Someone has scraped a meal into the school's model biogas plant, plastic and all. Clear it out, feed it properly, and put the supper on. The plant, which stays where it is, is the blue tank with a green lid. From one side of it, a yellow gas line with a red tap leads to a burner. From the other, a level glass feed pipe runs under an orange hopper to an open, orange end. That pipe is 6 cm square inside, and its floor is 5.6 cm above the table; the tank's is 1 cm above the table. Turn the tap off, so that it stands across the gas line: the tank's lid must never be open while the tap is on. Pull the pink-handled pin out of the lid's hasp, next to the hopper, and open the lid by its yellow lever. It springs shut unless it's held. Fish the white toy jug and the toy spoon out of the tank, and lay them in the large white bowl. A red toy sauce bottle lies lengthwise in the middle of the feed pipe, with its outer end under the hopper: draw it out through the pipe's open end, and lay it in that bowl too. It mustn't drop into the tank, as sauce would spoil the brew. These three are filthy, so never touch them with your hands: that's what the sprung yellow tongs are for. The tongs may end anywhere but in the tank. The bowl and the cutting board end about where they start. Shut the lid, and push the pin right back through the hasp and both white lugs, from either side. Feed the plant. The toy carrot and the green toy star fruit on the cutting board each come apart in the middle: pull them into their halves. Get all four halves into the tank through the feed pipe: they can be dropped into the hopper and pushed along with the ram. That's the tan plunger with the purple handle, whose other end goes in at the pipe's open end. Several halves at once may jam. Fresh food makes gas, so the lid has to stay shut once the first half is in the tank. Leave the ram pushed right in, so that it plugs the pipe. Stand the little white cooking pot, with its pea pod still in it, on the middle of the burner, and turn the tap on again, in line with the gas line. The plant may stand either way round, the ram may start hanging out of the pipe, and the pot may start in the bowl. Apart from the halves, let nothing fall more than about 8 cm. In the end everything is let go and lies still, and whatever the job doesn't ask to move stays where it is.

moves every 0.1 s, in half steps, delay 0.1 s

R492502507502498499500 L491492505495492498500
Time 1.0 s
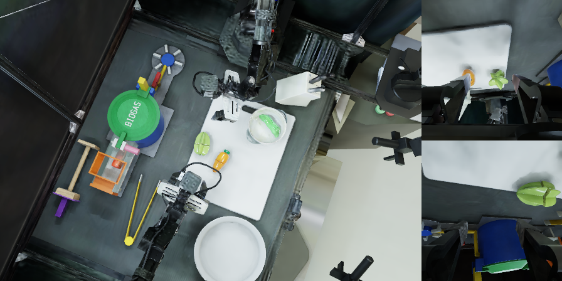C577 R500808343447584491496487401062 L486817292527568568410493543062

R483502513503496497500 L483486511490484495500
R464504528504492494486 L462464525481466490494
R446502544504490492486 L446440537477450485494
R432502553504488492478 L428428542470434481492
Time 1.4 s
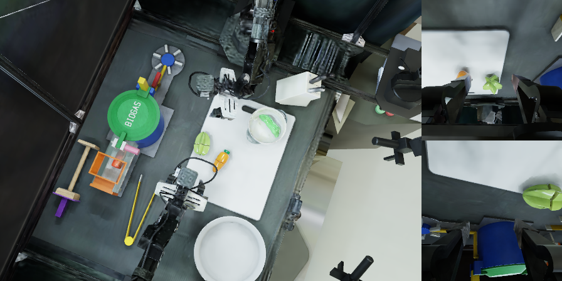C577 R497809346450586491502491400052 L482816293521575563405500531059

R427500557502488493485 L422422542465428481495
R427502557501488497479 L420426538463426482493
R425500558500488500486 L421428534463426482495
R425502558503486501481 L423430533463426482492
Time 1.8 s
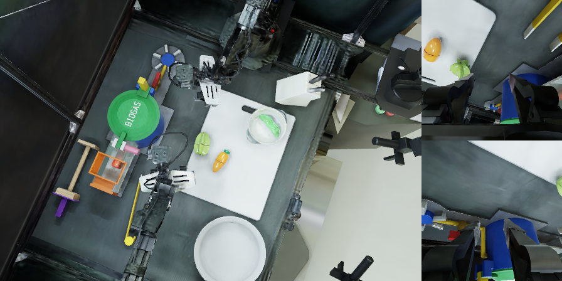C577 R483810357454588490514496401022 L468805299504588547403515480049

R422502559501486504487 L426432532464428484494
R428510554502490506489 L428434531467430485492
R433516548500494506500 L432434530469434486495
R449526534500496504494 L434438524470438488493
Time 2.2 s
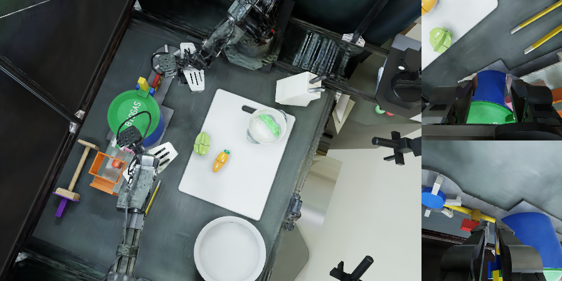C577 R472812366453588489523500403004 L458797302498596527420515442041

R458530524 L436440524472440489495
R471524513 L442444522475444490492
R479518508 L444448521478448491495
R487508505 L454466515483460496495
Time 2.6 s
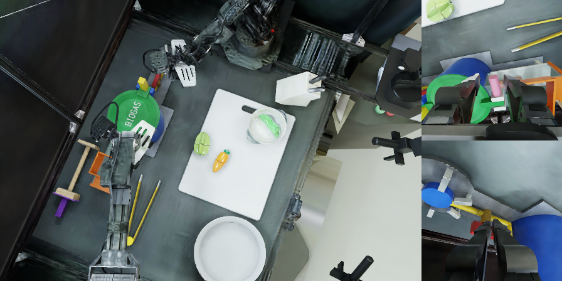C577 R466817370453587488525500403000 L449789305498600508447506415032

R493504503 L462480512488470496500
R494500502 L477498506495484498500
R496498501 L486506503498492501500
R496498501 L490500502
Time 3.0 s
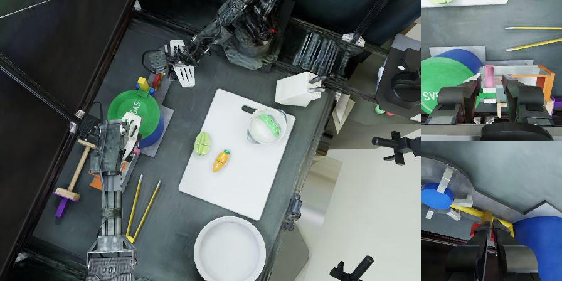C577 R466818370453587488525500403000 L444788307501600499461499408029

R496498501 L492496501
R496498501 L494494500
R494498502 L492492501
R496498501 L493490498
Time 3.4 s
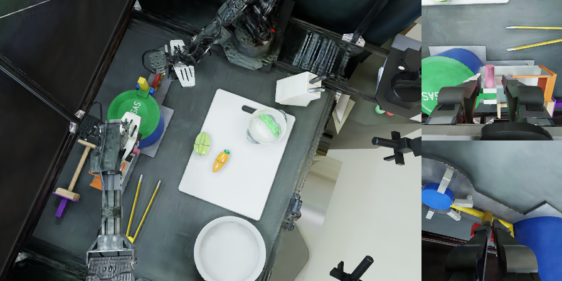C577 R466818371453587488525501403000 L444789307501600499462499407029

R494496500 L494490500
R494498502 L491490499
R496498500 L494490500
R496498500 L494490500
R494496502 L494490500
R496496500 L491490499
R496498500 L491490499
R496498501 L494490500
R496496501 L494490500
R496496501 L491490499
R496498500 L494490500
R496498501 L494490500
R496496500 L494490500
R496496500 L491488499
R494496500 L491490499
R494496502 L494490500
R496498501 L493490498
R496496500 L494490500
R494496502 L492488501
R494496502 L493490498
R492498501 L494490500
R485498501 L494488500
R485496499 L493490498
R482494498497504503500 L494488500
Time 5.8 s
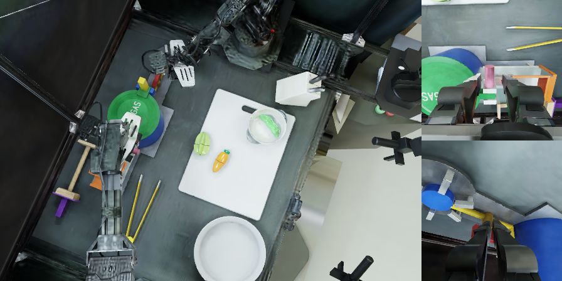C577 R466819371453588489525501403000 L444790307501600499462499407029

R478490498496504506500 L494488500
R473492497496504506500 L494490500
R473490497496504506500 L494490500
R474492499495504504500 L496490501
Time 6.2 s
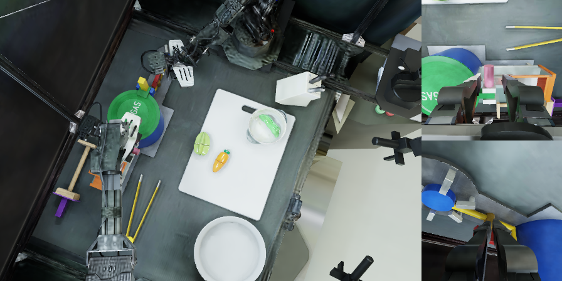C577 R464820371453587489526502403000 L444790307500600498462499407029

R473492497495504504500 L496490501
R474492499495504504500 L494490502
R476492498495502504500 L496490501
R474492499495502504500 L494490502
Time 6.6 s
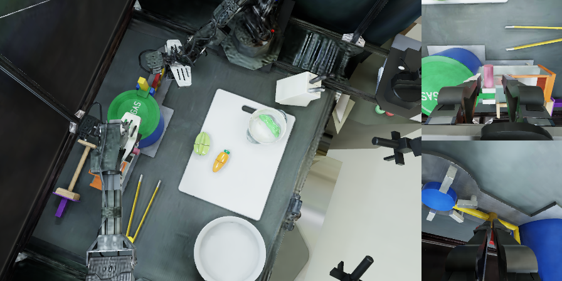C577 R463820372453587489525502403000 L444790307500600498462499407029

R474490499495504504500 L496490501
R473490502495504504500 L494490502
R477490500495504504500 L496490501
R477490502495504504500 L496490501
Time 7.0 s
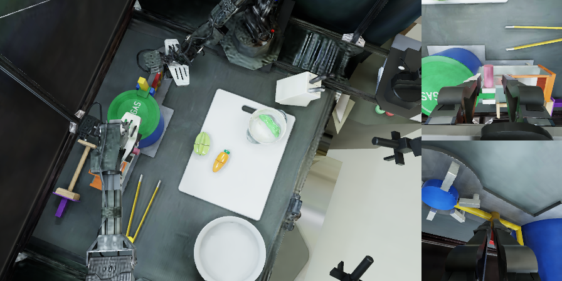C577 R461821373453587489525501403000 L444790307500600498462499407029

R475488501495504504500 L494490502
R475488501495504504500 L496492501
R475488501495504504500 L496490501
R475488501496504506500 L496490501
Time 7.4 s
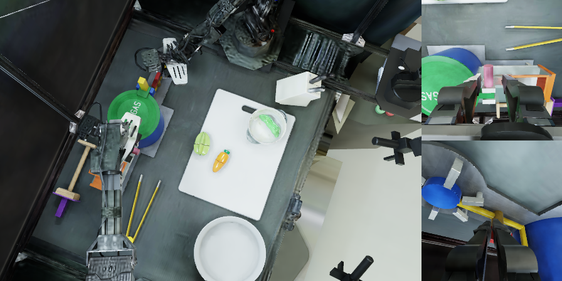C577 R460821374453587489525501403000 L444790307500600498462498407029

R473486502496504506500 L496490501
R472486504496502506500 L496490501
R471484502495504504500 L496490501
R472486504495504504500 L496490501
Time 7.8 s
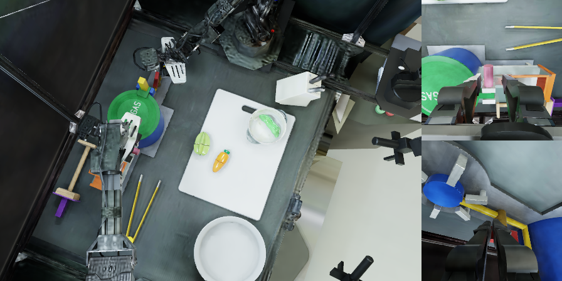C577 R458821375453587489526501403000 L444790307500600498462498407029

R473486502495504504500 L496490501
R471486502496504506500 L496490501
R471486502496506506500 L496490501
R471486502496504506500 L496492501
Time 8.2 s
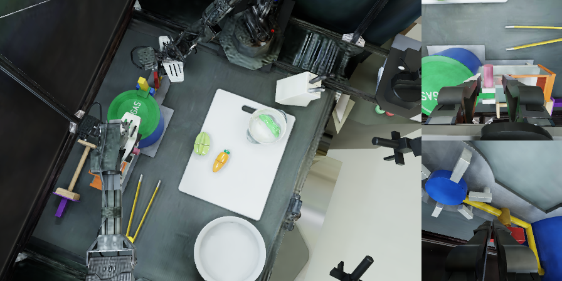C577 R457821376453588489525501403000 L444790307500600498462498407029

R468484501496504506500 L496490501
R468484499496504506500 L499492503
R470484499496504506500 L499494503
R471484496496504506500 L501496502
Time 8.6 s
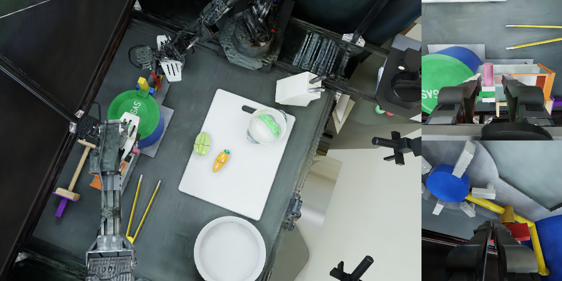C577 R455822376453588489525501403000 L443789307500600499463499407029

R468482495496504506500 L500496500
R468484495496504506500
R471484491496502506500
R474484486496502506500
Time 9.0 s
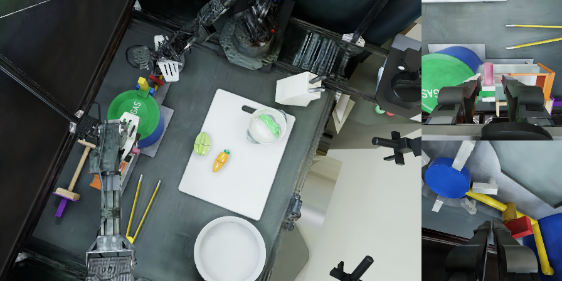C577 R453822376453588489525501403000 L443789307500600499463499407029

R476484488496502506500
R478484487495502504500
R500500500500500500500
R500500500
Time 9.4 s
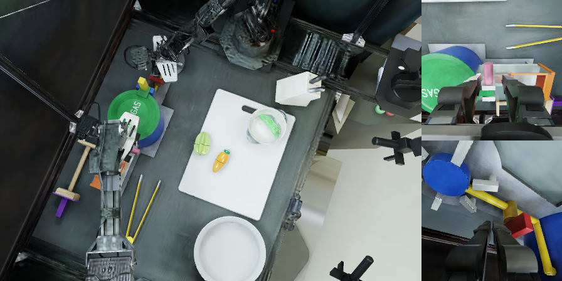C577 R452822376453588490525502403000 L443789307500600499463499407029

hold
R495496498
R497496497
R497496497
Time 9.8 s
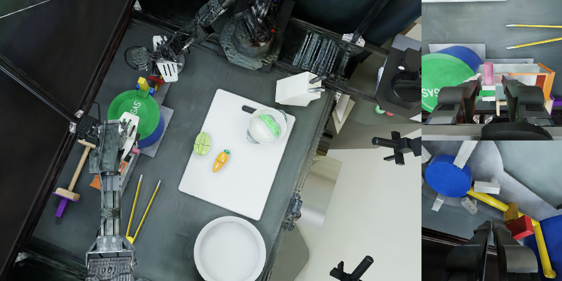C577 R453822376453588490526503403000 L443788307500600500463499407029

R494492496
R492488496495504504500
R492490496494504502500
R488484496493504505500
R484482497494506507500
R482478496494506507500
R482476496494504507500
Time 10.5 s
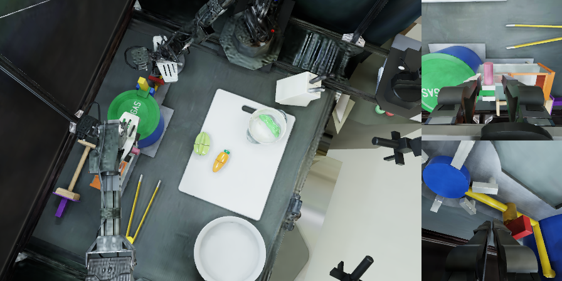C577 R453822376454588490525502403000 L443788307500600500463499407029

R480478492494504507500
R477480489494504507500
R475480486495504508500
R475480484494502507500
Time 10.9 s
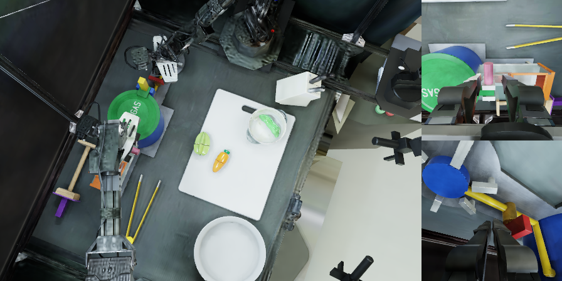C577 R453822376454588490524501403000 L443788307500600500463499407029

R476482481496502506500
R500500500500500500500
R500500500
hold
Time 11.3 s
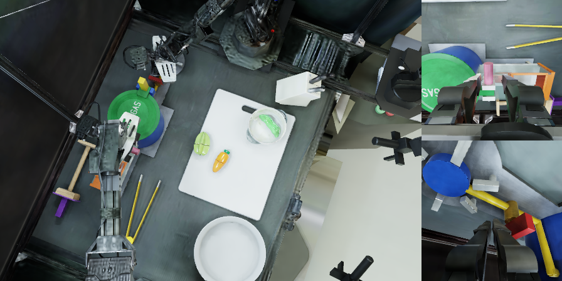C577 R452822376454588491523502403000 L443788307500600500463499407029

R496496495
R495496498
R496494501 L503502501
R498490505 L503504503
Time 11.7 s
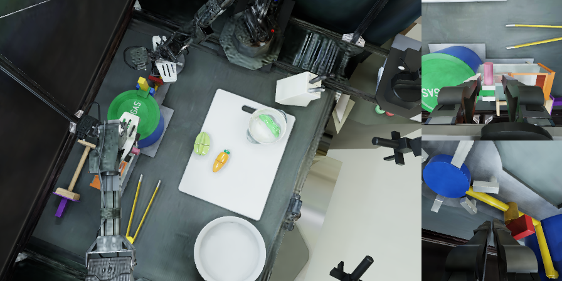C577 R452822376454588490524502403000 L443788307500600500463499407029

R499476509 L503506503
R501462515 L506506504
R508440510496506506500 L503512503
R516426503497506510500 L503518501
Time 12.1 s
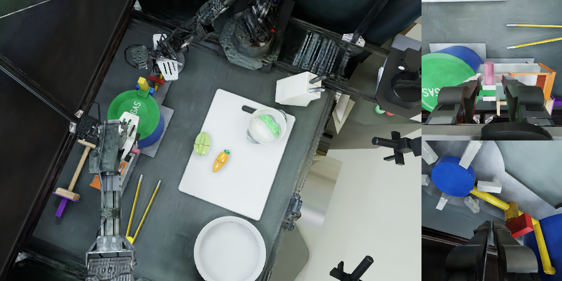C577 R454819378455589490525502403000 L443789307500600500463500407029

R528414490496502517500 L503532501
R537410480495500521500 L505536502
R537406463494498530500 L503542501
R534406453495498534500 L504544500
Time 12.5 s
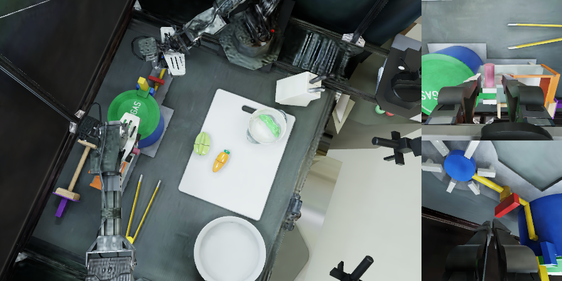C577 R459806376447584490523503403000 L443792308500600501463501407029

R515404432493496539500 L502542499
R499400417492498541500 L504538500
R478410401490502542500 L504530500
R461414391490504542500 L504526500
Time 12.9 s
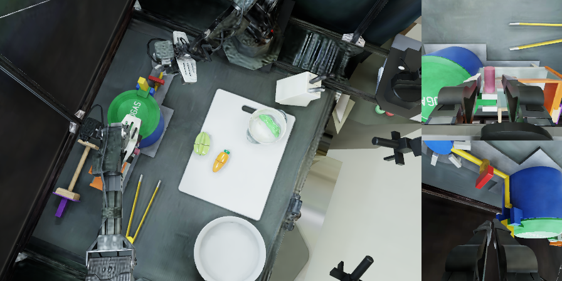C577 R463793365431571487522504402000 L443796308500600501463501407029

R446434390491506538500 L502518499
R438450395490508536500 L504516499
R430466421491508527500 L502514499
R427478446492506520500 L502514499
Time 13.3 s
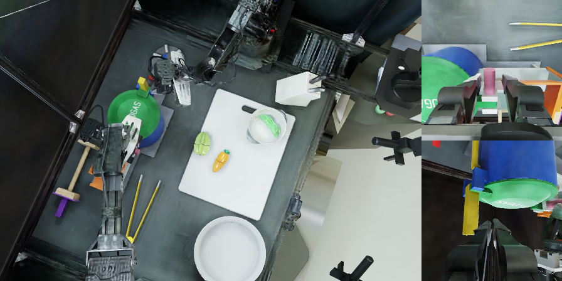C577 R454785346417554487517502401000 L443798308500600501463501407029

R430486477494504513500 L504514499
R434492501495504508500 L504512499
R447490511494504507500 L503512501497500499479
R460488508495504504500 L504510500497500499479
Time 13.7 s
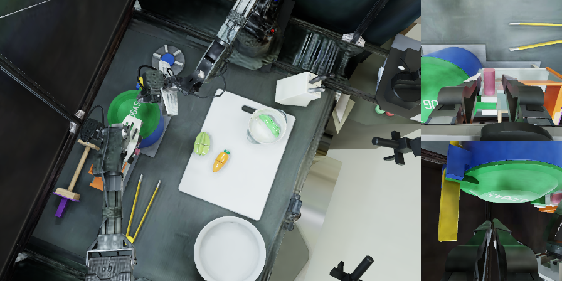C577 R444786344415551488516503401000 L443798308500600501463501407020

R473482502495502504500 L504510499497500499488
R483480496493502505500 L499510498496500500492
R488480496495502504500 L501512497496500500492
R489480498495502504500 L502510499497500499492
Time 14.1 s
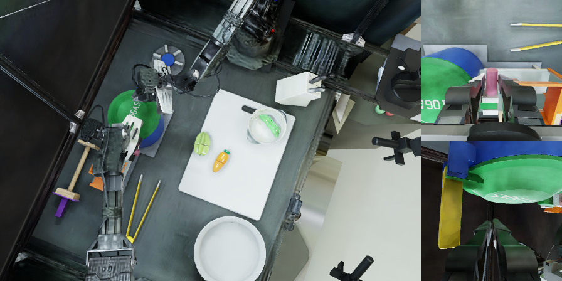C577 R443787344415551488516503401000 L444798308500600501463501407018

R489480498495502504500 L502510499
R490480497495502504500 L499510498
R491480499495502504500 L499512498
R489480500495504504500 L499512498
R489480498495502504500 L501512497
R489480500495502504500 L499512498
R491482499494502502500 L499512498
R489480500495504504500 L499510498
R489480500494504502500 L499510498
R489480500495504504500 L499510498
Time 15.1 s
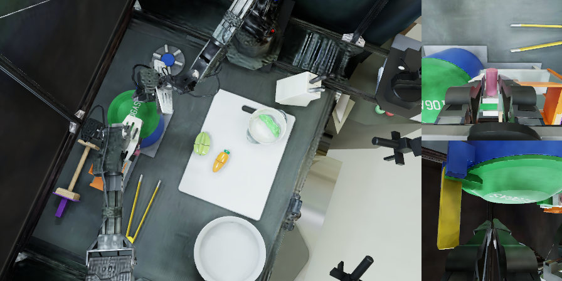C577 R443787344415551488516502401000 L444798308501600501463501407018

R490480497495502504500 L499510498
R489480498495502504500 L499512498
R489480500495502504500 L499512498
R490480497495502504500 L499512498
R489480500495502504500 L499512498
R489480500495502504500 L499512498
R489480500495502504500 L499510498
R489480500495504504500 L499508498
R489480500495504504500 L499510498
R489480500495504504500 L499510498
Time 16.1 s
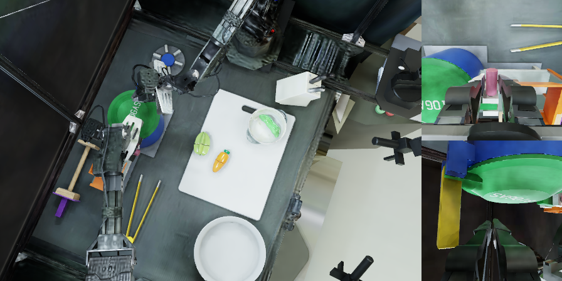C577 R442787344415551488516503401000 L444798308501600501463501407018

R491480499494504502500 L499508498
R490480497493502503500 L497508499
R490478497493502505500 L499508498
R489478498495502504500 L499508498
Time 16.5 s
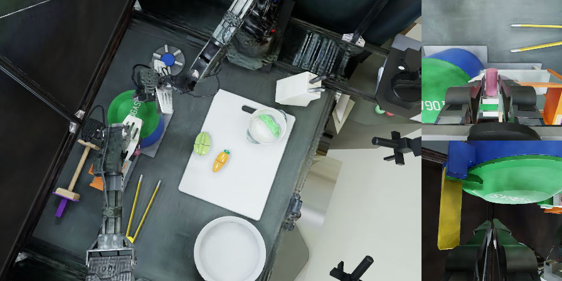C577 R442787344415551488516502401000 L444798308501600501463501407018

R489480500495502504500 L499508498
R490480502495504504500 L500508500
R489478500495504504500 L503506497
R489478500495502504500 L509504497
R491480499495502504500 L512504493
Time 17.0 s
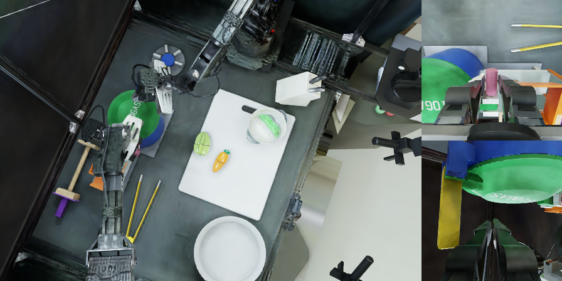C577 R442787344415551488516502401000 L444798308501600501463501407017

R491482499495502504500 L516502492
R491480499495502504500 L521502492
R490482502495502504500 L522500492
R489480500495504504500 L526500490
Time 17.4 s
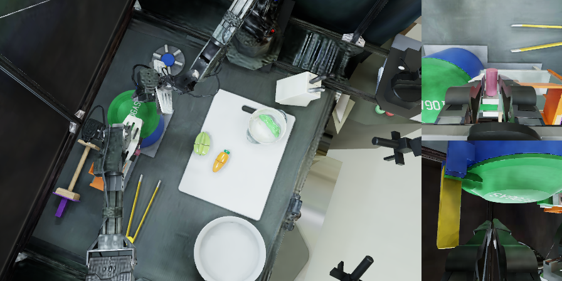C577 R442787344415551487516503401000 L444798308500600501464502407017

R490482502494504502500 L529500487
R492482501494504502500 L531500486
R491480499495502504500 L533500486
R489480500495502504500 L500500500500500500490
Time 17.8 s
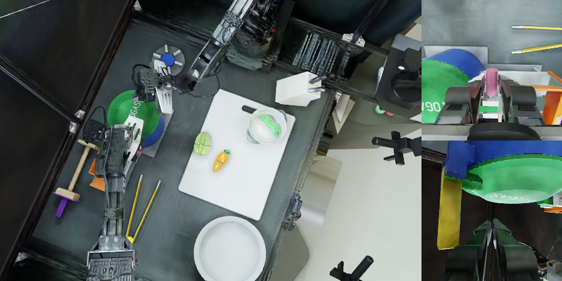C577 R442787344415551488516502401000 L445798308500600502465502407017

R489480500495502504500 L500500500
R489480500495502504500
R490480502495504504500
R490480502495504504500
R490482502494504502500 L506502498
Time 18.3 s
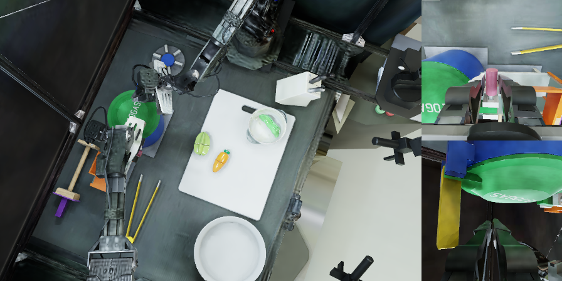C577 R442787344415551487516502401000 L446798307500600502465502407017

R491482499494502502500 L509504495
R489482500495502504500 L512506493
R489478500495502504500 L514506493
R490478502495504504500 L515506490
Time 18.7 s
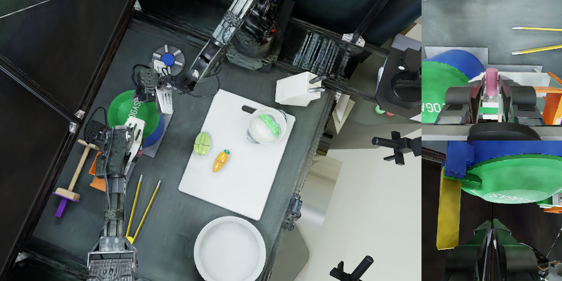C577 R442787344415551487516502401000 L446798307500600503465503407017

R490480502495504504500 L521506488
R490478502495504504500 L525506486
R489478500495502504500 L500500500500500500490
R490480502495502504500 L500500500
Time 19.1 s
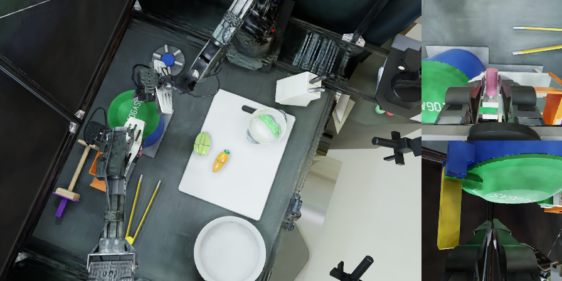C577 R442787344415551488516502401000 L446798307500600504465504406017

R489480500495502504500 L502500499
R490478502495504504500
R490478502495504504500
R490482502495504504500 L506502498
R491480499495502504500 L507502497
R489480500495502504500 L514502497
R491480499494502502500 L519504493
R489480500495504504500 L519504493
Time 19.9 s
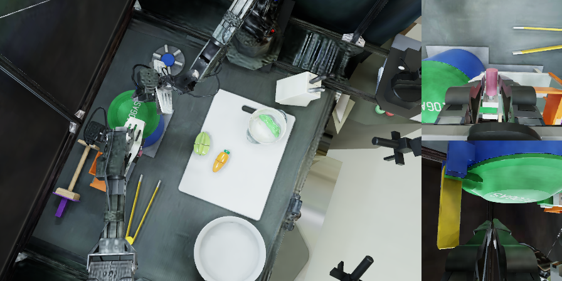C577 R442787344415551487516502401000 L446798307500600504465504406017

R489480500495504504500 L525502493
R489478500495502504500 L531502491
R489478500495502504500 L534504489
R489478500495502504500 L538502488
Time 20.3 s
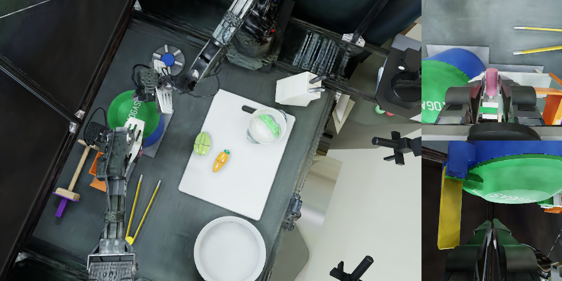C577 R442787344415551488516502401000 L446798307499600505466505406017

R489478500495502504500 L543502484
R489482500495502504500 L547502483
R491478499495504504500 L546500485
R490480502495504504500 L528496490
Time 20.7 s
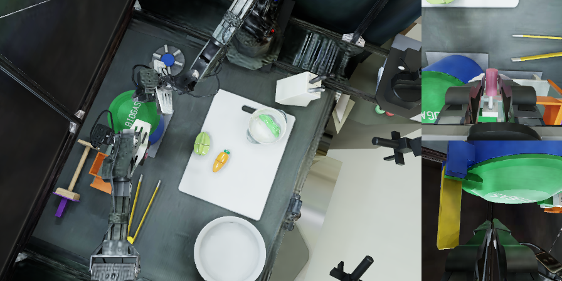C577 R442787344415551487516503401000 L451799305500600503465503406018

R490480502495504504500 L517492494
R491480499495502504500 L515492494
R492480496494502502500 L519492495
R491480499495502504500 L518490496
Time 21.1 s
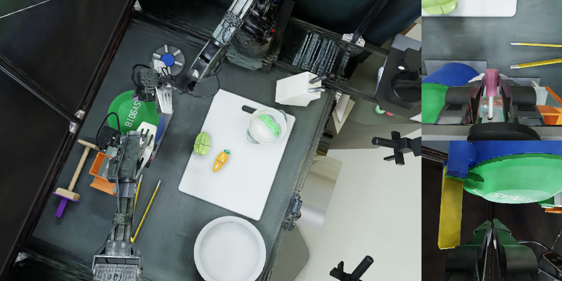C577 R442787344415551488516503401000 L454801304500600501465501406017

R491480499495502504500 L516486498
R489480498495502504500 L515484499
R491480499495502504500 L511486500
R491480499495502504500 L507486502
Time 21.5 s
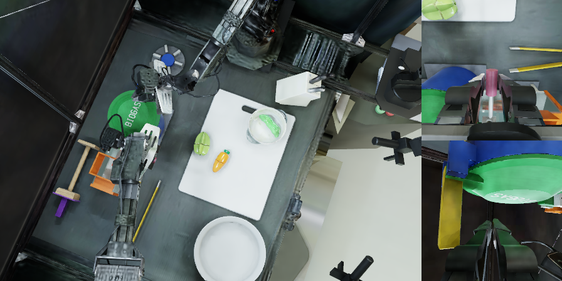C577 R442787344415551488516503401000 L456801303500600501465501406017

R489482500495502504500 L505486502
R489478500493504505500 L503486503
R489480500493504503500 L503486503
R490482502494504502500 L503484503507500502490
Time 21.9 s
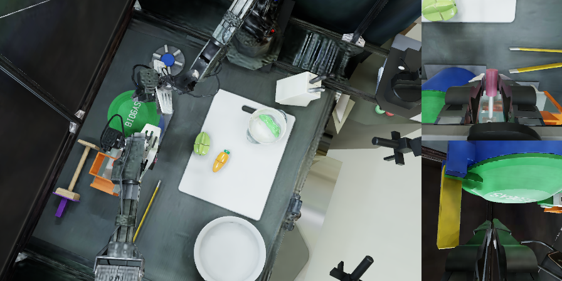C577 R442787344415551487516503401000 L456801303500600501465501406017

R490482502494504502500 L503486503
R490480502495504504500 L503486503
R489480500495502504500 L503486503
R489478500495502504500 L501486504
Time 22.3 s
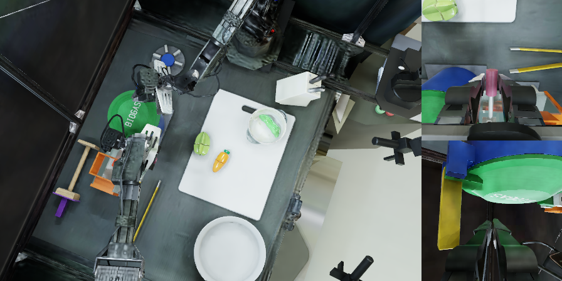C577 R442787344415551487516502401000 L456801302500600502465502406017

R491480499495502504500 L501486504
R490480502495502504500 L503486503
R489480500495502504500 L503486503
R490480502495504504500 L503486503
R490478502495504504500 L503486503
R492480501495504504500 L503486503
R489478500495502504500 L503486503
R491480499495502504500 L501490502
R490480497495502504500 L501492502
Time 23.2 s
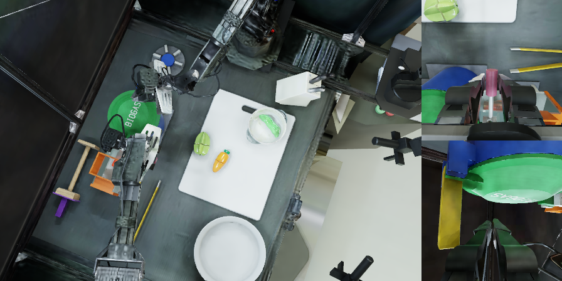C577 R442787344415551488516502401000 L457800303500600503465502406017

R490480502495502504500 L501492502
R489480500495502504500 L501492502
R489480500495502504500 L501492502
R490482502494504502500 L501492502
R492480501494504502500 L501492502
R490480502495504504500 L501492502
R490480502495504504500 L501492502
R489480500495502504500 L501492504
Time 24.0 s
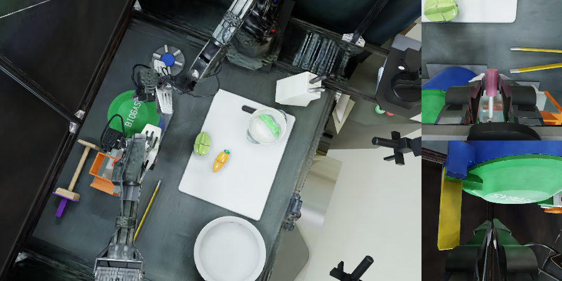C577 R442787344415551487516502401000 L457800303500600503465503406017

R489480500495502504500 L501492502
R489480500495502504500 L501492502
R489478500495504504500 L499492503
R490480502495504504500 L501492502
R489478500495502504500 L506484500
R491476499493502505500 L511478500
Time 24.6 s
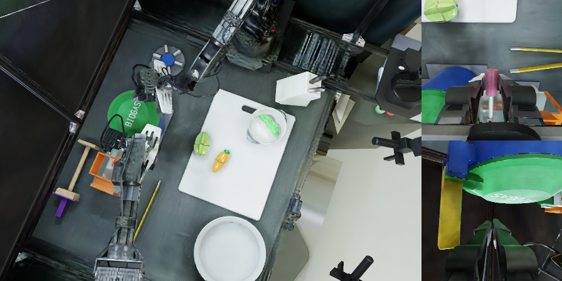C577 R442787344415551488516502401000 L457800303500600503465503406017

R492474496493502505500 L516458486504506500490
R493474498493502505500 L520442473506510500490
R491474499493504503500 L514424452511520500490
R491474499493502505500 L510416434511530502490
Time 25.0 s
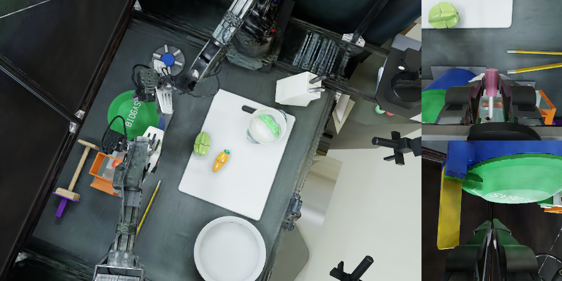C577 R442787344415551488516502401000 L459794299500600504462504408017

R491474499493502505500 L506412425516540503490
R491474499493502505500 L504418418517548504490
R491474499493504505500 L504434424515560507490
R491474499493504505500 L507448431512568510490
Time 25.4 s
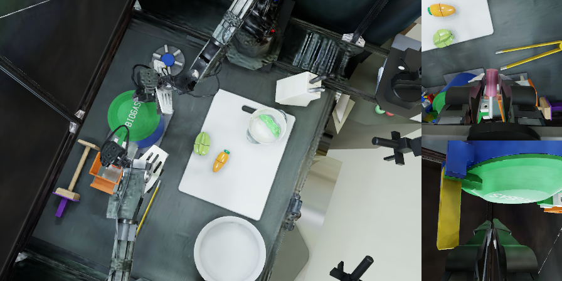C577 R442787344415551487516502401000 L460779286501599513440511421017

R491474499493502505500 L513476450507576512490
R491474499493502505500 L517498466501580515490
R492474496493502505500 L520526490492580514490
R491474499493504505500 L522542509488580513490
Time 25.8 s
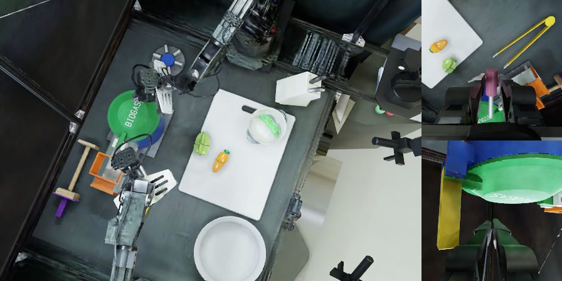C577 R442787344415551487516502401000 L462775277501599517410508458017

R491474499493502505500 L524568530481574513490
R491472499493502505500 L527580545478568510490
R491474499493502505500 L526590559478558508490
R491474499493502505500 L524592566479550506490
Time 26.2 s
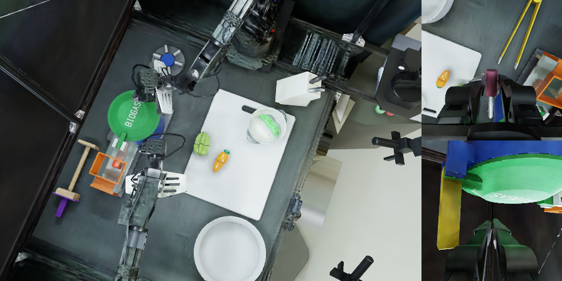C577 R442787344415551487516502401000 L466786281499600505400499502017

R491472499493502505500 L522596571482542504490
R491474499493504505500 L522596575484536504490
R491474499493502505500 L519596570488530502490
R491472499493502505500 L519594563492524501490
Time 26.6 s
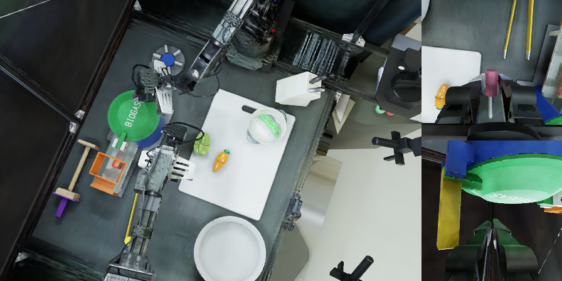C577 R442787344415551487516502401000 L469805293496600492404499529017

R491472499493502505500 L513592542496516500490
R491474499493502505500 L510588526497510499490
R492474501493504505500 L506574517499506498490
R492474501493504505500 L505564509
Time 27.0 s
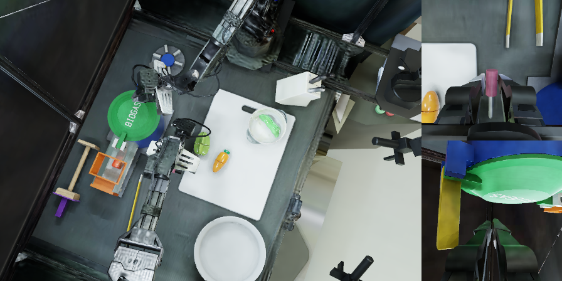C577 R442787344415551487516502401000 L471819298495599489407499536017

R491474499493504505500 L503546503
R491474499493502505500 L503536501
R491472499493502505500 L503524501
R491472499493502505500 L500518500
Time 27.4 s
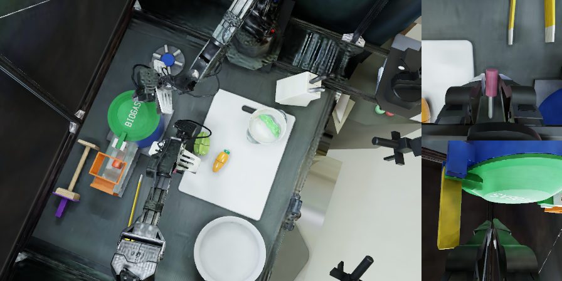C577 R442787344415551488516502401000 L471826299496599490407500536017

R491474499493504505500 L502510499
R491474499493504505500 L502508499
R491472499493502505500 L502506499500502500516
R493476498493502505500 L503506501500502500516
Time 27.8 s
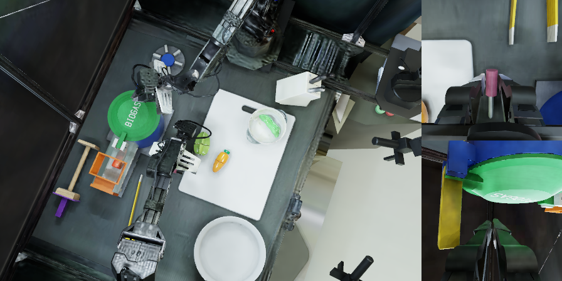C577 R442787344415551488515502401000 L471827299496599490407500536019

R491476499493502505500 L502506499500502500512
R491474499493502505500 L503504501
R492476496493502503500
R493474498493502503500 L502504499
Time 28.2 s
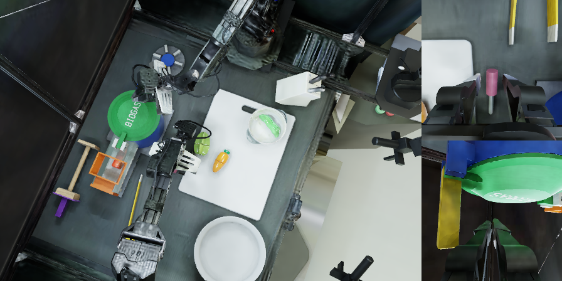C577 R442787344415551487516502401000 L471827299496599490407500536031

R491474499493502505500 L502504499
R489472500493504505500 L503484503
R491472499493502505500 L502462506502502499500
R491474499493502505500 L492440495504502494500
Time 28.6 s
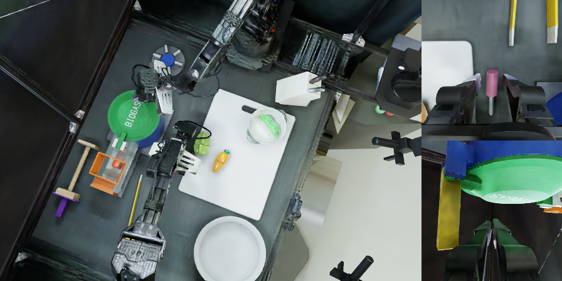C577 R443787344415551487516502401000 L471826298495599487407500536031

R491472499493502505500 L485424482507504491500
R489472500493504505500 L468426454508506486505
R490472502494504507500 L453438436511506483505
R489472500494502507500 L444454423514504480506
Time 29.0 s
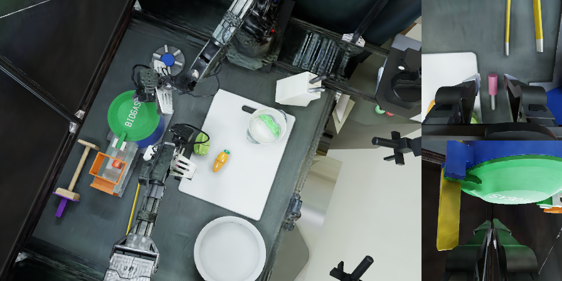C577 R443787344415551487516502401000 L468816292500600491409504540034

R491474499493502505500 L441466417516502481500
R495478504495502504500 L441476411519500482505
R497480510494502502500 L442482408522498483500
R499480515494504502500 L443488410524494485506
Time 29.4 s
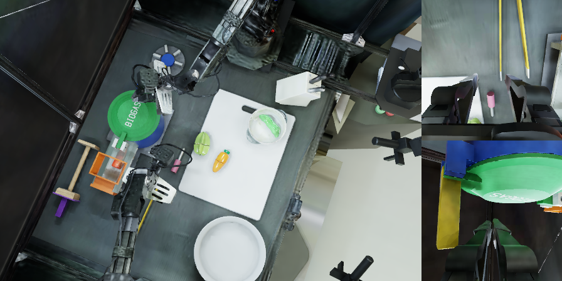C577 R442786344415551487516502401000 L458810277511599500410509543040

R503480525495504504500 L442494408527490488500
R504478528 L443502410529486491506
R503476531 L443508410528484496500
R504476535 L448518417527482498505
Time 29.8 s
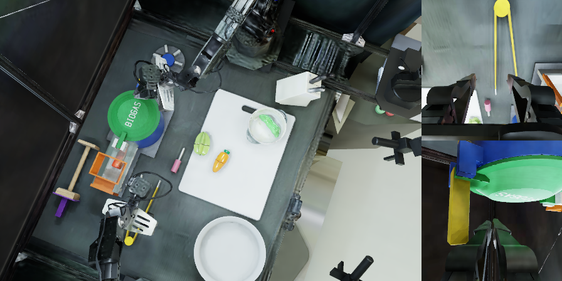C577 R444786347415550487516501401000 L448808261516597518409508541047

R505476537 L451530424526480501500
R508480544 L465542445520482501500
R508482555498506501500 L475552462511484502500
R504490563498508501500 L491550482504490500500
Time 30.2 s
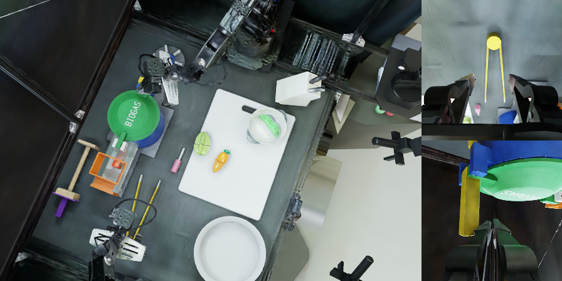C577 R447784350415550484518501402000 L439813249512593534405501532051

R502496568498510501500 L498544494
R500504568499510503500 L501530497
R499510571499510503500 L501520497
R498516569499512503500 L501512497
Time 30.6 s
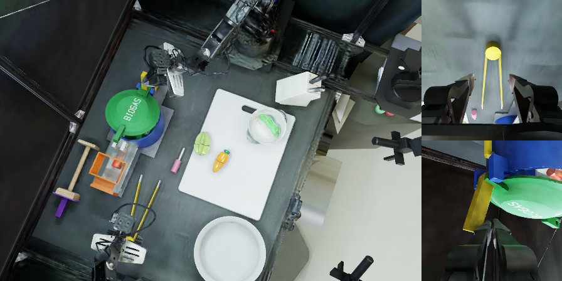C577 R450784355415550482521500402000 L439818248511592537404499529051

R496524570498514501500 L501510497
R493530569500514500500 L501510497
R493538569502514499500 L501510497
R492544565504516499500 L501512497
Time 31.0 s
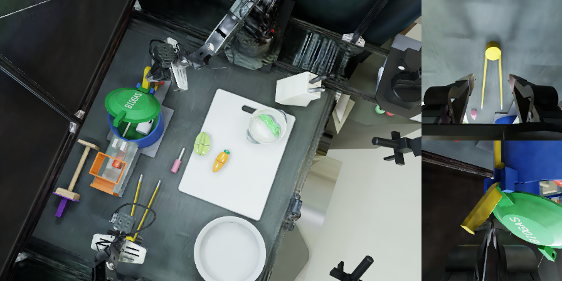C577 R452787360415549481522499402000 L439818248511592537404499529051

R491548561504516499500 L501510497
R490542555504516499500 L501510497
R490538553503514497500 L501510497
R490526547503514497500 L499510498
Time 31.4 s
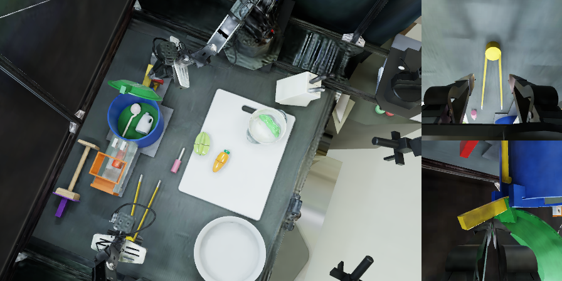C577 R453792363414548481521499402000 L439818248511592537404500529051

R487518541503514497500 L501510497
R488512536501514497500 L501510497
R488508532501512497500 L501510497
R488506530502512499500 L499510498
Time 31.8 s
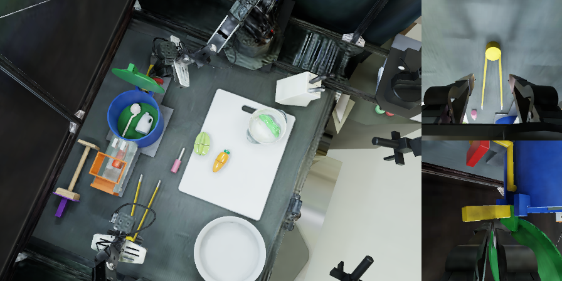C577 R453795365415550483520500402000 L439818248511592537404499529051

R487504528500512500500 L501510497
R488504530500512500500 L501510497
R487502528500512500500 L499510498
R489502528500510500500 L501508497
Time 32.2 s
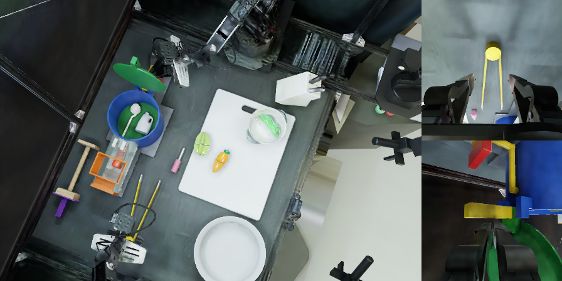C577 R453796366415550485518501402000 L439818248511592537404499529051

R494500517500506500500 L501510497
R496502512 L501510497
R497500510 L499510498
R497500510 L499510498
R496500508 L501510497
R496500508 L501510497
R496500508 L501510497
R496500508 L499510498
R496500508 L501510497
R496500508 L501510497
R496500508 L501510497
R496500508 L501508497
R496500508 L499510498
R496500508 L501510497
R498500505 L501510497
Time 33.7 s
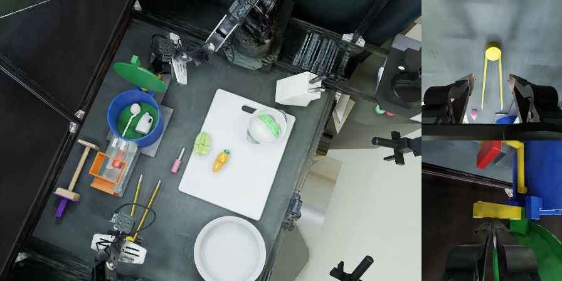C577 R452796369414550487515501401000 L439818248511592537404500529051

L499510498
L501510497
L499510498
L500516500
L501520502495500498500
L503534501495502498500
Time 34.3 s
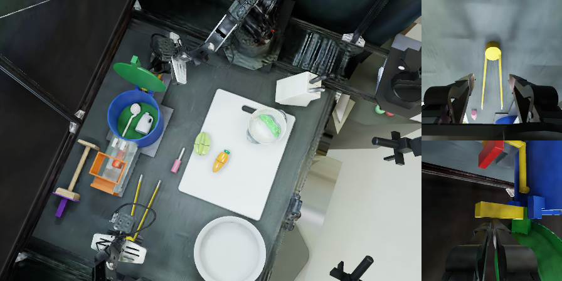C577 R451796369414550488515501401000 L439818249511592537404500529051

L505542502495502498500
L504548500
L506548500
L506542498
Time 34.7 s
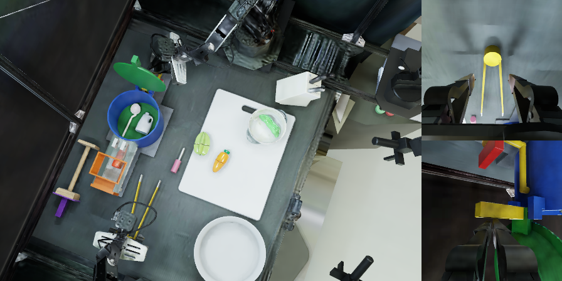C577 R451796369414550488515501401000 L439824249511593536405500530051

L504538494
L504530494
L502524493
L504518494
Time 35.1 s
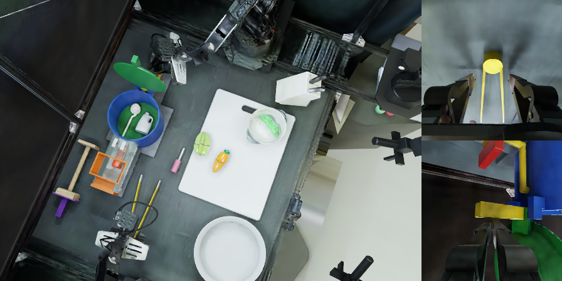C577 R451796369414550488515501401000 L439828250511593536405500530051

L504514494
L504512492495500498478
L504512494496500500478
L504512492495500498487
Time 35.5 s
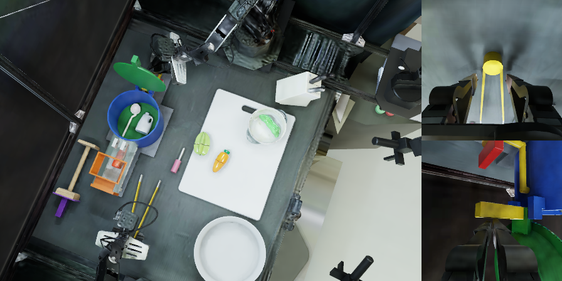C577 R451796369414550488514501401000 L439828250511593536404500530037

L504512492
L502510495
L504512492
L502510495
L502510495
L501502497497500499500
L501492504
L496482506499506498500
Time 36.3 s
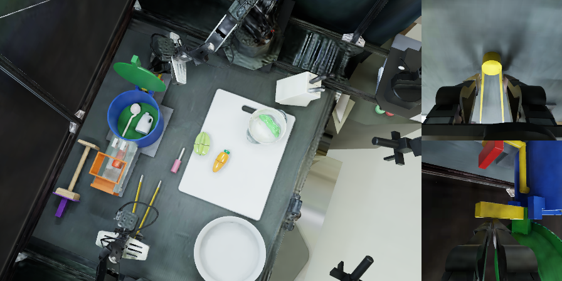C577 R451796369414550488514501401000 L439828249512593535405501530032

L490472514500514500500
L485476518500528500500
L481482522499538498500
L477492525499546498500
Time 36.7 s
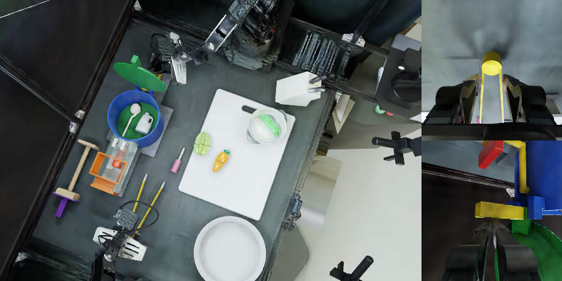C577 R451796369414550488514501401000 L439824251516593534409500542032

L477498530499550496500
L478506532499552496500
L476510532500552496500
L478516527500544496500
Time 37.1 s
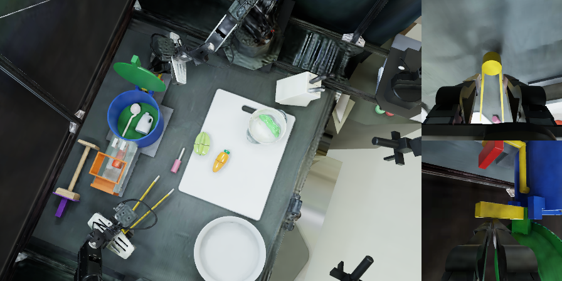C577 R451796369414550488514501401000 L435823255526593527428500570032

L481522524500536496500
L487526518499522498500
L492526512499512498500
L496522506
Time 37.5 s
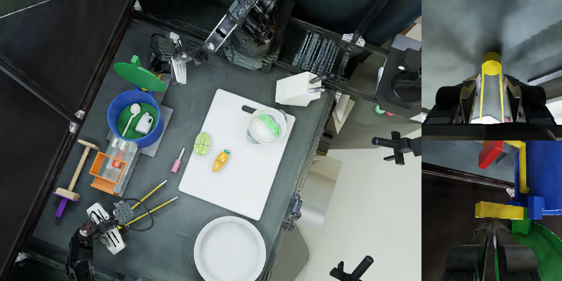C577 R451796369414550488514501401000 L433827258532592521445500584032

L500518504
L497512503
L499510503
L500508500499498496520
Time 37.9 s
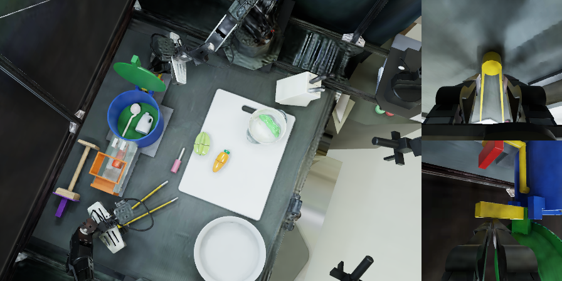C577 R451796369414550488514501401000 L432828259532592521446500584032

L498506501499498496520
L498506501499498498513
L501506502
L500508500
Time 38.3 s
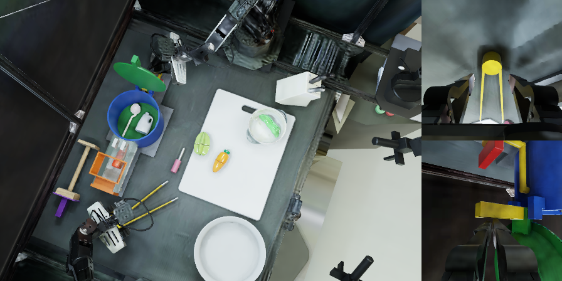C577 R451796369414550488514501401000 L432828259532592521446500584051

L501506502
L502506499
L502506499
L500506500
L500506500
L500506500
L501504502
L500504500
L500506500
L500504500
L500504500
L500504500
L500506500
L500504500
L502506499
L500504500
L500506500
L500504500
L500504500
L500504500
L500504500
L500504500
L500504500
hold
L500504500
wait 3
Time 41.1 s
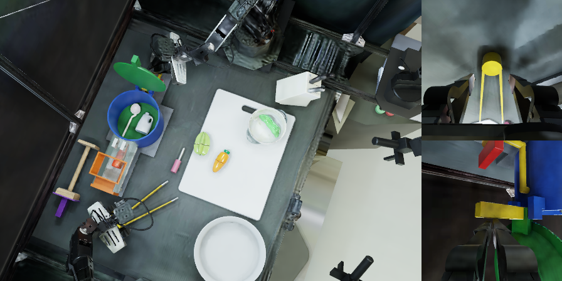C577 R451796369414550488514501401000 L432829259533592521445501584051

hold
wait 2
L500496500504500494500
L502492499506500487500
L507486497514500474500
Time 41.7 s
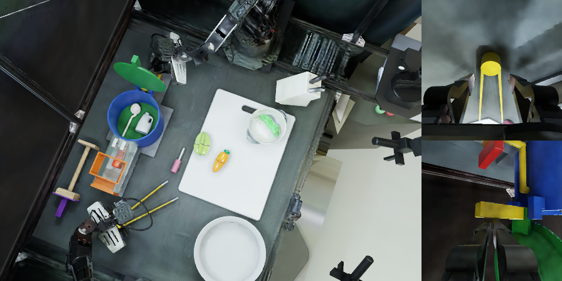C577 R451796369414550488514501401000 L432828259535591522446500584051

L513484495520500461500
L512480498529498451500
L513478500533496445500
L513482501534496443500
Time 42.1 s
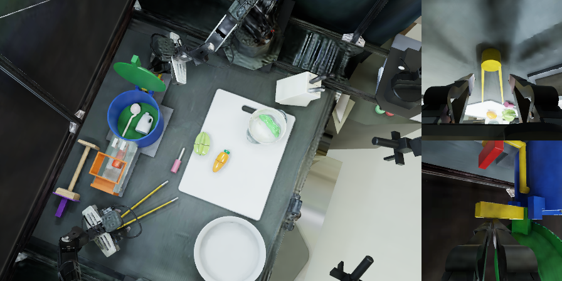C577 R451796369414550488514501401000 L433825259554577534447500585051

L511486502534498443500
L509496501529498451500
L505504502524498461500
L507510502516498473500
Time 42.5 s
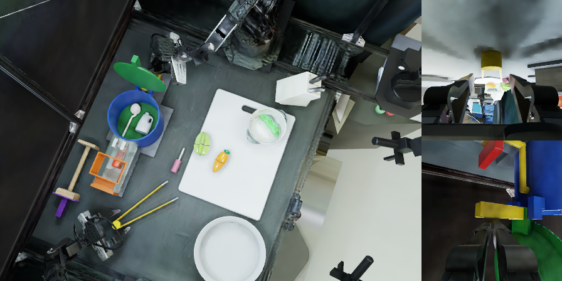C577 R451796369414550488514501401000 L433824260573550547446499584051

L506512500509500484500
L506510498504500492500
L507508497
L507504497
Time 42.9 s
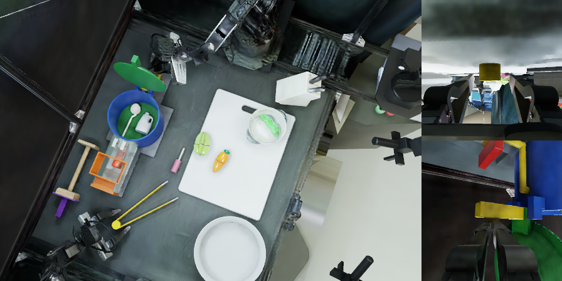C577 R451796369414550488514501401000 L433827260576541550445499584051

L506500498
L505498496499502498479
L506498498499502498479
L507498497499502498487
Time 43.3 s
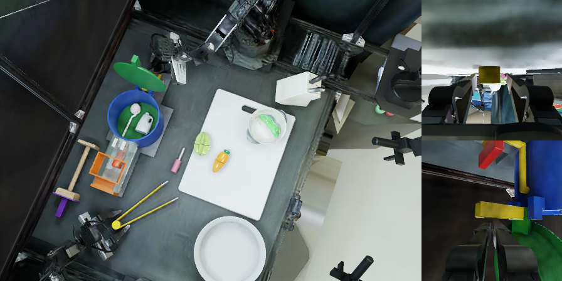C577 R451796369414550488514501401000 L433827260576541551445499584038

L509498495
L507496495
L507498495
L507498495
L509496495
L507488495
L507478497
L507452495
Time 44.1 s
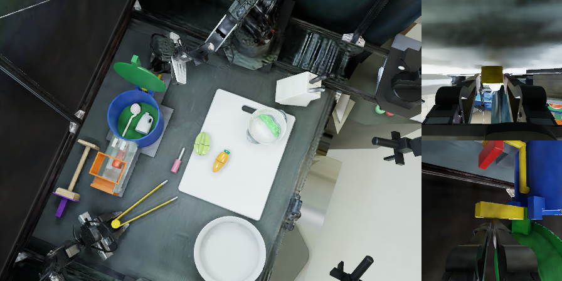C577 R451796369414550488514501401000 L433827260576541550445499584033

L509430495
L509402497
L509382497
L513372506492502501500
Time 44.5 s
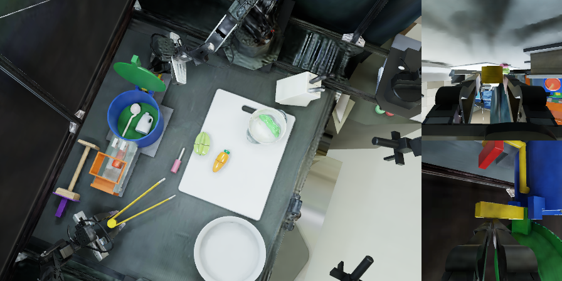C577 R451796369414550488514501401000 L433815261576541551445499583033

L514372514482502504500
L516380530469496509500
L517384541461492510500
L519392551456482508500
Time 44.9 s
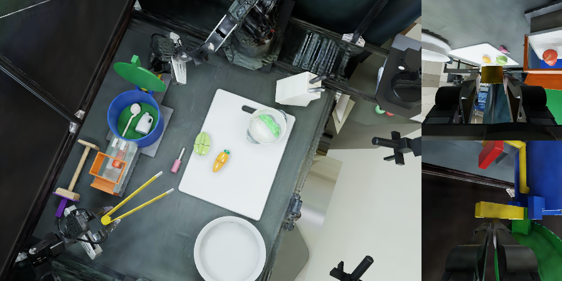C577 R451796369414550488514501401000 L433794264573550547441511580033

L518398553453474505500
L516406556451464501500
L515412558453458500500
L514420561454452496500
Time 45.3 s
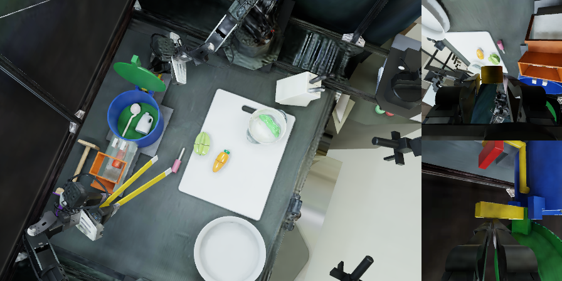C577 R451796369414550488514501401000 L436778273565564541428536559033

L513426559455446493500
L513432559455442489500
L512436560457438488500
L512440560460434485500
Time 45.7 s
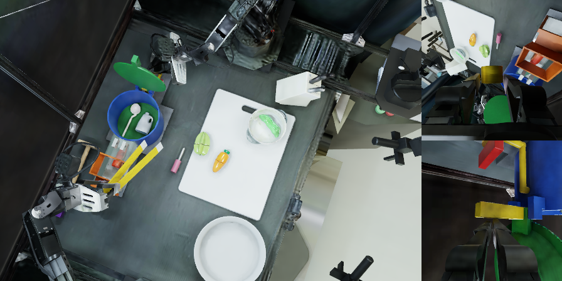C577 R451796369414550488514501401000 L437766283555573540417554515033

L512442560464432484500
L513448559466430483500
L513450557467430480500
L512452555471430479500
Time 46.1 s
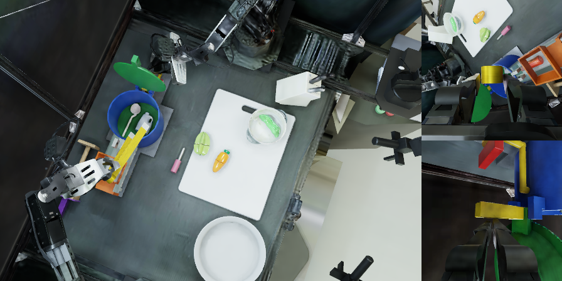C577 R451796369414550488514501401000 L439758292545578543430561463033

L511452553475428477500
L511456553476426477500
L513456553478426476500
L513462553479428473500
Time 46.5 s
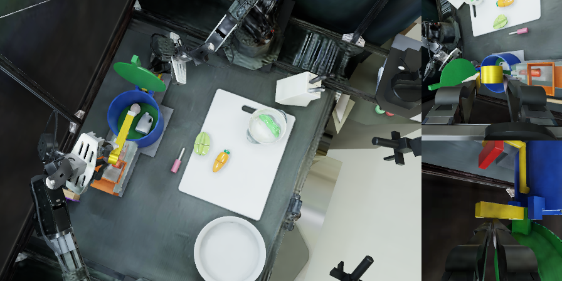C577 R451796369414550488514501401000 L440751301537580546467558425033

L513462553481426471500
L512470551481426471500
L512472549483426470500
L512478549484428470500
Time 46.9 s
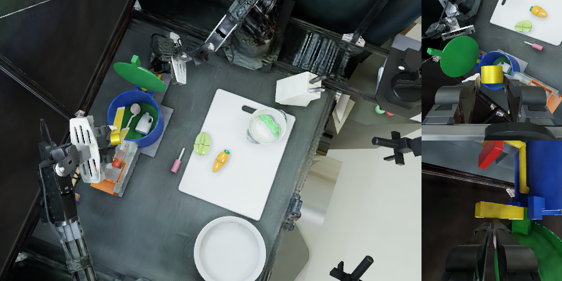C577 R451796369414550488514501401000 L441747310530582550519546413033

L512480549486426467500
L513486546486426467500
L513488546487426466500
L513500546489434470500
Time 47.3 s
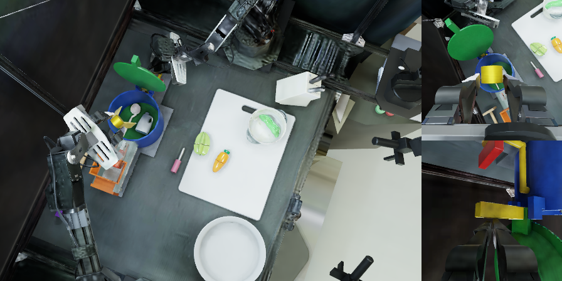C577 R451796369414550488514501401000 L442746318523582552566526430033

L513510546488442473500
L513532546487460481500
L514546544488474490500
L513562540486488497500
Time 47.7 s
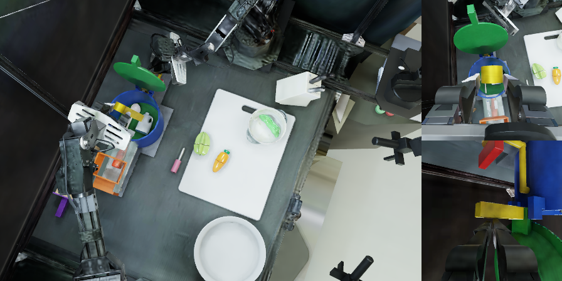C577 R451796369414550488514501401000 L444751327519584550589507454033

L517566539487496499500
L514562533489498500500
L514556527489498500500
L516544520494500500500
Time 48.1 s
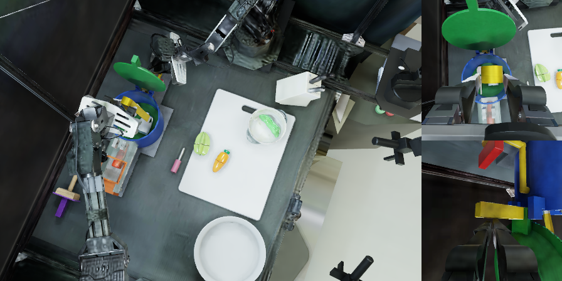C577 R451796369414550488514501401000 L445765333519588542590501457033

L516538513494500502500
L514520510
L513512506
L509500501
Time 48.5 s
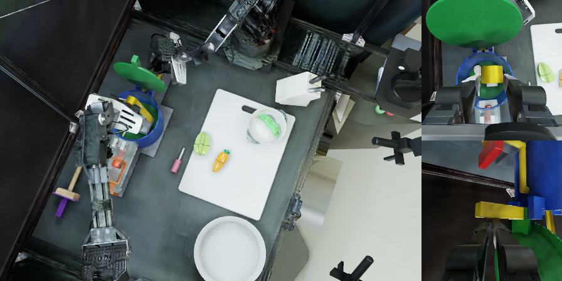C577 R451796369414550488514501401000 L446773336519590539590499457033

L508496499
L507494497
L507490497
L507490497
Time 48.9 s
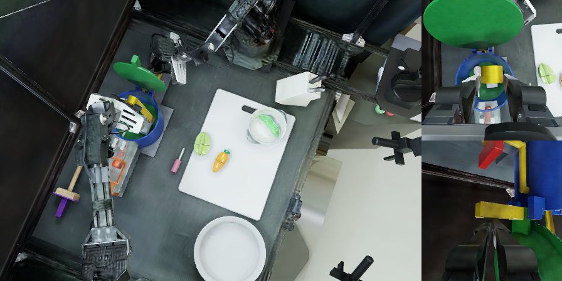C577 R451796369414550488514501401000 L446774336519590539590500457033

L507492497
L507492497
L507492497
L507488497
L507490497
L507492497
L507488497
L507488497
L507490497
L507490497
L507488497
L507492497
L506488498
L509490497
L507490497
L507488497
L507488497
L507490497
L507488497
L506490498
L506490498
L501492497
L499490498
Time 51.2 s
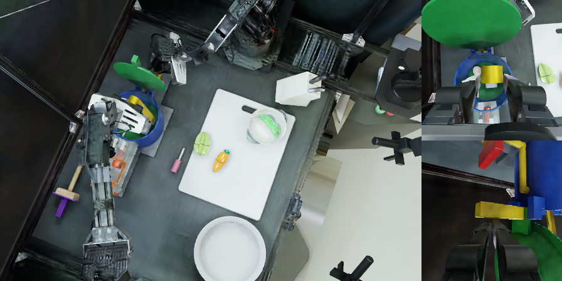C577 R451796369414550488514501401000 L447774336519590539590500457033

L501488497
L502492495499500498500
L503492490
L501496487
L503498486
L501492485
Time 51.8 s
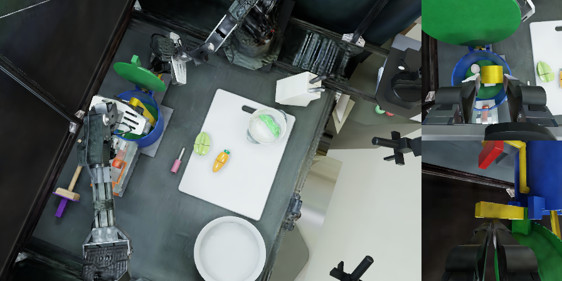C577 R451796369414550488514501401000 L448776335519591537590498457033

L500492489
L500498494
L501496497
L499500496
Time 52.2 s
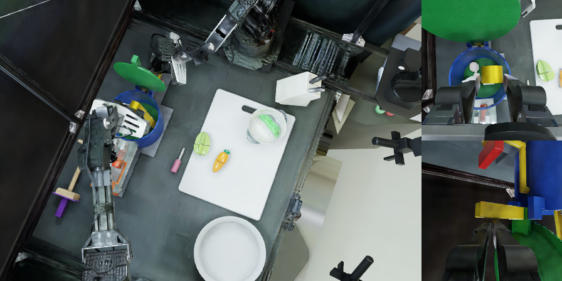C577 R451796369414550488514501401000 L448778333519591537591498458033

L499500498
L501498497
L499500498
L499498498
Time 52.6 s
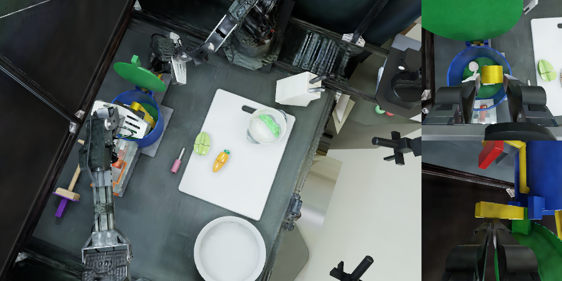C577 R451796369414550488514501401000 L448781333519591537591498458033

L499498498
L499498498
L502498499
L499496498
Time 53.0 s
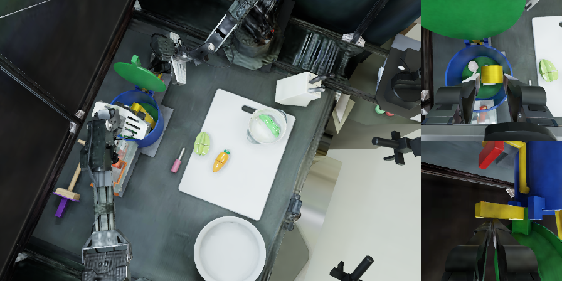C577 R451796369414550488514501401000 L448783333519591537591498458033

L499494498
L499496498
L499496498
L499496498
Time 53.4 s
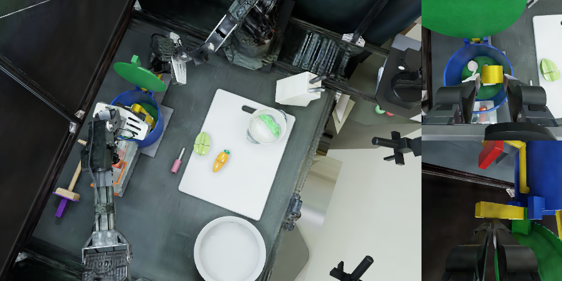C577 R451796369414550488514501401000 L448785333519591537591498458033

L502494499
L502496499
L499500498
L499502498
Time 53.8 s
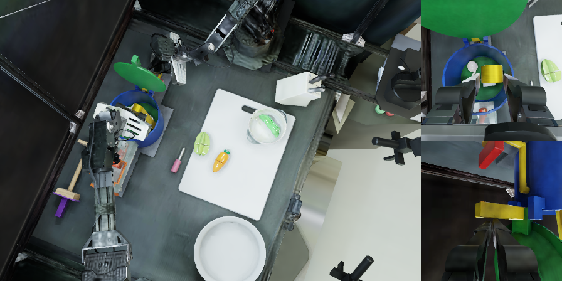C577 R451796369414550488514501401000 L448785334519590538591498458033

L500500500
L500500500
hold
hold
L500500500500500500468
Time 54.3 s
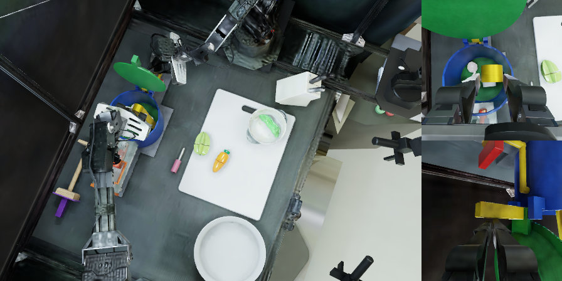C577 R451796369414550488514501401000 L448785334519590539591499458033

L500496500500500500468
L502498499500500500471
L501494502502500499471
L501488502502500499471
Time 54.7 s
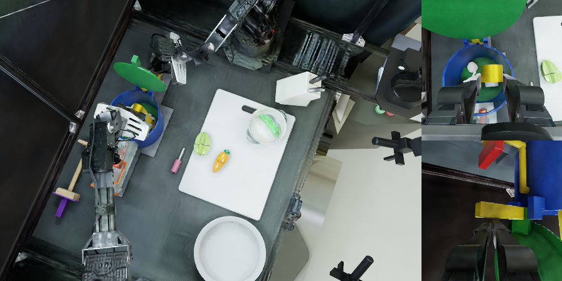C577 R451796369414550488514501401000 L448785334519590539591499458030

L501478502
L499464503
L495454504
L491442503
L487440500
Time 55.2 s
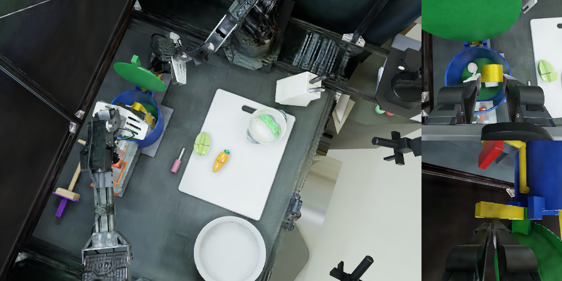C577 R451796369414550488514501401000 L448779333520590538590498457030

L484430497507498502490
L482426492509496501490
L477414479511496502490
L478396470516498503490
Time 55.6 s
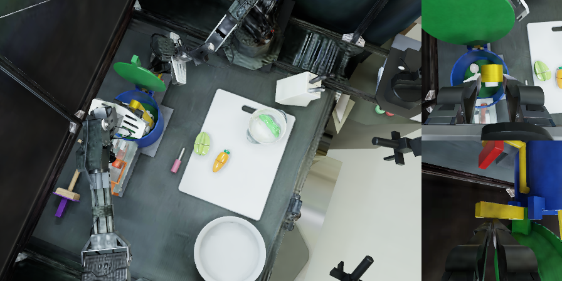C577 R451796369414550488514501401000 L448772332520590539590499456030

L481386460520500503490
L485388454520500503490
L508412442514512503490
L534436430508524504490
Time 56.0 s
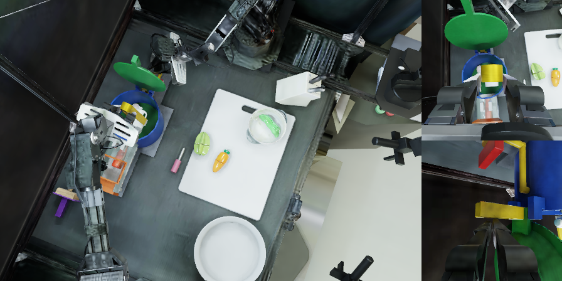C577 R451796369414550488514501401000 L446755326519586548590505456030

L564472414497540503490
L587496406489552504490
L607512396484564504490
L613520392482570504490
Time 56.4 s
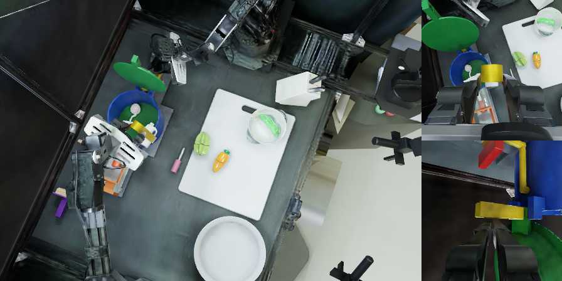C577 R451796369414550488514501401000 L457751311527587540576506435030

L611522392484572504490
L611524392484574502490
L611522391485576499490
L609522391484578497490
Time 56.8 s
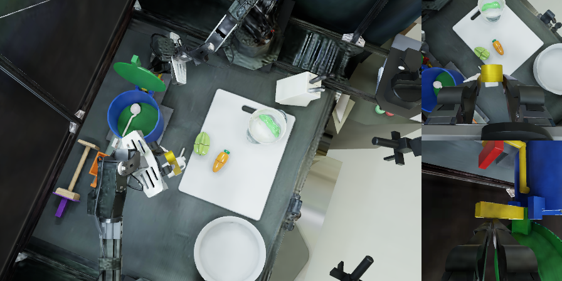C577 R451796369414550488514501401000 L476754293538591517539500408030

L609524391483582496490
L607528392483584494490
L607524392484586491490
L606528394482586492490
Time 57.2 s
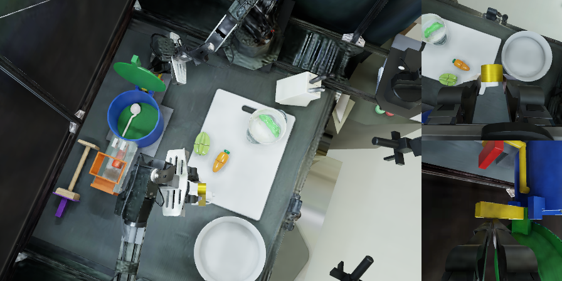C577 R451796369414550488514501401000 L495757274542590489489493401030

L604526395481588490490
L602522396482588487490
L590528409484580487490
L580532421487572488490
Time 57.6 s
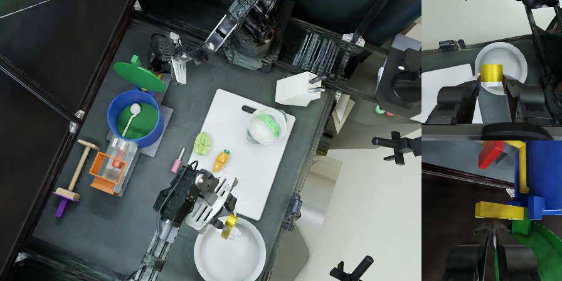C577 R451796369414550488514501401000 L513761255534585460439487422030

L556556445488550492490
L537574463492532495490
L516586481493514498490
L504590494
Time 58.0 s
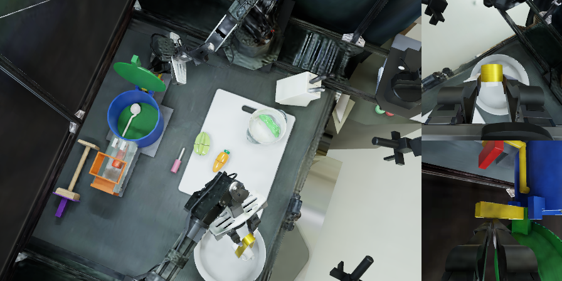C577 R451796369414550488514501401000 L523771245524581447418488444030

L497576499
L496562500
L497542499
L497528499
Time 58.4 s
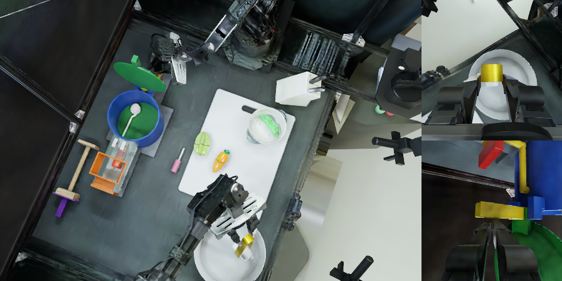C577 R451796369414550488514501401000 L523782245524581446417488445030

L497516499
L497512499
L497508499
L497508499
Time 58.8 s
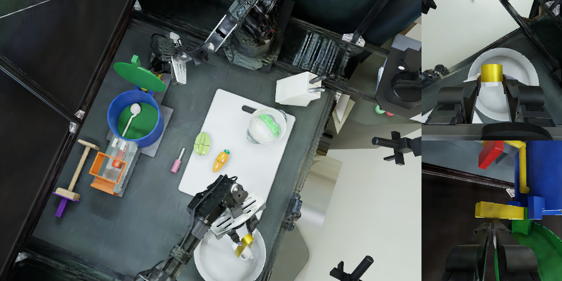C577 R451796369414550488514501401000 L523784245523581446417487445030

L497506499
L497508499
L497508499
L497508499
L497508499
L497508499
L497506499
L496508500
L498506501
L498506501
L497506499
L497506499
L498506501
L497508499
L498506501
L497506499
L497504499
L497506499
L498506501
L497506499
L497506499
L497506499498500501507
L497506499
L498506501
L498504501
L497506499
L498504501498500501508
L499504498
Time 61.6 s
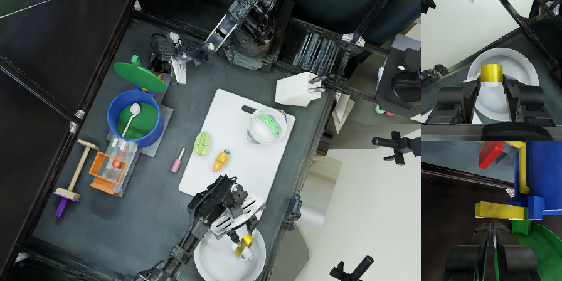C577 R451796369414550488514501401000 L523784245523581446417487445030

L497506499
L498504501
L498504501
L497506499
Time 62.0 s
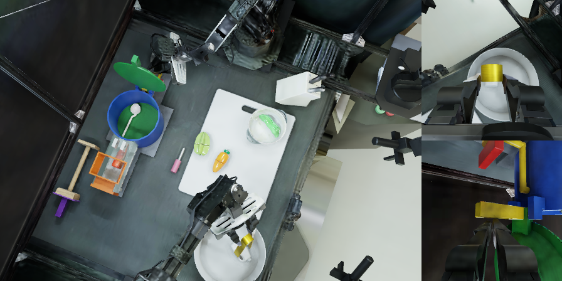C577 R451796369414550488514501401000 L523784245523581446417487445030

L498504501
L498504501
L497506499
L498504501
L498504501
L497506499
L499504498
L500504500
L498506501
L499504498
L497504499
L498504501
L497506499
L497506499
L498504501
L497506499
L498504501
L500504500
L498504501
L498504501
L497506499
L498504501
L498504501
L498504501
L498500501
L500494504
L498476507500498500500
L500462511
L499442513
L497426516
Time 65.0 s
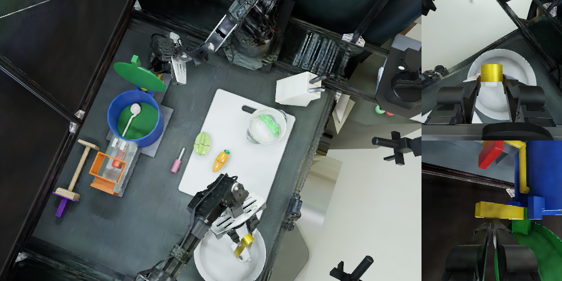C577 R451796369414550488514501401000 L523781245523581446417487446030

L493410511503498497500
L489400506502500495500
L469414492501508487500
L450430480501514480500
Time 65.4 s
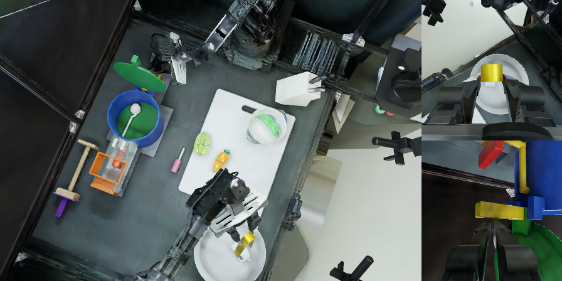C577 R451796369414550488514501401000 L522767246523581445416488447030

L427460470505520468500
L413486462505522462500
L404504459509518456500
L401512458515516454500
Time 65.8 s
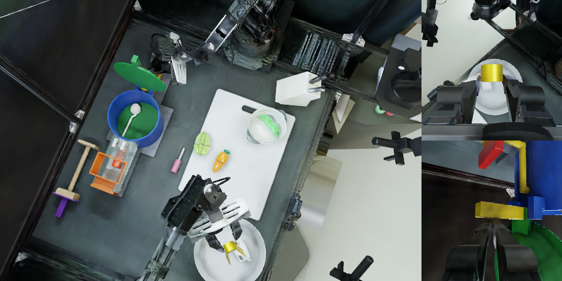C577 R451796369414550488514501401000 L507761240533576444409510461030

L400516460522508451500
L401522462529504451500
L406526471536496453500
L408530477540488458500
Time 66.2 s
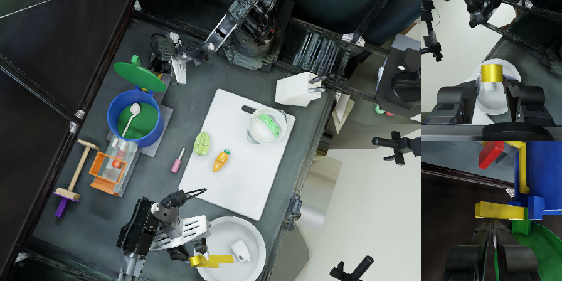C577 R451796369414550488514501401000 L492764234550573453413540470030

L418528486542482465500
L424528492545478471500
L431528498545474479500
L433528504546470485500
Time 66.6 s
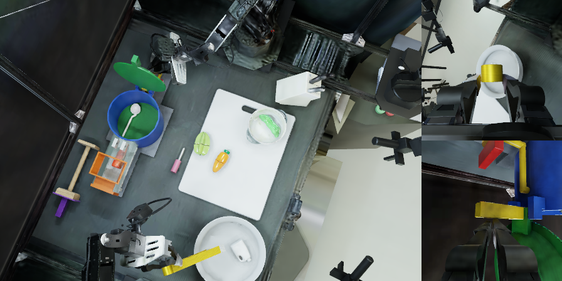C577 R451796369414550488514501401000 L477768231568571480427564478030

L434528507544470492500
L434528512543468495500
L432526512540466500500
L430526513540466504500
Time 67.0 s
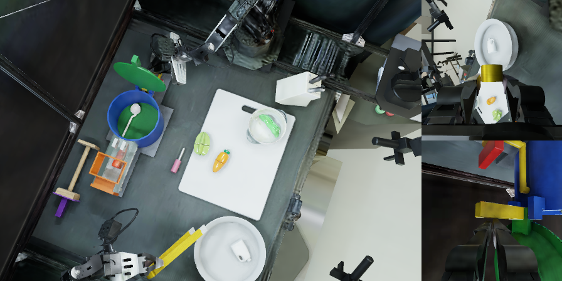C577 R451796369414550488514501401000 L465773232571570513432572486030

L426526513538466509500
L425526511536464510500
L421526506533464513500
L416526504534466517500
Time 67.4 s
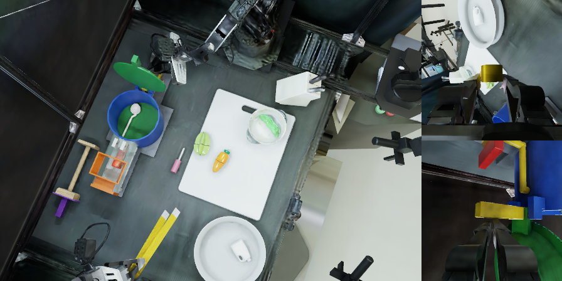C577 R451796369414550488514501401000 L450777233557568547427568489030

L412528499533468520500
L409530496532470522500
L404534489531476527500
L400538484533482531500
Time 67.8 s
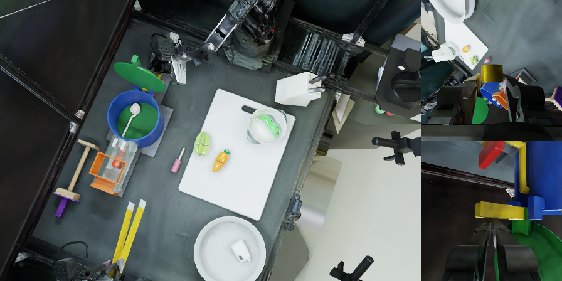C577 R451796369414550488514501401000 L437782233538565566419558490030

L404544482533494532500
L408546483534502534500
L419544489530516536500
L426544496528522534500
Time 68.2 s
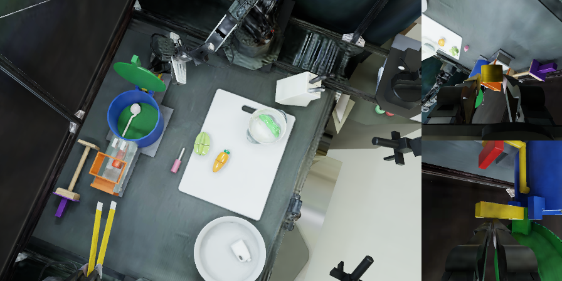C577 R451796369414550488514501401000 L420789229522559578407536499030

L434546505526528531500
L438546510526532531500
L445546518523530528500
L450544527520528525500
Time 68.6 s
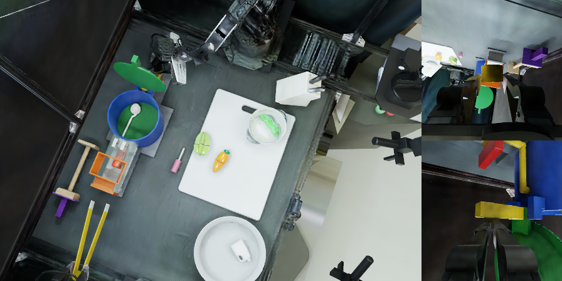C577 R451796369414550488514501401000 L408798230526551582403510524030

L464538535513520517500
L473534538508512510500
L482524532505504502500
L490516525
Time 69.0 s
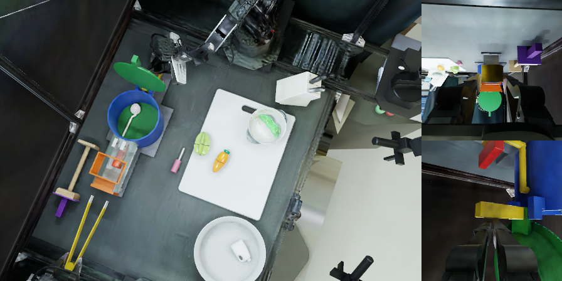C577 R451796369414550488514501401000 L403803235529549582406501533030

L495508515
L496504508
L498502505
L497500503
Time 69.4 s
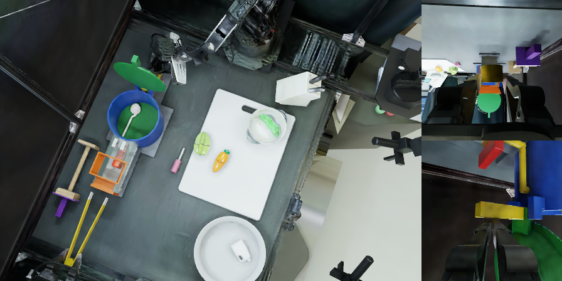C577 R451796369414550488514501401000 L402805237529549582406501533030

L500500504
hold
L500500504
L497500503
L497500503
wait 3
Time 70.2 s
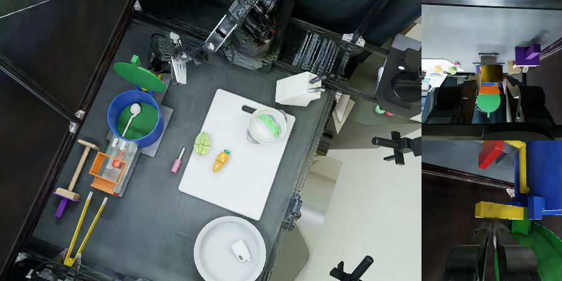C577 R451796369414550488514501401000 L402805237529549582406501533030

hold
hold
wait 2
L503500501501502502500
L501498502
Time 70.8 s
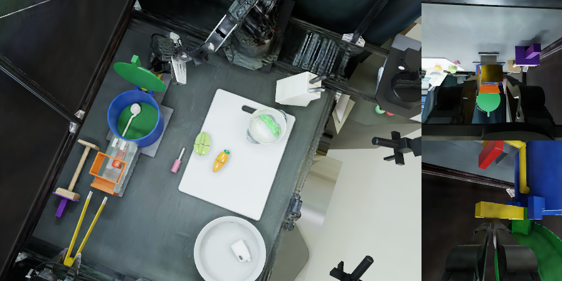C577 R451796369414550488514501401000 L402805237529548583406501533030

L503498503497502503500
L508496504497504503500
L508498505
L508500505496502501500
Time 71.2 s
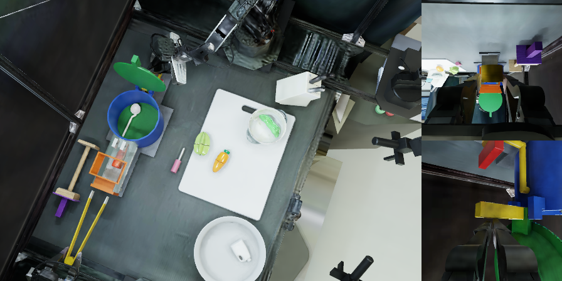C577 R451796369414550488514501401000 L403804238530549582406499535030

L512504508
L514504514499500496500
L517504522
L519506527
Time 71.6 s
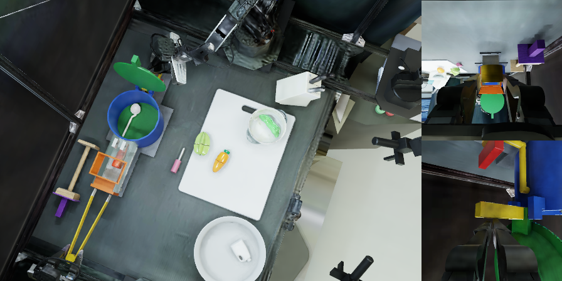C577 R451796369414550488514501401000 L404804240531549581407499536030

L522508537
L524508540
L524508547
L524506549
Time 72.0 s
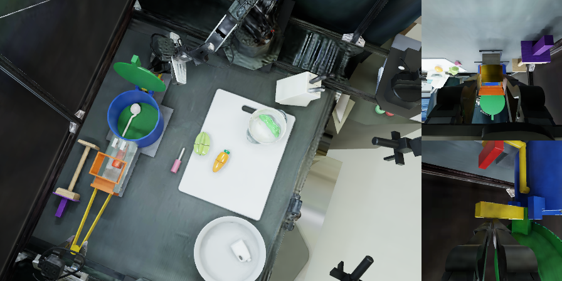C577 R451796369414550488514501401000 L406805247532549581407499537030

L524508549
L526508548
L526510546
L526512546
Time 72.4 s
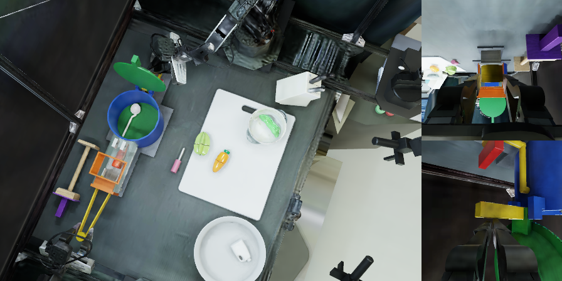C577 R451796369414550488514501401000 L410806256532549581407499537030

L524510547
L521510545
L517508541
L513506536
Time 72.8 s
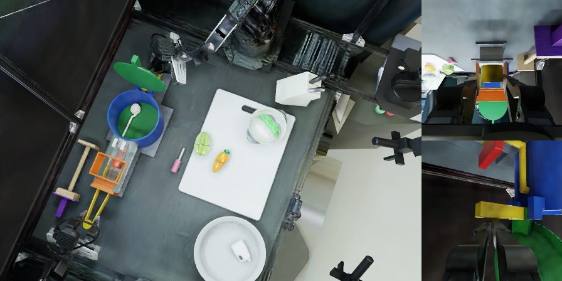C577 R451796369414550488514501401000 L414807264532549581407500537030

L507504531
L506504528
L504502518
L500500513
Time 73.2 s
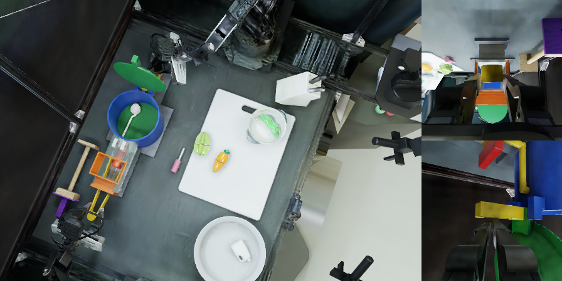C577 R451796369414550488514501401000 L416808270532549581407500537030

L498500505
L497500503
L498500501498498501490
hold
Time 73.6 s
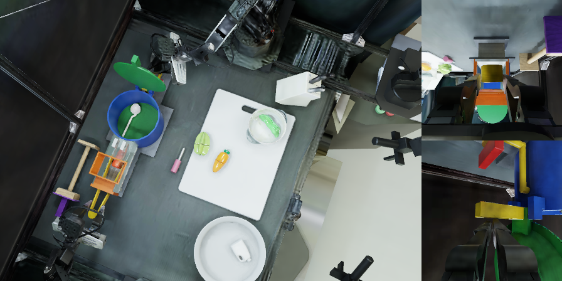C577 R451796369414550488514501401000 L416808271532549581407500536030

L500500500498498501471
L497500499500498500473
L497500499498498501473
L497500499498498501473
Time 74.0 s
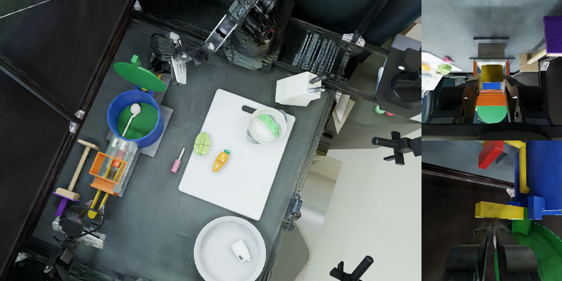C577 R451796369414550488514501401000 L416808271531549581407500536028

hold
hold
hold
hold
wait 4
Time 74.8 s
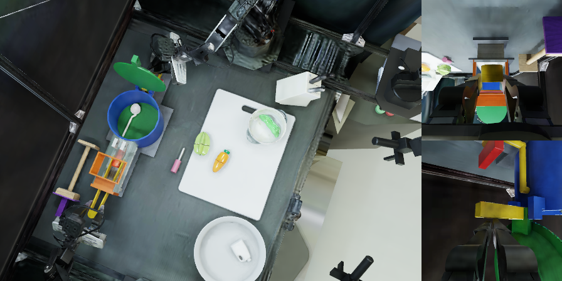C577 R451796369414550488514501401000 L416808271531550581407500536028

L497498493
L497498486
L492496473
L488496462
L482496447
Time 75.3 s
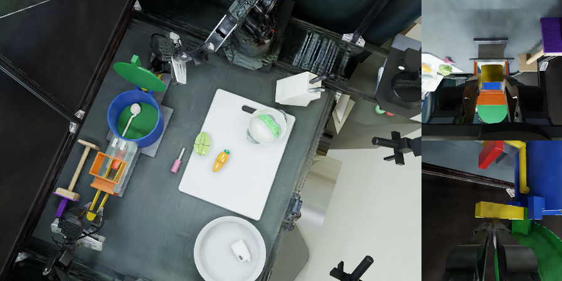C577 R451796369414550488514501401000 L415808269531550581407499536028

L479496437
L475496426
L472494419
L468490414
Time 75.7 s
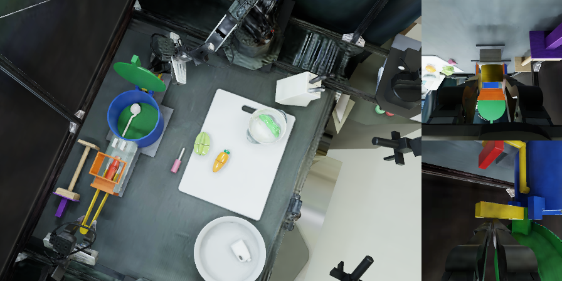C577 R451796369414550488514501401000 L411807258531550581407500536028

L468490414503500501490
L466490414
L466490414501500502490
L471490415
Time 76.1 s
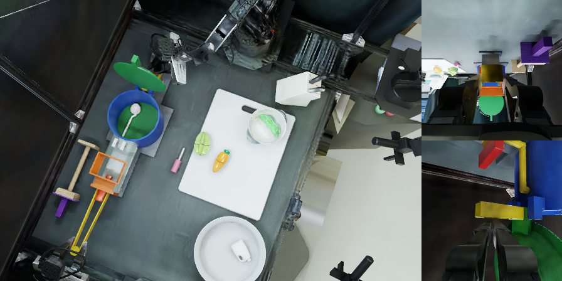C577 R451796369414550488514501401000 L405805243530550581406499535028

L474486418
L496480431500500504490
L515476443499498509490
L533468462496498518490
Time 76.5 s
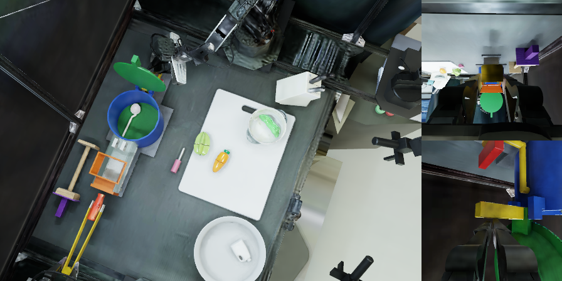C577 R451796369414550488514501401000 L402802230528552581406498534028

L547468476495498521490
L553470487494500524490
L550472492493502526490
L548476497492506531490
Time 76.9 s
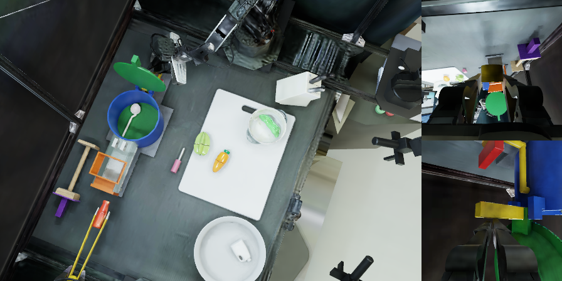C577 R451796369414550488514501401000 L409796226520559579407485534028

L548478502492510531490
L552478508491518533490
L557476515490526536490
L567474524491540538490
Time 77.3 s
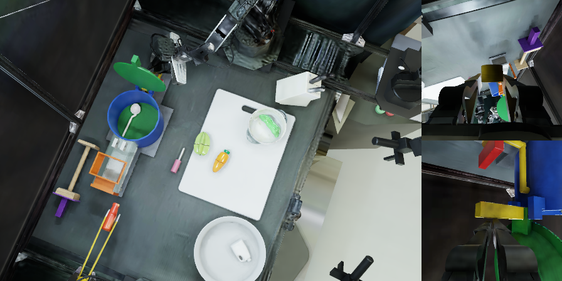C577 R451796369414550488514501401000 L417791226510567574415467542028

L570470527492550537490
L578472531496558529490
L580474530496564525490
L576474527498564518490
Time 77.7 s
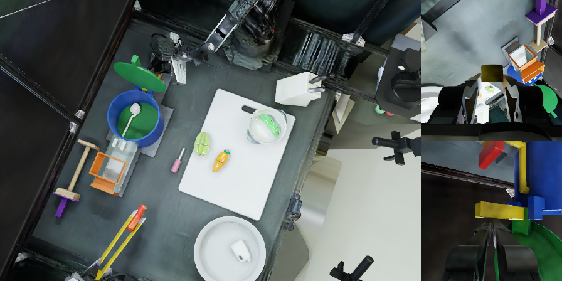C577 R451796369414550488514501401000 L430786230516573566441453566028

L576474525499566513490
L573476520497564510490
L573478518496566506490
L571482514494564502490
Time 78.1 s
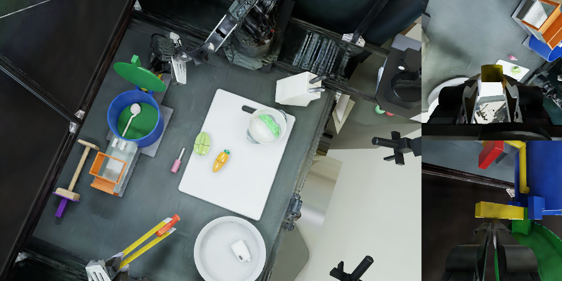C577 R451796369414550488514501401000 L444782234533576555476450583028

L571484512494564500490
L569484513492564501490
L567484514489564500490
L568484515487564500490
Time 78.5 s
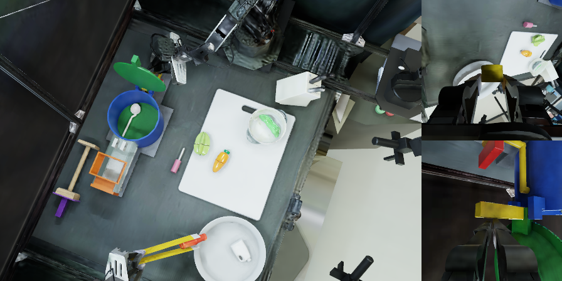C577 R451796369414550488514501401000 L457779235550579536512452587028

L568486517487564500490
L569488524485564501490
L571490529484564504490
L575492542486562507490
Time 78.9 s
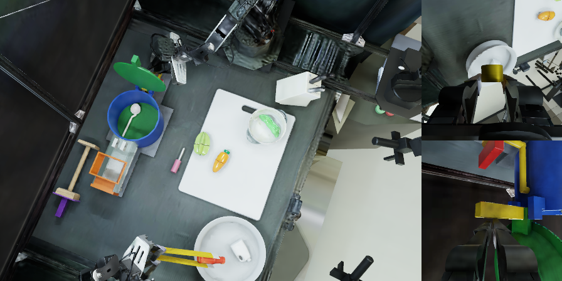C577 R451796369414550488514501401000 L470777237558581508546459579028

L577494552488558509490
L571510555490548508490
L565522555492540507490
L546550543496526506490
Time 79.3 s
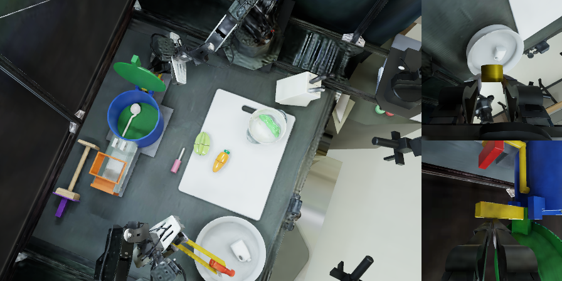C577 R451796369414550488514501401000 L482777244552584483572467561028

L530572529497518503490
L514584516498508501490
L504588505
L502574499
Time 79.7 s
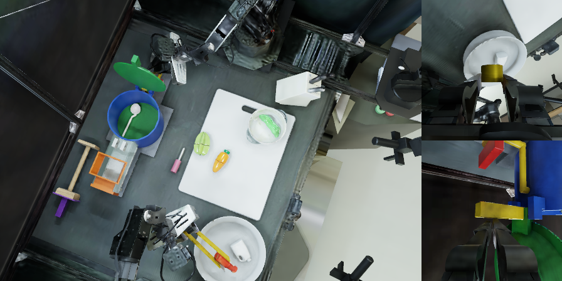C577 R451796369414550488514501401000 L487788249548585478579469553028

L501558497
L503538497
L503526497
L502516495
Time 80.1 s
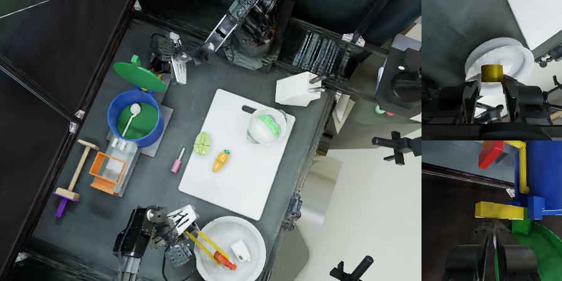C577 R451796369414550488514501401000 L487796249548585478579469554028

L502512495
L503508497
L503508497
L503506497
L503506497
L501506497
L502506495
L501506497
L503506497
L503506497
L501506497
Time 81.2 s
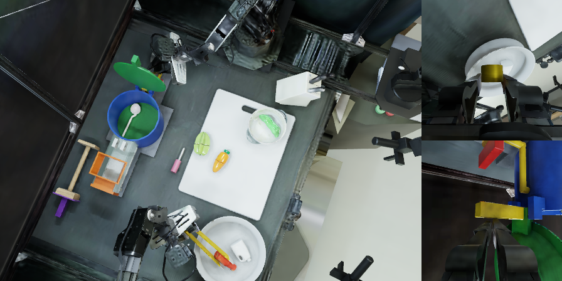C577 R451796369414550488514501401000 L487798249548585478578469554028

L501504497
L501504497
L501504497
L501504497
L501504497
L501504497
L501504497
L501504497
L501504497
L501504497
L501504497
L501504497
L501504497
L501504497496500501507
L501504497
L499504498
hold
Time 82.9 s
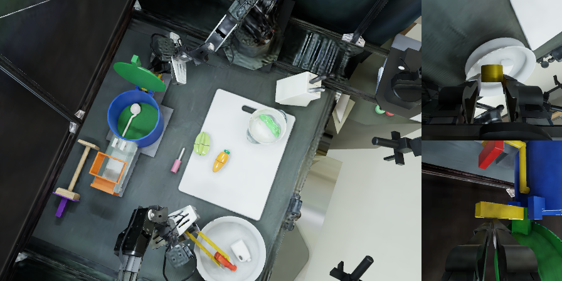C577 R451796369414550488514501401000 L487798249548585477579470554028

hold
L500502500498500501509
hold
hold
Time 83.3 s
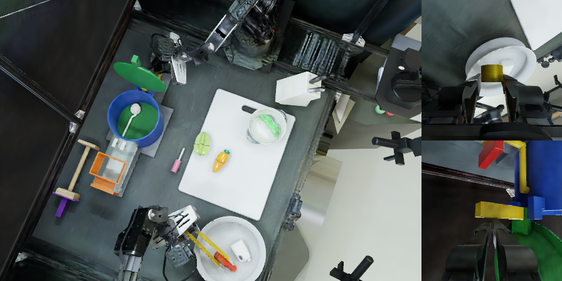C577 R451796369414550488514501401000 L487798249548585477579470554029

hold
hold
hold
hold
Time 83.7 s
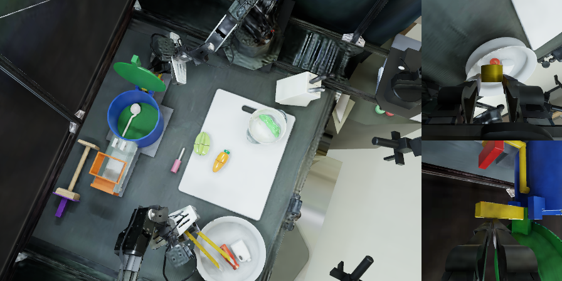C577 R451796369414550488514501401000 L487798249548584476579470554029

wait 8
L499496503
L496488506502500499500
L490474512
L485462518504498499500
L478444521
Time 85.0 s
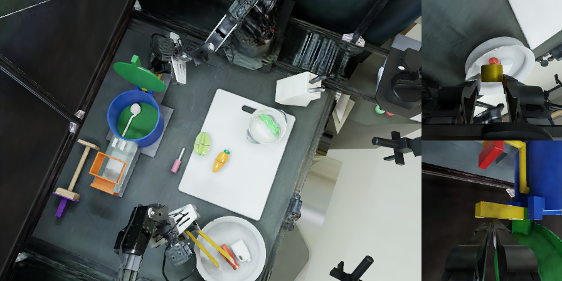C577 R451796369414550488514501401000 L487796250548584476579470553029

L475430524
L475416524501490502500
L475408524500482504500
L472416528495464508506
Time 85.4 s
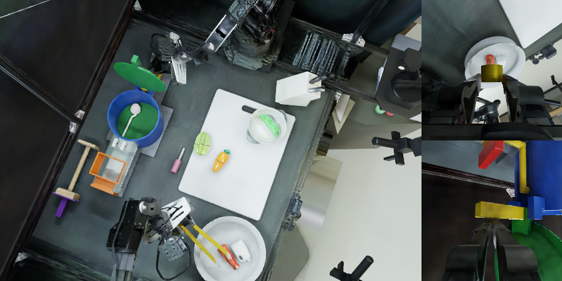C577 R451796369414550488514501401000 L484784254548585478577471556029

L471426532489448511500
L470444539485430512500
L469456543483422513500
L468464546483418511500
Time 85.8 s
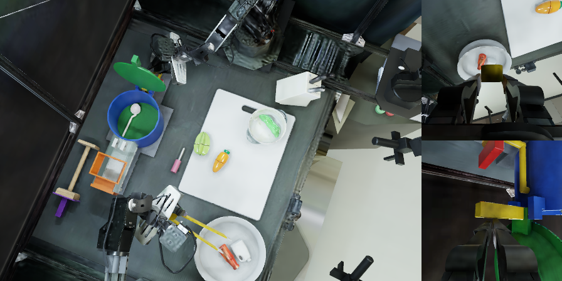C577 R451796369414550488514501401000 L480773259548587486555483582029

L469466548483416511500
L469470548481416507500
L469472548482416504500
L467474549482416503500
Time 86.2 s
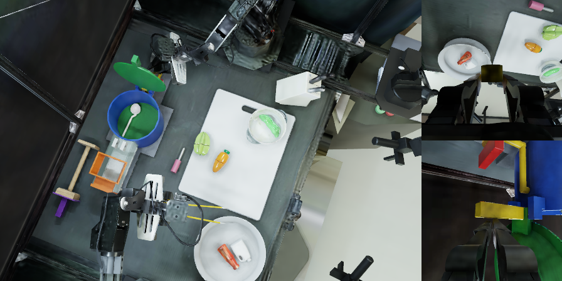C577 R451796369414550488514501401000 L475767266546589498506499600029

L467472549481414501500
L467472549482416498500
L467472549482416496500
L465474549483416494500
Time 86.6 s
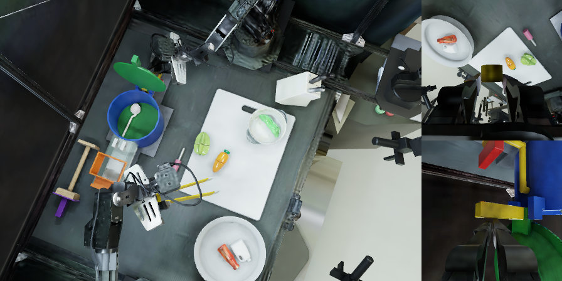C577 R451796369414550488514501401000 L471763274543590509454513588029

L465474549483416494500
L465474549484416491500
L465472549485416488500
L463474550484416487500
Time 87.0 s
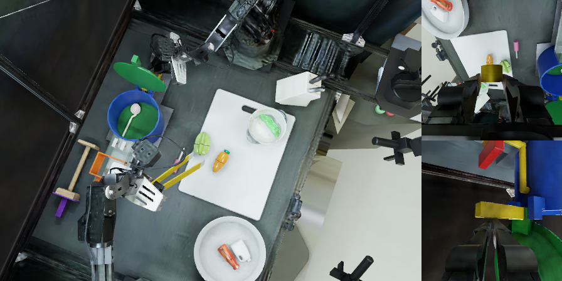C577 R451796369414550488514501401000 L466760281540590518417527549029

L462472548484416487500
L462474546486416486500
L462474548487416483500
L462474548489416481500
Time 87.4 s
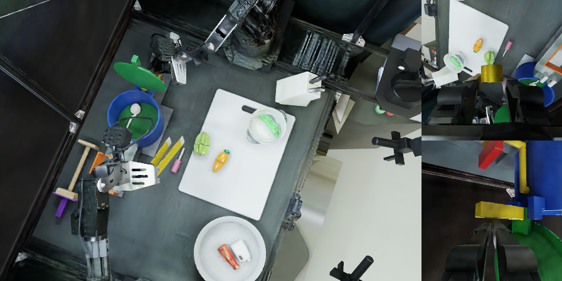C577 R451796369414550488514501401000 L461756289536589526408539496029

L461474549489418481500
L462472546489418481500
L460474547488418479500
L462474546489418476500
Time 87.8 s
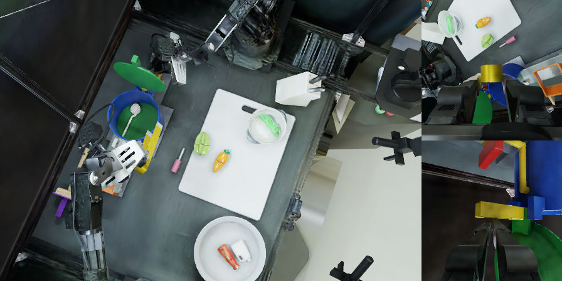C577 R451796369414550488514501401000 L456753297532588535434547441029

L459474545491418476500
L461474544493420475500
L461474544492420473500
L459476545494420472500
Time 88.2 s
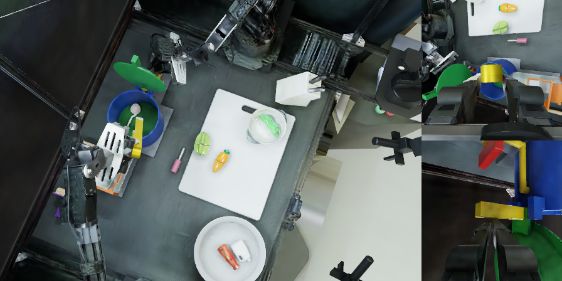C577 R451796369414550488514501401000 L451750305527587541482547413029

L458476543493420470500
L458476543493422470500
L458478543494422468500
L458478543496422467500
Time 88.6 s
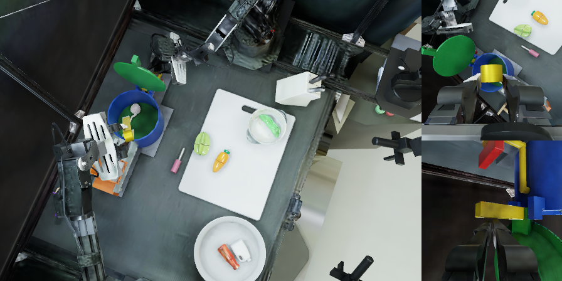C577 R451796369414550488514501401000 L447748311524586546530539413029

L458478543496422465500
L458482543496422465500
L460484542496426465500
L463500544496438472500
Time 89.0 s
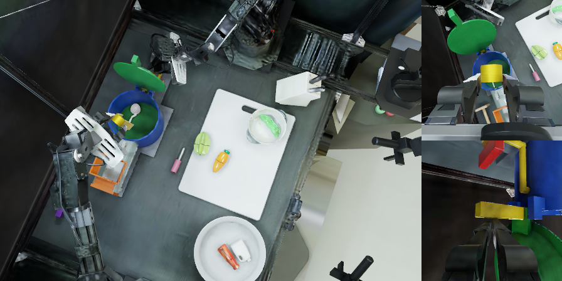C577 R451796369414550488514501401000 L442747319520584551575521437029

L465512543496450478500
L469538543493470488500
L472556545492484495500
L472564545491494499500
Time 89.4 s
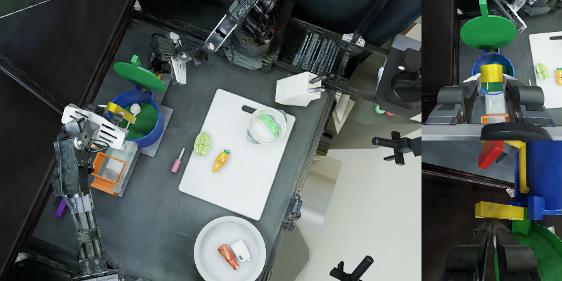C577 R451796369414550488514501401000 L438755328518585549591505459029

L473570542490496502500
L475560535493498503500
L473554529493498503500
L476540522
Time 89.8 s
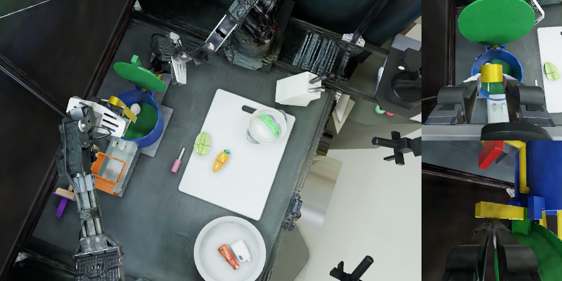C577 R451796369414550488514501401000 L436767334518588543591501460029

L474530516497498503500
L476514509
L479506508
L482492504
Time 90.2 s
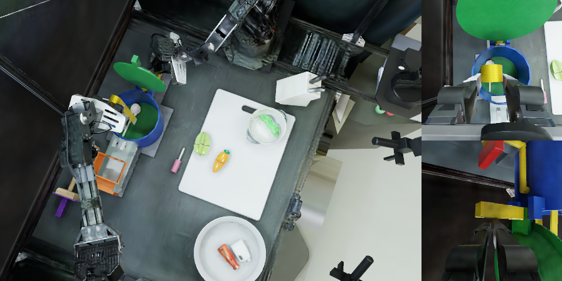C577 R451796369414550488514501401000 L434775337518590539592499460029

L485486501
L487482499
L485482499
L485484499
L485482499
L485484499
L485484499
L485484499
L487480499
L485482499
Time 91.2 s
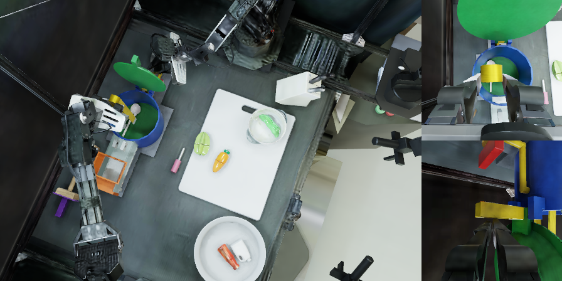C577 R451796369414550488514501401000 L434776337517590539592500460029

L489484498
L491484499
L493484498
L493480498
L493482498
L493484498
L493484498
L493484498
L493484498
L493484498
L495484498
L495484498
L495484498
L495482498
L497490499502500499500
L500496500
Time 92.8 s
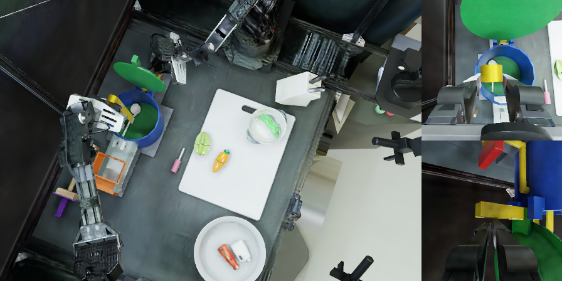C577 R451796369414550488514501401000 L433776337517590540592501460029

L501500502500500500500
L503504503
L504512500497502499500
L507516502
L507522502
L507526502496500500500
L509530501
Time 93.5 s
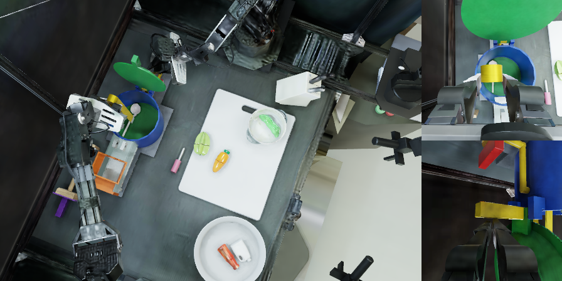C577 R451796369414550488514501401000 L432776337517590540592501460029

L506530500
L508526499
L506526500
L506528500
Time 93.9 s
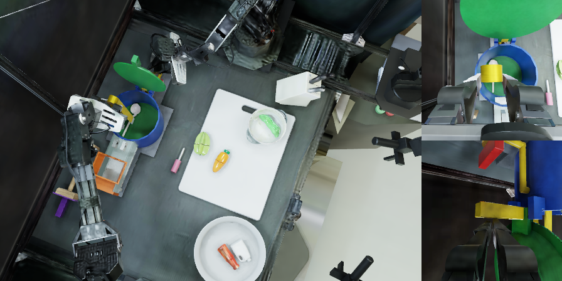C577 R451796369414550488514501401000 L432779338517590540592500461029

L508528499
L508528499
L508524499
L506522500
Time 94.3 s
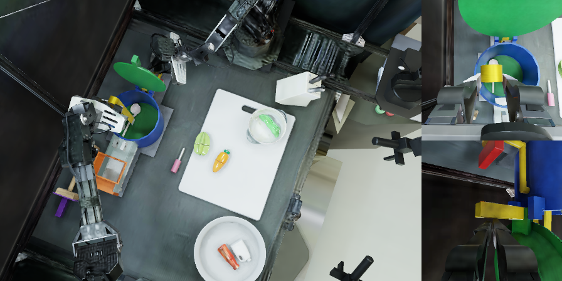C577 R451796369414550488514501401000 L432781338516590540592500461029

L508524499
L510522498
L510522498
L510520498
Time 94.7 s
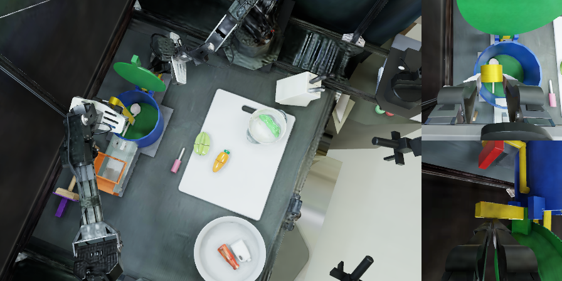C577 R451796369414550488514501401000 L432784338516590539592500461029

L508520499
L510520498
L510518498
L510516498
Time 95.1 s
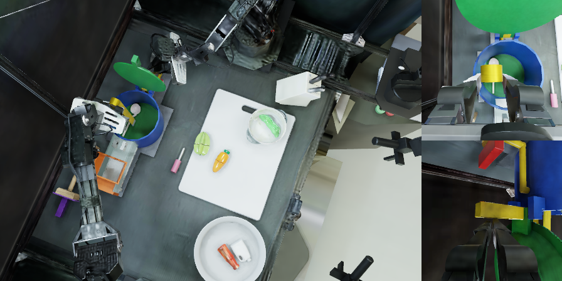C577 R451796369414550488514501401000 L432785338517590540592500461029

L500500500500500500500
L500500500
hold
L504500500
L504502500500500500490
L504502500
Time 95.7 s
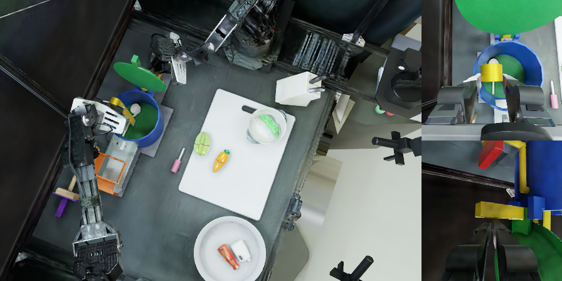C577 R451796369414550488514501401000 L432785338517590540592500461029

L500502500500500500472
L502502499500500500475
L504494500500500500477
L507484502502500499478
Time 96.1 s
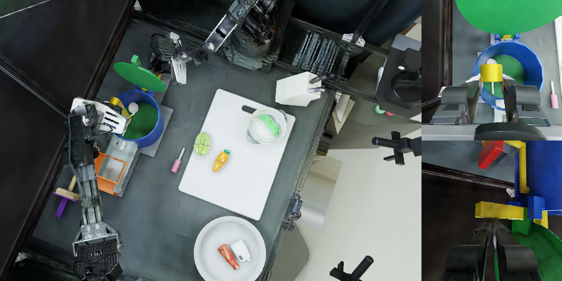C577 R451796369414550488514501401000 L432785338516590540592500461024

L508474499500500500478
L513462501
L516448498
L522438496504502499490
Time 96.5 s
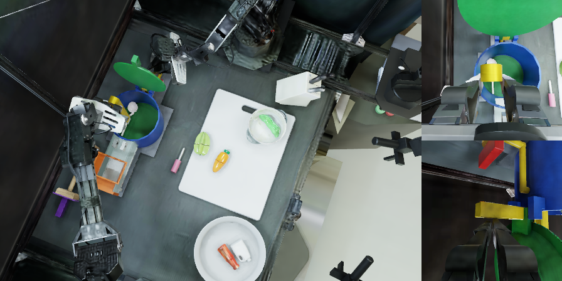C577 R451796369414550488514501401000 L432781338516590540592500461024

L526428488506504500490
L525416482508502499490
L524400474513502500490
L523390470515502499490
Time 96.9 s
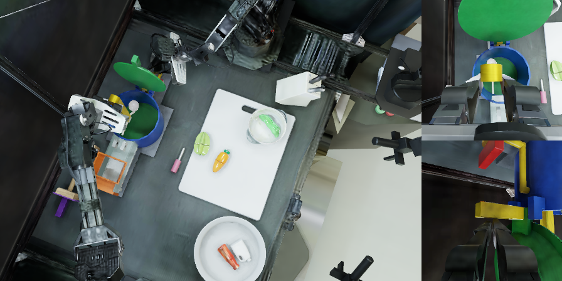C577 R451796369414550488514501401000 L435769335517589542592502460024

L519388465515502499490
L521388464515500499490
L521392460513502500490
L524396457513506500490
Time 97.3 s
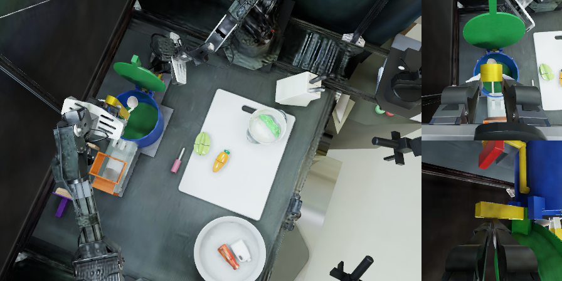C577 R451796369414550488514501401000 L437753330517586548591504460024

L543424443504522500490
L561448435500536500490
L585480419493556498490
L601504405488570496490
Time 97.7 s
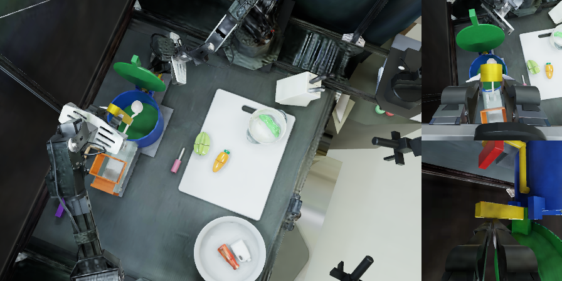C577 R451796369414550488514501401000 L444741320523585547584506447023

L609526398485580493490
L612534394485584488490
L610538395486584484490
L608542396484584480490
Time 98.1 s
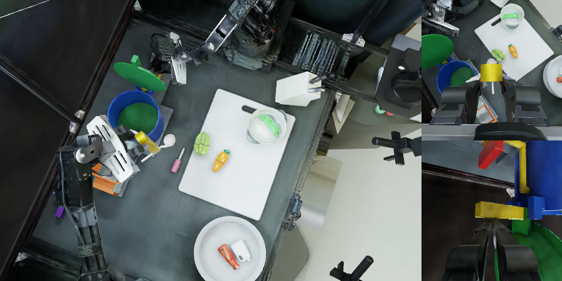C577 R451796369414550488514501401000 L461744302544586525550500413023

L607544396485584476490
L605544397485582471490
L601548398483580466490
L597550400480578463490
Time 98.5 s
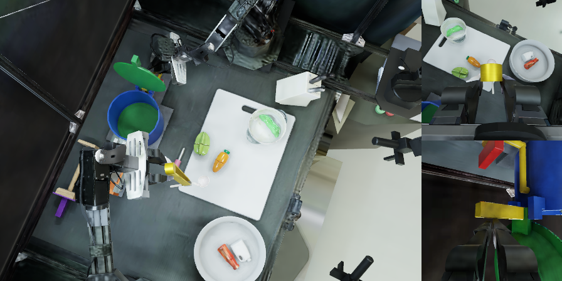C577 R451796369414550488514501401000 L478750285560580492500491400023

L593554401476576458490
L590558405471574455490
L577566416470562460490
L565570427472552464490
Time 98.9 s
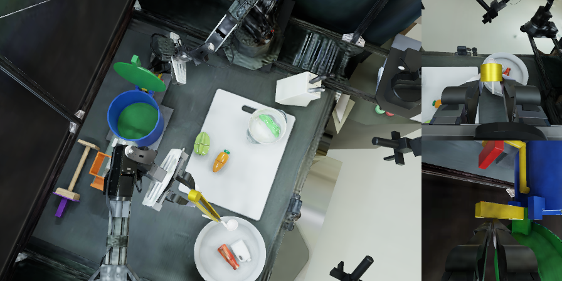C577 R451796369414550488514501401000 L493758268565562456453488413023

L544584452476532475490
L529592468481520484490
L515592484487508494490
L507590489491502499490
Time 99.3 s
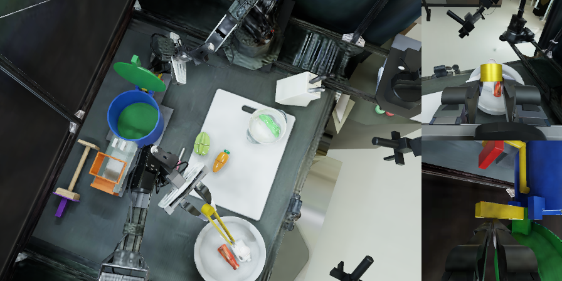C577 R451796369414550488514501401000 L500771261562548438435488425023

L504574492492500501490
L503560490492502501490
L504540492493502498490
L504528492493502498490
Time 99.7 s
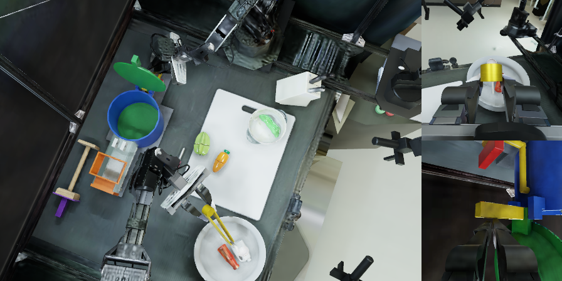C577 R451796369414550488514501401000 L500782261562547438434488426023

L504518492494500500490
L503514490494500500490
L504512492494500500490
L504508492493502498490
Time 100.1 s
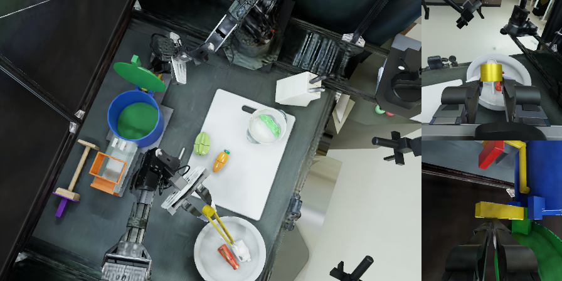C577 R451796369414550488514501401000 L500784261562547438435488425023

L504508492493502498490
L504506492494502500490
L504508492494502500490
L504508494
L504506494493502498490
L504508494493500498490
L504506492
L504504494
L504506494
L504506494
L504506492
L504508494
L504506494
L504506494
L504506492
L504508492
L504508494
L504506494
L504506492
L504506494
L504506492
L504506492495502498507
L504506494
L504506492
L504506494494500500500
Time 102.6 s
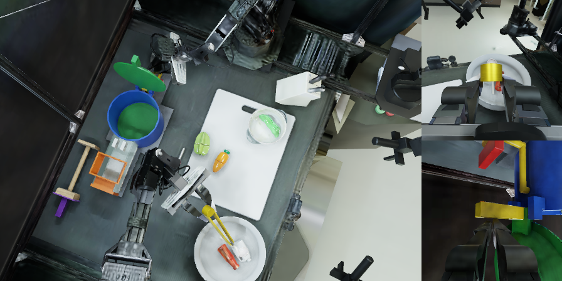C577 R451796369414550488514501401000 L500784260562547437434488426024

L504504492494500500500
L504506492494500500508
L504506492494500500500
L504506492494500500500
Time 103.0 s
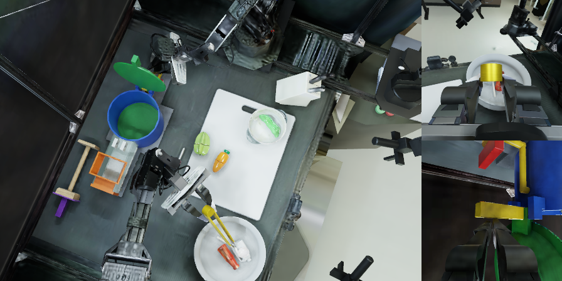C577 R451796369414550488514501401000 L500784260562547437434488426024

L504506492494502500500
L504506492494502500500
L502506495
L502504495
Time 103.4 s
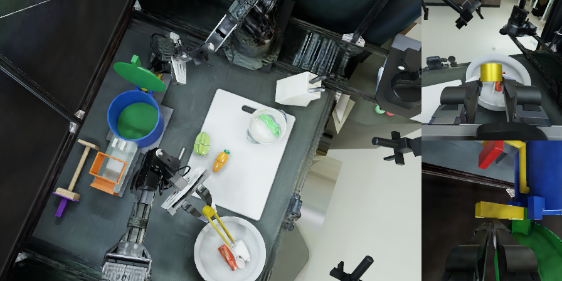C577 R451796369414550488514501401000 L500784260562547437434487426025

L502506495
L502506495
L502506495
L502506495
L502504495
L502504495
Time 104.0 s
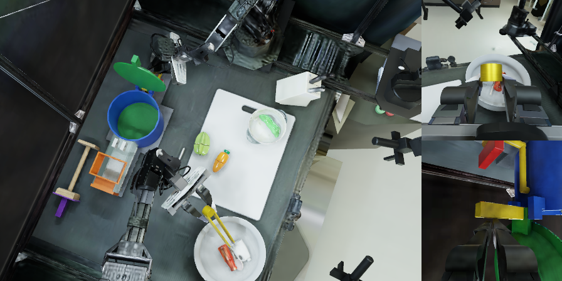C577 R451796369414550488514501401000 L500784260562546437434487426025

L501504497
hold
hold
hold
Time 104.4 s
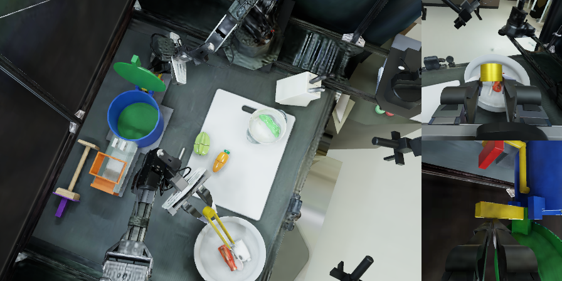C577 R451796369414550488514501401000 L500785260561546436434486427025

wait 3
R501500497 L500492504502498499500
R502498495 L496484508504498499500
R502498495500498500500 L490470514506496500500
R502498495 L488454519508496499500
R502496493 L486436525508496499500
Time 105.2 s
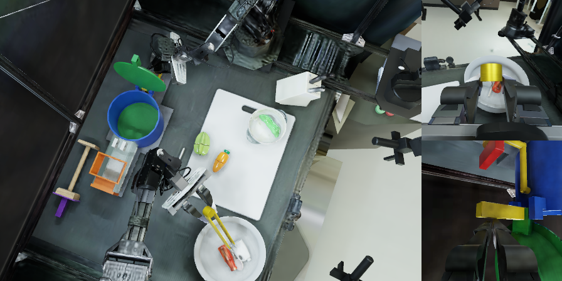C577 R451796369414550488514500401000 L500783260562545435434485427025

R504496492 L483422523508498499500
R502496493 L481410522508498504500
R502496493 L479402518509498507500
R502494493 L476422515509494524500
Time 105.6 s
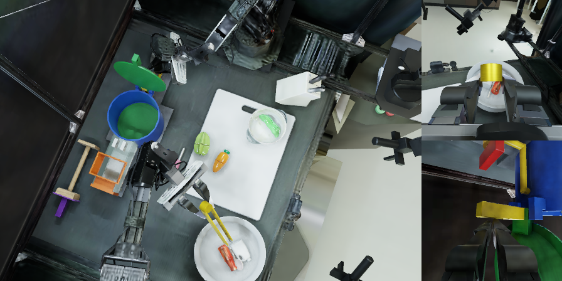C577 R452796369415551488514501401000 L498772263561547436435484426025

R502496493 L474444512508492540500
R502496493 L467484514508488561500
R502496493 L464510513506484574500
R497488491497496503500 L463532514507480583500
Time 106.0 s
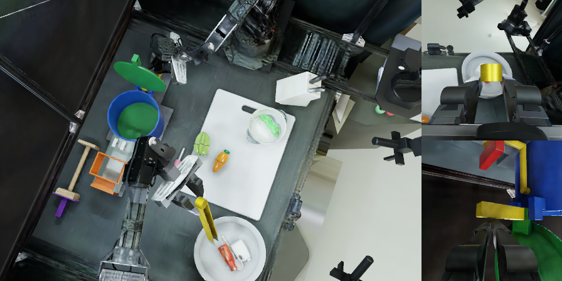C577 R452796369415551488514501401000 L493767265549562439447466423025

R492478490 L460538513508480585500
R489466487 L457542516509478586500
R487456483 L455546517509478586500
R486452475 L454552515509480586500
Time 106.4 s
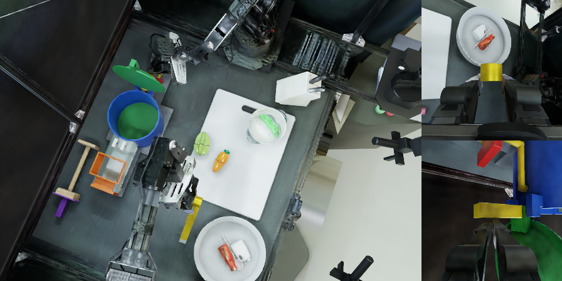C577 R451794368415551487516501401000 L486776266514582444486446417025

R486444467495500504500 L454558513509482586500
R485450461 L452560514511484588500
R486452456 L452558514514486589500
R484458452 L451560512516492590500
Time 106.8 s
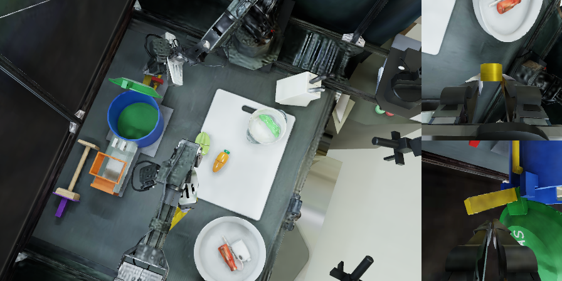C577 R449788365415550488515501401000 L480785267482583447519450416025

R483466449 L451562512516496590500
R484472446 L454562513518502587500
R482474447 L454564513518506587500
R483480449 L460570513516512577500
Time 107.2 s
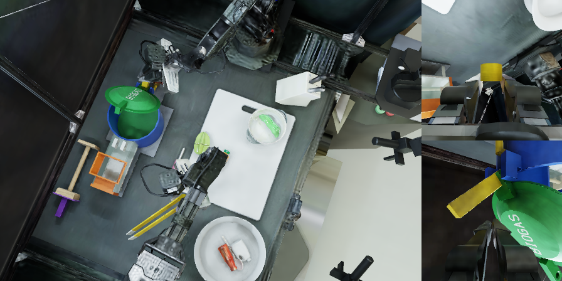C577 R446784358414550488514500401000 L473796269443567452544476413025

R484482451 L466572513515514565500
R487488454 L474582512511512541500
R487490460 L481590511505510526500
R488492462 L488588509502506512500
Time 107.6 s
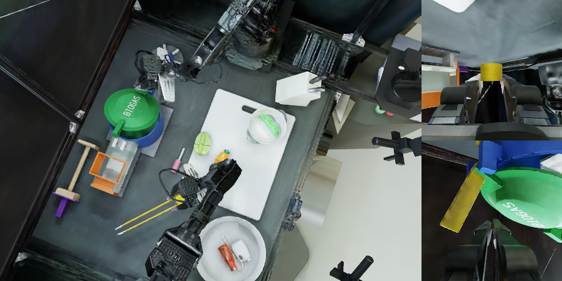C577 R444784351415550488515501401000 L468811270421546460543498410025

R488492462495498504500 L491580505500504506500
R489490464495498504500 L494556507
R491488463 L496538506
R491486469 L498522507
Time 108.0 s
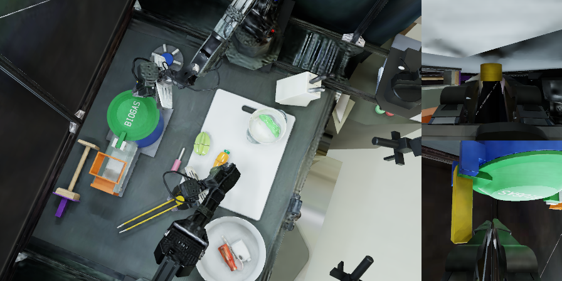C577 R442786347415551488515500401000 L467824270418543461542499409025

R494484472 L498512507
R504478477 L499502509
R515474477497498503500 L499498509
R535468474 L499498509504502499525
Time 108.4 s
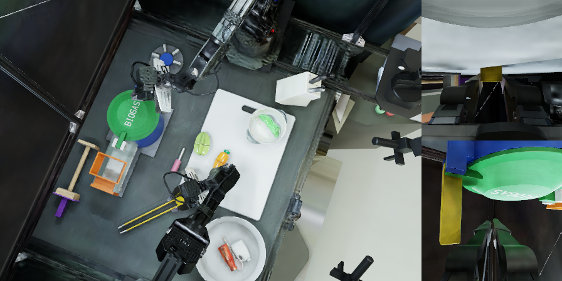C577 R442786345415551488514500401000 L467827270418542461543499409025

R549464471497496503500 L499496509504502499525
R574454470498492501514 L502480512504502499514
R590454473501488497506 L505464513
R611460478507478489506 L507444519499504492500
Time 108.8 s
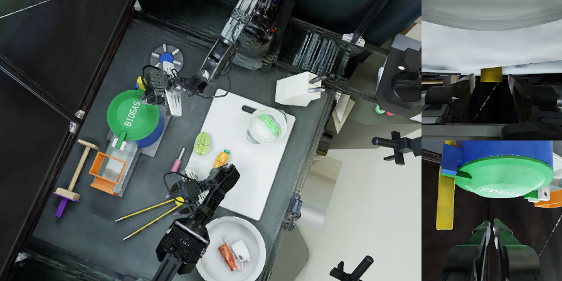C577 R453781340416552486517502402008 L467826270418542461543499410049

R626470483512472481500 L509430524493508481500
R636482486516466473507 L507438531480516465500
R640494486518460468505 L505448537474522452500
R643506483520454463508 L497464544468530442500
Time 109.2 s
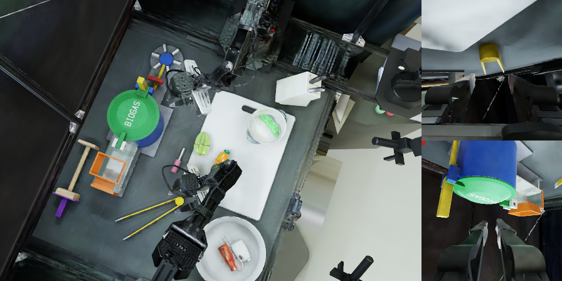C577 R472778338425563479534509406011 L470819272422549461535483408049

R643514483524452461506 L494470547466534436500
R642524481527450458508 L495476549467542433500
R642528479529446457505 L495476551469546435500
R638536481533444456508 L498478552474550435500
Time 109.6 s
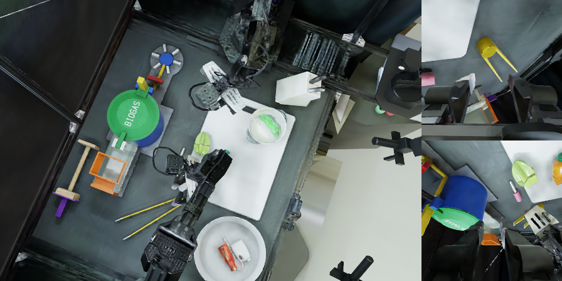C577 R497784338451583475562514423020 L470817277436567462501451413049

R637544483534446453506 L497476550478554436500
R629552484536450453508 L495474551483558438496
R621558487536452454505 L496472553487560441500
R595562490529464464505 L496470553490564444500
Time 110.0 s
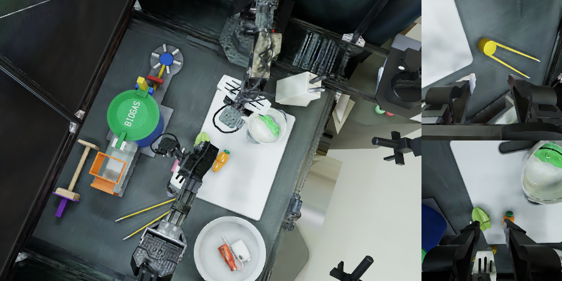C577 R519794337482598487586509450030 L471817283454582466451444433047

R574560492521474471500 L494472553493568447500
R544544492511484483500 L495470555498570449500
R523532494504492492500 L495470555501572451500
R513516495 L496470553506574453500
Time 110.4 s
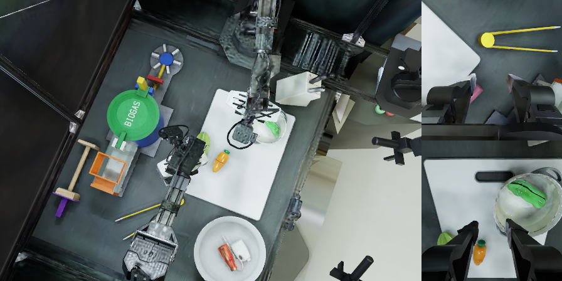C577 R529804337499600500593501463033 L471816289470591472413462469046

R510506498 L497468555509576454500
R507500497 L495474549511574460495
R506500500 L491480544512572464495
R506500500 L491492540513556472500
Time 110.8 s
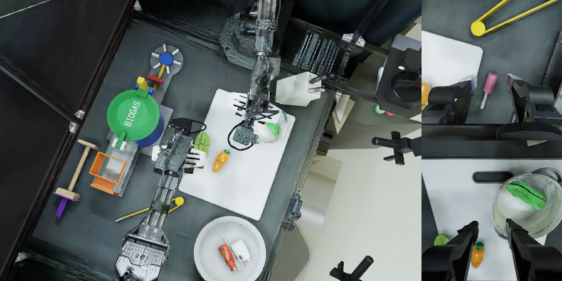C577 R530805337499600500593501464033 L472815295487597482402489515043

R507500497 L491502533512544481500
R507500497 L491508522511524489500
R507498497 L491512516509512495500
R506498498 L492504512506504498500
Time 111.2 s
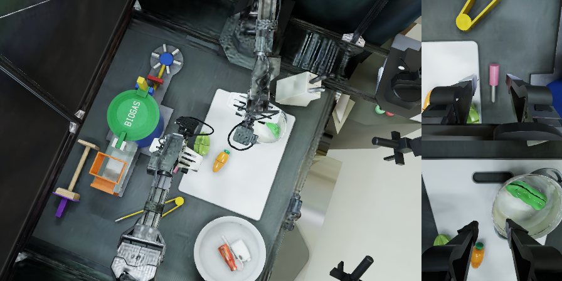C577 R530806337499600500593501464033 L472818299495599488408500538042

R506500500 L489498511
R506498498 L489496511
R506498498 L489496511
R506498498 L489496511
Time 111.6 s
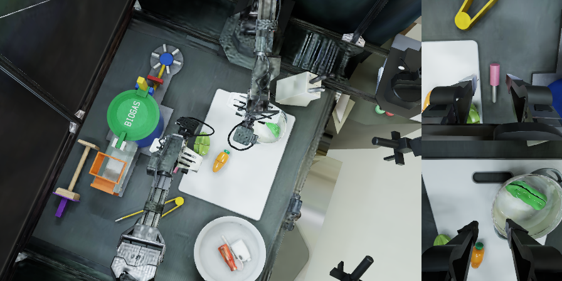C577 R530806337499600500593501464033 L472818299496599488408500539042

R506500500 L491494510
R507498497 L495494508
R506498498 L498494507
R506498498 L498496505
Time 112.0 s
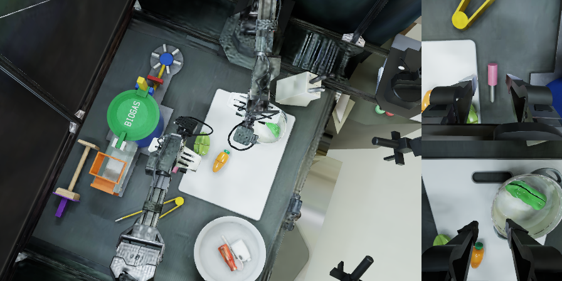C577 R530806336499600500593501464033 L471818300496599489408500539042

R504500499 L498494507
R504500499 L498494507
R506498498 L498494507
R504498499 L498494507
R504500499 L498494507
R506498498 L498496505
R506498498 L498494507
R504498499 L498494507
L498496505
R504498500 L498494507
R504498499 L498494507
R504498499 L498494507
R504498499 L498494507
R504500499 L498494507
R504498499 L498494507
R504498499 L498496505
L500496504
R504498500
R504498500 L499498503
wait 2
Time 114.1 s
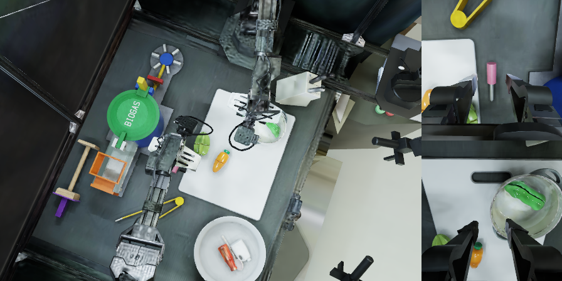C577 R531806336499600500593500465033 L471818300495599490408500539042

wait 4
R499506498 L502502499
R498516501 L502508499
R498530501502500499500 L503522497
R496542501 L504536494
R497550503 L505546492
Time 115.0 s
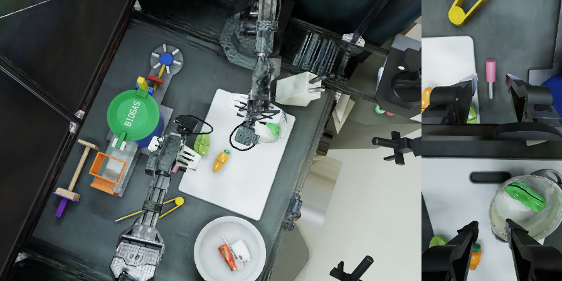C577 R531808336500600499594500465033 L471819301496600492408499539042

R497550503 L505550490
R497542503 L503544490
R497536503 L505538490
R496526501 L505528490
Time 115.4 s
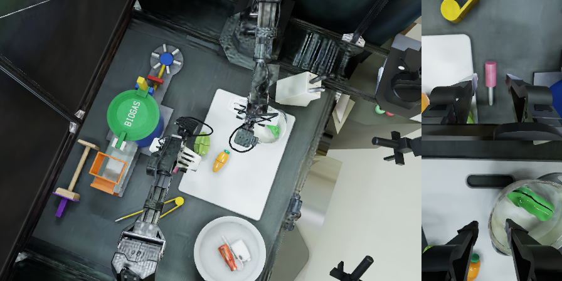C577 R531815337500600499594500465033 L471825301496600492408499539042

R497520503 L503524490
R497514503 L503518490
R497510503 L502516489
R497508503504500500467 L504512488496500500460
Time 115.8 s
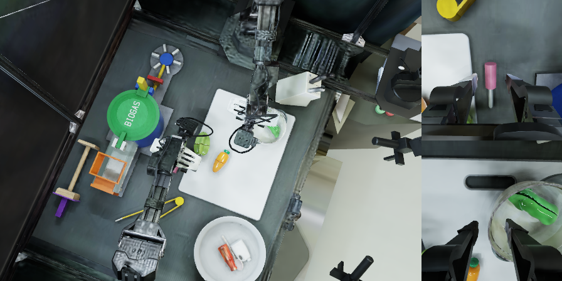C577 R531817337500600499594500465033 L471827301496600492408499539042

R497506503503500501467 L503512490496500501460
R496506501503500501480 L503510490496500501473
R496504501 L503514490496500501490
R496504501 L503514490496500501491
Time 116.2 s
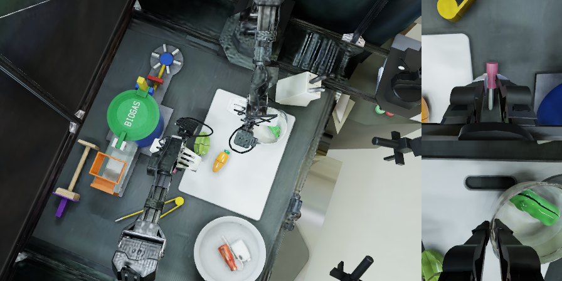C577 R531818337500600499594500465004 L471826301496600492408499539009

R496504501 L505516490496500500492
R496506501 L503516490496500500493
R496506501 L502516489494500502494
R496504501 L501516491
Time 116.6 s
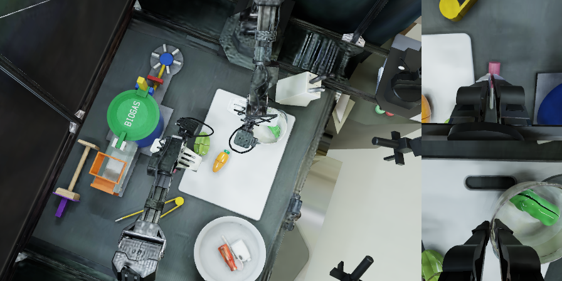C577 R531818337500600499594500465004 L472826301496600492408500539000

R496504501 L500516489
R496506501 L498516490
R497506503 L499516492
R496504501 L498518490
R496504501 L498516490
R496504501 L498516490
R496504501 L498518490
R496506501 L498518490
R496504501 L500518489
R496504501 L498516490
R498504501 L501516491
R497506503 L501516491
R496506501 L500518489
R496504501 L500516489
R497506503 L498516490
R496506501 L501510491496500501514
R496504501 L501502491496500501505
R496504501 L501492491498500501506
R496504501 L498482494
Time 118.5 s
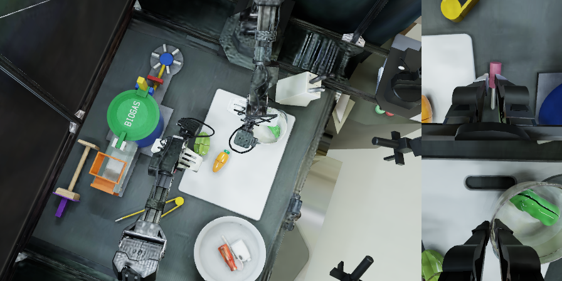C577 R531818337500600499594500465004 L472826301496600491408500540005

R498504501 L500482489498498501516
R498504501 L497482486497498499514
R496506501 L497486486496498500519
R497506503 L498488484496498501513
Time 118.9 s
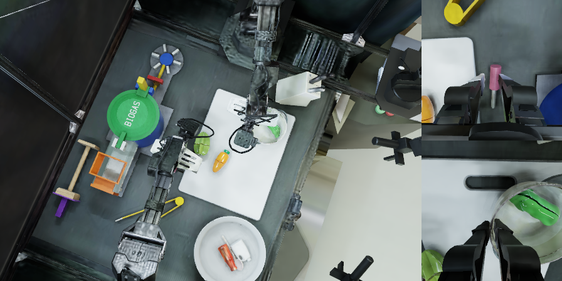C577 R531818337500600499594500465004 L472824300496599490408500540022

R496506501 L499492485498498501512
R496504501 L500492487498500501506
R496504501 L501494491
R498506501 L502496493
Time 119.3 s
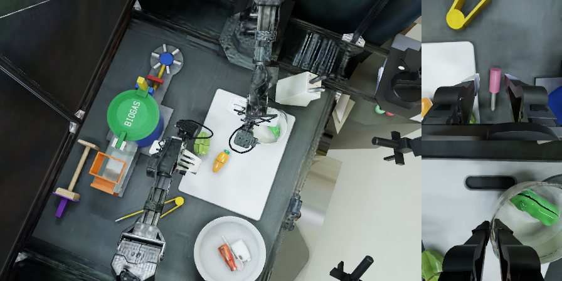C577 R531818337500600499594500465004 L471824298495599489408500539035

R496506501 L502496493
R497506503 L502494495
R497506503 L502494495
R499504503 L502496493
R496506501 L500494496
R496504501 L502496495
R497506503 L502494495
R496506501 L502496495
R496506501 L502496495
R496504501 L502496495
R499504503 L502496495
R499506503 L502494495
R496506501 L502496495
R496504501 L503494497
R496504501 L502496495
R496504501 L502496495
R496504501 L502496495
R497506503 L502496495
R496504501 L503498497
R497504499 L501496497
R496506501 L503498497
R496506501 L503498497
R499506503 L503498497
R496500500 L501496497
R495494498 L503496497
R493478492500502500498 L503496497
R492462490 L501496497
R484442491 L503498497
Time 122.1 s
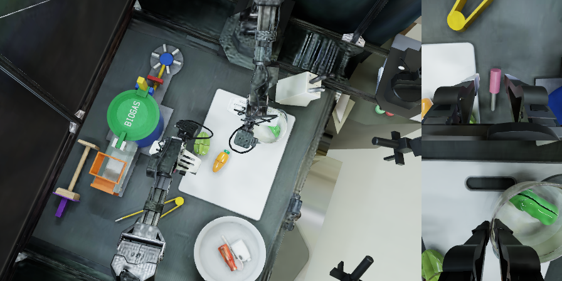C577 R531816337500600501594500465003 L471823298495599488408500539035

R472428493 L501496497
R449420500496504501499 L503498497
R434416505494504502499 L503498497
R412422516494504502499 L503500497
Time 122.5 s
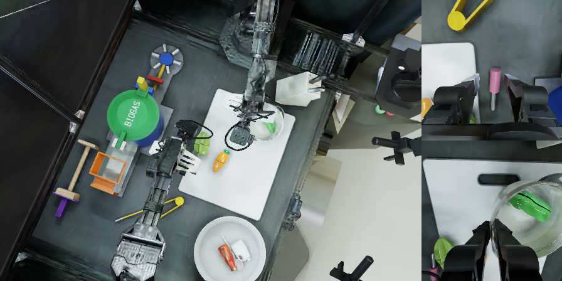C577 R526806338500600502594501466002 L471823298495599488408500539035

R399428521496504501499
R387440529496506501499 L502500495
R385450534496506501499 L501500497
R384464539496504501499
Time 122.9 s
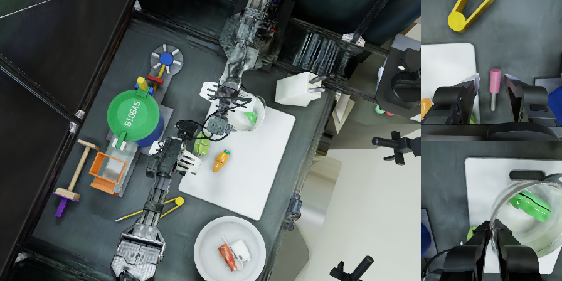C577 R509797343500600502594501466002 L471823298495599488408500539035

R384476543
R384484550496506501499
R384490554498506501499
R389492563
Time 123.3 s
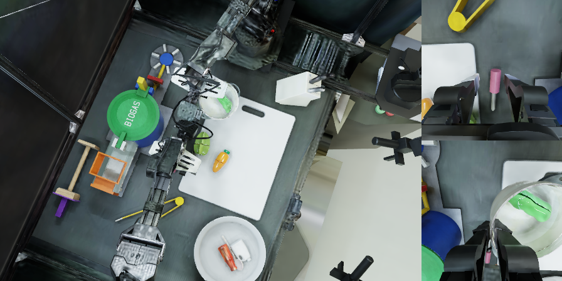C577 R490794352499600501594501466002 L471823298495599488408500539035

R391492568
R396492575
R400494580496506501499
R404498585496506501499
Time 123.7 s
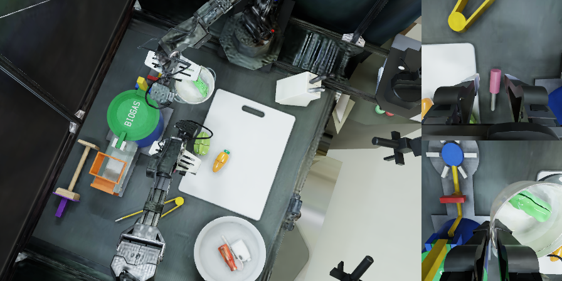C577 R472794365500600501594501466002 L471823298495599488408500539035

R406500586496504501499
R416510589
R420516589
R432526581499506503499
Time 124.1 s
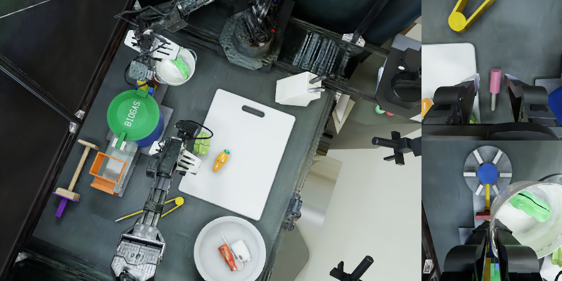C577 R457796383501600501594500466002 L471823298495599488408500539035

R440532574499506503499
R455534557
R466532547
R480526527
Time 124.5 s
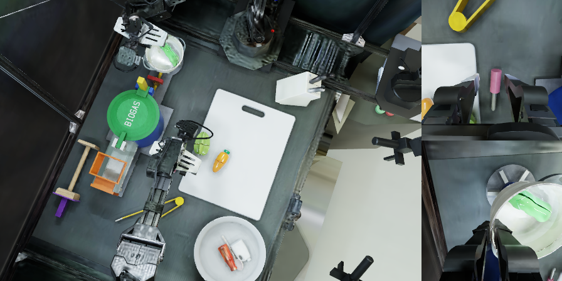C577 R450802392500600501594500465002 L471823298495599488408500539035

R490522514
R498514507
R500508506
R500502506
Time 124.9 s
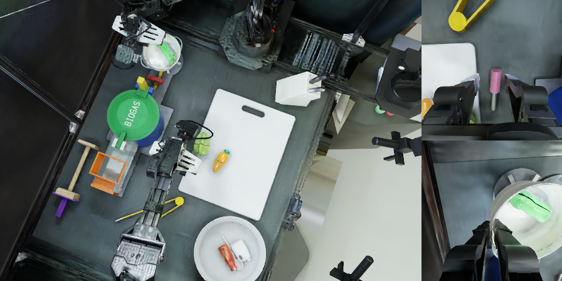C577 R448805394499600500594501465002 L471823298495599488408500539035

R500502504
R501502504
R500502506
R500502504
R500502504
R500502504
R500500506
R498500505
R500498504
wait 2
L498504501
L498510501
L496516501
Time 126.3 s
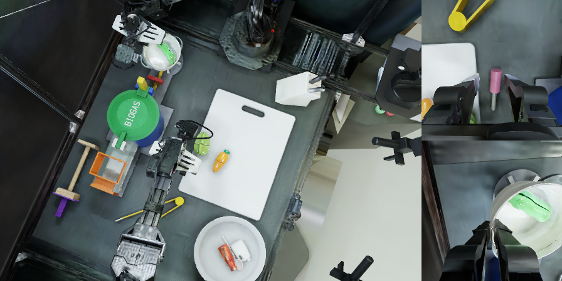C577 R448805395499600500593501464002 L471823298495599489408500539035

L495522498
L494526496
L496526495
L497526497
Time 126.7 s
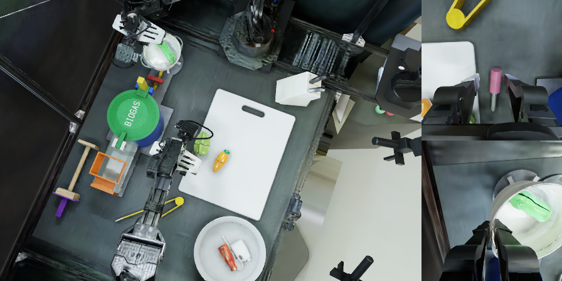C577 R448805395500600500593500464002 L471825298496599490408500539035

L499528496
L497524497
L497522497
L497522497
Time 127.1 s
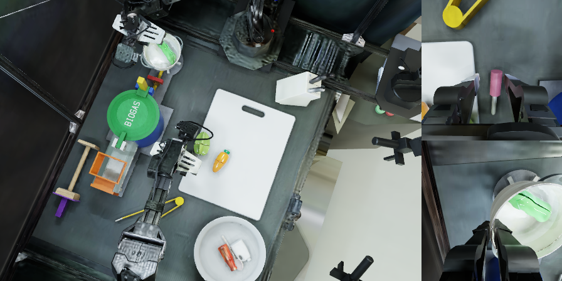C577 R448805395500600500593500464002 L471827298496599490408500539035

L496522495
L494524496
L496522495
L496522495
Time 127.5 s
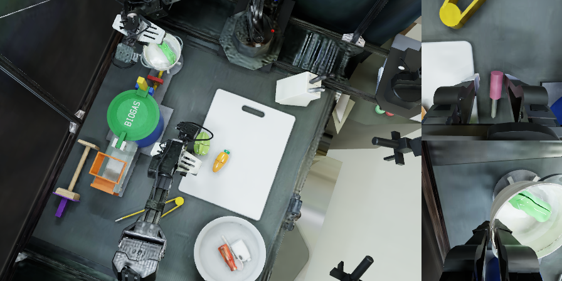C577 R448805395500600500593500464002 L471829298496599490408500539035

L495522498
L495522498
L497520497
L500500500500500500500
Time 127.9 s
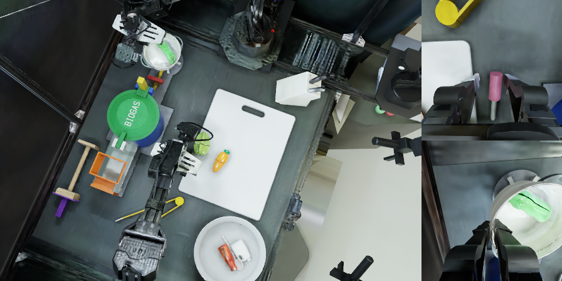C577 R448805395500600500593500464002 L471831298495599490408500539035

hold
L498498501
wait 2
L497496499
L496492501
L498488501
L500486504
L500486504502500499465
L500486506504500499465
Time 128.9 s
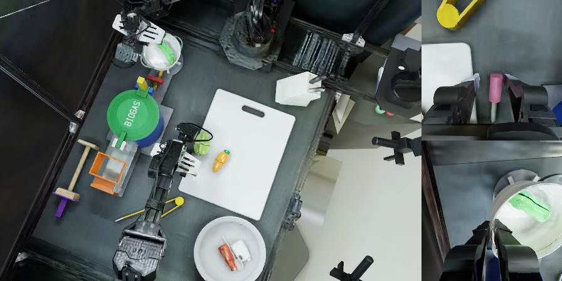C577 R448805395500600500593500464002 L471830298495599488408500539029

L501488508504500499478
L500490506504500499484
L498492507502500499484
L500490506504500499484
L500492504
L500494504
L500494504
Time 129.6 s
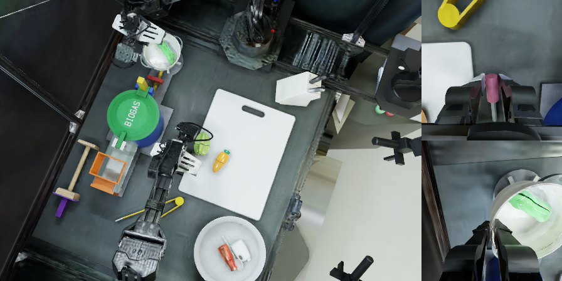C577 R448805395500600500593500464002 L471830298495599489408500539017

L500492504
L499494503
L499494503
L499496503
L499496503
L499496503
L499496503
L499496503
L499496503
L499496503
L499496503
L499496503
L499496503
L497498503
hold
L496498501
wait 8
L503488501
L503474503
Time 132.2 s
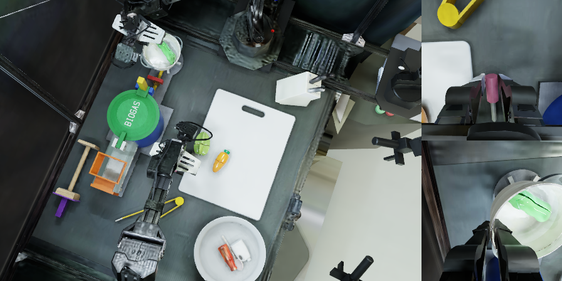C577 R448805395499600500593500464002 L471829298496599490408500539017

L501450504501494502490
L501430508504486500490
L496426506505466502490
L493430505508450504490
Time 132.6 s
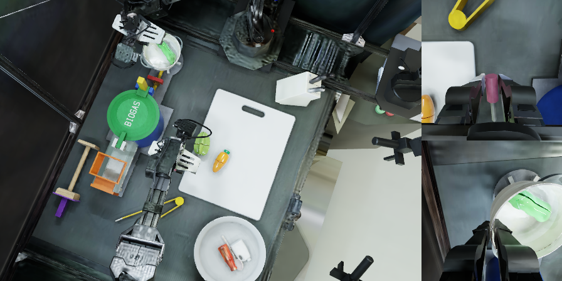C577 R448805395500600500593500464002 L471821298496599490406499534017

L488442507508432504490
L484452508510420503490
L481458507510412503490
L481458507510412503490
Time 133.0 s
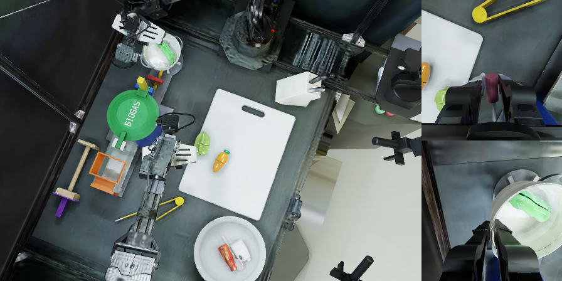C577 R448805395500600500593500464002 L469811299497600493400496491017

L485458506509412501490
L486458507509414501490
L484460508509412501490
L483462506509412501490
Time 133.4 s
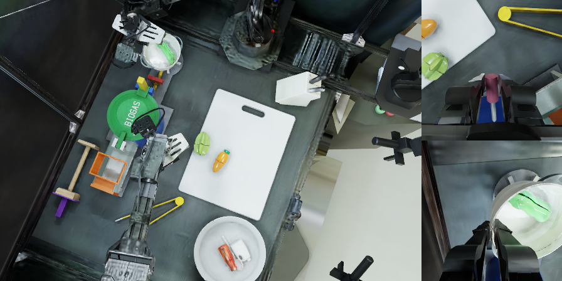C577 R448805395500600500593500464002 L466804300498600497421497439017

L478466510506422500490
L474472510506434500490
L468488512502456499490
L463498516502472499490
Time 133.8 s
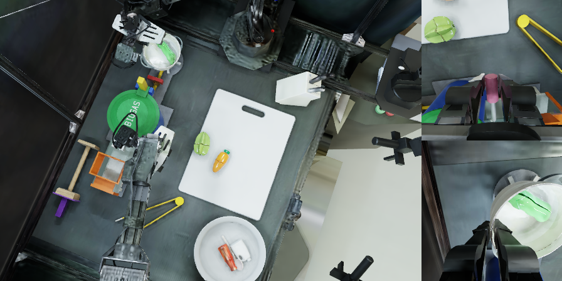C577 R448805395500600500593500464002 L463798301499600500456499410017

L469506514500486500490
L476510511498494501490
L486510509
L496514506
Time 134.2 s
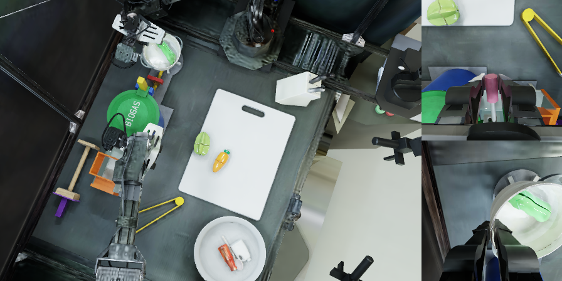C577 R448805395500600500593500464002 L458797302500600501464501407017

L498514505
L499514503
L499516503
L499514503
L499514503
L499516503
L499516503
L499510503
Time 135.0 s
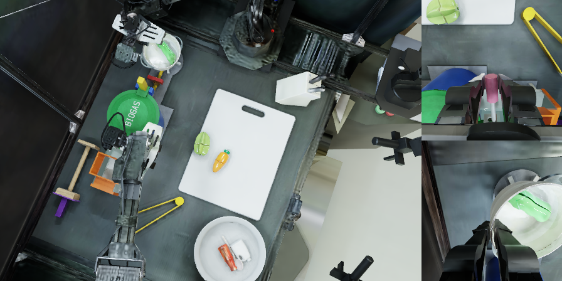C577 R448805395500600500593500464002 L458798303500600501464501407017

L498508501
L499508503
L498506501
L500506500
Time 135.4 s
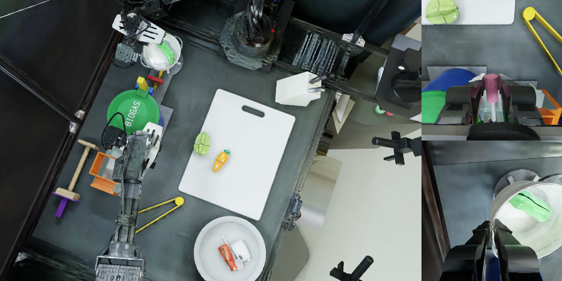C577 R448805395500600500593500464002 L458798303500600500464500407017

L500504500
L499504503
L500506500
L500506500
L500504500
L500506500
L500506500
L500504500
hold
hold
L498506501
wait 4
L500502500
L502502499
L497504499
L496502500
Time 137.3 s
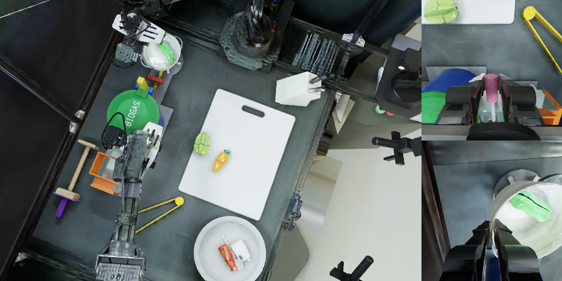C577 R448805395500600500593500464002 L457799303499600500464500407017

L493504498
L491502499
L487502500
L485502501
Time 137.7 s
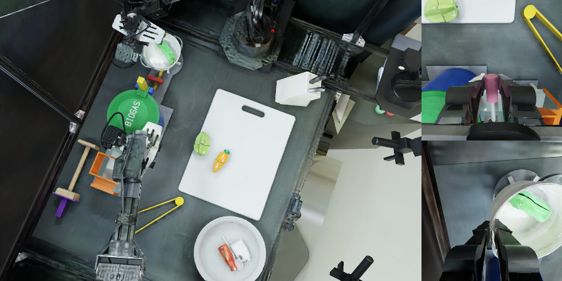C577 R448805395500600500593500464002 L457799303499600500464500407017

L484502504
L482500504
L485498506
L481500507
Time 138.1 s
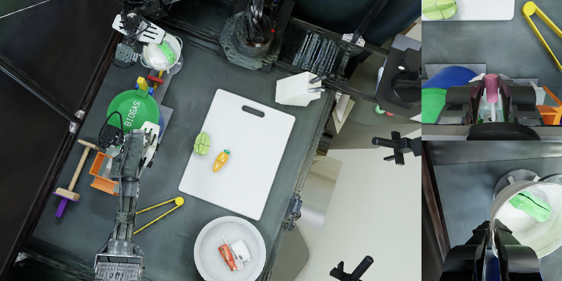C577 R448805395500600500593500464002 L455799304499600500464499407017

L473500508
L469500507
L469498507
L462498508
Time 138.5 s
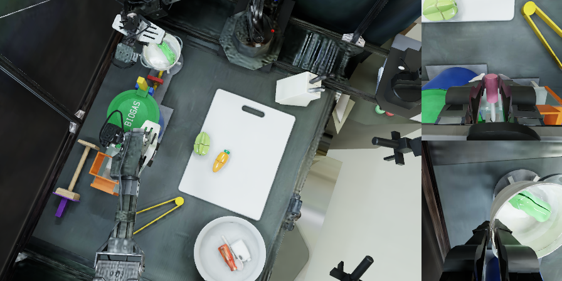C577 R448805395500600500593500464002 L456799304500600499462499407017

L457496510
L457496510503496503490
L469496509
L475498507
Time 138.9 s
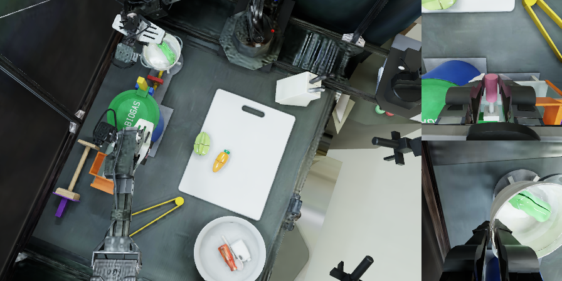C577 R448805395500600500593500464002 L451799305500600500463500407017

L475496507
L475498507
L475498507
L477496506
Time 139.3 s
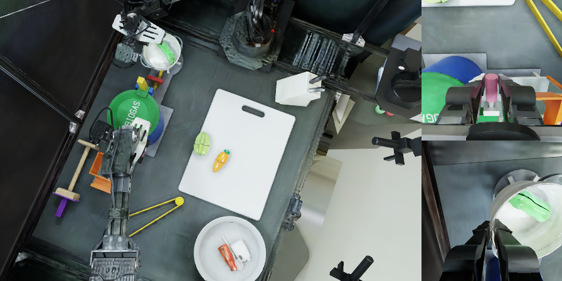C577 R448805395500600500593500464002 L448799306499600500463500407017

L477496506
L471494509
L467494510
L500500500500500500490
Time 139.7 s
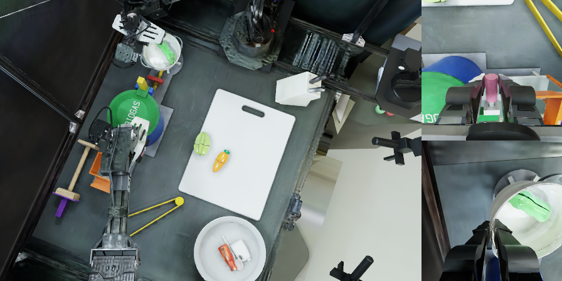C577 R448805395500600500593500464002 L448799307500600499463499407017

L500500500
hold
L496498501
hold
L499498503503498501490
L493498505
L489498506503496501490
L484498508
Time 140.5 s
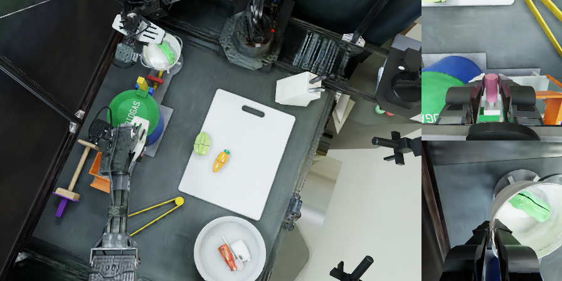C577 R448805395500600500593500464002 L448799307500600499463499407017

L478498510
L478498510
L474498512
L500500500500500500490
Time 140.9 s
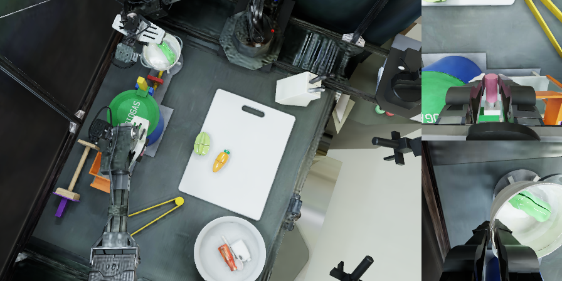C577 R448805395500600500593500464002 L448800307500600498463498407017

L500500500
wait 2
L496498501
L495500498503498501490
L490496502
L486496503
L487496505
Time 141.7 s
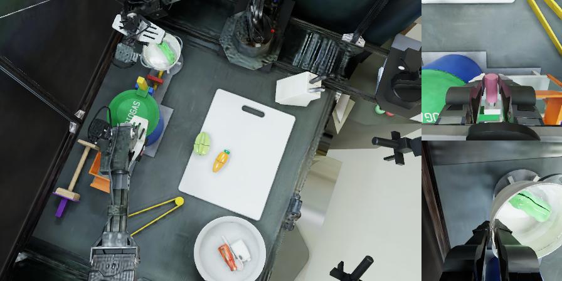C577 R448805395500600500593500464002 L447800307499600499464499407017

L485498506
L485496506
L483496506
L483496506
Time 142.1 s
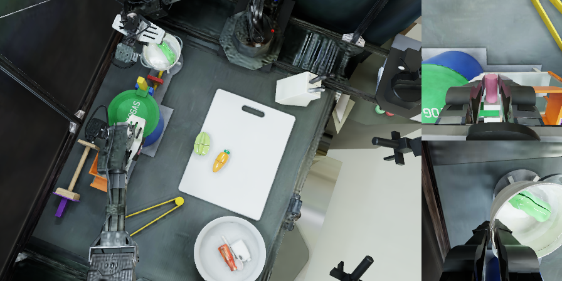C577 R448805395500600500593500464002 L445800308499600499464499407017

L487496505
L485496506
L479498508
L476496509
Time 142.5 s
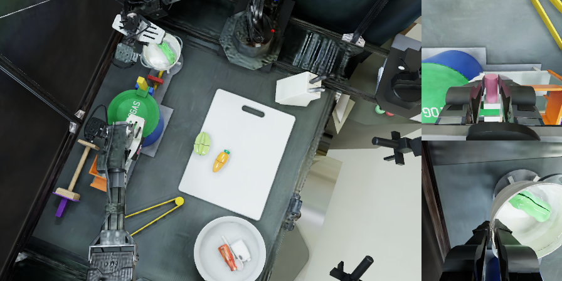C577 R448805395500600500593500464002 L445800308499600498463498407017

L473494512
L468496512
L500500500500500500490
L500500500
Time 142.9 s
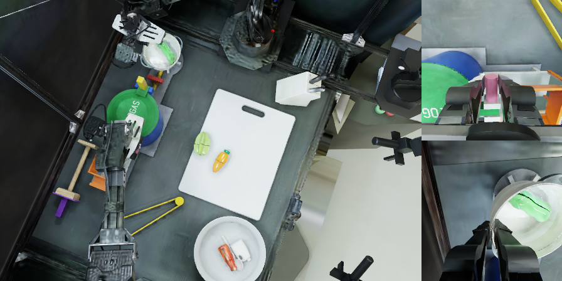C577 R448805395500600500593500464002 L444800309500600497463498407017

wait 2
R503506501 L500500500500500500514
R504510500500498500499 L500500500500500500514
R510520505 L502490499500500500511
R516526509501498497499 L507482497
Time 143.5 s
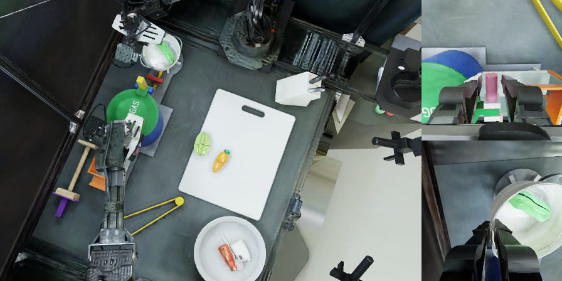C577 R448806395499600500593501464002 L444800309499600497463497407028

R514530510 L512462493
R512532510 L515446490
R511530507 L526440471
R508528505 L538436452
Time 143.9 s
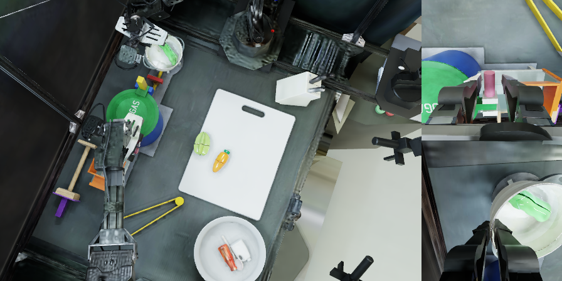C577 R449810396499600500594501465002 L444794307499600496463496407028

R510526505 L544440435
R511526502 L545454421
R511522502 L537468433497502499500
R511518502502498493499 L532478448
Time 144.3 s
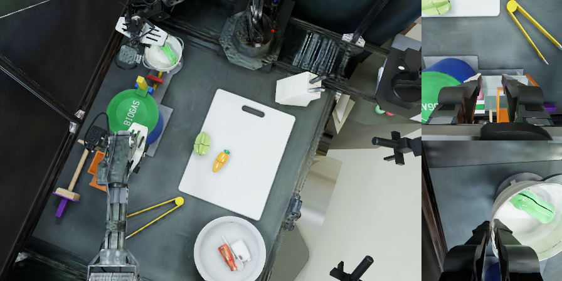C577 R448811396497600500593503464002 L450786298499600498463497407028

R514518503502500493533 L518490468
R514516503500500494533 L512496481
R513512501500498496523 L510500488
R509508501501500497505 L507500491
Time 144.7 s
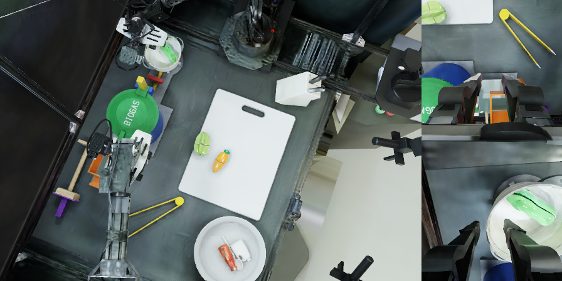C577 R449812397499600500594501465031 L452784294499600497462497407028

R509508501 L508498493
R506506500 L510498492
R506506500 L507498491
R504494500 L510498492
R500482500500500500500 L508500493
R500460500 L510498492
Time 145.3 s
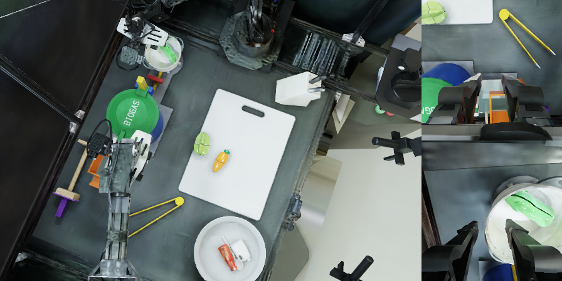C577 R450812397500600501594500465034 L452784293499600497463497407028

R495440498 L510498492
R508436480493498505500 L510498492
R521444464487494505500 L507500491
R539464432473490508505 L509500490
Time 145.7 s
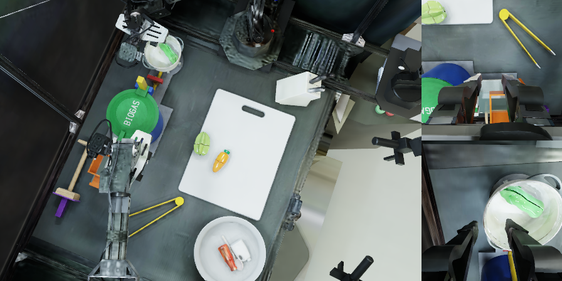C577 R451805396500600499594500465034 L452784293499600497463497407028

R552484406464486511505 L508498493
R568502385457486512508 L507498495
R574510377455486512505 L507500495
R579514373455486510507 L507500495
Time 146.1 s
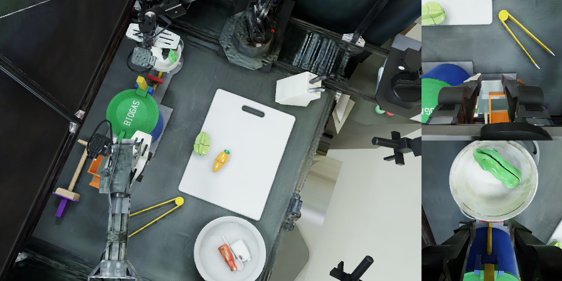C577 R459802380494597478596500473042 L452784293499600497463497407028

R579514375457486510505 L507498495
R580514376460486506507 L507498497
R581514378463486505505 L505498496
R581516378468486501507 L505500496
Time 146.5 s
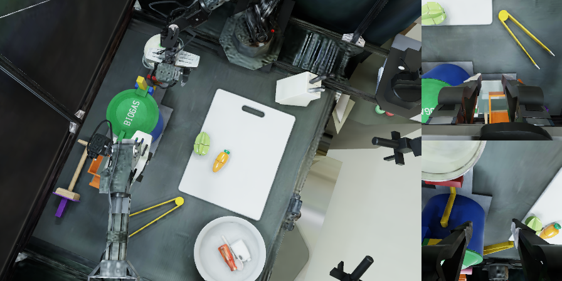C577 R472804359491588453598500482050 L452784293499600497463497407028

R581518380472486500505 L507498497
R580522387476486498506 L505498496
R578526390480486497500 L505500496
R567534409486488497505 L505500496
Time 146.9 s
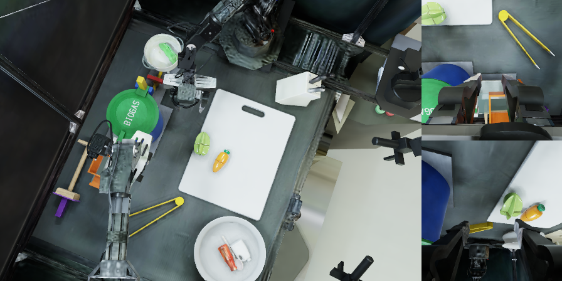C577 R484805338494579438600501492058 L452784293499600497463497407028

R555542429492492496500 L507500495
R534540460496498495500 L505500496
R520536480 L505498496
R511526496 L507498495
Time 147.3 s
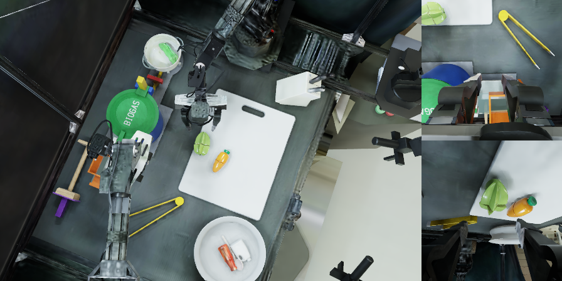C577 R492810326498575433600501498061 L452784293499600497463497407028

R509518501 L505500496
R510512503 L505498496
R511512502 L505498496
R508508504 L505500496
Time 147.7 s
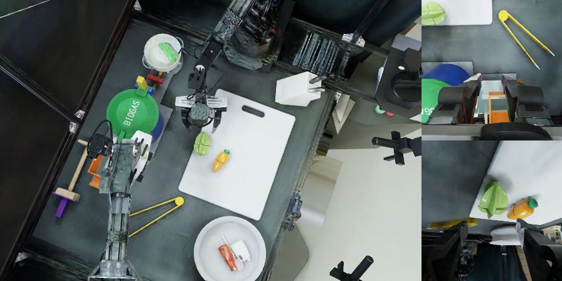C577 R492812325498574433600500496061 L452784293499600497463497407028

R506508504 L507500495
R505506502 L505498496
R506508504 L505500496
R505506502 L505498496
R506506504 L505500496
R505506502 L505500496
R505506502 L505500496
R505506502 L505500496
R506506504 L505498496
R505506502 L507500495
R505506502 L505500496
R505504502 L505500496
R505506502 L505500496
R505506502 L507500495
R505506502 L505498496
R505506502 L507498495
R505506502 L505500496
R505506502 L505502496
R505506502 L505500496
R506506504 L505500496
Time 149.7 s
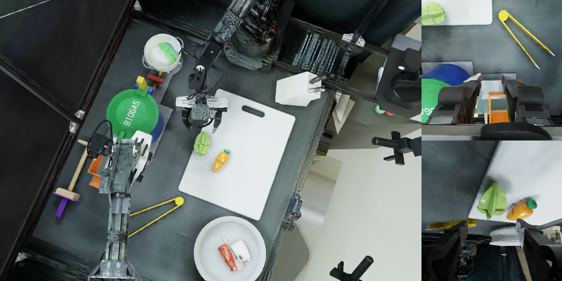C577 R493812325498575434600500497061 L452784293499600497463497407028

R503504503 L505500496
L507500495
L506498498
L505500496
L505498496
L503498497
R499504496 L503500497
R497510493 L499500498
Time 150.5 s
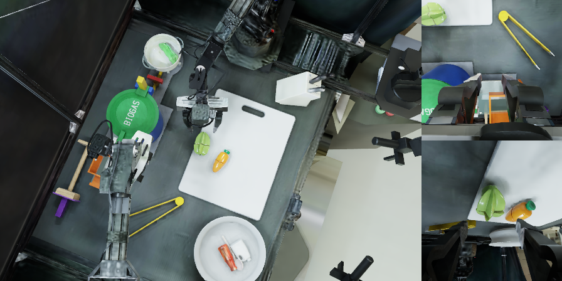C577 R493813325499575434600499497061 L452784293500600497463497407028

R499524485 L499498498502498499500
R497534480 L497496499
R497538475
R495536474498500501500
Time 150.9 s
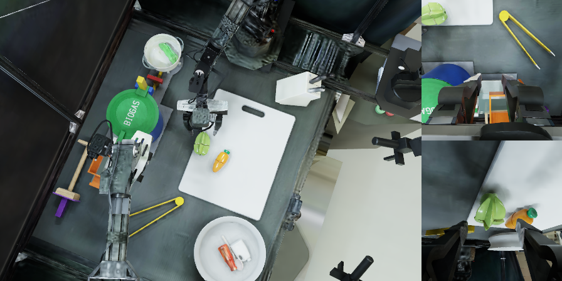C577 R493819323499576435600499498061 L452784293500600497463497407028

R493528475
R491520476497502503500
R490510480
R494504483
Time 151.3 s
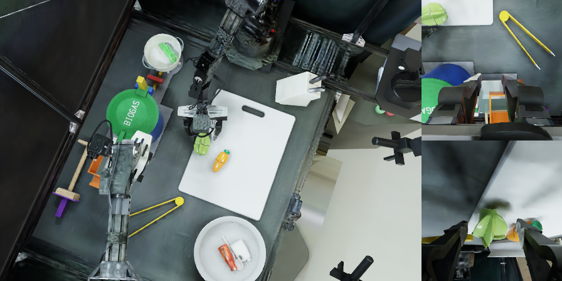C577 R493825321499576435600499498061 L452784293500600498463498407028

R493498486 L506496498505504507500
R494494489 L509490497511506513500
R492492490496500501460 L521474494525516527506
R492490490496500501460 L535466491535526538506
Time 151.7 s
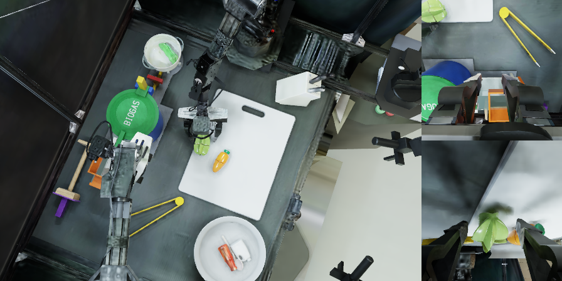C577 R493826321498576435600499497055 L452783292494600502462500407030

R495490491496500501460 L548462491547538546509
R492490490497498503460 L550466492550544550507
R492482490497498503460 L552474491552552547509
R492474490496500501460 L553484493549556546506
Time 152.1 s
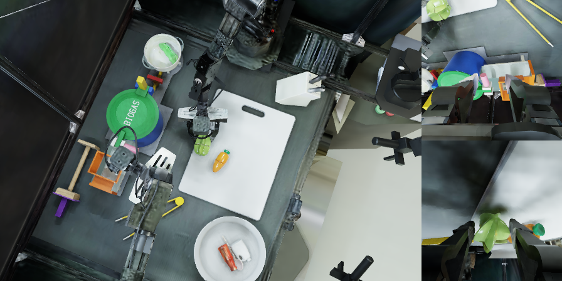C577 R493826321499576434600499497043 L459776290473591532443512419040

R491450488 L555494492548560542509
R491428486493498505490 L559502491545566541506
R483406478489498506490 L564516489542572538509
R477394472488498507490 L568526488537574535506
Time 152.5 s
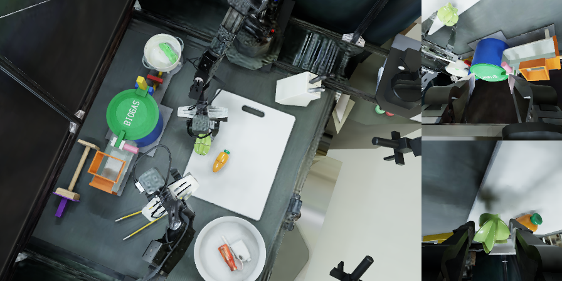C577 R494818320499575434600497496043 L469775287473566570413515453052

R465384453479498508490 L567544484525572533508
R456380439470498507490 L567556479518570532505
R452388433466500506490 L555556482507556525505
R449394427465500504490 L543550484501542519500
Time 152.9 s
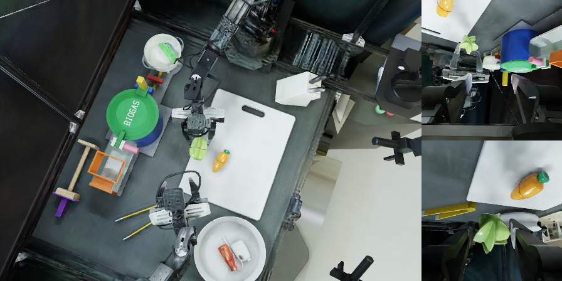C577 R490804312500568426600498498042 L478780285492552585401506487059

R459414443472500504490 L526532490500524511500
R466434455478500504490 L513520495498512507500
R476458475486502503490 L510514498498506505500
R482472487493502503490 L506512500498504505500
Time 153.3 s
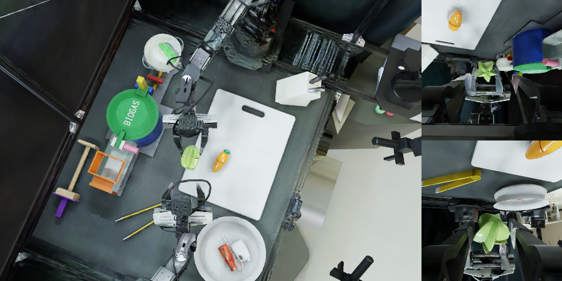C577 R485793303500556417600499499042 L482784283500551586400502499061

R485480493494502502490 L506514500498502505500
R487480494 L504512500498502505500
R487482494 L504514500498502505500
R487480494 L506512500498504505500
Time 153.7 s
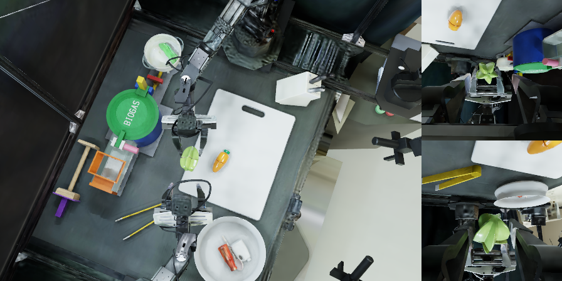C577 R485792303500556417600499499042 L482784283500551586400502500061

R487482494 L506512500498504505500
R487482494 L506514500
R487482494 L504514500
R488482496 L504512500
R485482495 L504512500
R487482494 L504512500
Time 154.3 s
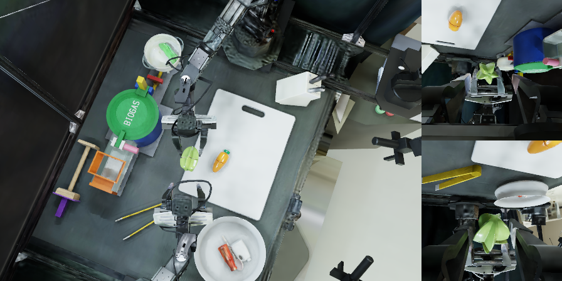C577 R485792303500556417600499499042 L482784283501551586400501500061

R487482494 L504512500
R488482496 L504512500
R488484496 L504514500
R488484496 L504512500
R488482496 L504512500
R490482495 L504512500
R487482494 L504512500
R488482496 L504512500
R488482496 L504512500
R488482496 L504512500
R488482496 L504512500
R488482496 L504512500
R490486495 L504512500
R494490496 L504512500
R495490498 L504512500
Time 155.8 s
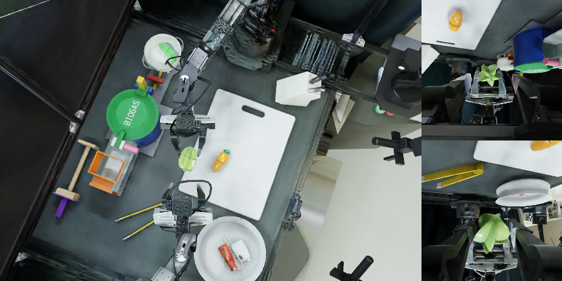C577 R484791303499555417600499498042 L482784283501551586400501500061

R497492497 L504512500
R497492497 L505510502
R495490498 L503512509
R497490497499500503490 L504512518499506503500
R497488497 L499518532499510503500
R497488497 L497522544499512503500
R499488496 L496520546499510503500
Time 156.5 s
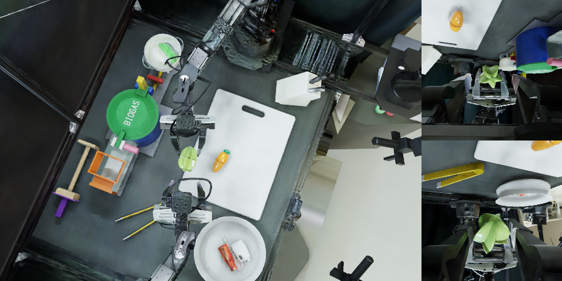C577 R484791303499555417600500499042 L482785286504551586400501504061

R499488496 L500520547497510503500
R499490496 L503516544500508504500
R497490497 L505516543
R497488497 L508514540
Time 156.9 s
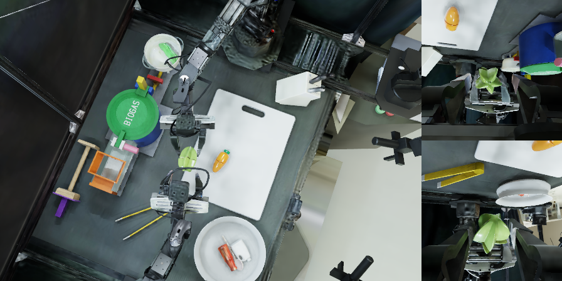C577 R483791303499555417600500499042 L481788293508551586400501509061

R499490496 L508514538
R499488496 L505512530
R499488496 L505508524
R499490496 L504506516
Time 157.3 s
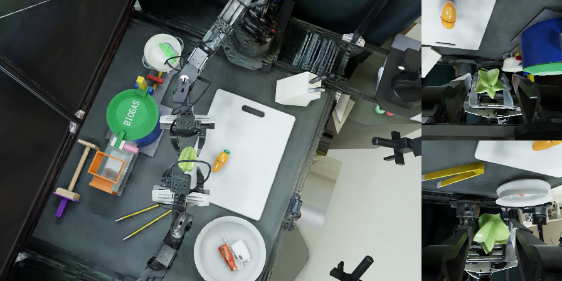C577 R483791303499555417600500499042 L482789297508551586400500509061

R499492498 L504506511
R499490498 L503506509498500501460
R499490496 L503506509498500501460
R499490496 L502506510499500503460
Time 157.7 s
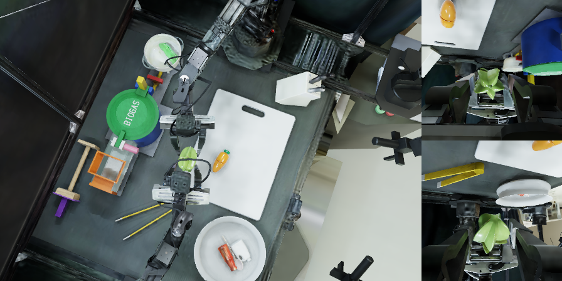C577 R483791303499555417600500499042 L482789297508551586400501509041

R502488495 L502506510500500504467
R503490497 L502506510500500504468
R502490495 L501506508500502504468
R502490495 L502504510
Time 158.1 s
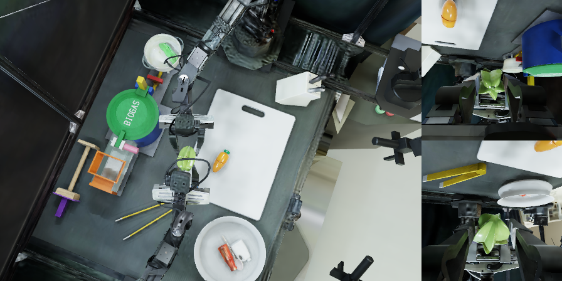C577 R483791303498556417600501498042 L482789297508551585400502508033

R502490495 L502506510
R504490494 L502504510
R504492500 L500504504
R506492504 L500504500
R508496510 L498502494500502506490
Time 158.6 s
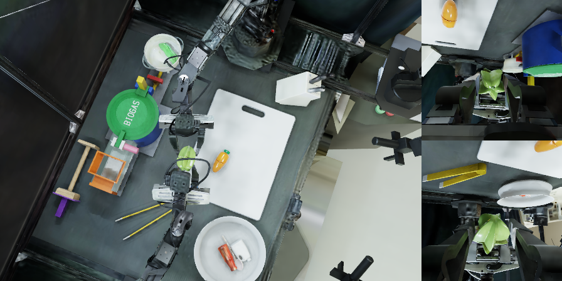C577 R482791303498555417600501499042 L482789297509551585400503509032

R508500516 L501504487500502506490
R510504528 L499506475498502507490
R510508539 L494508468498502507490
R507502553 L487502466498496505490
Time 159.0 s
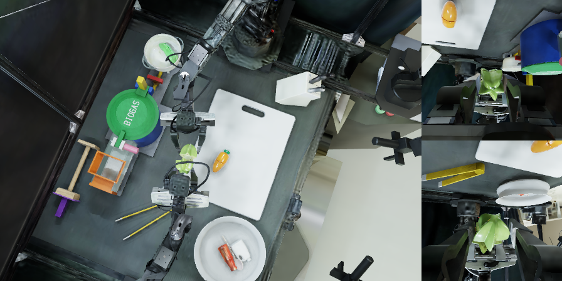C577 R484791305499555416600501499042 L481788295508551586400501508031

R507500564 L475498467498492505490
R509500569 L442494481497478503490
R509502571 L414492498496466501490
R510502556 L382496514493452503490
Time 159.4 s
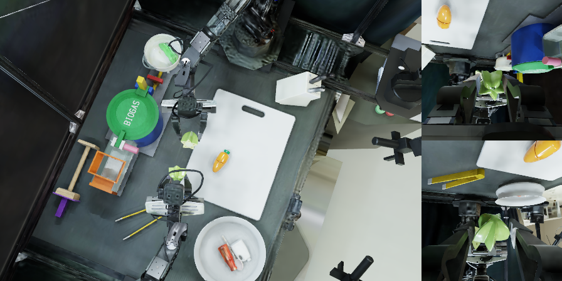C577 R484790315498554416600500498042 L475786290501551586400501500031

R510504543 L366498524490444502490
R509506524 L364492529489442500490
R507510514 L364494531489442500490
R505508509 L366494531487442499490
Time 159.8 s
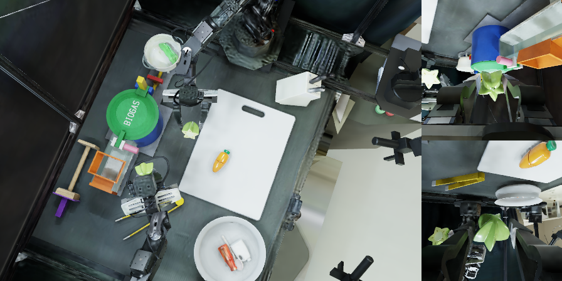C577 R485790321498554416600501498042 L449784293470556577407500464031

R505508507 L366494531485442495490
R503508507 L384504526486450492490
R503508507 L400512522489458493490
R504506505 L437530515492474496490
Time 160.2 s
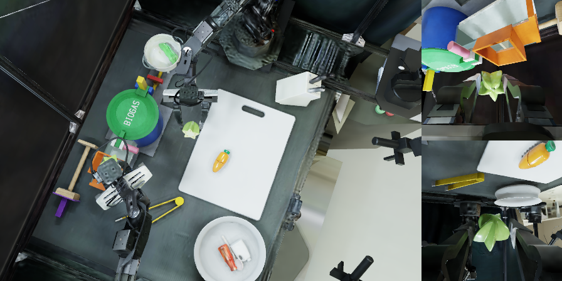C577 R485790321498554416600501499042 L429783296451562562421500438031

R502508506 L463544509493484498490
R502508506 L486542507496494500490
R503508507 L496534508
R503508507 L496524508
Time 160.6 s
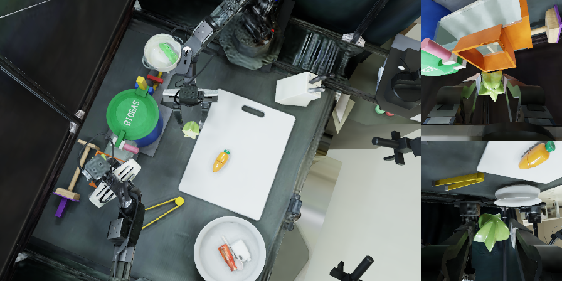C577 R485790321498554416600501499042 L423788297447564556428501430031

R502506506 L497520503494502502490
R504508505 L497514503
R504508505 L498514501
R502508506 L499512503
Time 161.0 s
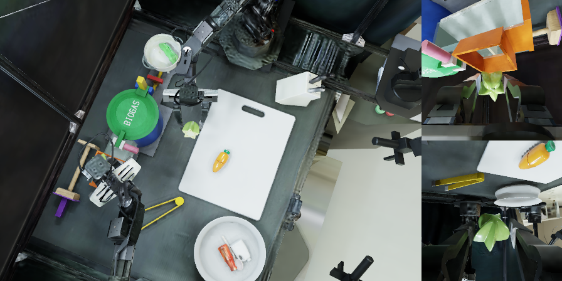C577 R485790321498554416600501499042 L423789297447564555428501430031

R504508505 L499510503
R502508506 L499512503
R502506506 L500512504
R501504504 L499512503
L499512503
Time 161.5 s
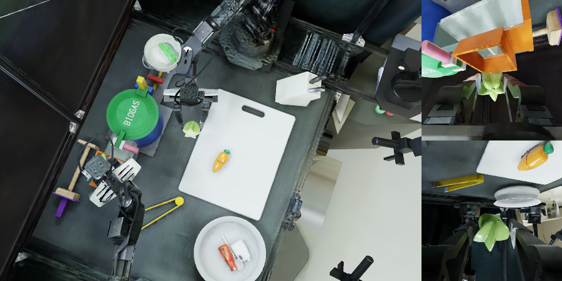C577 R486790322499554416600500499042 L423789297447564555429501430031

L499512503
L499512503
L499512503
L500512504
L499512503
L499512503
L500510504
L499512503
L499512503
L500510504
L500512504
L499512503
L499510503
L500512504
L501510504497504503490
R488496496504504499490 L503512501497504503490
R475490490507508497490 L504510500497504503490
R441476479514518497490 L509506497
R416464469516526498490 L513500495
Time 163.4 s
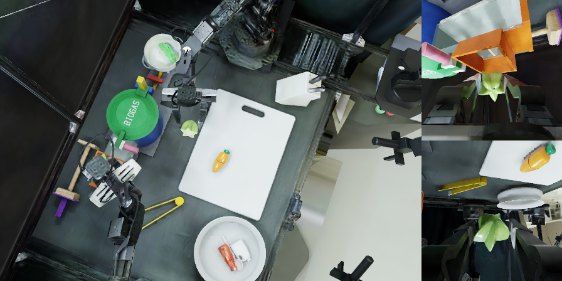C577 R483790322496557418600498494042 L423790297447564555428501431031

R393454465515536501490 L513500495
R381448461515544505490 L513504495
R382442463509546507490 L508504499499502503532
R389442460504542511490 L507506502497502503532
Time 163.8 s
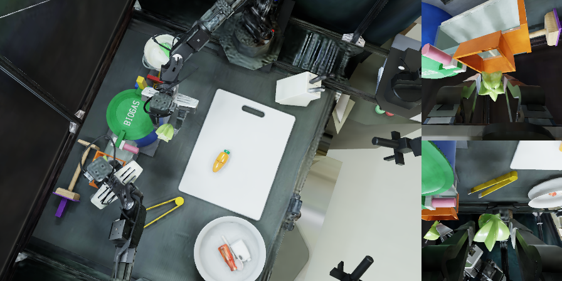C577 R465783317478565427595496469042 L424789296447564555428500431033

R416452469500530511490 L505504502497504503527
R437462474498522511490 L506504504499504503508
R465472481497510510490 L507494506
R482480485498504507490 L505482509
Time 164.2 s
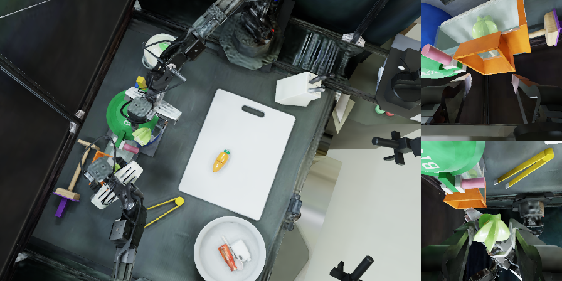C577 R452777314463564433587500451042 L424789295447564555428500431061

R493486488 L494468502493504503500
R495488487 L487458499489508504500
R495486487 L468462488478512504500
R496488489 L456470480469518503500
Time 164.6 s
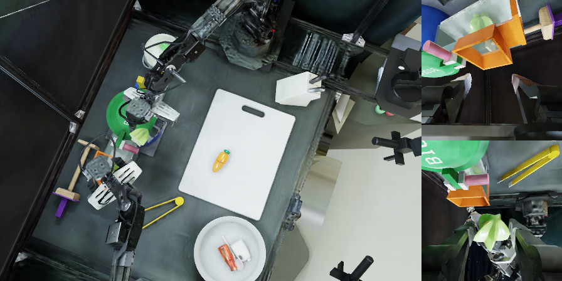C577 R451777314461564434587501450042 L423784294448567553425495434061

R498488488 L447484473464522501496
R496488489 L445494472463526497500
R495488487 L445508472463530492495
R498486488 L445516472466532489500
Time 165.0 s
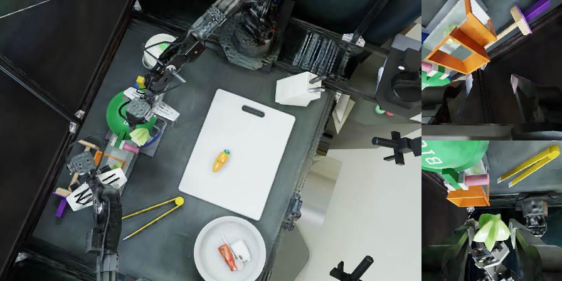C577 R451777314461564434587501450042 L414783288455578544416480450057

R496488489 L445522472470536488500
R498486488 L447530473473538484500
R498486488 L447536473480540480500
R498486488 L447540473483540478500
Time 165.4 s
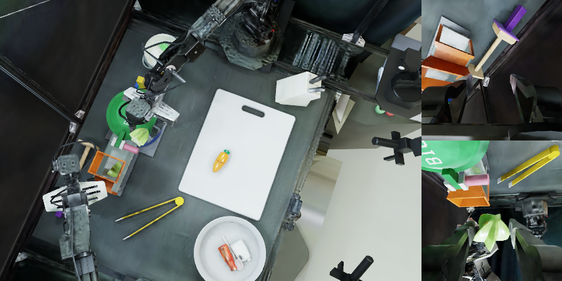C577 R451777314461564434587501450042 L405786281471588537405478478056

R496486489 L445542473492540478493
R496488489 L448548475498542477493
R497490491 L450558474505540475494
R497490491 L451564471512538474500
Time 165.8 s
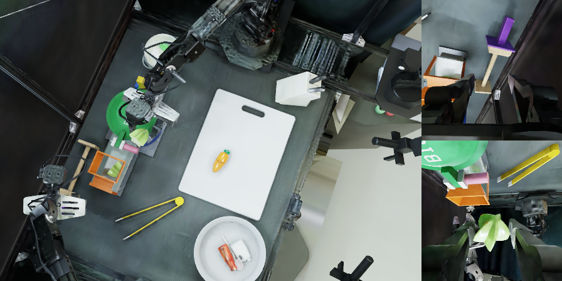C577 R451776313461564434587501450042 L396794274492593536401489507049

R495492493 L453574472518534474500
R495492493 L456582474521530475500
R495492493 L468582482520522480500
R495492493 L478578491520514484500
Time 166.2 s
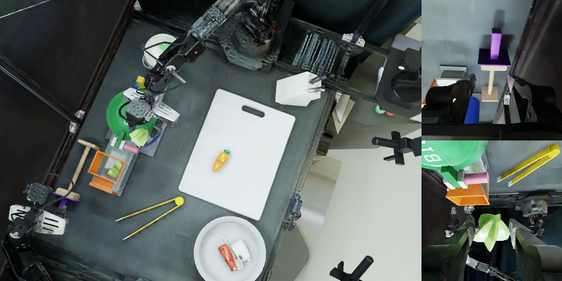C577 R451776313461564434587501450042 L386805269512588545404498529047

R495490493 L494562502513506489500
R498494494 L500546506505502492500
R498496494 L505528509
R498496494 L505518507
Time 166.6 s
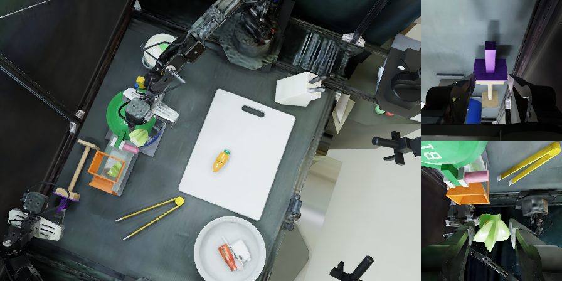C577 R450776313461564433587501450042 L384813268518584550406500533047

R500496494 L505512507
R498494494 L507510506
R500494494 L506510504
R500494494 L503506503
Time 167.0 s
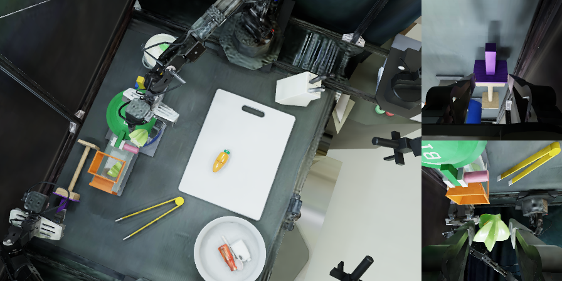C577 R450776313461564433587501450042 L384814268518584551406501533047

R499494496 L503508503
R498494494 L503506503
R498494494 L503508503
R499496496 L503506503
R499496496 L503506503
R499496496 L503504503
R499496496 L503506503
R499494496 L503504503
R498494494 L505504502
R499494496
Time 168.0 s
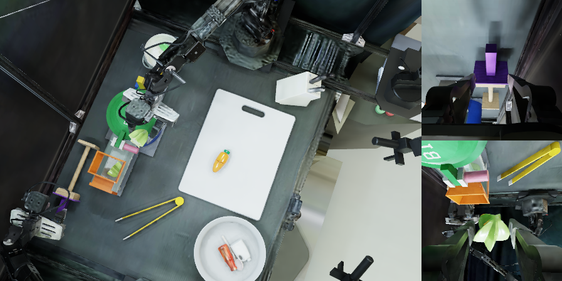C577 R450776313461564434587501450042 L384815269519584551406502533047

R499494496
R499494496
R498496494
R499494496
R499496496
R499496496
R499498496
R499498496
R499498496
R499498498 L498504501
L499508503
L501518508501500504500
L502526512
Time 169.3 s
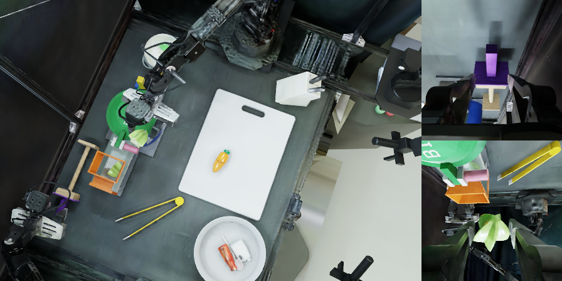C577 R450775312461563433587501450042 L385816269519584551406502533047

L503534514
L504536511
L503532509
L503526507
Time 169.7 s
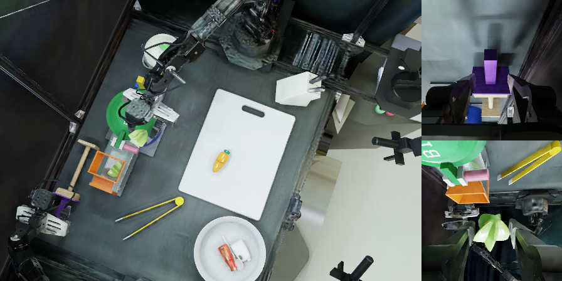C577 R450775312461563433587501450042 L385823271518584551406500534047

L502518506
L501512504
L501504502
hold
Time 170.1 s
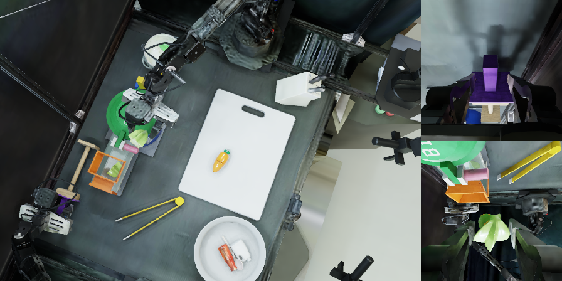C577 R450775312461563433587502450042 L386825272518584551406500533047

L500498500500500500460
L500500500500500500460
L500498500500500500466
L498498501500500500483
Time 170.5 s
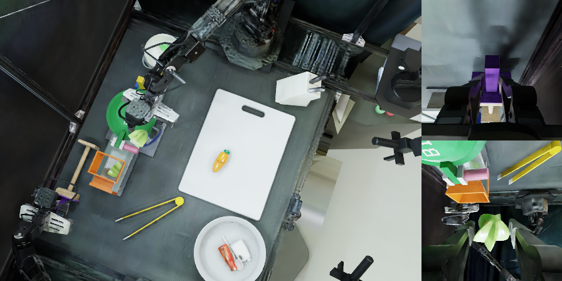C577 R450775312461563433587502450042 L386825272518584551406500533018

L500500500500500500483
L500500500500500500483
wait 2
L498488501
L495476504
L486462490501500502490
L476446481
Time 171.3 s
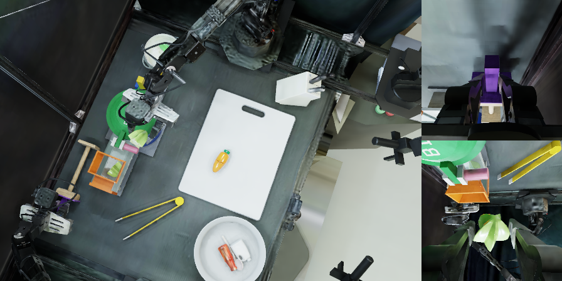C577 R450775312461563433587502450042 L386825272520584550406502534018

L457440452505500507490
L441440428505500507490
L440452401
L448458389501500504490
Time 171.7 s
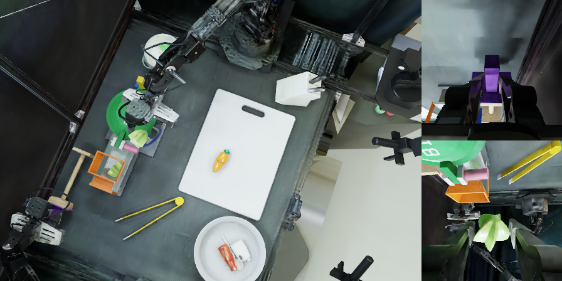C577 R450775312461563433587502450042 L382819263520584550407501536018

L474468384
L500476380500500500490
L532492392505508496490
L553506401512514493490
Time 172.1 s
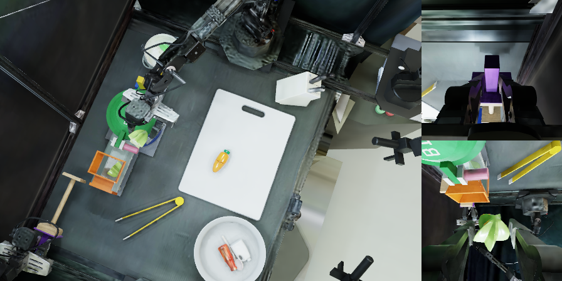C577 R450775312461563433587502450042 L379815241521584550408500538018

L562518432522522490490
L561522458529526487490
L548520491527520486490
L536516510520514486490
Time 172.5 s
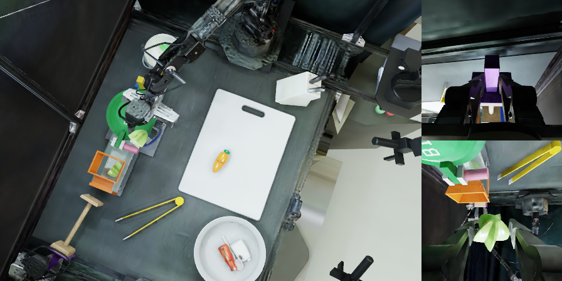C577 R450775312461563433587502450042 L388818232532576556414498551018

L518506519512506491490
L507500519505502496490
L502498512
L503498507
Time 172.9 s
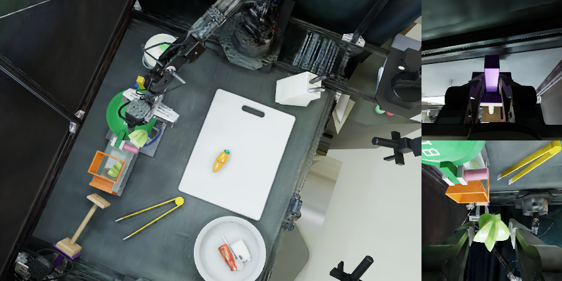C577 R450775312461563433587502450042 L390820234537572559416498555018

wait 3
L503498503
L504496505
L508496510
L511496513
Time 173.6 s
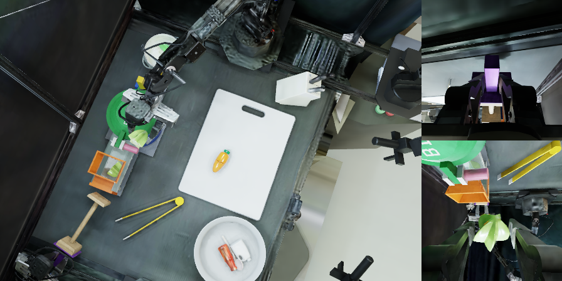C577 R450775312461563433587502450042 L391820235537571559417498555018

L509496512
L507496512
L505498513
L505498513
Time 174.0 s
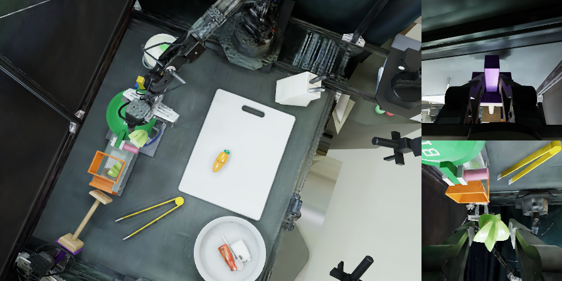C577 R450775312461563433587502450042 L392820237538571559417498555018

L500500511501498502490
L495500510
L492502512
L495502508
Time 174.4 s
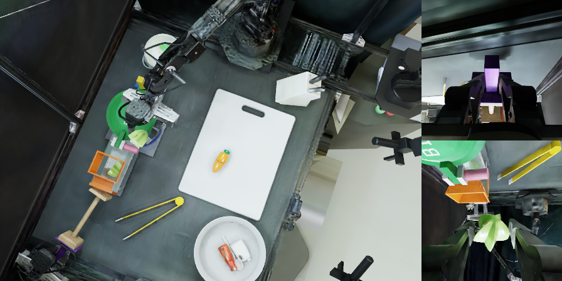C577 R450775312461563433587502450042 L392820239537571560416497555018

L498500507498498501490
L498500507496496501490
L504496505496494501490
L508492504494492502490
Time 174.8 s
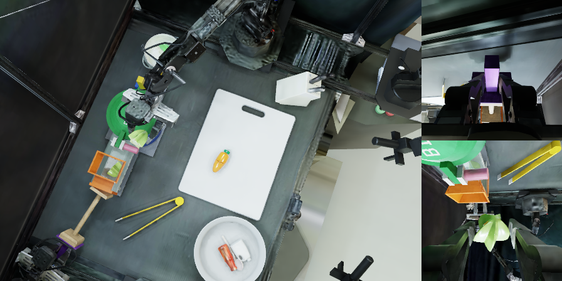C577 R450775312461563433587501450042 L392821240537572559416498555018

L507490502494490502490
L510488503494492502490
L510486503494490502490
L509488501494492502490
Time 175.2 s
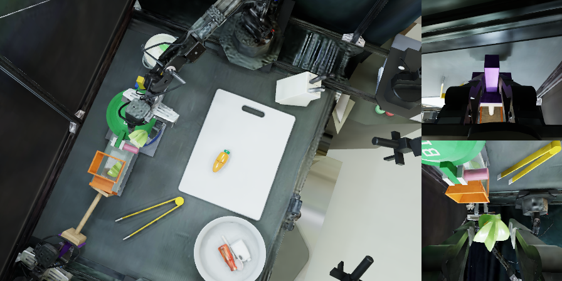C577 R450775312461563433587501450042 L394820241534574558415499552018

L509486501494492502490
L509486501494492502490
L509488501494492502490
L509488501494492502490
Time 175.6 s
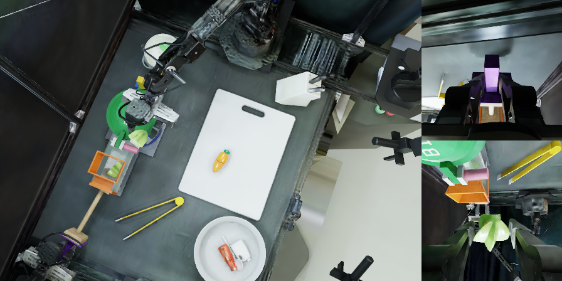C577 R450775312461563433587501450042 L396818241531577556413500549018

L509488501494492502490
L506488500495492504490
L508488499497492503490
L511488500494492502490
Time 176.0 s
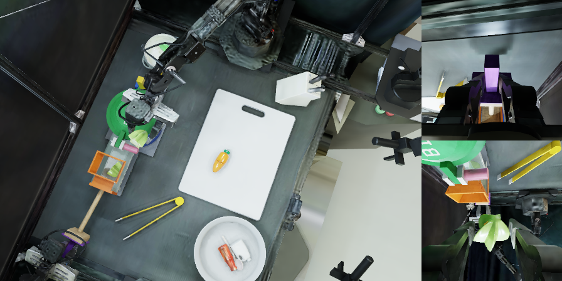C577 R450775312461563433587501450042 L397817242529579555411500547018

L509490501496492501490
L510490503496492501490
L511490502494492502490
L509490501494494502490
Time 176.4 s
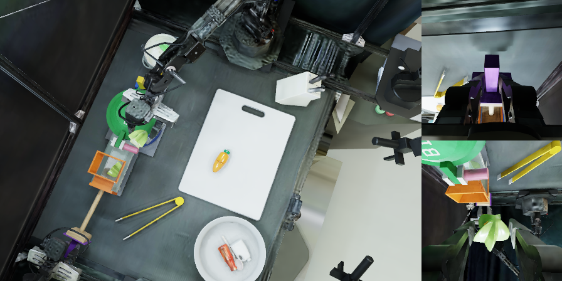C577 R450775312461563433587501450042 L399815242526580554410500543018

L509488501495494504490
L511488502494494502490
L507490502497494503490
L510490503497494503490
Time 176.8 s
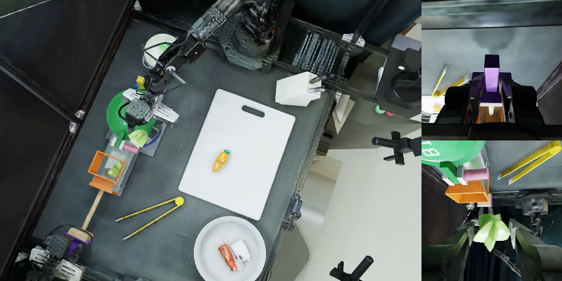C577 R450775312461563433587501450042 L401813242523582552408500540018

L511490500496494501490
L510490503496496501490
L505492502497496503490
L507492502497496503490
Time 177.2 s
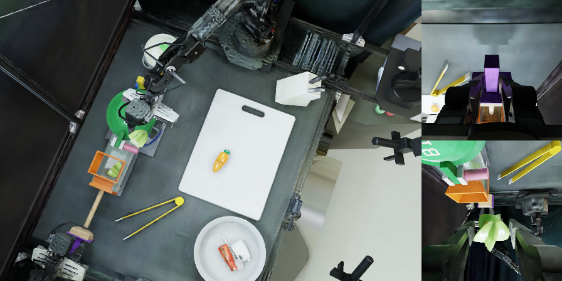C577 R450775312461563433587502450042 L403812243521583551407500538018

L506496500
hold
hold
hold
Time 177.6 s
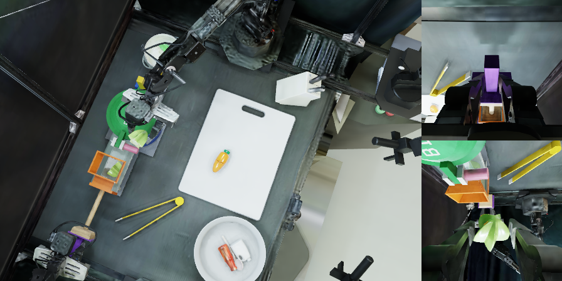C577 R450775312461563433587502450042 L404811243520584551407500537018

hold
R501504502 L502500506
R503510503501500497490 L504502511
R505512507 L511504530
R505516509502500495490 L513506542
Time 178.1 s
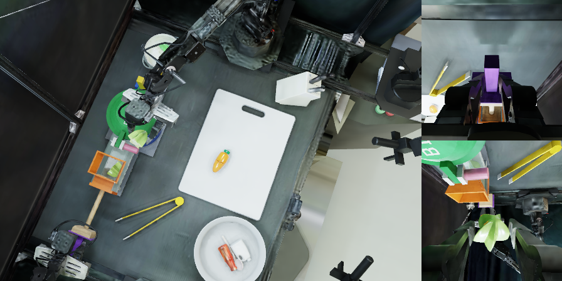C577 R450775312461563433587501450042 L404811244520584550407500537018

R505516509 L520506561
R503516507 L521504573
R505514507 L522500582
R503512507 L521496584
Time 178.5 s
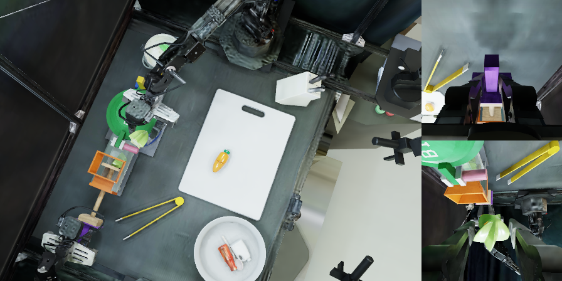C577 R451775312461563433587501450042 L409813254520584550407501536018

R492512496503502497490 L519490580
R481512488505506496490 L520486576
R455508470509514495490 L513486559
R436508455512520491490 L506488545
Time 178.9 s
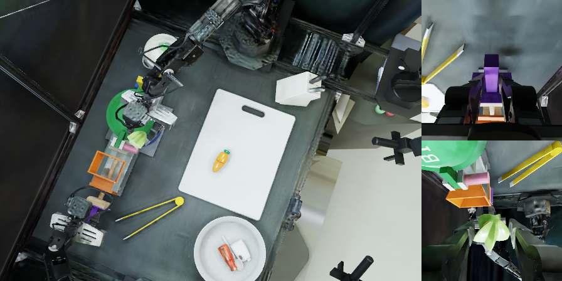C577 R448777311461566436585499447042 L414812266521585549407502536018

R427510446516522492490 L494490513
R420512446517524494490 L487494488
R424518451516520496490 L474496454
R432522459512516498490 L465498430
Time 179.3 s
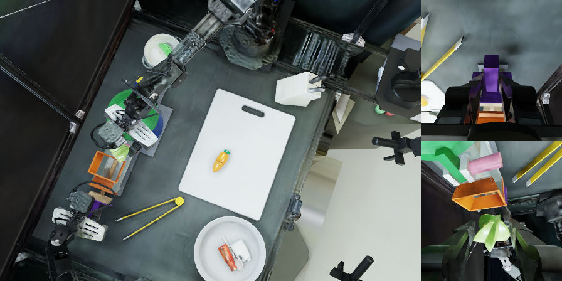C577 R435780302457573447576498435042 L414811267521584549407501537018

R444526470507510502490 L460500415
R455528476503506503490 L460502408
R468518482 L462502410
R477508489 L465504411
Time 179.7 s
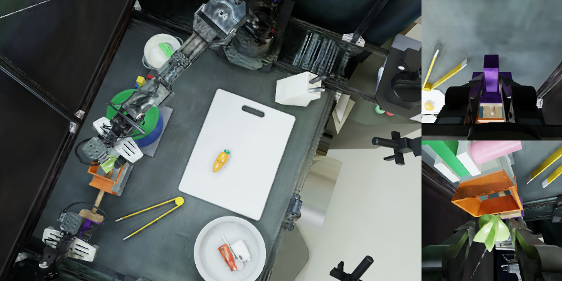C577 R426787297454576454571500430042 L408812253520584550407500537018

R487498494 L473504433
R491492499 L482502451
R494484500499500503521 L490500474
R494486502499500503521 L493498488
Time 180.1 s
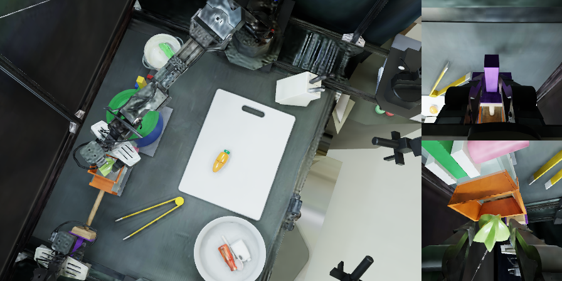C577 R425789295454576454571500430043 L404812242520584550407500536018

R496486501499500503518 L496500495
R496488501 L497500497
R496488501 L497500497
R496484501 L497500497
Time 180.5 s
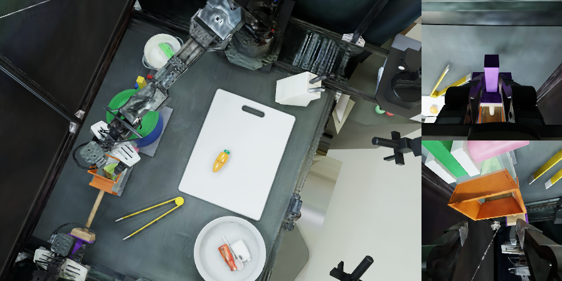C577 R425789295454576454571500430061 L404812242520584550407500536018

R496486501 L497500497
R496488501 L497500497
R496488501
R507480506
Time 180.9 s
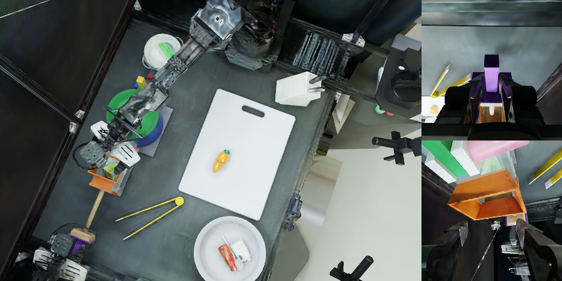C577 R425789295454576454571500430061 L404812241520584550407500537018

R517470511
R537456525
R556444537
R581446551 L500498506
R596454563500498500500 L504498516
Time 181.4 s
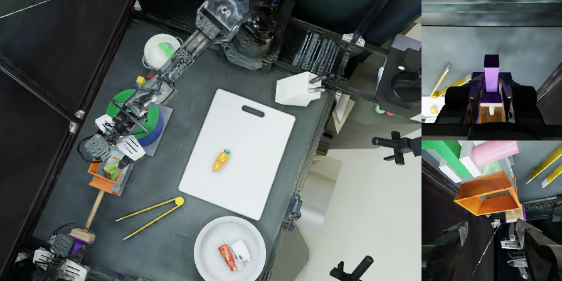C577 R432783300454576454571501429061 L403812241520584550407500537018

R609468564501498497500 L510498533
R614482564503498497500 L512496549
R622508546505496492500 L519498570
R627528532508492488500 L523500579
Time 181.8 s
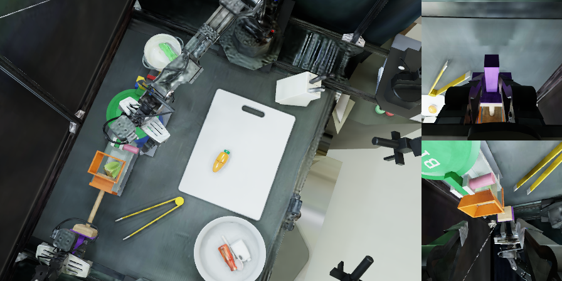C577 R450778310456577454571499430061 L406812247520584550407501536018

R630554518515490484500 L526498588
R633566508517488483500 L528496592
R634572504521486482500 L527490590
R634570504522484483500 L525486585
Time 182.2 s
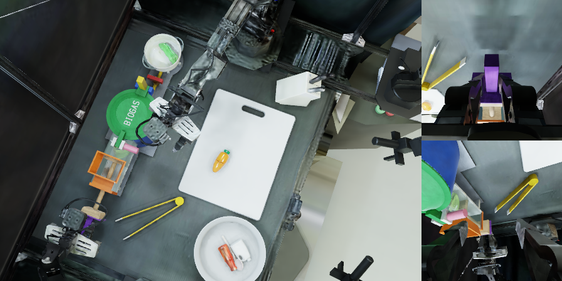C577 R470786311465583457575498434061 L411813259520585549407501536018

R634576504523484483500 L518484566
R632578506524484485500 L512486551
R626578506526482488500 L500490517
R622582508526482490500 L493494492
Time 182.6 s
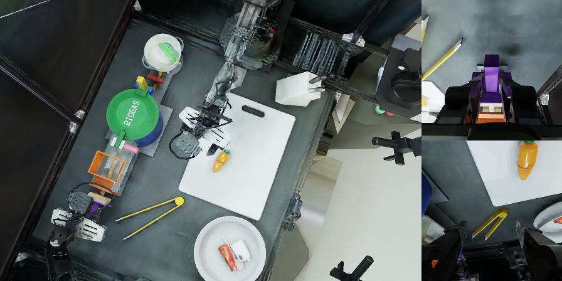C577 R492796309477590464581497441061 L414812268521585549407501536018

R597582509523486494500 L480494458
R573580511519488495500 L470498432
R538566511515492499500 L465498417
R516552513510498498500 L465502413
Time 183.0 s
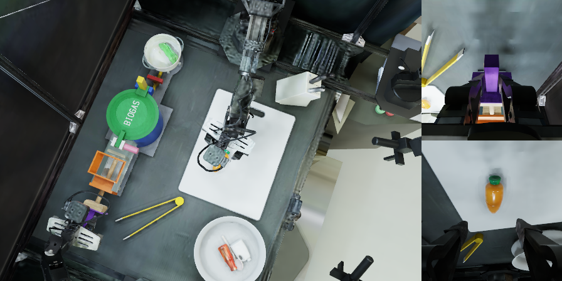C577 R508807308483594471585499448061 L411811260520584550407500537018

R505536513506500500500 L468502414
R505526513 L469502416
R504520516506498500500 L476502436
R504518516506498500500 L485502454
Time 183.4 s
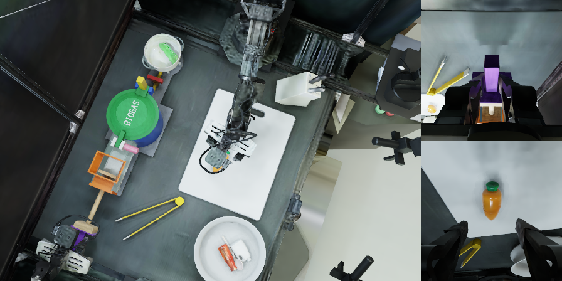C577 R509810308483594471585499448061 L405812245520584550407500537018

R504518516506498500500 L497508480503498497490
R504518516506500500500 L500516494506500493490
R504518516506498500500 L505528502514500491490
R503516514506498500500 L508538505519500489490
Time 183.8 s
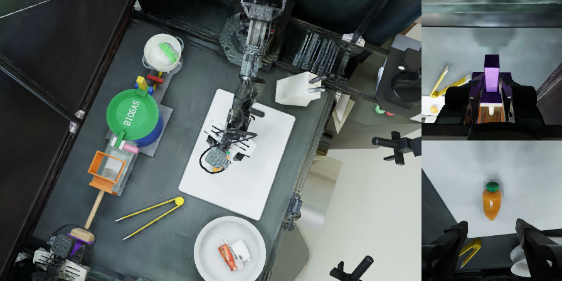C577 R509810308483594471585499448061 L403814242521582553407500537018

R503516514506498500500 L507540508523498487490
R505518513506498500500 L508540510523498487490
R504518516506498500500 L511536511521498488490
R504518516508498499500 L511530511519496489490
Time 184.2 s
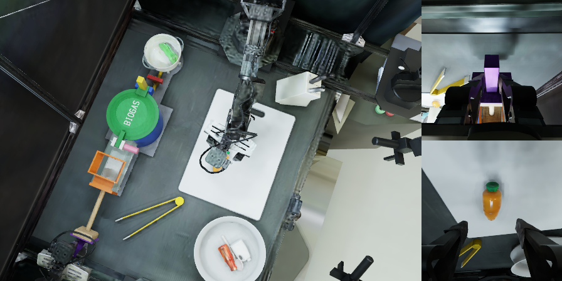C577 R509810308483594471585499448061 L404821243525573564407500537018

R504518516506498500500 L511526511515498490490
R503518514506498500500 L512524510514498491490
R503518514506498500500 L510516509512498491490
R504518516506498500500 L508512505508498493490
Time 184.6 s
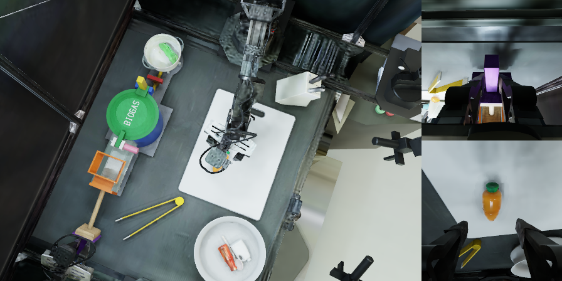C577 R509810308483594472585499448061 L404825244527566570407500537018

R503516514506498500500 L508506504504498494490
R503516514506498500500 L507502502
R503516514506498500500 L505500502500500496527
R503518514506498500500 L505500502500500496527
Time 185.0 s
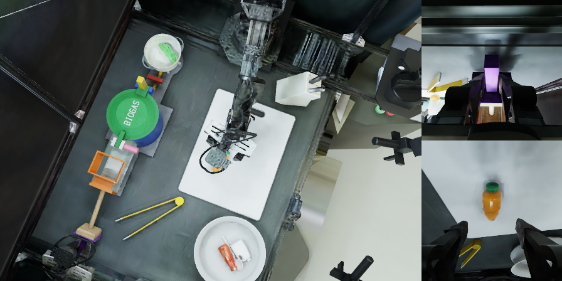C577 R509810308483594472585499448061 L405826245528565571407500536020

R503516514506498500500 L507502502501500497522
R503516514506498500500 L504502500501500497505
R504518516506498500500 L504502500
R504516516506498500500 L506502500
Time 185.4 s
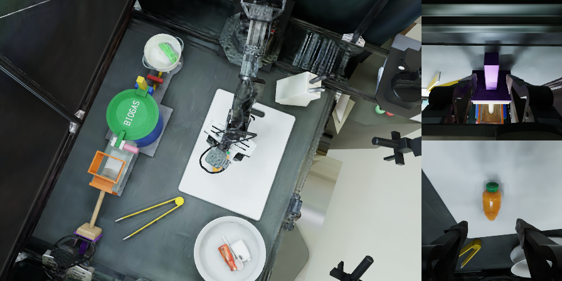C577 R509810308483594471585499448061 L405826245528564572407500536043

R503516514506498500500 L504500500
R503516514506500500500 L499486496
R504518516506500500500 L490472491500500500500
R504516516506498500500 L485450482
R503516514506498500500 L482436475
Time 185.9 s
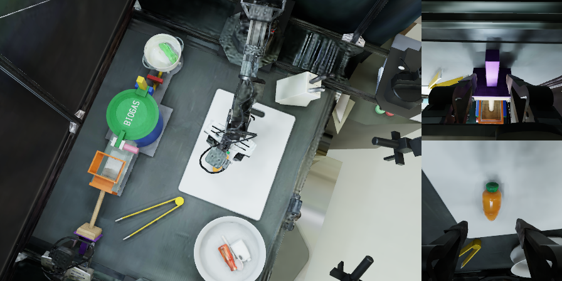C577 R509810308483594471585499448061 L404823244528564572407501536043

R503518514506498500500 L486442475
R503516514506498500500 L492454478
R504516516506498500500 L495474487
R503516514506498500500 L496486495
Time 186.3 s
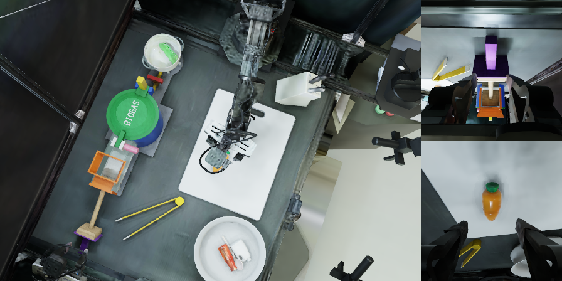C577 R509810308483594471585499448061 L402814240528564572407501536043

R503516514506498500500 L498494501
R503516514506498500500 L498496501
R503516514506498500500 L496496501
R503516514506498500500 L499496503
R504516516506498500500 L498496501
R503516514506498500500 L498496501
R503516514506498500500 L496498501
R503516514506498500500 L496496501
R503516514506498500500
R503516514506498500500
R503516514506498500500
R503518514506498500500
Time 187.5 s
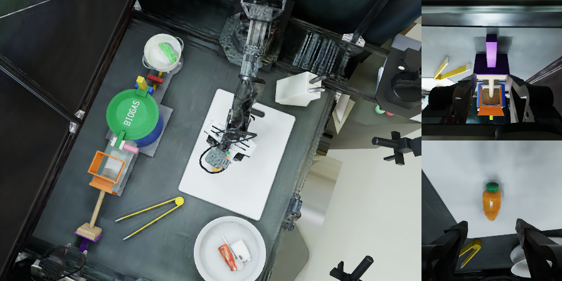C577 R509810308483594471585499448061 L402813239528564572407500536043

R503516514506498500500
R503516514506498500500
R504516516506498500500
R503516514506498500500
R503516514506498500500
R504518516506498500500
R504516516506498500500
R503518514506498500500
R504516516506498500500
R503516514506498500500
R503518514506498500500
R504526516508498499500 L503502501
R502538516509498501500 L504504500
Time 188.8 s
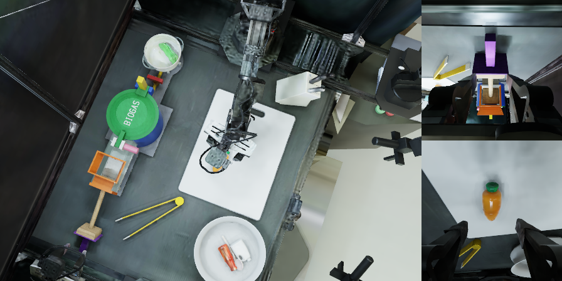C577 R509811308483594472585499448061 L402813239528564572407500536043

R503554514509498501500 L504504500499502503500
R500568513508500499500 L507506502
R500572513508500499500 L507504502
R499570513508500499500 L509504501
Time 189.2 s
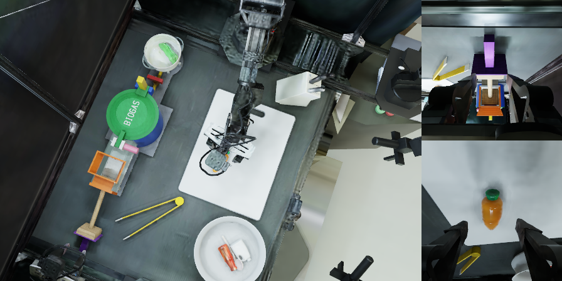C577 R509818308483595473585500448061 L401813239527565571407499536043

R497560514506500500500 L507486502
R499552513506500500500 L506472504
R499542515506500500500 L516448513501504502500
R500534517506500500500 L524432523500506504500
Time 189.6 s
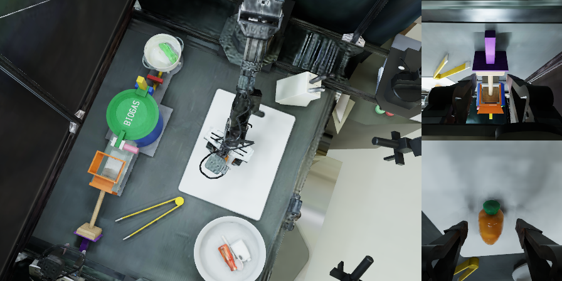C577 R509825307483595473586500448061 L402810239527565571407500536043

R500524517506500500500 L551428539499510509500
R501520519506500500500 L570434551499512513500
R501518519506500500460 L589440563501516515505
R501516519506500500460 L597446566503518514505
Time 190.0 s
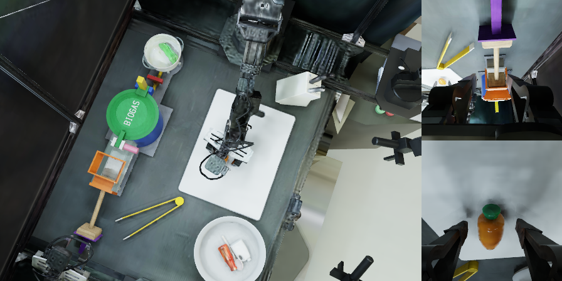C577 R509826307483595473586500448055 L410797246526567570409494540044

R501516519506500500460 L599442570507520512506
R501516519506500500467 L597438571510520509500
R500504517506500500467 L595438571510520503500
R500492513504500499467 L594436574511520500500
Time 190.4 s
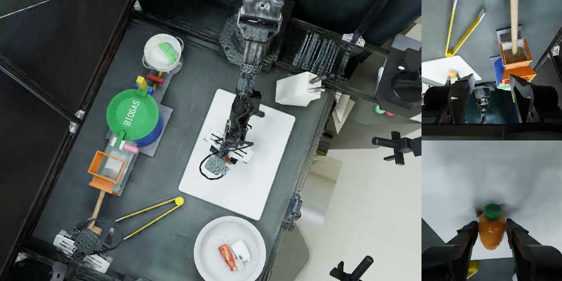C577 R509826307483595473586500449034 L428787258531566568415487551050

R497464510 L595434578509518495500
R494438507501500502490 L598436579510516492500
R478402498490504512490 L598434579508514488506
R464384496482506520490 L599434578507512485506
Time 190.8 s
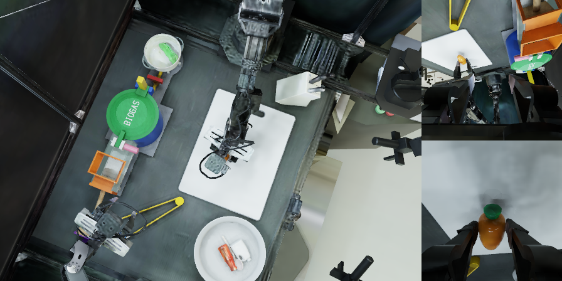C577 R508820308483595474585501448034 L445775270540562568421487559052

R446374492470510528490 L599430578506510483506
R433378493462512535490 L599430578504508482500
R423378493454512538490 L594434574504506482500
R419382496455510540490 L588440570504504482500
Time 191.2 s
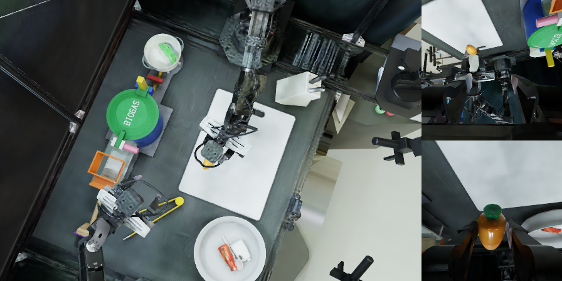C577 R500798304466584458581503442034 L463764282551556566424494564058

R423388494458510535490 L565454555503502486500
R430400496462508531490 L547466540503500490500
R449428500474504522490 L522480526
R462452506483502517490 L510490515
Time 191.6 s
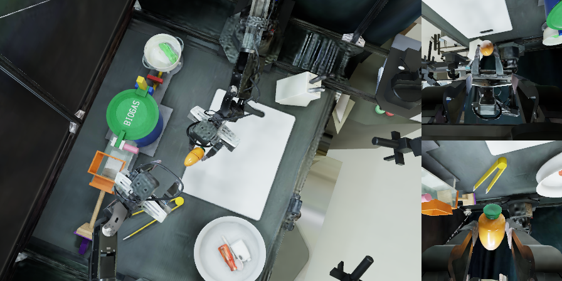C577 R488778301449562440577501436034 L474757290557551565425500566058

R479480508493502509490 L500494511
R488496509 L499496509
R495508508 L499496509
R495510510 L499496509
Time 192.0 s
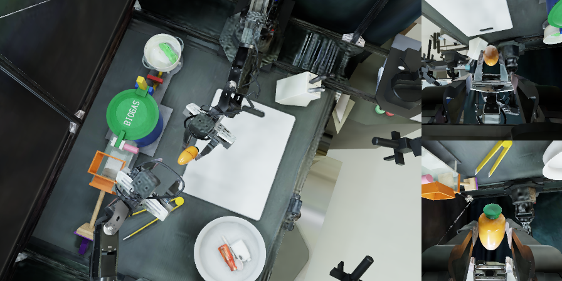C577 R485773301446555436576500435034 L475756290557550565424500565058

R495508510 L500498506
R497510510 L499498509
R495510510 L499496509
R497512510 L500498506
R497510510 L500498506
R495510510 L498496507
R495510510 L498498507
R495510510 L498498507
R495514510 L500496506
R495512510 L498498507
R496506508 L500500506
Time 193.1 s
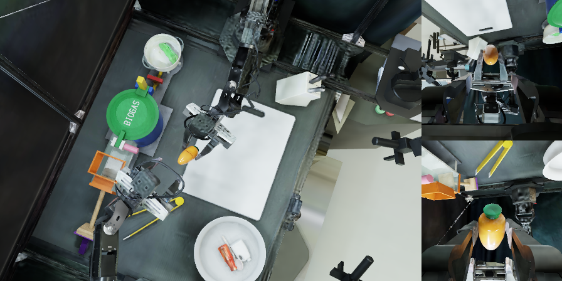C577 R485773301446555437576501435034 L475756291556550565424500565058

R496508508 L502498506
R496508508 L500498506
R496508508 L500498506
R496508508 L500500504
R496508508 L500498504
R496506506 L500500504
R494506507 L500498504
R496506506 L500498504
R496508506 L500500504
R496506508 L501500504
R500504504 L503506507
R500502506 L507512508
R501500504 L514526514497496499500
L521540516496494500500
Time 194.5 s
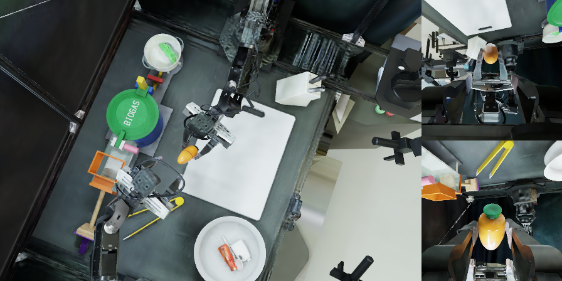C577 R484773302445555437576501435034 L475756292556550566424500565058

L525546521496494501500
R501496502 L525544523
L522538524
L519536523
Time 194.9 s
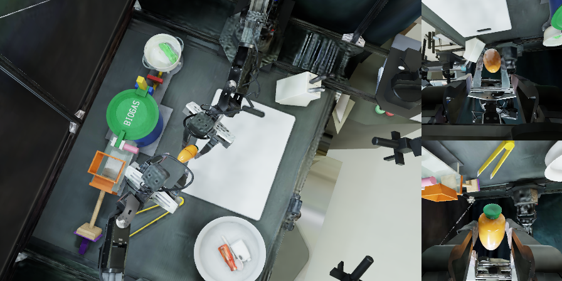C577 R484773302445556438575501434034 L479762295554550567422500563058

L517530522500498500500
L516524520
L512518515
L509514512
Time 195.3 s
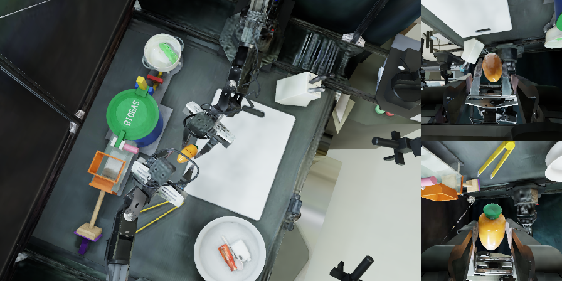C577 R484773302445556438575501434034 L482765299554550568421501562058

L505510507
L501504504
L501504502501500502460
L501502502501500502460
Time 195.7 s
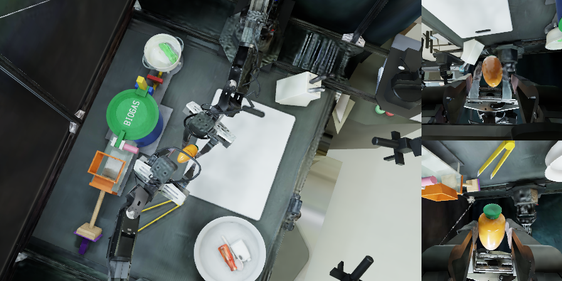C577 R484773302445556438575501434034 L483767300554550568421501561052

L501502502501500502460
L503502501501502502473
L501504502501500502476
L501504502501500502476
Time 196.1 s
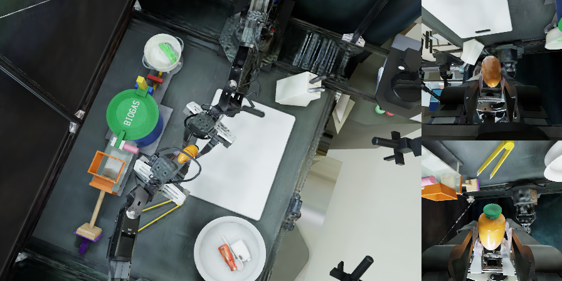C577 R485773302445556438576501435034 L483767300553550568421501561025

L501502502501500502476
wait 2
R499504503500498500490 L499500498
R501504502 L497496497
R507508506 L493492492
R511512511 L487488488
R517516522 L479488478
R519518527 L472486472
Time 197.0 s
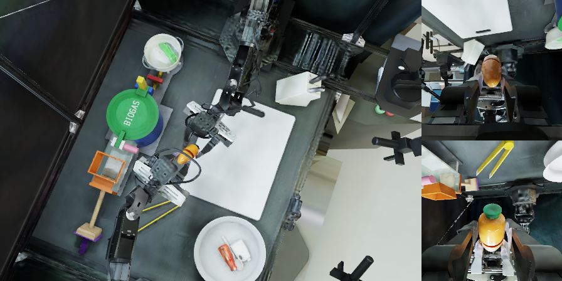C577 R485773303445555437576502435034 L482766299554551568422501562025

R533516537 L451494471493496503490
R541514547 L431500476488494507490
R543510552 L401520488473490512490
R544510554 L380530500462488518490
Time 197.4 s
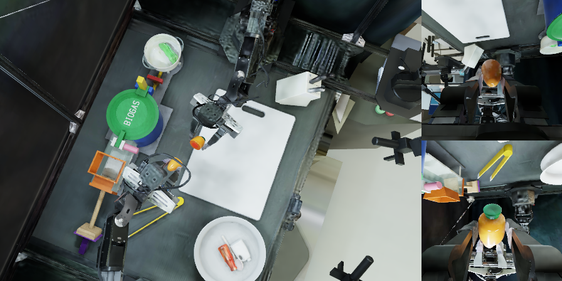C577 R490774309445554436576501435034 L474765294551556565421502561025

R533512543 L360542507451482524490
R524514531 L352550510445480531490
R513514517 L350550511440476535490
R508516510 L348548510439474538490
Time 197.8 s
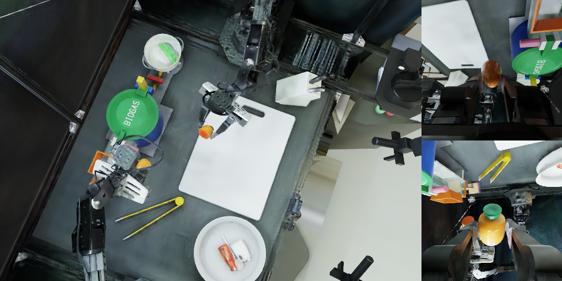C577 R495773316445554436576501436034 L452773295535580549414508550025

R504516505 L362548509446472537490
R503514503 L374546506454472536490
R503516503 L412546503469480526490
R503516503 L442546500481486518490
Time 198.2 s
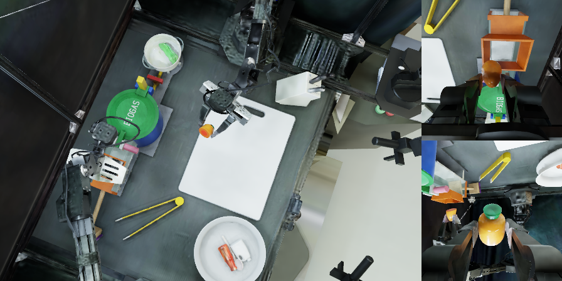C577 R495773316445554436576501435034 L428784296509597521405502532025

R503514503 L468536499493492509490
R503516503 L482526498498496505490
R503516503 L489514498
R503514503 L492508495
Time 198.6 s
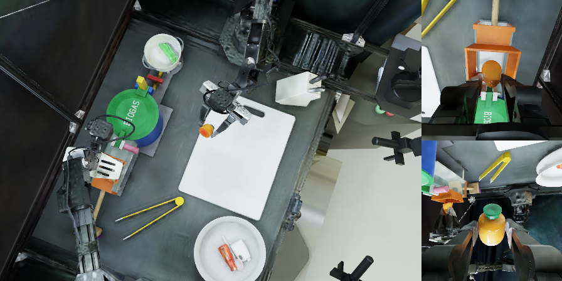C577 R495773316445554436576501435034 L425788297505598518404500530025

R503518503 L494504496
R503516503 L493504494
R505516502 L494502496
R503516503 L493502494
R504514500 L494504496
R503516503 L494502496
R503516503 L493502494
R503516503 L493502494
R503514501 L492502495
R503516503 L494502496
R503514501 L492500496
R503514501 L492500496
R503516503 L494502496
R503516503 L496500495
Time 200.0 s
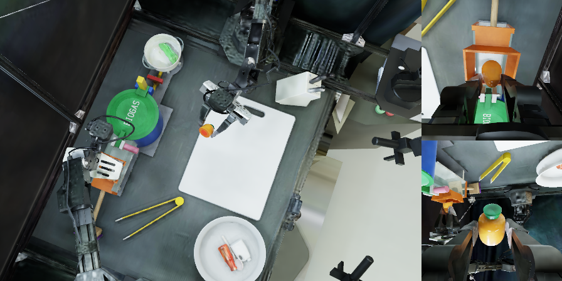C577 R495773316445554436576501435034 L425789297505598517404500529025

R503512501 L496500495
R503516503 L496500495
R503516503 L495498498
R503516503 L495498498
R503514501 L497500497
R503514501 L497500497
R503512501 L495500498
R503514501 L497500497
R503512501 L497498497
R485514499507504497490 L497502497500498500537
R468514495513508495490 L497500497500498500537
R426512491520514490490 L499502496499498498531
R391508487525520486490 L500504496499498498511
R362508485522518479490 L497490497
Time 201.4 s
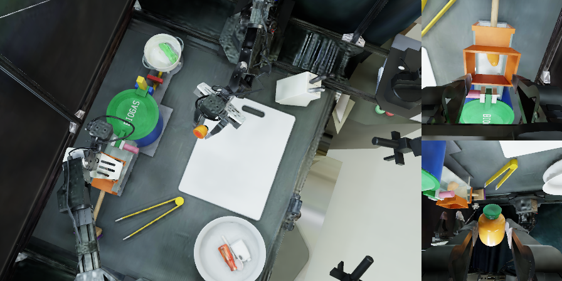C577 R486775316444563446573506432034 L425789297505598517404500529061

R351512485520514473490 L495476498502500499500
R355508483509508473490 L489472481502506495500
R364504484504504475490 L482466464504514492500
R398502484497500482490 L470478430509524484500
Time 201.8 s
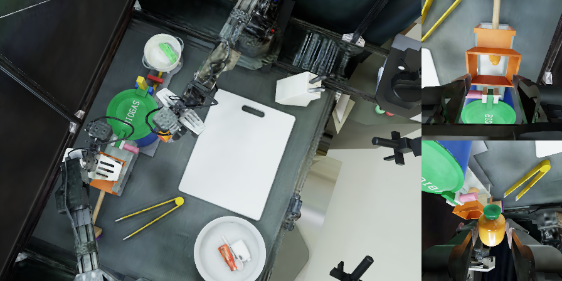C577 R464777314450574456571507430034 L425788295508598516405502532061

R427498487493498488490 L463494405514532475500
R462498489493500494490 L456516388522528473495
R482496492494502496490 L456530382527524471495
R493494492 L462540386533514473494
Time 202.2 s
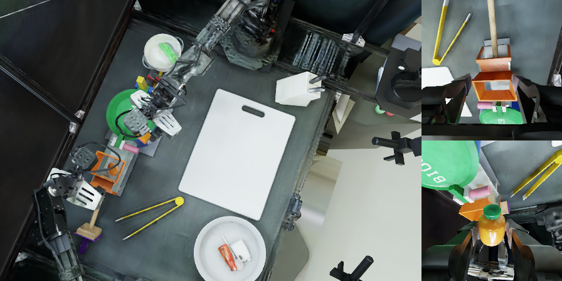C577 R452778313455577455572501430034 L418789279525594522415511551058

R493494494 L466544391535506474500
R494496496 L469546400537496478495
R494496496 L471546404537490480500
R494496496 L474550412537482484495
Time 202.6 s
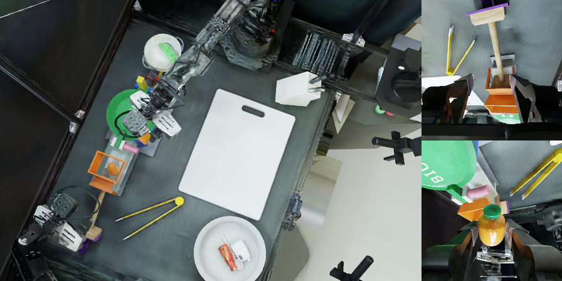C577 R452778313456578455572500430034 L410797261538583539419510558052

R494496496 L475554415536476487500
R494496496 L480556424534470487495
R494496496 L482558430532468488500
R492496496 L489558448524472489500
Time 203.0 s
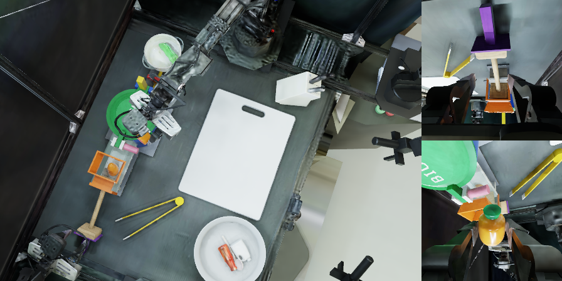C577 R452778313456578455572500430034 L404806246536570561413502548047

R494494496 L496556465518476491500
R494494496 L508544488510486492500
R492496496 L513534501506492493500
R493498498 L514520503502498495500
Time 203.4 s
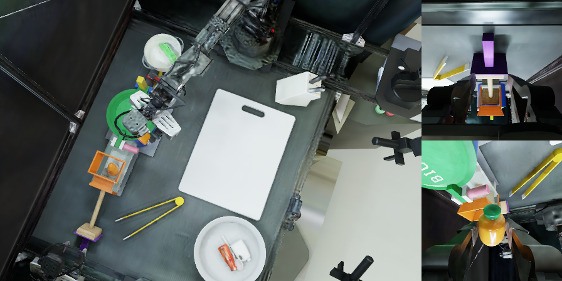C577 R452778312456577455572500430034 L402814241529563572407500537046

R495498498 L515510501
R497498499 L516504503
L513504501
L513502501
R499496498 L513502501
R498496501 L513504501
L513504501
L513504501
L515502501
L513502501
L515502501
L513502501
L513502501
L515502501
L515502501
L513502501
L513502501
L513502501
L513502501
L513502501
L511502502
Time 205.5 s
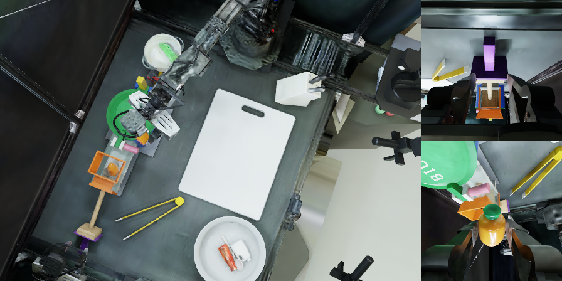C577 R452777312456577454571499430034 L402816241529563572407501536046

L507500502
L504500500
hold
L504500500
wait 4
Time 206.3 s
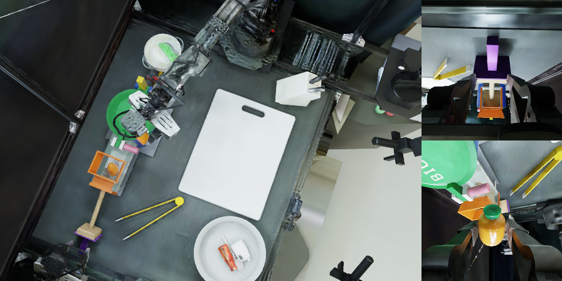C577 R452777312456577454571499430034 L403816241530562572407502536046

hold
L499506503
L498510507501500504500
L500522513
L501530515
L504534516
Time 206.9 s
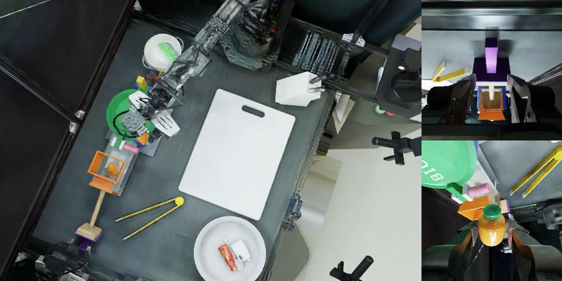C577 R452777312456577454571499430034 L403818242529562573407500537046

L506534515
L507530512
L506526511
L505518507
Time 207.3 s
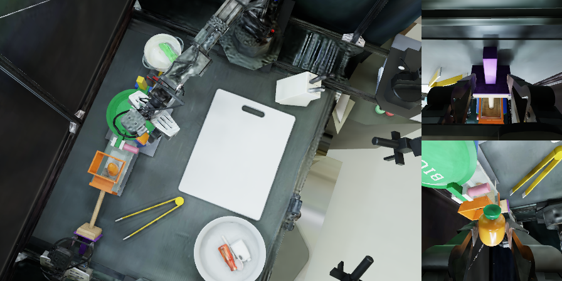C577 R452777312456577454571499430034 L404824245529562573407500537046

L501512504
L501508502
L500506500
L502502499498500501460
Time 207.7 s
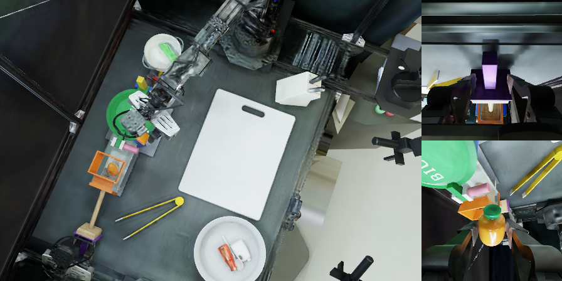C577 R452777312456577454571499430034 L404825246529562573407500536046

L502502499498500501460
L500500500498500501468
L500500500498500501483
L499500498498500501483
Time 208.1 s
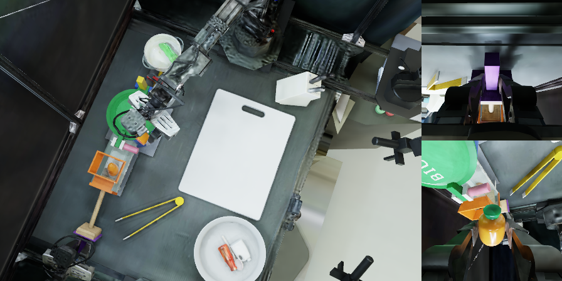C577 R452777312456577454571499430034 L405826246529562573407500537018

L500500500498500501483
hold
hold
hold
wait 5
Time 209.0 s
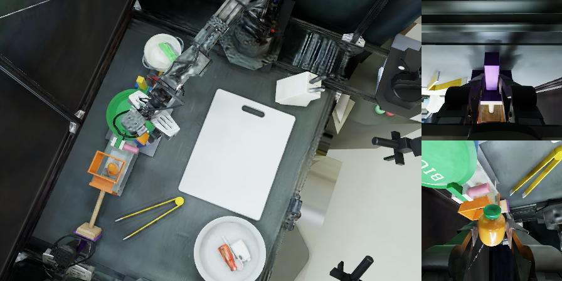C577 R452777312456577454571499430034 L405826246529563572407500537018

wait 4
L497492497496500501490
R499498503501500502490 L494484496491500505490
R497502503 L492466495483500511490
R496500506 L486450497476500515490
R496500506 L487440499470500517490
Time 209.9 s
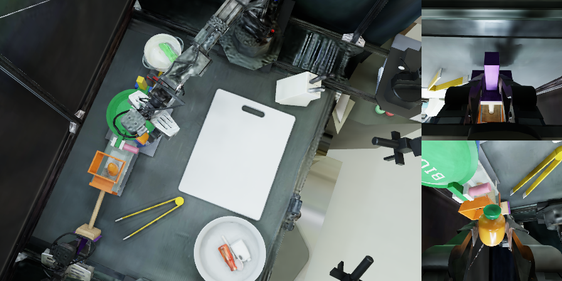C577 R451777312455577454572500430034 L405822245527569567407502536018

R498498505 L484434504469502520490
R498500505 L489446517475502518490
L493456528482502515490
R498500505 L502476551491502510490
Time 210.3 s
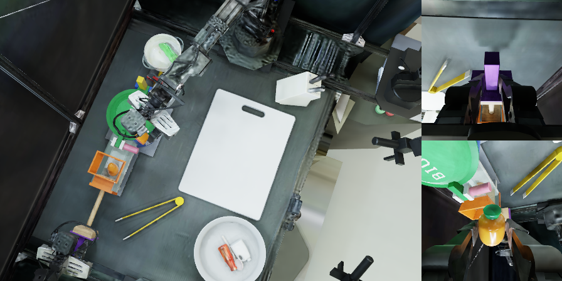C577 R451777313455577454572500430034 L406813246521583552406502535018

L511490570496502508490
L518496587
L522496592
R488502492501500502490 L522490592
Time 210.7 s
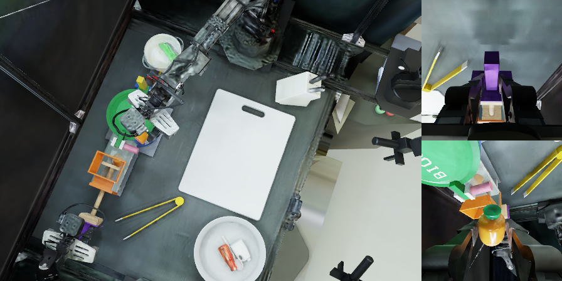C577 R451777313455577454571500430034 L410812257520585549407501536018

R476502481 L520484589
R447508462 L513484570
R425518447 L505486554505502502490
R411524439499500498490 L492488518
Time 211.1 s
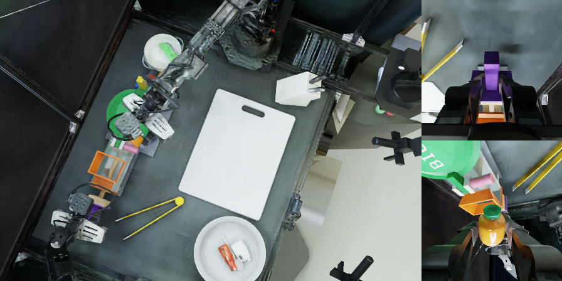C577 R446776309454576454572501430034 L414811267520585549407501536018

R405524435 L484492491
R414532442 L472494459
R426538451 L463496435
R446540463 L459498419501498502490
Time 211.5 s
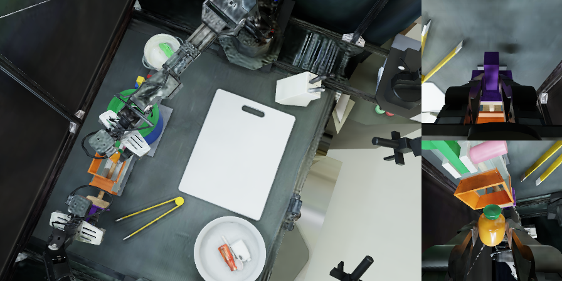C577 R431780299454576454572500430034 L413811264520584550407500537018

R459542470 L459500413
R471532481 L461502412
R480524486 L460502415
R488512490 L469502435
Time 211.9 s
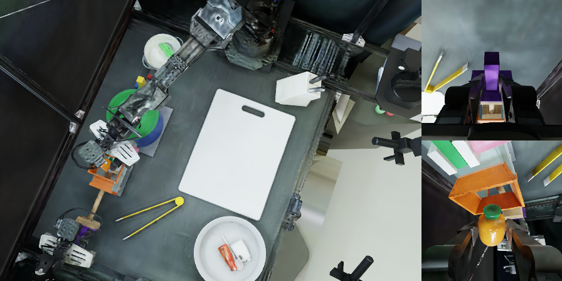C577 R425787295455576454572500430034 L406811249519584550407500537018

R492506495 L478502453
R494502496499500503528 L487500477
R497500497499500503528 L492498490
R497504497500500500524 L495498498
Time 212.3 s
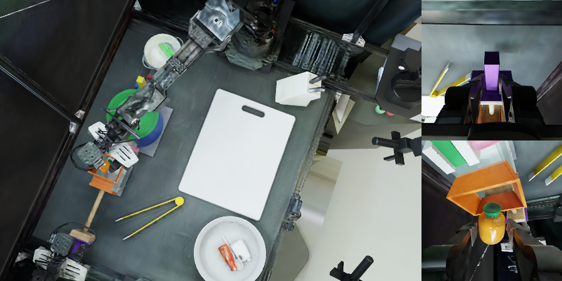C577 R424787294454576453572500430046 L404812242519584550407500536018

R498506501500500500506 L493498498
R500504500 L496500500
R500506500 L494500500
R502508499 L494498500
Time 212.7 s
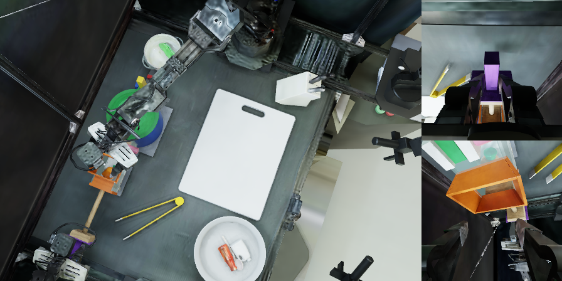C577 R423787294454575453572500430061 L404812242519584550407500536018

R502506499 L493498498
R502506499 L492498501
R509500507 L494498500
R519488512503500497500 L494500500
R543474523 L492498501
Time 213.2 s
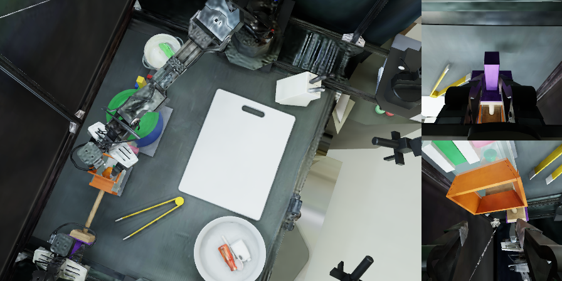C577 R424787294454576453572501430061 L404812242519584550407500536018

R561452531 L494498500
R583448546 L495498508
R599458555 L499498513
R607468565499504498500 L504496533
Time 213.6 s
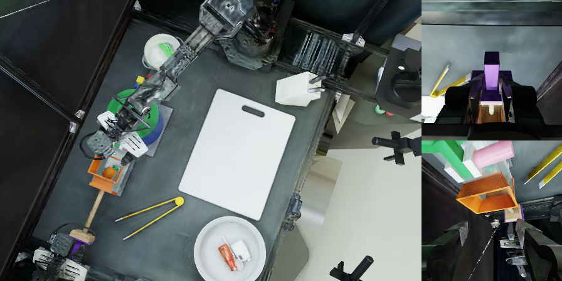C577 R433781302454576454571501430061 L404812242519584550407500536018

R608476573499508496500 L507496548
R594490580501524491493 L514498565
R581500585501538487493 L513498576
R562518592501556487487 L517496585
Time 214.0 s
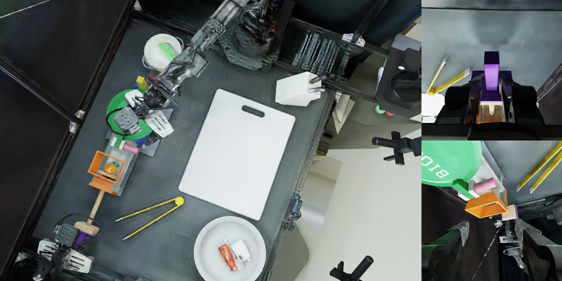C577 R451776317452578460560496420055 L407812250520585549407501536018

R549530597504568488491 L521494590
R543546597506572493486 L518488587
R539556599508572499490 L518482583
R538566601509568507486 L511482564
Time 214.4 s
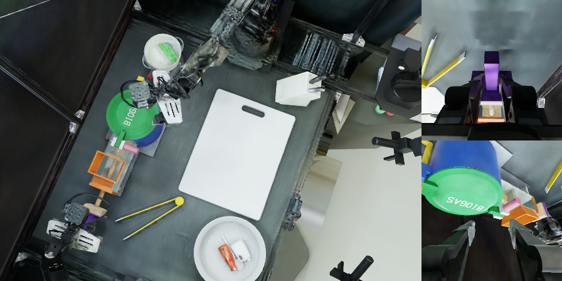C577 R457780331444580479523491403040 L412812262520585549407501536018

R536570602511566513490 L504482550502500506490
R536580602515560522486 L497486531
R536586604519554529490 L493490522
R536594602525540538486 L490492514
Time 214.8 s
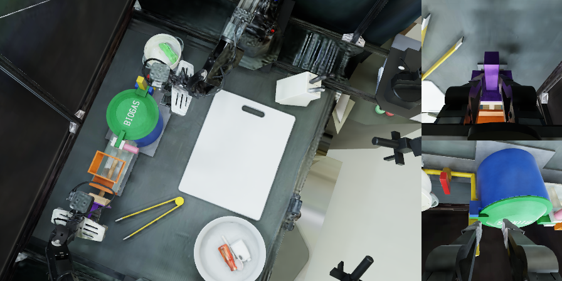C577 R464791348435576507480491402023 L415810268519585549407500536018

R533600601531530542490 L488492513
R525596591534516541491 L488492515
R517588581535504538495 L490494512
R501574566531498527492 L490492512
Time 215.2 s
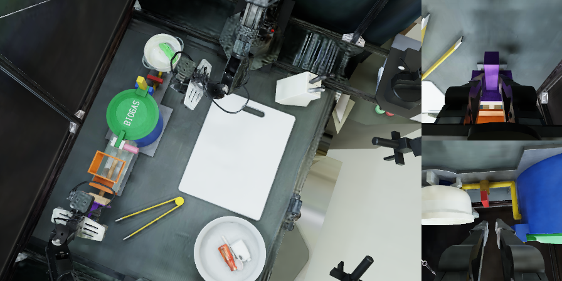C577 R469807364423557528462494408006 L414810268519585549407500536018

R490564553526494518500 L490492512
R485548540520494508500 L492492512
R484534532514496503500 L490492512
R491520522511498502500 L492492512
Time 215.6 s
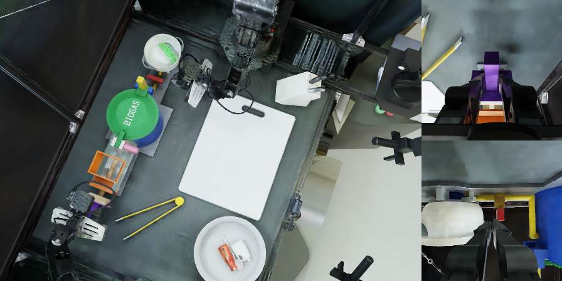C577 R467817370417547531464499407000 L414810268519585549407500536018

R497514520511500500500 L492492512
R502508516509500501500 L490492512
R502508516509500501500 L490494512
R503508518509500501500 L490492512
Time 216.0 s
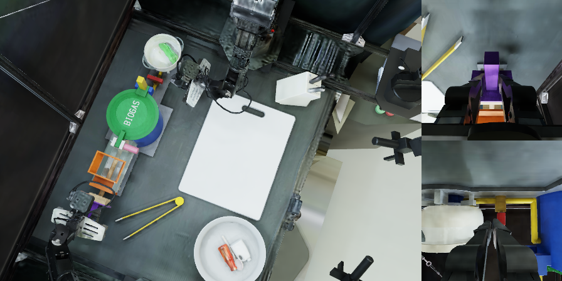C577 R466818371417547531464499407000 L414810268519585549407500536018

R502506516509500501500 L490492512
R502506516509500501500 L490492512
R502506516509500501500 L490494512
R504506516509500501500 L492492512
R502506516509500501500 L493494509
R502506516509500501500 L493494509
R502506516509500501500 L493494509
R502506516509500501500 L493494509
R504506516509500501500 L493494509
R504506516509500501500 L492494507
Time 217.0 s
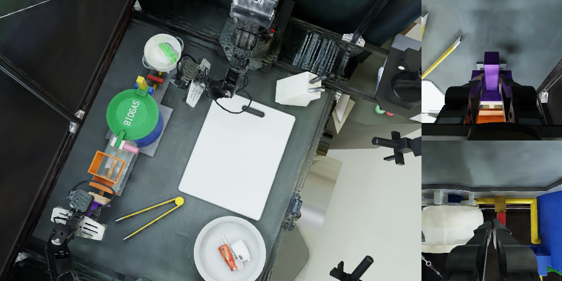C577 R466818371417547531464499407000 L414810269519585549407500536018

R503506518509500501500 L494496507
R502506516509500501500 L495498504
R502506516509500501500 L495498504
R504506516509500501500 L495496504
R504506516509500501500 L494498502
R502506516509500501500 L494498502
R504506516509500501500 L494498502
R502506516509500501500 L496498501
R502506516509500501500 L494498502
R504506516509500501500 L494496502
R502506516509500501500 L497498503
R504506516509500501500 L500500504499498498490
R502506516509500501500 L503502509
R502506516509500501500 L505502513499500496490
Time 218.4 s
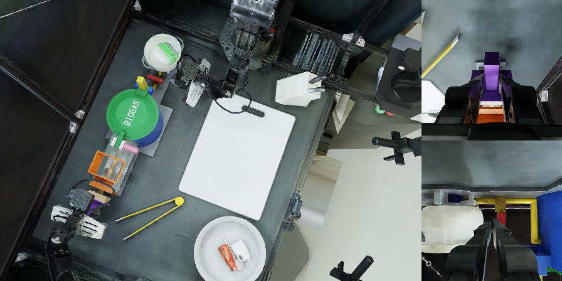C577 R466818371417547531464499407000 L414810270519585549407499537018

R502506516509500501500 L505502513
R502506516509500501500 L504498516
R504506516509500501500 L505500513
R504506516509500501500 L505498513
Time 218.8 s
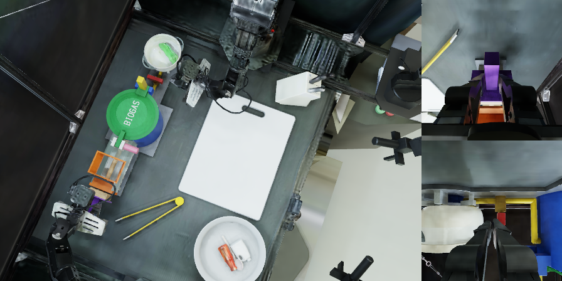C577 R466818371417547531464499407000 L415810272520585549407500537018

R502508516509500501500 L506498515
R502506516509500501500 L505500513
R503506518509500501500 L504500516
R502506516509500501500 L505498519
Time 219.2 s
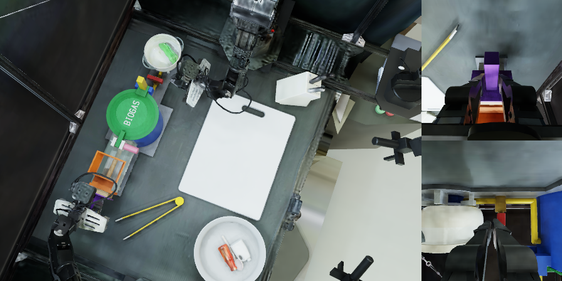C577 R466818371417547531464499407000 L416810274520585548407502537018

R502506516509500501500 L504496516
R502506516509500501500 L504494516
R502506516509500501500 L500496513
R502506516509500501500 L501494515
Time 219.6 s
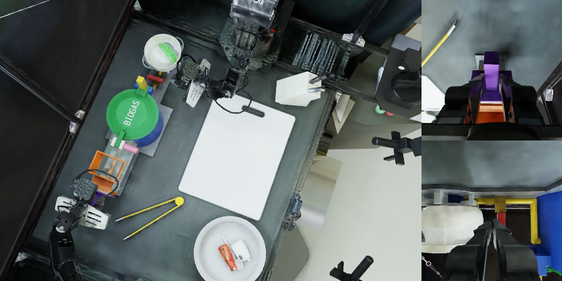C577 R466818371417547531464499407000 L417810276520585548407501537018

R504506516509500501500 L501496515
R502506516509500501500 L503496514
R502506516509500501500 L503496514
R502506516509500501500 L500500500
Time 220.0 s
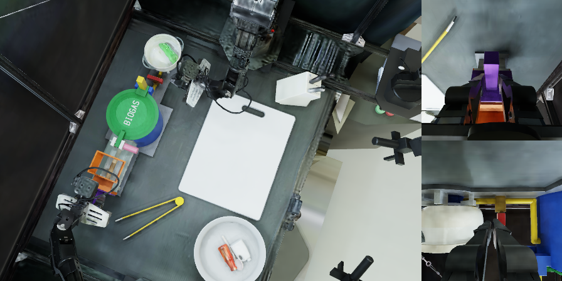C577 R466818371417547531464499407000 L417810277520585548407501537018

R502506516509500501500 L500500500
R503506518509500501500 L500498500
R502506516509500501500
R501508519509500501500
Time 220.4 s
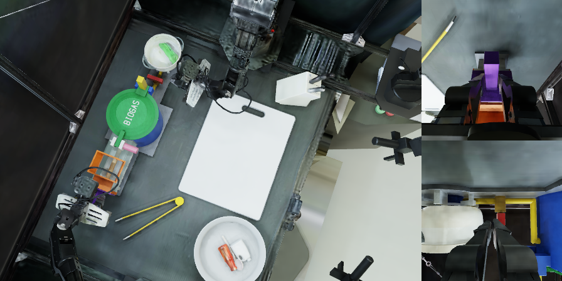C577 R466818370417547531464499407000 L417810277520585548407501537018

R497510520509500501500
R496512523510500498500
R494512524510502498500
R495512525511500500500
R496512523511500500500
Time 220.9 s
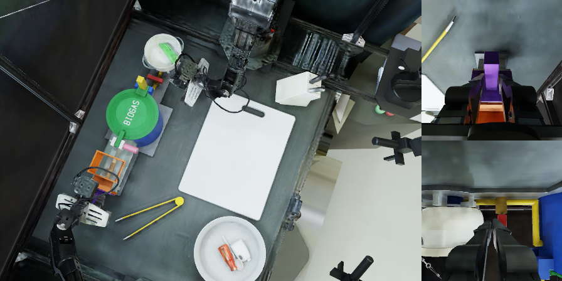C577 R465818371418547532464499407000 L417810277520585548407501537018

R495512521511500500500
R492512520508500499500
R492512520508500499500
R495510521509500501500
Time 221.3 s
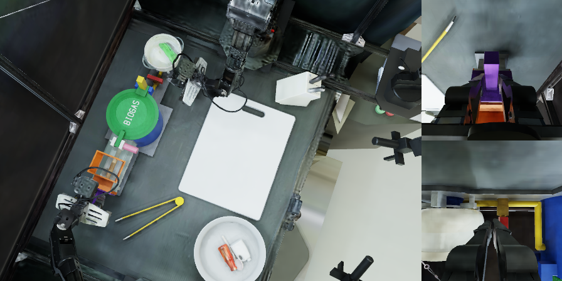C577 R463819372418547532464501407000 L417810277520585548407501537018

R494510519509500501500
R494512517507500502500
R492514518506500500500
R496510517507500502500
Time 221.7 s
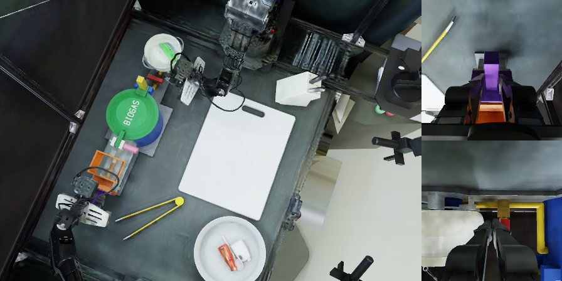C577 R462820373418547532464501407000 L417810277520585548407501537018

R497508510509500501500
R496508508507500502500
R494506502507500502500
R494506500507500502500
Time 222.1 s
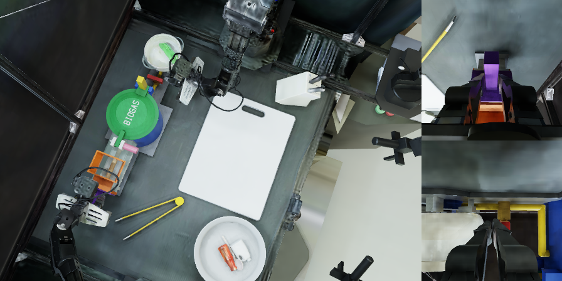C577 R461821373418547532464501407000 L417810277520585548407501537018

R495504498507500502500
R495504498507498502500
R494504496507498502500
R496504495507498502500
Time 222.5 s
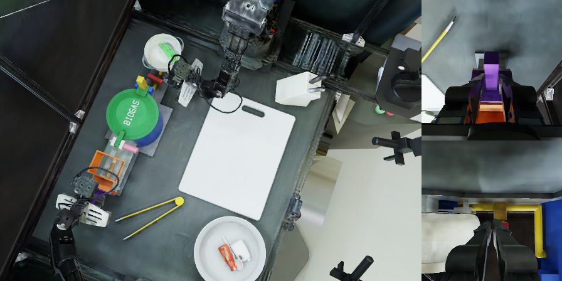C577 R460821372418547532464501407000 L417810277520585548407501537018

R494504496507500502514
R496504495507500502506
R496502495507500502500
R496502495507498502506
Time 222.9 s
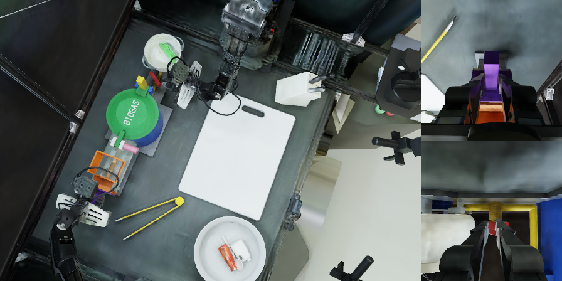C577 R459821370418547532463500407005 L417810277520585548407501537018

R496504500507498502510
R494504500507498502516
R494504502507498502510
R492504507507500502507
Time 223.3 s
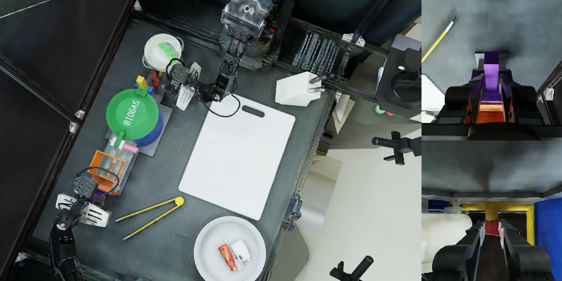C577 R459821369418547532464500407019 L417810277520585548407501537018

R492506512506500500500
R492504514506500500500
R490506514506500500500
R489504517507500502500
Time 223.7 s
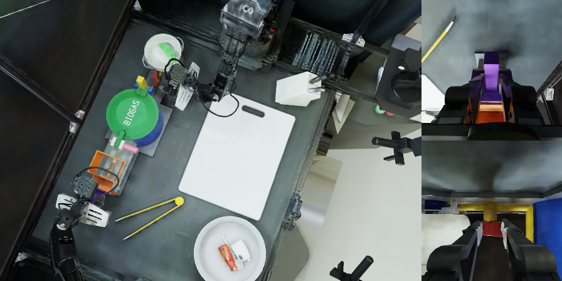C577 R458821369418548532464501407023 L417810277520585548407501537018

R488504515507500502500
R492504518507500502500
R492504518507500502500
R491506521506500500500
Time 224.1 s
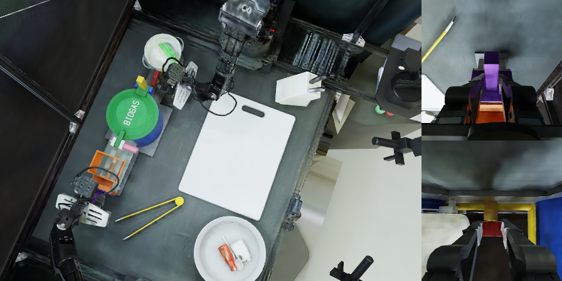C577 R456821370418547532465501407023 L417810277520585548407501537018

R493506522508500499500
R492506524508502499500
R500500500500500500500
hold
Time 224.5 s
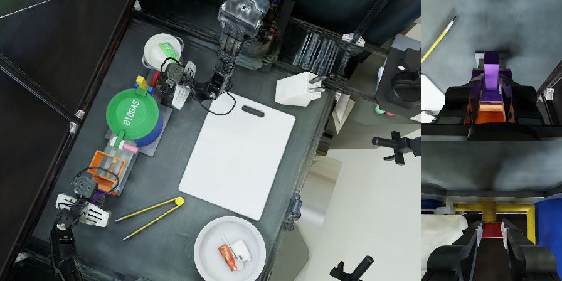C577 R455821370418548531465500406023 L417810277520585548407501537018

hold
hold
hold
R504498500 L501500497498500501527
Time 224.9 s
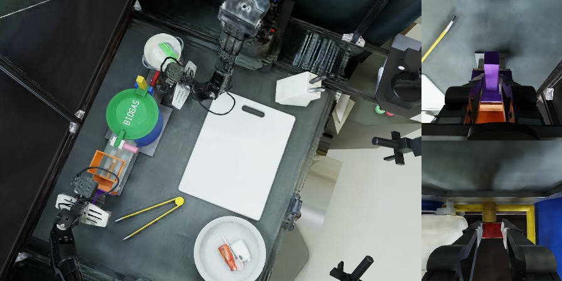C577 R456821370418549531465500406023 L417810277520585548407501537018

R512496498 L501500497498500501527
R533488492 L499492492498502501522
R550482486 L500480489498502501505
R576466493 L496460484
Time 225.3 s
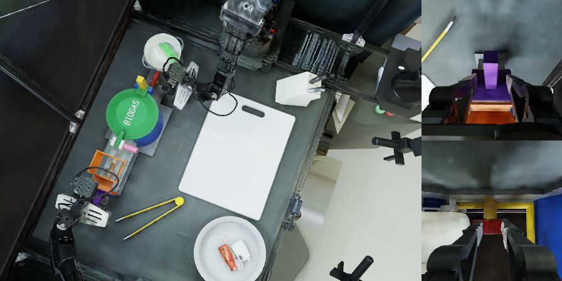C577 R458820369418548531464499407023 L417810277520586548407501537043

R592458506 L491448482
R608444522 L487432471
R616440530504498500500 L484422463
R611444535 L480418452
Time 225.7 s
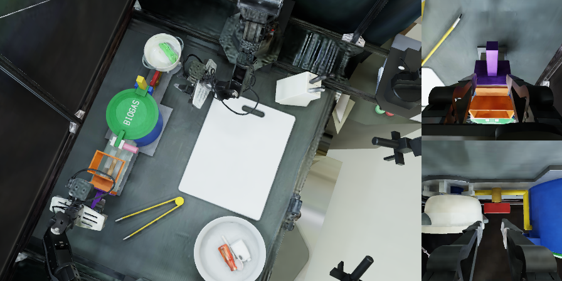C577 R474811368418548530465498406023 L416800274520585548407501537043

R601450537 L478416446
R572464533506500498500 L483436453
R551476528506500498500 L489452464
R525490521506500500500 L494476477
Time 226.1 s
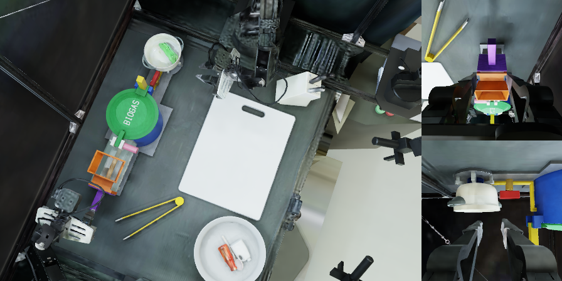C577 R490802372418548529466498406023 L413787267520585548407501537043

R509500514507500502500 L497490486
R503504507506498500500 L497500493
R499504509506500500500 L496500495
R499504509507500502500 L498500494
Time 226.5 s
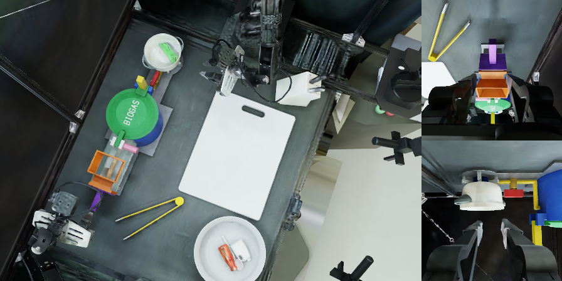C577 R492801373418549530465499406023 L412785265520585548407501538043

R499504509507498502500 L498502494
R498504507507498502500 L499500496
R498504507507498502500 L498502494
R498504507507498502500 L498500494
R498504507507498502500 L498500494
R500504506 L498500494
R500504506507498502500 L498500494
R500504504 L498502494
R500504504 L498502494
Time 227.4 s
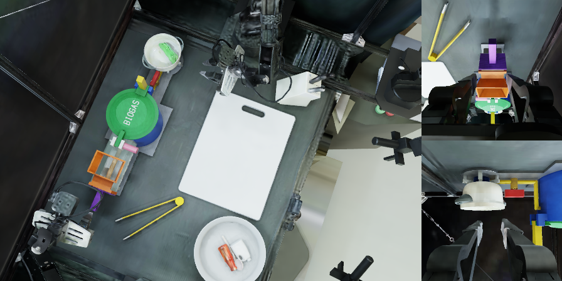C577 R492801374418548530465500406023 L412785265520585548407501538043

R498502505 L498500494
R500502504 L498502494
R498502505 L498500494
R500502504 L498500494
R500502504 L498502494
R500502504 L498502494
R500502504 L498502494
R499504503 L496500495
R499504503 L498502494
R499504503 L498500494
R500502504 L498502494
R500504504 L498500494
L498500494
L498502494
L498502494
L498502494
L498502494
L498502494
L498502494
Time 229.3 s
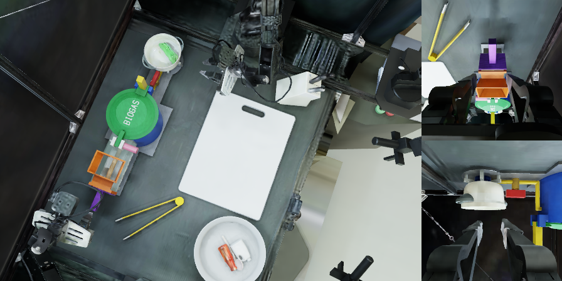C577 R492801374417547531466501406023 L412785265520585548407501538043

L498500494
L498502494
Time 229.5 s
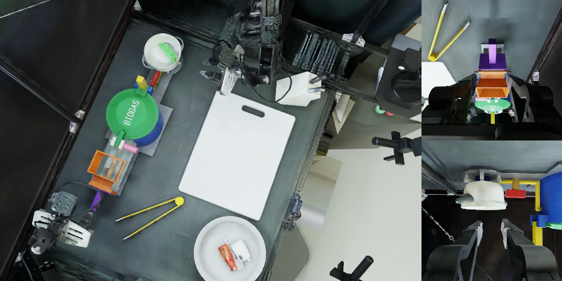C577 R492801374417547531466501406023 L412785265520585548407501538043

done
